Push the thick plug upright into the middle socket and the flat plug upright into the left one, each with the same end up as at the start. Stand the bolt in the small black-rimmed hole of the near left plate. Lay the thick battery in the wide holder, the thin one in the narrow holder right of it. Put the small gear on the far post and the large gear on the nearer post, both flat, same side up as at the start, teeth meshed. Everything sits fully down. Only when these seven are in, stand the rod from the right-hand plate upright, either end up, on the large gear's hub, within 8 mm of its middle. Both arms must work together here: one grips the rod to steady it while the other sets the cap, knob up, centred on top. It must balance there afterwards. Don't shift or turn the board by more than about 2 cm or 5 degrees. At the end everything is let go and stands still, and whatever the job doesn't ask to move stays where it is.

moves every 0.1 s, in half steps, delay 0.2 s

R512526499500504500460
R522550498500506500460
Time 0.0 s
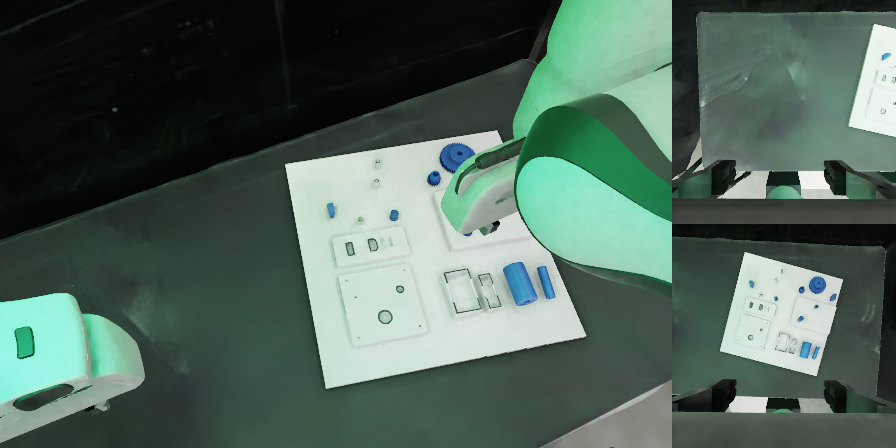C561 R548617318501600497591500542077e599530216 L439618265501600496592501540078e485529163

R534578495500510500476
R541598494500512500500
R544604494500512500509
R544604494499512497500
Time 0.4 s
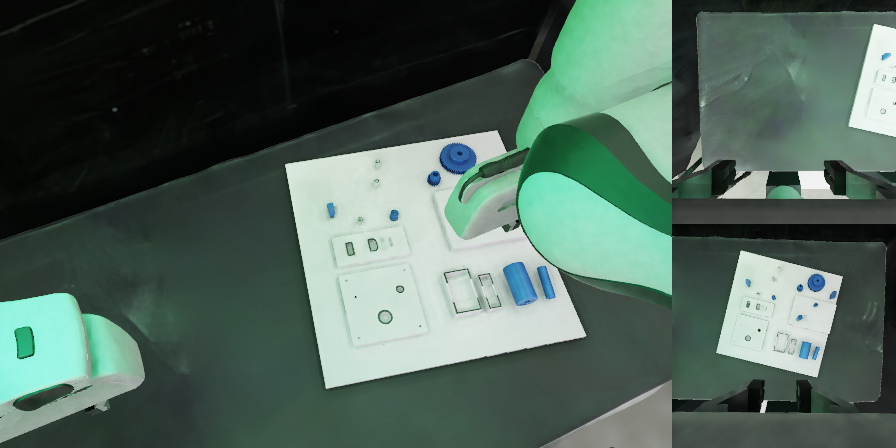C561 R551624318500600498592501539038e598529217 L439618265501600496592501540078e485529163

R546602494499512497500
R546602494499514497500
R536580496499510497500
R536582496499510497500
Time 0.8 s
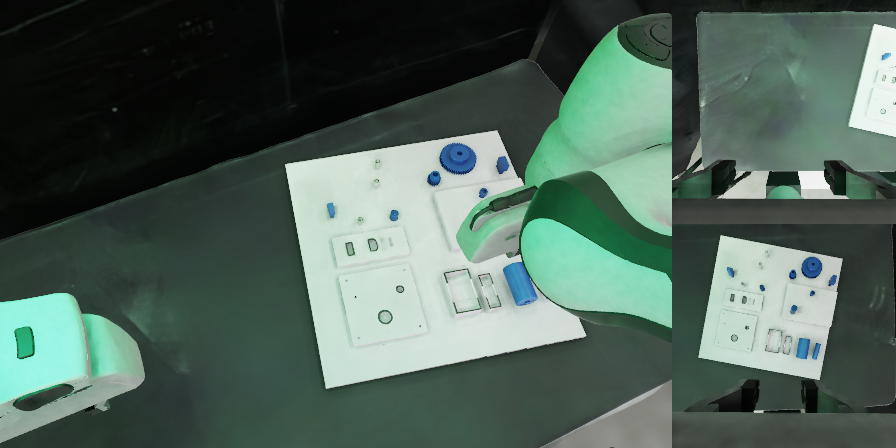C561 R557637317500600499594501534037e595528221 L439618265501600496592501540078e485529163

R536584496499512497500
R540596496499512497500
R534580495499510497500
R535584493497510496500
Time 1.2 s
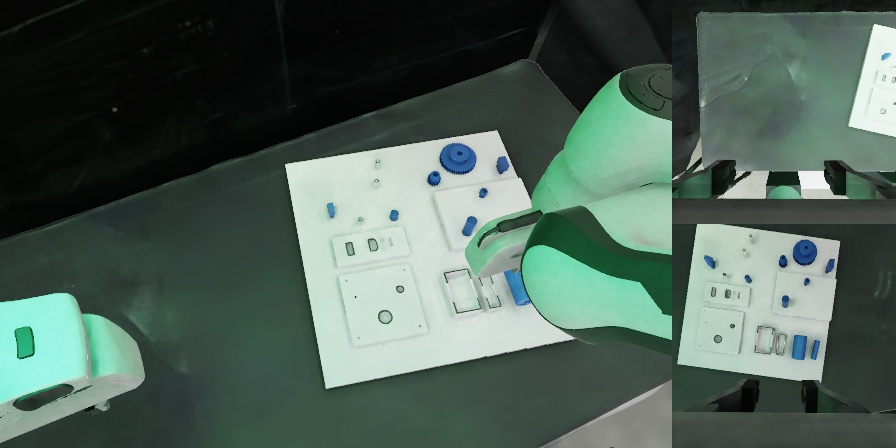C561 R562648317499600500596501530037e592525229 L439618265501600496592501540078e485529163

R535586493497512496500
R537588494499512497500
R532588499497510496500
R524580501498508499500
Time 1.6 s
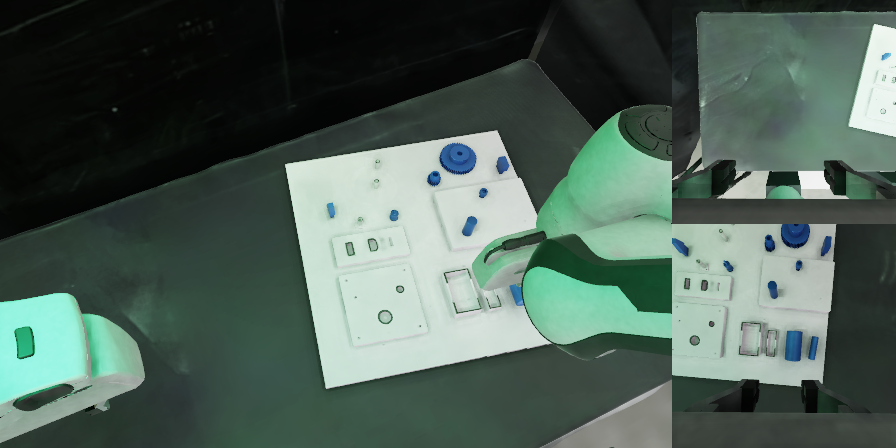C561 R566658317500600500597500525037e588523240 L439618265501600496592501540078e485529163

R512572502498508499500
R505560503496506498500
R503548504
R500540509
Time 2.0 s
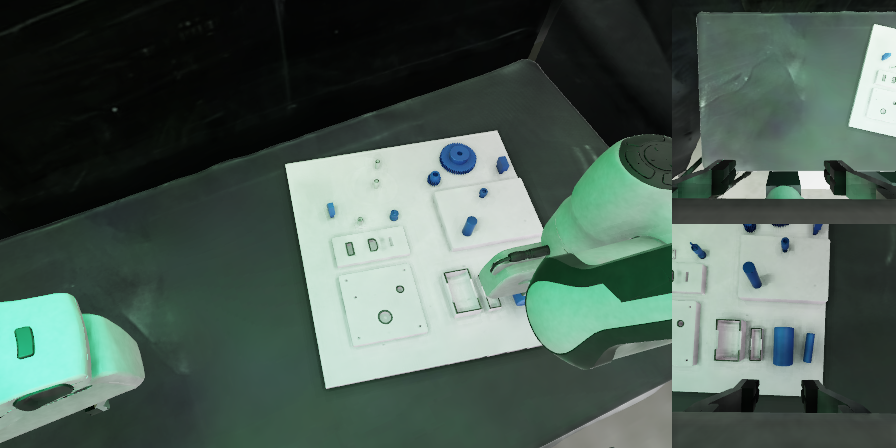C561 R570667317500600501598500522037e585523254 L439618265501600496592501540078e485529163

R498534512
R497530514
R497530514
R499530515
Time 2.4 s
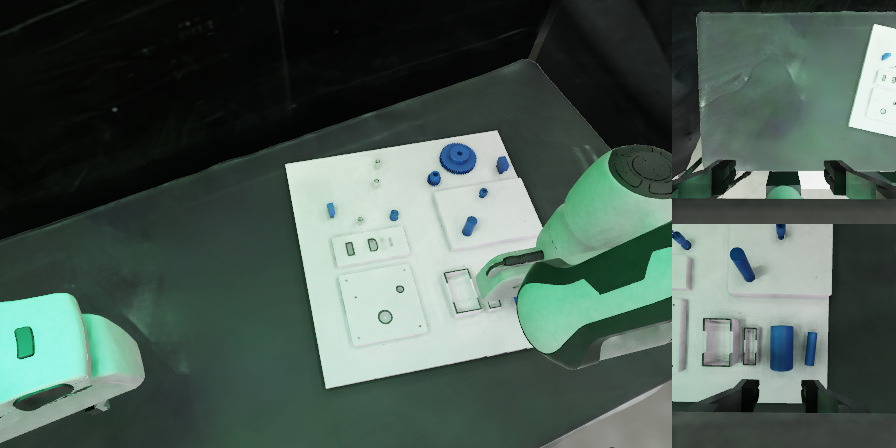C561 R570671318500600500598500519037e583524261 L439618265501600496592501540078e485529163

R500528513
R500524509
R499520506
R498516504
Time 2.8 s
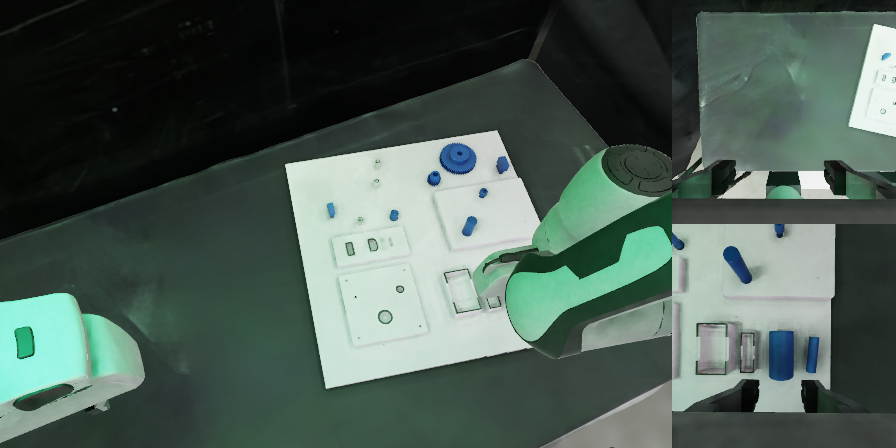C561 R570673319500600500598500519037e581525265 L439618265501600496592501540078e485529163

R496512503
R497512501
R497512501
R497512501
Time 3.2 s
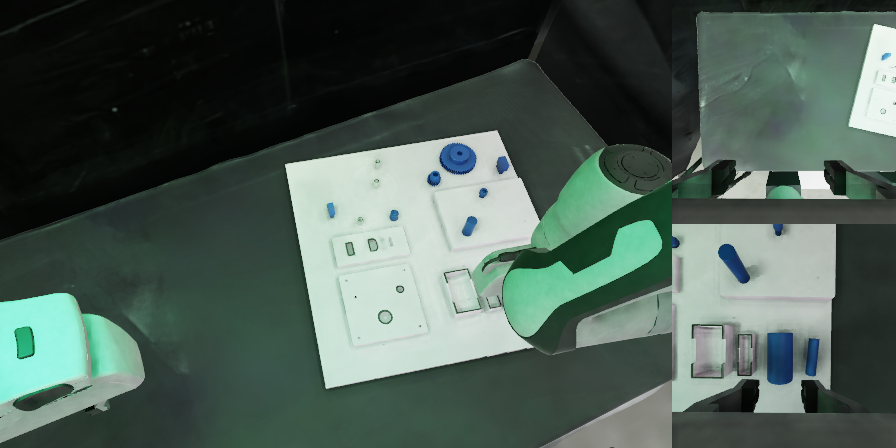C561 R570673320500600500598500519037e580526267 L439618265501600496592501540078e485529163

R497512501
R497512501
R497512501
R497510501
R498508499
R500504500
hold
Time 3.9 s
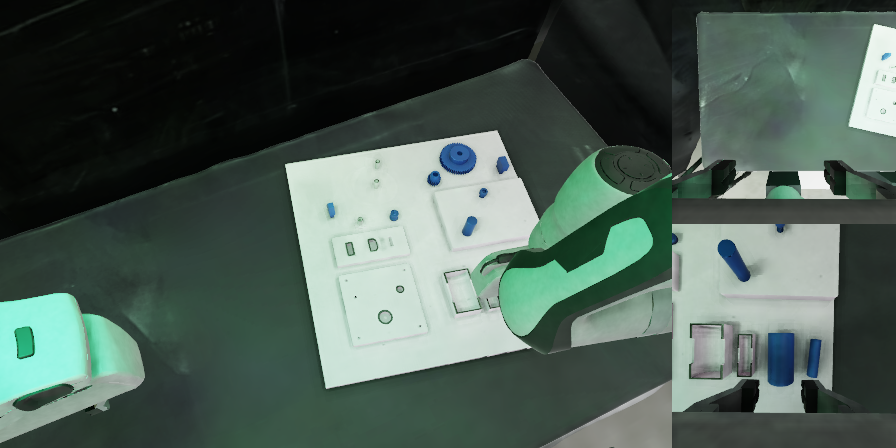C561 R570675320500600499598500520037e579526268 L439618265501600496592501540078e485529163

hold
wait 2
R499508506
R499516511
R497526514502500501500
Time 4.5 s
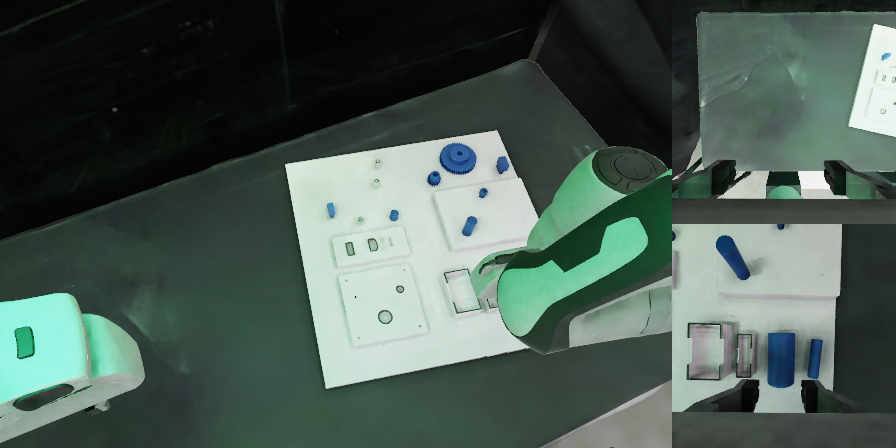C561 R570675320500600499598500520037e578527270 L439618265501600496592501540078e485529163

R496532516
R500528513
R502526513
R504522513
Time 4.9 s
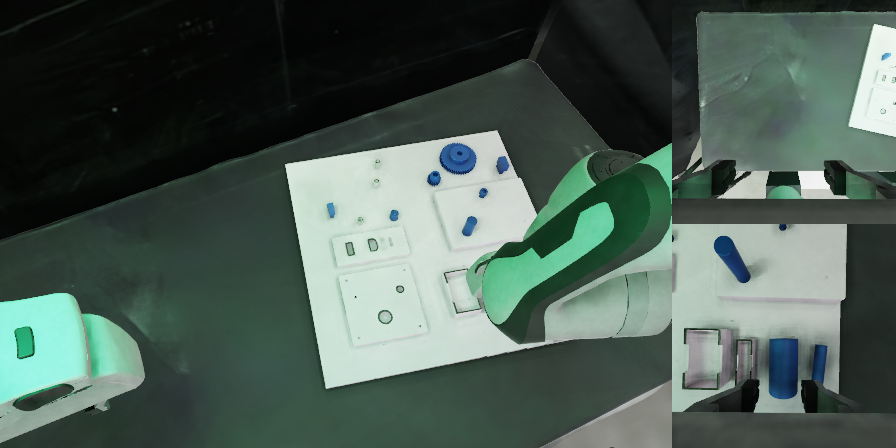C561 R568678321500600500598500520037e576528274 L439618265501600496592501540078e485529163

R504518513
R504518513
R502518513
R503514511
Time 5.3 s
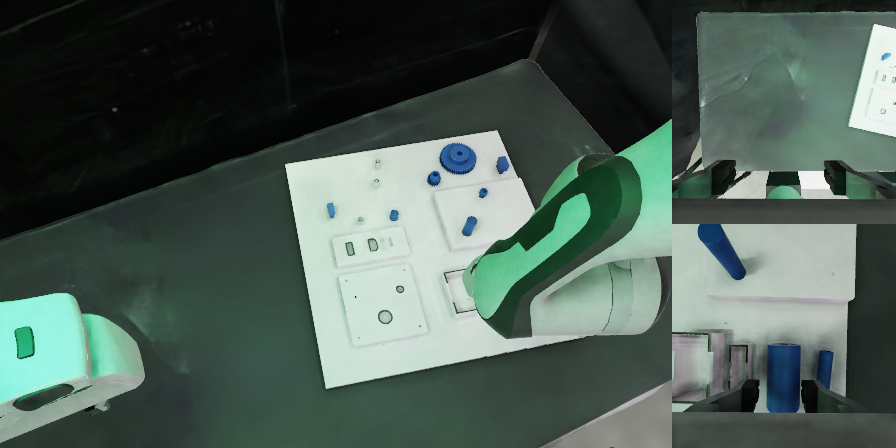C561 R568681323500600500598500520037e575530278 L439618265501600496592501540078e485529163

R503512508
R504510509
R503508506
R503504506
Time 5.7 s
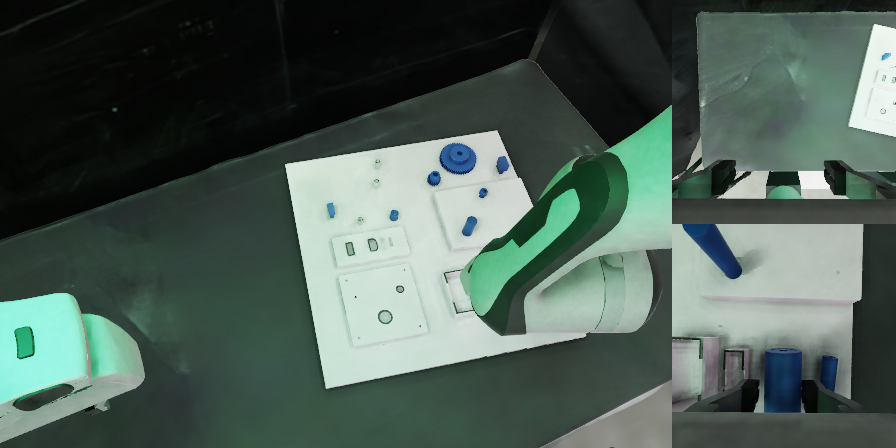C561 R568683324500600500598500520037e574532281 L439618265501600496592501540078e485529163

R504502505
R504500505
R504500505
R504500505
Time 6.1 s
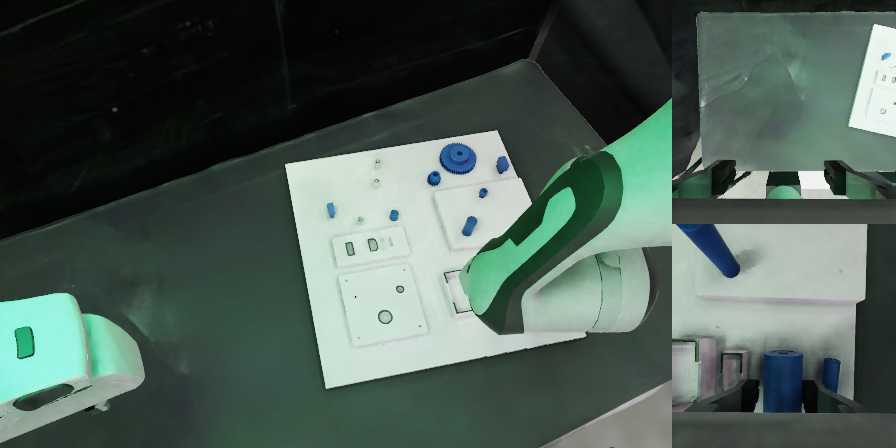C561 R568683324500600500598500520037e574532282 L439618265501600496592501540078e485529163

R504500505
R504500505
R505500503
R505500503
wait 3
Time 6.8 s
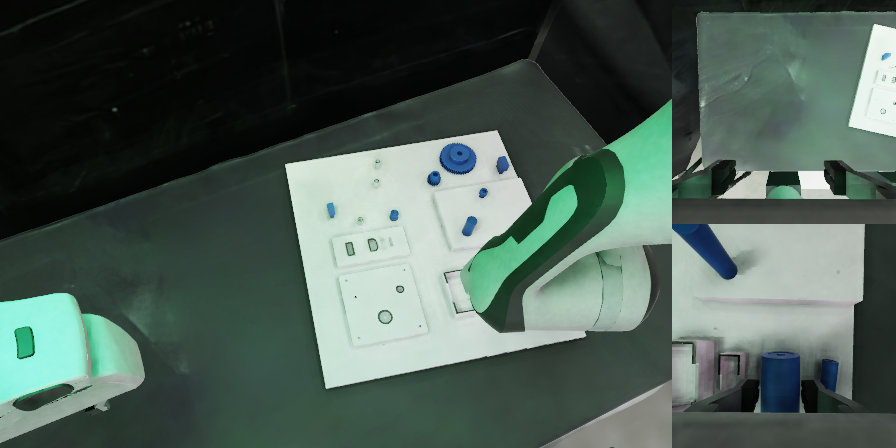C561 R569683324500600500598500520037e574532283 L439618265501600496592501540078e485529163

hold
R500498500500500500492
R500498500500500500492
R500498500500500500484
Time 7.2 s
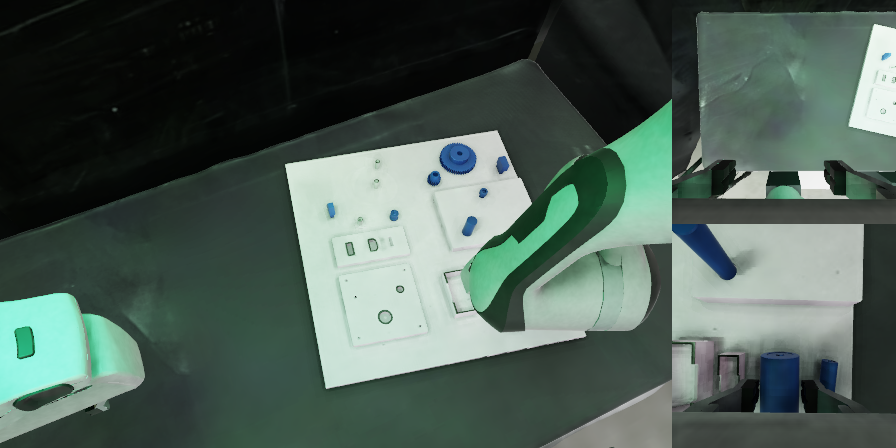C561 R569683325500600500598500520032e575532283 L439618265501600496592501540078e485529163

R500498500500500500492
R500498500500500500492
R500484500500500500492
R500470500
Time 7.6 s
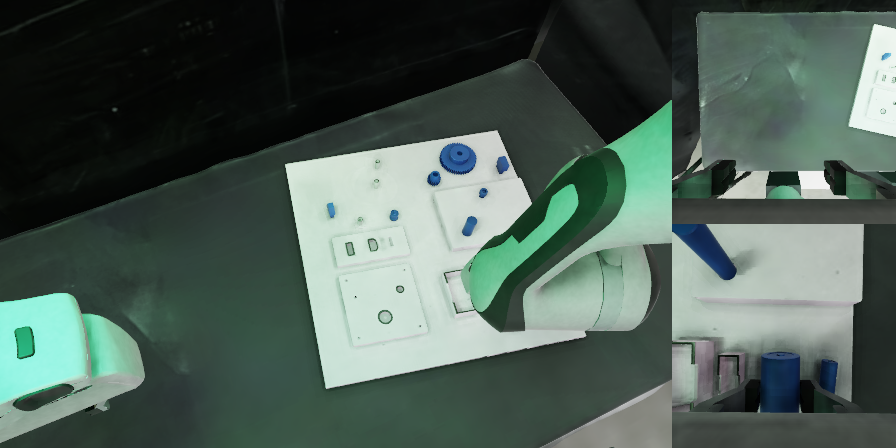C561 R569683325500600500598500520032e575532283 L439618265501600496592501540078e485529163

R490452493498500499490
R479438484494498499490
R454442467488500498490
R437450452483504498490
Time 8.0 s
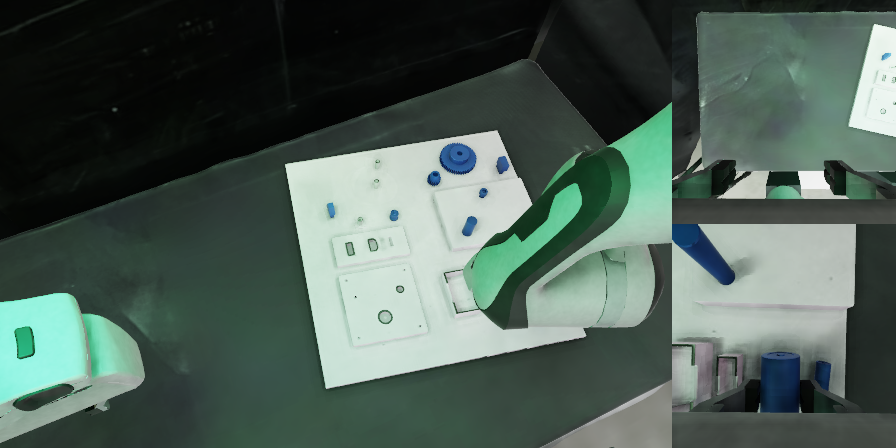C561 R569681326501600499598499522032e574531279 L439618265501600496592501540078e485529163

R424460438481506497490
R423468431479506496490
R444476444484504496490
R448480453484504496490
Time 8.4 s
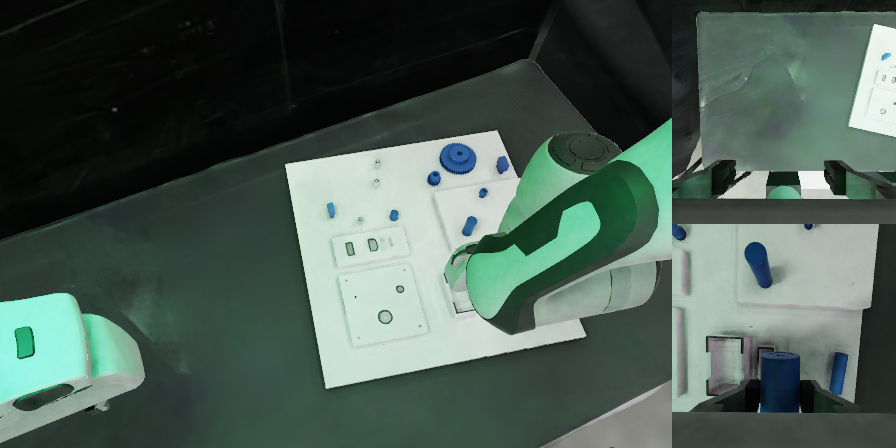C561 R559676321502600491598500522032e574528271 L439618265501600496592501540078e485529163

R453484460484506496490
R454484467484506496490
R461490484488506496490
R470494498492506498490
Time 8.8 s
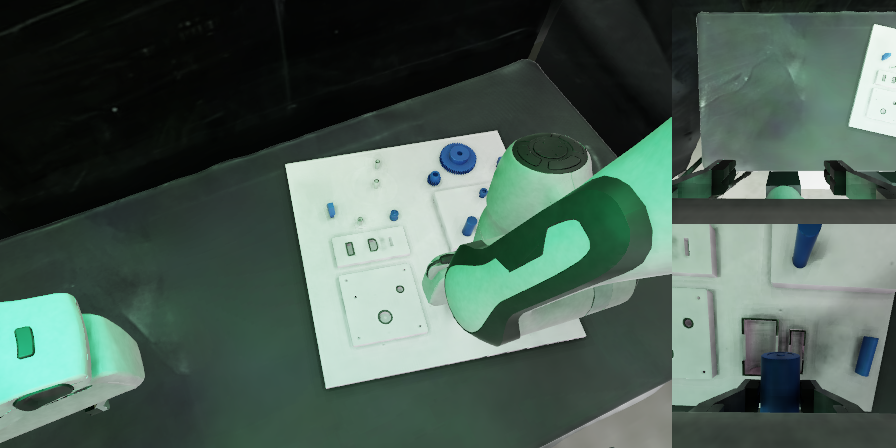C561 R553675315504599484598500522032e574527268 L439618265501600496592501540078e485529163

R477500506495506497490
R483504507495506497490
R487506504495506497490
R487508502495504497490
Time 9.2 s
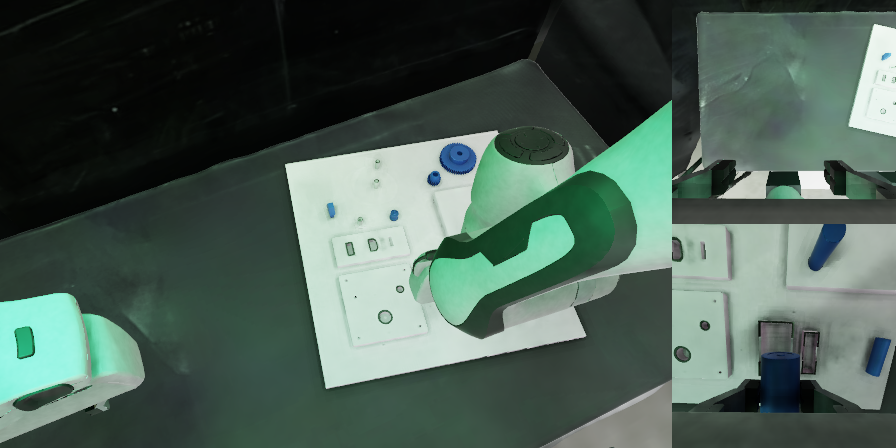C561 R549674317503599483598500521032e572527269 L439618265501600496592501540078e485529163

R488510505495504497490
R487510507495504497490
R490508506495502497490
R491504500
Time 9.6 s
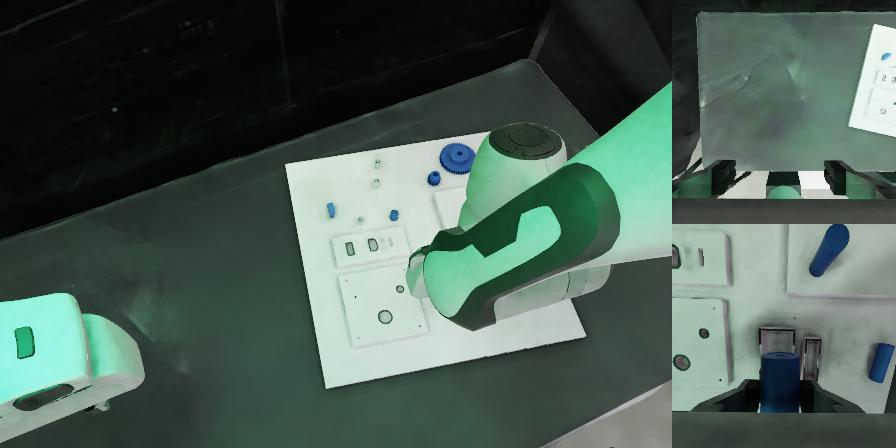C561 R549676318503598483598500520032e571528271 L439618265501600496592501540078e485529163

R493502496
R495500493
R495498493
R495498493
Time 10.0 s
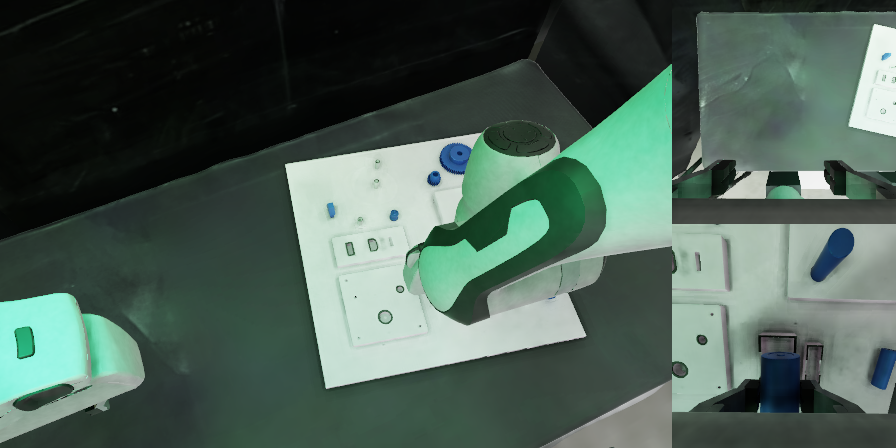C561 R548676319504598482598500520032e570529272 L439618265501600496592501540078e485529163

R495498493
R495498493
R495498493
R495498493
R496498495
R497498496
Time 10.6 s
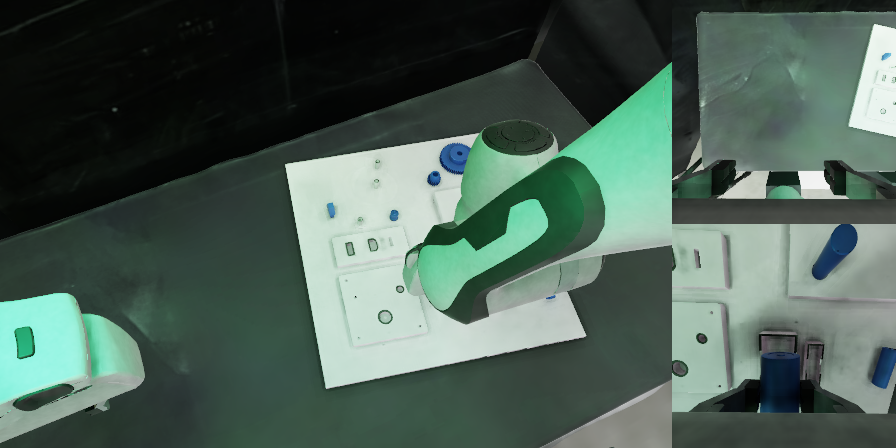C561 R548676319504598481598500521032e570529272 L439618265501600496592501540078e485529163

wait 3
R497502501
R496506503
R497508505
R499512506
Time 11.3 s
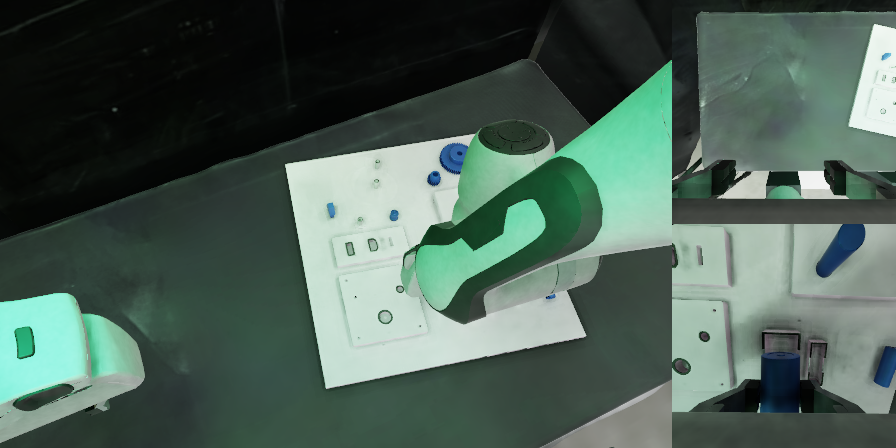C561 R547676319504598481598500521032e570529272 L439618265501600496592501540078e485529163

R499514506
R500514509
R499514511
R499512511
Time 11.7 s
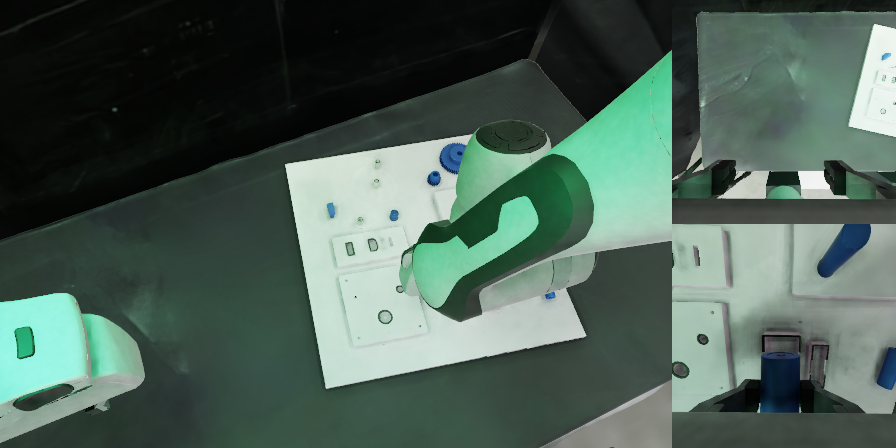C561 R547677319504598480598500520032e569529273 L439618265501600496592501540078e485529163

R498510512
R498508512
R499508515
R499506515
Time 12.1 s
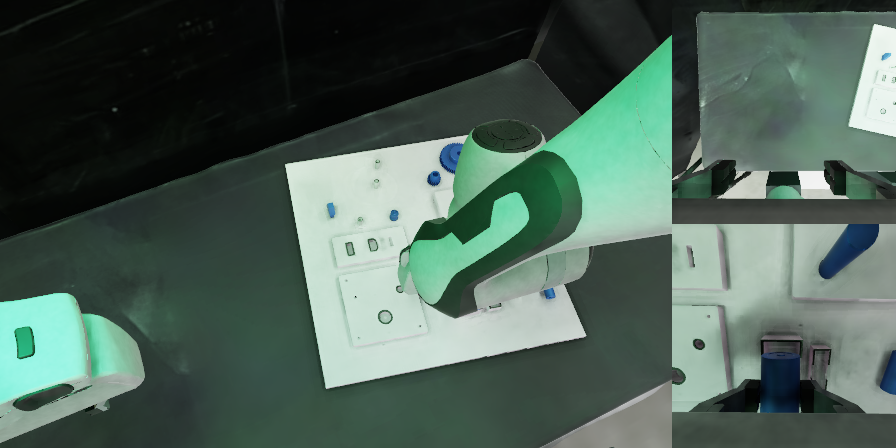C561 R547678320505598479598500519032e568530275 L439618265501600496592501540078e485529163

R500506513
R500506513
R502506513506500501490
R503506511508500502490
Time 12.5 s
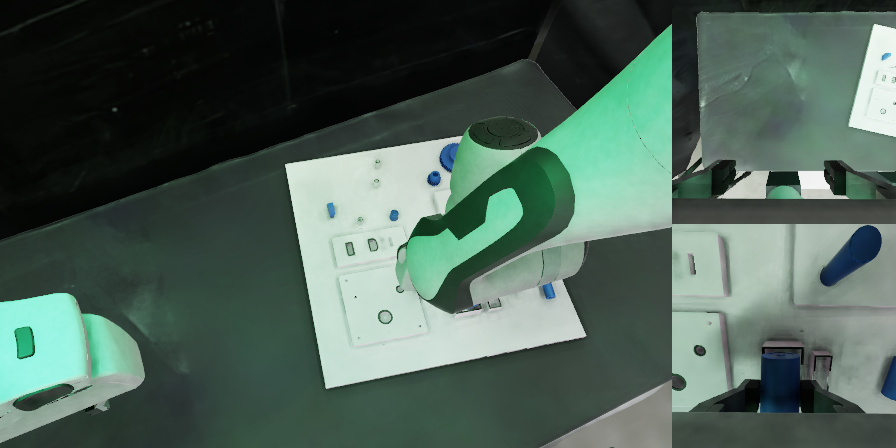C561 R546679322505598480598499519032e567531276 L439618265501600496592501540078e485529163

R503506508516500504490
R504508505521500504490
R505510503527500505490
R504510502529500506490
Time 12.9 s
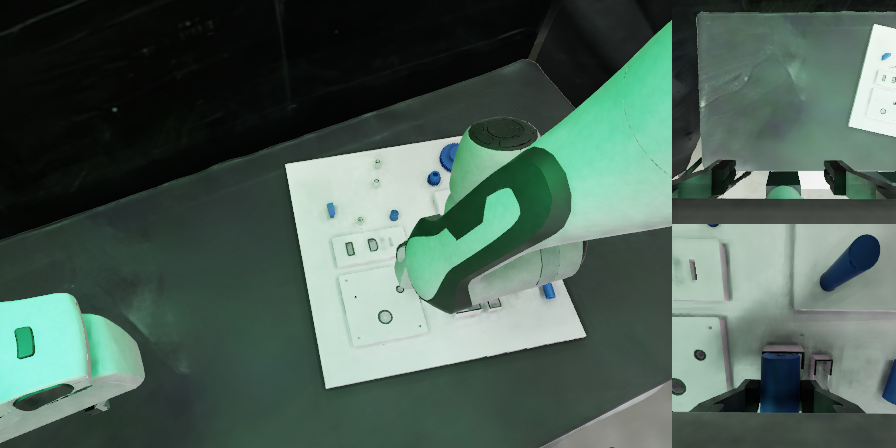C561 R546679322504598483598500519032e567531276 L439618265501600496592501540078e485529163

R504508502527500505490
R504508500527500505490
R503506499521500504490
R503506499514500503490
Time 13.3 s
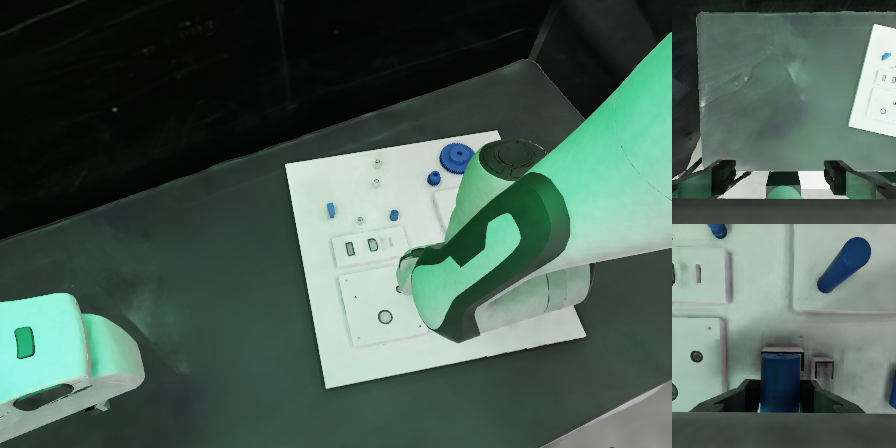C561 R546681322502600494598499519032e566531277 L439618265501600496592501540078e485529163

R503506499508500502490
R503504499506500501490
hold
hold
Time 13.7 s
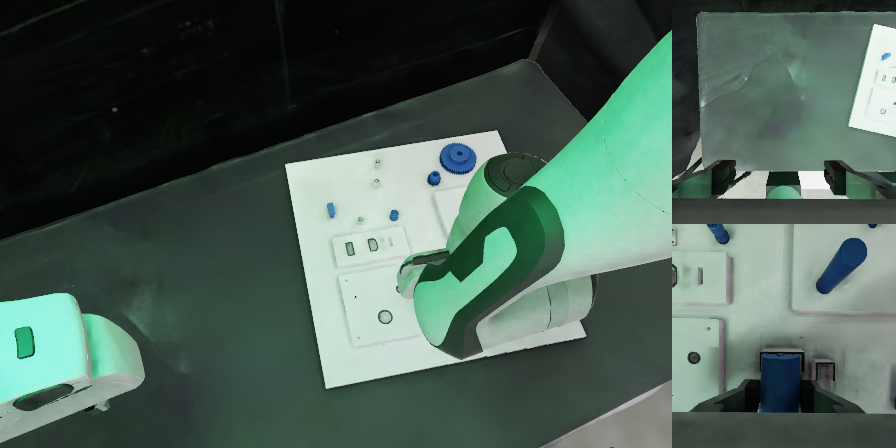C561 R546682322501600498598499519032e565532277 L439618265501600496592501540078e485529163

hold
hold
hold
hold
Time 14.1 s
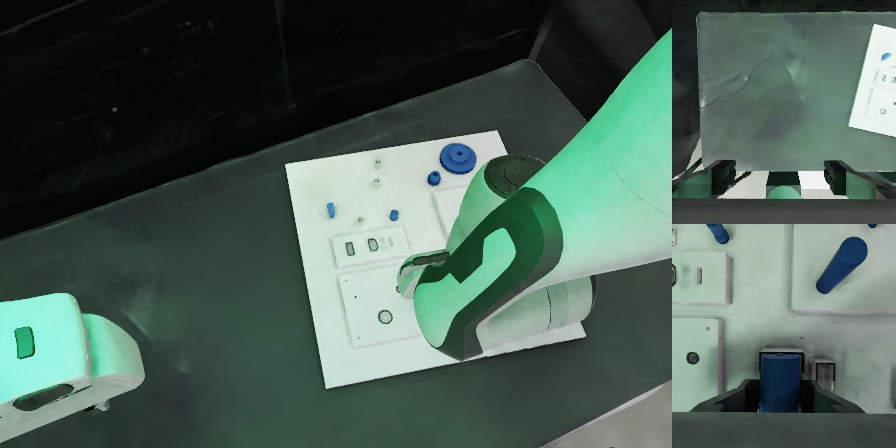C561 R546682322501600499598499519032e565532277 L439618265501600496592501540078e485529163

hold
hold
hold
hold
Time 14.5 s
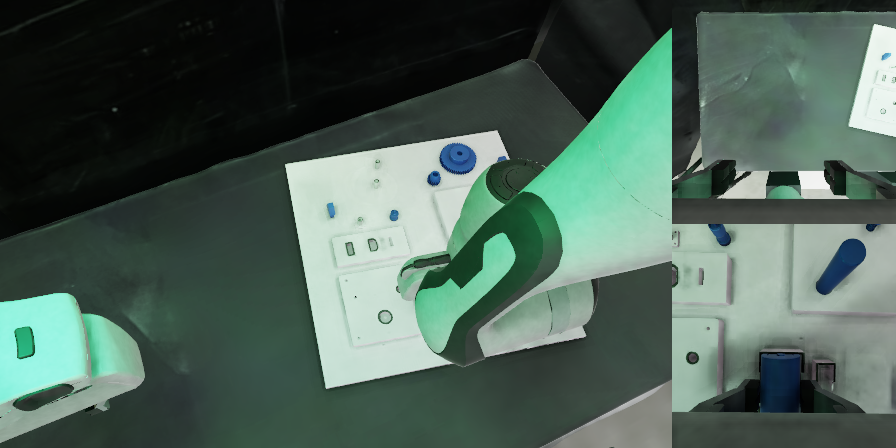C561 R546682322501600501598499520032e564532278 L439618265501600496592501540078e485529163

R500498500500500500514
R500496500500500500508
R500486500500500500506
R500478500
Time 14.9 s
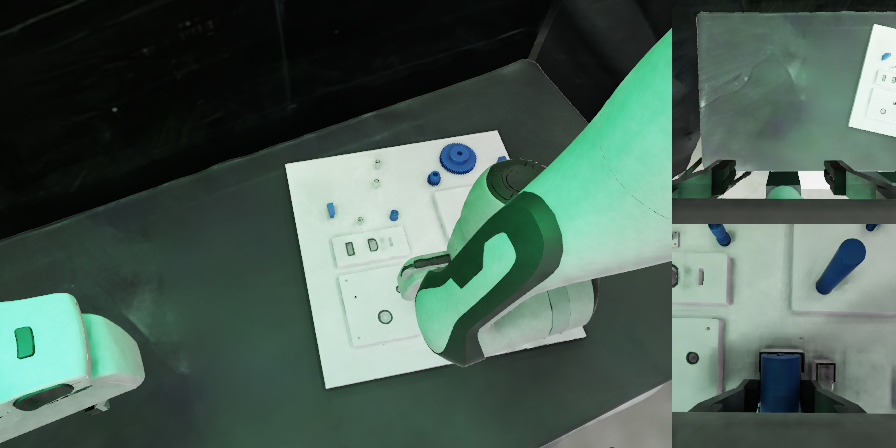C561 R546682322501600501598499519043e564532278 L439618265501600496592501540078e485529163

R500458500
R498438499
R522432489497502501500
R546432481497504501500
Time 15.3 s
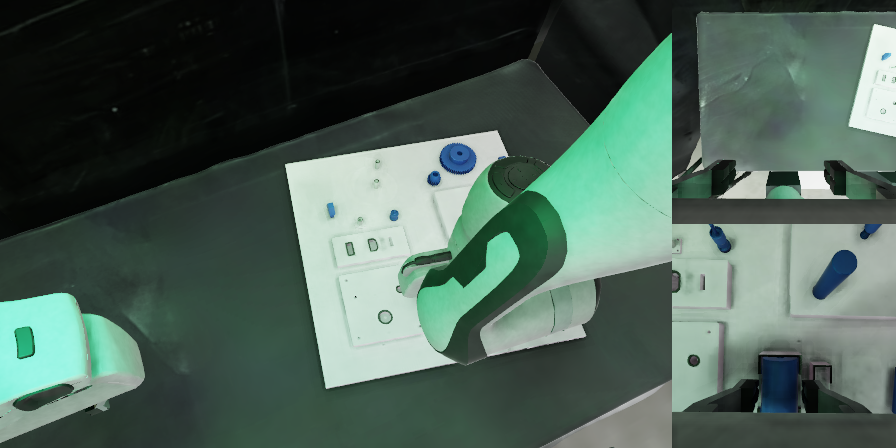C561 R547680323501600502598499520038e567531275 L439618265501600496592501540078e485529163

R573450472496506503500
R588468469496508503500
R595482468495508502500
R570488473
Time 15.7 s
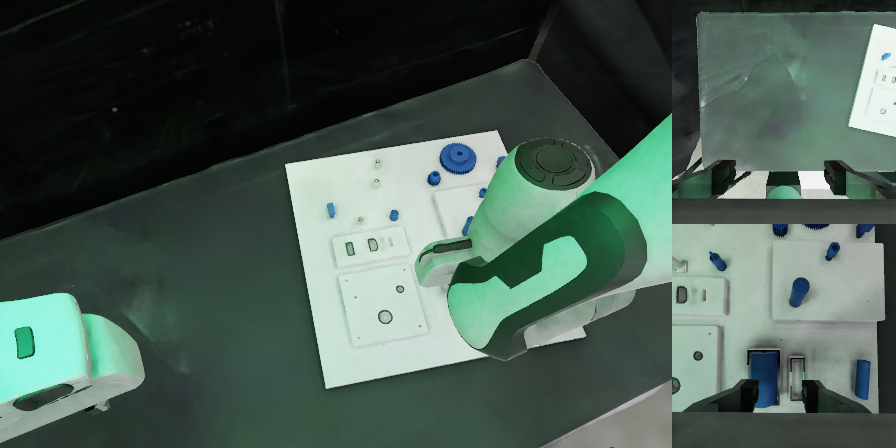C561 R555673323501600502599499516038e574527269 L439618265501600496592501540078e485529163

R572492479497502501500
R574492480
R580494481499500502500
R559494486
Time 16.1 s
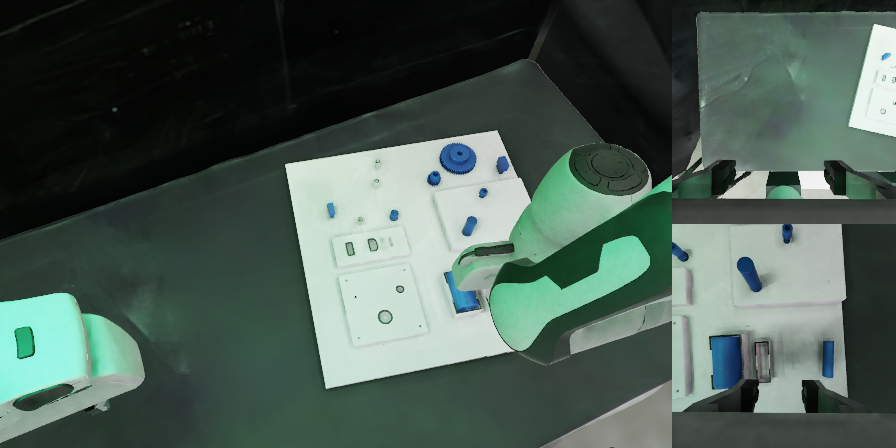C561 R566673320501600500599499511038e579526267 L439618265501600496592501540078e485529163

R549500492
R540504496499498502500
R538510500
R538512501
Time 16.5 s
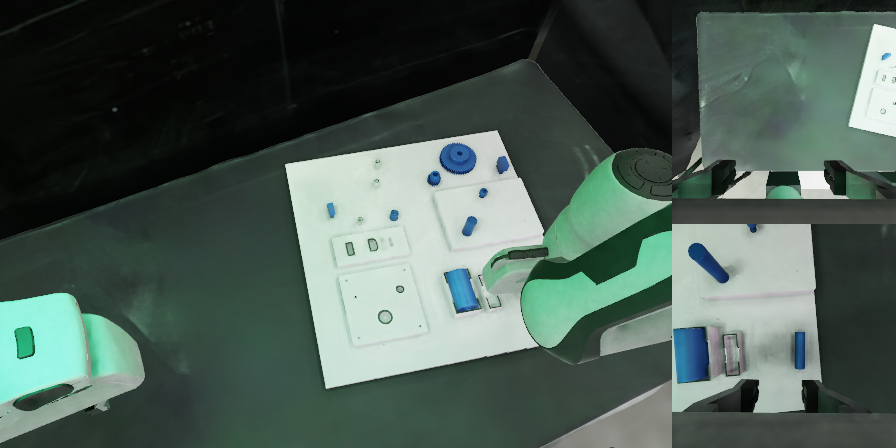C561 R575674319501600500600499509038e582526266 L439618265501600496592501540078e485529163

R531514500
R521516504
R510518507
R504520513
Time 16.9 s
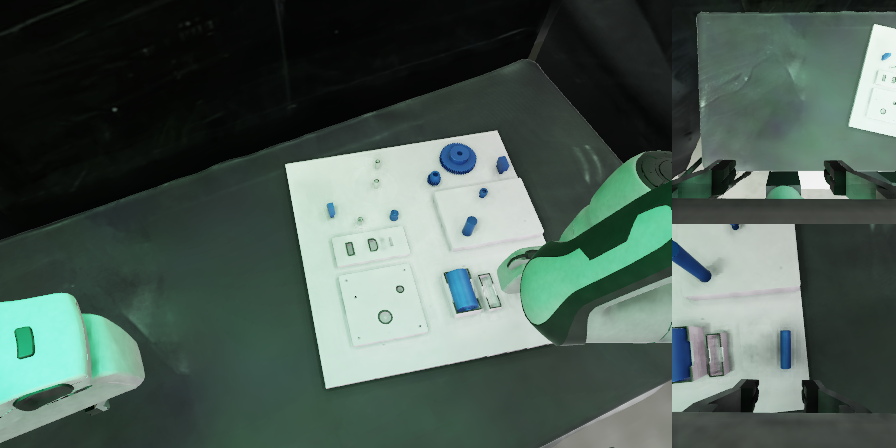C561 R580675319500600500600500508038e581526268 L439618265501600496592501540078e485529163

R502522519
R502522522
R503520520
R503516515
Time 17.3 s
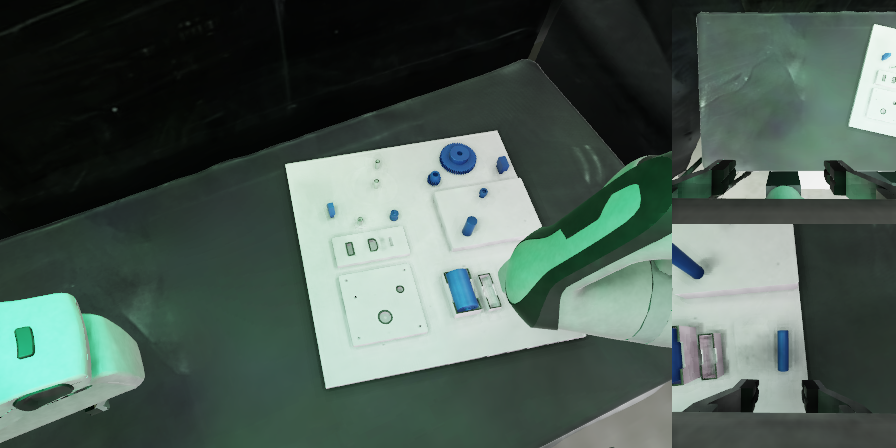C561 R580677320500600501600500508038e578527271 L439618265501600496592501540078e485529163

R502510513
R502508510
R500504509
R500504509
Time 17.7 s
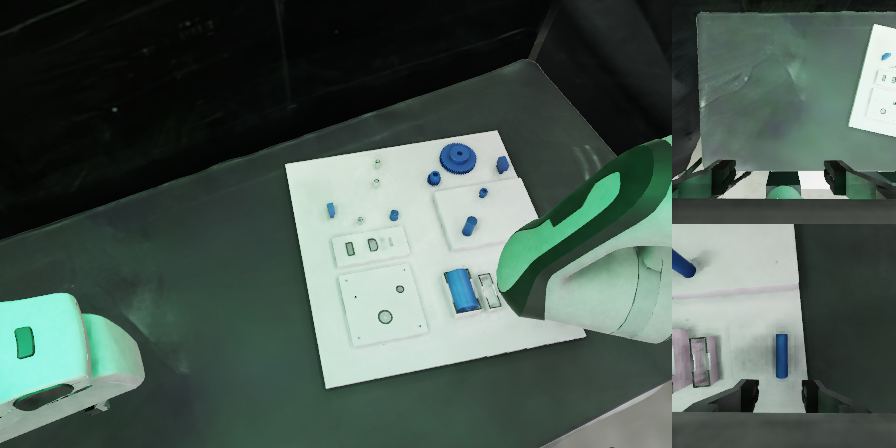C561 R580678321501600500600499508038e577528274 L439618265501600496592501540078e485529163

R500504509
R500504509
R503504508
R503502508
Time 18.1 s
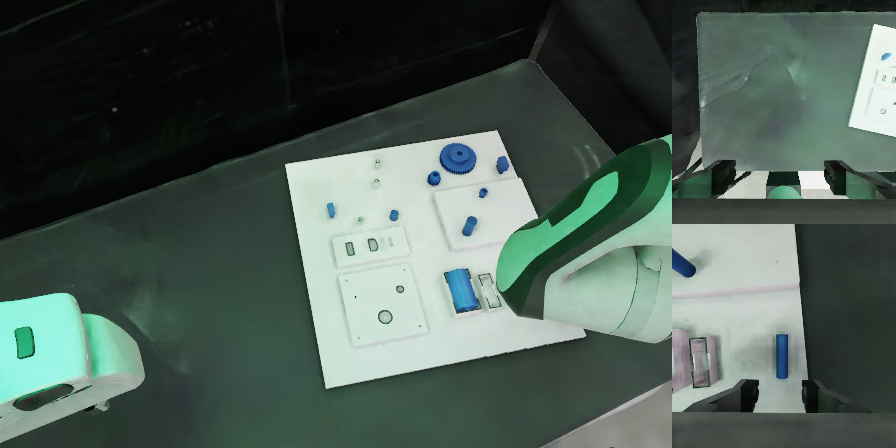C561 R580678321501600500600499509038e577528274 L439618265501600496592501540078e485529163

R503502508
R503502508
R503502508
R503502508
R503504508
R502504505
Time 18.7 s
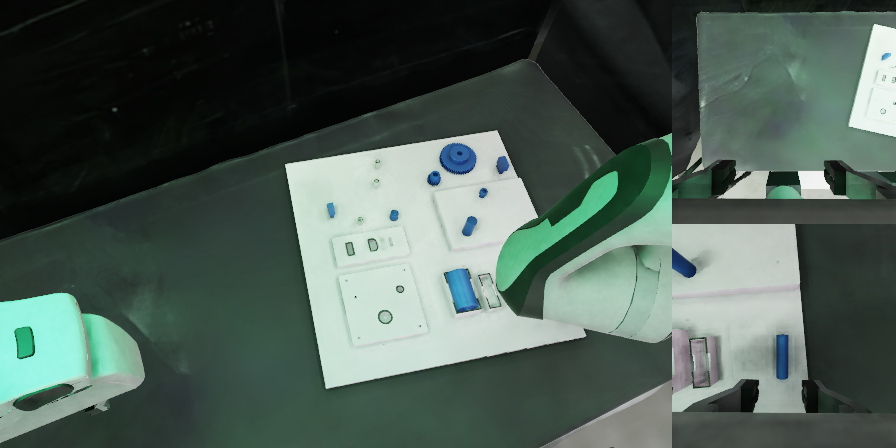C561 R580678321501600500600499509038e577528275 L439618265501600496592501540078e485529163

R503502504
hold
hold
hold
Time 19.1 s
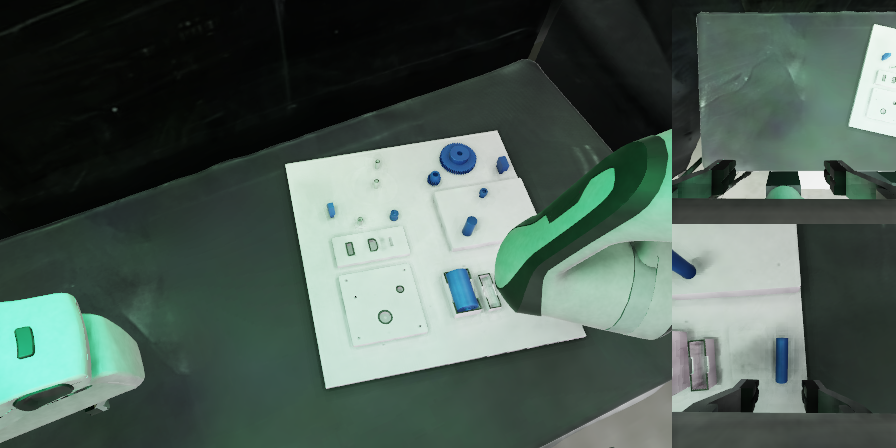C561 R580679322501600500599499510038e577529275 L439618265501600496592501540078e485529163

hold
hold
R497510505499500502494
R494520511499500502494
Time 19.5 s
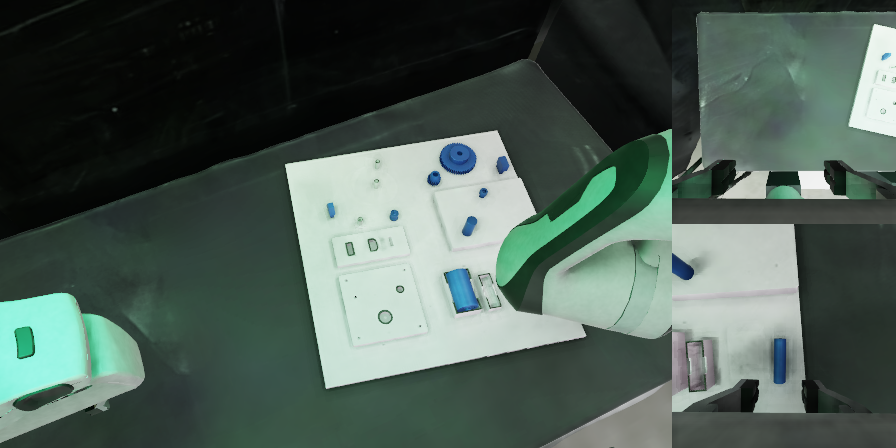C561 R580679322501600500599499510038e577529276 L439618265501600496592501540078e485529163

R494518511
R497522514
R499522515
R500522513
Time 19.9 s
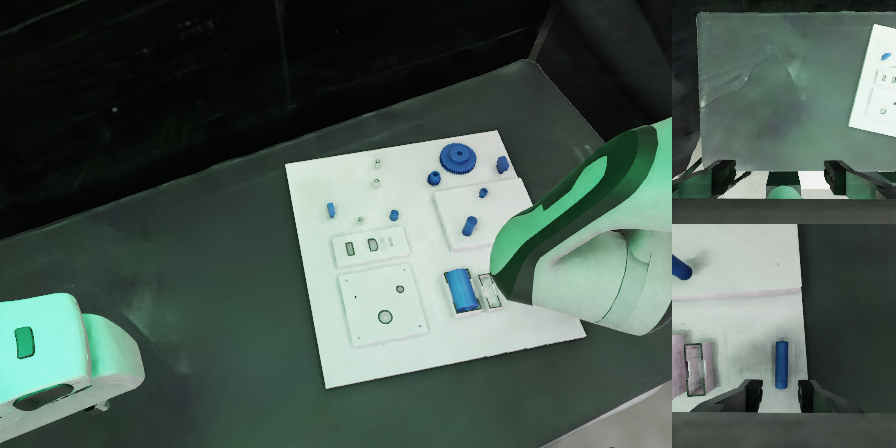C561 R580680323500600499599500510031e576530278 L439618265501600496592501540078e485529163

R502522514
R502520514
R500518513
R500516513
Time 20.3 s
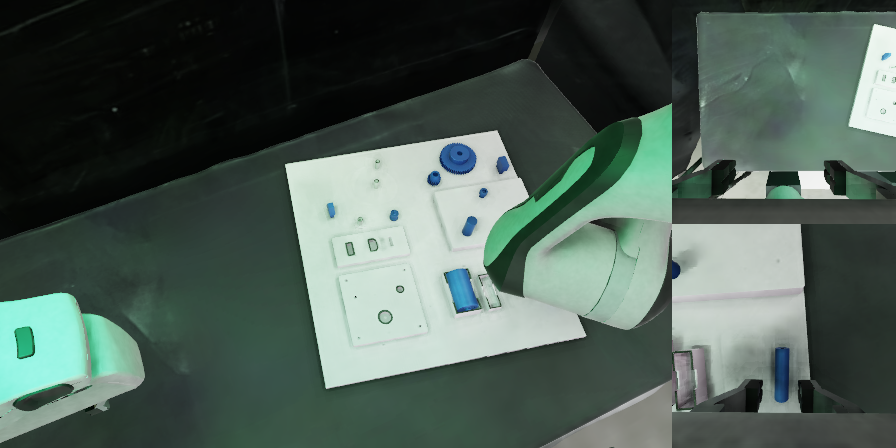C561 R580683324500600498599501510031e576532283 L439618265501600496592501540078e485529163

R501514512
R500510509
R501506507
R500502504
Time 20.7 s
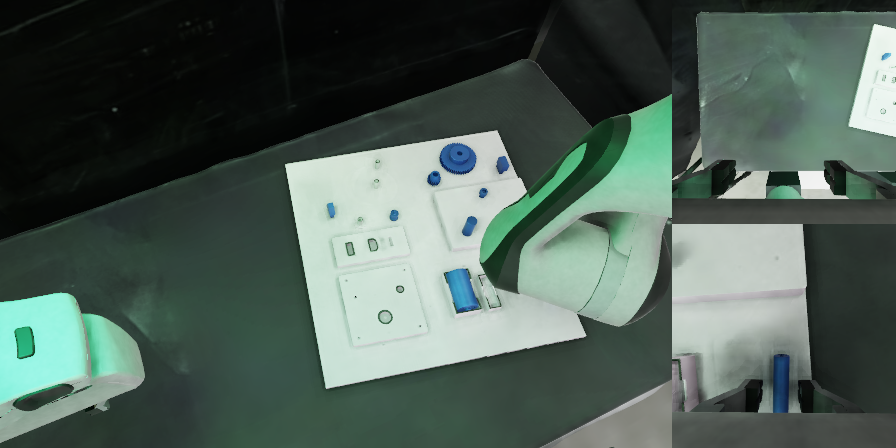C561 R579685326500600498599500511031e576534286 L439618265501600496592501540078e485529163

R500500504
R500500504
R500500504
R500500504
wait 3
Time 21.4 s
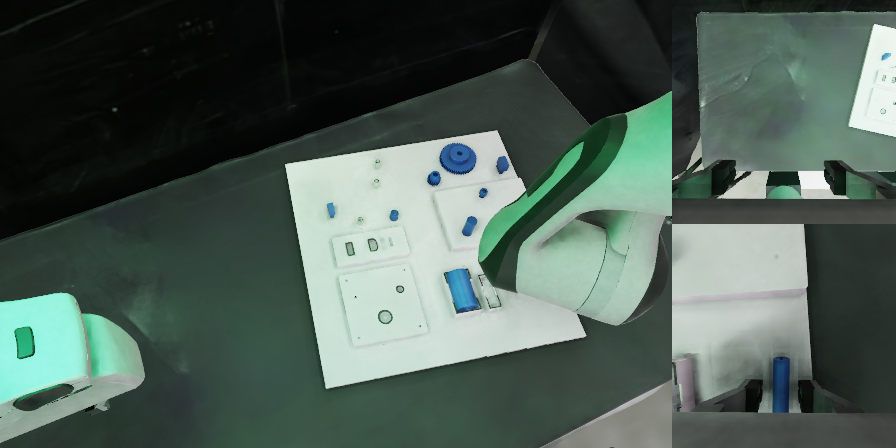C561 R579686326500600499599500510031e576534287 L439618265501600496592501540078e485529163

hold
hold
hold
hold
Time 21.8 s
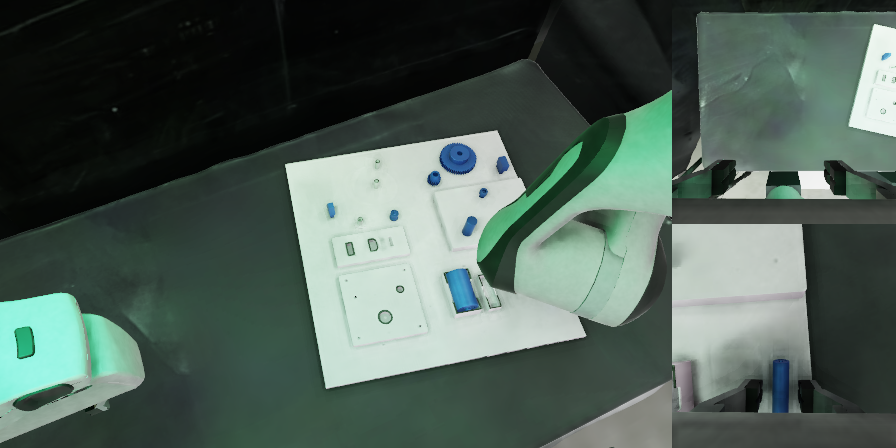C561 R579686326500600500599500510031e576534287 L439618265501600496592501540078e485529163

R501498498500498500492
R501498498500498500492
R501498498500500500485
R501498498500500500487
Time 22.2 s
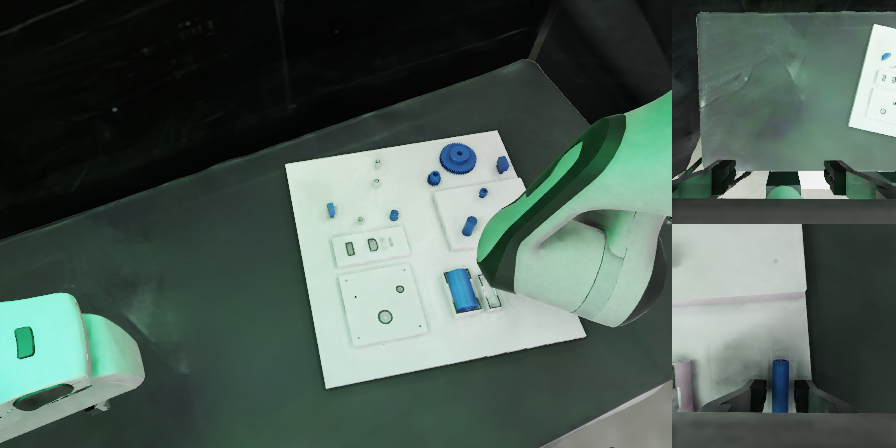C561 R579686326500600500599500511019e577534287 L439618265501600496592501540078e485529163

R501498498500500500490
R501498498500500500491
R501498498500500500495
R501498498500500500495
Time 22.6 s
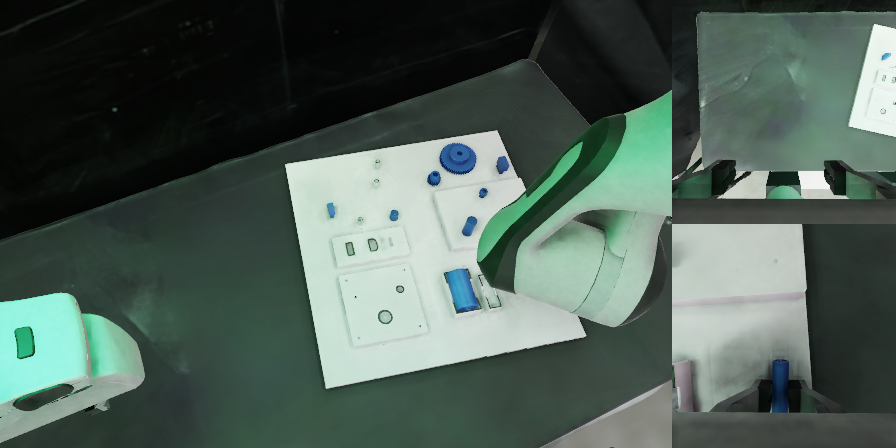C561 R579686326500600500599500511013e577534287 L439618265501600496592501540078e485529163

R501482498500500500495
R501464498
R486450488496498498490
R465440475491496500490
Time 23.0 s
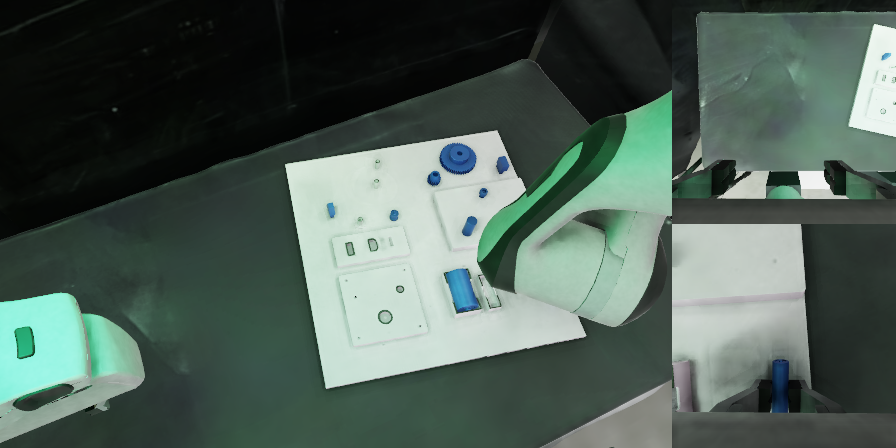C561 R581685327501600500599499511013e576534285 L439618265501600496592501540078e485529163

R436446453486496502490
R416458436481496502490
R411472424477496501490
R414478422476498499490
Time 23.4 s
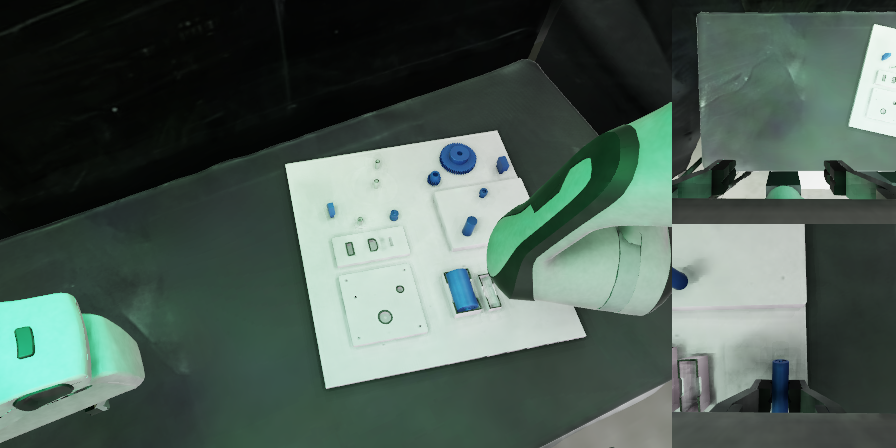C561 R576680325503600496599498515013e573530278 L439618265501600496592501540078e485529163

R441484440482500500490
R449486446483500498490
R453488451483500498490
R458488456483500498490
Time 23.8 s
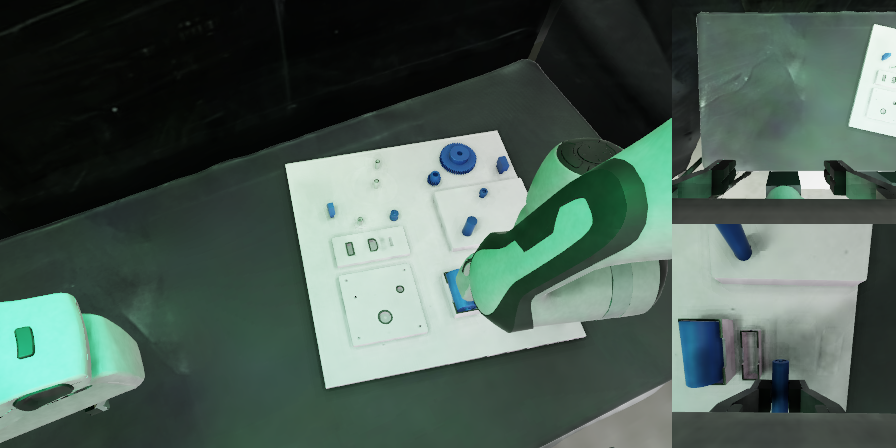C561 R566678318504599487598499519013e573528272 L439618265501600496592501540078e485529163

R465494477488500498490
R472498497492502498490
R479502510494504499490
R482506513494504499490
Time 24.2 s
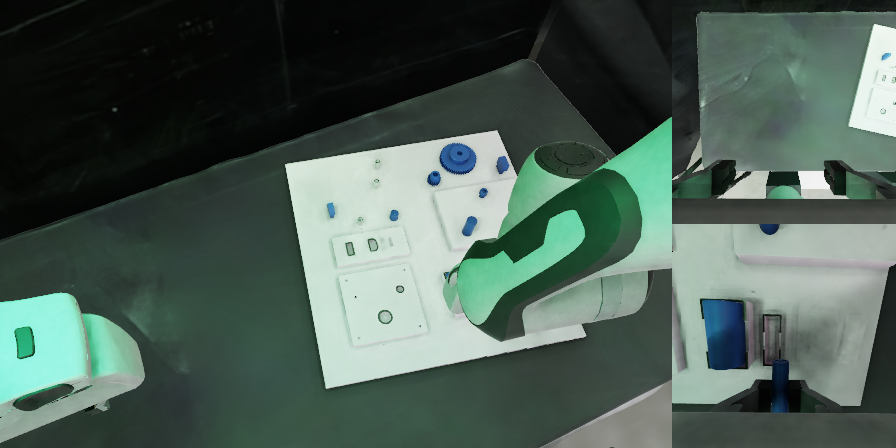C561 R561678314504598482598499521013e572528271 L439618265501600496592501540078e485529163

R487510511495502497490
R490512511495500497490
R493514510495500497490
R492514512494500499490
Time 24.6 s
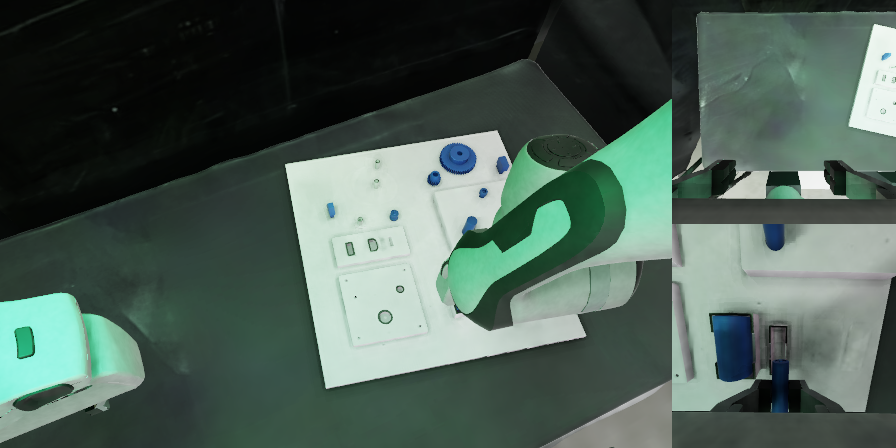C561 R559678317504598482598500519013e570528272 L439618265501600496592501540078e485529163

R494512512
R495510509
R498506504
R498504499
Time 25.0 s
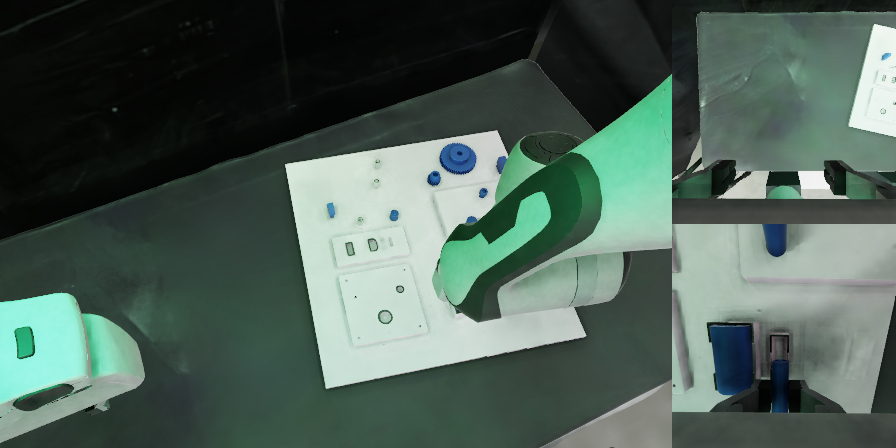C561 R559680319504598482598500519013e568529274 L439618265501600496592501540078e485529163

R497502496
R497500496
R497500496
R497500496
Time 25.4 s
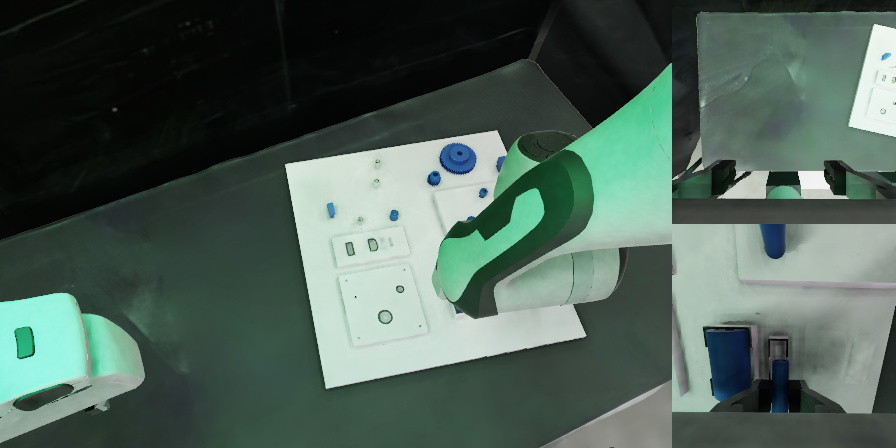C561 R559680319504598482598499519013e568530275 L439618265501600496592501540078e485529163

R497500496
R497500496
R496500498
hold
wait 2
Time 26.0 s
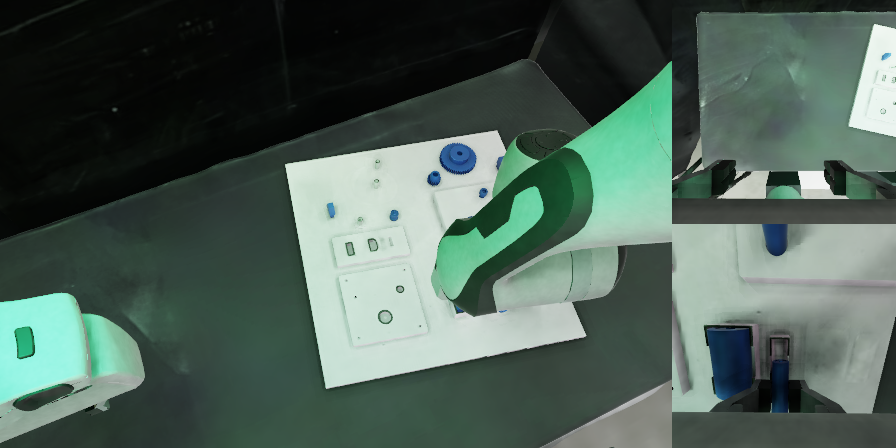C561 R558680319504598480598500519013e568530275 L439618265501600496592501540078e485529163

hold
hold
R499504502
R496508503
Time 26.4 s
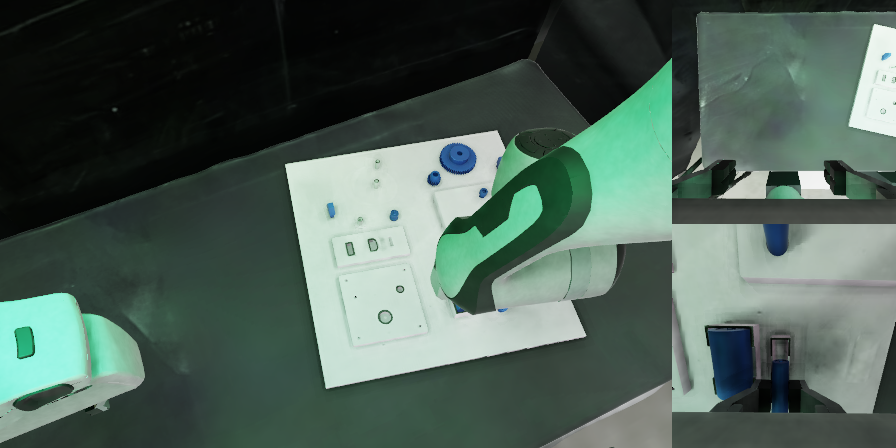C561 R558680319504598480598500519013e567530275 L439618265501600496592501540078e485529163

R497510505
R499512506
R501512507
R500514509
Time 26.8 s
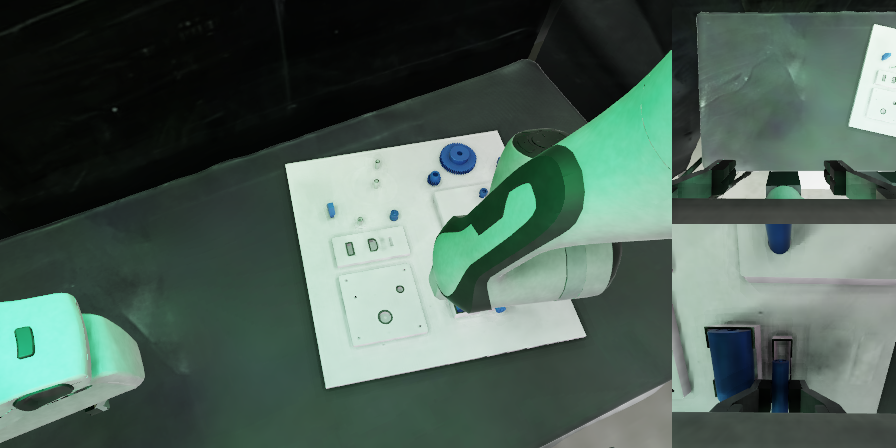C561 R558681319504598479598500519013e567530275 L439618265501600496592501540078e485529163

R499514511
R500514513
R498514517
R497514519
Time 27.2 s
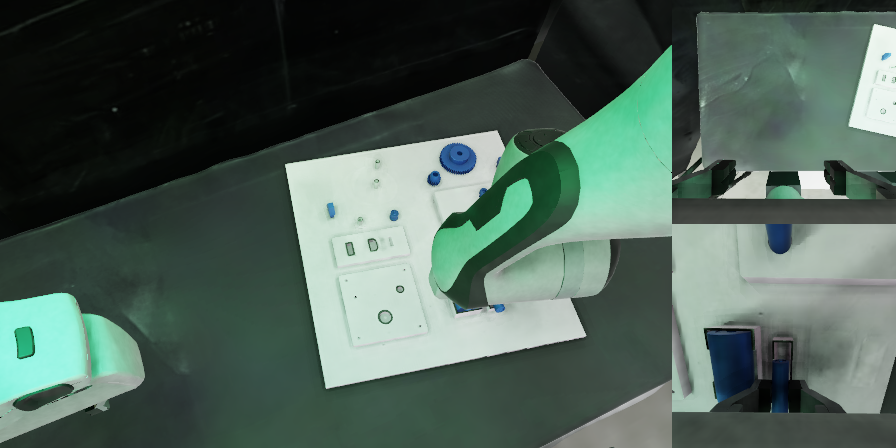C561 R558681319503598479598501519013e567531276 L439618265501600496592501540078e485529163

R500500500500500500490
hold
hold
hold
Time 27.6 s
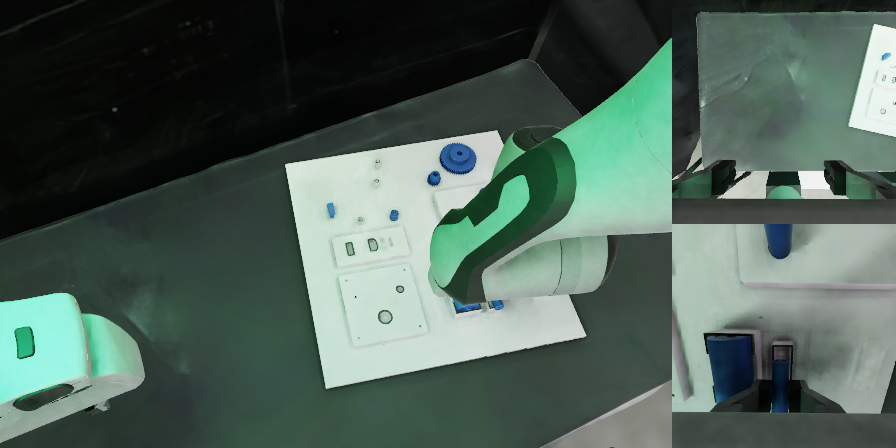C561 R557681320503598478598501519013e566531277 L439618265501600496592501540078e485529163

R501502498
R500504500
R500506500
R501508503501500498490
R501510503
R501512503
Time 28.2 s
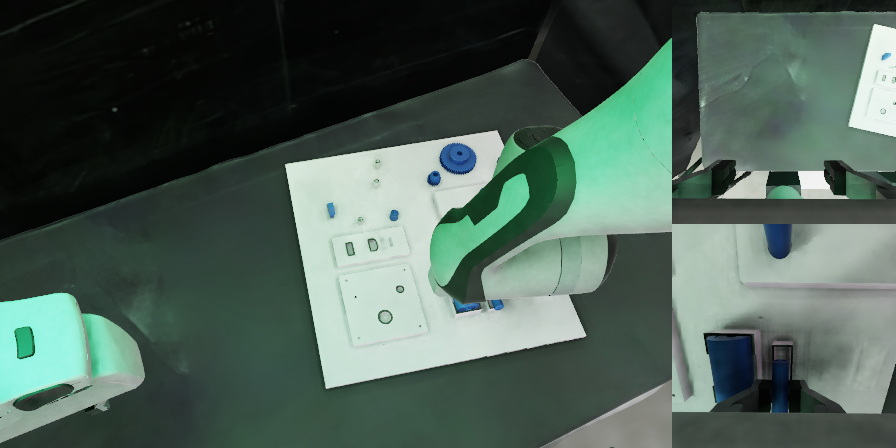C561 R557681320503598478598502519013e566531277 L439618265501600496592501540078e485529163

R501512507
R500512509
R498512512
R499512515
R498512517
R497512519
R498512517506498497490
R497508514508498497490
R499506511516500499490
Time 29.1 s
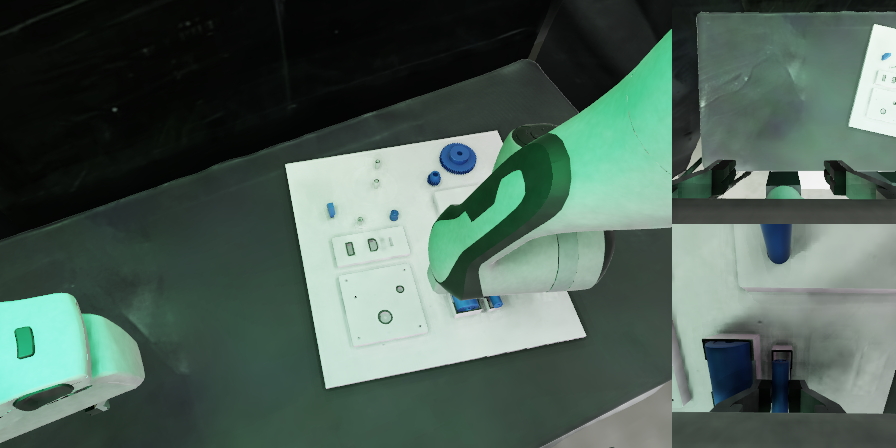C561 R557682321503598478598501519013e566532278 L439618265501600496592501540078e485529163

R498504508521500502490
R498504504525500504490
R501502498526498502490
R499500497526498502490
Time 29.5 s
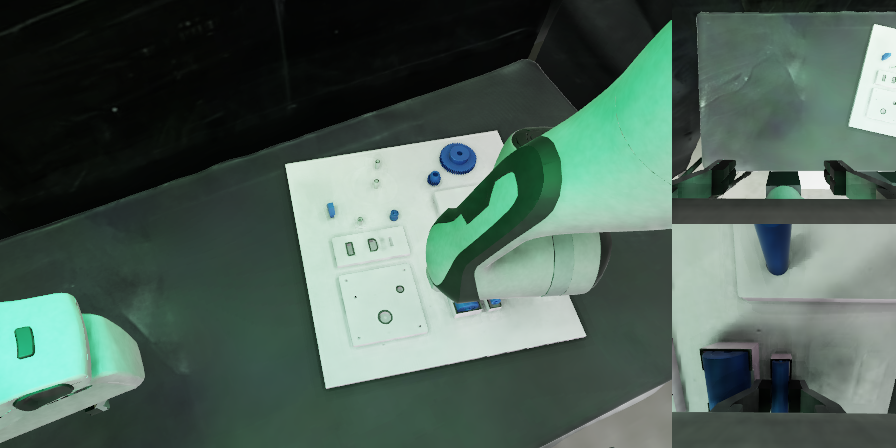C561 R557683323502599485598501519013e565532279 L439618265501600496592501540078e485529163

R500500496524498501490
R500500496518498500490
R500498496512498499490
R500498496507498499490
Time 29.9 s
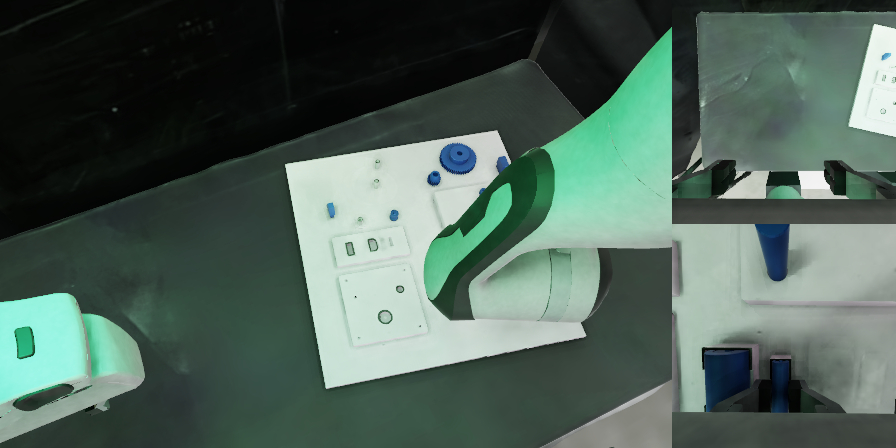C561 R557683323500600495598501518013e565532279 L439618265501600496592501540078e485529163

R500498496
R500498496
R500498496
R500498496
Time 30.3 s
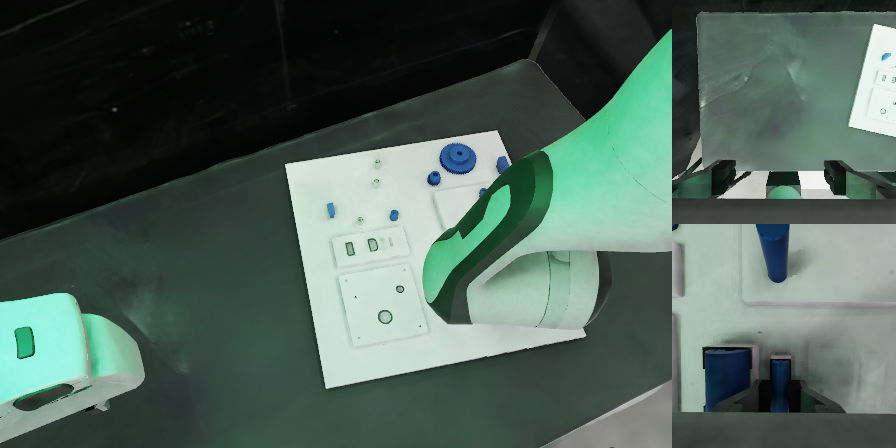C561 R557683323500600496598501518013e565533279 L439618265501600496592501540078e485529163

R500498496
R500498496
hold
hold
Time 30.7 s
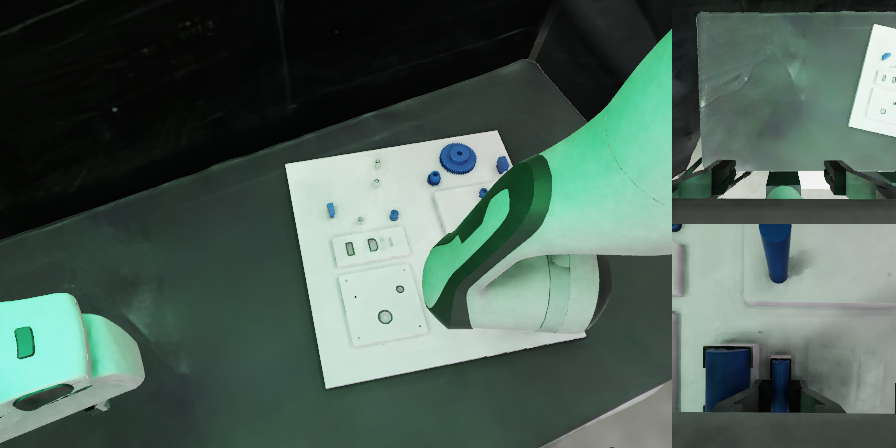C561 R557683323500600498598500519013e565533279 L439618265501600496592501540078e485529163

hold
hold
R499498497500500500514
R500498500500500500508
R500488500500500500507
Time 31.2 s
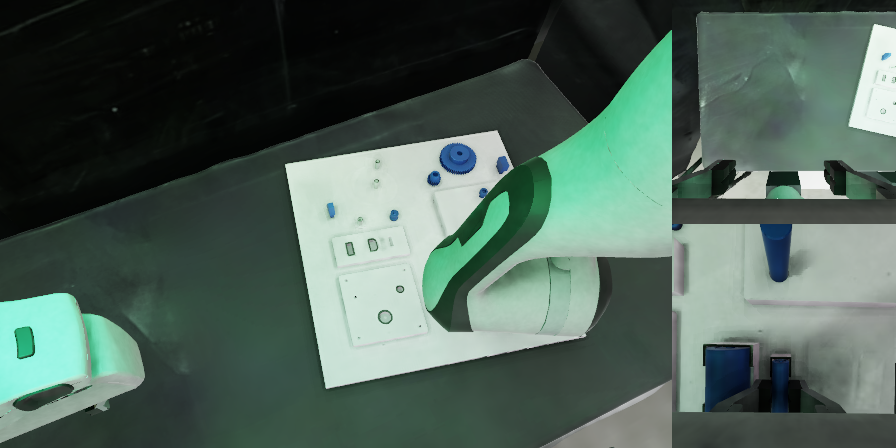C561 R557683322501600499598500519013e565533279 L439618265501600496592501540078e485529163

R491478500
R491458500
R491438500
R496426521498500504500
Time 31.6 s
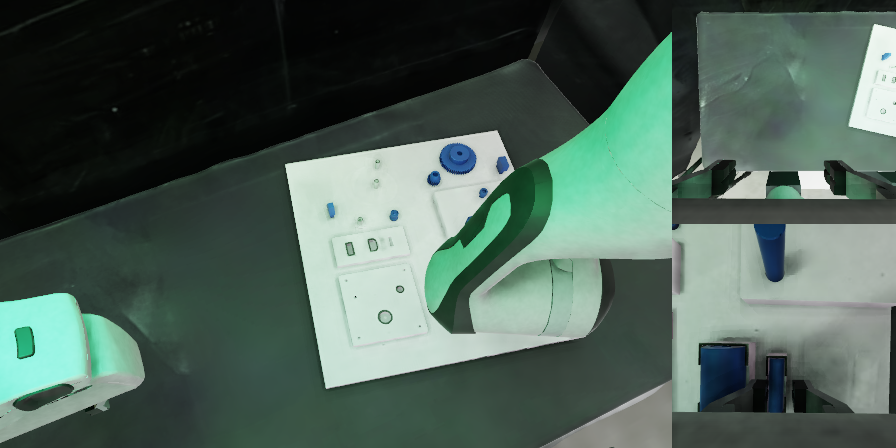C561 R558682323502600499598498521021e566532277 L439618265501600496592501540078e485529163

R503420538499498506500
R511434562499496506500
R517448581498494504500
R518462591499490502500
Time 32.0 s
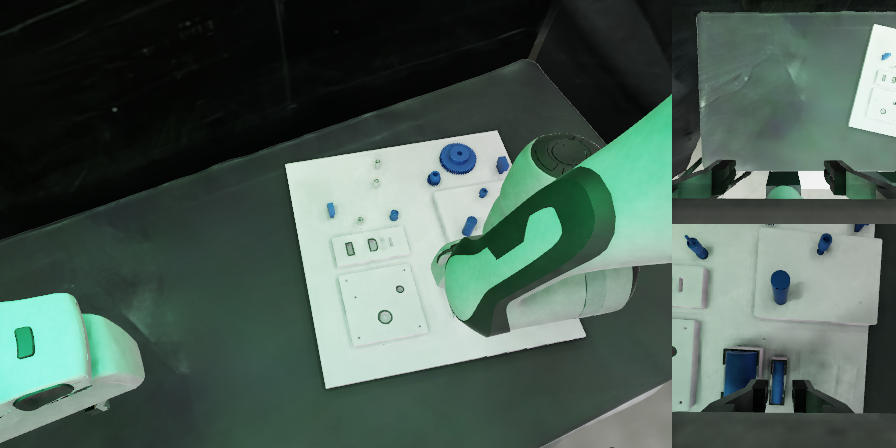C561 R558674327501600500597499524021e571528271 L439618265501600496592501540078e485529163

R522478601498486499500
R530488608497486496500
R533498610497486496500
R528506589496490495500
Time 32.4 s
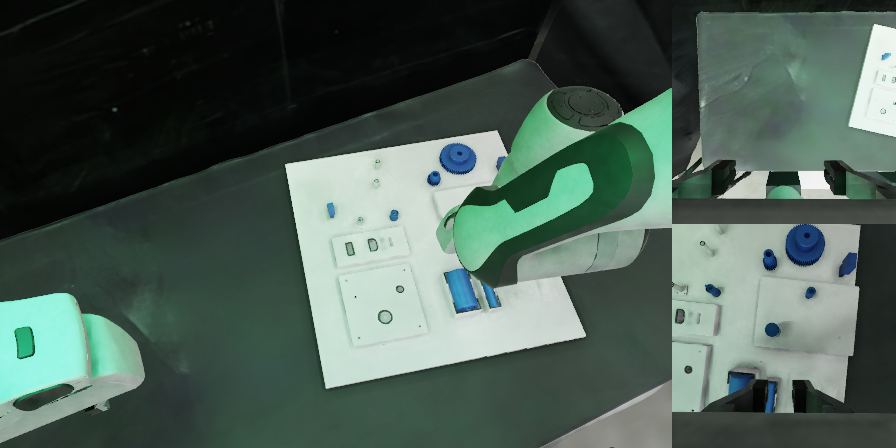C561 R559668338499600501595501530021e573527270 L439618265501600496592501540078e485529163

R522518579496492495500
R514526568496492495500
R510528564497494496500
R511526557497494496500
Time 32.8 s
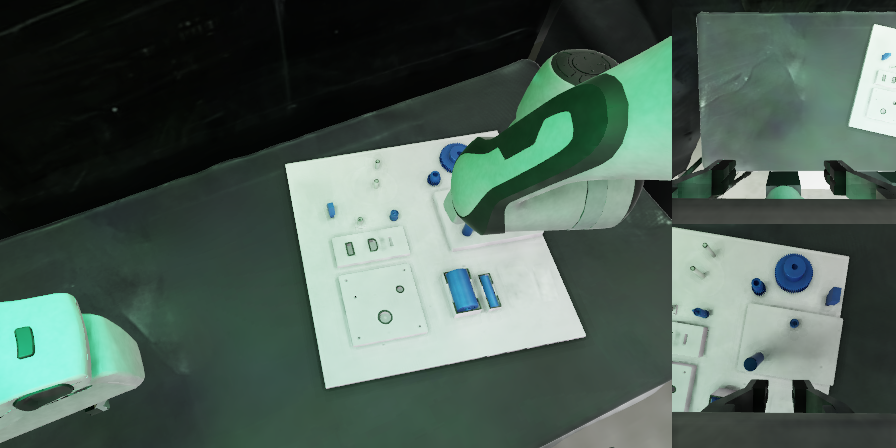C561 R561669349499600501594500534021e570530276 L439618265501600496592501540078e485529163

R512522551496496498500
R511520544
R509518539
R509518534
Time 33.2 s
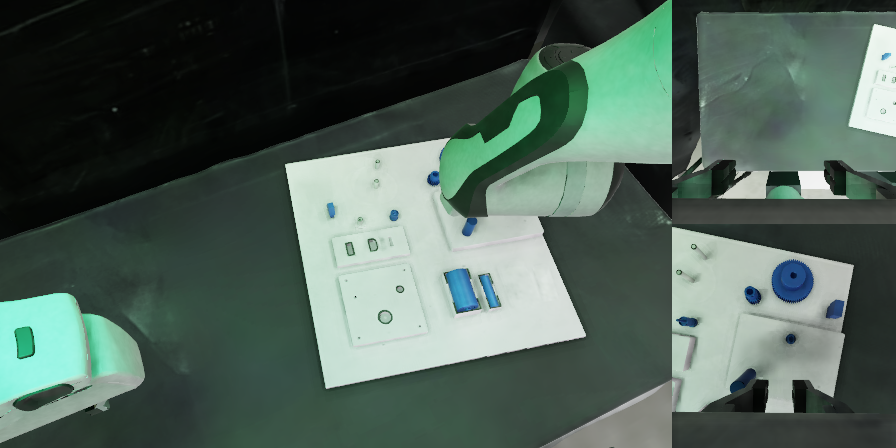C561 R561672354500600501593500537021e567533281 L439618265501600496592501540078e485529163

R508518533
R506518532
R507516531
R510510528
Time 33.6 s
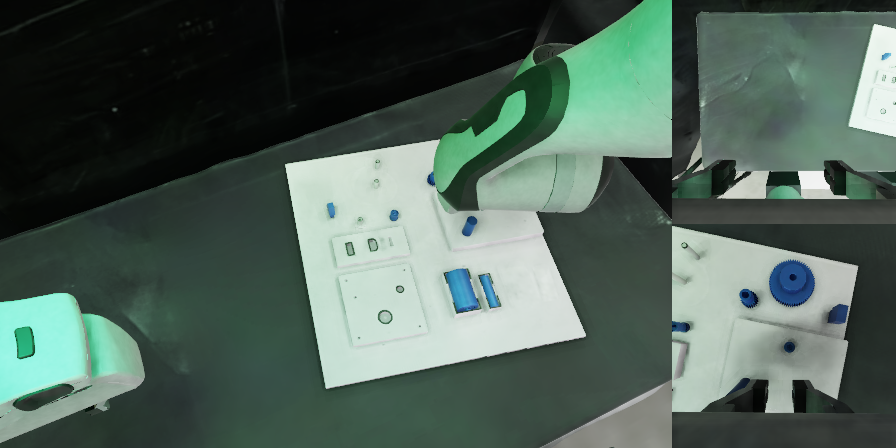C561 R560674356500600500593500537021e565535283 L439618265501600496592501540078e485529163

R511506526
R512502524
R511500522
R511500522
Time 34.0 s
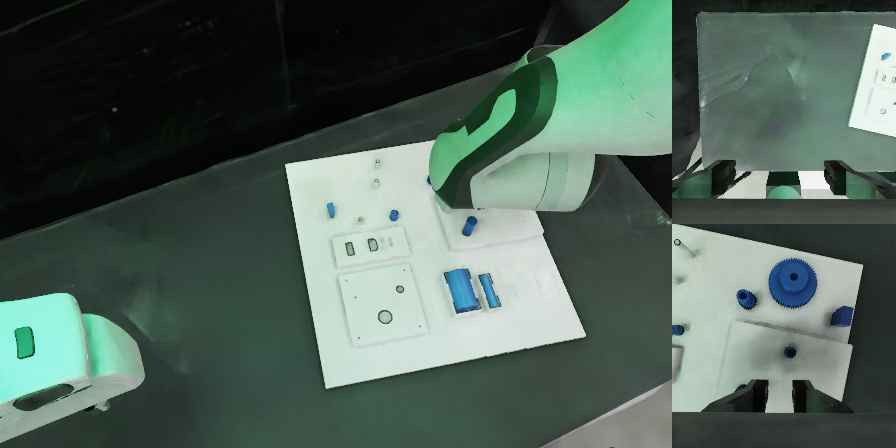C561 R560676356500600500593500537021e564536285 L439618265501600496592501540078e485529163

R512500520
R512500520
R512500520
R512500520
R512500520
R510500519
R507502513
R503502506
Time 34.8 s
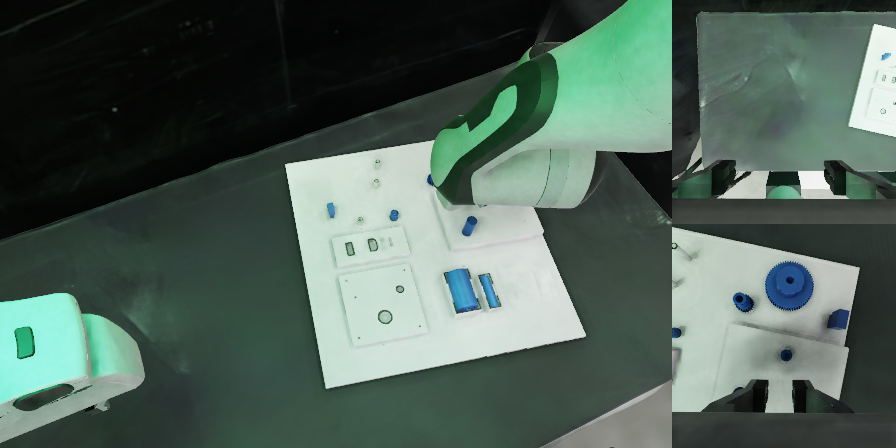C561 R561675358500600500593500537021e564536286 L439618265501600496592501540078e485529163

hold
hold
hold
hold
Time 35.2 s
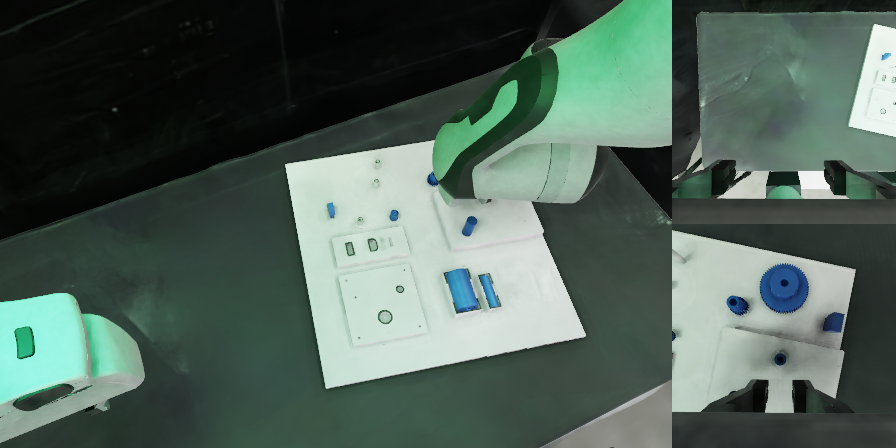C561 R562676359500600500593500537021e564537286 L439618265501600496592501540078e485529163

hold
R495508506500500500511
R494518512501500498511
R494516512501500498506
R494522515
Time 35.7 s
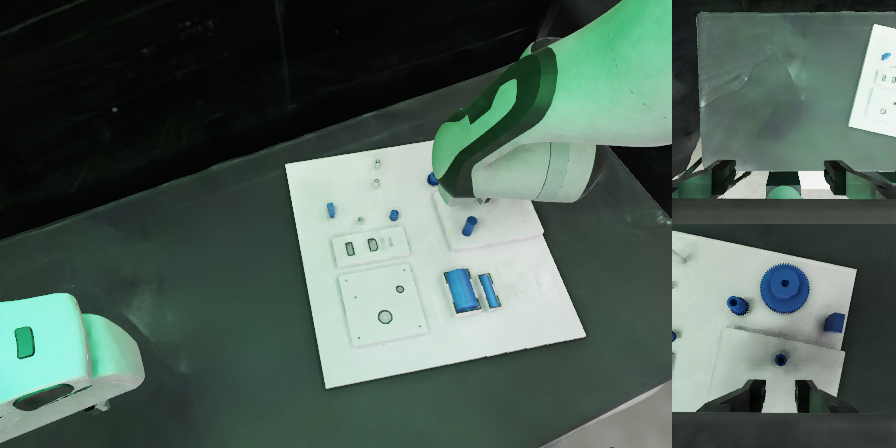C561 R561676359500600500593500537029e564537287 L439618265501600496592501540078e485529163

R494522515
R496520516
R499520515
R499518515
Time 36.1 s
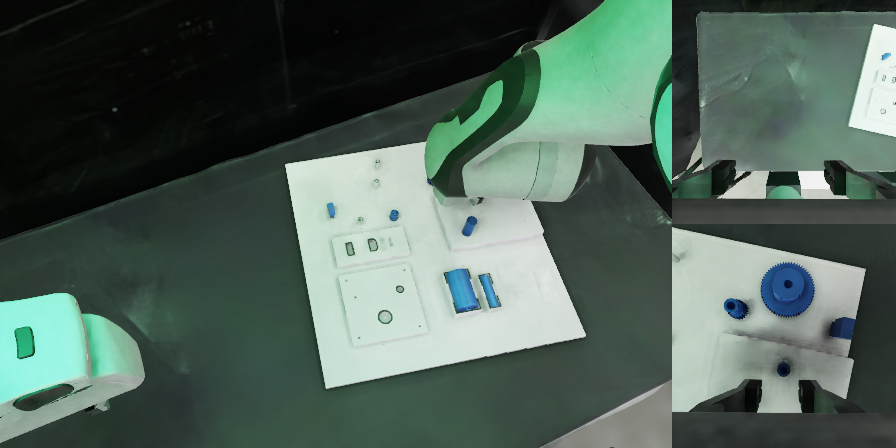C561 R560679361501600499593500537032e562539289 L439618265501600496592501540078e485529163

R499516515
R499514515
R499512515
R501510512
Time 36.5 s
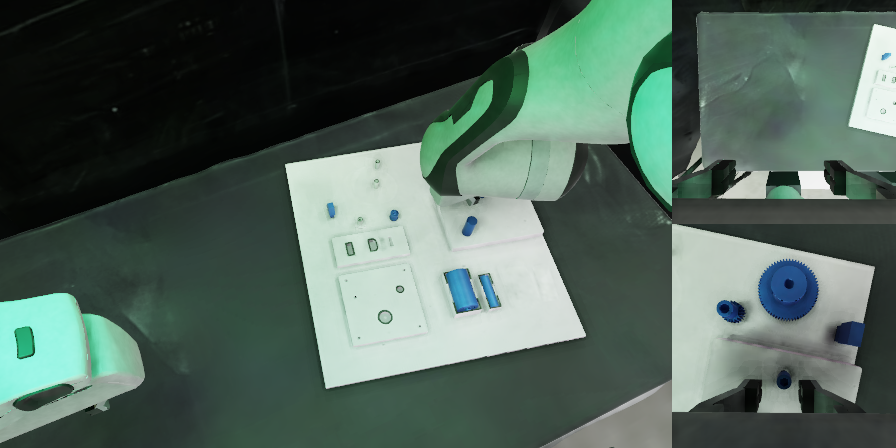C561 R560681362501600498593500537032e561541292 L439618265501600496592501540078e485529163

R502506510
R503504506
R502500505
R502500505
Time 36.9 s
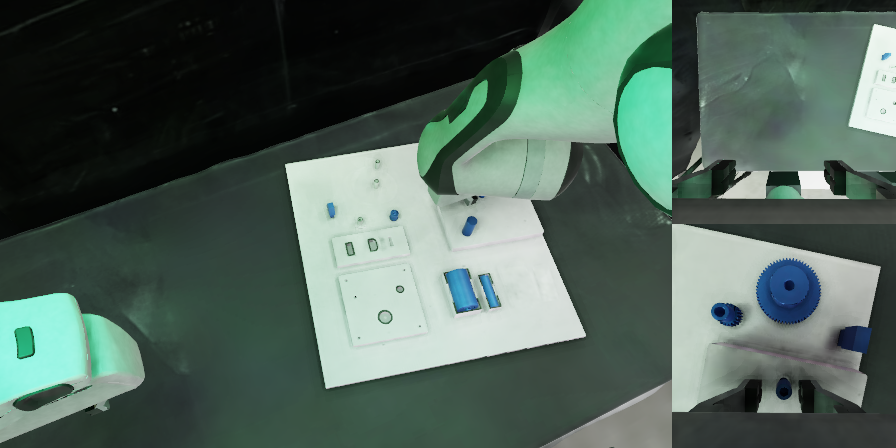C561 R559682363501600498593500537032e561542293 L439618265501600496592501540078e485529163

R502500505
R502500505
R502500505
R502500505
R503500504
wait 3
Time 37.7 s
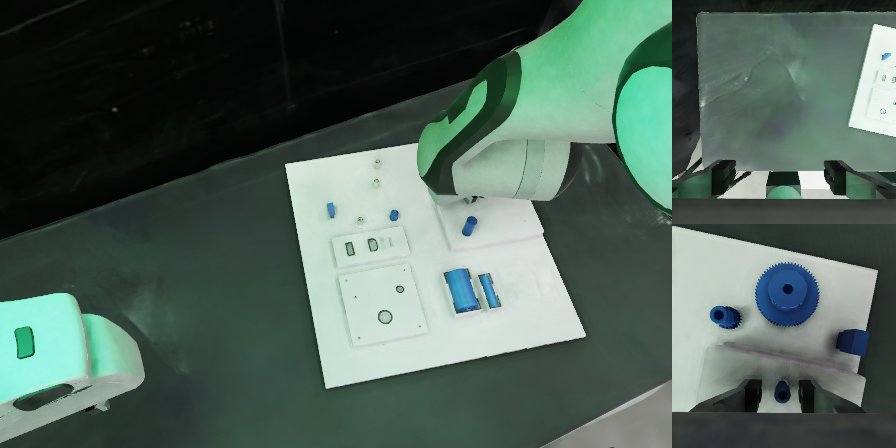C561 R559682364501600500593500537032e561542293 L439618265501600496592501540078e485529163

hold
R501500498500498500490
R501500498500498500490
R501500498500500500485
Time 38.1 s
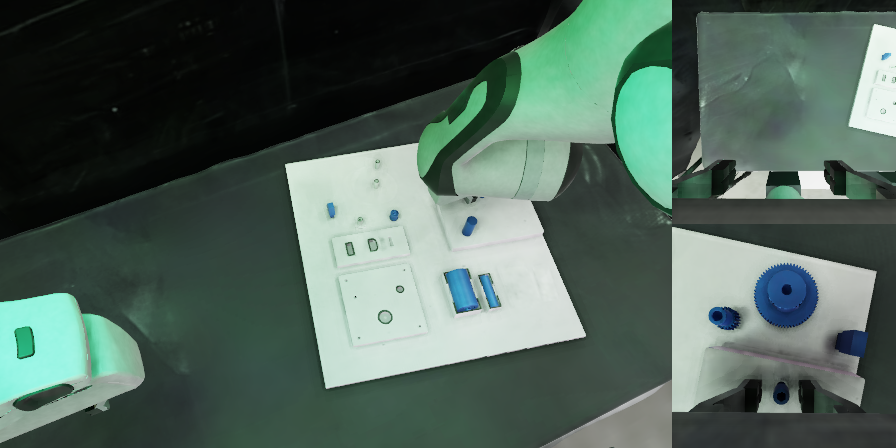C561 R559682364501600500593499537020e561542293 L439618265501600496592501540078e485529163

R501500498500500500490
R501500498500500500489
R501500498500500500494
R501500498500500500494
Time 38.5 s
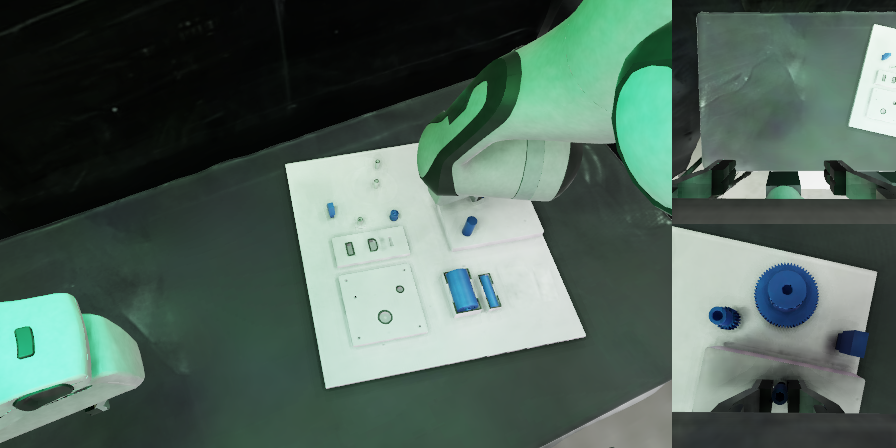C561 R559682364501600500593499537012e561542293 L439618265501600496592501540078e485529163

R501490498500500500494
R501482498
R501470498
R501458498
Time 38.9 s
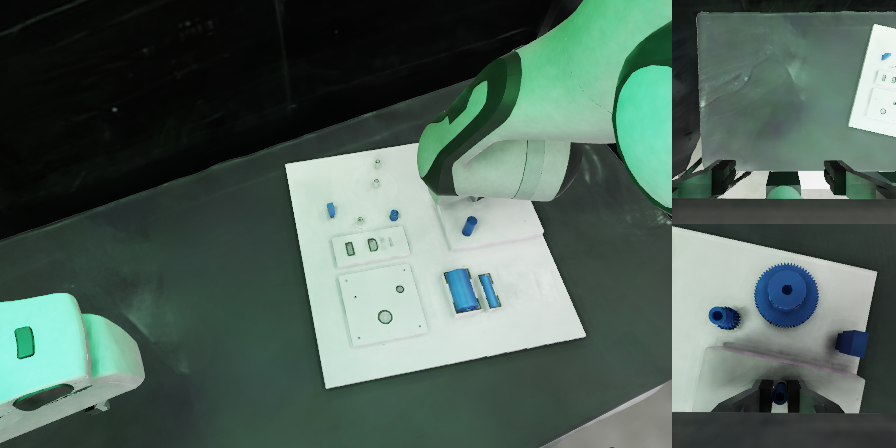C561 R559682364501600500593499537012e561542293 L439618265501600496592501540078e485529163

R502442496
R500428496
R488418476496502498490
R476412451495504497490
R462426422491504495490
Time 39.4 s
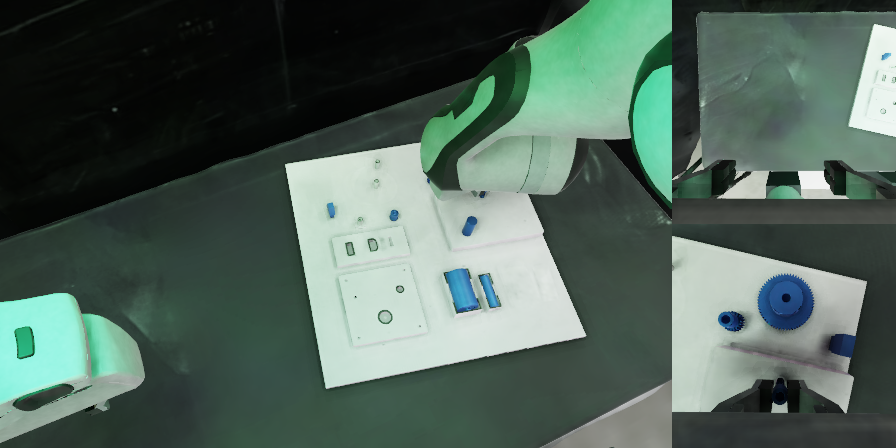C561 R560677365501600501592499539011e562539289 L439618265501600496592501540078e485529163

R451442398489504494490
R451458391488504494490
R454472388488504494490
R458480390488506492490
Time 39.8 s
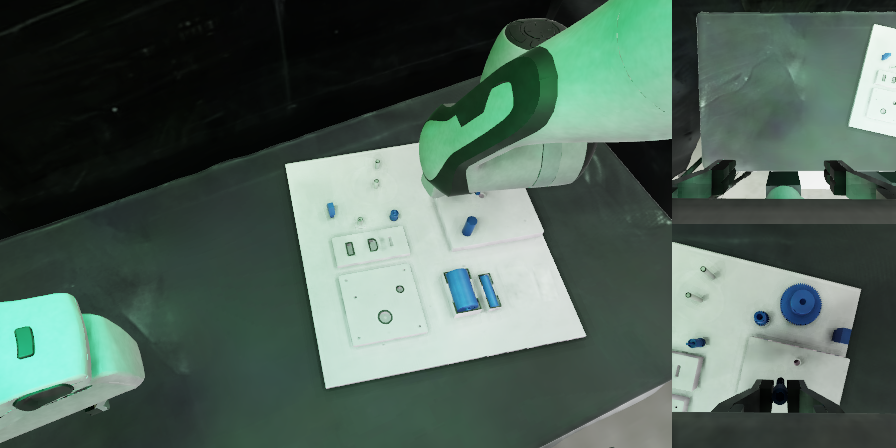C561 R553669356503600498592498539011e564534281 L439618265501600496592501540078e485529163

R460486391488506492490
R461494392488506492490
R460500394488504492490
R460504396488504492490
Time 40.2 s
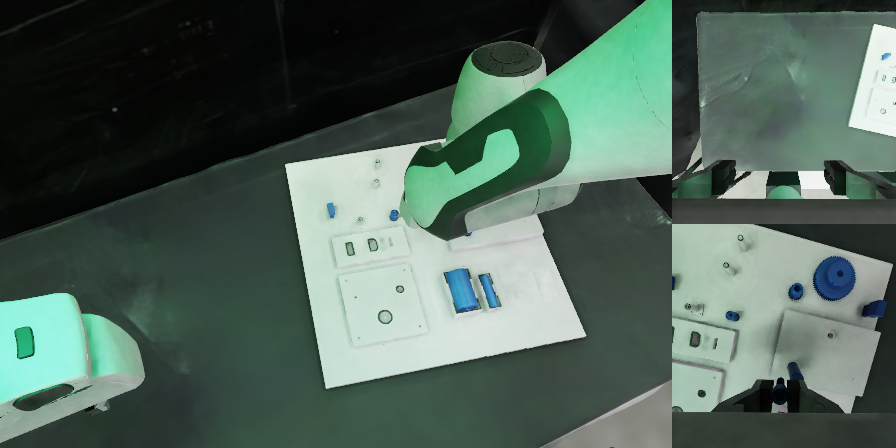C561 R545669343506600493592497539011e565531275 L439618265501600496592501540078e485529163

R457510396488504492490
R457512396488504489490
R461512405489504490490
R463516415489504490490
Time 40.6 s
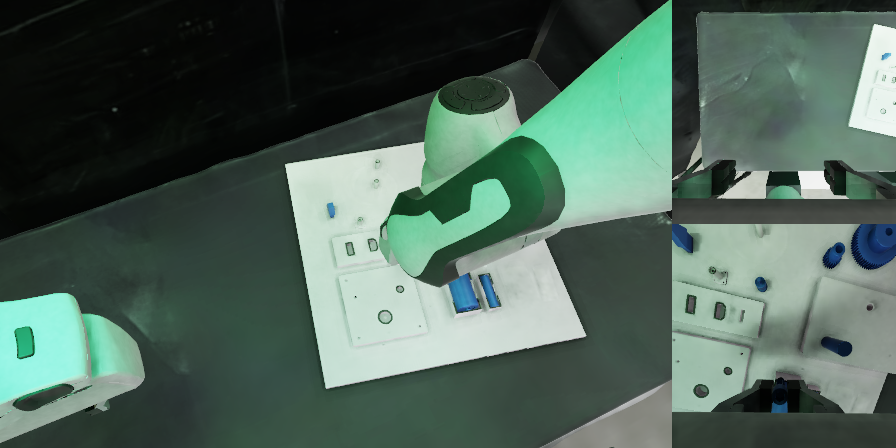C561 R539671332509599489592496539011e564530272 L439618265501600496592501540078e485529163

R465518428491504491490
R471520440491506491490
R479518453493506492490
R482518475495506493490
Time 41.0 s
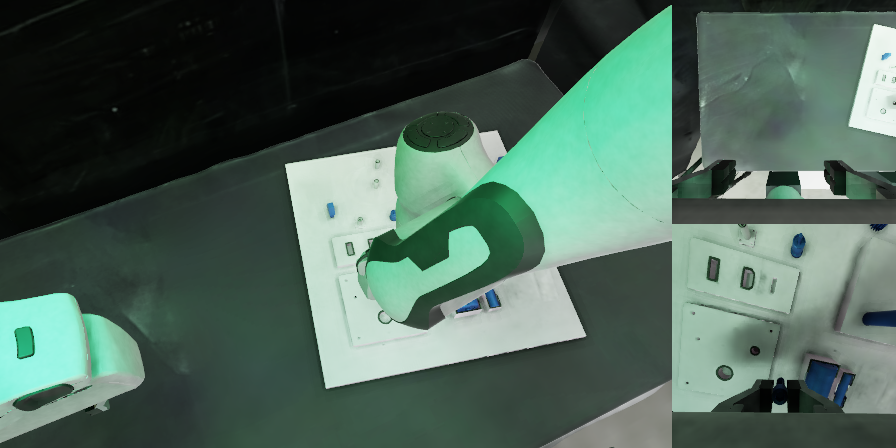C561 R532675320512598485591495540011e561530270 L439618265501600496592501540078e485529163

R484516492497506494490
R483516502497506496490
R480514508497506496490
R483514507497504496490
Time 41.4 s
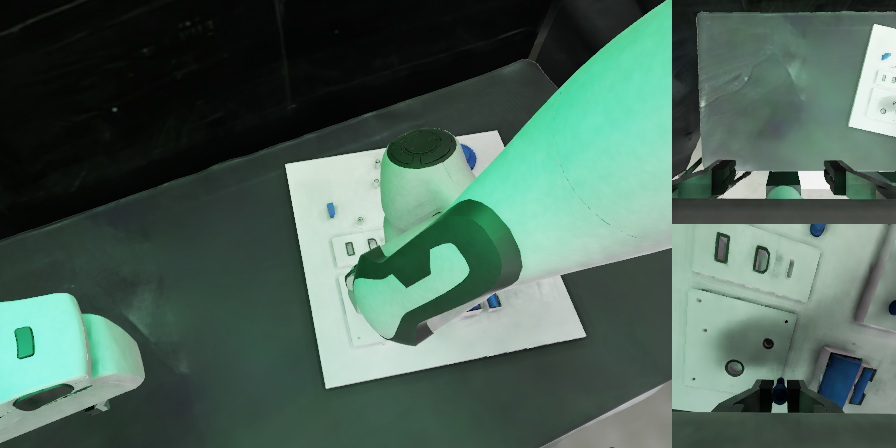C561 R530677318513598484592495540011e559531271 L439618265501600496592501540078e485529163

R485512508
R486512511
R487512511
R490510511
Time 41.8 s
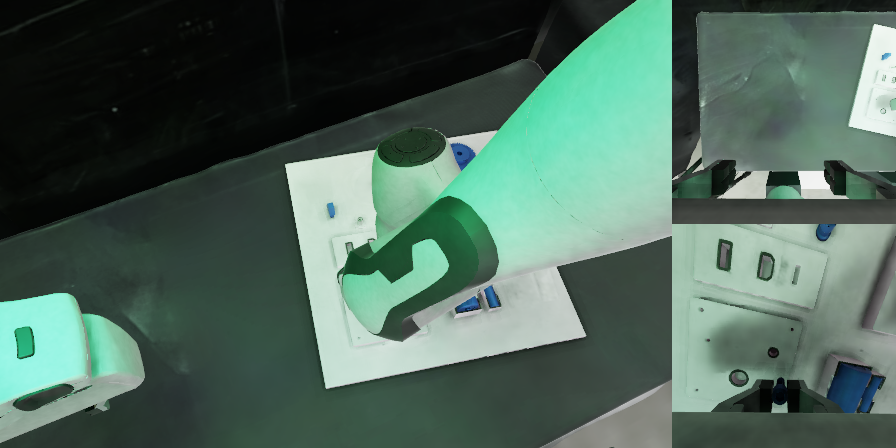C561 R528678319513598483592495539011e556532272 L439618265501600496592501540078e485529163

R495508506
R496504503
hold
hold
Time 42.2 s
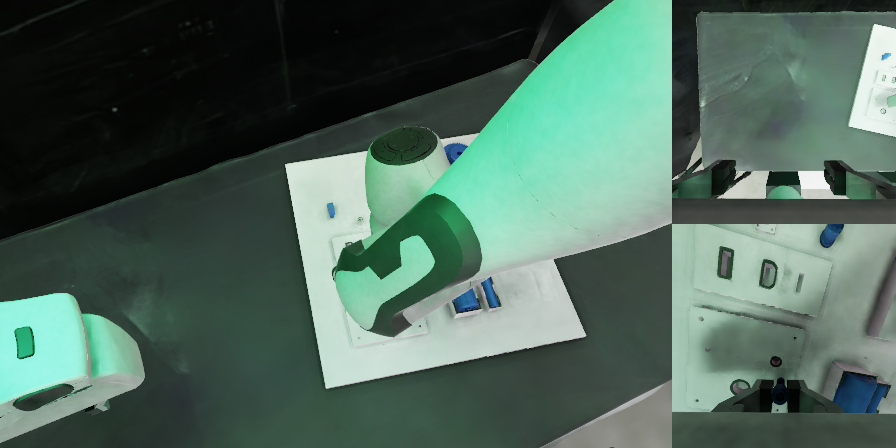C561 R526679320513598484592494538011e555533273 L439618265501600496592501540078e485529163

hold
hold
R496504503503502499490
R494508508511500501490
R494510508511500501490
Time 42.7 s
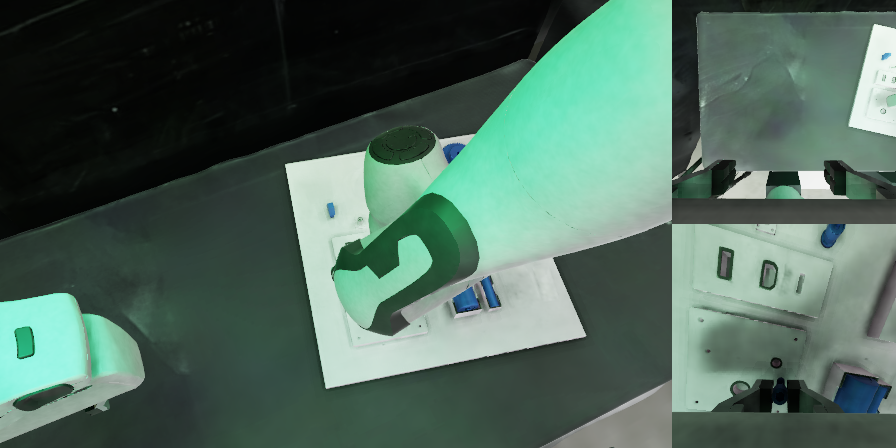C561 R526679321513598483592494538011e554534273 L439618265501600496592501540078e485529163

R492512507509500500490
R494510503
R493510505
R492510507
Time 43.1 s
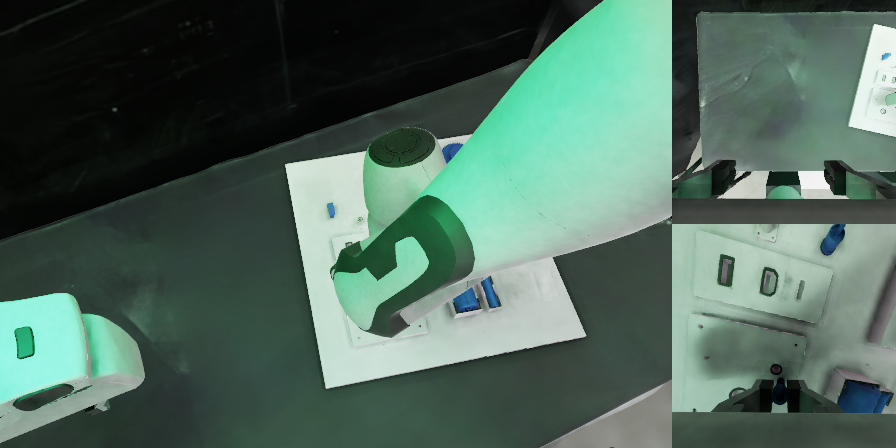C561 R526680322512598486592494539012e553534274 L439618265501600496592501540078e485529163

R491512509
R491512509
R491512509
R491512509
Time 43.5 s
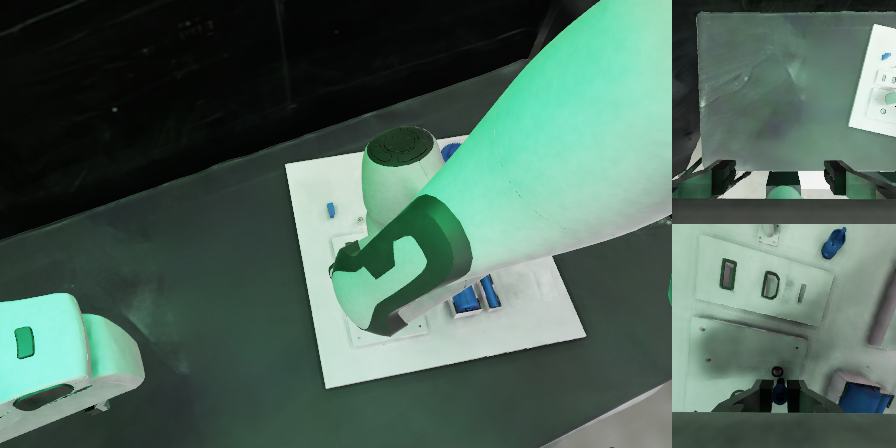C561 R525680323512598486592494539012e553534274 L439618265501600496592501540078e485529163

R491512509
R491512509
R492512507
R495510506
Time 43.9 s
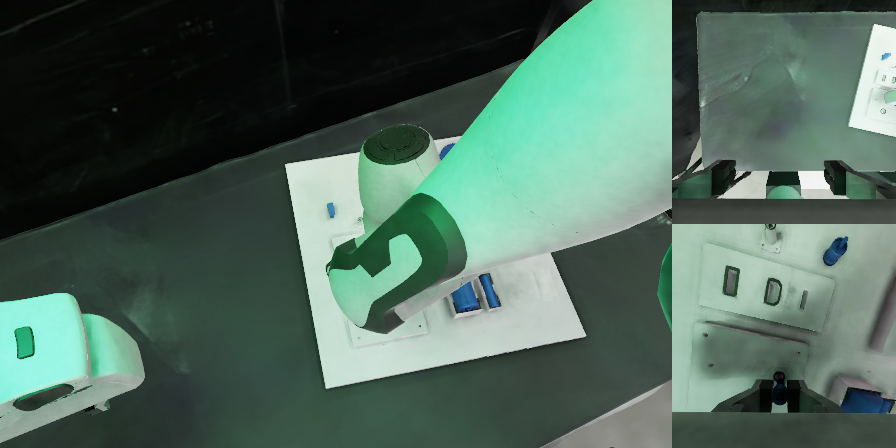C561 R524680324512598487592494539012e552535274 L439618265501600496592501540078e485529163

R495510504
R496508503
R496506503
R496504503
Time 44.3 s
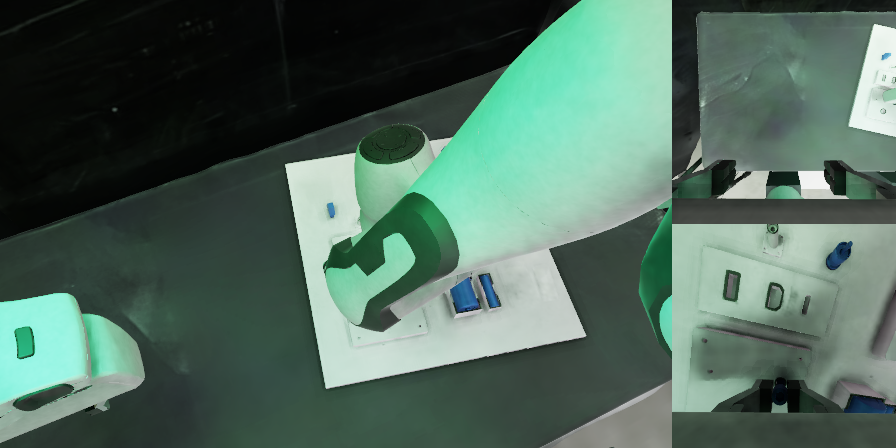C561 R524681324513598487592493539012e551536275 L439618265501600496592501540078e485529163

R497504501
R497504501
R497504501
R497504501
R497504501
R497504501
R497504501
R497504501
R497504501
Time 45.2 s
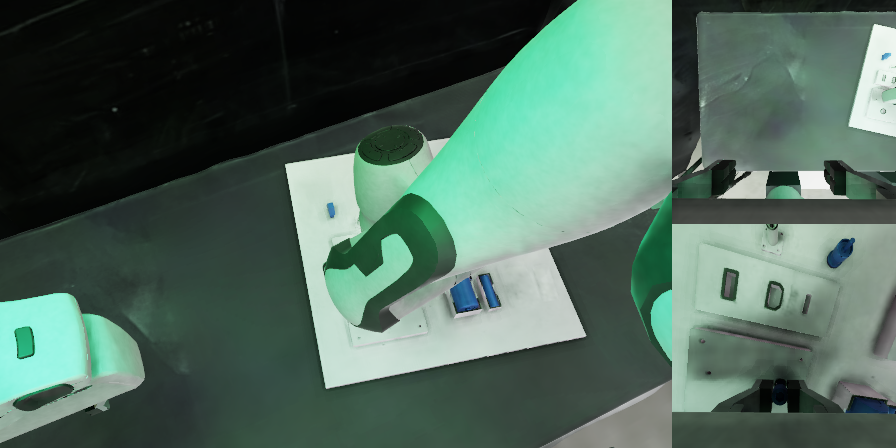C561 R523682324513598487592493539012e551536275 L439618265501600496592501540078e485529163

R497504501
R497504501
R497502501
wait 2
R499502497504500502490
R501500494507500504490
R504500493510500507490
R505500491512500508490
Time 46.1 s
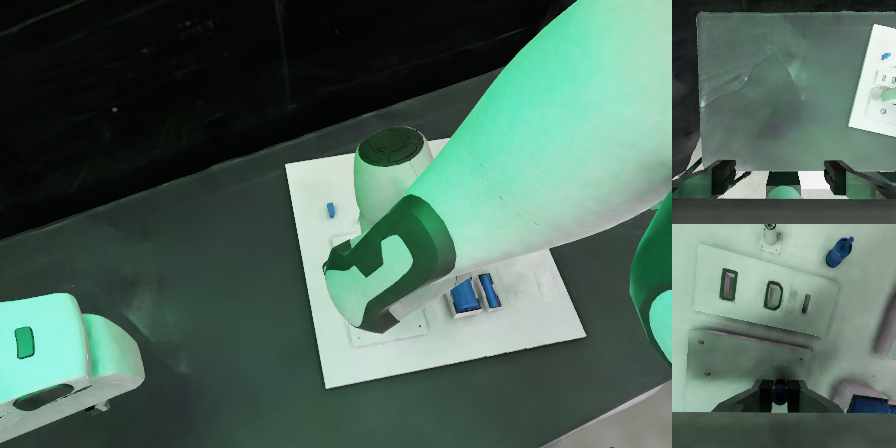C561 R523682324512598488592493538012e551536275 L439618265501600496592501540078e485529163

R506500489512500511490
R506500489512500511490
R506500489512498511490
R506498489512496511490
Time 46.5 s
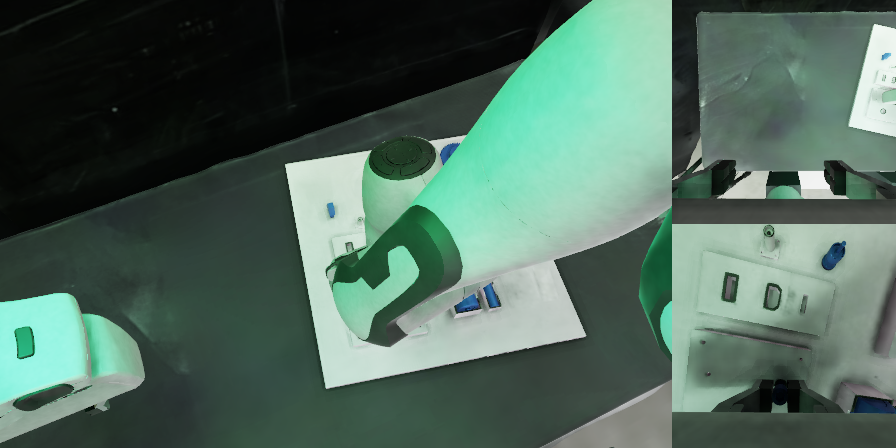C561 R524682324508600494593495536012e551536275 L439618265501600496592501540078e485529163

R506498489511494510490
R506498489511494510490
R506500489511494510490
R506500489509494509490
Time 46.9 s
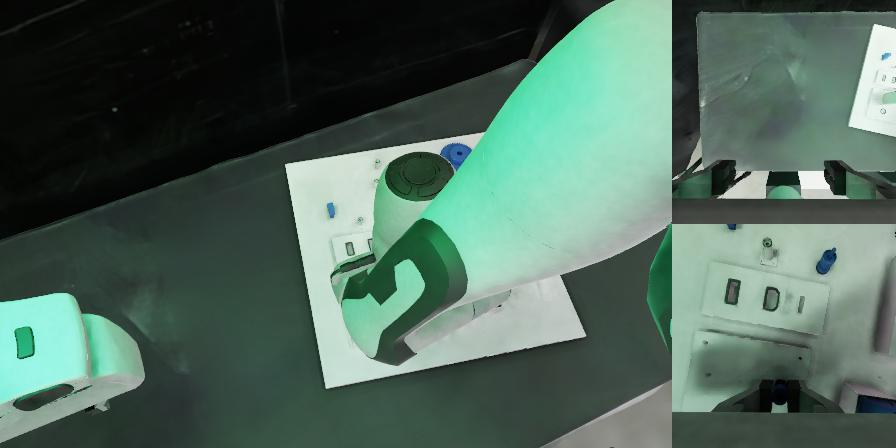C561 R524682324503600500594497535012e552535275 L439618265501600496592501540078e485529163

R505500491507494508490
R505502491506492505490
R504502493504492505490
R504502493504492502490
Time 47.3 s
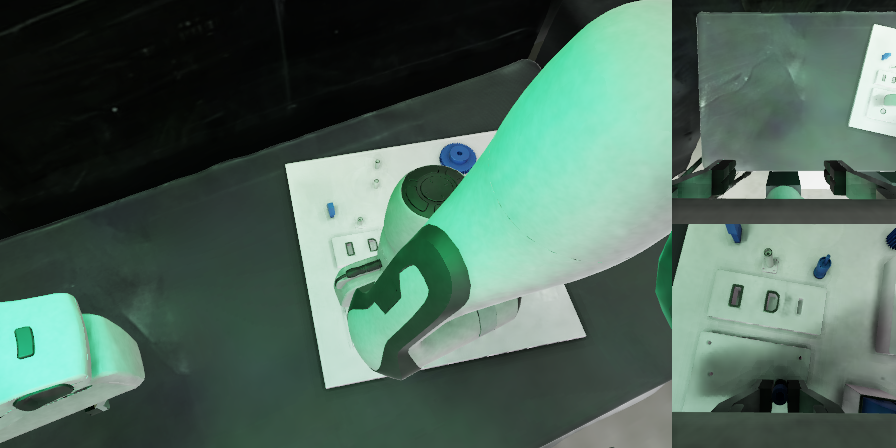C561 R524682324498600507594500534012e553536276 L439618265501600496592501540078e485529163

R504502493502494501490
R504502493500494500490
R504502493498494499490
R504502493498492499490
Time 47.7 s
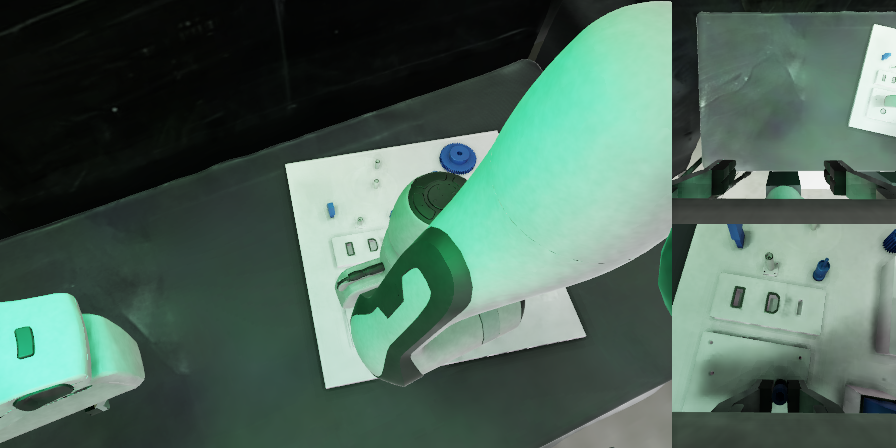C561 R524682324497600509594500534012e553536276 L439618265501600496592501540078e485529163

R504502493498492499490
R504502493498492499490
R504502493498494499490
R504502493498494499490
R504502493
R504502493
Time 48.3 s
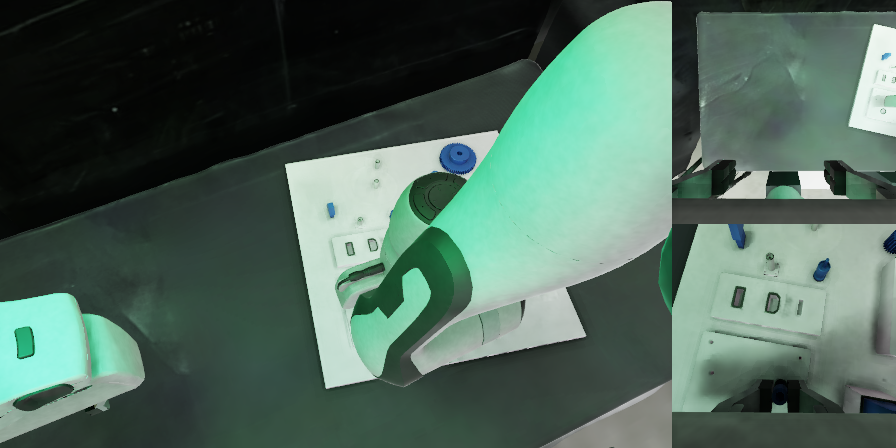C561 R524682324496600509594500535012e553536277 L439618265501600496592501540078e485529163

R504502493
R504502493
R504502493
R502500496498496499520
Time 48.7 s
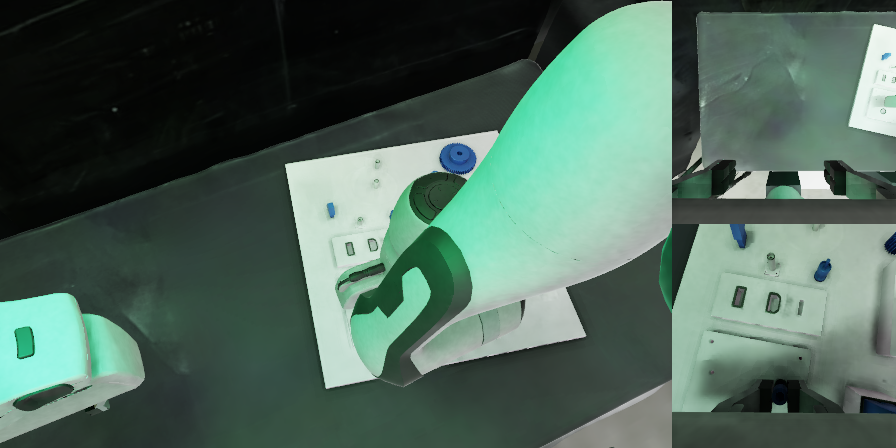C561 R524682324496600509593500536012e553536277 L439618265501600496592501540078e485529163

R499498497498498499520
R499488497498498499518
R501476503
R501454503
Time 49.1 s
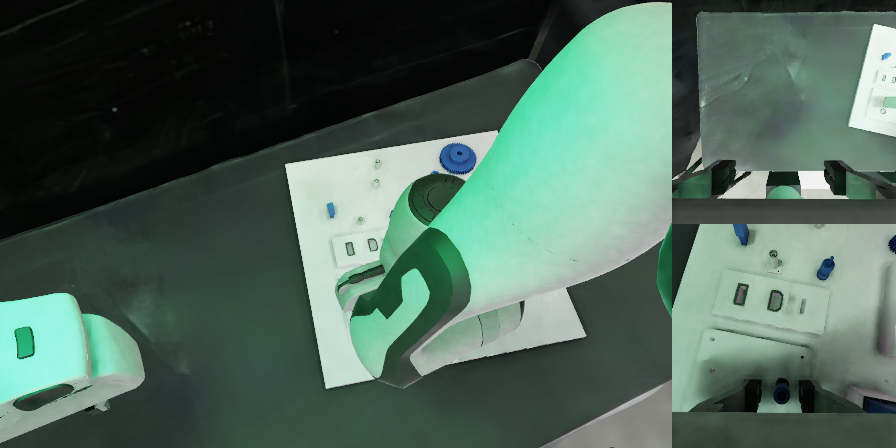C561 R524683323497600508593500537033e553536276 L439618265501600496592501540078e485529163

R501432503
R518422518
R536418530496506503500
R558432544495510502500
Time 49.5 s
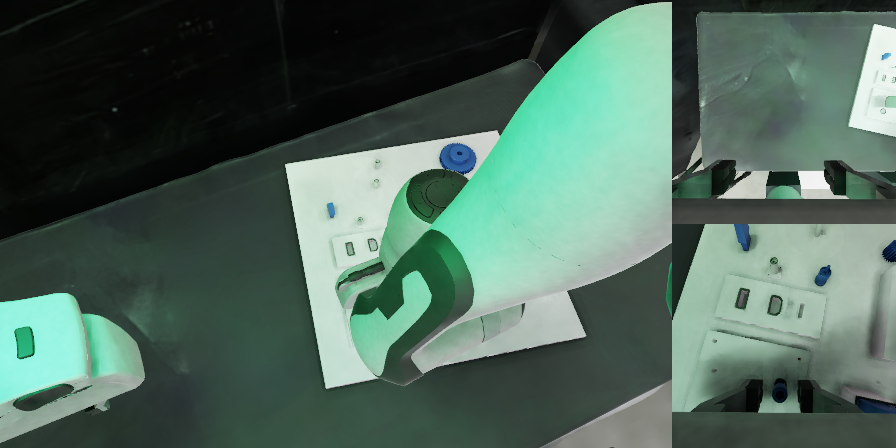C561 R524679325498600509592499538030e554534274 L439618265501600496592501540078e485529163

R573448549493512501500
R571460546493508501500
R571468550494506499500
R570472557494506499500
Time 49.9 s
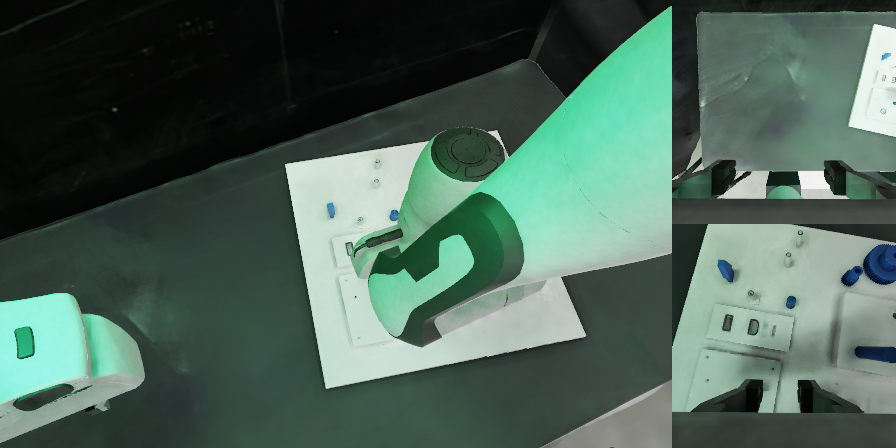C561 R532673333498600508594500533030e561531272 L439618265501600496592501540078e485529163

R571472564492506498500
R551476549494504499500
R554478553494504499500
R557484555494504499500
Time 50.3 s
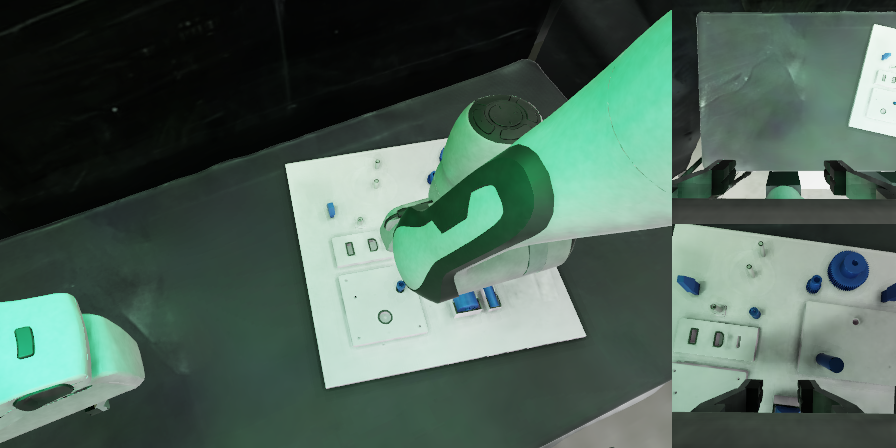C561 R542671341499600506596499529030e564530274 L439618265501600496592501540078e485529163

R567486562492504498500
R557490555494504499500
R560494558494504499500
R561496561494506499500
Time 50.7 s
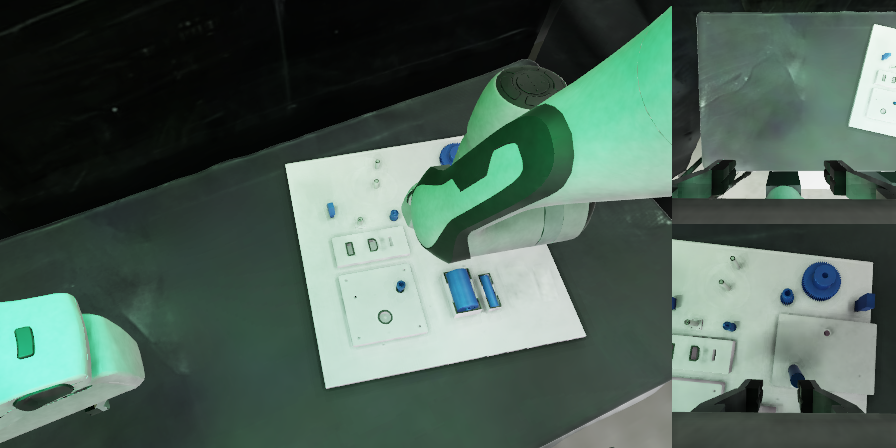C561 R550669348499600505596499527030e567531276 L439618265501600496592501540078e485529163

R569498567492506498500
R556496556494506499500
R559498560494506499500
R561500561494506499500
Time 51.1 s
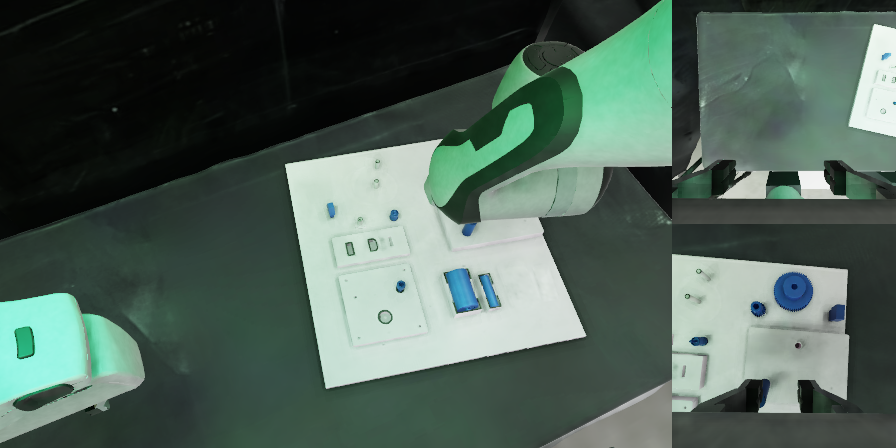C561 R558670356500600504597499524030e567533280 L439618265501600496592501540078e485529163

R563502564492506498500
R557508563492506498500
R548512559494504499500
R536512552496504500500
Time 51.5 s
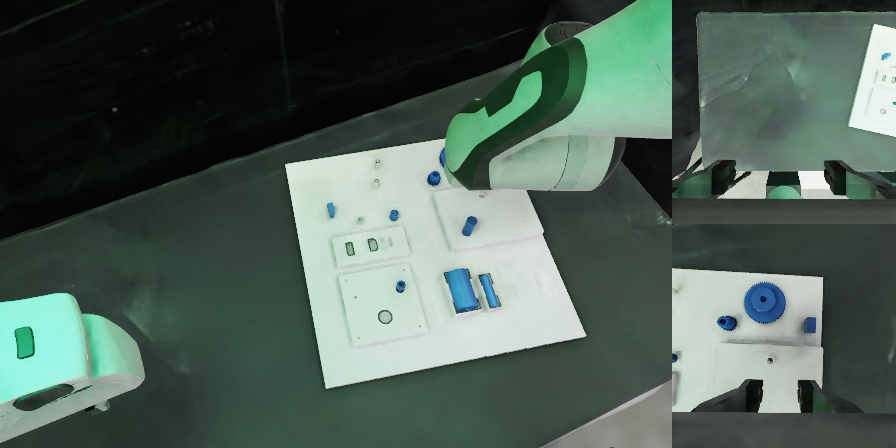C561 R566671364501600502598499521030e567535286 L439618265501600496592501540078e485529163

R529510544
R520506535
R512504529
R506504523
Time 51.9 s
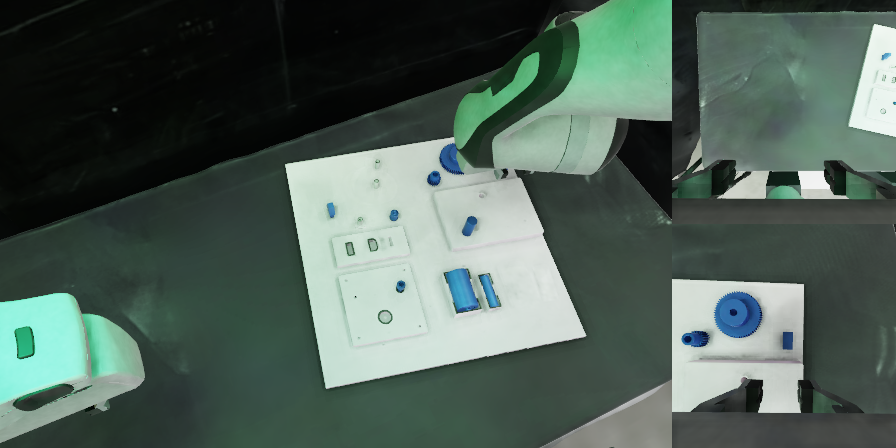C561 R571674370502600501598498520030e567539291 L439618265501600496592501540078e485529163

R502504522
R502504522
R504502522
R507500522
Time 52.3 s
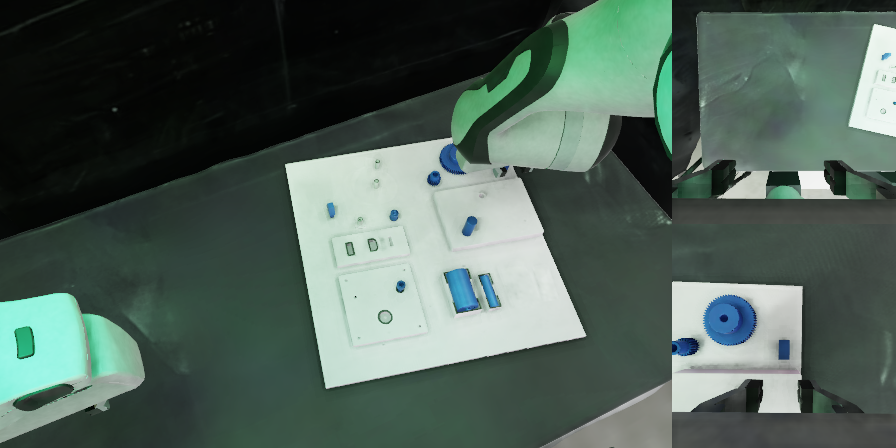C561 R571677372502600501598498520030e566541294 L439618265501600496592501540078e485529163

R506496519
R508492515
R507488513
R507486513
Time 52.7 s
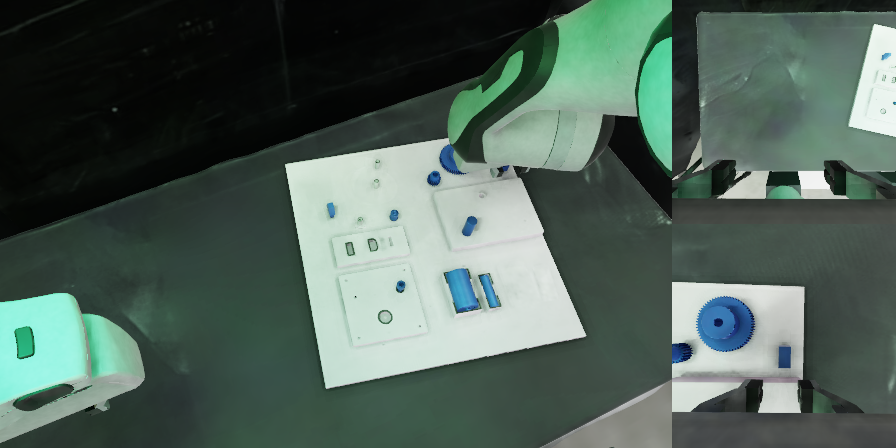C561 R571679373502600501598498520030e565543296 L439618265501600496592501540078e485529163

R506484510
R506484510
R506484510
R506484510
R506484510
R507486508
R507488504
R504490500
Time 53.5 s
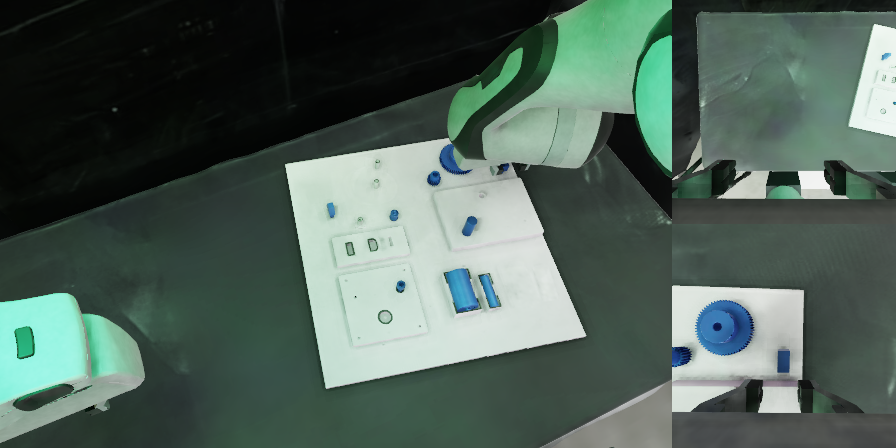C561 R571678374501600500598499520030e565543296 L439618265501600496592501540078e485529163

R502492496
R502492496
R502492496
R502492496
R502492496
R502492496
R499492497
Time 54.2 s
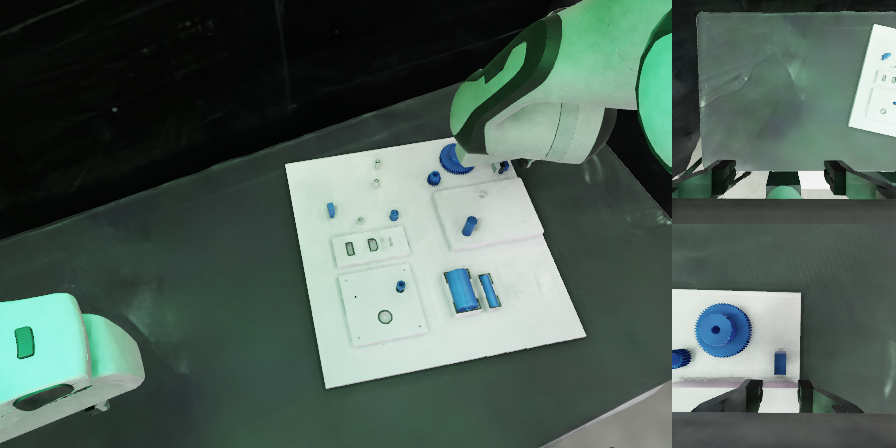C561 R572678375501600500598499519030e566543296 L439618265501600496592501540078e485529163

R499494497
R497498496
R498500495
R498500495
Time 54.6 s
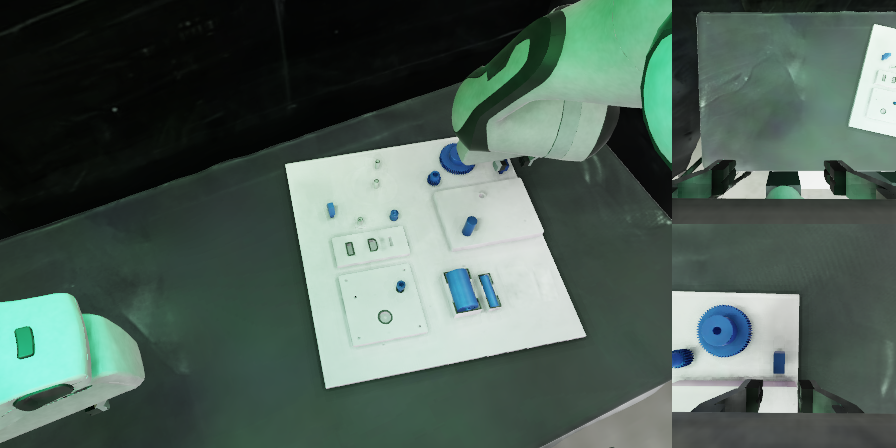C561 R572677375501600500598499519030e566543296 L439618265501600496592501540078e485529163

R498500495
R498500495
R498500495
R500500496
R500500496
R500500496
R497510501
R495518506
R495518506
R494526512
R492532516
R493534519
R492536523
R494536524
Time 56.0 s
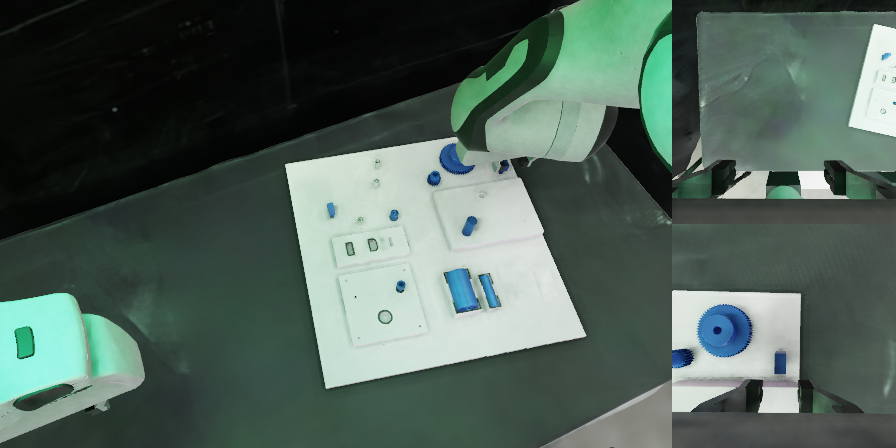C561 R571678375500600499598500519030e566543296 L439618265501600496592501540078e485529163

R496534525
R497532523
R499532524
R501528521
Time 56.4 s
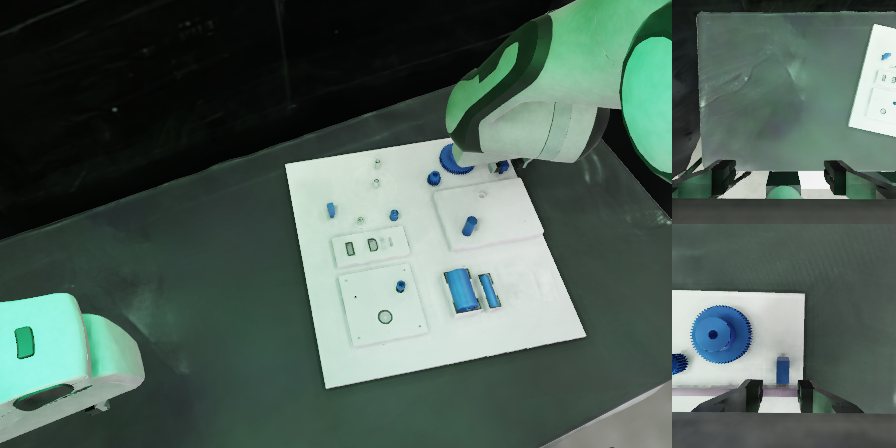C561 R570680376501600499598499520030e565545298 L439618265501600496592501540078e485529163

R500524518
R500522518
R499520515
R499518515
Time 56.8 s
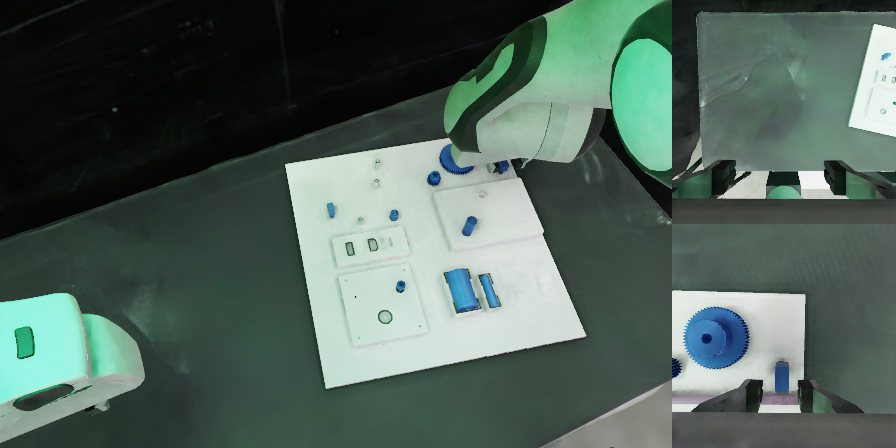C561 R571682377501600499598499520030e564546299 L439618265501600496592501540078e485529163

R499518515
R499518515
R499518515
R500518513
R500520513
R501518512
R501516512
R499512511
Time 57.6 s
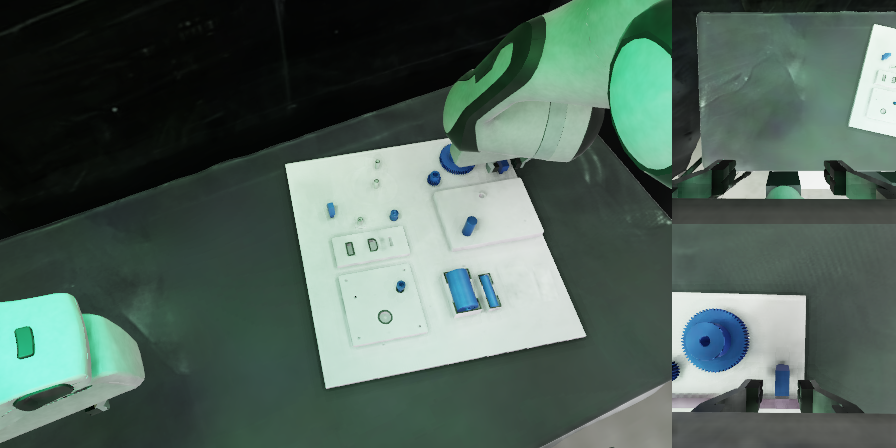C561 R570682377501600499598500520030e564547300 L439618265501600496592501540078e485529163

R499512511
R499512511
R499512511
R500512509
R500512509
R502510510
R501508507
R501508507
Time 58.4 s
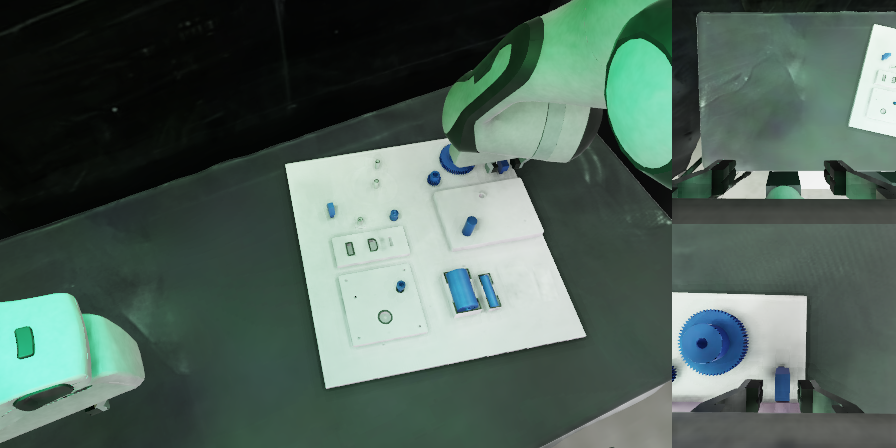C561 R570683378501600499598500520030e564547300 L439618265501600496592501540078e485529163

R501508507
R501508507
R501508507
R501508507
R501508507
R500506504
R500504504
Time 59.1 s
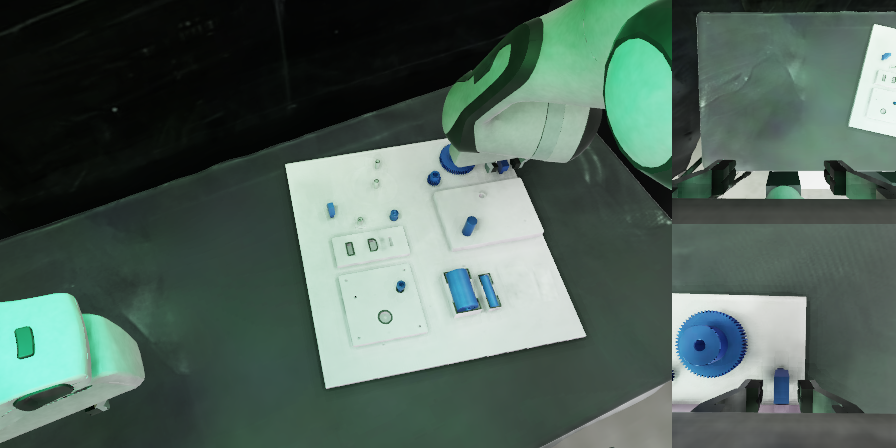C561 R570683378501600499598499519030e564548301 L439618265501600496592501540078e485529163

hold
hold
hold
hold
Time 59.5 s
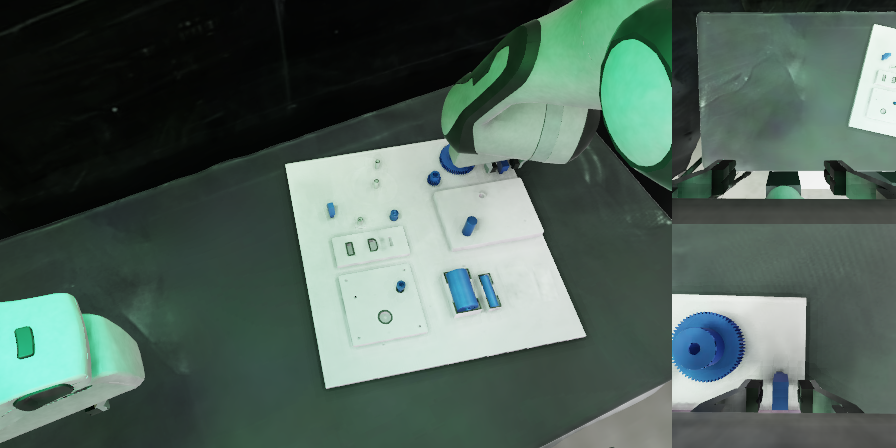C561 R570684379501600500598499520030e564548301 L439618265501600496592501540078e485529163

hold
R499498502
R501498503
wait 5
R498500499498500499492
R498500499498500499492
R498500499498500499485
R498500499498500499488
R498500499498500499490
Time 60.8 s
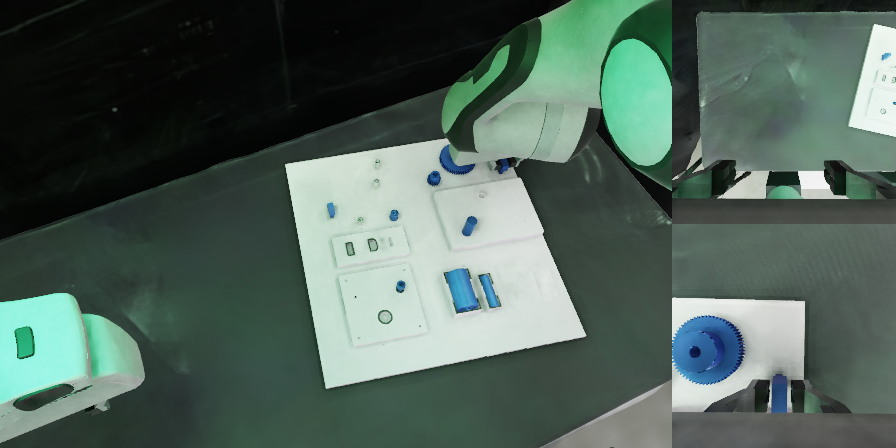C561 R570684379501600500598499519013e564548301 L439618265501600496592501540078e485529163

R498500499497500501492
R499500497497500501495
R499500497498500499495
R499484497498500499495
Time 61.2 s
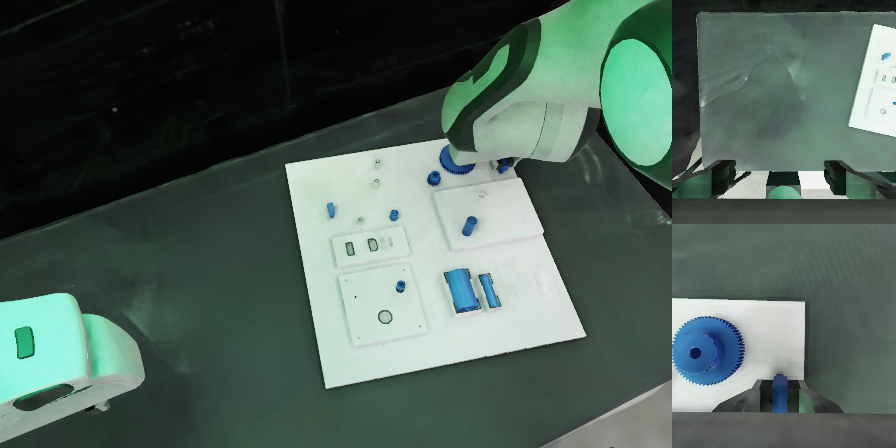C561 R570684380501600500598499519011e564548301 L439618265501600496592501540078e485529163

R499468497
R488454485
R474442471497500496490
R455448447495502493490
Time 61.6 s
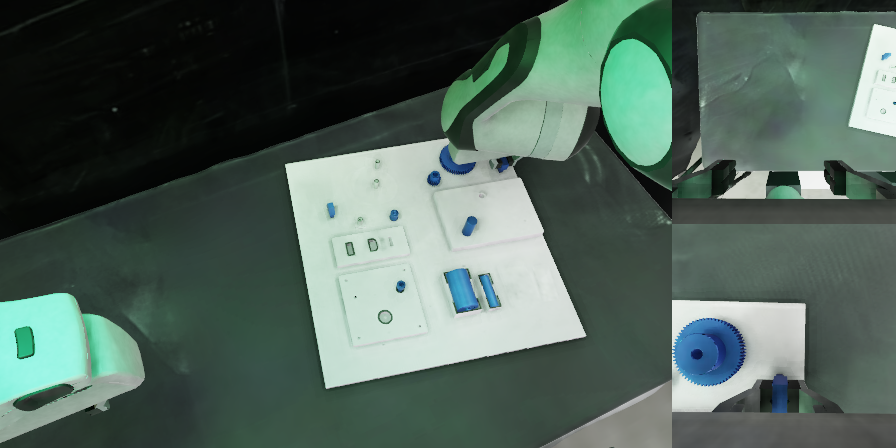C561 R570683380501600500598499520011e564547300 L439618265501600496592501540078e485529163

R439460426496502491490
R436474415495504488490
R435482408495504488490
R440484408498504487490
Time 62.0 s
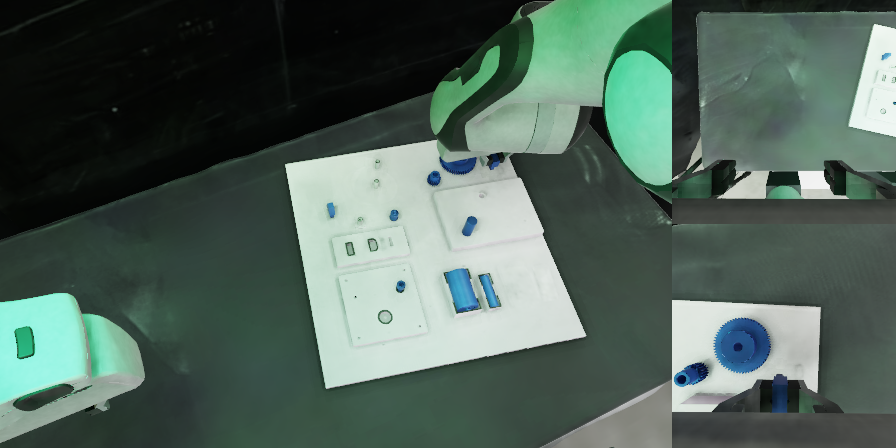C561 R562678375504600499598496521011e561544296 L439618265501600496592501540078e485529163

R441484411498504487490
R463482431500504491490
R463482431499506493490
R460482430500506491490
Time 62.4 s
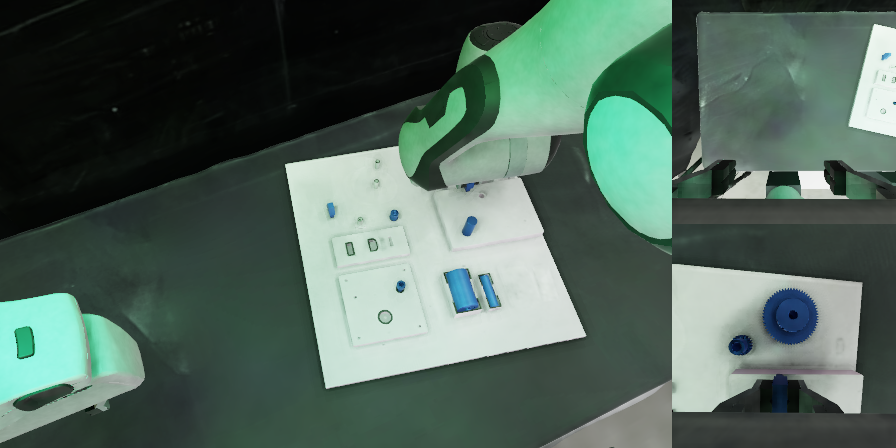C561 R551679365510599496597491522011e556542290 L439618265501600496592501540078e485529163

R451484421498506490490
R463484433497504492490
R458484429497504492490
R458484429498504490490
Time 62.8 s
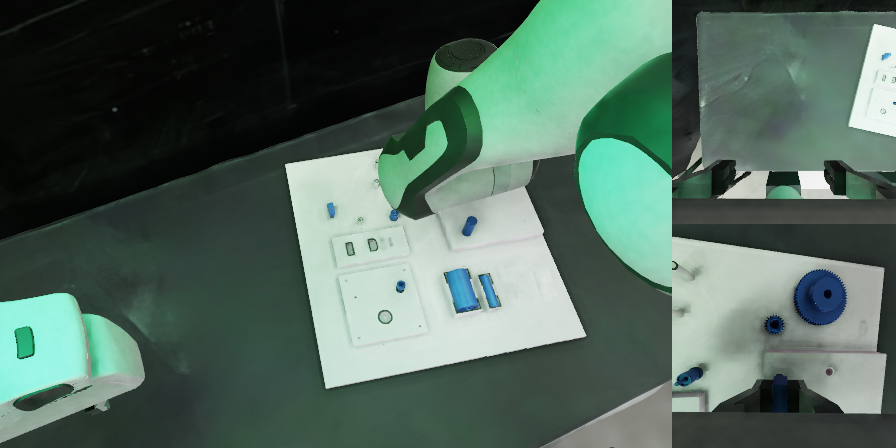C561 R543679357513599496597488522011e553541285 L439618265501600496592501540078e485529163

R454484424497504489490
R447484416497504489490
R443484414497506489490
R457484426498506490490
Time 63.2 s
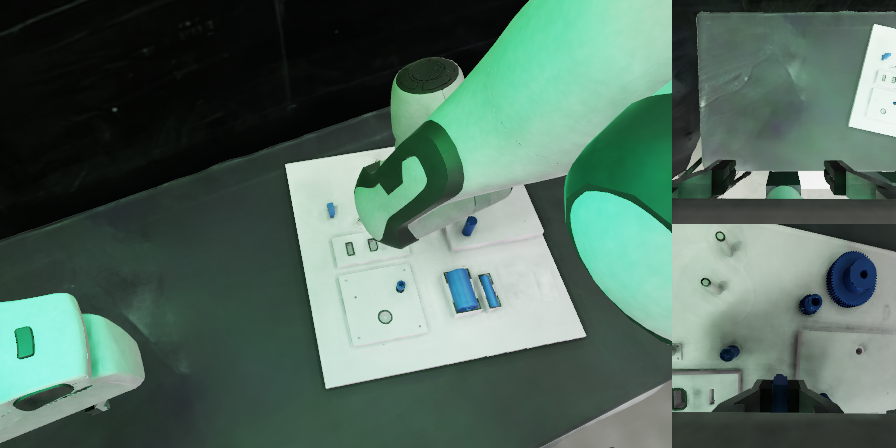C561 R534679349518598494596484522011e549540281 L439618265501600496592501540078e485529163

R461488437498504490490
R466490448498504490490
R471492456497504492490
R481490468499504493490
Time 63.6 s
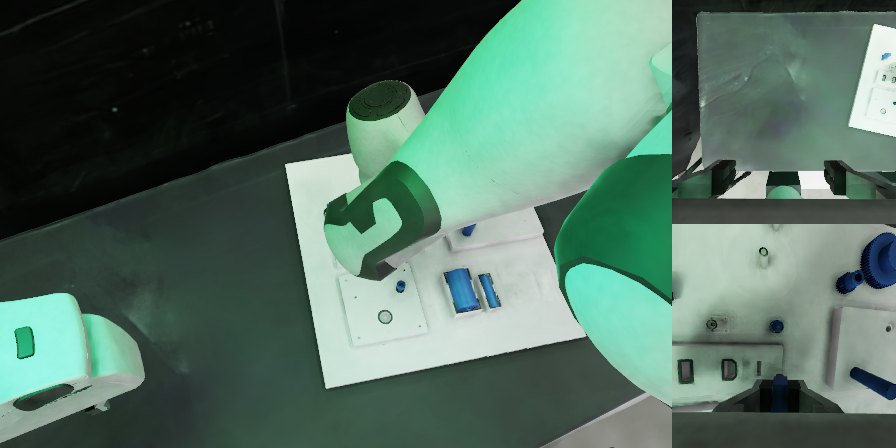C561 R525679341522597493595480522011e547539277 L439618265501600496592501540078e485529163

R481494484500504496490
R482496495500504496490
R482500500
R483504502500504496490
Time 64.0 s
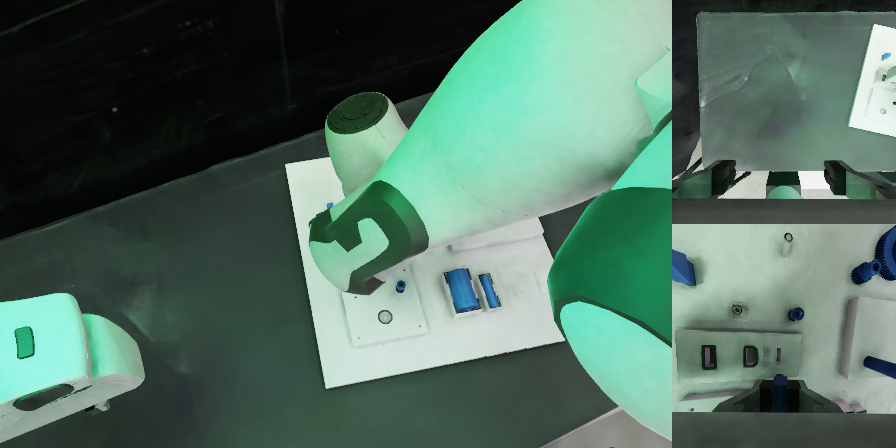C561 R522679338523597493595479522011e545539275 L439618265501600496592501540078e485529163

R487508500500506496490
R488510501500506496490
R487512502499506497490
R487510504
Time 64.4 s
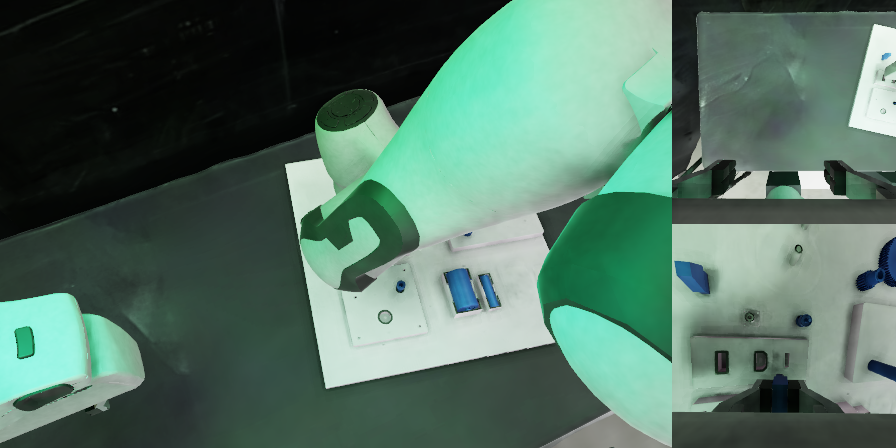C561 R519679339523597493595479523011e544540276 L439618265501600496592501540078e485529163

R489508503499506497490
R494506499499506497490
R499504497499506497490
R500502496499506497490
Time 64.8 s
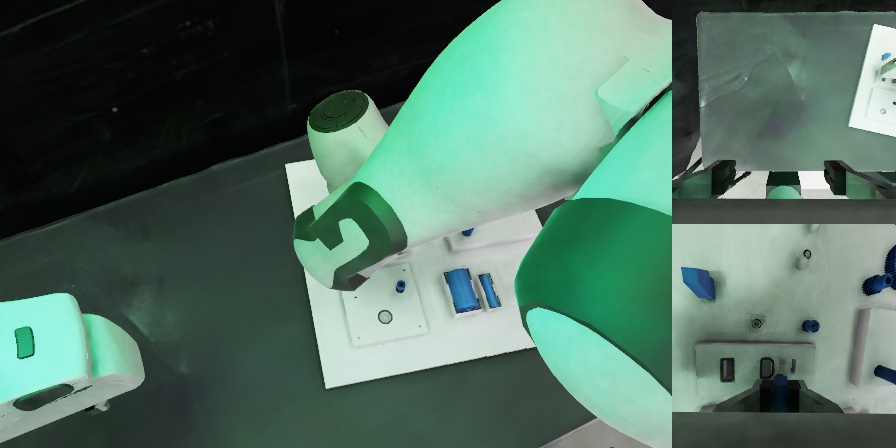C561 R518680340524597494595478523011e543541276 L439618265501600496592501540078e485529163

R500502496498506499490
R500500496498506499490
R501502494498506499490
R501502494498506499490
R501502494498506499490
R501500494498506499490
R501500494498506499490
R500500496
R500500496
R500500496
R499502497
R496504500
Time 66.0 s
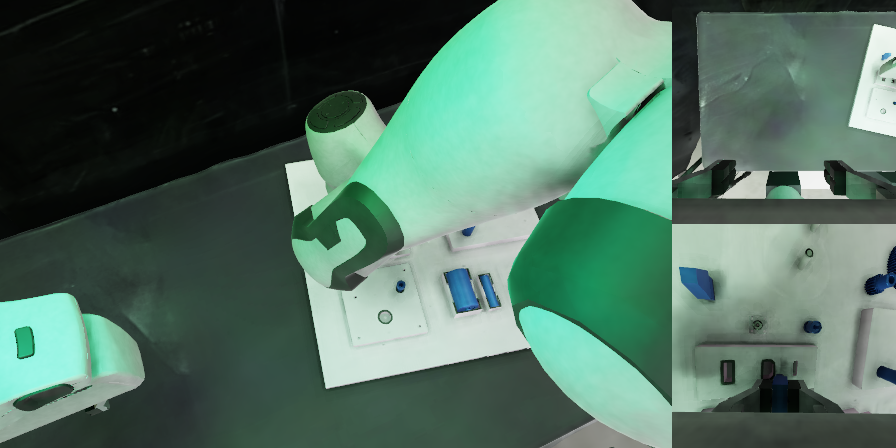C561 R517680340524597493595478522011e542542277 L439618265501600496592501540078e485529163

R495508502
R495510502
R495512502
R495510502
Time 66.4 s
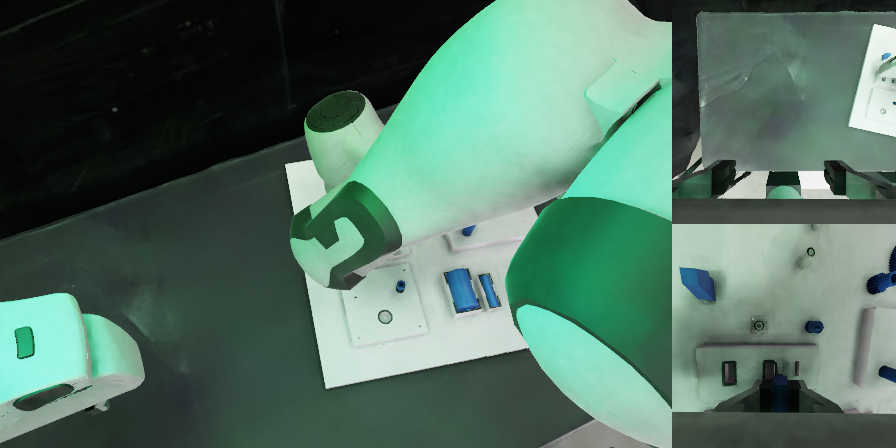C561 R517681340524597493595478522011e542542277 L439618265501600496592501540078e485529163

R495510502
R496510503
R495510504
R495510504
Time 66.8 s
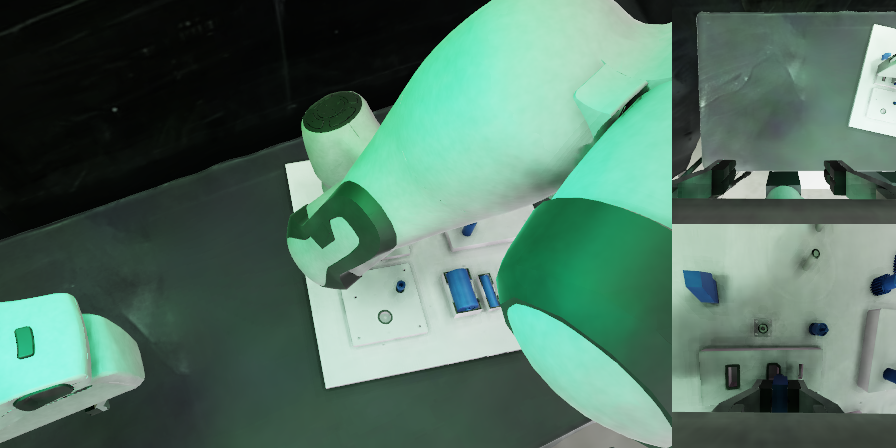C561 R516681341524597493595478522011e541543277 L439618265501600496592501540078e485529163

R495510504
R495510504
R493510505
R493510505
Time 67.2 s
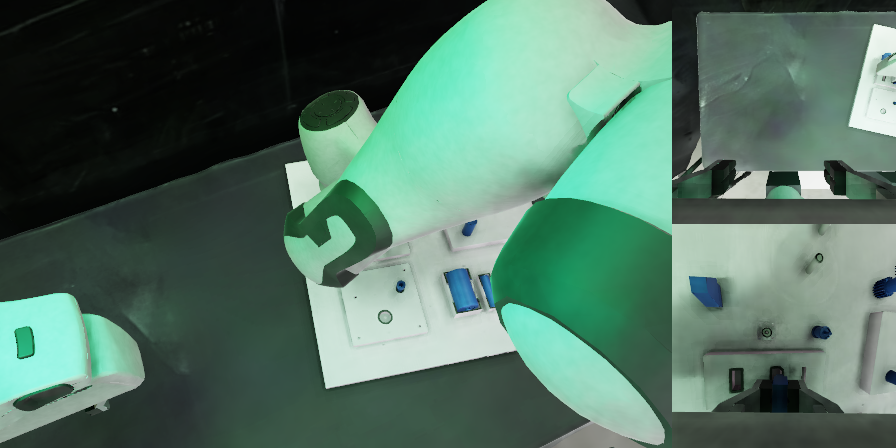C561 R515681341523597493595479521011e541543278 L439618265501600496592501540078e485529163

R493510505
R493508505
R491508504
R491508504
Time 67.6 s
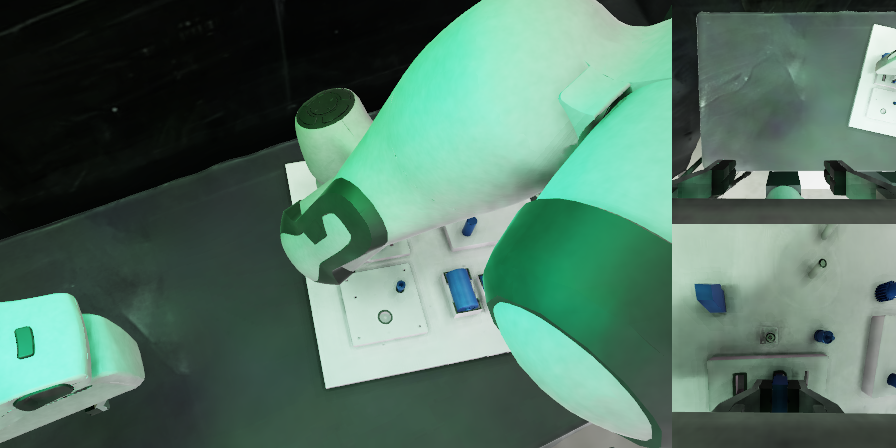C561 R514682342524597493595478521011e540544278 L439618265501600496592501540078e485529163

R491506504
R489504503
R492504503
R493504501
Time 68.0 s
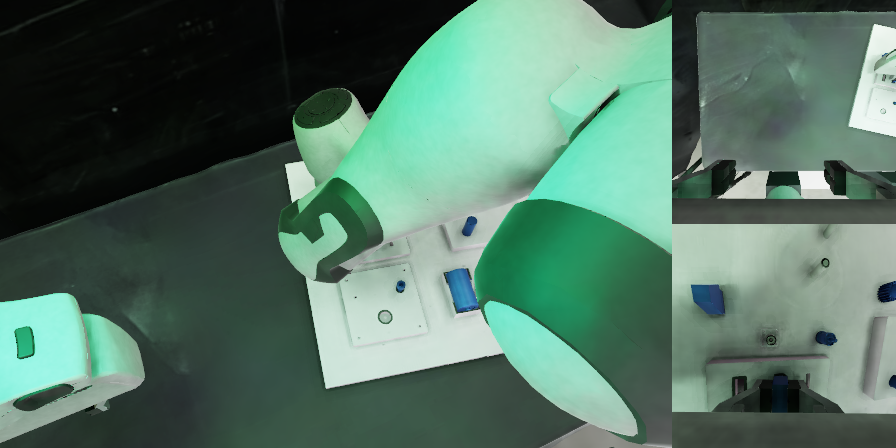C561 R514682342524597492595478521011e540545278 L439618265501600496592501540078e485529163

R496506500
R496506498
R496506498
R496506498
R496506498
R496506498
R496506498
R498506499
R498504499
R498504499
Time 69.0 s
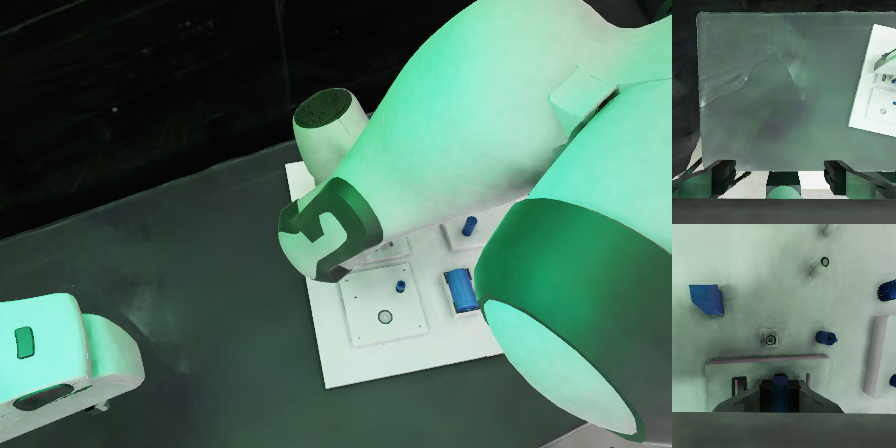C561 R514682342524597492595478521011e540545279 L439618265501600496592501540078e485529163

R498504499
R498504499
R498504499
R498504499
R498504499
R498504499501500503490
R498506499503500506490
R499506497505500512490
R501506498505500516490
R501506498508498520490
R501506498507496522490
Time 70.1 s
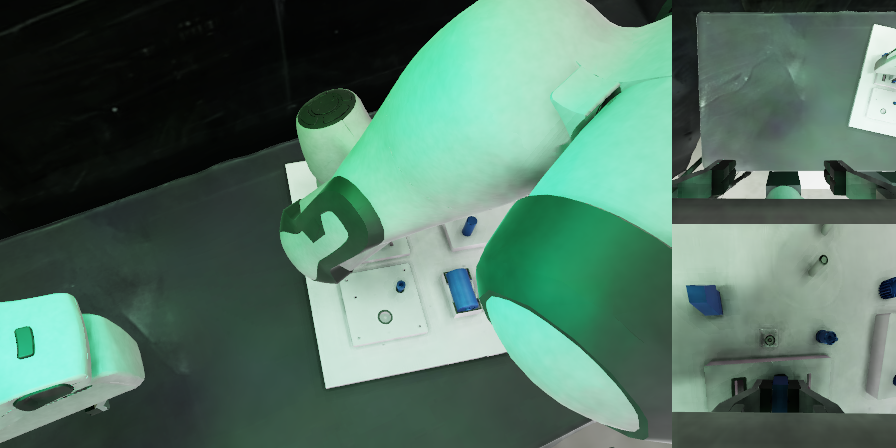C561 R514683342521597493596480518011e541544279 L439618265501600496592501540078e485529163

R502506496509496522490
R502506496509496522490
R502506496508496520490
R502504496506494519490
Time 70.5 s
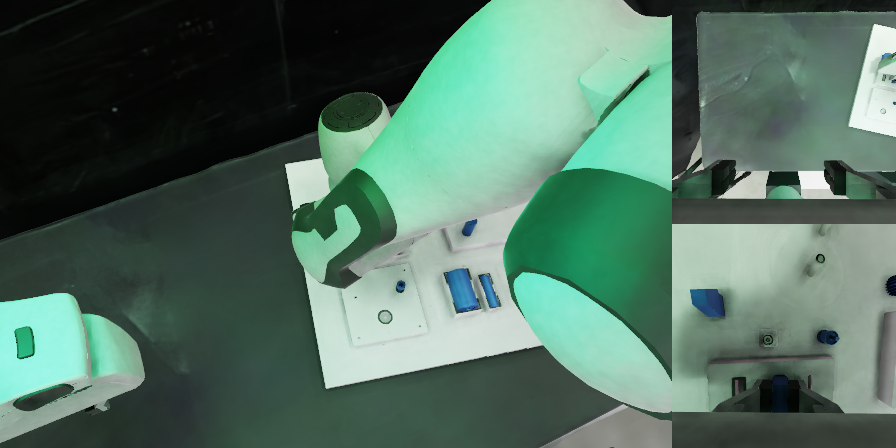C561 R514683342511599496598490517011e543543280 L439618265501600496592501540078e485529163

R502504496505494516490
R502504496504494513490
R502504496503494508490
R502504496503492504490
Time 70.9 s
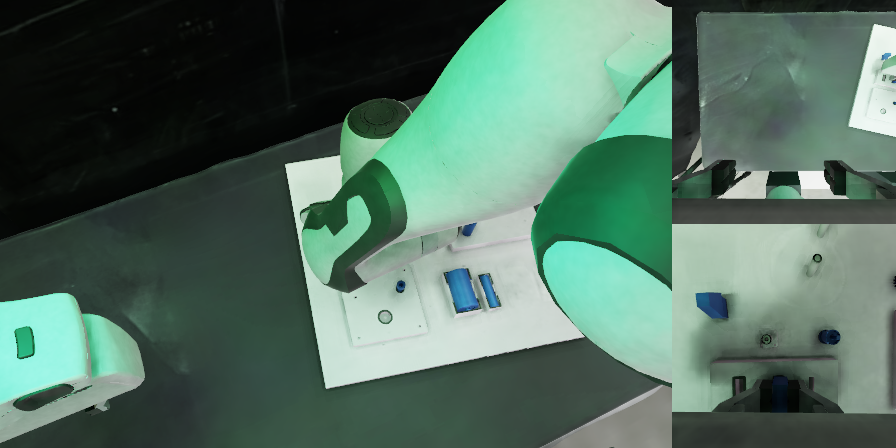C561 R514684342502600498599498516011e546542282 L439618265501600496592501540078e485529163

R502504496502492501490
R502504496502492501490
R502504496500492500490
R502504496500492500490
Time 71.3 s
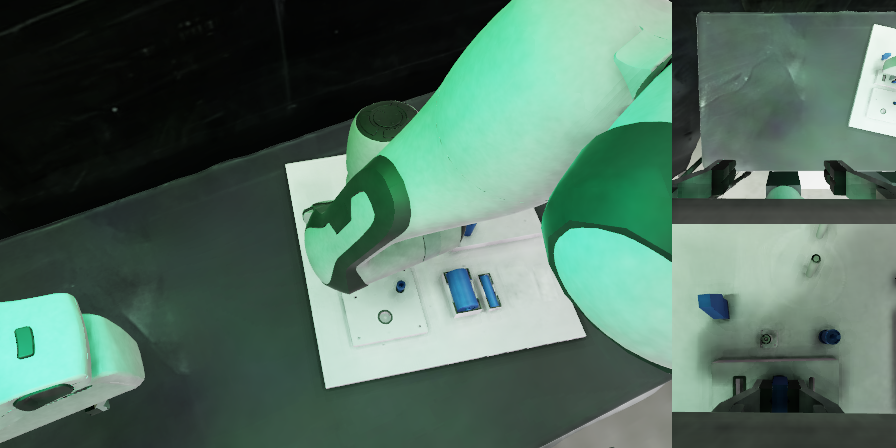C561 R514684342501600499599499516011e547542282 L439618265501600496592501540078e485529163

R502504496500492500490
R502504496500492500490
R502504496500492500490
R502504496500492500490
R502504496500492500490
R502504496500494500490
R502504496500494500490
R499502497500494500519
R499498497500492500519
R499490497500492500517
R502478501500494500500
R502460501500494500500
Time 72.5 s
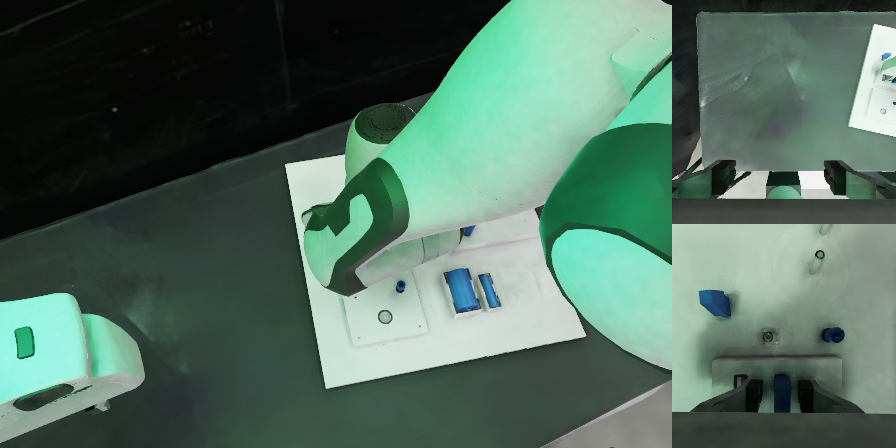C561 R514684342501600499599499517031e547542282 L439618265501600496592501540078e485529163

R504442502
R489426508
R480414512
R459422519
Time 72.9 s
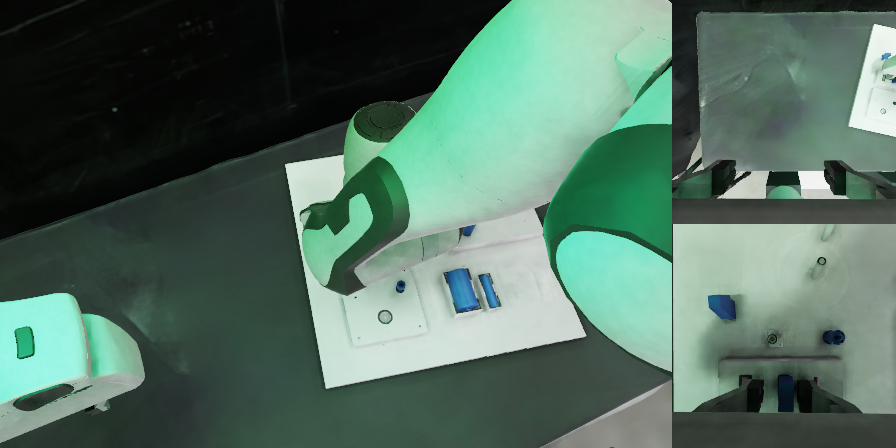C561 R513682343500600500598500518029e547541281 L439618265501600496592501540078e485529163

R450438523
R458456521
R467478524498498495500
R477492526499498493500
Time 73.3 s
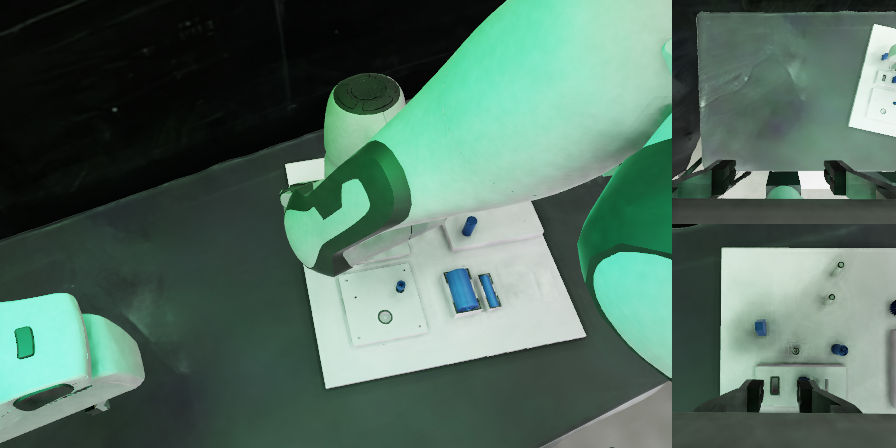C561 R504674345498600500598502518029e548539279 L439618265501600496592501540078e485529163

R483502529499498493500
R485504528499498493500
R490500524499498493500
R496500521498496495500
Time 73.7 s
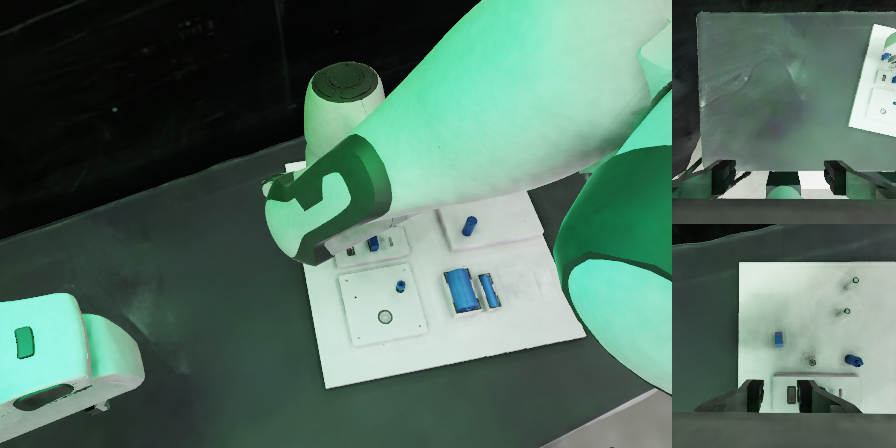C561 R500674348498600500598502518029e546541280 L439618265501600496592501540078e485529163

R500500518498496495500
R502500517498496495500
R504500518
R504500518
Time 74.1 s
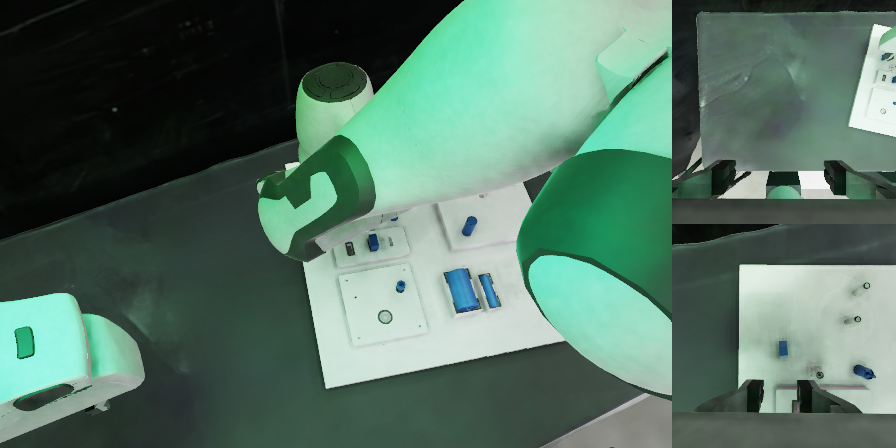C561 R499677350499600500598501518029e544544282 L439618265501600496592501540078e485529163

R507496517
R508492515
R509488514
R508484511
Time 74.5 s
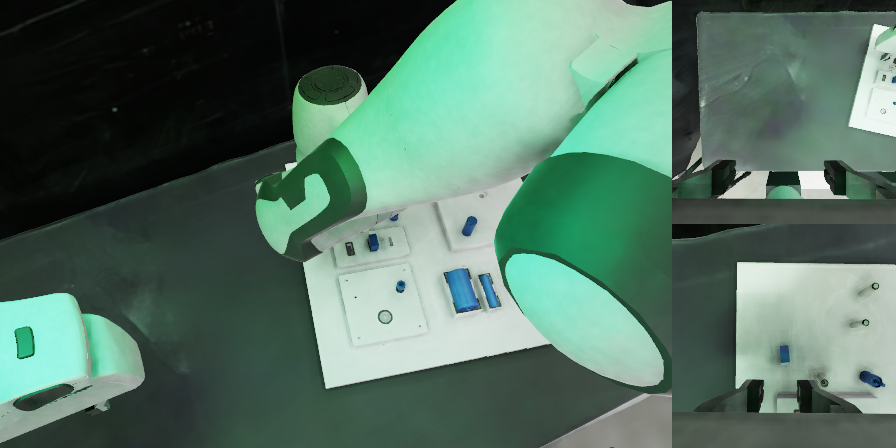C561 R498679351500600500598500518029e542545283 L439618265501600496592501540078e485529163

R509484509
R509482509
R509484509
R509484509
R510484507
R510484507
R510484507
R510484507
R510484507
R510484507
R508484506
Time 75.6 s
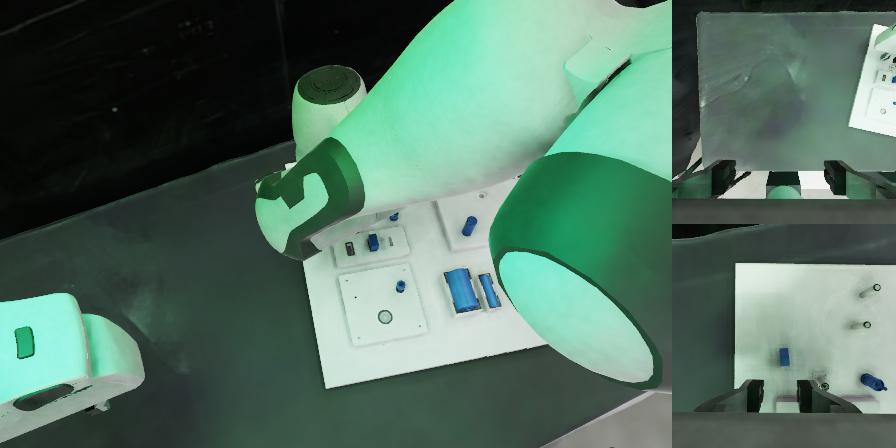C561 R498679352500600500598500518029e542546283 L439618265501600496592501540078e485529163

R507486504
R504488500
R504490497
R505492496
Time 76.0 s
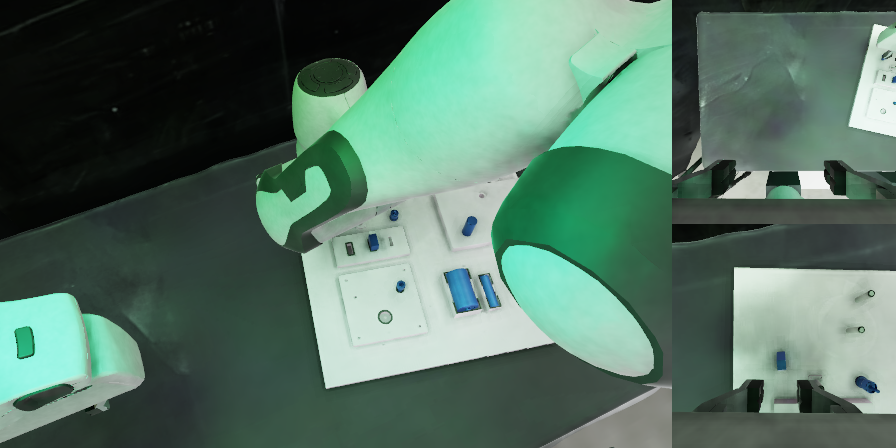C561 R499678353501600499598499518029e543545283 L439618265501600496592501540078e485529163

R505492496
R505494496
R505496496
R505498496
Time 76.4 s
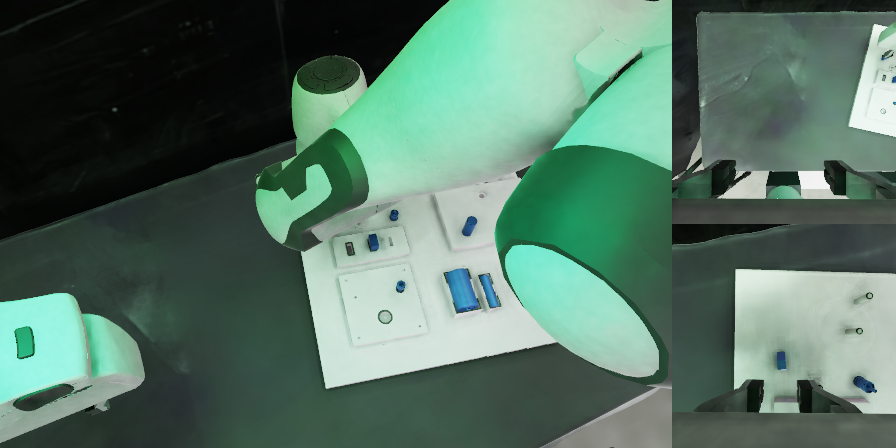C561 R499677353501600499598499519029e543545283 L439618265501600496592501540078e485529163

R505498496
R503498495
R503498495
R503498495
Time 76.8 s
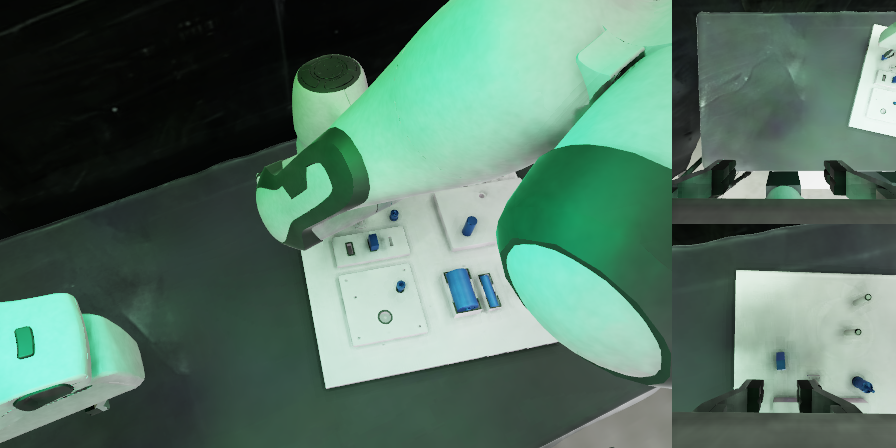C561 R499677353501600499598499520029e543545283 L439618265501600496592501540078e485529163

R503498495
R502500496
R500500496
R500500496
R500500496
R500500496
R500500496
R500500496
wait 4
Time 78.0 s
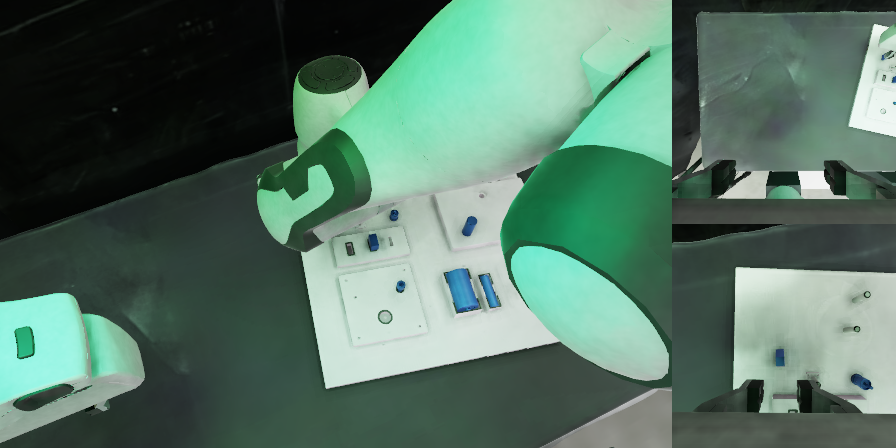C561 R499677353501600499598499520029e543545283 L439618265501600496592501540078e485529163

hold
R498510508500494500500
R495518513500488500500
R495518513500488500500
R494524520500490500500
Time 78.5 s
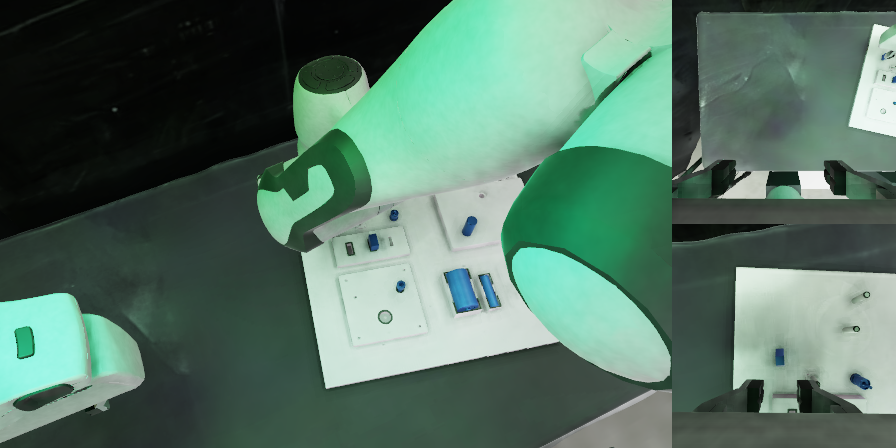C561 R499677353501600499598499522029e543545283 L439618265501600496592501540078e485529163

R492530523499492502500
R491534527501494503500
R489536530
R486536531
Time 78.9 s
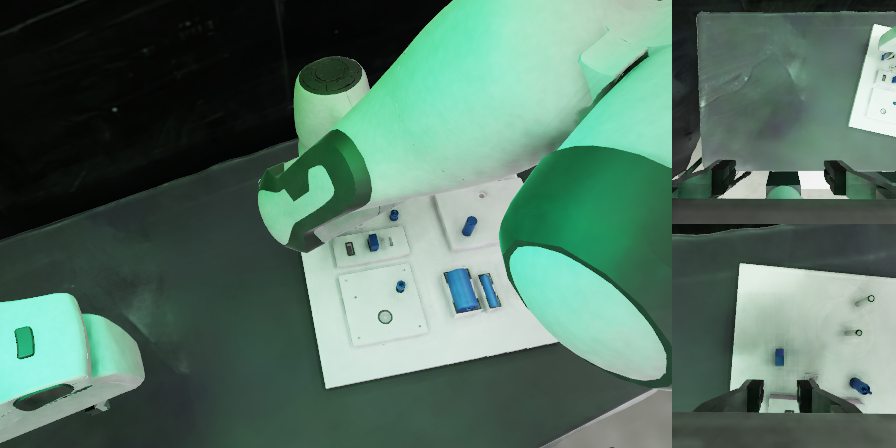C561 R500678353502600499597499526029e543545283 L439618265501600496592501540078e485529163

R483534527
R482532527
R482532527
R483528525
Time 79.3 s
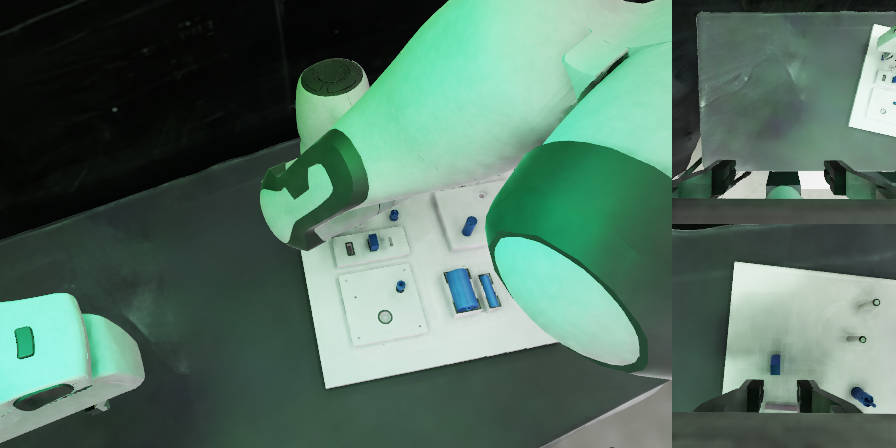C561 R500680354502600499596498527029e542547285 L439618265501600496592501540078e485529163

R484526521
R485522519
R486520518
R486520518
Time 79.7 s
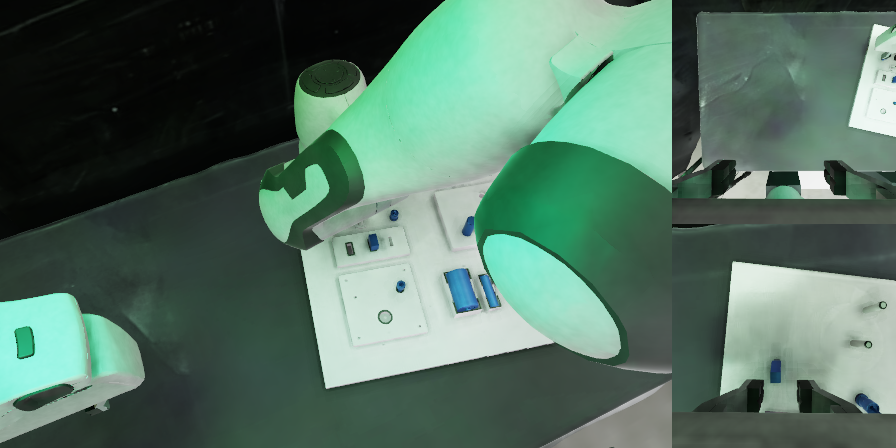C561 R500681355502600499596498527029e541548286 L439618265501600496592501540078e485529163

R486520518
R486520518
R485520517
R485520517
R487518516
R491516513
R490512511
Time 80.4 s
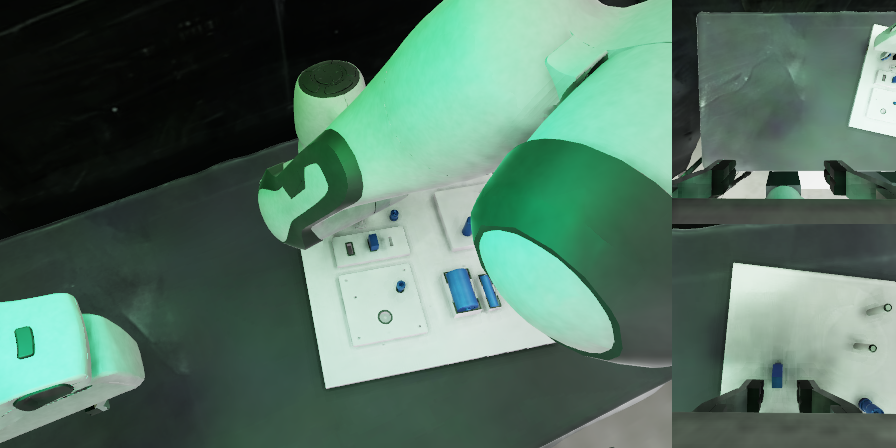C561 R499682356502600499596499527029e541548286 L439618265501600496592501540078e485529163

R490512511
R490512511
R490512511
R490512511
R491512509
R493510510
R495508506
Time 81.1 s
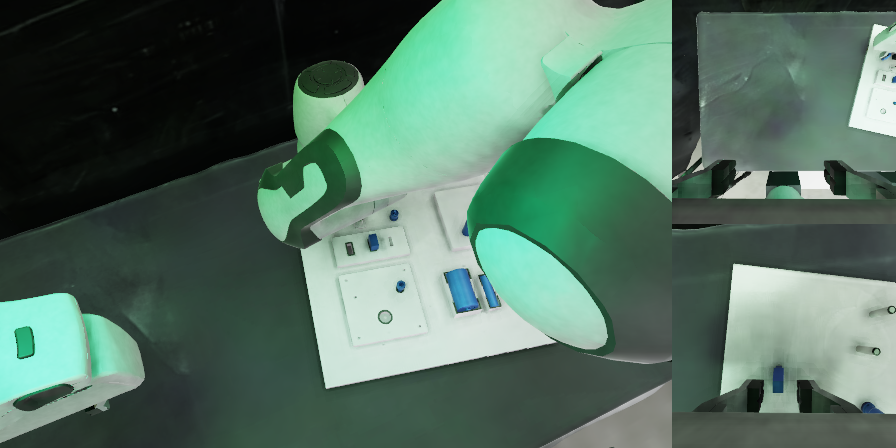C561 R498682357501600500596499527029e541549287 L439618265501600496592501540078e485529163

R495506504
R496504503
R496502503
R496502503
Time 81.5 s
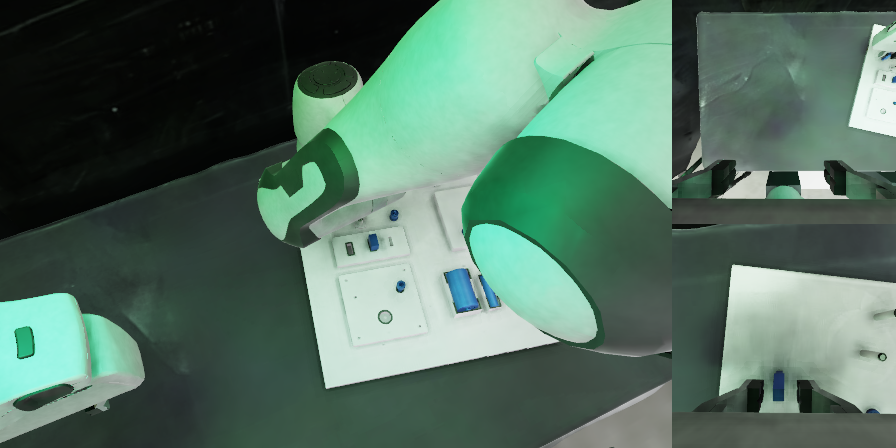C561 R498683357501600500596499527029e541550288 L439618265501600496592501540078e485529163

R496502503
R497502501
R497502501
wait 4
R499502502500500500492
R499502502500500500492
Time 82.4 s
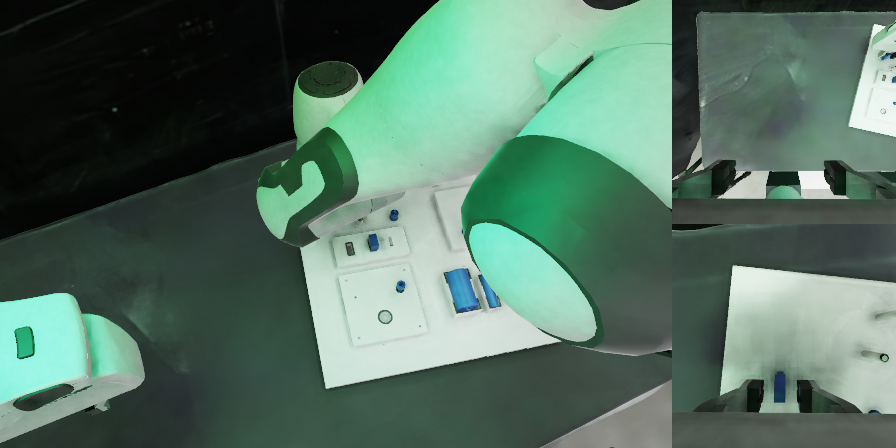C561 R498683357500600500596500527029e541550288 L439618265501600496592501540078e485529163

R500500500500500500486
R500500500500500500488
R500500500500500500492
R500500500500500500493
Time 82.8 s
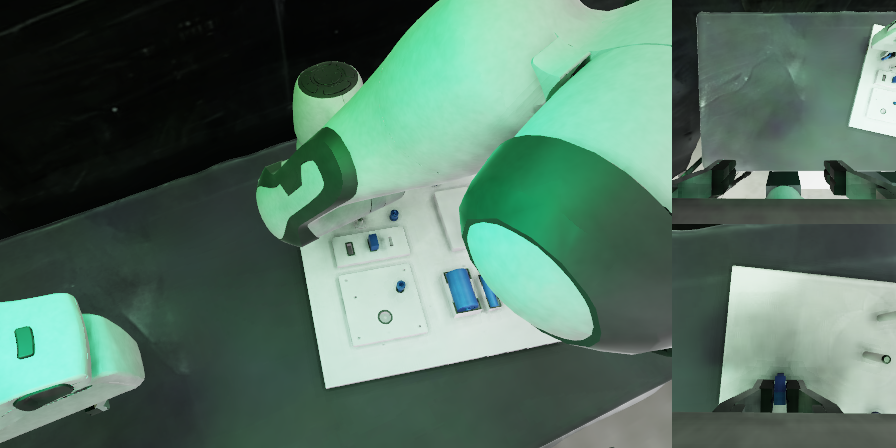C561 R498683358500600500596500527008e541550288 L439618265501600496592501540078e485529163

R500500500500500500495
R500500500500500500495
R500484500
R500468500
R500448496
R502430488
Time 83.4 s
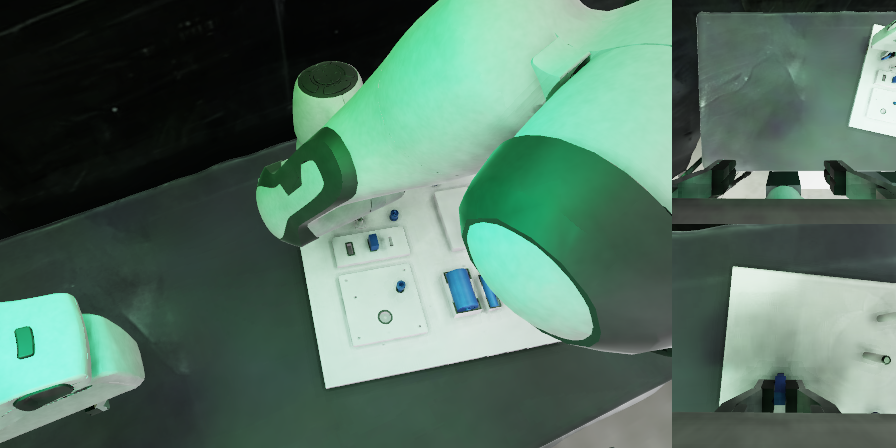C561 R497683358500600500596500527008e541550288 L439618265501600496592501540078e485529163

R504436475499504506492
R507448465499506511492
R511468452499508515492
R513482444502508519492
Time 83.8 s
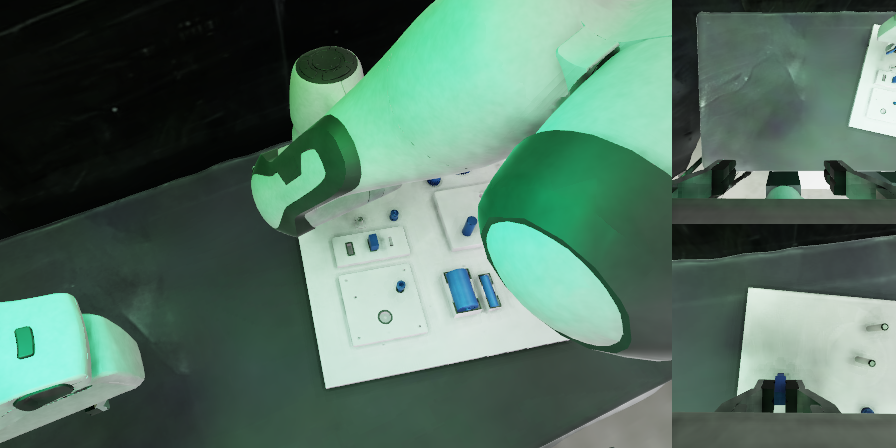C561 R495677359496600501597503526008e543547287 L439618265501600496592501540078e485529163

R516490443503506520492
R517492441503506520492
R521494443503506520492
R524494445503506520492
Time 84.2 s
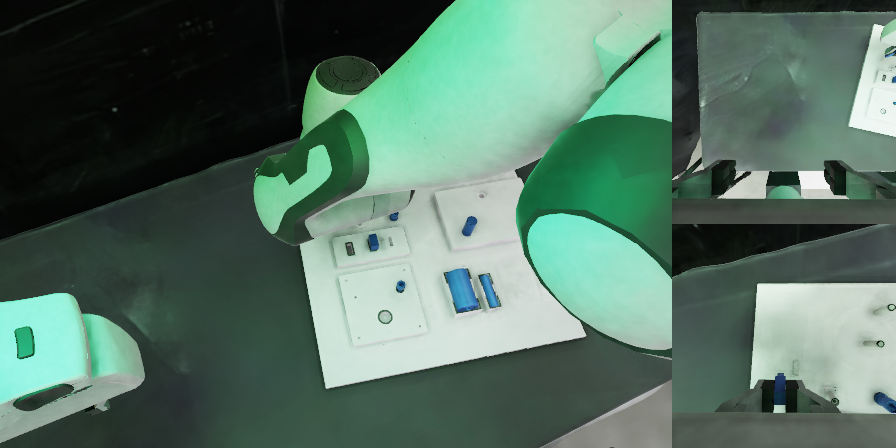C561 R495677353486599503597513522008e546545286 L439618265501600496592501540078e485529163

R532496451502504513492
R536496458502502505492
R535494464
R529492466
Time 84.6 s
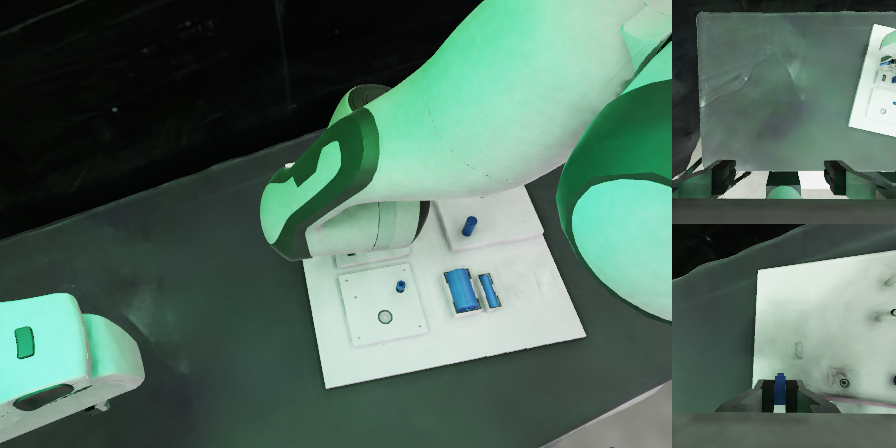C561 R497679348478597504596521519008e549544288 L439618265501600496592501540078e485529163

R525490470
R524492472
R525492474
R526494475
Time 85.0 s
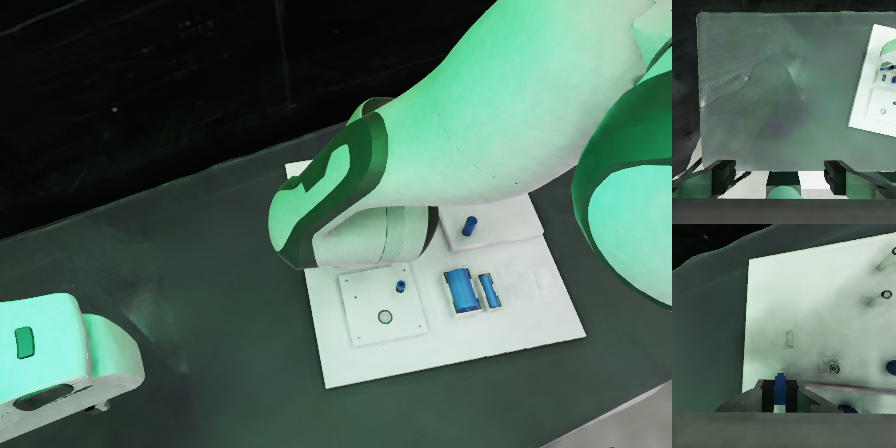C561 R499680346478597505596521519008e551543288 L439618265501600496592501540078e485529163

R524492476
R520490479
R517488480
R515488481
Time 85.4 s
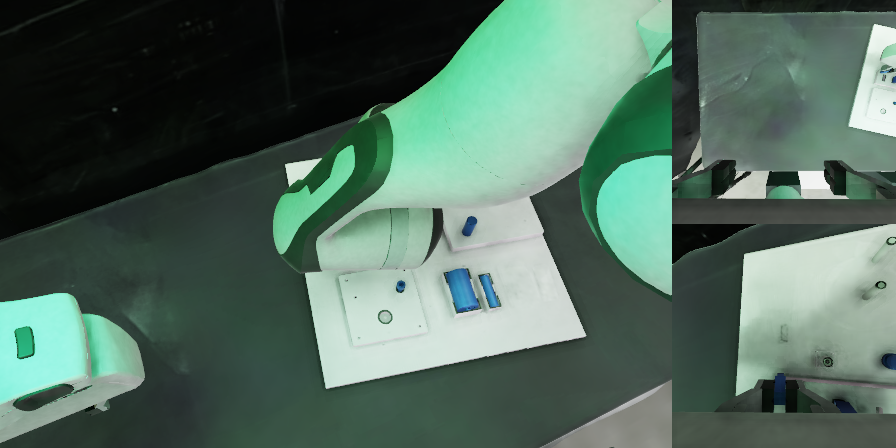C561 R501681345477597505596521519008e551543289 L439618265501600496592501540078e485529163

R515488481
R514488482
R514488482
R514488482
R514488482
R514488482
R513488484
R507490490
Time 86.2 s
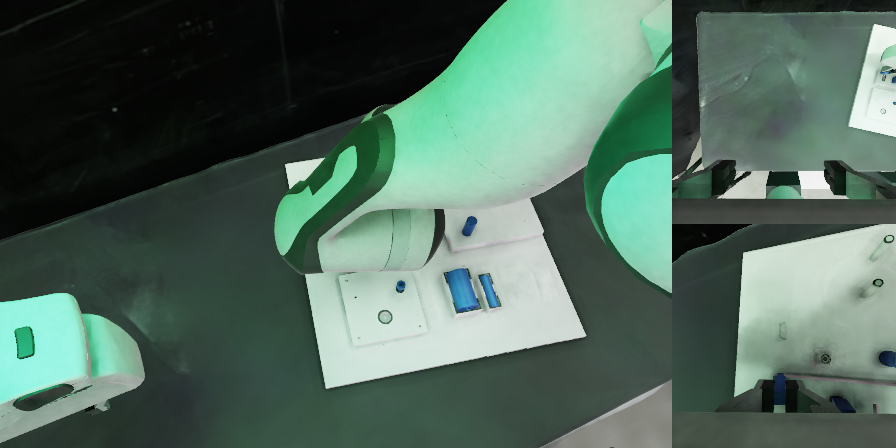C561 R502681344478597504596521519008e552543288 L439618265501600496592501540078e485529163

R503492495
R501496498
hold
hold
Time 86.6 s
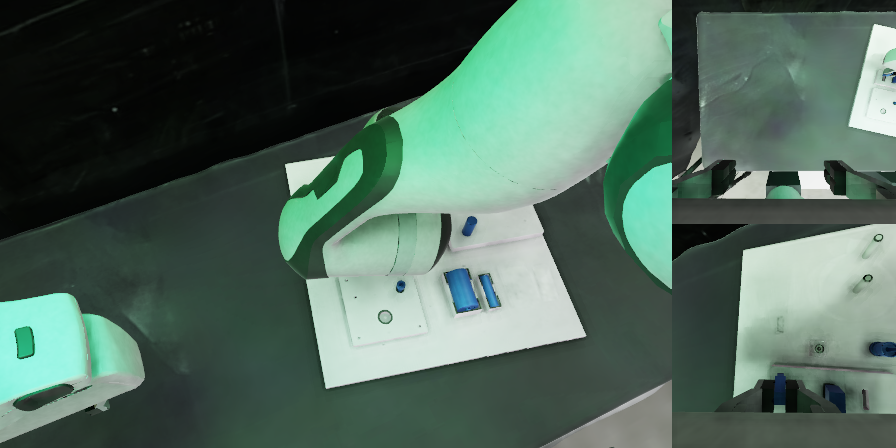C561 R503680342478597505596521519008e553542287 L439618265501600496592501540078e485529163

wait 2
R500504500
R503508499
R504510497
R505514498
R505514498
R504516497
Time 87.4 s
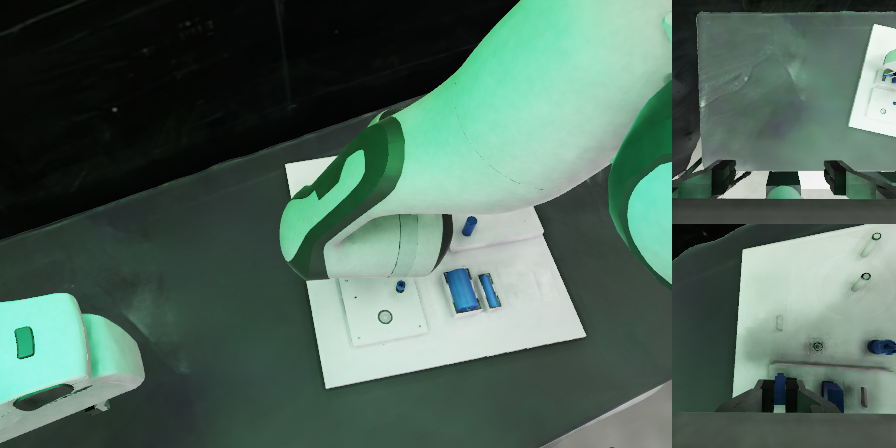C561 R503680342478597505596521519008e553541287 L439618265501600496592501540078e485529163

R503516499
R503516499
R503516499
R504514497
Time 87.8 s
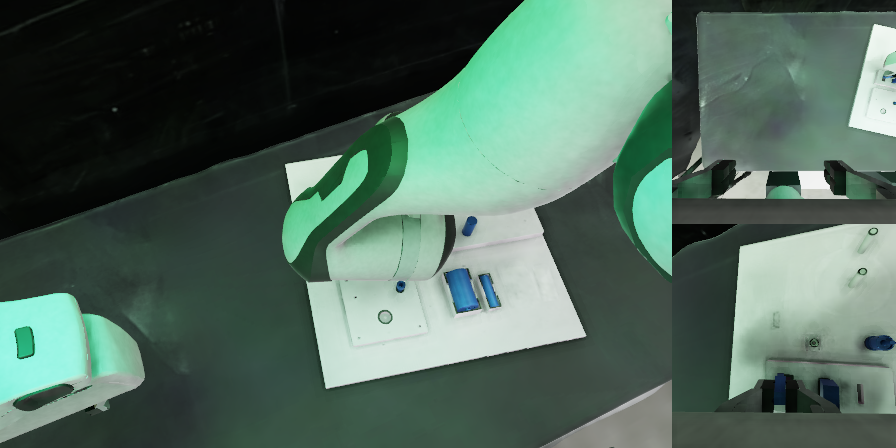C561 R504680341478597505596521519008e554541288 L439618265501600496592501540078e485529163

R504514497
R505514498
R505512498
R506512497
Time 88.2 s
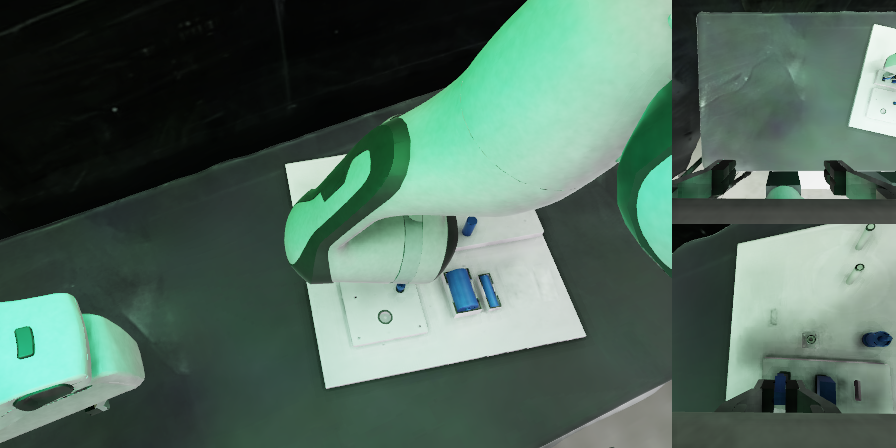C561 R505681340478597505596521519008e554541288 L439618265501600496592501540078e485529163

R506510497
R506510497
R507510495
R508510493
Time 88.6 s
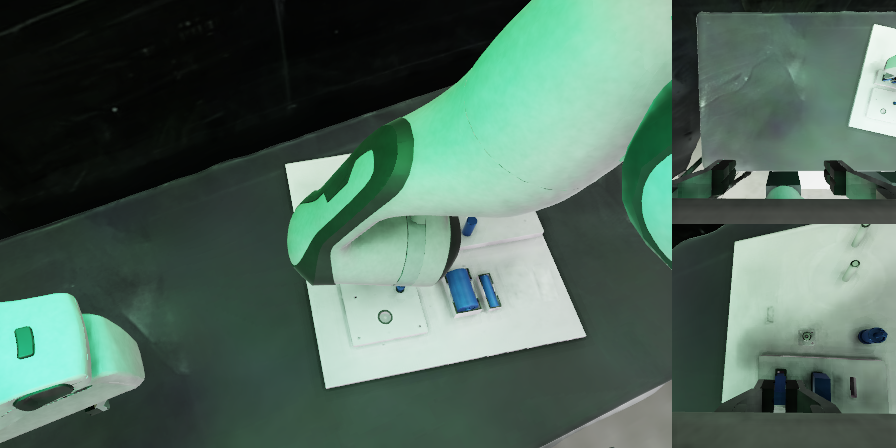C561 R506681340478597505596521519008e555541288 L439618265501600496592501540078e485529163

R508510493
R508510493
R505512494
R505512496
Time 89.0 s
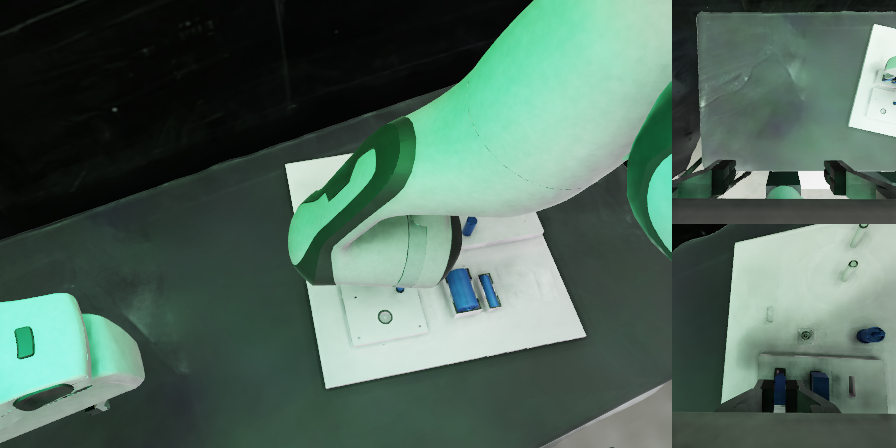C561 R506681340477597506596521519008e555541288 L439618265501600496592501540078e485529163

R501512498
R498512499
R498512499
R498512499
R498512499
R498512499
R498512499
R498512499
R498512499
R498512499
R498512499
R498512499
R498512499
R498512499
R498512499
R498506499
R501500498
R498490499
R498478499
R486474509
R473468517
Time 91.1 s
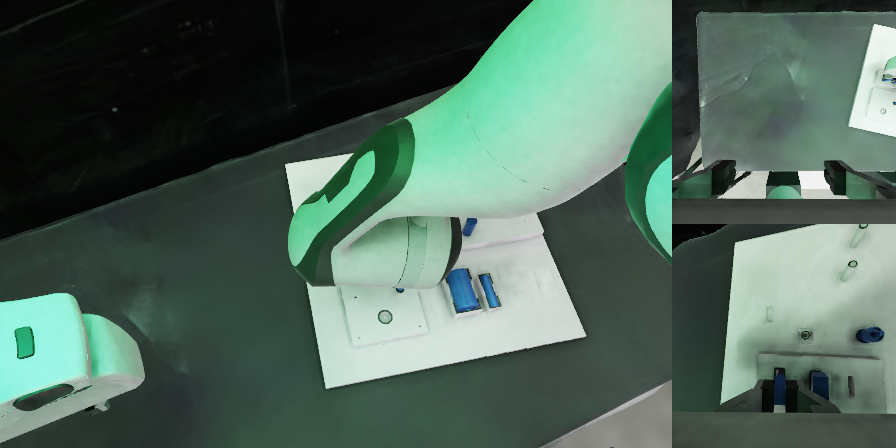C561 R507681340478597506596521520008e554541288 L439618265501600496592501540078e485529163

R458464528
R446462535
R446468535
R448478534
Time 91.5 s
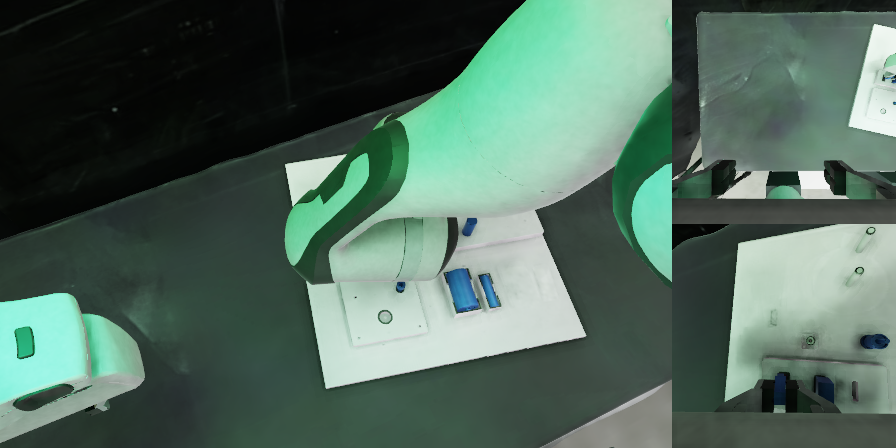C561 R503680342479598504596520521008e553541287 L439618265501600496592501540078e485529163

R471490521
R491500509
R502502505
R505500503
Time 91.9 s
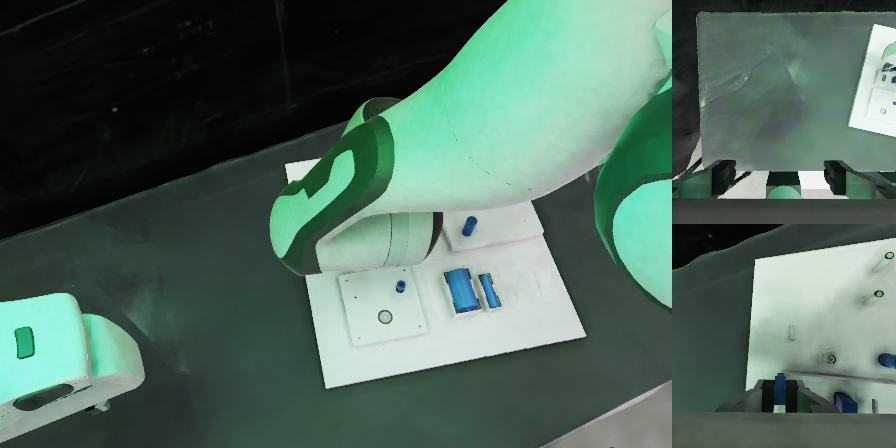C561 R499678344478598504596520521008e551542286 L439618265501600496592501540078e485529163

R508496502
R511494501
R506492501
R507490499
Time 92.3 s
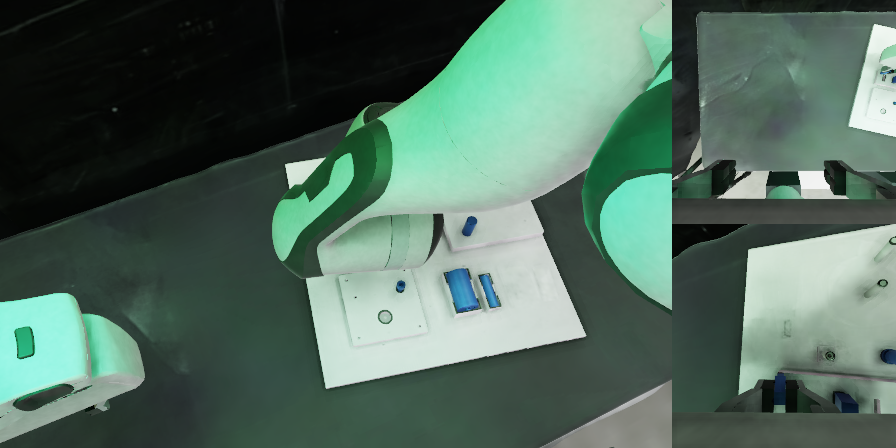C561 R501680343479598503596520520008e551542287 L439618265501600496592501540078e485529163

R508490497504502505492
R507490499504500505492
R504488500504500505492
R504488502
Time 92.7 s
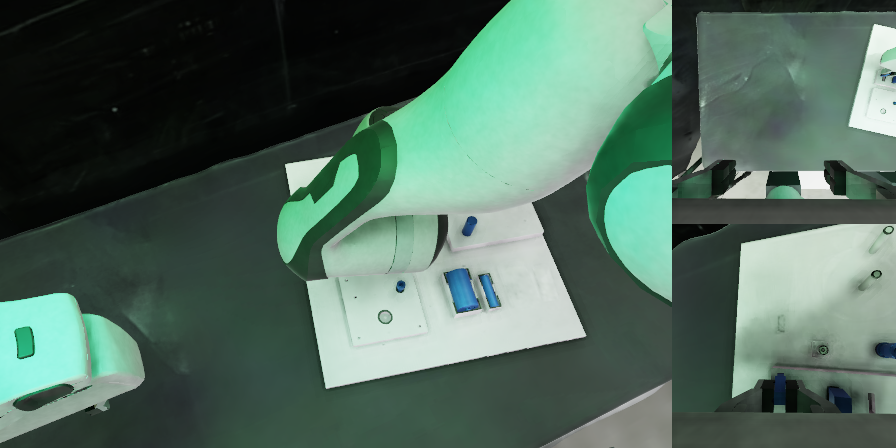C561 R502681342479598503596520520008e552542287 L439618265501600496592501540078e485529163

R504488502
R502488501
R502488501
R501488503
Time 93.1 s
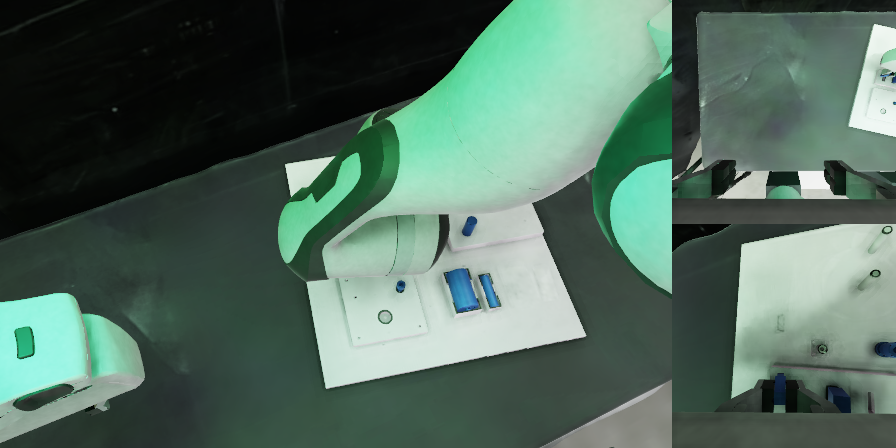C561 R502681342479598504596520520008e552542288 L439618265501600496592501540078e485529163

R501488503
R501488503
R501488503
R501488503
R501488503
R499488502
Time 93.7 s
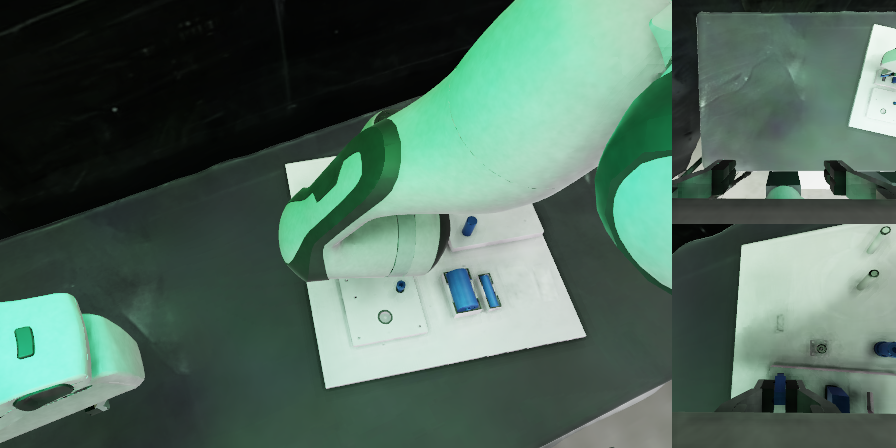C561 R503681342478598504596521520008e553542288 L439618265501600496592501540078e485529163

R498488499
R498490499
R499494497
R499494497
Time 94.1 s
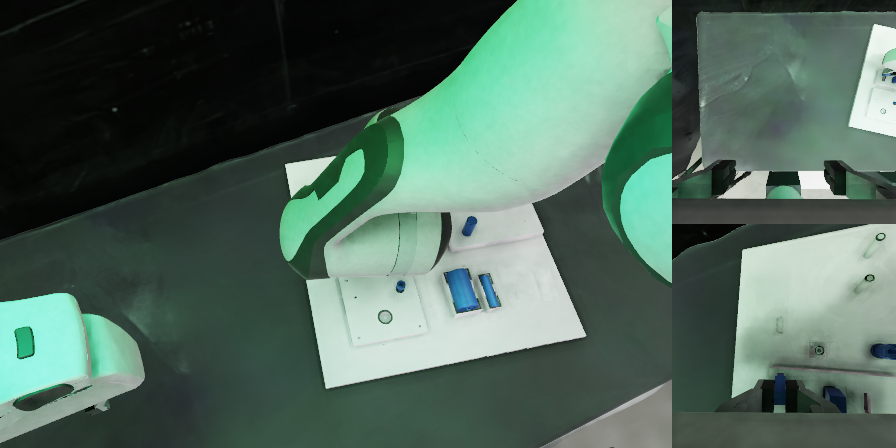C561 R503680343478597505596521520008e553542288 L439618265501600496592501540078e485529163

R498496499
R500496500
R500496500
R498496499
R498496499
R498494499
R498496499
R498496499
R498496499
R501500498
R501504498
R504508497
R504512497
R504512497
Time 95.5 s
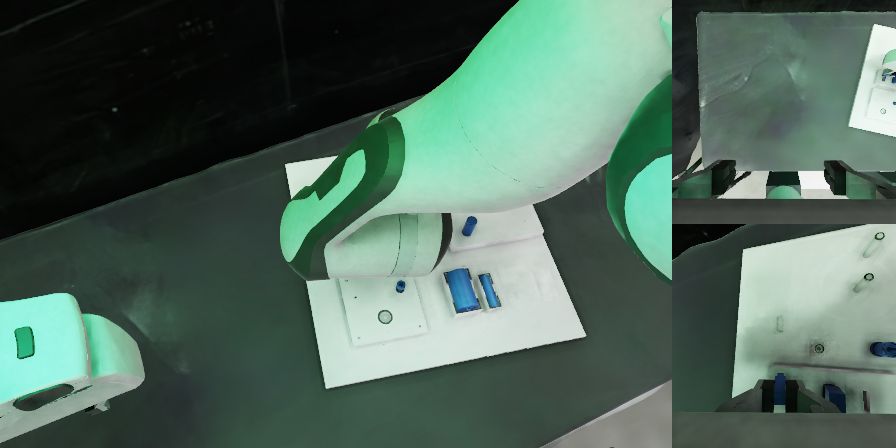C561 R503680342478597505596521520008e553542288 L439618265501600496592501540078e485529163

R504514497
R503514499
R503514499
R503514499
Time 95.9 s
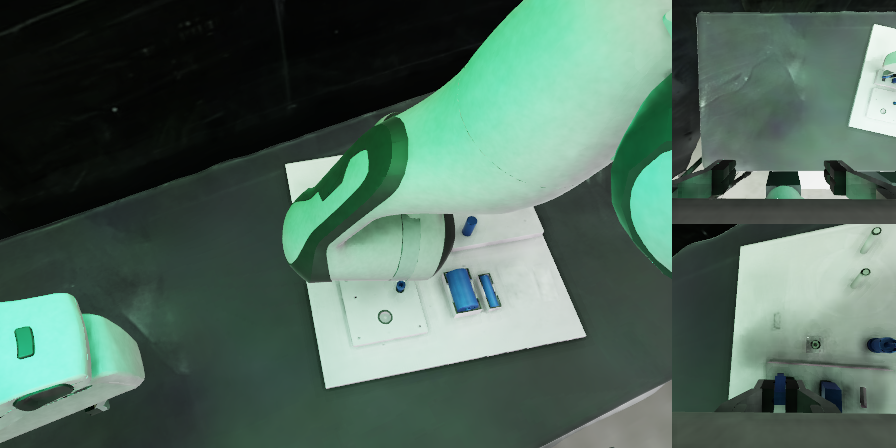C561 R504681341477597505596521520008e554542288 L439618265501600496592501540078e485529163

R503512499
R504512497
R504512497
R504510497
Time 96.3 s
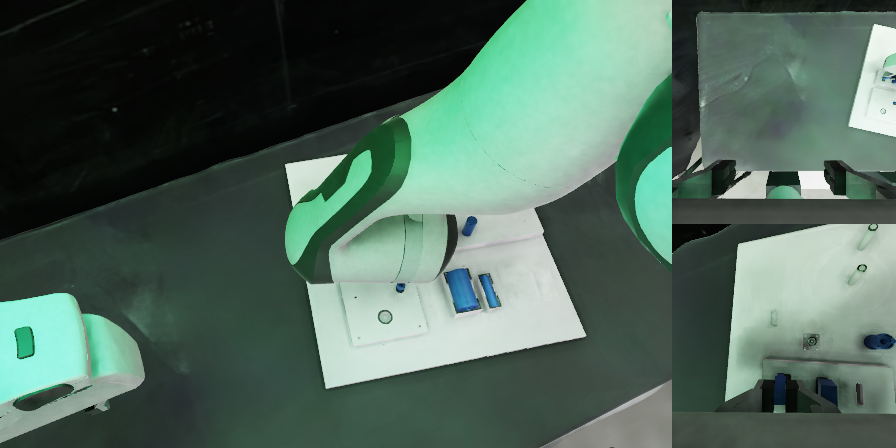C561 R505681341477597505596521520008e554542289 L439618265501600496592501540078e485529163

R505510496
R507510495
R507510495
R508510493
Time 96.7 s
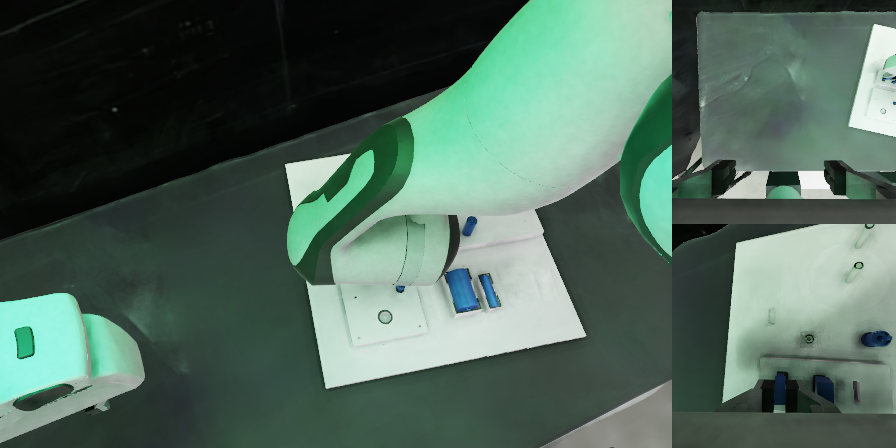C561 R506681340477597505596521520008e555542289 L439618265501600496592501540078e485529163

R507508495
R508508493
R508510493
R507510495
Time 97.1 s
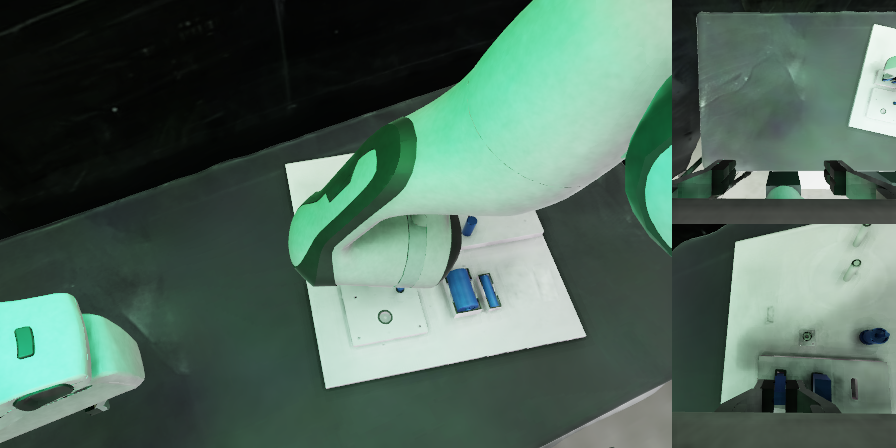C561 R506681340477597506596522520008e555542289 L439618265501600496592501540078e485529163

R505512496
R504512497
R501512498
R501512498
R501512498
R501512498
R501512498
R501512498
R501512498
R501512498
R501512498
R501512498
R501510498
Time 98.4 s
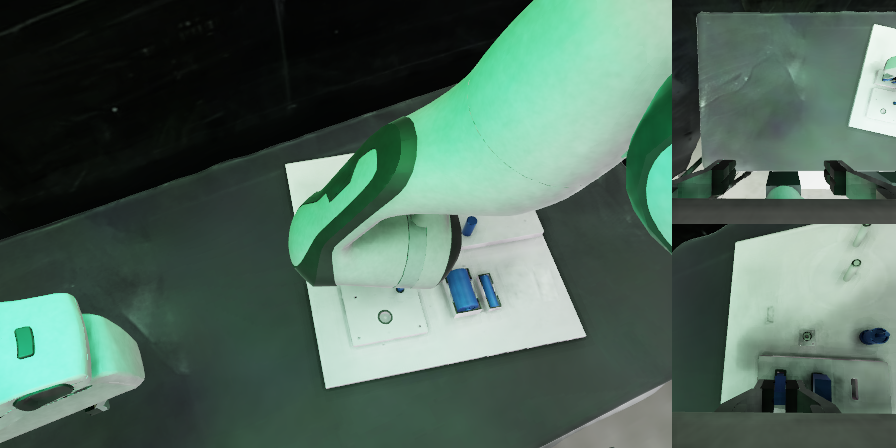C561 R506682340477597506596522520008e555542289 L439618265501600496592501540078e485529163

R503506499
R503506499
R503506499
R503506499
R503504499
R503504499
R503504499
R503504499
R503504499
R503504499
R503504499497500496492
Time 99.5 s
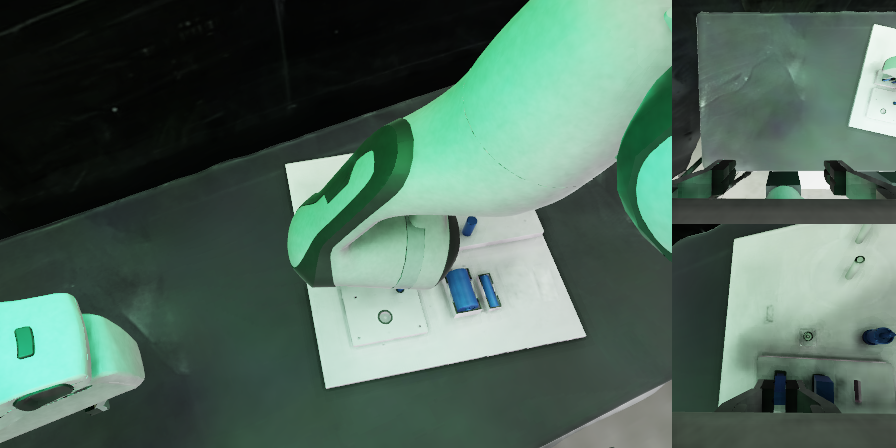C561 R506682340477597506596521520008e554542289 L439618265501600496592501540078e485529163

R503504499497500494492
R501506498495502488492
R501506498494502486492
R500506500493502483492
R500504500492502480492
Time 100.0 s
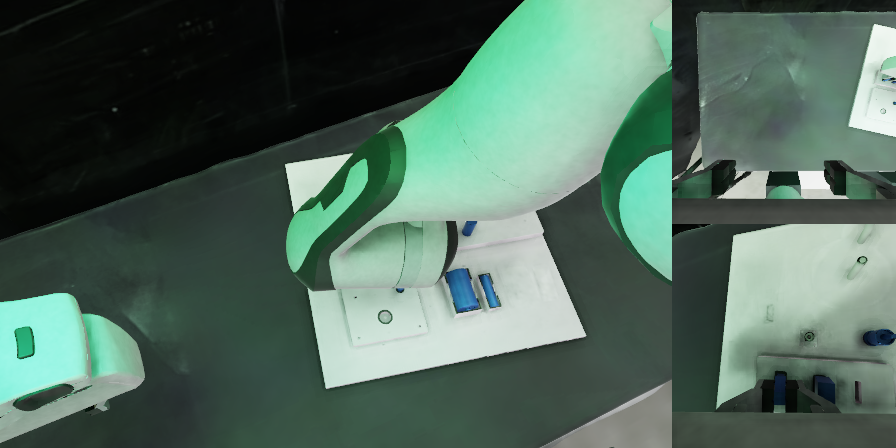C561 R506683340481598505596517521008e552542287 L439618265501600496592501540078e485529163

R500504500492504480492
R500504500492504480492
R500504500494504481492
R500504500494504481492
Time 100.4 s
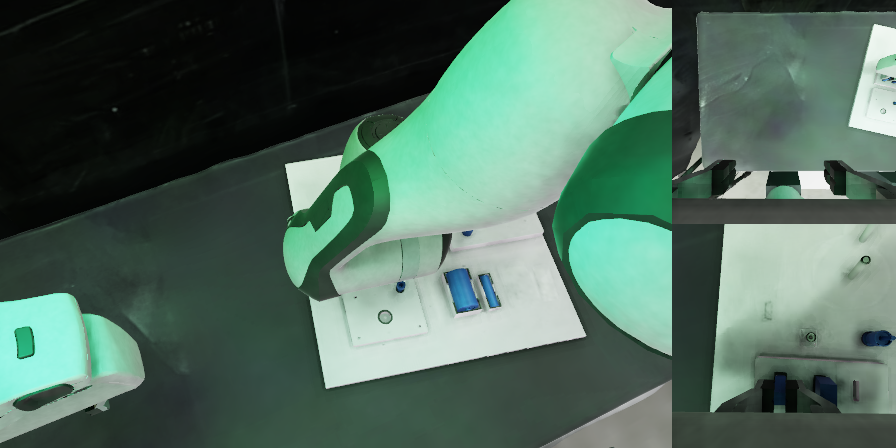C561 R506683340491600502597509521008e546543283 L439618265501600496592501540078e485529163

R500502500495504484492
R500504500496504487492
R500504500496504491492
R500502500496506495492
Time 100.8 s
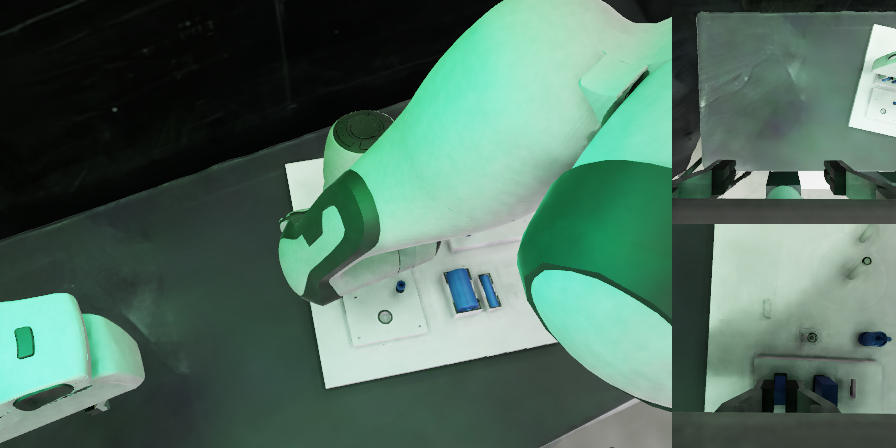C561 R506684340499600501598501521008e543543280 L439618265501600496592501540078e485529163

R500502500497506496492
R500502500497506496492
hold
R500500500496504498514
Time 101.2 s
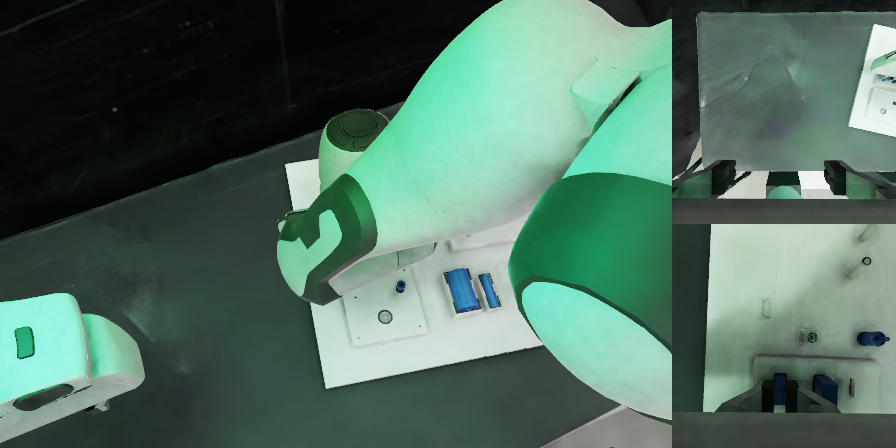C561 R506684340500600500598500521008e542543280 L439618265501600496592501540078e485529163

R501498498498504499512
R501488498498504499511
R496474500
R496452500
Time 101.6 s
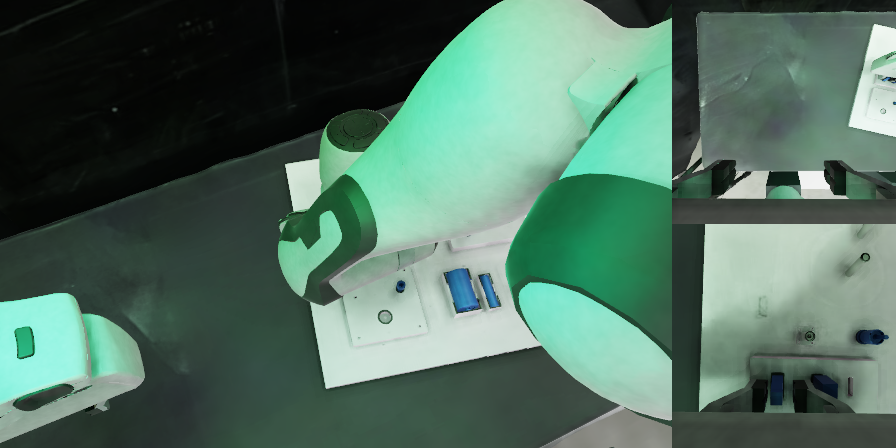C561 R506684340500600500598500521022e542543280 L439618265501600496592501540078e485529163

R494432499
R513422514499500502500
R536418530499496502500
R538428527
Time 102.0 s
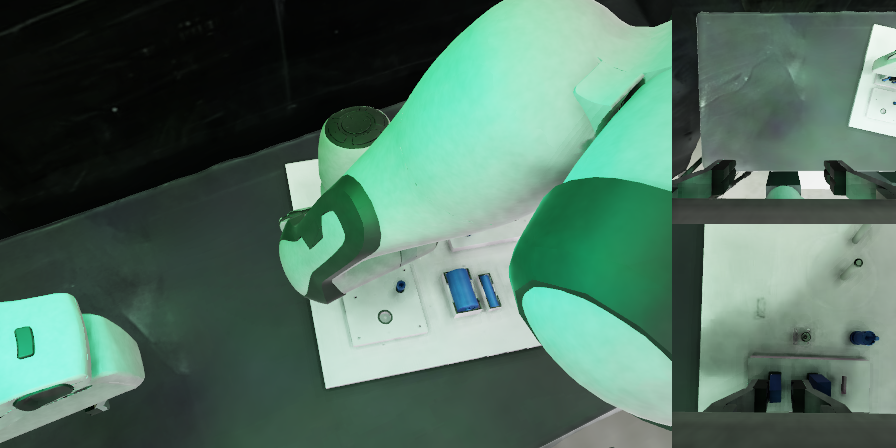C561 R507681341502600500598498522019e544542279 L439618265501600496592501540078e485529163

R558442537500494504500
R567454539499490506500
R573462542497486505500
R555466533497488505500
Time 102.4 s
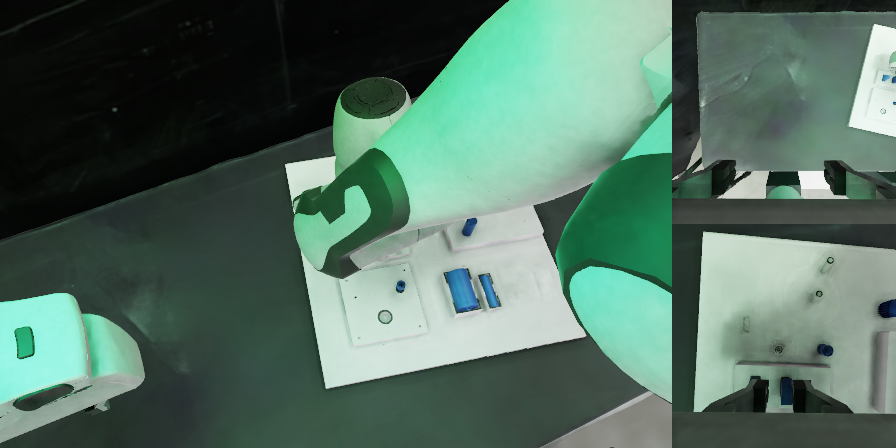C561 R515676347503600500597497524020e548540279 L439618265501600496592501540078e485529163

R552466534499488506500
R553464537499486506500
R559464542499486506500
R547464536499488506500
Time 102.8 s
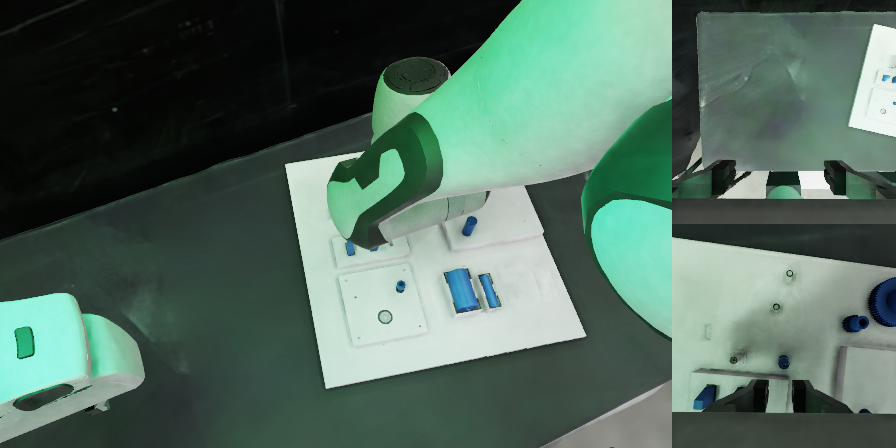C561 R526676353503600499596497529020e552539282 L439618265501600496592501540078e485529163

R549462541500488504500
R550462546500486504500
R556462554499484506500
R544464545499488506500
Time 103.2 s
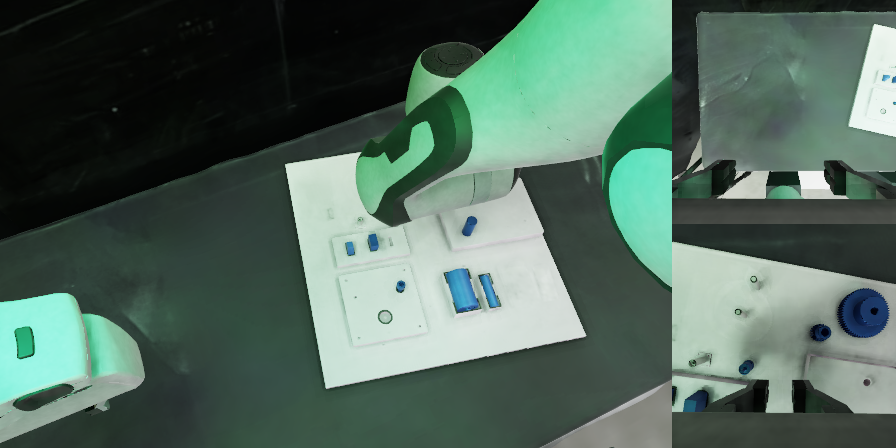C561 R536676359503600499594497535020e556539285 L439618265501600496592501540078e485529163

R547466549501488507500
R549468553502486505500
R550470555500486504500
R533472544500488504500
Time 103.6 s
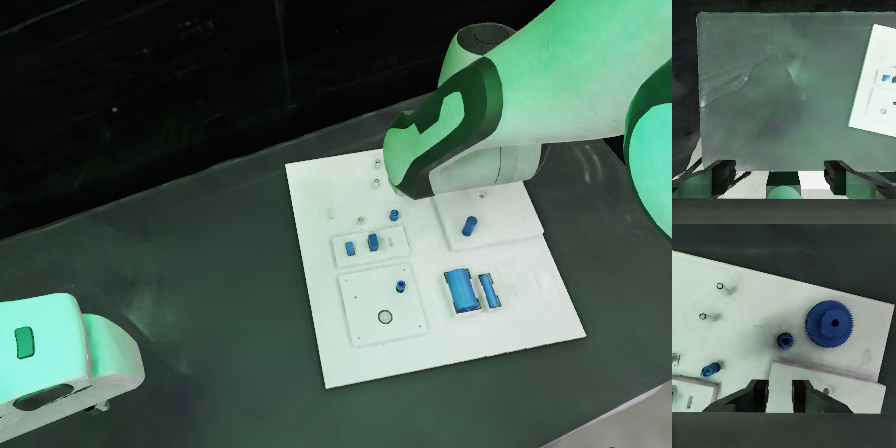C561 R546674365503600500592498540020e559539288 L439618265501600496592501540078e485529163

R526482545500490504500
R517490545500490504500
R513496545500490504500
R508498545500492504500
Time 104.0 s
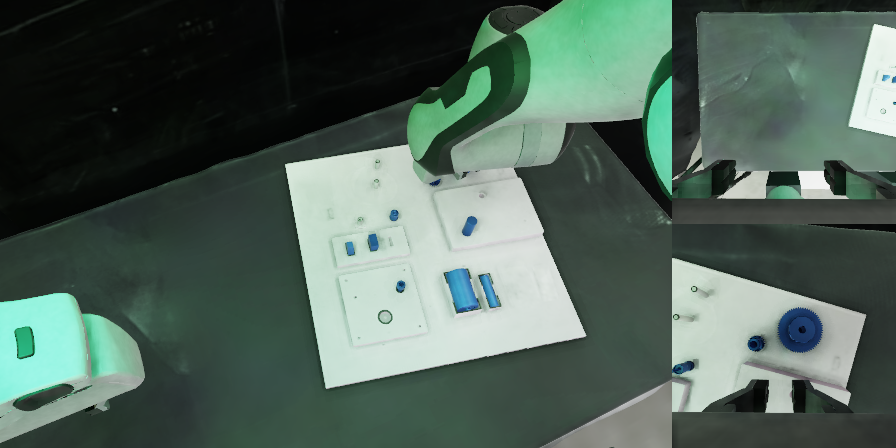C561 R554673370502600499590498544020e562540290 L439618265501600496592501540078e485529163

R502496539500494504500
R491496534500496504500
R483496529
R477496526501498507500
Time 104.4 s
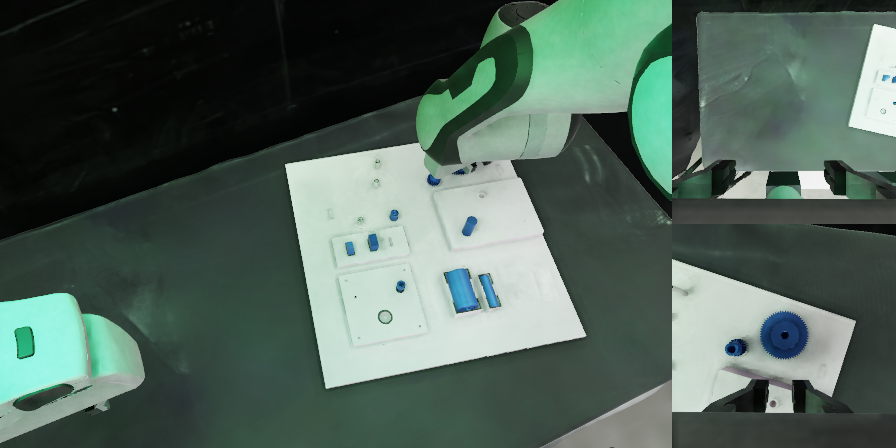C561 R558676374503600499588497547020e562542293 L439618265501600496592501540078e485529163

R477498526501500507500
R478498529501500507500
R479496527501500507500
R480492526501500507500
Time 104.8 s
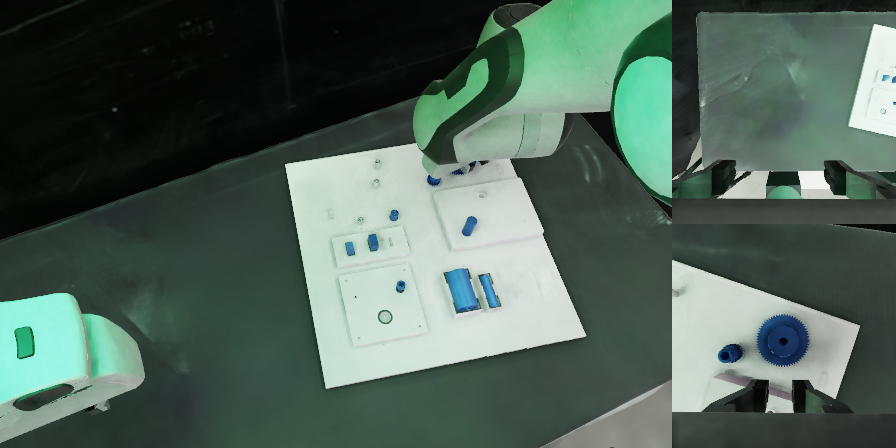C561 R557678375504600499588497548020e562544295 L439618265501600496592501540078e485529163

R480486521501500507500
R481482519501500507500
R482480518503502508500
R482480518503502508500
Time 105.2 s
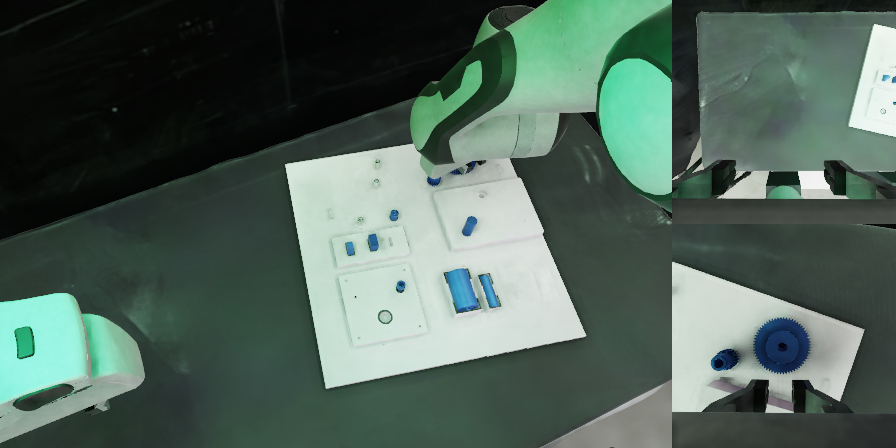C561 R556679376504600499588497548020e561545297 L439618265501600496592501540078e485529163

R483480516503502508500
R483480516501500507500
R483480516501500507500
R483480516501500507500
R483480516501500507500
R483480516501500507500
R486482513501502507500
R491484509
R496488503
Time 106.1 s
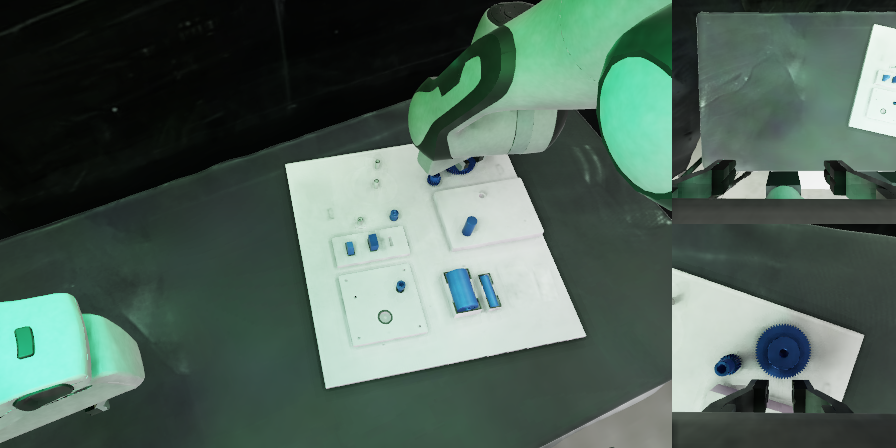C561 R555678378502600499588498548020e561545297 L439618265501600496592501540078e485529163

R497492496
R497492496
R497492496
R498492495
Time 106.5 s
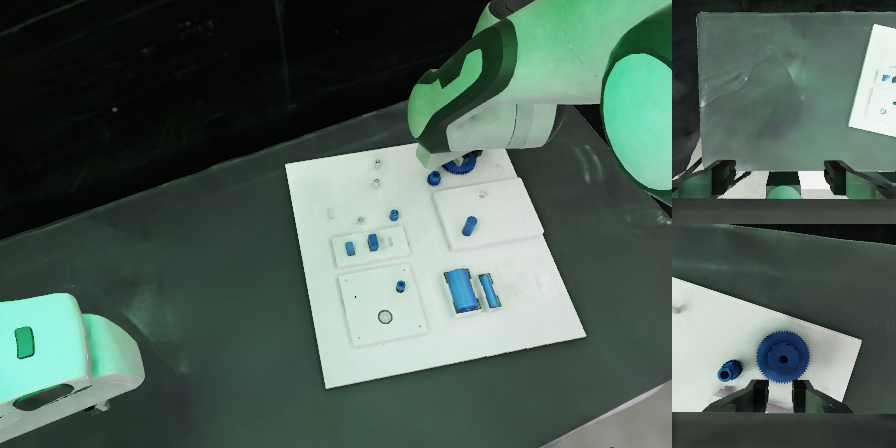C561 R554678379501600499588499547020e562545297 L439618265501600496592501540078e485529163

R498492495
R498492495
R498492495
R498492495
R498492495
R500492496
R500492496
R502494496
R500498496
R501498494
R501500494
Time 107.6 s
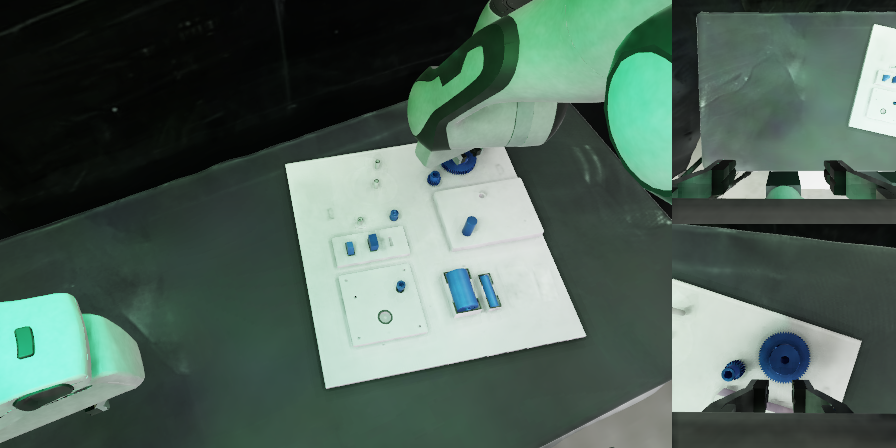C561 R554677379501600499588500547020e562545297 L439618265501600496592501540078e485529163

R501508503500500500534
R502516510502500501534
R499524515502500501520
R498530521
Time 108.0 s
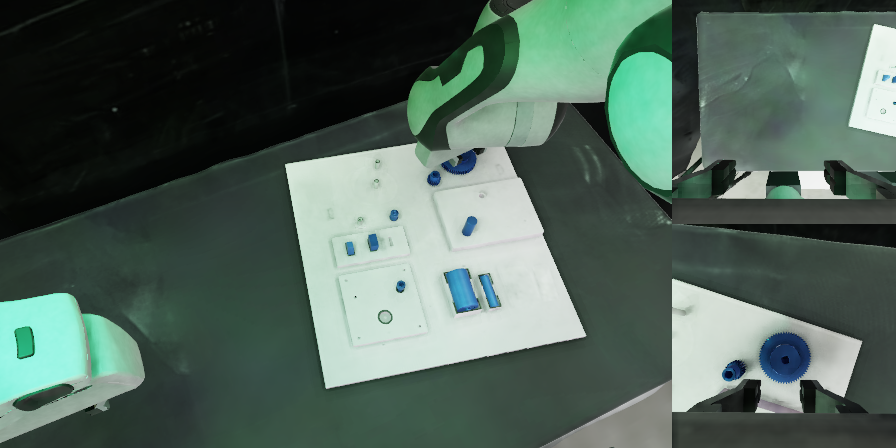C561 R554677379500600499588500547054e562545297 L439618265501600496592501540078e485529163

R497532523
R496534525
R496534525
R494532524
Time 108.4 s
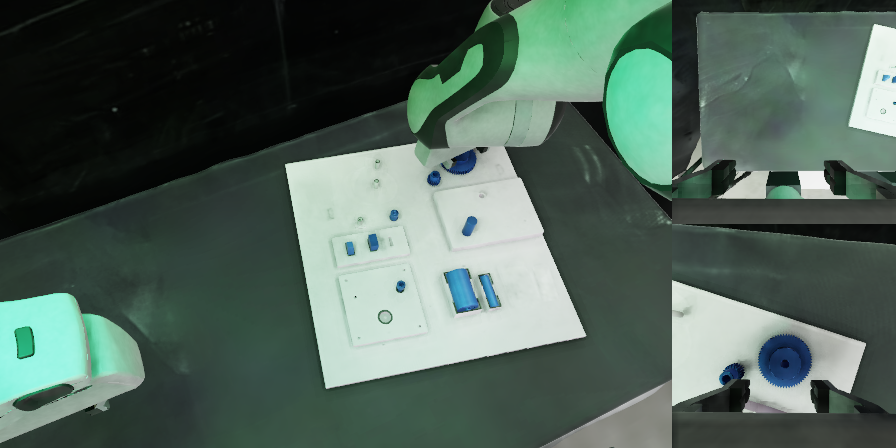C561 R554679380499600499588501547053e562546299 L439618265501600496592501540078e485529163

R495530522
R495528522
R499524520
R500522518
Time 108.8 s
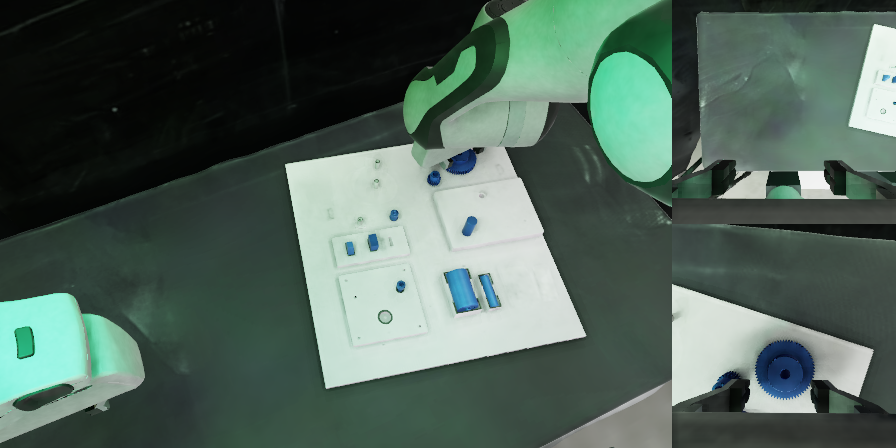C561 R553681381499600498588501547053e562548300 L439618265501600496592501540078e485529163

R501518516
R500516513
R500516513
R500516513
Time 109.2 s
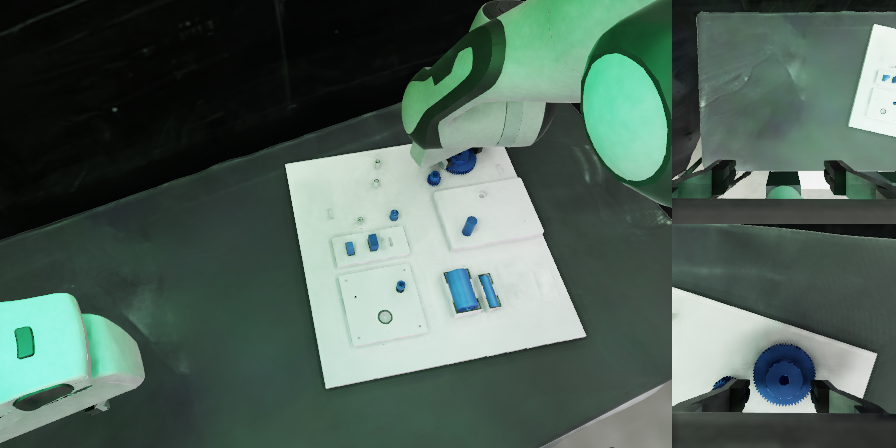C561 R553682382500600498588501547053e561549301 L439618265501600496592501540078e485529163

R501516512
R501516512
R501516512
R501516512
R501516512
R501514512
R500512509
R499506506
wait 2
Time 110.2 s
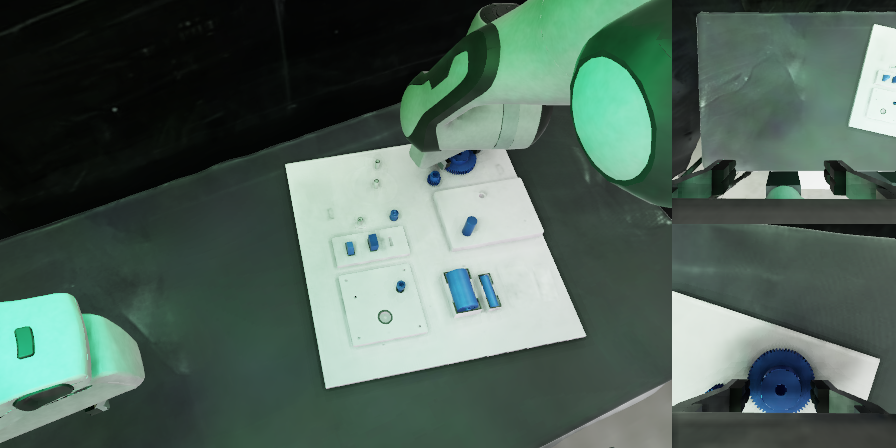C561 R553684383500600500588500547053e561551302 L439618265501600496592501540078e485529163

hold
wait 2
R501498498500500500492
R501498498500500500492
R501498498500500500484
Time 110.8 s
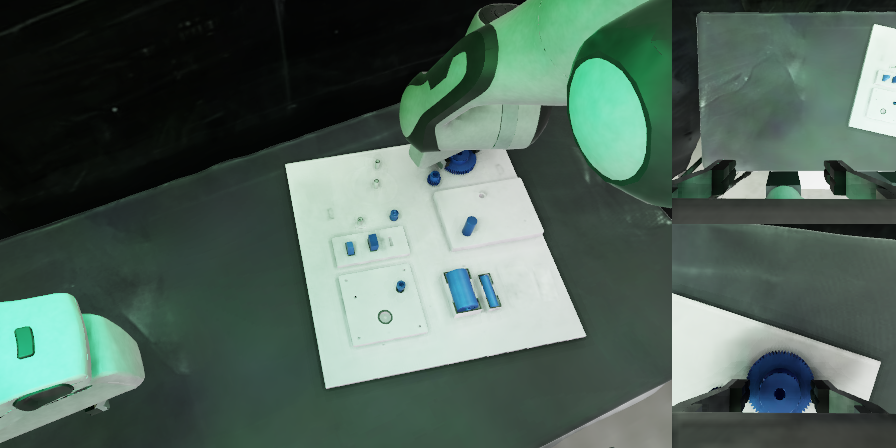C561 R553684384500600500588500547047e561551303 L439618265501600496592501540078e485529163

R501498498500500500484
R501498498500500500484
R501498498500500500484
R501498498500500500492
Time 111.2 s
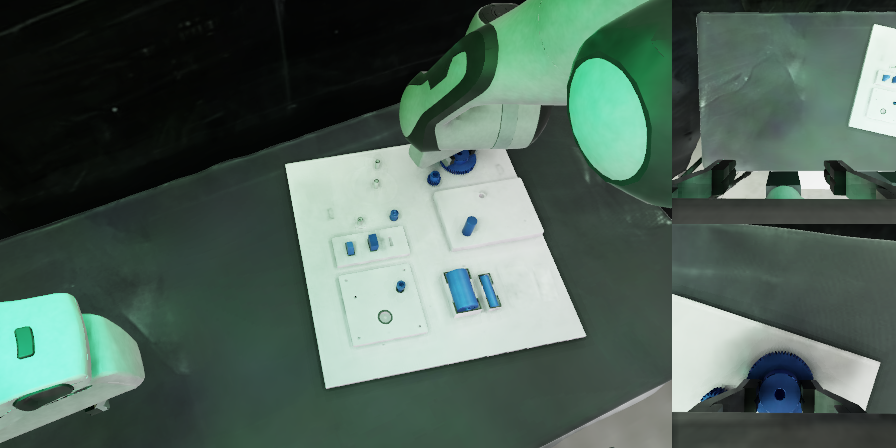C561 R553684384500600500588500547033e561551303 L439618265501600496592501540078e485529163

R501498498500500500492
R501482498500500500492
R501464498
R489448487504500502490
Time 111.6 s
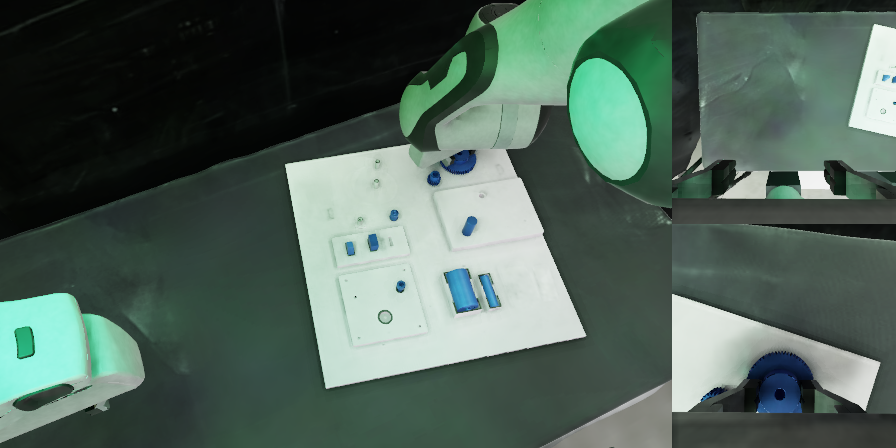C561 R553684384500600500588500547033e561550302 L439618265501600496592501540078e485529163

R478436477505500503490
R460444452509500505490
R441458431511500506490
R439474423511502506490
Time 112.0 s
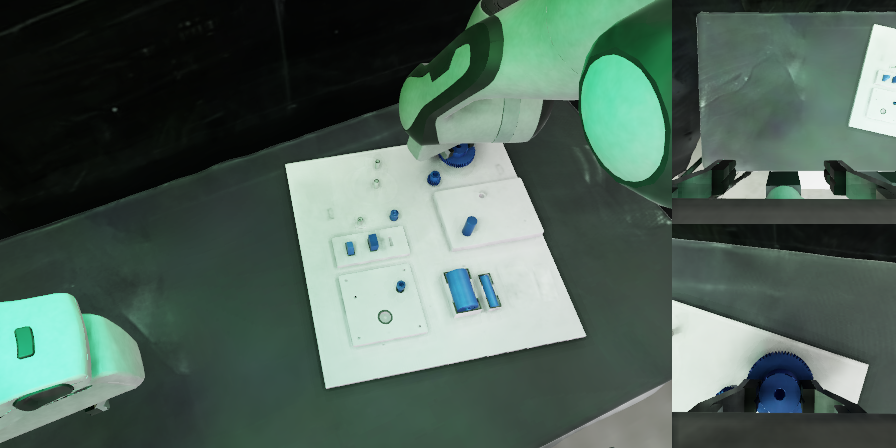C561 R550678385498600503588500548033e561548300 L439618265501600496592501540078e485529163

R433484416512504506490
R433486416514504507490
R446486427512506506490
R444486426512506506490
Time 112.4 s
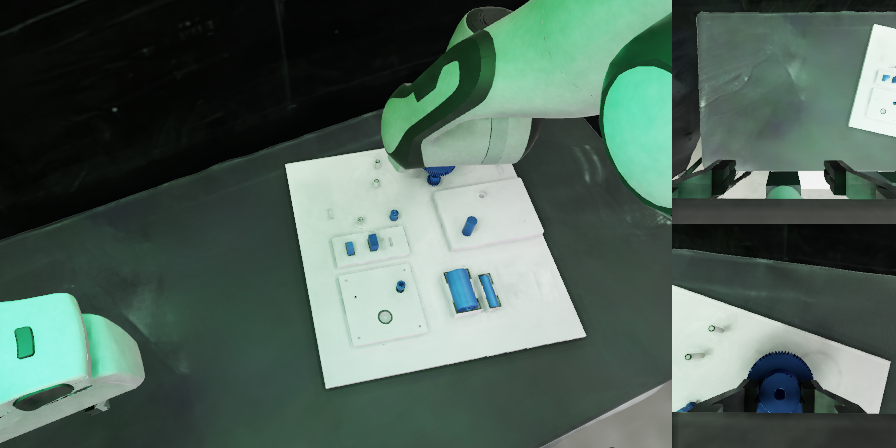C561 R540676376495599510587500550033e560544294 L439618265501600496592501540078e485529163

R441484427514506507490
R444484430514506507490
R442488434513504509490
R447490441512504508490
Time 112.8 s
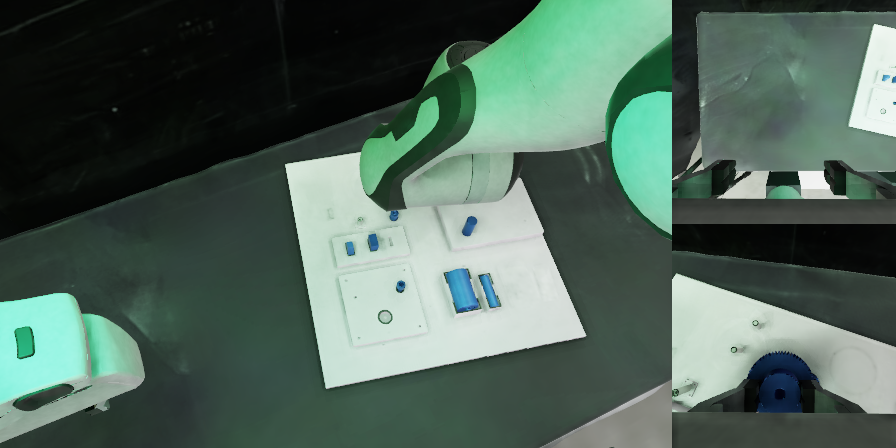C561 R530676368491598518587499549033e558542291 L439618265501600496592501540078e485529163

R456492450510504507490
R469496473507506504490
R480500492504506502490
R484502505
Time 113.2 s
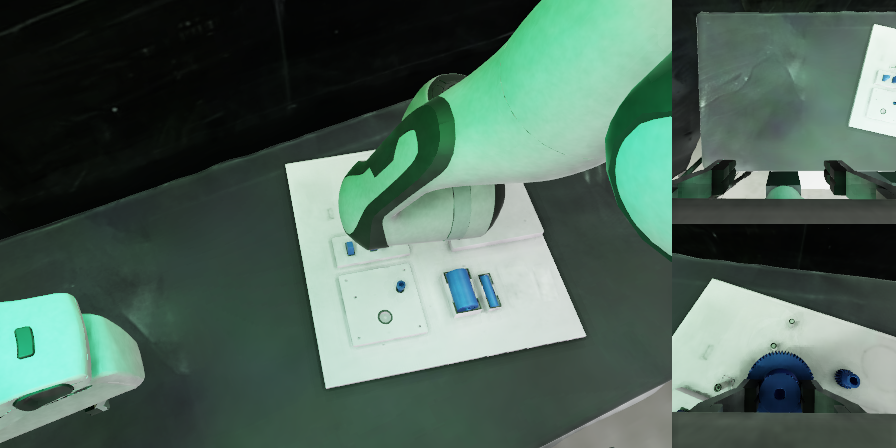C561 R523676362488596523587499550033e556541289 L439618265501600496592501540078e485529163

R487506511
R488508514
R487512516
R486514518
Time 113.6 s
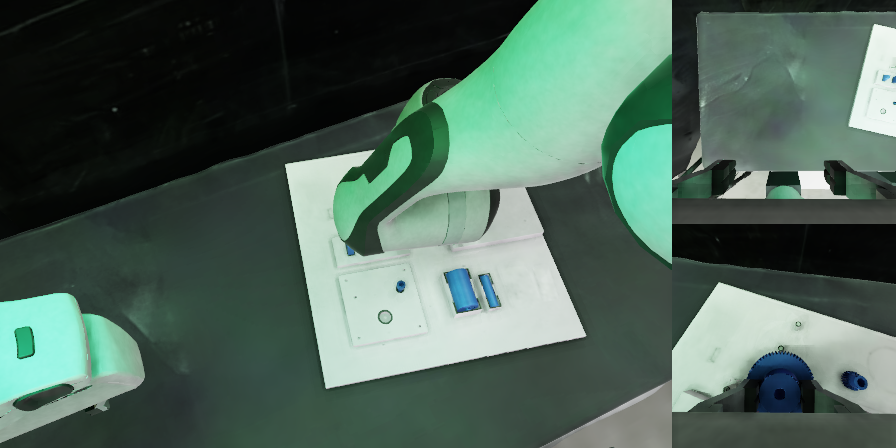C561 R521676362487596524587499549033e555542289 L439618265501600496592501540078e485529163

R486516518
R486516518
R487514511
R490510506
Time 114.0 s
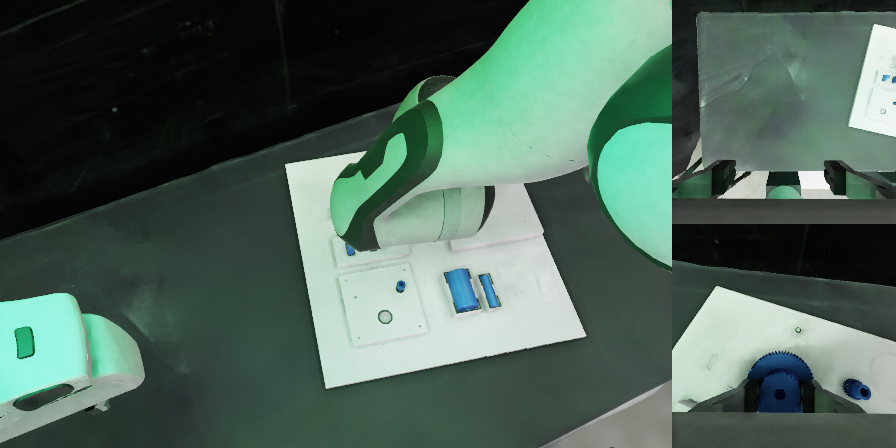C561 R520677364487596525587499549033e554543290 L439618265501600496592501540078e485529163

R492508503
R492506503
R493504501
R493504501
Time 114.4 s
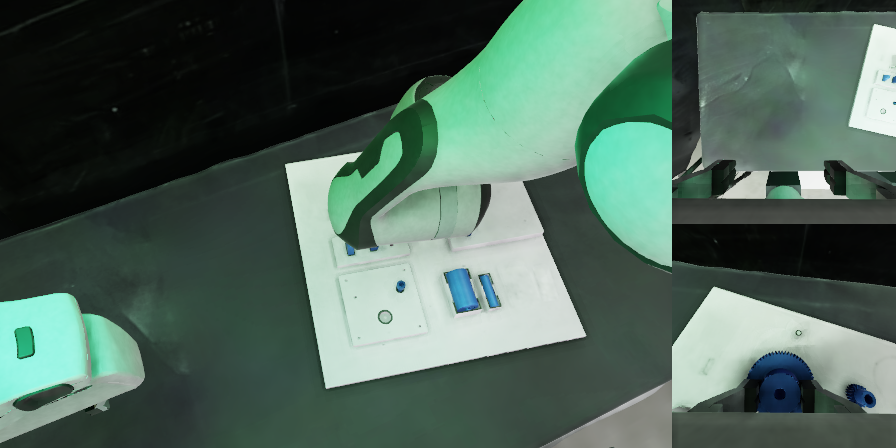C561 R520677365487596525587499549033e554544291 L439618265501600496592501540078e485529163

R493506501
R493506501
R493506501
R493506501
R493506501
R495504502
R496504500
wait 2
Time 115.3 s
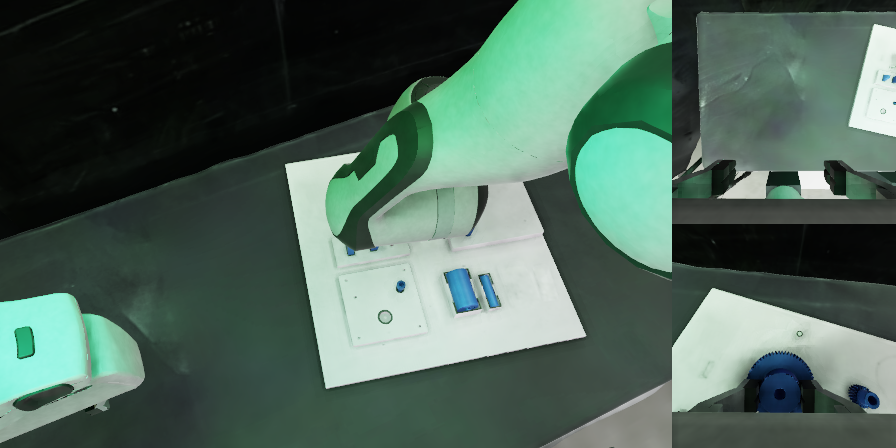C561 R519678365488596525588499547033e553544291 L439618265501600496592501540078e485529163

hold
hold
R498502504
R496504507
R495506509
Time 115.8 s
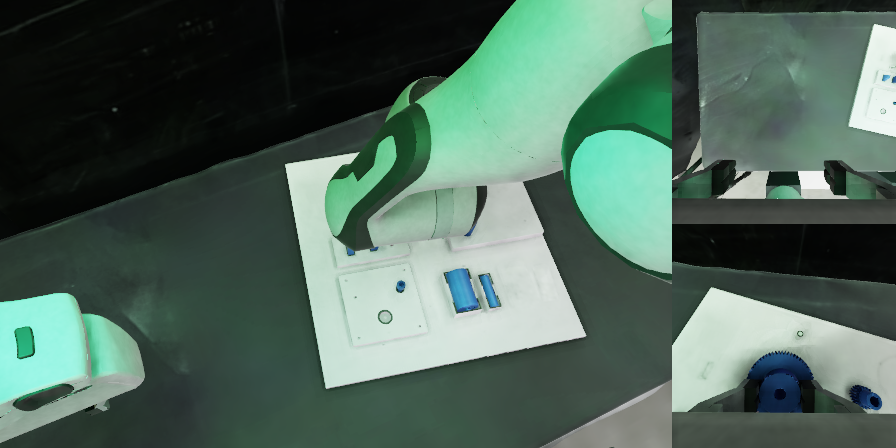C561 R519678365488596524588499547033e553545291 L439618265501600496592501540078e485529163

R495508509
R495508509
R495508509
R495506509
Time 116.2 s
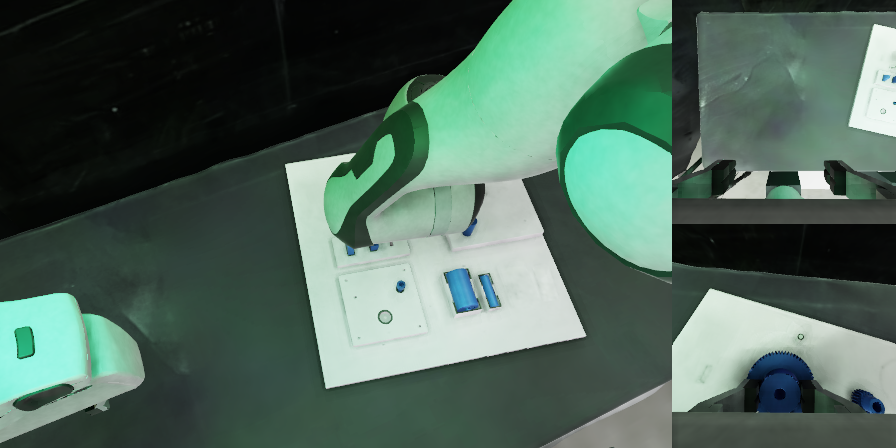C561 R518679367488596524588499547033e552545292 L439618265501600496592501540078e485529163

R496506507
R496504507
R496504507
R495504509
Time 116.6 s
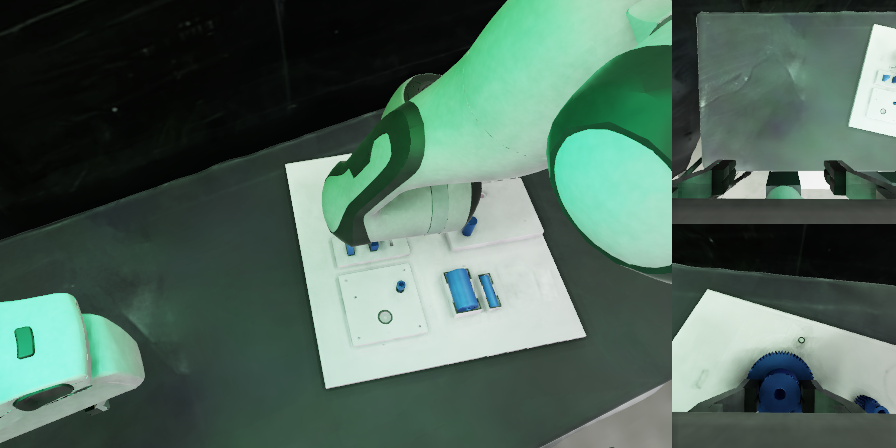C561 R518680368488596524588499547033e552546293 L439618265501600496592501540078e485529163

R495504509
R495506509
R496506507
R497506505
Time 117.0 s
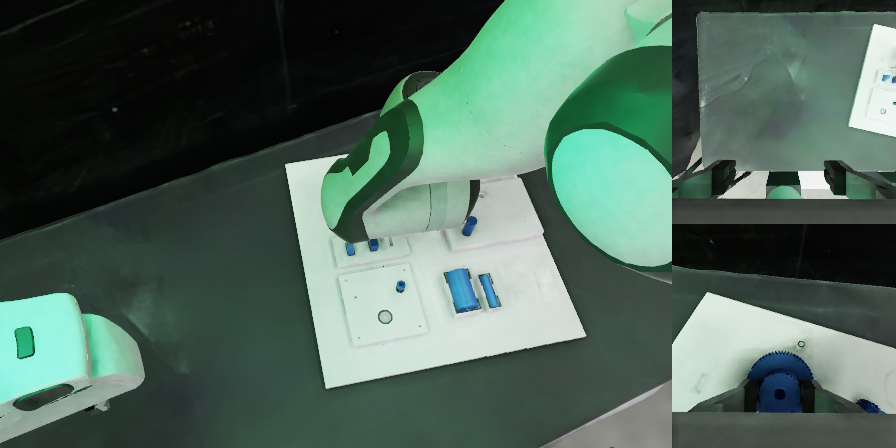C561 R517679369488596524588499547033e551546293 L439618265501600496592501540078e485529163

R497506505
R498504504
R498502504
R500502500
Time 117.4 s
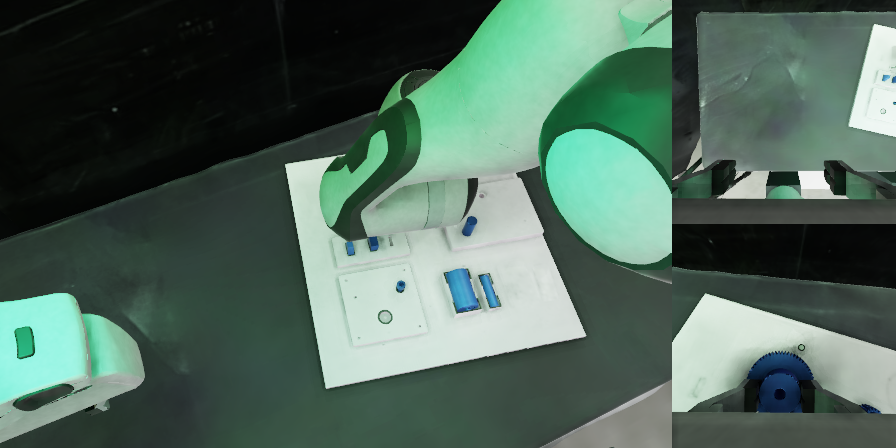C561 R517680369488596524588499547033e551547293 L439618265501600496592501540078e485529163

R501502498
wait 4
R500502500498500499490
R500502500495500497490
R500504500489500494490
R500504500486500493490
R500506500482500491490
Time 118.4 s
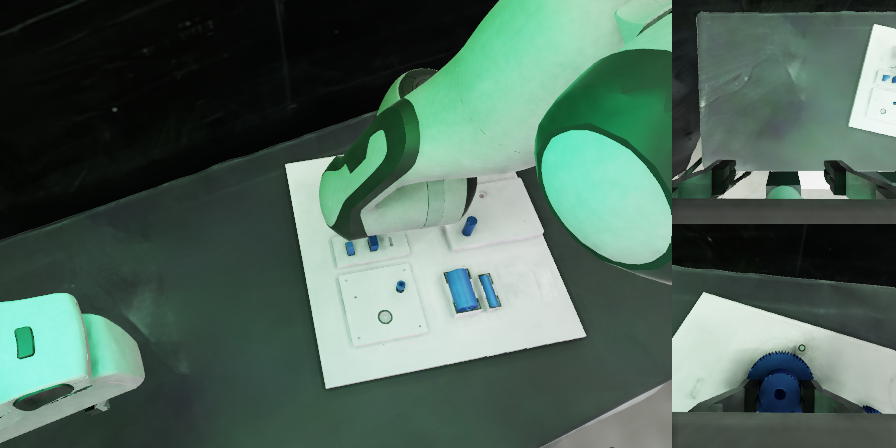C561 R517680370489597522588499547033e550547293 L439618265501600496592501540078e485529163

R500508500482500491490
R500510500480500490490
R500510500480500490490
R500512500480500490490
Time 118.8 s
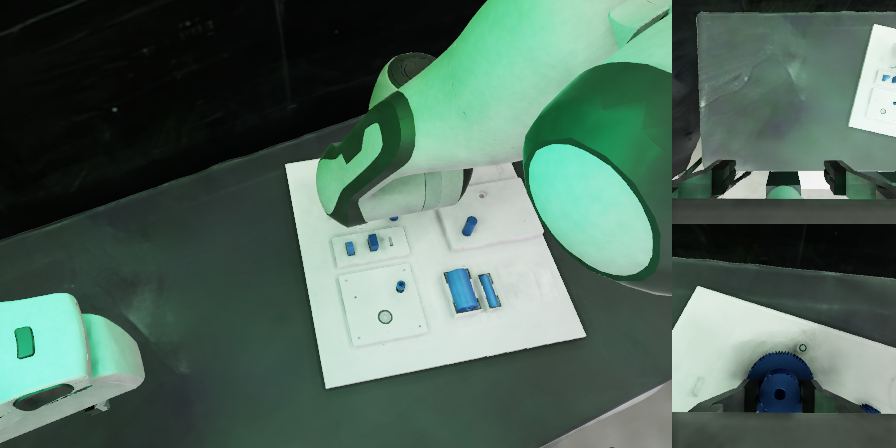C561 R517681370493599514588500548033e549548292 L439618265501600496592501540078e485529163

R500514500482500491490
R500514500485500490490
R500514500487500491490
R500514500489500494490
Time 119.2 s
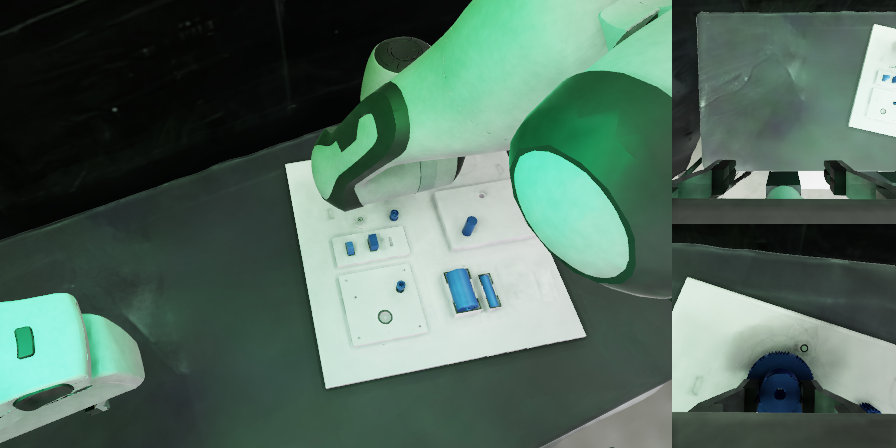C561 R517681370498600505588500548033e548549293 L439618265501600496592501540078e485529163

R500514500493500496490
R500514500
R500512500
R500510500
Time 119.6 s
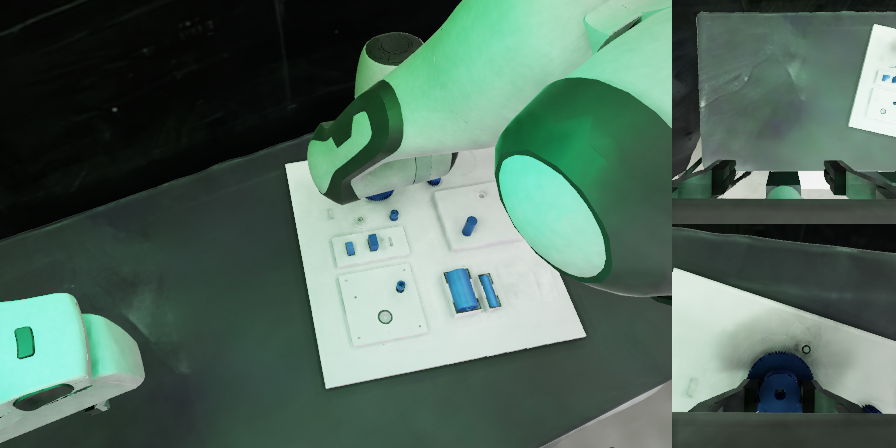C561 R517683370500600501588499548033e547550293 L439618265501600496592501540078e485529163

R500508500
R498506499
R498506499
R498506499
R498506499
R498506499
R498506499
R498506499
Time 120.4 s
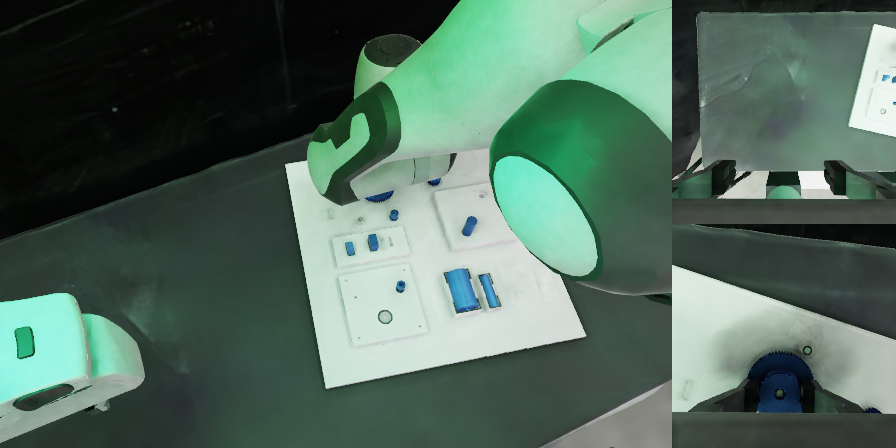C561 R517684370500600501588499548033e546551294 L439618265501600496592501540078e485529163

R500506500
R498506499
R500506500
R500506500
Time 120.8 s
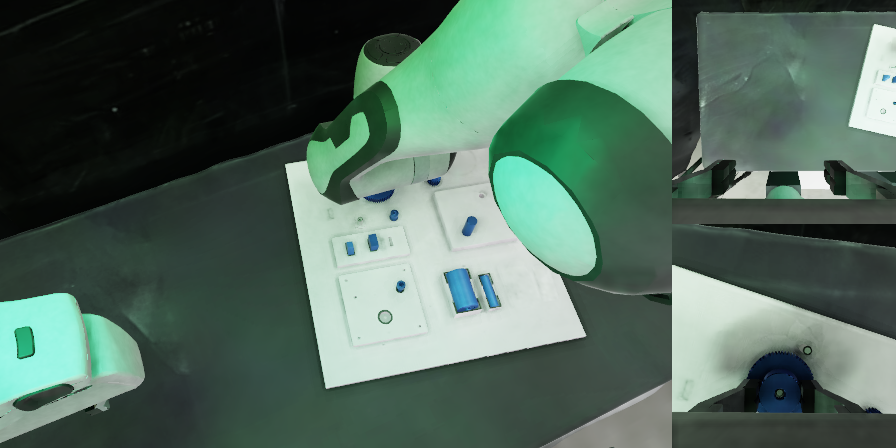C561 R517684370500600500588499548033e546551294 L439618265501600496592501540078e485529163

R498506499
R500506500
R501502498500500500520
R501498498500500500520
R501490498500500500515
R499482497
R499464497
R498446499
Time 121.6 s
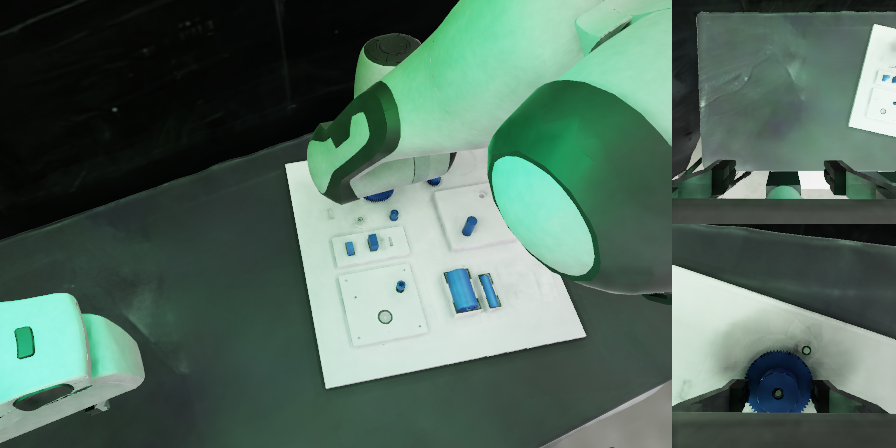C561 R517684370501600500588499548051e546551294 L439618265501600496592501540078e485529163

R513430496502502501500
R527416491501504503500
R557426482501508503500
R583440471499510502500
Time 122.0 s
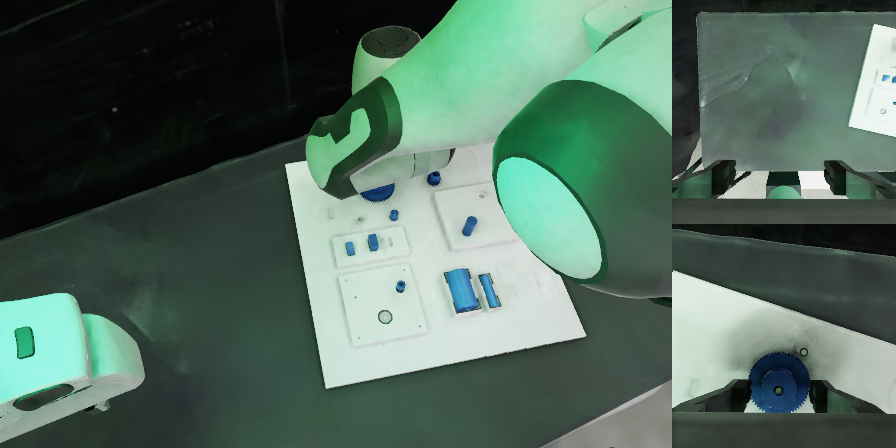C561 R517680371501600500588499547051e548549292 L439618265501600496592501540078e485529163

R589458463499510502500
R595466459499510502500
R592470462501510503500
R584470465503508504500
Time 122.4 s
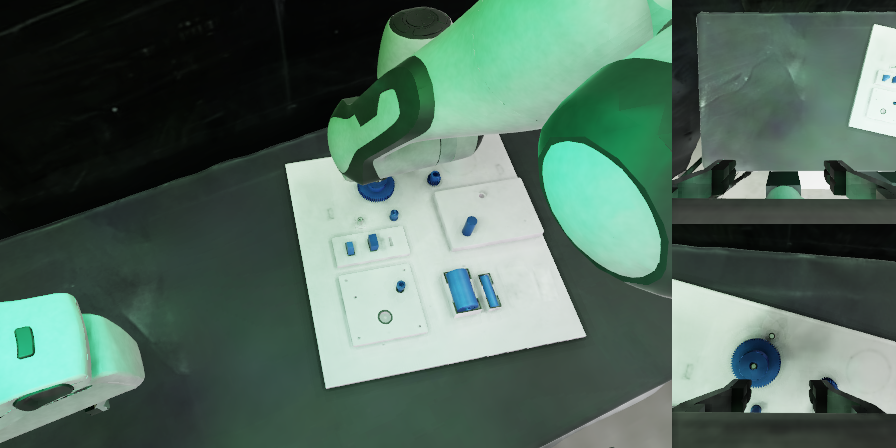C561 R528675370502600499591498541051e552544290 L439618265501600496592501540078e485529163

R558470471503504504500
R547480479503502506500
R539486486503500506500
R537494490504500505500
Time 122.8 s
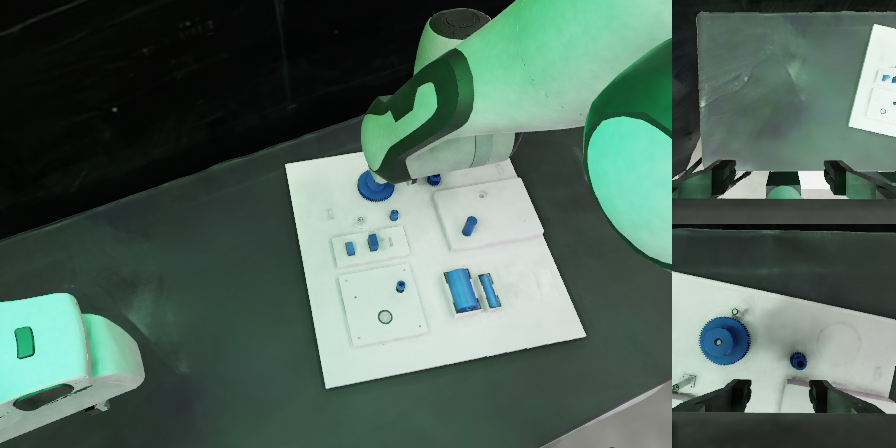C561 R538674368503600498593498536051e556541289 L439618265501600496592501540078e485529163

R534496491504500505500
R524494492503498506500
R514496494503496506500
R507500499505496507500
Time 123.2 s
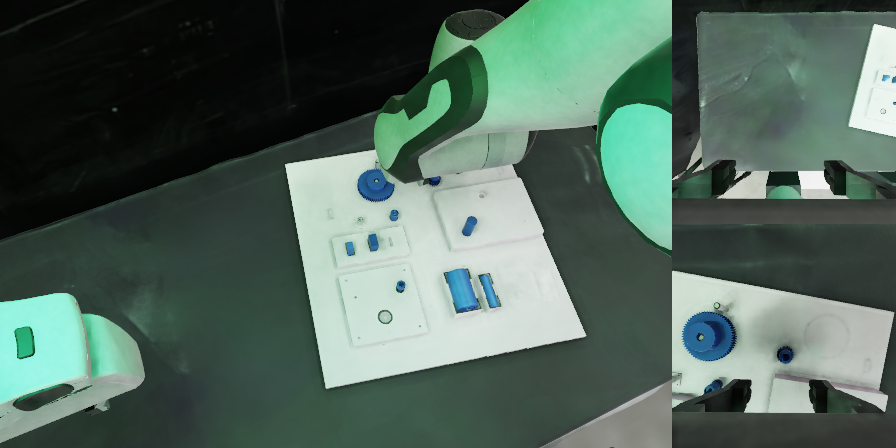C561 R542675368503600497594498534051e557541289 L439618265501600496592501540078e485529163

R502504501505496507500
R498510504505496507500
R497512505503494506500
R499508506504494505500
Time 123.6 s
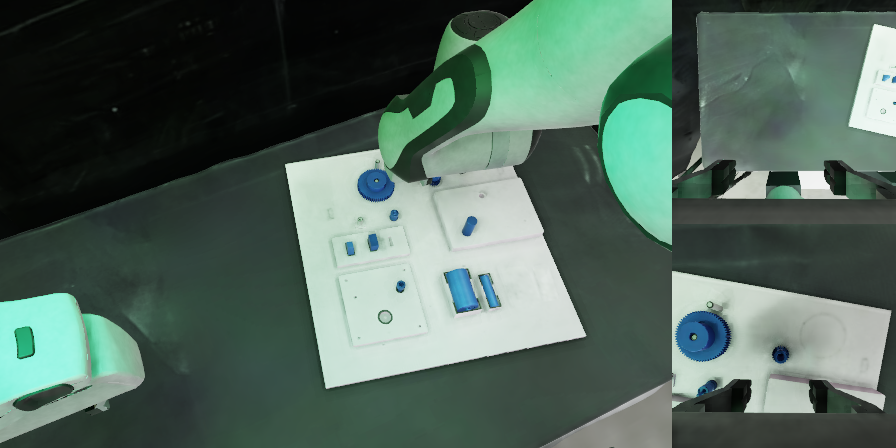C561 R543676368503600498594498533051e557542290 L439618265501600496592501540078e485529163

R499502506504496505500
R499498506503496506500
R499494506503496506500
R497494505505496507500
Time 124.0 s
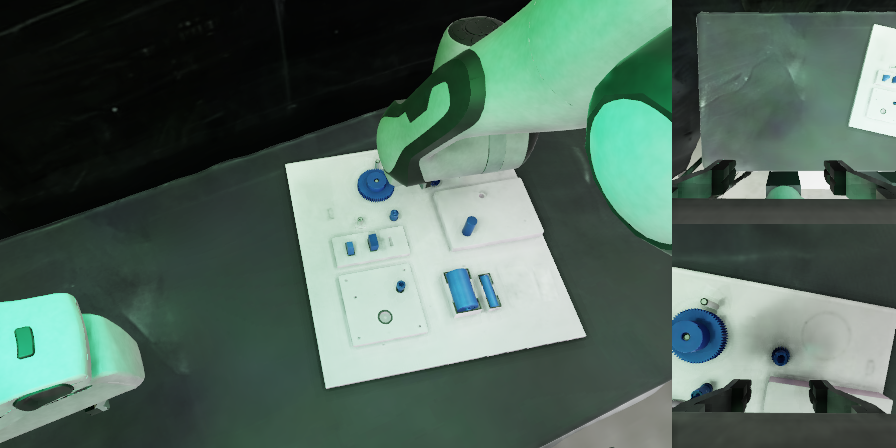C561 R543677368504600497594498534051e557543291 L439618265501600496592501540078e485529163

R498494504503496506500
R498494504503496506500
R500494504503496506500
R500494504503496506500
R501494503503496506500
R499494502503496506500
R499494502503496506500
R499494502503496506500
R498504508503496506492
R495514513505496507492
R496512512504496505491
R497518514504496505500
R494518515503496504500
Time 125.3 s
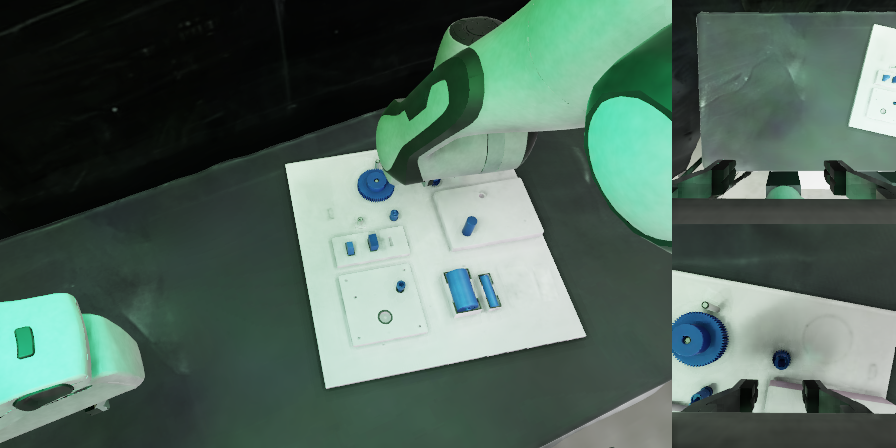C561 R543678369502600498594499534039e556543292 L439618265501600496592501540078e485529163

R494516515503496504505
R495516518
R495514518504498505500
R496512516504498505500
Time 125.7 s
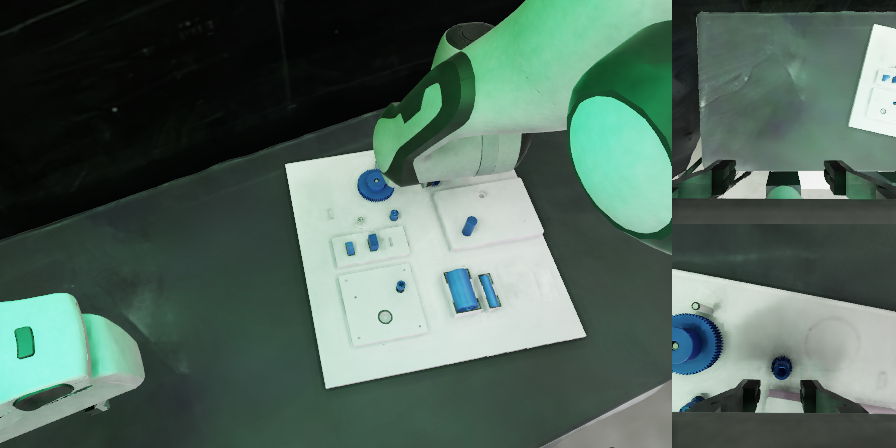C561 R542681371502600498594498535035e556545294 L439618265501600496592501540078e485529163

R497510514503498504500
R498508512
R497504510503496504500
R498502508503498504500
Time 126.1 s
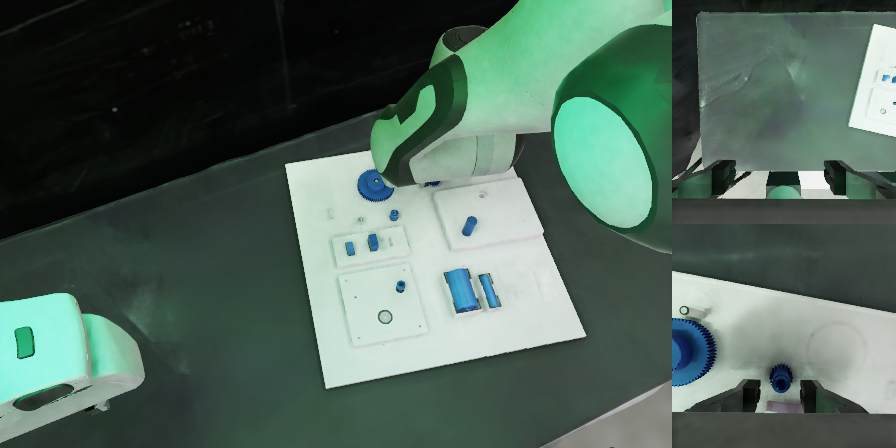C561 R542683372502600499594498535035e555547296 L439618265501600496592501540078e485529163

R497498505503498504500
R497496505504498505500
R498496504503498506500
R498496504503498506500
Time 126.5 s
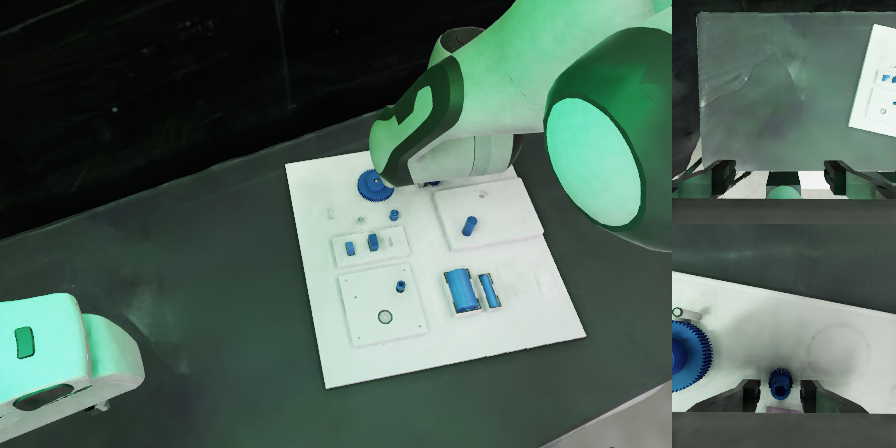C561 R541684372503600498594498535035e554548297 L439618265501600496592501540078e485529163

R500496504
R502496505
R500496504
R500494504
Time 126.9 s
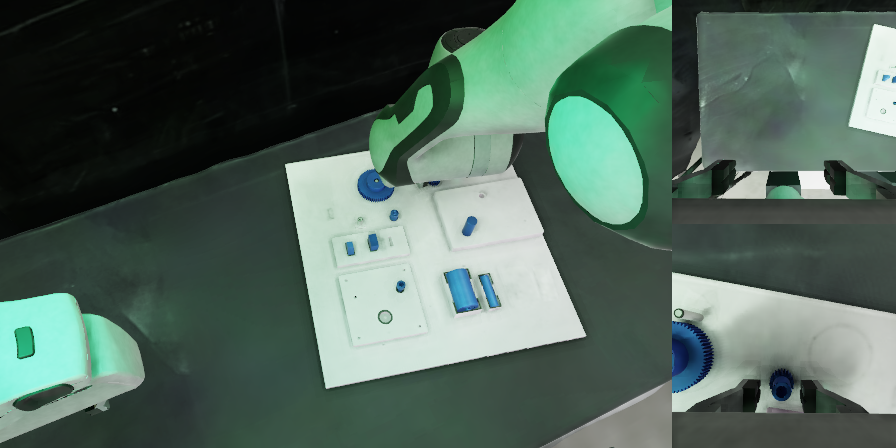C561 R541684372502600498594499534035e555548297 L439618265501600496592501540078e485529163

R498494504
R498494504
R500494504
R500494504
R500492504
R500492504
R500492504
R500492504
R500492504
R499492502
R500492500
R498494499
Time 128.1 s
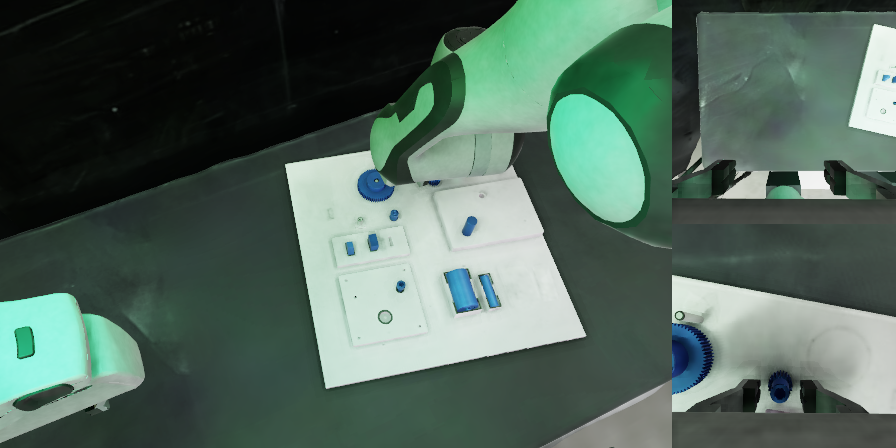C561 R541684373501600500594500535035e555548297 L439618265501600496592501540078e485529163

R499494497
R497494496
R499494497
R499494497
R499494497
R499494497
R499494497500498500492
R499494497500498500492
R499494497500500500484
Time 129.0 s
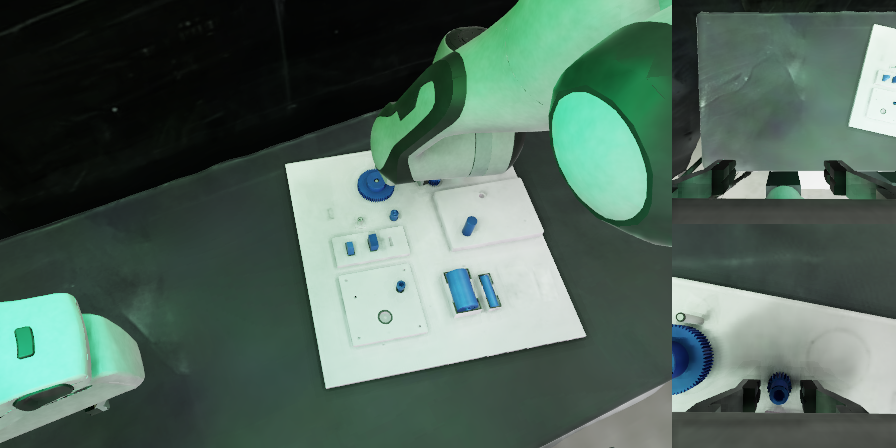C561 R541684373500600500593500536029e555548297 L439618265501600496592501540078e485529163

R499494497500500500486
R499494497500500500488
R500496496500500500490
R500496496500500500494
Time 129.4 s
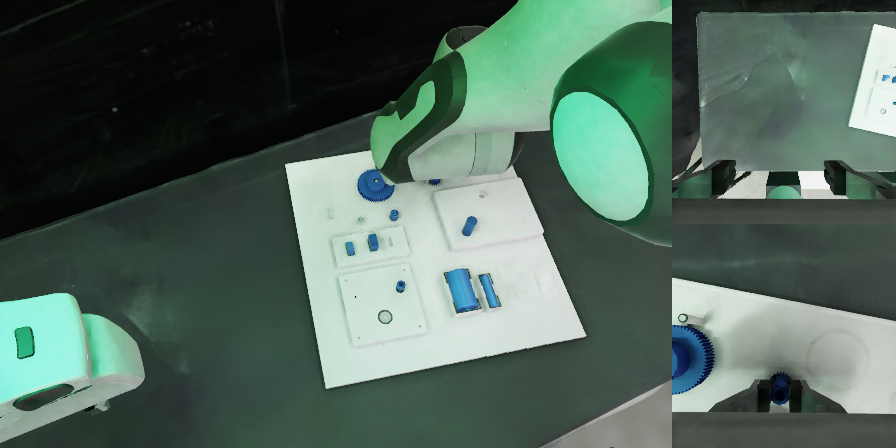C561 R541684374500600500593500536014e555548297 L439618265501600496592501540078e485529163

R500496496500500500494
R500480496500500500494
R500462496
R494452495502498501490
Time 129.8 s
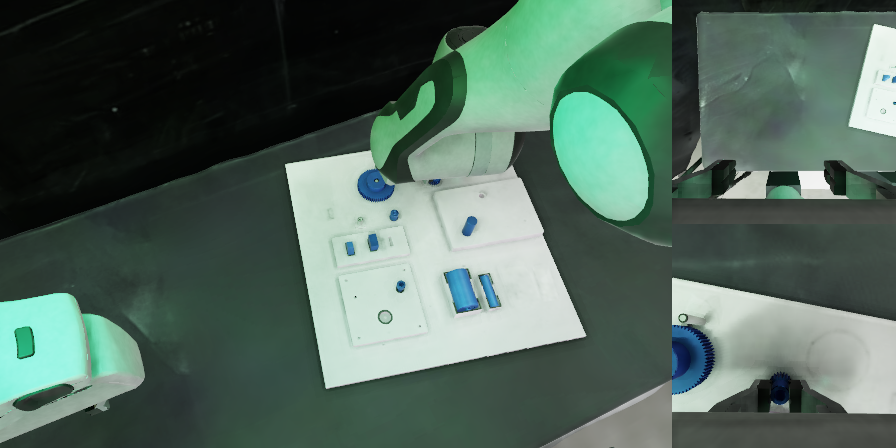C561 R541684374500600500593500536014e556547297 L439618265501600496592501540078e485529163

R488444489503498504490
R482456482506496505490
R477468475510492507490
R472482472513492509490
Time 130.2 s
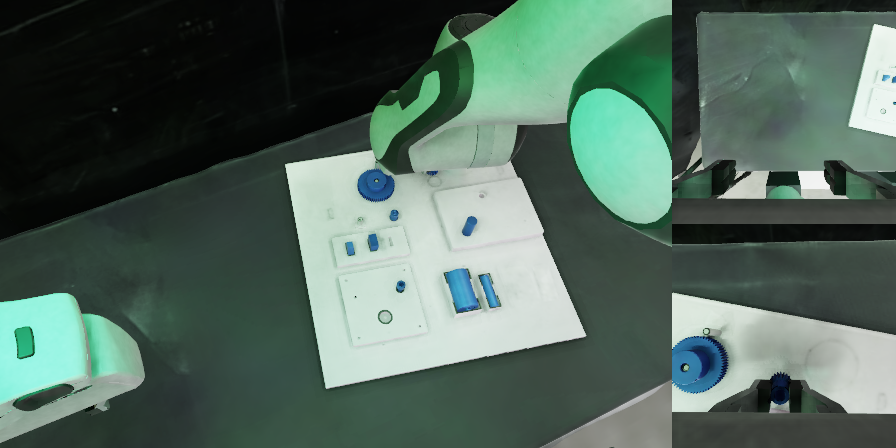C561 R539678376497600504593501536014e557545295 L439618265501600496592501540078e485529163

R470490471514492512490
R471494474516492513490
R474494477516492513490
R473492482516492513490
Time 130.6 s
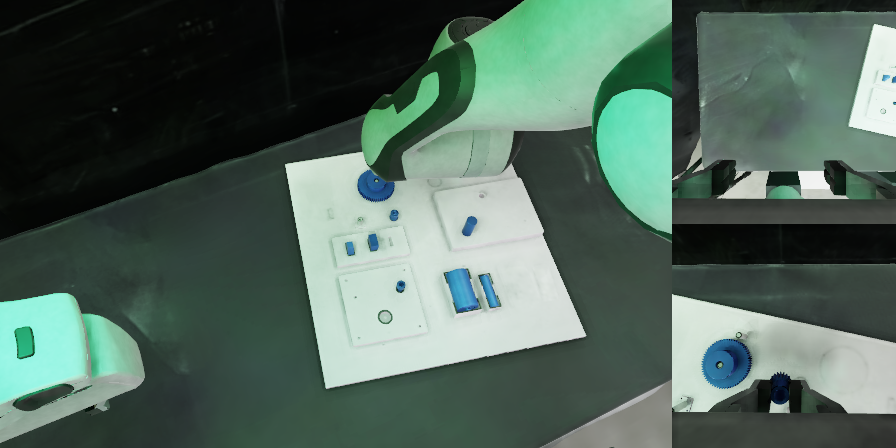C561 R533676374491599511591504540014e558543293 L439618265501600496592501540078e485529163

R473492483516492513490
R472494488517492511490
R473496491515492510490
R476504499510494507490
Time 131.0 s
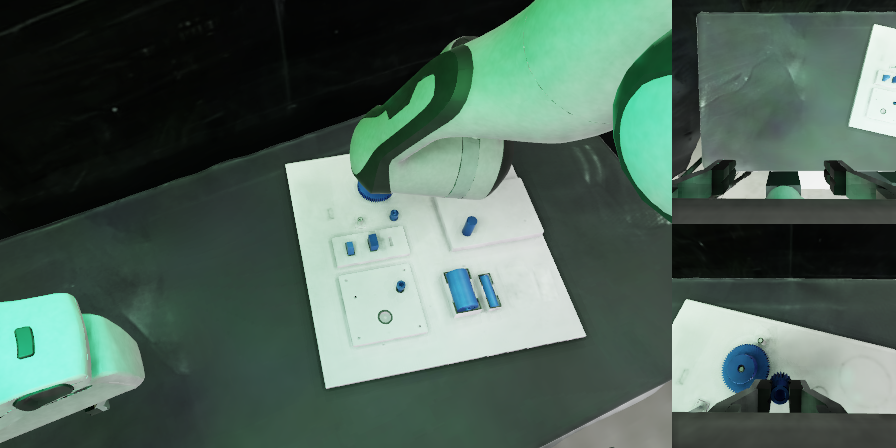C561 R528675373483597520589506544014e560543294 L439618265501600496592501540078e485529163

R479510505505496503490
R483516511
R482520513
R481520515
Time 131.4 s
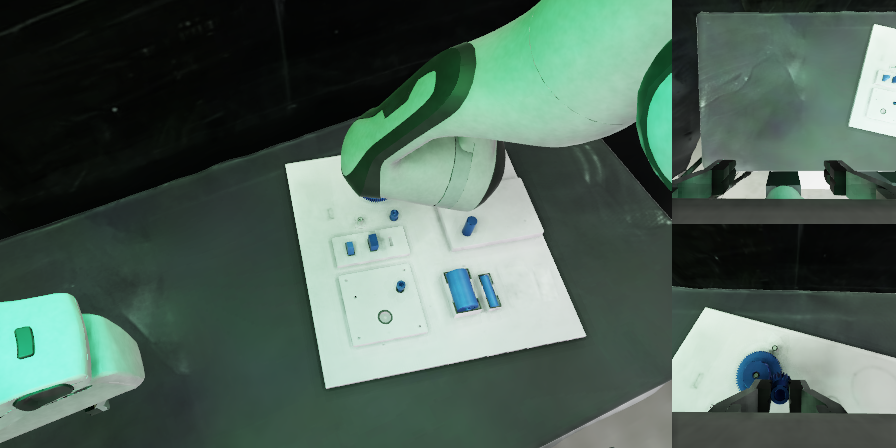C561 R525674373480595523588507546014e562543295 L439618265501600496592501540078e485529163

R480522517
R480522517
R480522517
R483520516
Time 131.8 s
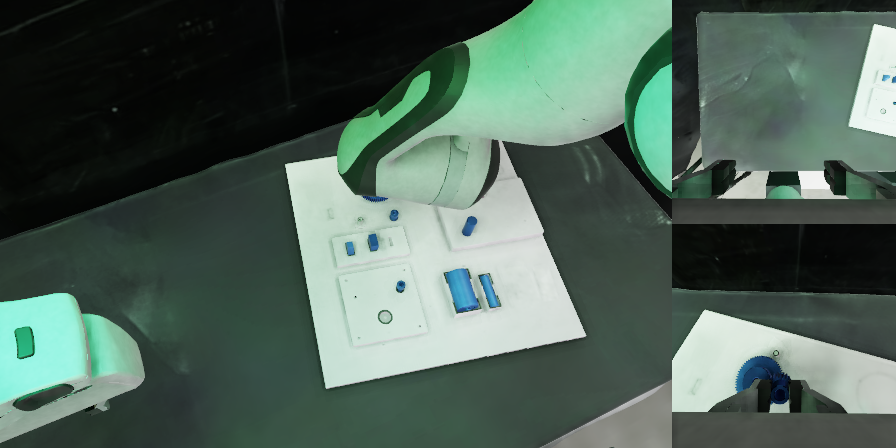C561 R523675374479595523588508547014e561545296 L439618265501600496592501540078e485529163

R486518513
R493516510
R494514508
R495512506
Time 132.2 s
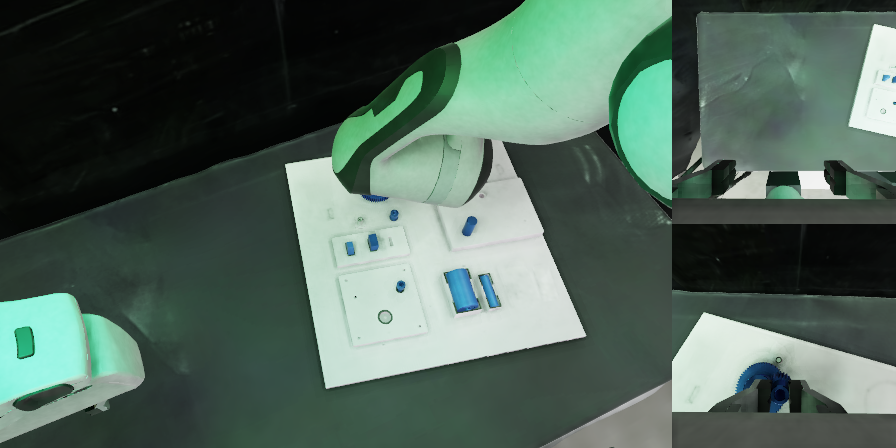C561 R521676375479595524588508547014e560546297 L439618265501600496592501540078e485529163

R495512504
R495512504
R495512504
R495512504
R495512504
R494512503
R495508502
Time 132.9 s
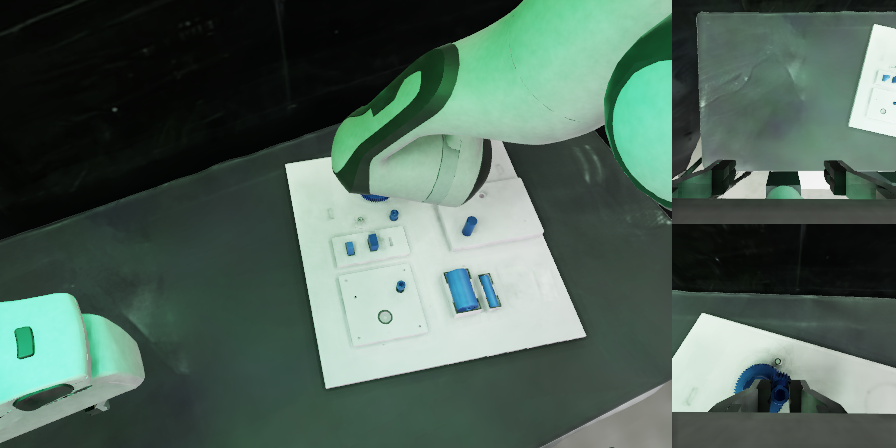C561 R521677376479595524588507547014e560546298 L439618265501600496592501540078e485529163

R496504503
hold
hold
hold
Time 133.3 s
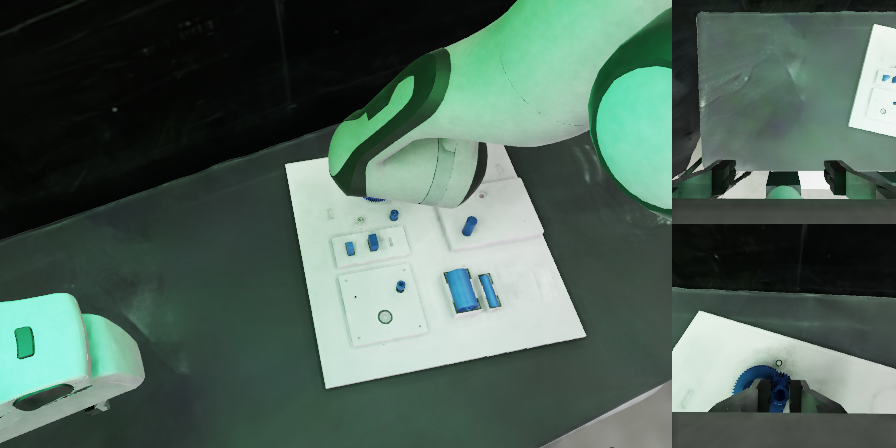C561 R521678376480595524588507548014e559547298 L439618265501600496592501540078e485529163

hold
hold
R498502499497506501490
R497502501496512503490
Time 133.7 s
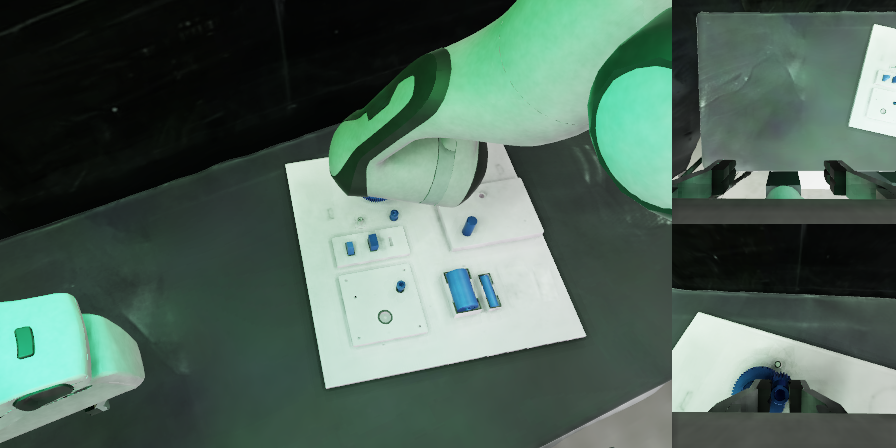C561 R521678376480595524588507547014e559547298 L439618265501600496592501540078e485529163

R496504503495516504490
R495504504495520504490
R495504504495520506490
R495504504495522506490
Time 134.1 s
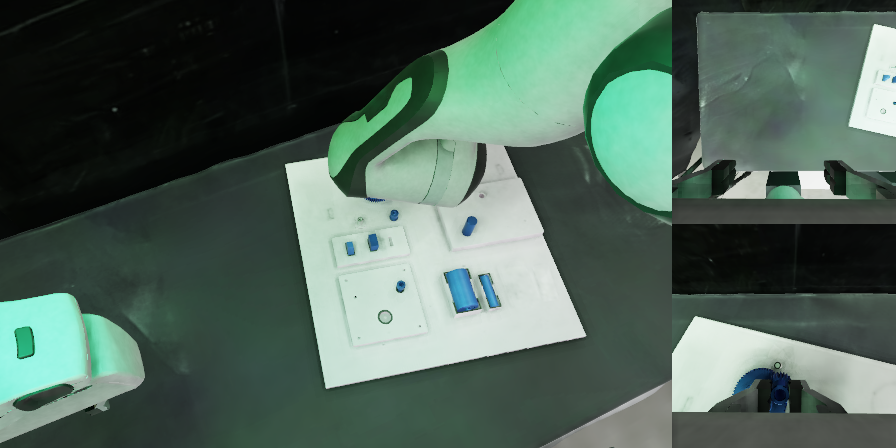C561 R521678377481595524591508541014e558548298 L439618265501600496592501540078e485529163

R494506503495516504490
R493508505496510503490
R493508505496504503490
R493508505
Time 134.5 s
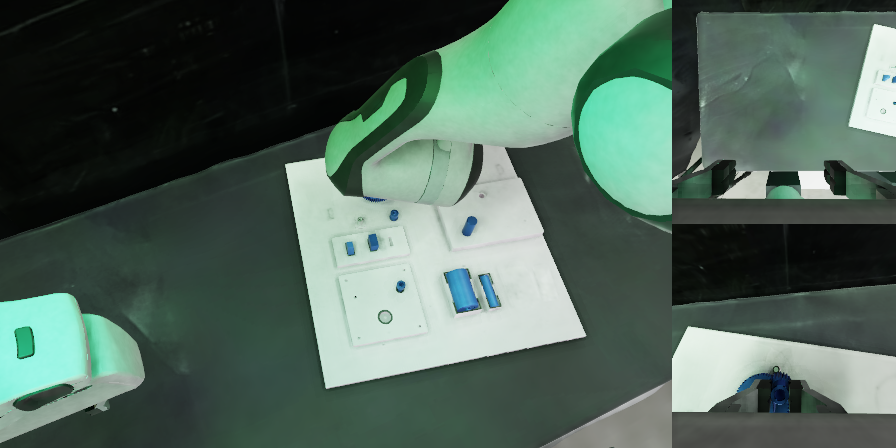C561 R520679378481595525594510534014e557548298 L439618265501600496592501540078e485529163

R495506506
R495506506
R495504506
R493502505
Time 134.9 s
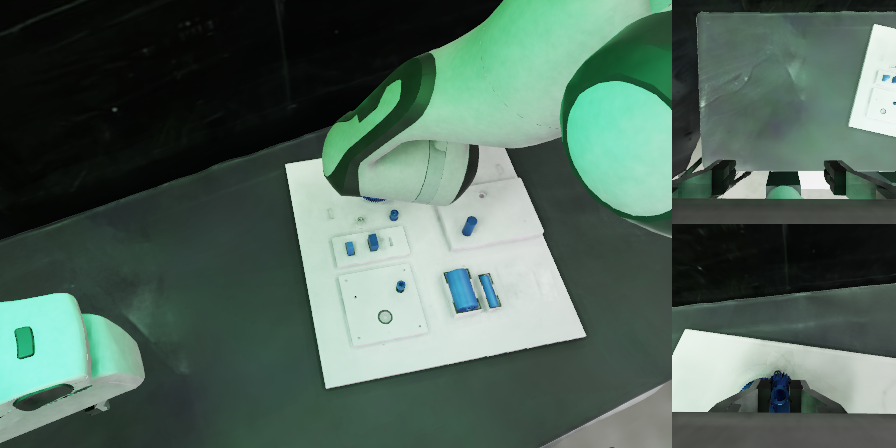C561 R519680379481595524594510533014e556549299 L439618265501600496592501540078e485529163

R493502505
R494504503
R494504503
R494504503
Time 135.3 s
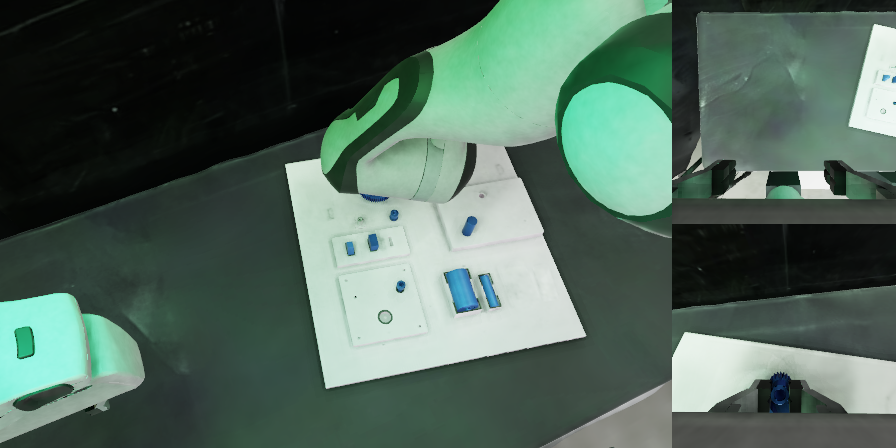C561 R518680379481595524594510533014e556550299 L439618265501600496592501540078e485529163

R495502504
R495502504
R496500503
R496500503
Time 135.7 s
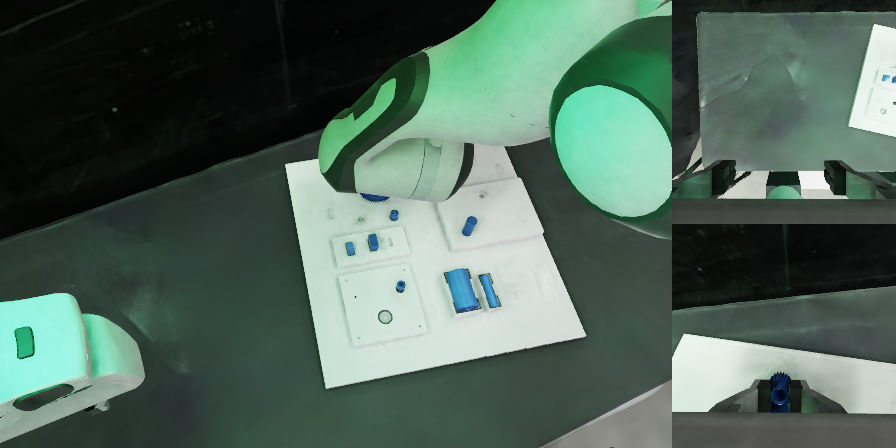C561 R518680380481595524594510533014e555550300 L439618265501600496592501540078e485529163

R496500503
R497502501
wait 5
R499500502496502498490
R500500504493500496490
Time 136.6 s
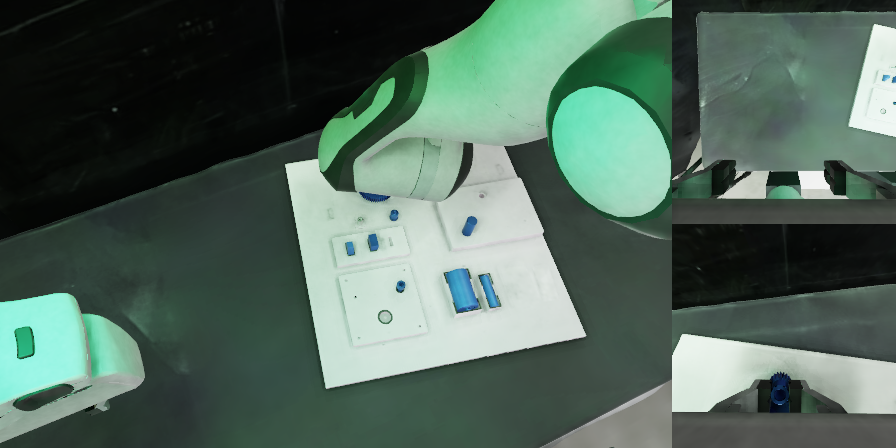C561 R518680380481595523594511532014e555551300 L439618265501600496592501540078e485529163

R500500504490500493490
R501500503488500489490
R501502503485500485490
R501502503484500483490
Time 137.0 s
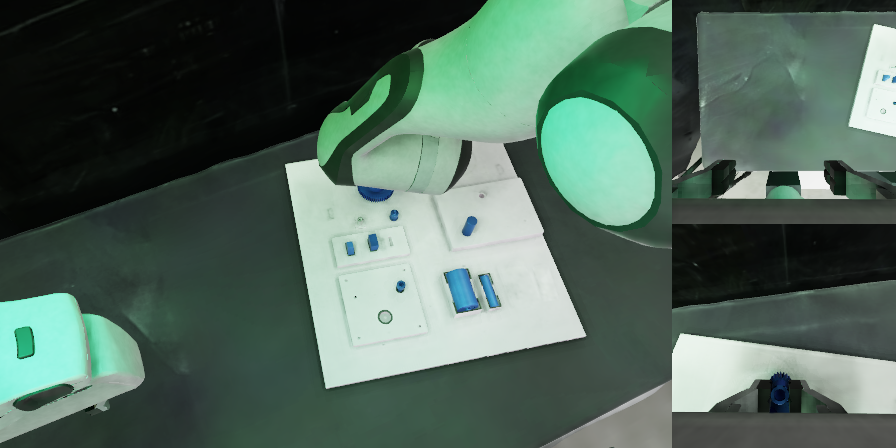C561 R518681380483597518594511531014e552551298 L439618265501600496592501540078e485529163

R501504503484500483490
R501506503482500482490
R501506503482500482490
R501508503482500482490
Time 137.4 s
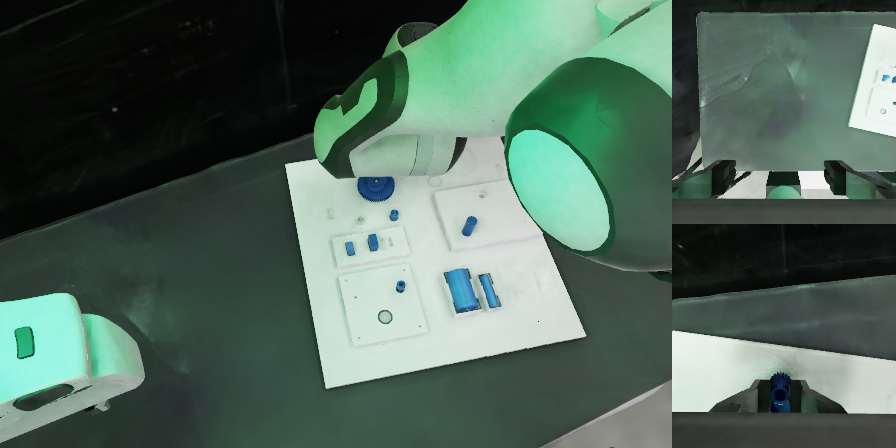C561 R518681380490599510595506531014e548552296 L439618265501600496592501540078e485529163

R501508503486500484490
R501510503488500485490
R501512503492500489490
R501516503496500491490
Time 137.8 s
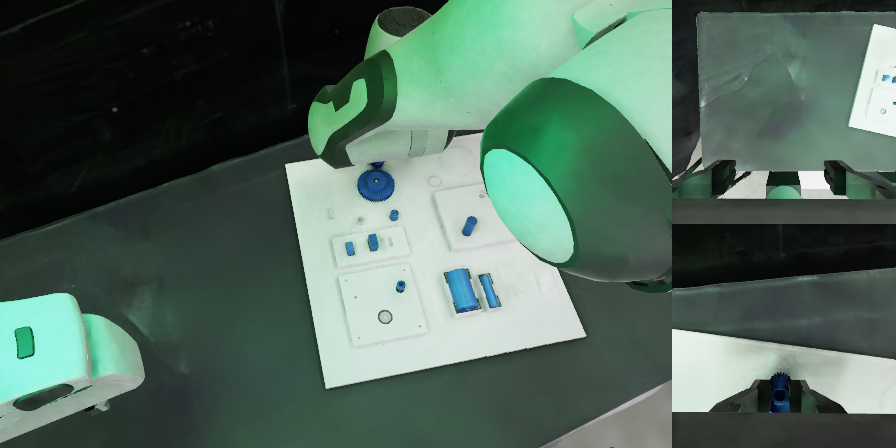C561 R517681380497600501595503531014e546553296 L439618265501600496592501540078e485529163

R501516503
R501514503
R501512503
R501512503
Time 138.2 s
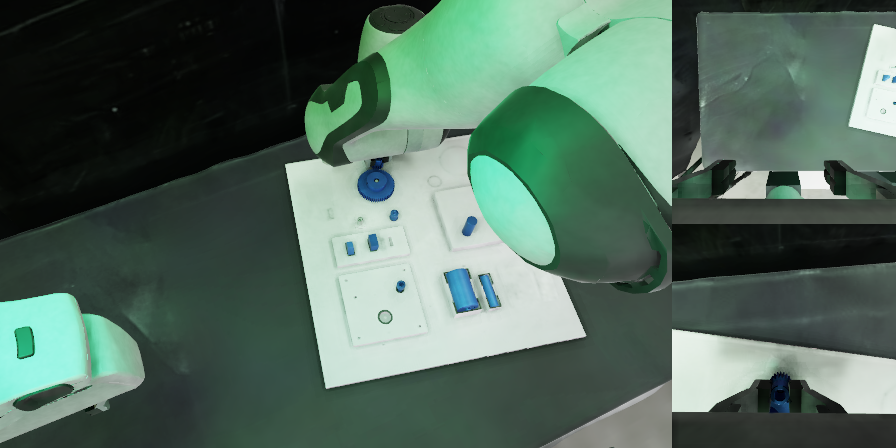C561 R517683380499600499595501531014e545555297 L439618265501600496592501540078e485529163

R501510503
R501510503
R501508503
R501506503
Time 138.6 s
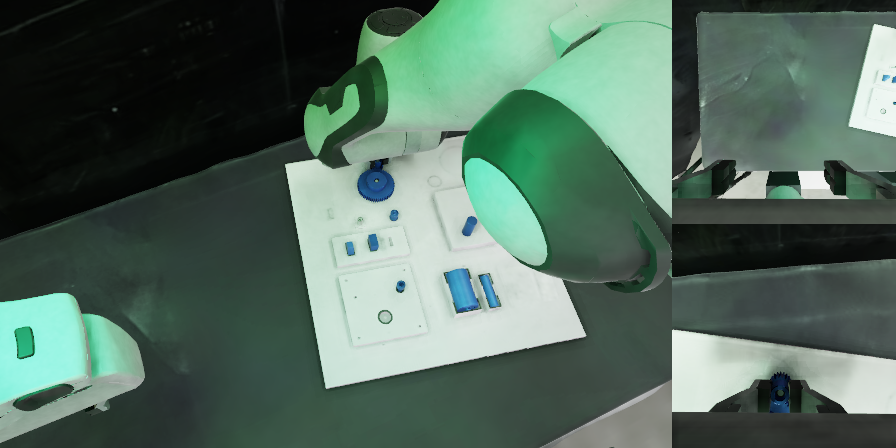C561 R517684380500600499595501531014e544555297 L439618265501600496592501540078e485529163

R501504503
R501504503
R501504503
R501504503
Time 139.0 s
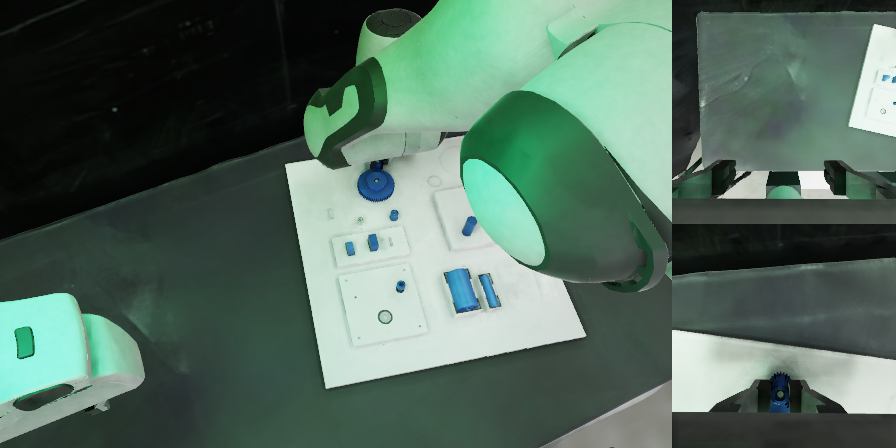C561 R517684380500600499595500531014e544556297 L439618265501600496592501540078e485529163

R501504503
R501504503
R501504503
R501504503
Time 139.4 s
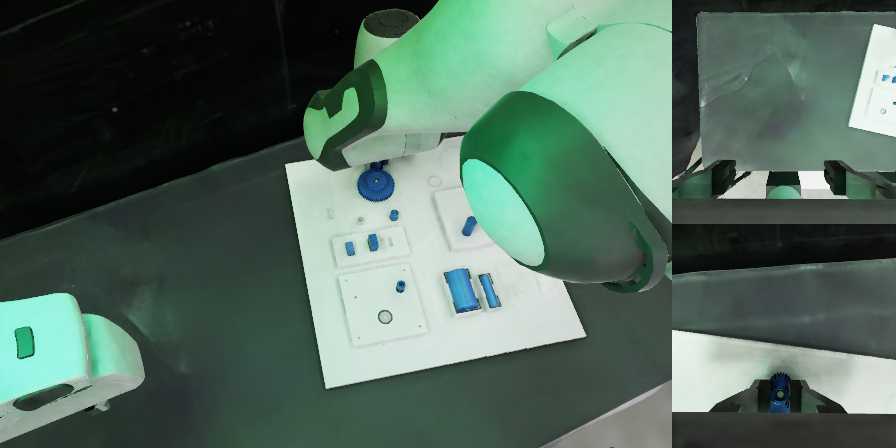C561 R517684380501600499595499531014e544556297 L439618265501600496592501540078e485529163

R501504503
R501504503
R501504503
R500500500502500501514 L517508520508514502460
R500496500502500501514 L535516541516528504460
R500488500502500501513 L553524559524542506469
R501478494 L567532566529548506491
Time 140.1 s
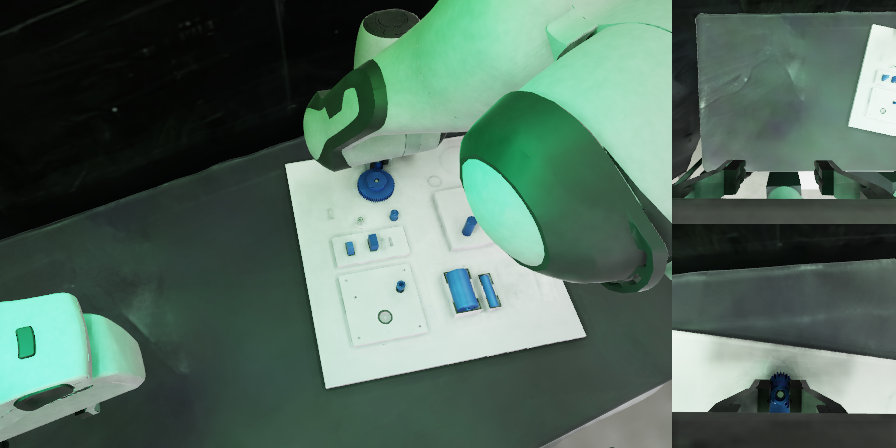C561 R517684381501600500595499531030e544556297 L440618267499600499593501536039e484529163

R502460492 L573536567529548504507
R505442491 L575536568529548501500
R506444488 L556528549521534499500
R517438480500496504500 L556528549521532499500
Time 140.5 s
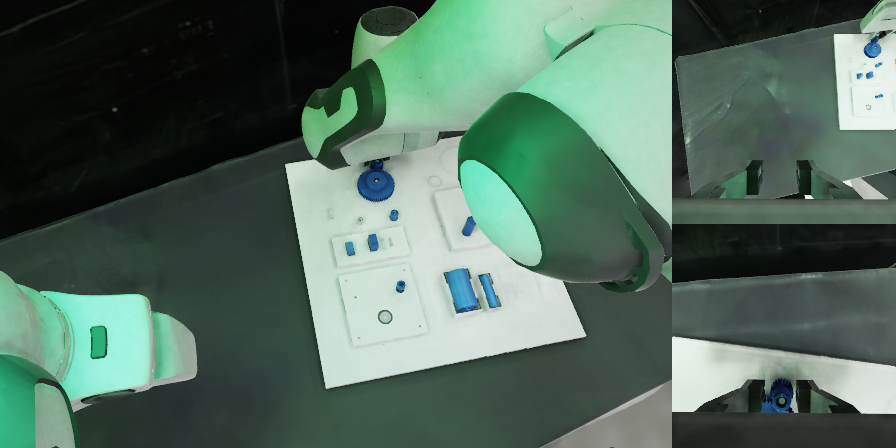C561 R516682382501600501595499531027e544555297 L450622277497599513599501513029e481529163

R528438472502490505500 L558530553523534499500
R534444466502488505500 L554528548522530498500
R544452460504480509500 L563532548521530495500
R552462457510474512500 L566534550521530495500
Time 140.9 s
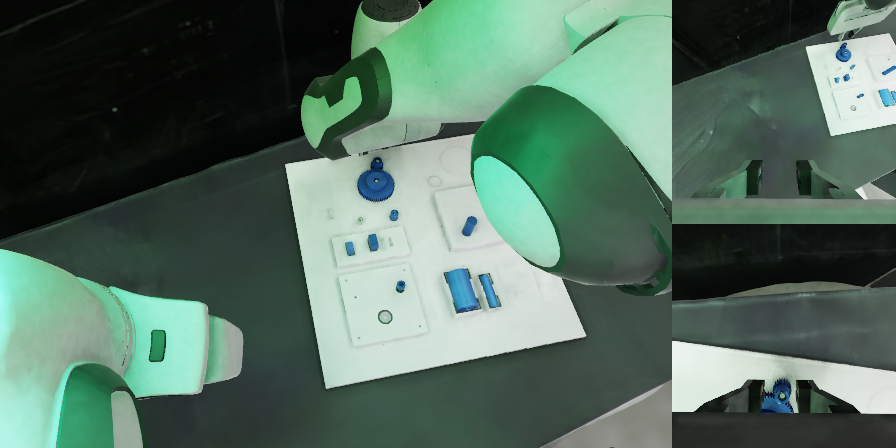C561 R516677384500600504595499532027e546552296 L458625284499597524600501497029e477527167

R558468453511470514500 L572536553523530494500
R557472451512470515500 L577540551521526495500
R554470449511470517500 L578544549521522495500
R551468450511470517500 L580544550518520496500
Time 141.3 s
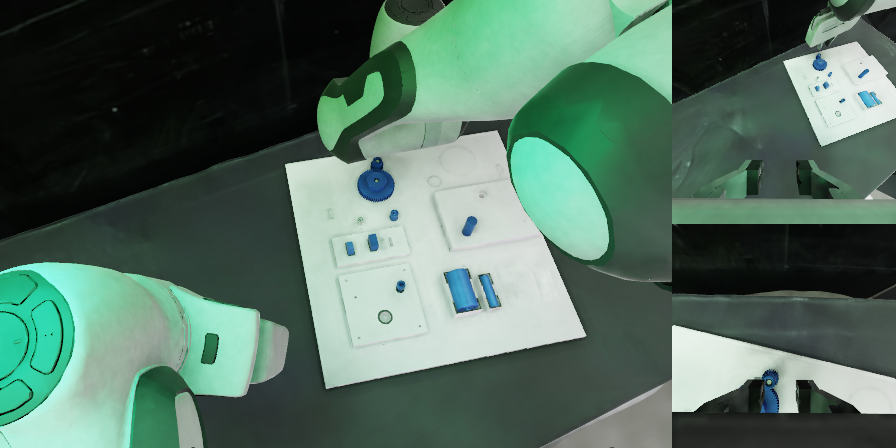C561 R522674383495599510590500543027e551548294 L469629290506594534598500483029e472525174

R542468454509476514500 L560538540515516497500
R542468454510476512500 L559538542513510498500
R542468454511474513500 L562538546513504498500
R545470453513472514500 L570538552513502498500
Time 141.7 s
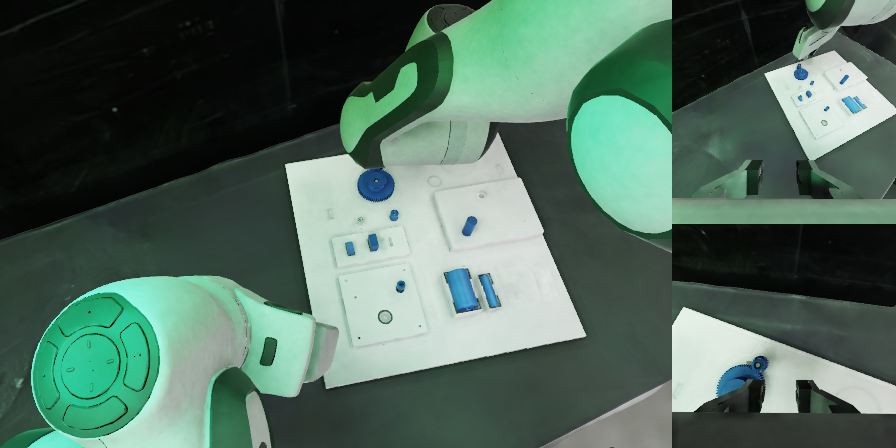C561 R527673381488598515585503553027e557545295 L480634295511591541597500474029e469523185

R542472454511476510500 L559534547509502500500
R546472454511476510500 L557538555506496501500
R545470453513474509500 L555540563505490503500
R547470452515470510500 L561544570505486503500
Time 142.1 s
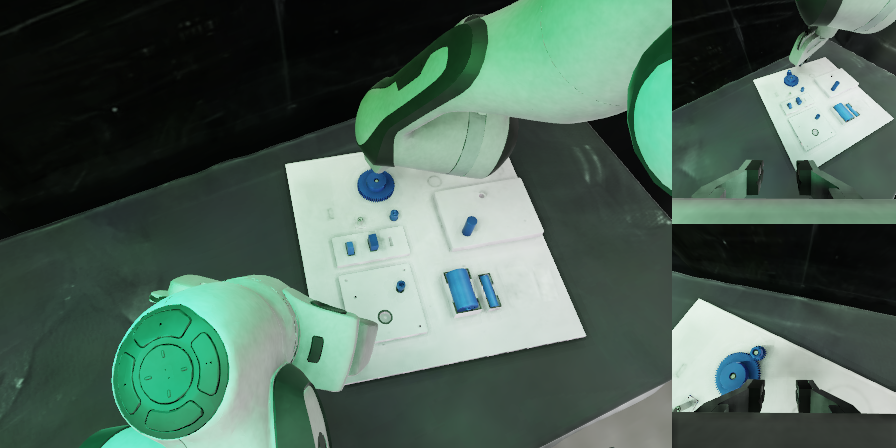C561 R531672378480596518579504561027e564543296 L490639299514588545596498474029e470523197

R543472457512474506500 L551540562504488505500
R546474454514472507500 L551550558501480503500
R550474452516470508500 L553560554499472502500
R549476449516470508500 L553560550498470504500
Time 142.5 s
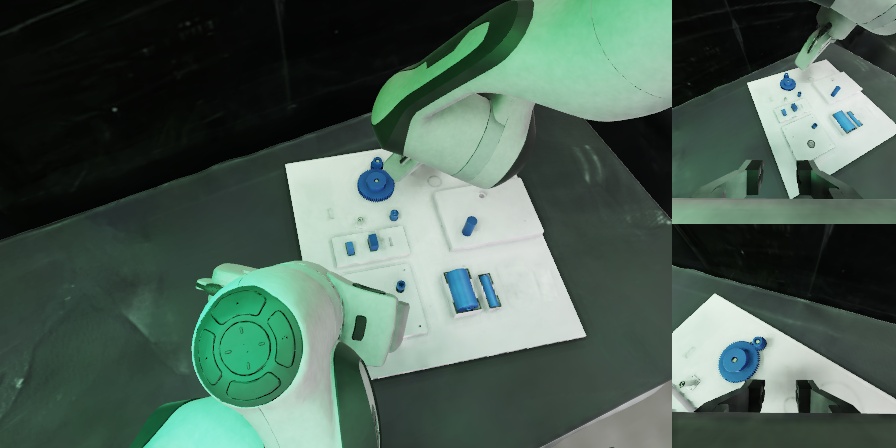C561 R535671376472594522571505570027e574541296 L498644306511588546598499478029e478525208

R558478445520466510500 L545562548493468505500
R547484452516472504500 L531546545496472507500
R550490447517468507500 L524548549489468508500
R552498439517464511500 L517546554481464506500
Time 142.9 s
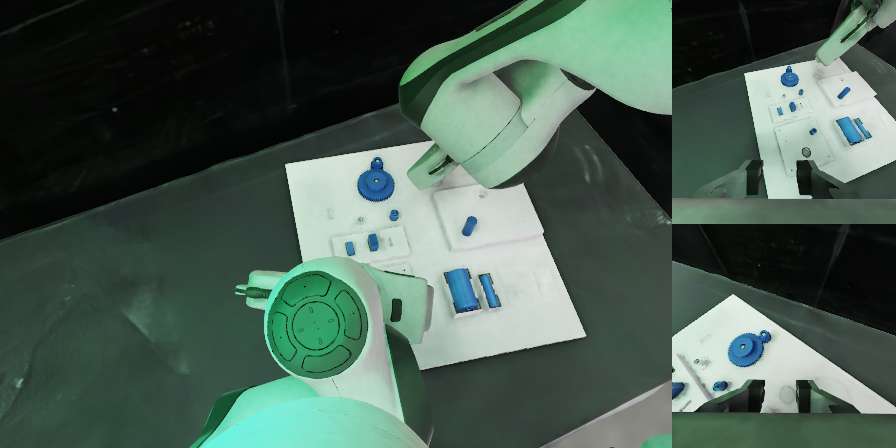C561 R540668373462589525562505578027e587541296 L505652310506590543600498491029e490529216

R557504430517460520500 L515546562473460504500
R562508424517458524500 L518540575469462504500
R560512419515456528500 L518538582467464503500
R550514413513454532500 L517534588465466502500
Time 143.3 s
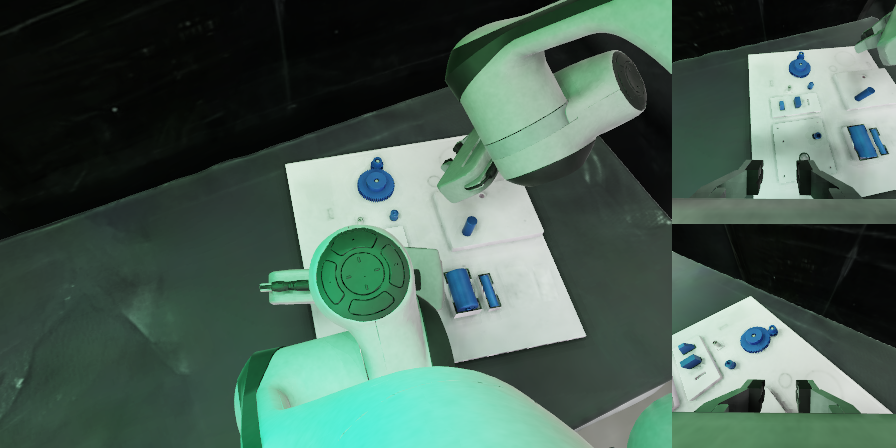C561 R547666369450583526550503587027e603541293 L508659314501595530600497509029e504535219

R542514407513454532500 L517534590462468503500
R538514400515454532500 L514532595460470499500
R536514397516454531500 L512532599458470498500
R528518398516454531500 L515534600457472496500
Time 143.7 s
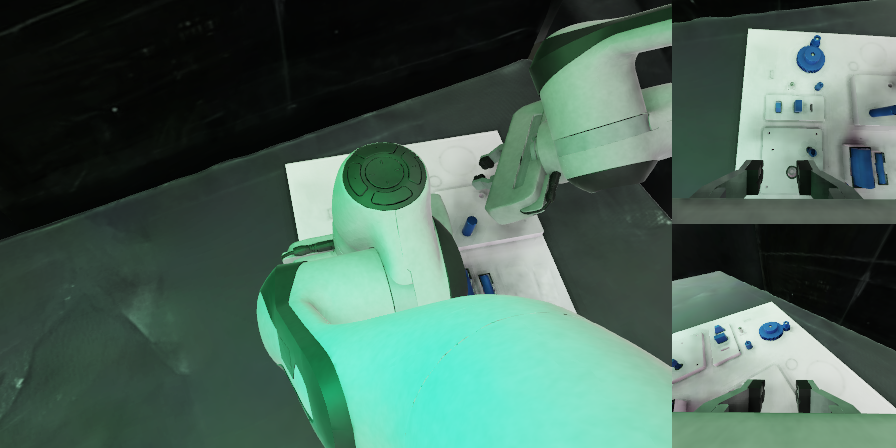C561 R556667362432571520533504594027e620544288 L512662324501599510597497525029e514544226

R521524403515454532500 L517536601456472493500
R500538417510464523500 L522538601457474491500
R483552433506476514500 L523540602458474490500
R469550448505484507500 L526542601459476488500
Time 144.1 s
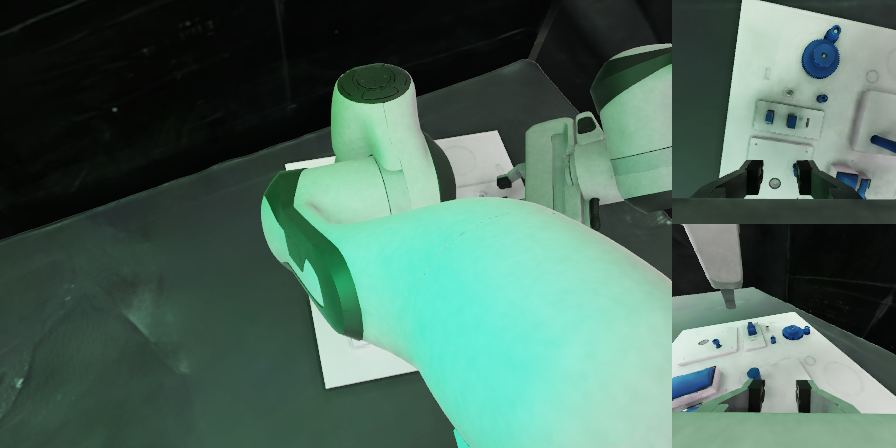C561 R562669353420559511515502599027e629548284 L514665336507599488592498538029e515554239

R464544457504488505500 L529542596464478488500
R470536466504490500500 L527538582471482487500
R481526472504490497500 L527538570476486490500
R489518474504492497500 L528534559480488490500
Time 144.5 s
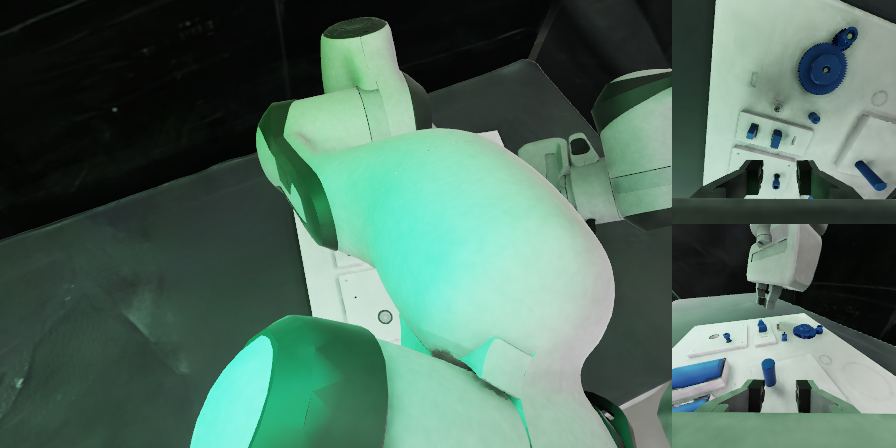C561 R558674350417555509512502599027e634553286 L517668347516594470587500548029e510567253

R495514475504492497500 L527530552484490492500
R496512473505492496500 L523524546486490493500
R497512471505492496500 L516518538489492494500
R495512470505492496500 L513518532492494494500
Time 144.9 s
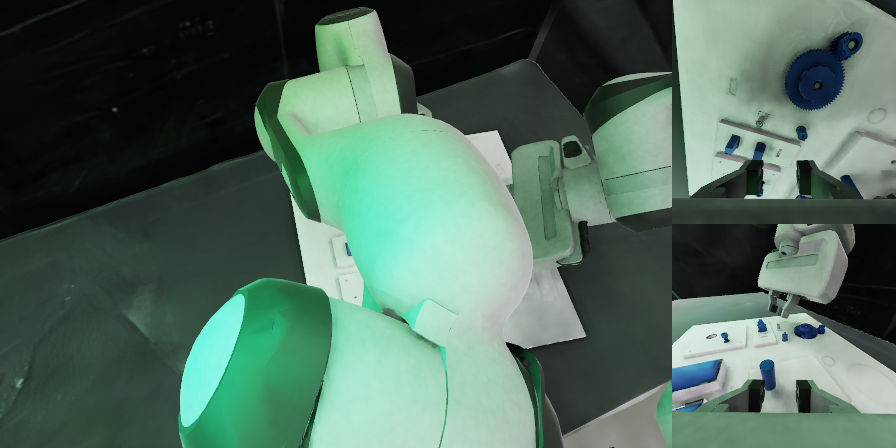C561 R558675350417555509512502599027e634555287 L519673352522590463585501552029e506577261

R495512470504492497500 L513518527494494495500
R494512468504492497500 L513520523496494495500
R494512468504492497500 L514520521496494495500
R494512468504492497500 L513516518496494495500
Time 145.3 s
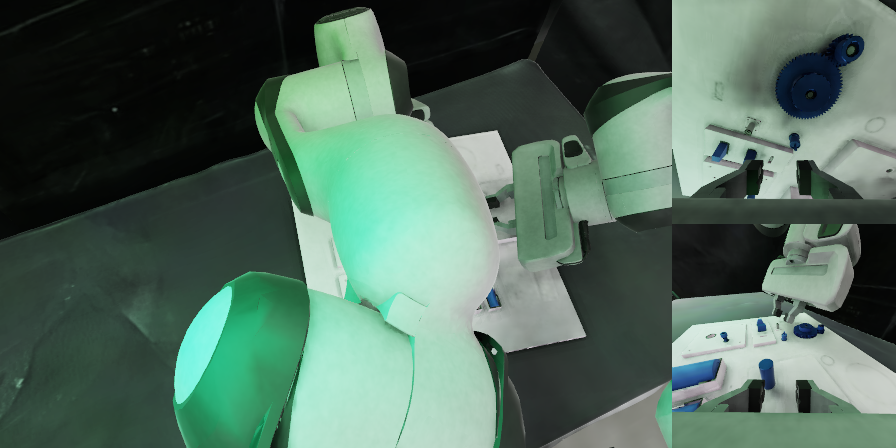C561 R558675350417555509512502599027e634555287 L521675354524589460584501554029e503583264

R494512468504492497500 L510510516497496496500
R496512469504492497500 L507506517
R495510470502492496500 L505502516
R497508476502494496500 L504500513
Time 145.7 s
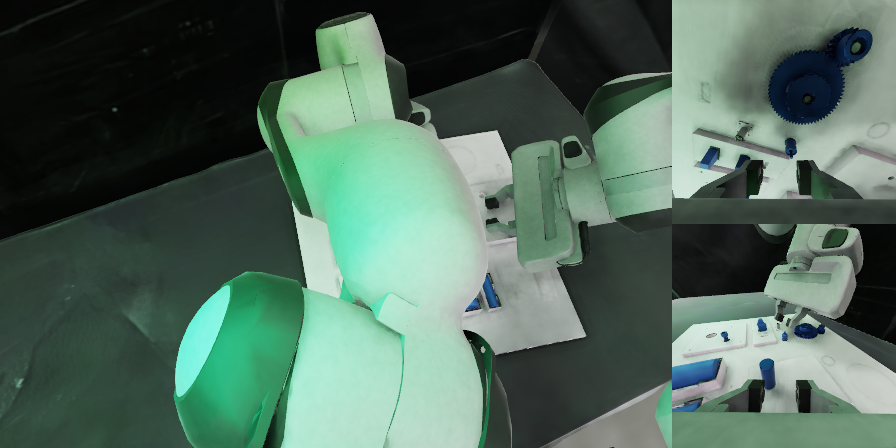C561 R558675349417555508511501599027e635555287 L521677355525588459584501554029e503585265

R496504482 L504500513
R498504483 L504500513
R499504484 L504500513
R499504484 L504500513
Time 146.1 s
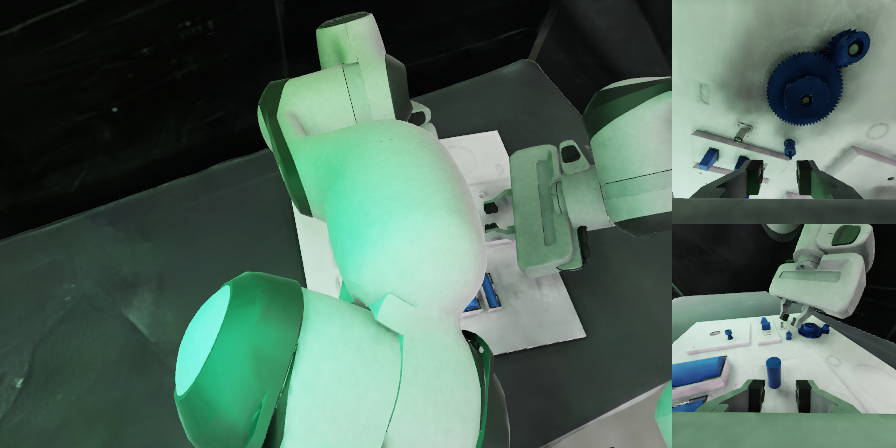C561 R557676348417555508509500600027e634555287 L522677355525588459584501554029e503586265

R499504484 L505500512
R499504484 L503502511
R499504484 L503502511
R498502486 L502502510
R501500489 L504500509
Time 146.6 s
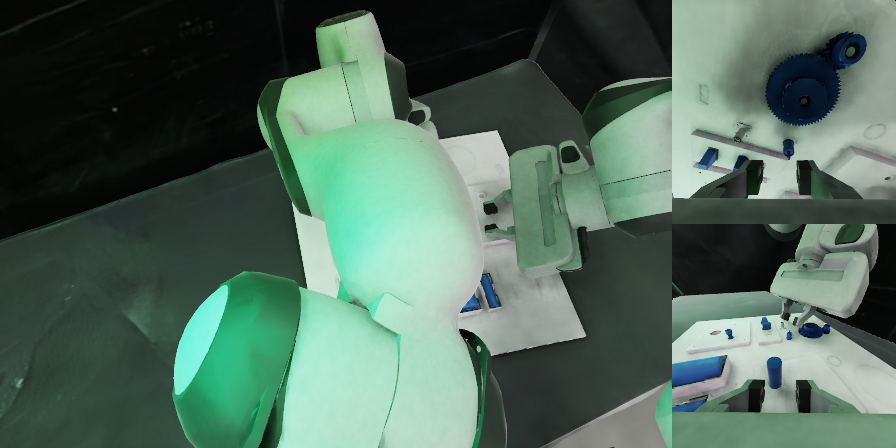C561 R557676348417555507509500600027e634555287 L522677355525588459584501555029e502586266

R503500495 L504500509
R504498497 L504500509
R504498497 L503500508
R504498497 L503500508
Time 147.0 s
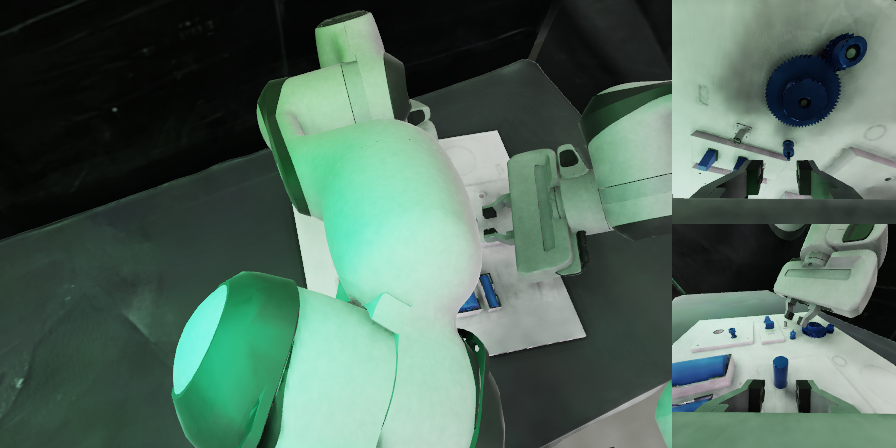C561 R557676347417555507508500600027e634555287 L522677356526588459584501555029e502587266

R504498497 L503500508
R504498497 L503500508
R503498499 L503500506
L503500506
L503500506
L503502506
L502500505
L502500505
L502500505
L502500505
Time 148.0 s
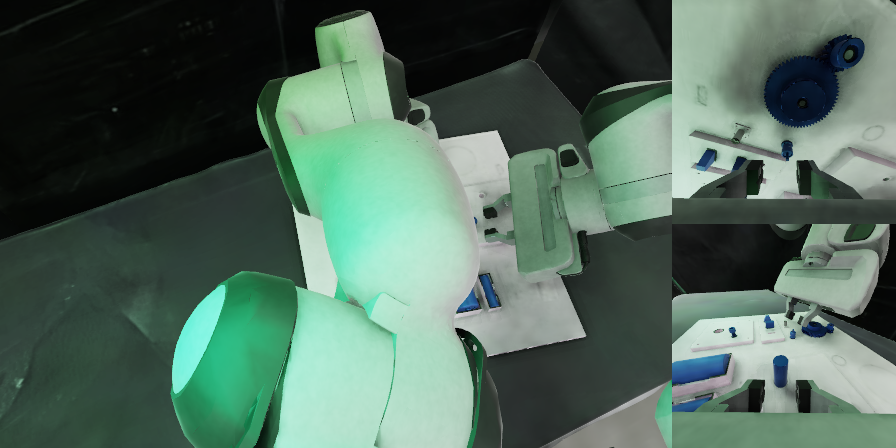C561 R557676347417556507508499600027e634554287 L522677356526588459583501555029e502587266

L502500505
L502500505
L502500505
L503502504
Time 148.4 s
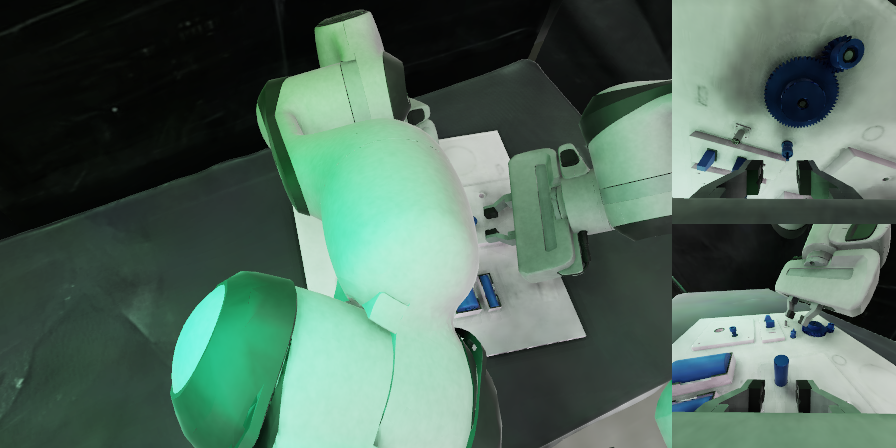C561 R557676346418556507508499600027e634554287 L522677356526588459583501555029e502587266

hold
hold
hold
hold
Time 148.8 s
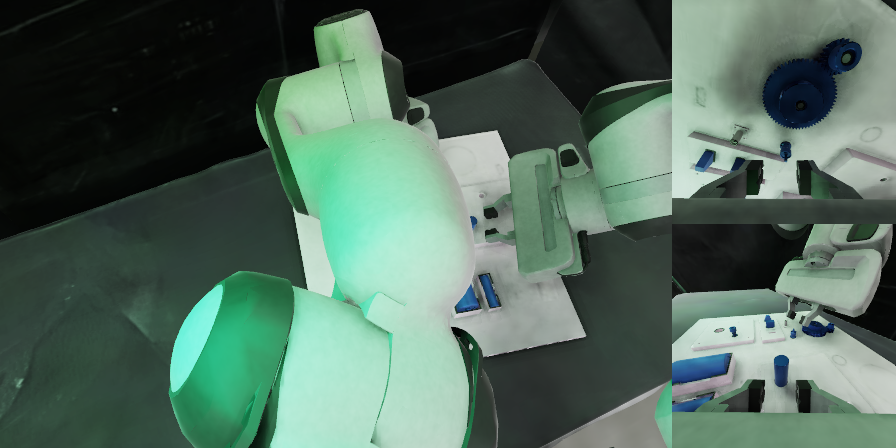C561 R557676346418556507508500600027e634554287 L522677356526587459583501556029e501588266

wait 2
R488504501499500502517 L504508500
R479508501499500502517 L510516498
R481508502499500502507 L510516498
R478512502 L508520497
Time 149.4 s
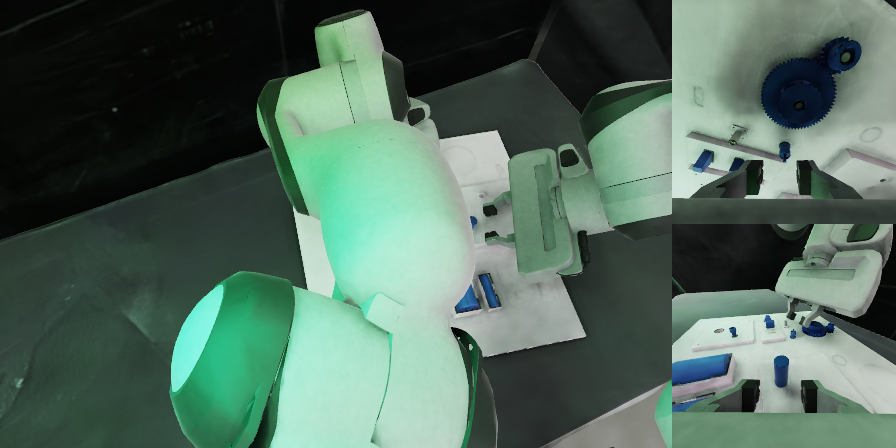C561 R556676346417556506508500600046e633554288 L523678356527587459583501556029e501588266

R479516505 L508520497
R480518508 L507518499
R479520510 L506518501
R478520511 L506518501
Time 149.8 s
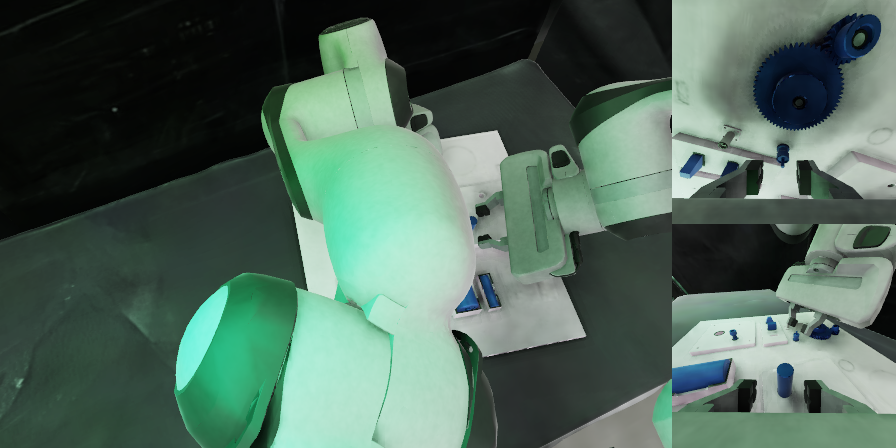C561 R554677346417556505507501600042e632554289 L524680355527587458583501555029e502589266

R482518513 L505516503
R484518514 L505516503
R485516515505504503500 L504516502506498501500
R487516516505504503500 L504514502506498501500
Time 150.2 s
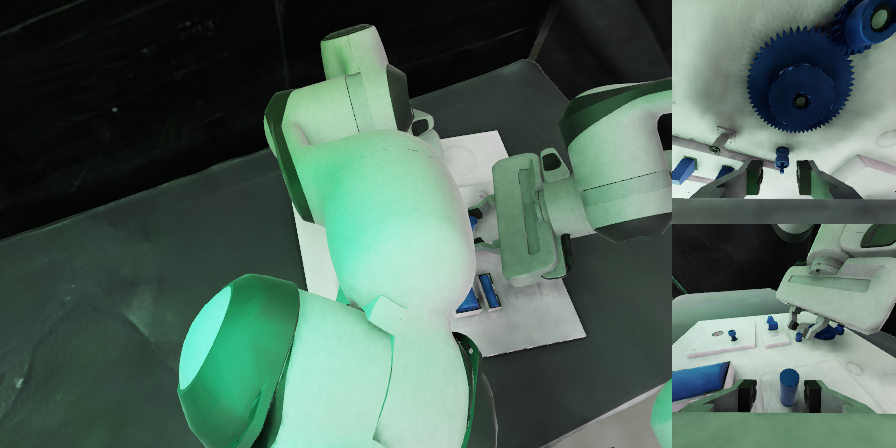C561 R551678345418557504506502600042e632556291 L524682354527586457583501555029e502590267

R490512515505504503500 L502510501
R492510516 L502508501
R494508515 L500506500
R496508516 L500506500
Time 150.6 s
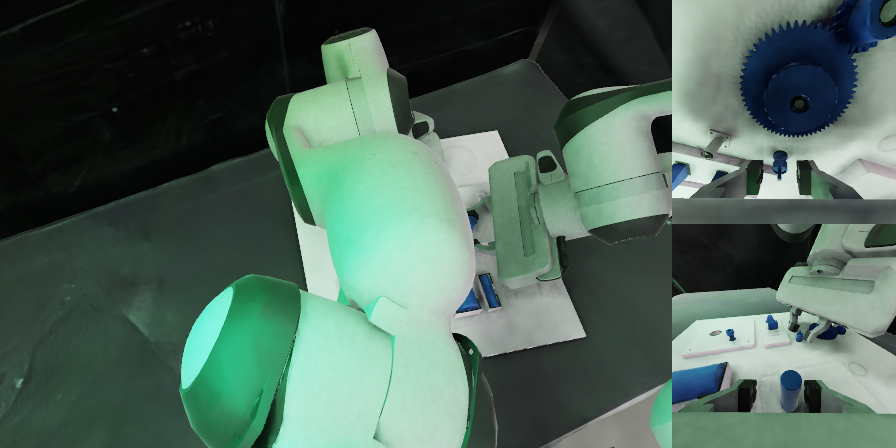C561 R550679345418557505507501600042e633557292 L525683355527586458583501556029e502591267

R496506516 L500506500
R496506516 L500506500
R494508515 L500506500
R494508515 L501504498
R494508515 L500502496
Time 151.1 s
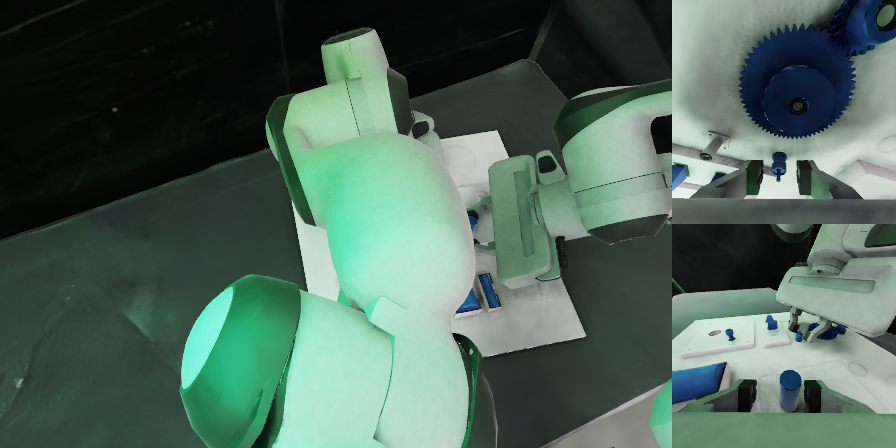C561 R550679345418557505507501600042e633557292 L525683355527587459583500556029e502591267

R494506515 L503500495
R494506515 L502496496
R495506513 L502496496
R496504512 L500496496
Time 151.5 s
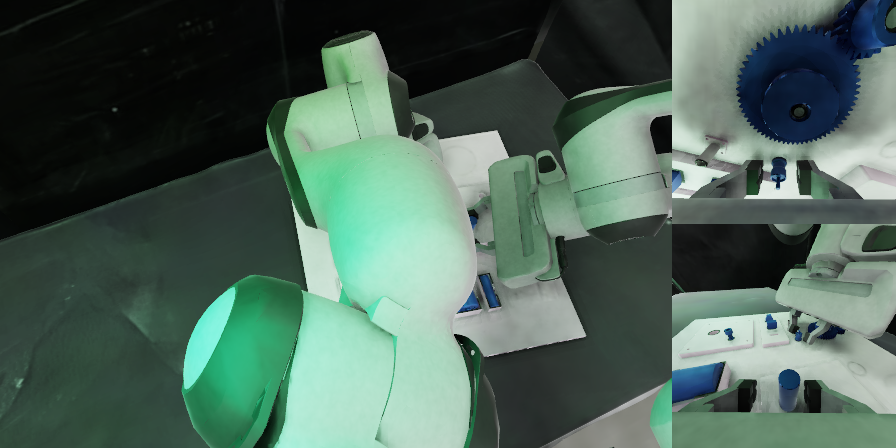C561 R550679345418557506507501600042e633558292 L525684355527587460583500556029e502591266

R497504510 L500496496
R497504510 L500496496
R497504510 L502494496
R497504510 L502494496
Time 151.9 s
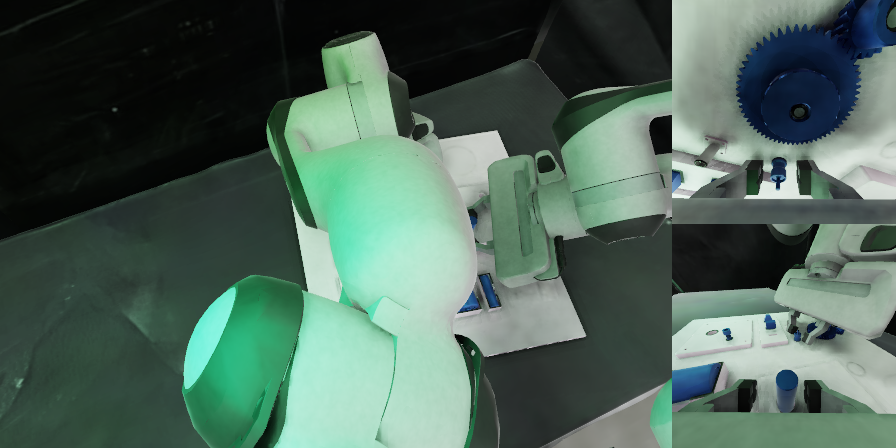C561 R550679346417556506507500600042e634559292 L525684355527587460583500556029e502591266

R497504510 L502494496
R497504510 L500494496
R496502507 L500494496
R497502505 L500494496
L499494497
L499492497
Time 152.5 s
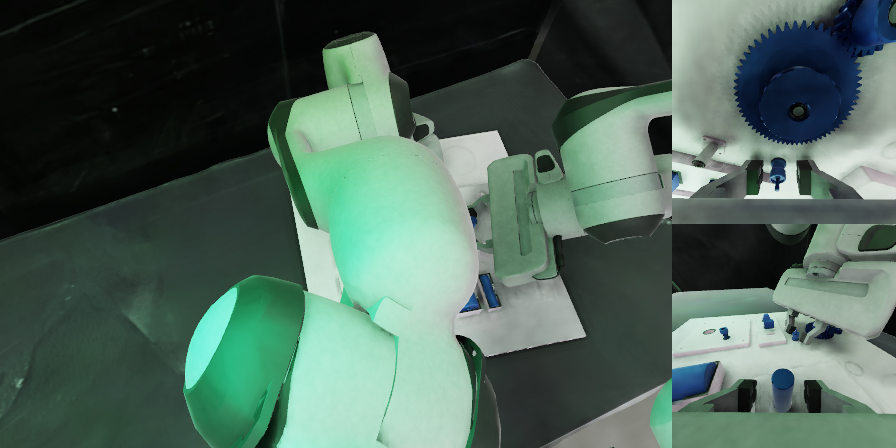C561 R550680347417556507508500600042e635560292 L525685355527587460583500556029e503591266

L499492497
L499492497
L499492497
L499492497
L500490496
L499492497
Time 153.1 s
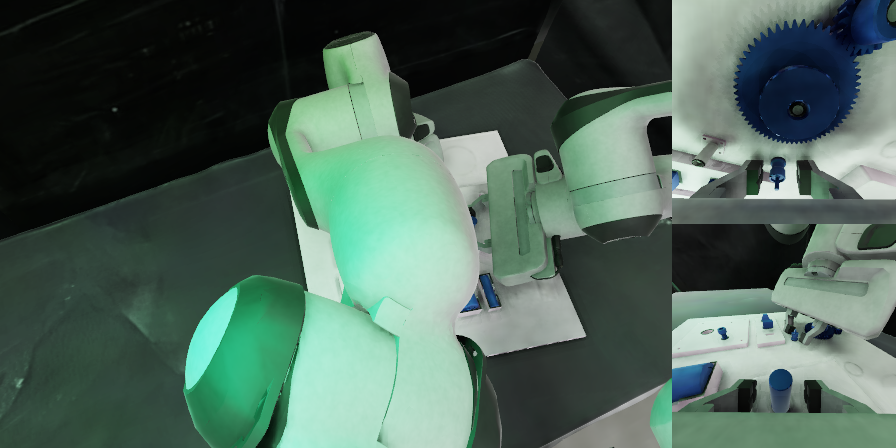C561 R550680347417556507508499600042e635561293 L525684355527587460583500556029e503590266

L499496497
hold
L496502498
L496502498
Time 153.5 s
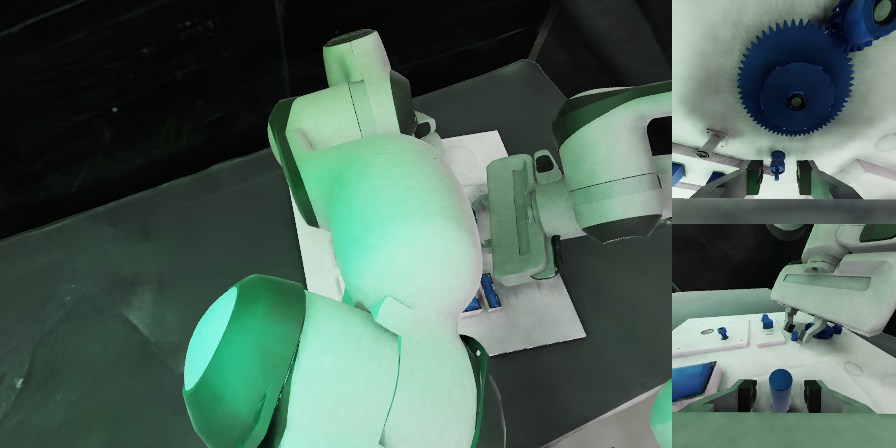C561 R550680347417556507508499600042e635561293 L525683355528587460582500557029e503589266

hold
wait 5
L497502501
L496502500
L496502500
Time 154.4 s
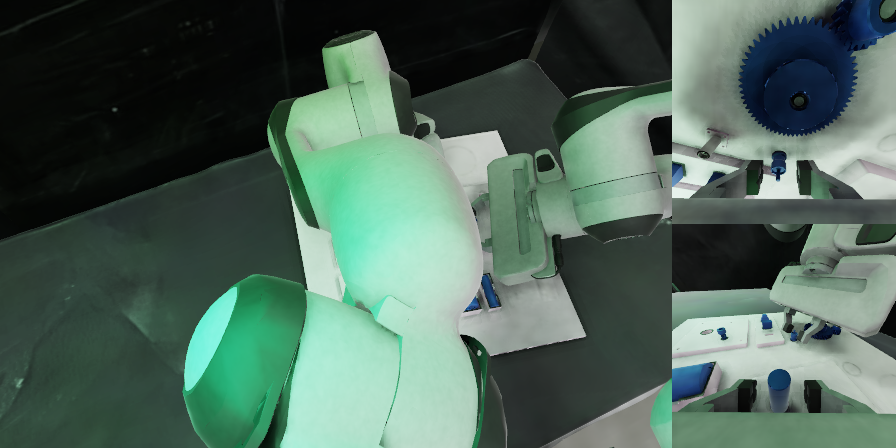C561 R550680347417555508508499600042e635561292 L525683354527587460583500556029e503589266

L496502500
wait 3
R499500497500498500492 L497500501499502502492
R498500499500500500492 L497500501499502502492
R500500500500500500484 L497500501499502502486
R500500500500500500484 L497500501499502502488
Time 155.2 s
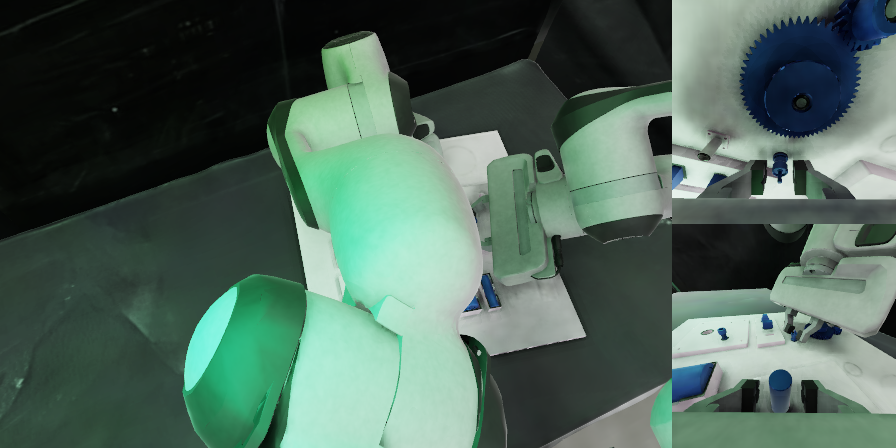C561 R550680347417555507508499600029e635561292 L525683354527587460583500556017e503589266

R500500500500500500484 L497500501499502502491
R500500500500500500489 L498500499499502502495
R500500500500500500494 L500500500499502502495
R500500500500500500494 L500500500499500502495
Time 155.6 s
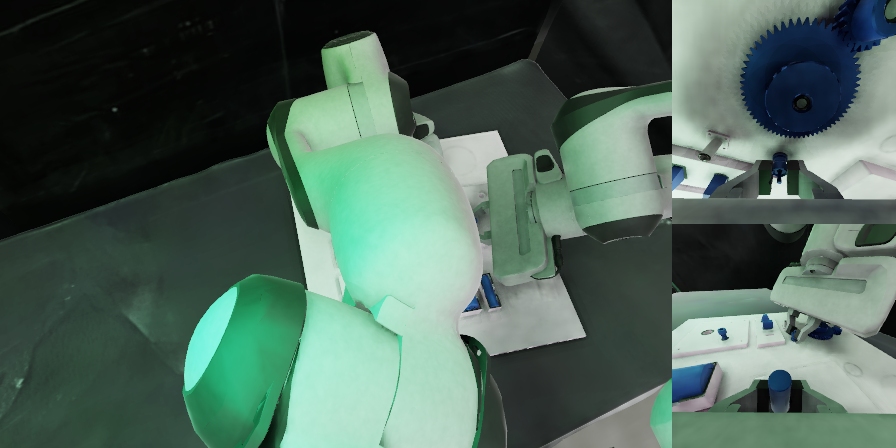C561 R550680347417555507508499600015e635561292 L525683354527588460583500556012e503589266

R500492500500500500494 L500482500
R500482500 L500464500
R501474498 L495442504499496502490
R501468498 L487424507497490501490
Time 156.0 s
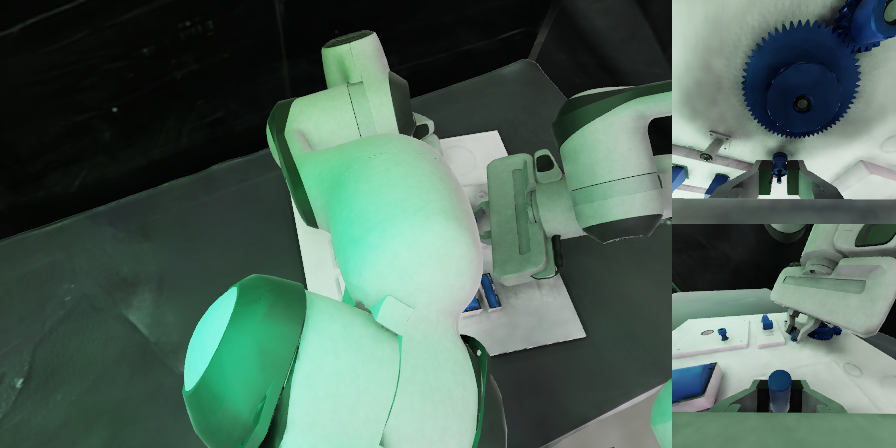C561 R550679347417555508508499600015e635560292 L525683355527588460583500556012e503588266

R501462498 L476428512497476501490
R501458498 L466440518496462500490
R500448500 L458456521494452499490
R500442500494500499490 L455466526495444497490
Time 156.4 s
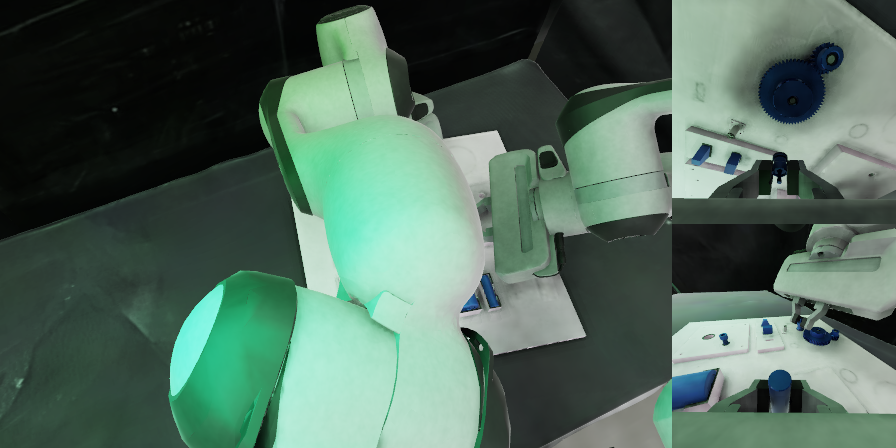C561 R550676347417555509508497600015e636559290 L523674357528589463580499559012e502584265

R478454516492502498490 L457472532497442494490
R458470532492504498490 L460474533498442495490
R457484532492504498490 L475480526498456495490
R445496546494506499490 L482480522498460495490
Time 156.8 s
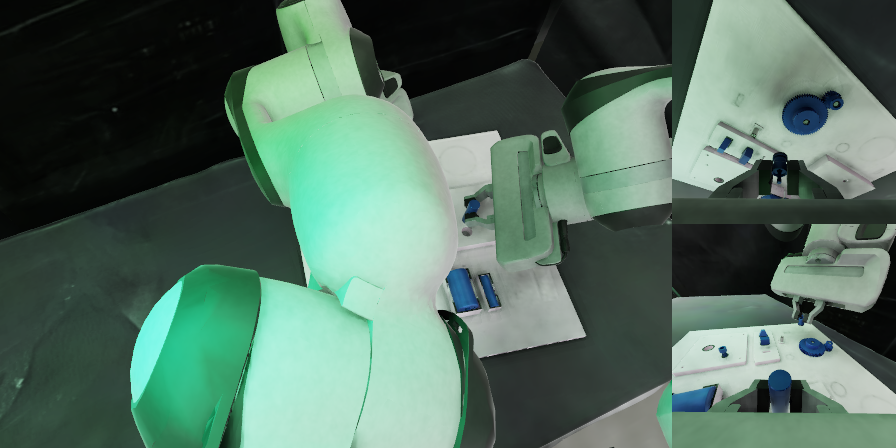C561 R547669349416554509509497600015e634555288 L514668363536589471562501578012e498580265

R436502559494510499490 L485480524498460495490
R425506571495512502490 L483480525498458495490
R438506558494510503490 L488484519498468495490
R436510559494510503490 L482482522498466495490
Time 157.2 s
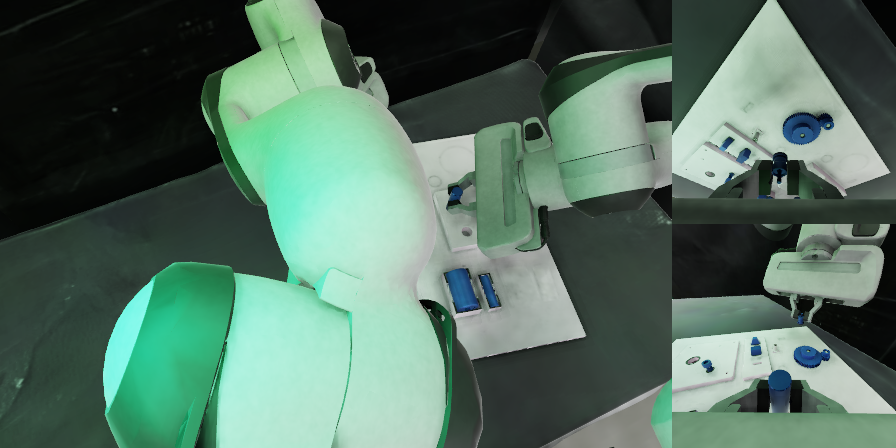C561 R540668355417555511511497599015e630556293 L510665366540589477549501587012e496578265

R436512562494512503490 L477478526498462495490
R436514563494512503490 L475478530499460493490
R435518556494510503490 L483478525499462493490
R439520547494508503490 L495482518499468493490
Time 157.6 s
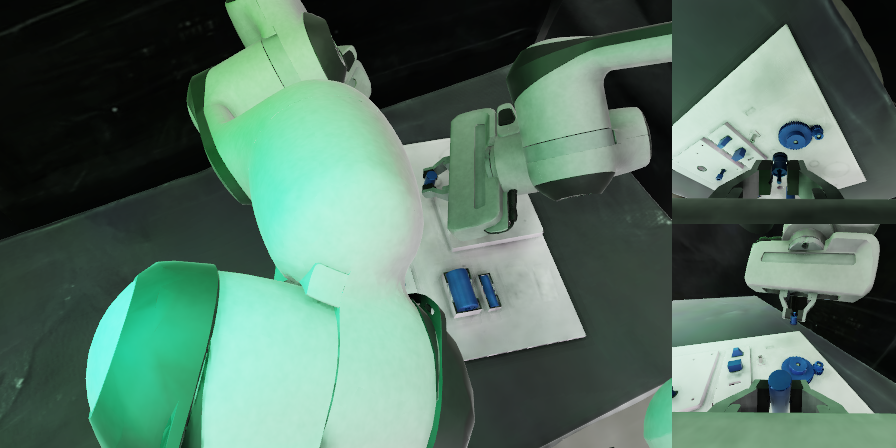C561 R531668362417554513514497599015e628561300 L506663370543589483536501593012e494576265

R448524539494508503490 L505486512498472495490
R457524532495508502490 L509488509498476495490
R465522529495506502490 L512490508498478495490
R469520525496504503490 L512494504498482495490
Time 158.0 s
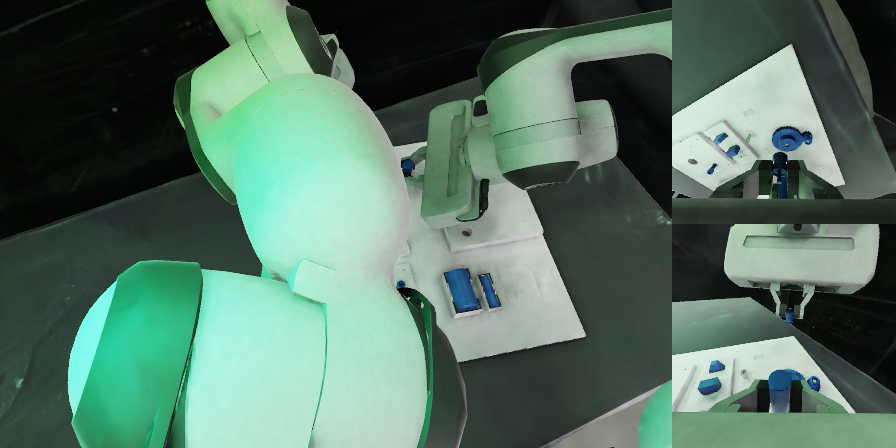C561 R524669366417554515516498599015e626567305 L503661372545589488526500597012e493575265

R471518521 L512496502498486495490
R473518517 L513498500500488496490
R473520517 L512498502500490496490
R474520516 L512498502500490496490
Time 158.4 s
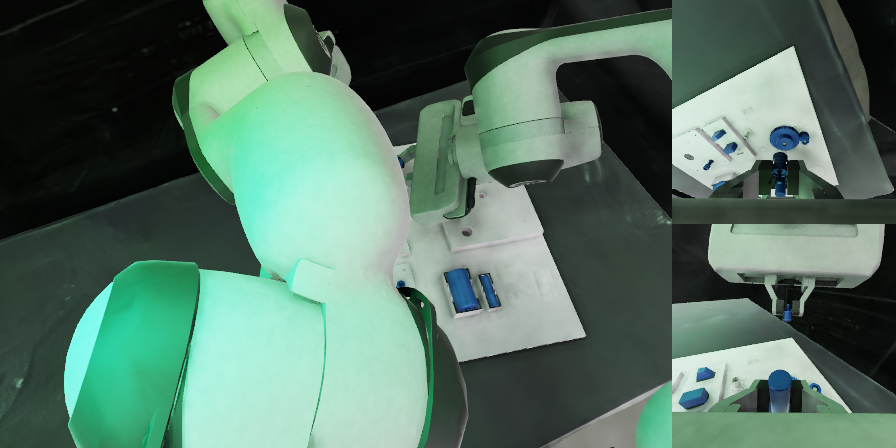C561 R521670367416553515517499599015e625570308 L503660372545589489522501597012e493575265

R478518516 L512496502498490495490
R484516514 L511496501498490495490
R489514512 L511496501498490495490
R491512513 L511496501498492495490
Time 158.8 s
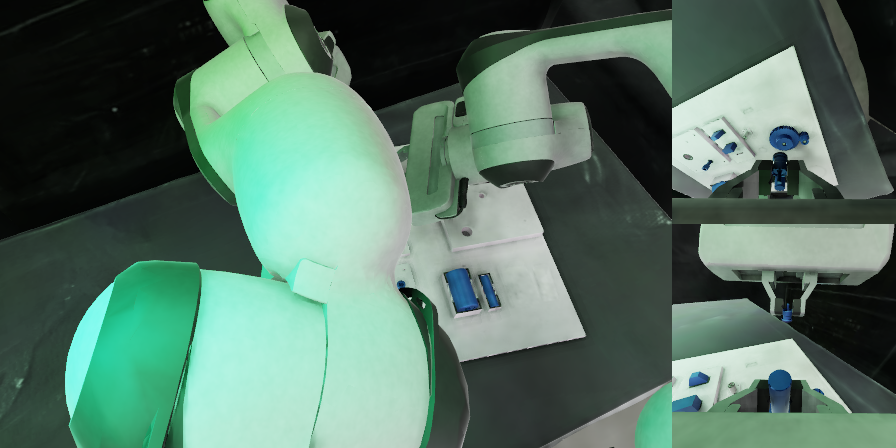C561 R519671368416553515517499599015e624572309 L504660372545589489522501598012e493575265

R492512512 L511498501500492496490
R492512512 L511498501500492496490
R492512512 L511498501500492496490
R492512512 L511498501498492495490
R492512512 L511498501498492495490
R491510509 L511498501500492496490
R492506507 L511498501500494496490
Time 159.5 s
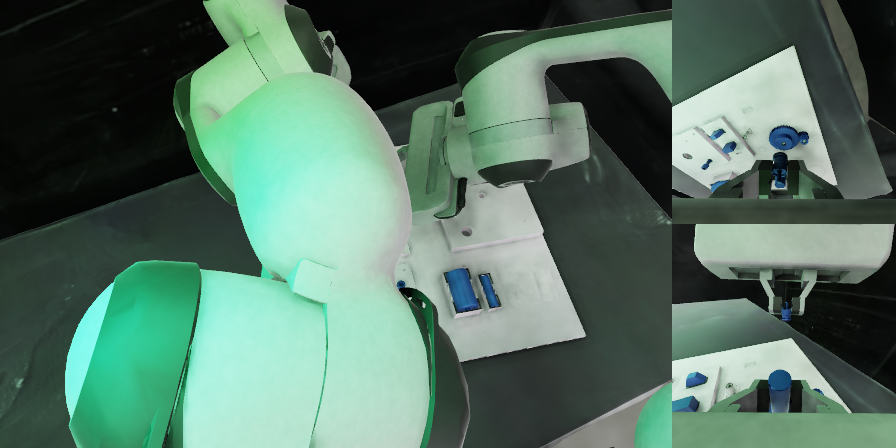C561 R519672369417553515517499598015e624573310 L504660372546588490521501598012e493574265

R495502504 L509498500500494496490
L509498500500494496490
L509498500500494496490
L509498500500494496490
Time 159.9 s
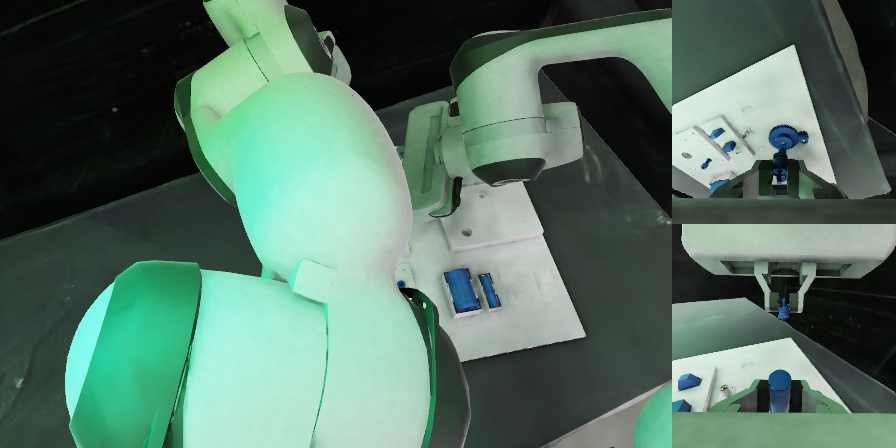C561 R517673369417553515518500598015e623573311 L504660372546588490521500598012e493574265

L509498500500494496490
L509498500500494496490
L509498500500494496490
R497502501 L519500498500494496490
R492504503 L528502499499494497490
R489504503 L534504495
R488506505 L537506494
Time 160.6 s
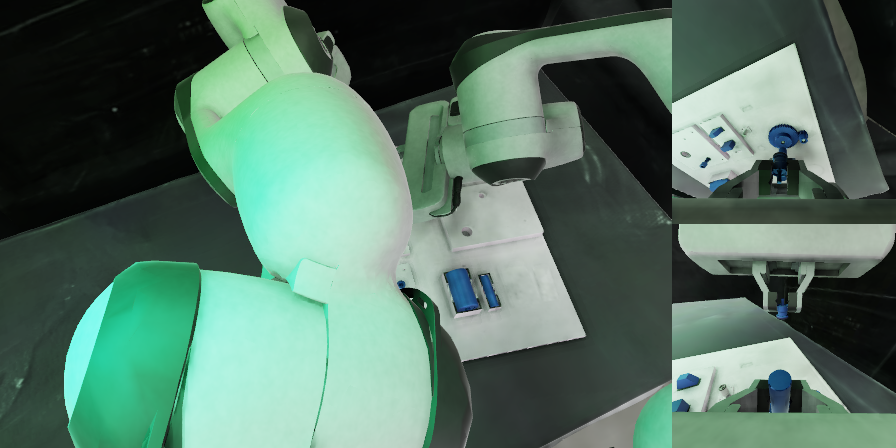C561 R518673370417553515518500598015e623573311 L504660372546588490520500598012e494574265

R489506503 L537508494
R491506504 L534508495
R491506504 L530508495
R494506503 L524506497
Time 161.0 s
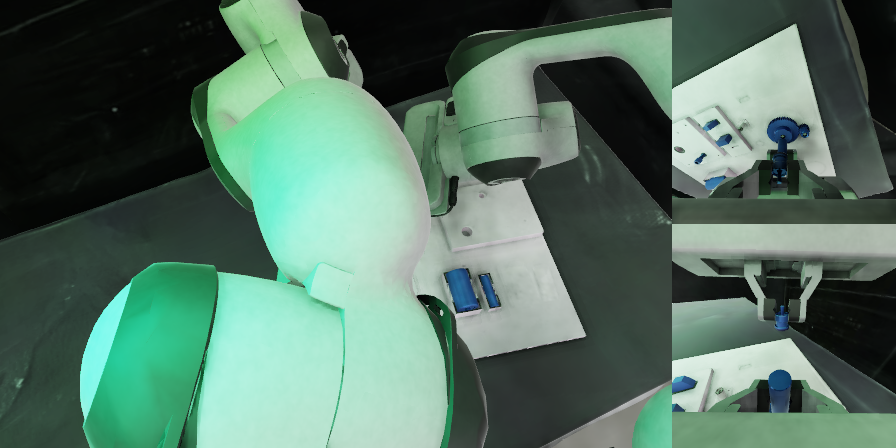C561 R516673370417553515517500598015e622574312 L510661371546588490520500598012e496574264

R494506503 L519506498
R496506503 L519506498
R496506503 L519506498
R496504503 L516504499
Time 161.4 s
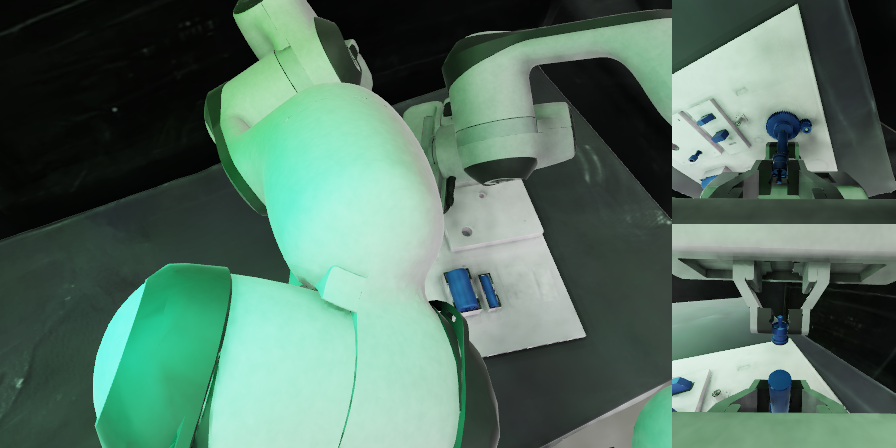C561 R515674370417553515517500598015e621575312 L513662371546588490520500598012e497574263

R496504503 L516504499
R497504501 L516506499
R497504501 L513504500
L511504501
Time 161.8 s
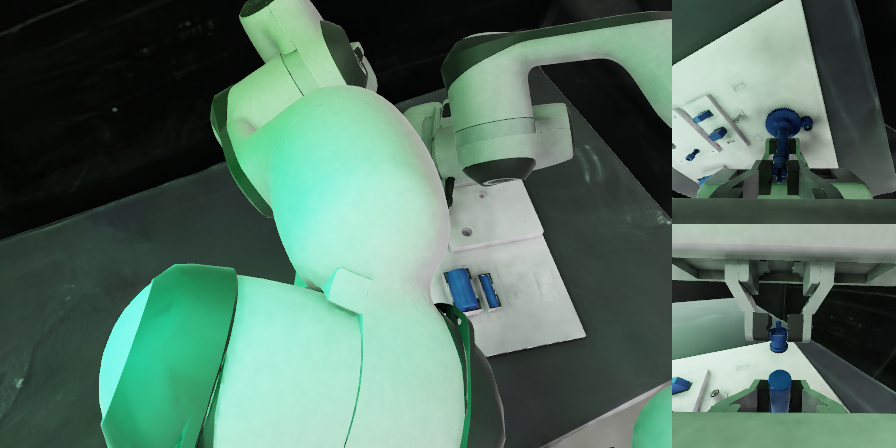C561 R515675370417553515517500598015e621575313 L515663370546588490520500598012e498574263

L506502501
L505500503
L505500503
L505500503
L505500503
L505500503
L504500502
hold
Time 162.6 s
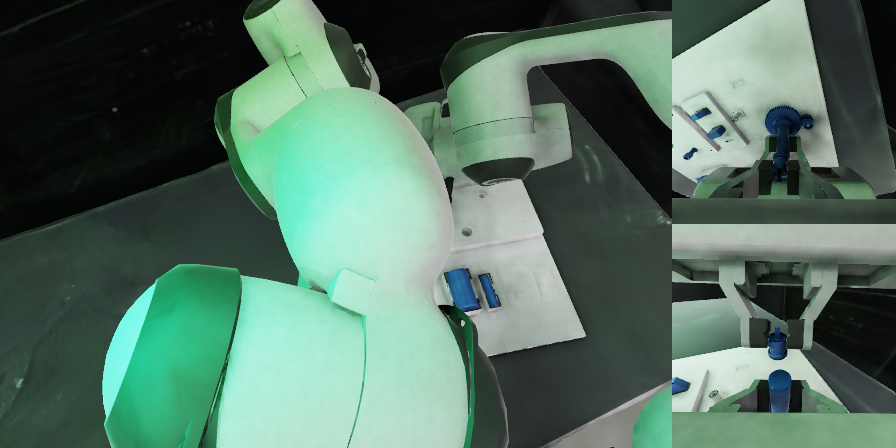C561 R515675370417553515518500598015e621576313 L516663370547588491519500598012e498574263

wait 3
L503502499
L506504501
L507506499
L509506500
L509506500
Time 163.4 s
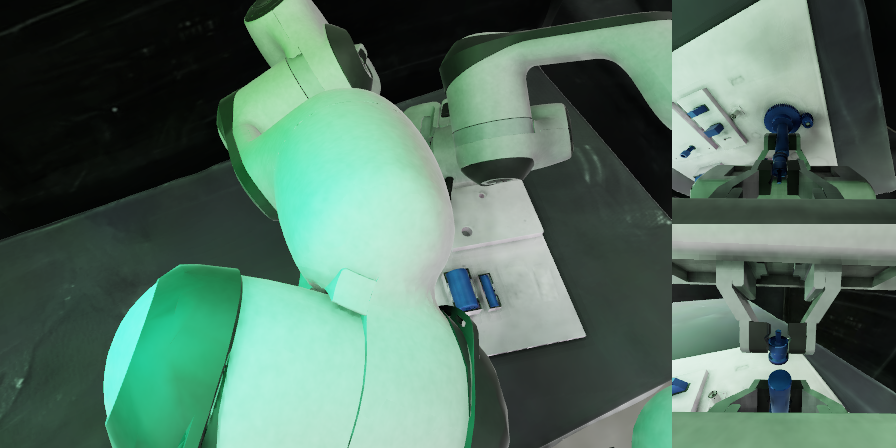C561 R515675371417553515518500598015e621576313 L517664370547588491518500598012e498574263

L507506499
L506508501
L506508501
L506508501
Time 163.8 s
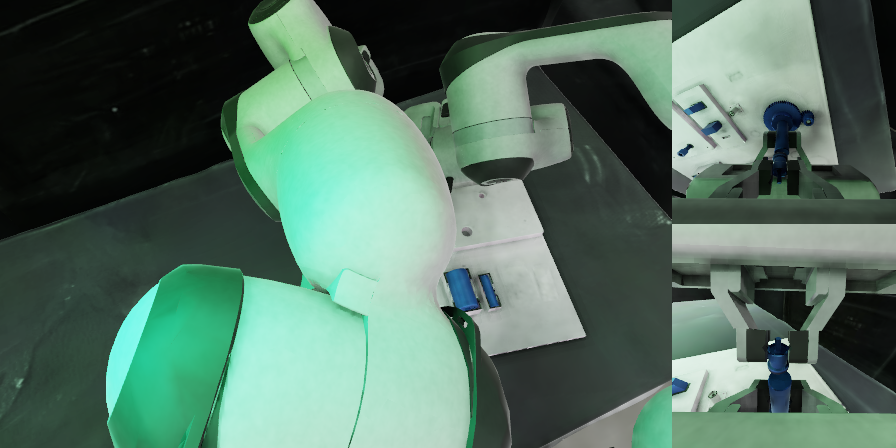C561 R515675371417553515518500598015e621576313 L518664370548587491518500598012e498574263

L504510500
L504510502
L504510502
L504510502
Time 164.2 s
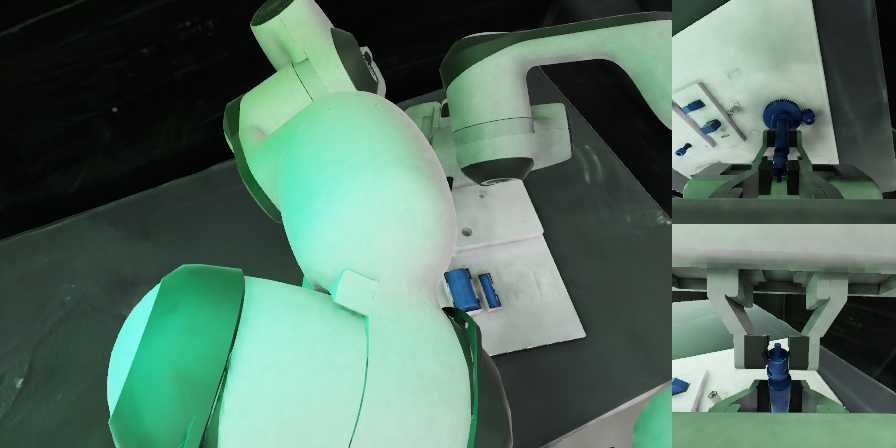C561 R515675371417553515518500598015e621576313 L518665370548587491518500598012e498574263

L501510503
L501510503
L501510503
L501510503
L501508503
L501508503
L501508503
L500508504
L500506504
L500506504
L500504504
L500504504
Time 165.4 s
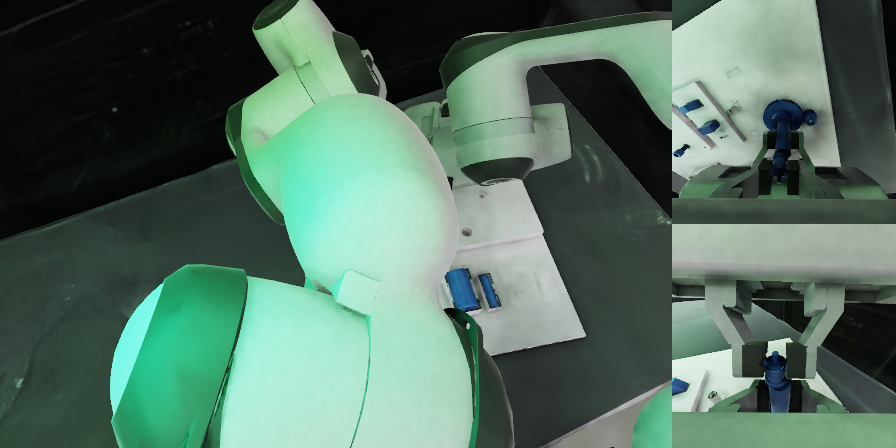C561 R515675371417553515518500598015e621576313 L519666370548587491518501598012e499575263

L500504504
L500504504
L500502504
L500500504
L500500504
L500502504
hold
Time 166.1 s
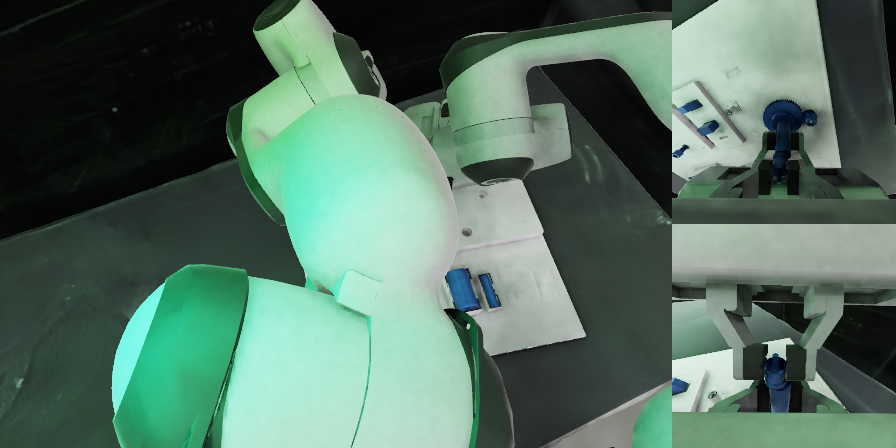C561 R515675371417553515518500598015e621576313 L519666370548587491518500598012e499575263

hold
hold
hold
L498498499500500500540
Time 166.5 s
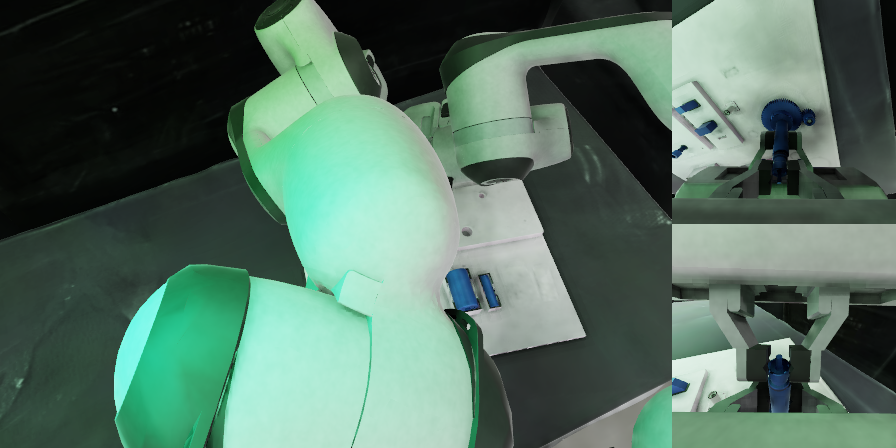C561 R515675371417553515518500598015e621576313 L519666370547588491518500598012e499575263

L498496499500500500540
L501496498500500500537
L501496498500500500516
L496490500
L491484500
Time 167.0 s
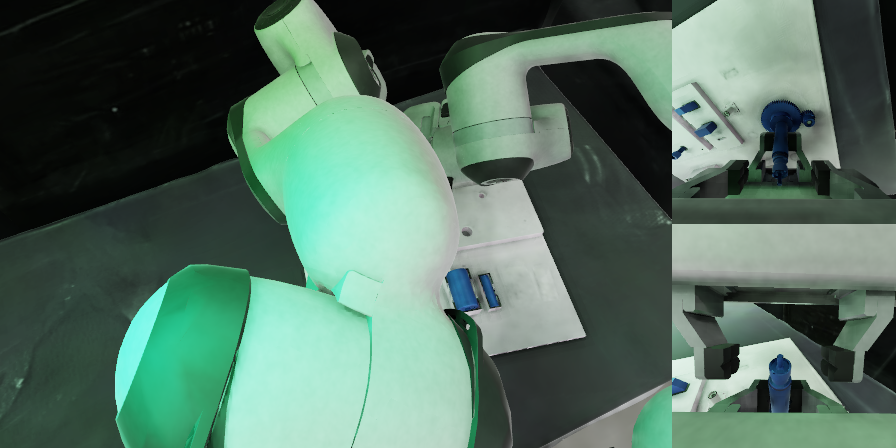C561 R515675371417553515518500598015e621576313 L519666370547588491518500598055e499575263

L481474502
L474464502
L461458507
L451456508
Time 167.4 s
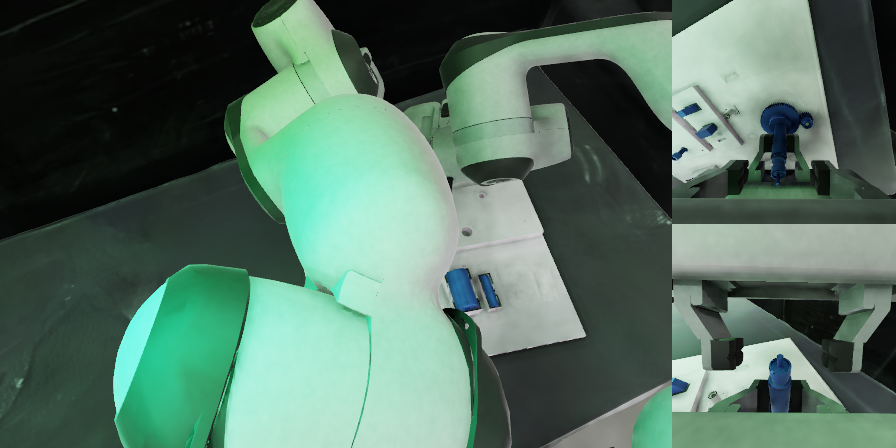C561 R515675371417553515518500598015e621576313 L517665371546588493517499599055e498575264

L440458512496502495500
L434464515496504495500
L448474509495504497500
L452482509496506498500
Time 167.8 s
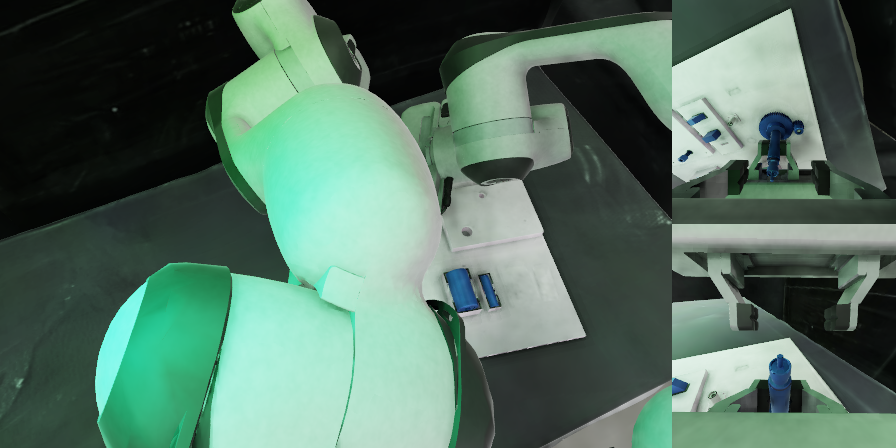C561 R515675371417553515518500598015e621576313 L510661374547588494515499599055e495575264

L460490508496508500500
L464494508497508501500
L470494505497508501500
L473494504497508501500
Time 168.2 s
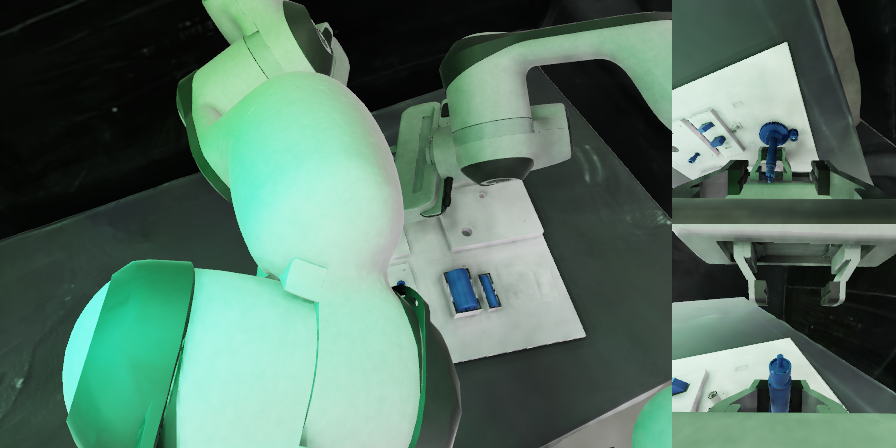C561 R515675371417553515518500598015e621576313 L504659377548588494515499599055e492576266

L474492502497508501500
L473490504497508501500
L471490503497508501500
L471490503496508500500
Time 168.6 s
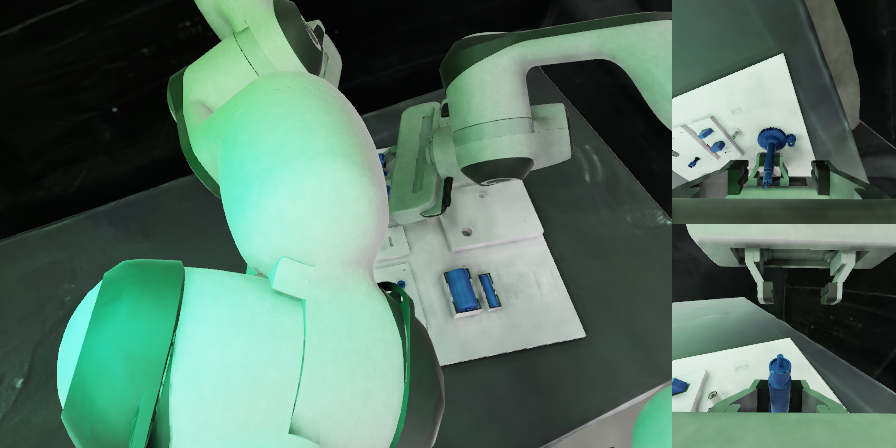C561 R515675371417553515518500598015e621576313 L502659378548588494515499599055e490578267

L471490503496508498500
L477492501498506499500
L480492499498506499500
L487492495497506501500
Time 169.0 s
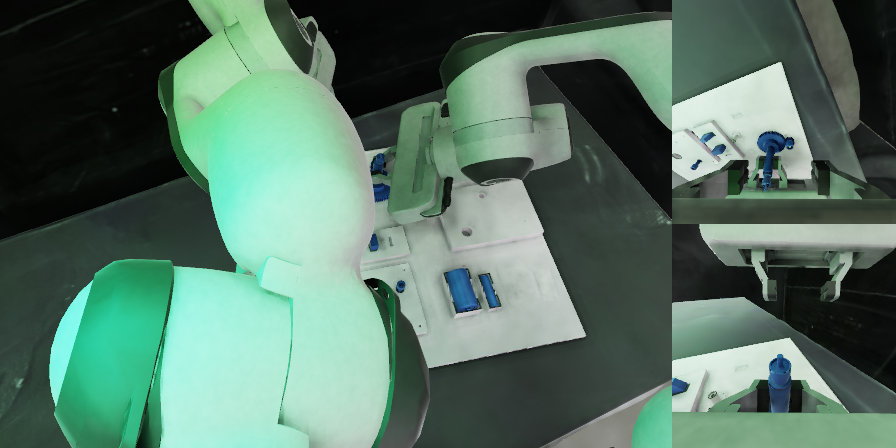C561 R515675371417553515518500598015e621576313 L499659379548588493515499599055e488579268

L491490495498506499500
L491490495498506499500
L489490494498506499500
L489490494497506501500
L489490494497506501500
L489490494497506501500
L489492494496506498500
L490492493496506498500
L491492495
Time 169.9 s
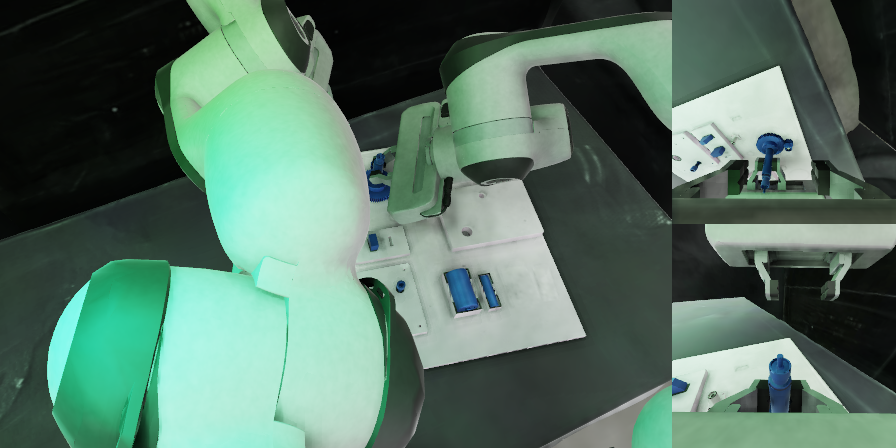C561 R515675371417553515518500598015e621576313 L498659379547588493516499599055e488580268

L491492495
L493492496
L494494495
L494494495
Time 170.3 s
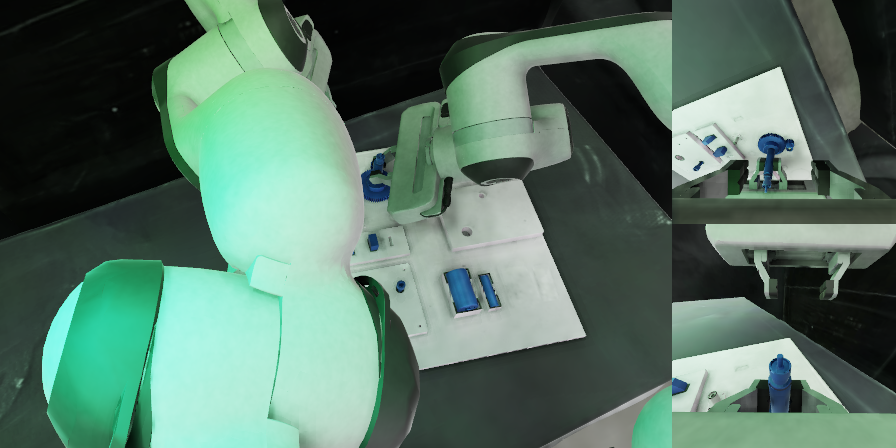C561 R515675371417553515518500598015e621576313 L498659379548588492516500599055e487580268

L494494495
L494494495
L493494496
L495494497
L495492497
L497494496
L499494497
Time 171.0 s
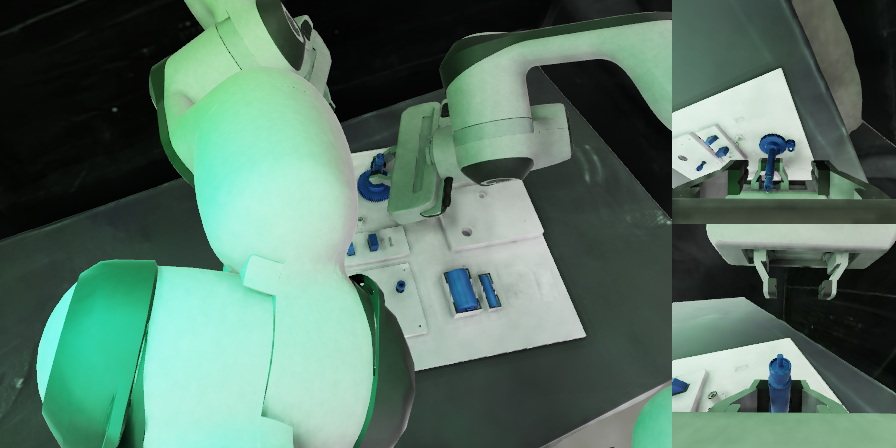C561 R515675371417553515518500598015e621576313 L497659379548587491517500599055e486580269

L501494498
L499494497
L499496497
L499496497
L499496497
L499496497
L499496497
L499496497
R501500498498500499540 L499496497
R501498498498500499540 L499496497
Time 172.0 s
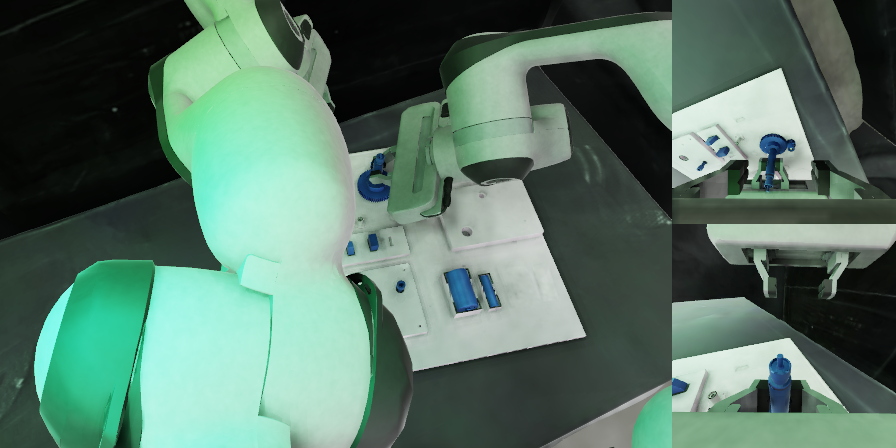C561 R515675371417553515518500598015e621576313 L497659379548587491518500598055e486580269

R500496500498500499540 L499496497
R499492502500500500520 L501496498
R506486501 L501496498
R512482502 L501496498
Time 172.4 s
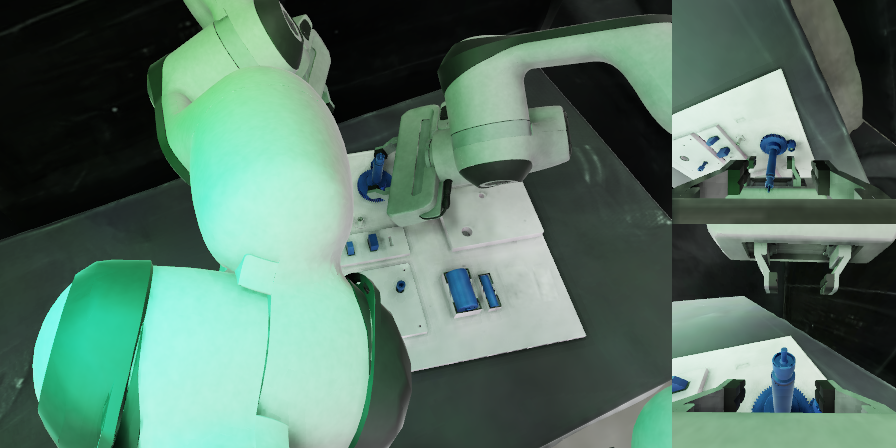C561 R515676370417554515518500598062e621577313 L497659379548587491518500598055e486580269

R523478499 L501496498
R535472498 L501496498
R548464494 L501496498
R561456487 L501496498
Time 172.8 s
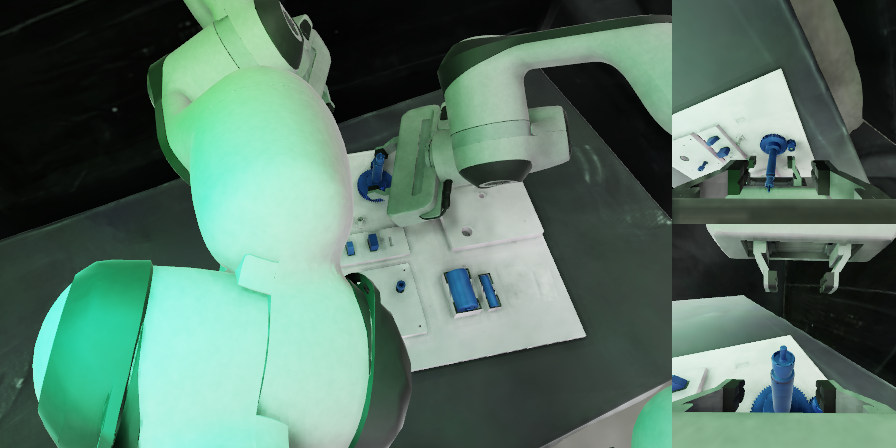C561 R516676371417554516519500598062e622576313 L497658379548587491518500598055e486580269

R566446478 L499496497
R568438472
R568434468500494500500
R568432465498494499500
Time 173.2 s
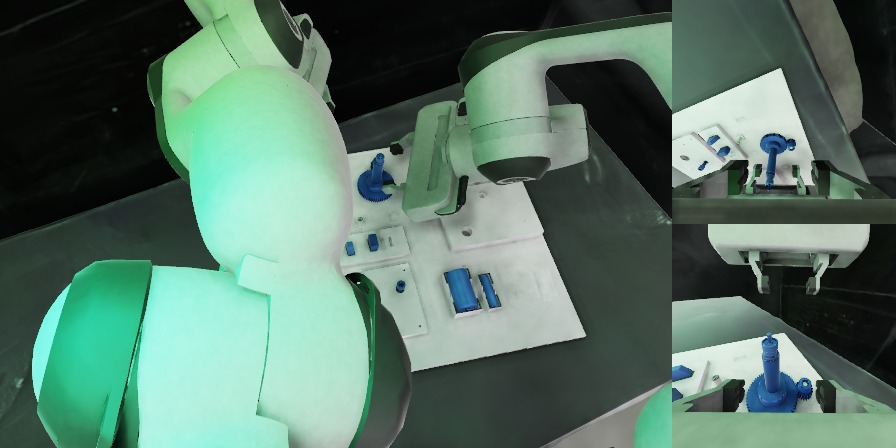C561 R523673372417553518521499598062e625573309 L497658379548587491518500598055e486580269

R565434462496494498500
R566436460495494497500
R547450461493494496500
R531464462491494495500
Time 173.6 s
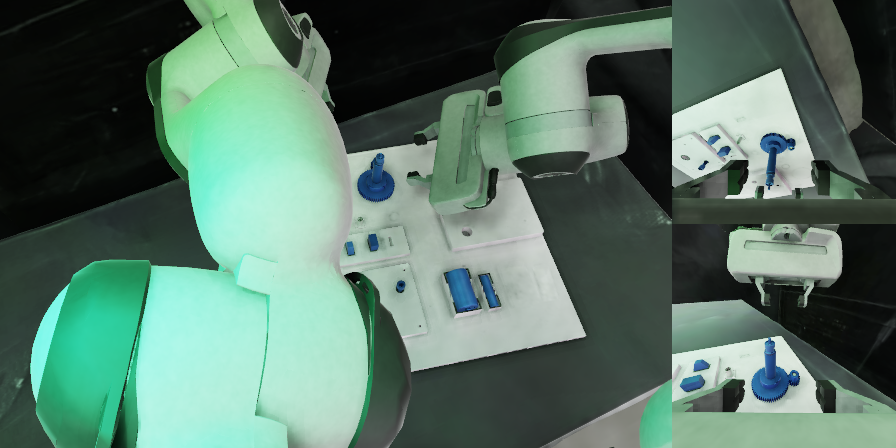C561 R532666371416551519521497598062e628565303 L497658379548587491518500598055e486580269

R517476464491494495500
R507482465490494497500
R505484469492494498500
R506484471492496498500
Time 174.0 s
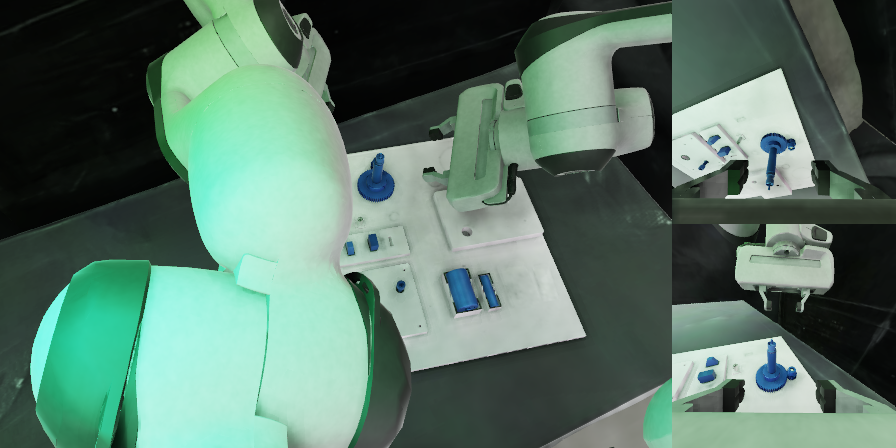C561 R535664370417552519520496598062e629561299 L497658379548587491518500598055e486580269

R507484474492496498500
R507484474492496498500
R507484474492496498500
R507484474492496498500
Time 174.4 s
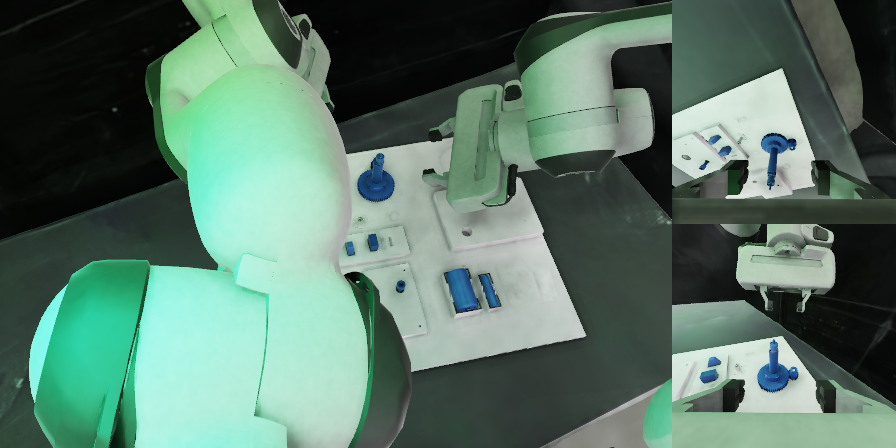C561 R535664370417552519520496598062e628560299 L497658379548587491518501598055e486579268

R507484474492496498500
R509484478492496498500
R510486485
R510492494
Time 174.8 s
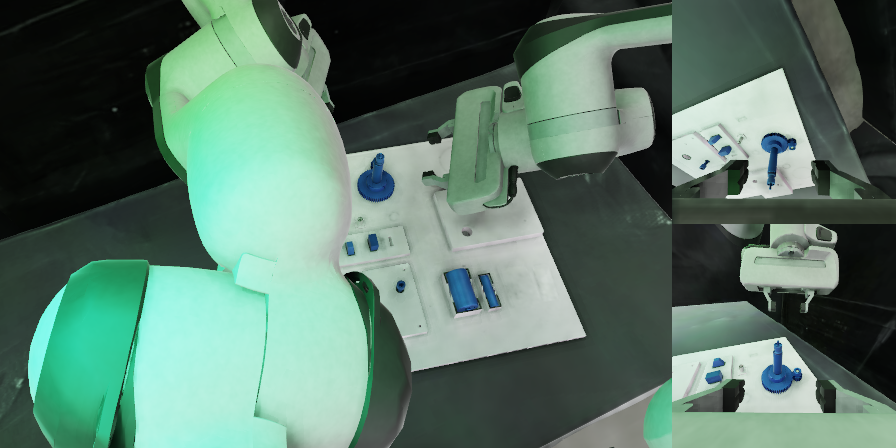C561 R534663368416552516518499598062e628559298 L497658379548587491518501598055e486579268

R505494498
R503496499
hold
hold
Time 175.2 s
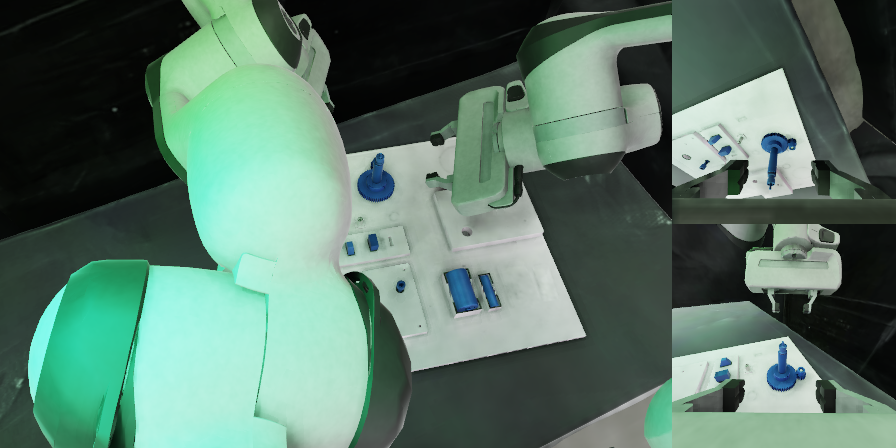C561 R535662367417554515517499598062e627556296 L497658379548587491518501598055e486579268

R504498502
R504498502
R504498502
R504498502
R504498502
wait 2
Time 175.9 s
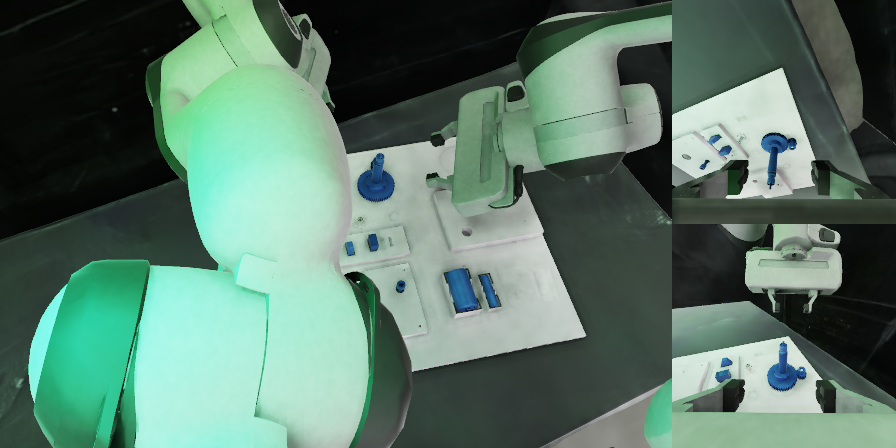C561 R535662367417554515517500598063e627556296 L497658379548587491518501598055e486579268

hold
hold
hold
hold
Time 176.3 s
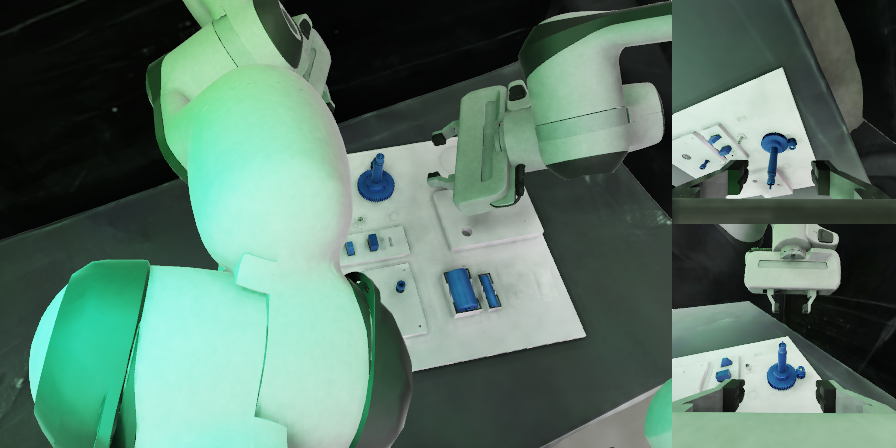C561 R536662367417554515518500598063e627556296 L497658379548587491518501598055e486579268

hold
hold
hold
hold
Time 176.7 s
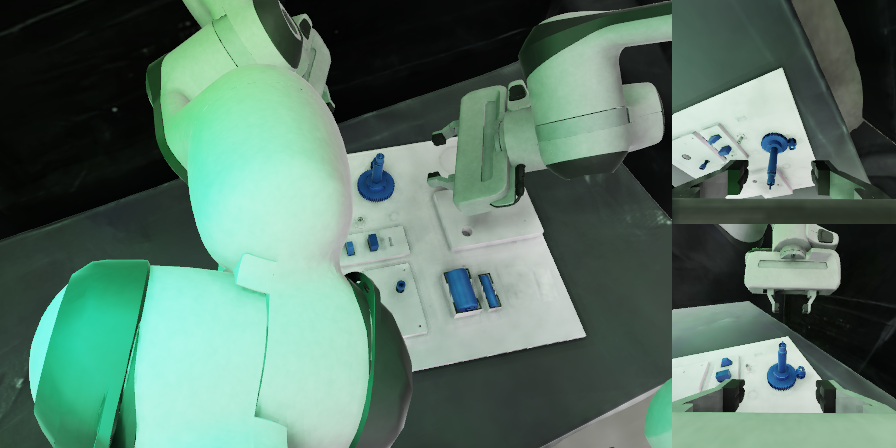C561 R536662367417554515518500598063e627556296 L497658379548587491518500598055e486579268

hold
hold
hold
hold
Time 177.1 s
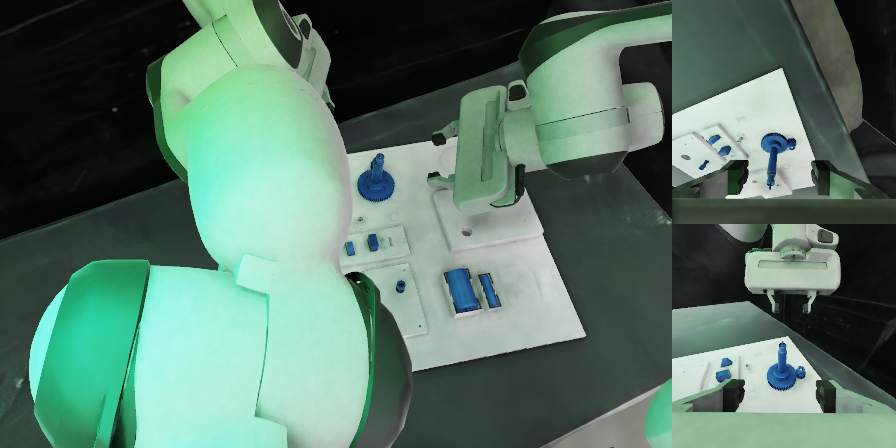C561 R536662367417554515518500598063e627556296 L497658379548587491518500598055e486579268

hold
hold
hold
hold
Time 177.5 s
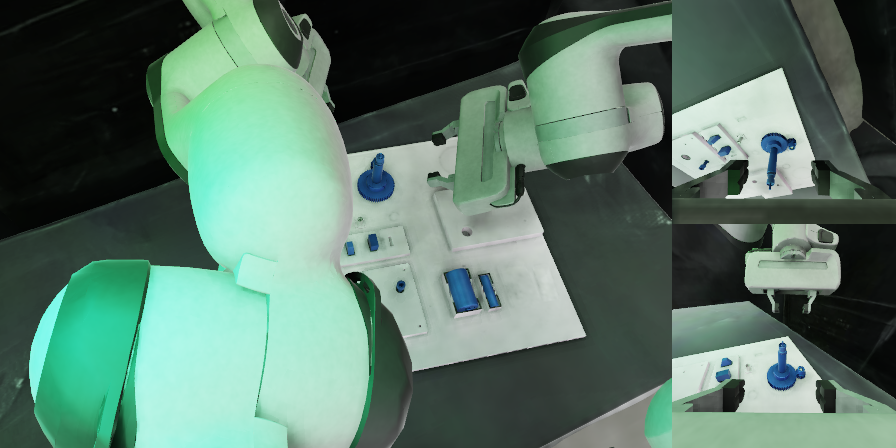C561 R536662367417554515518500598063e627556296 L497658379548587491518500598055e486579268

done
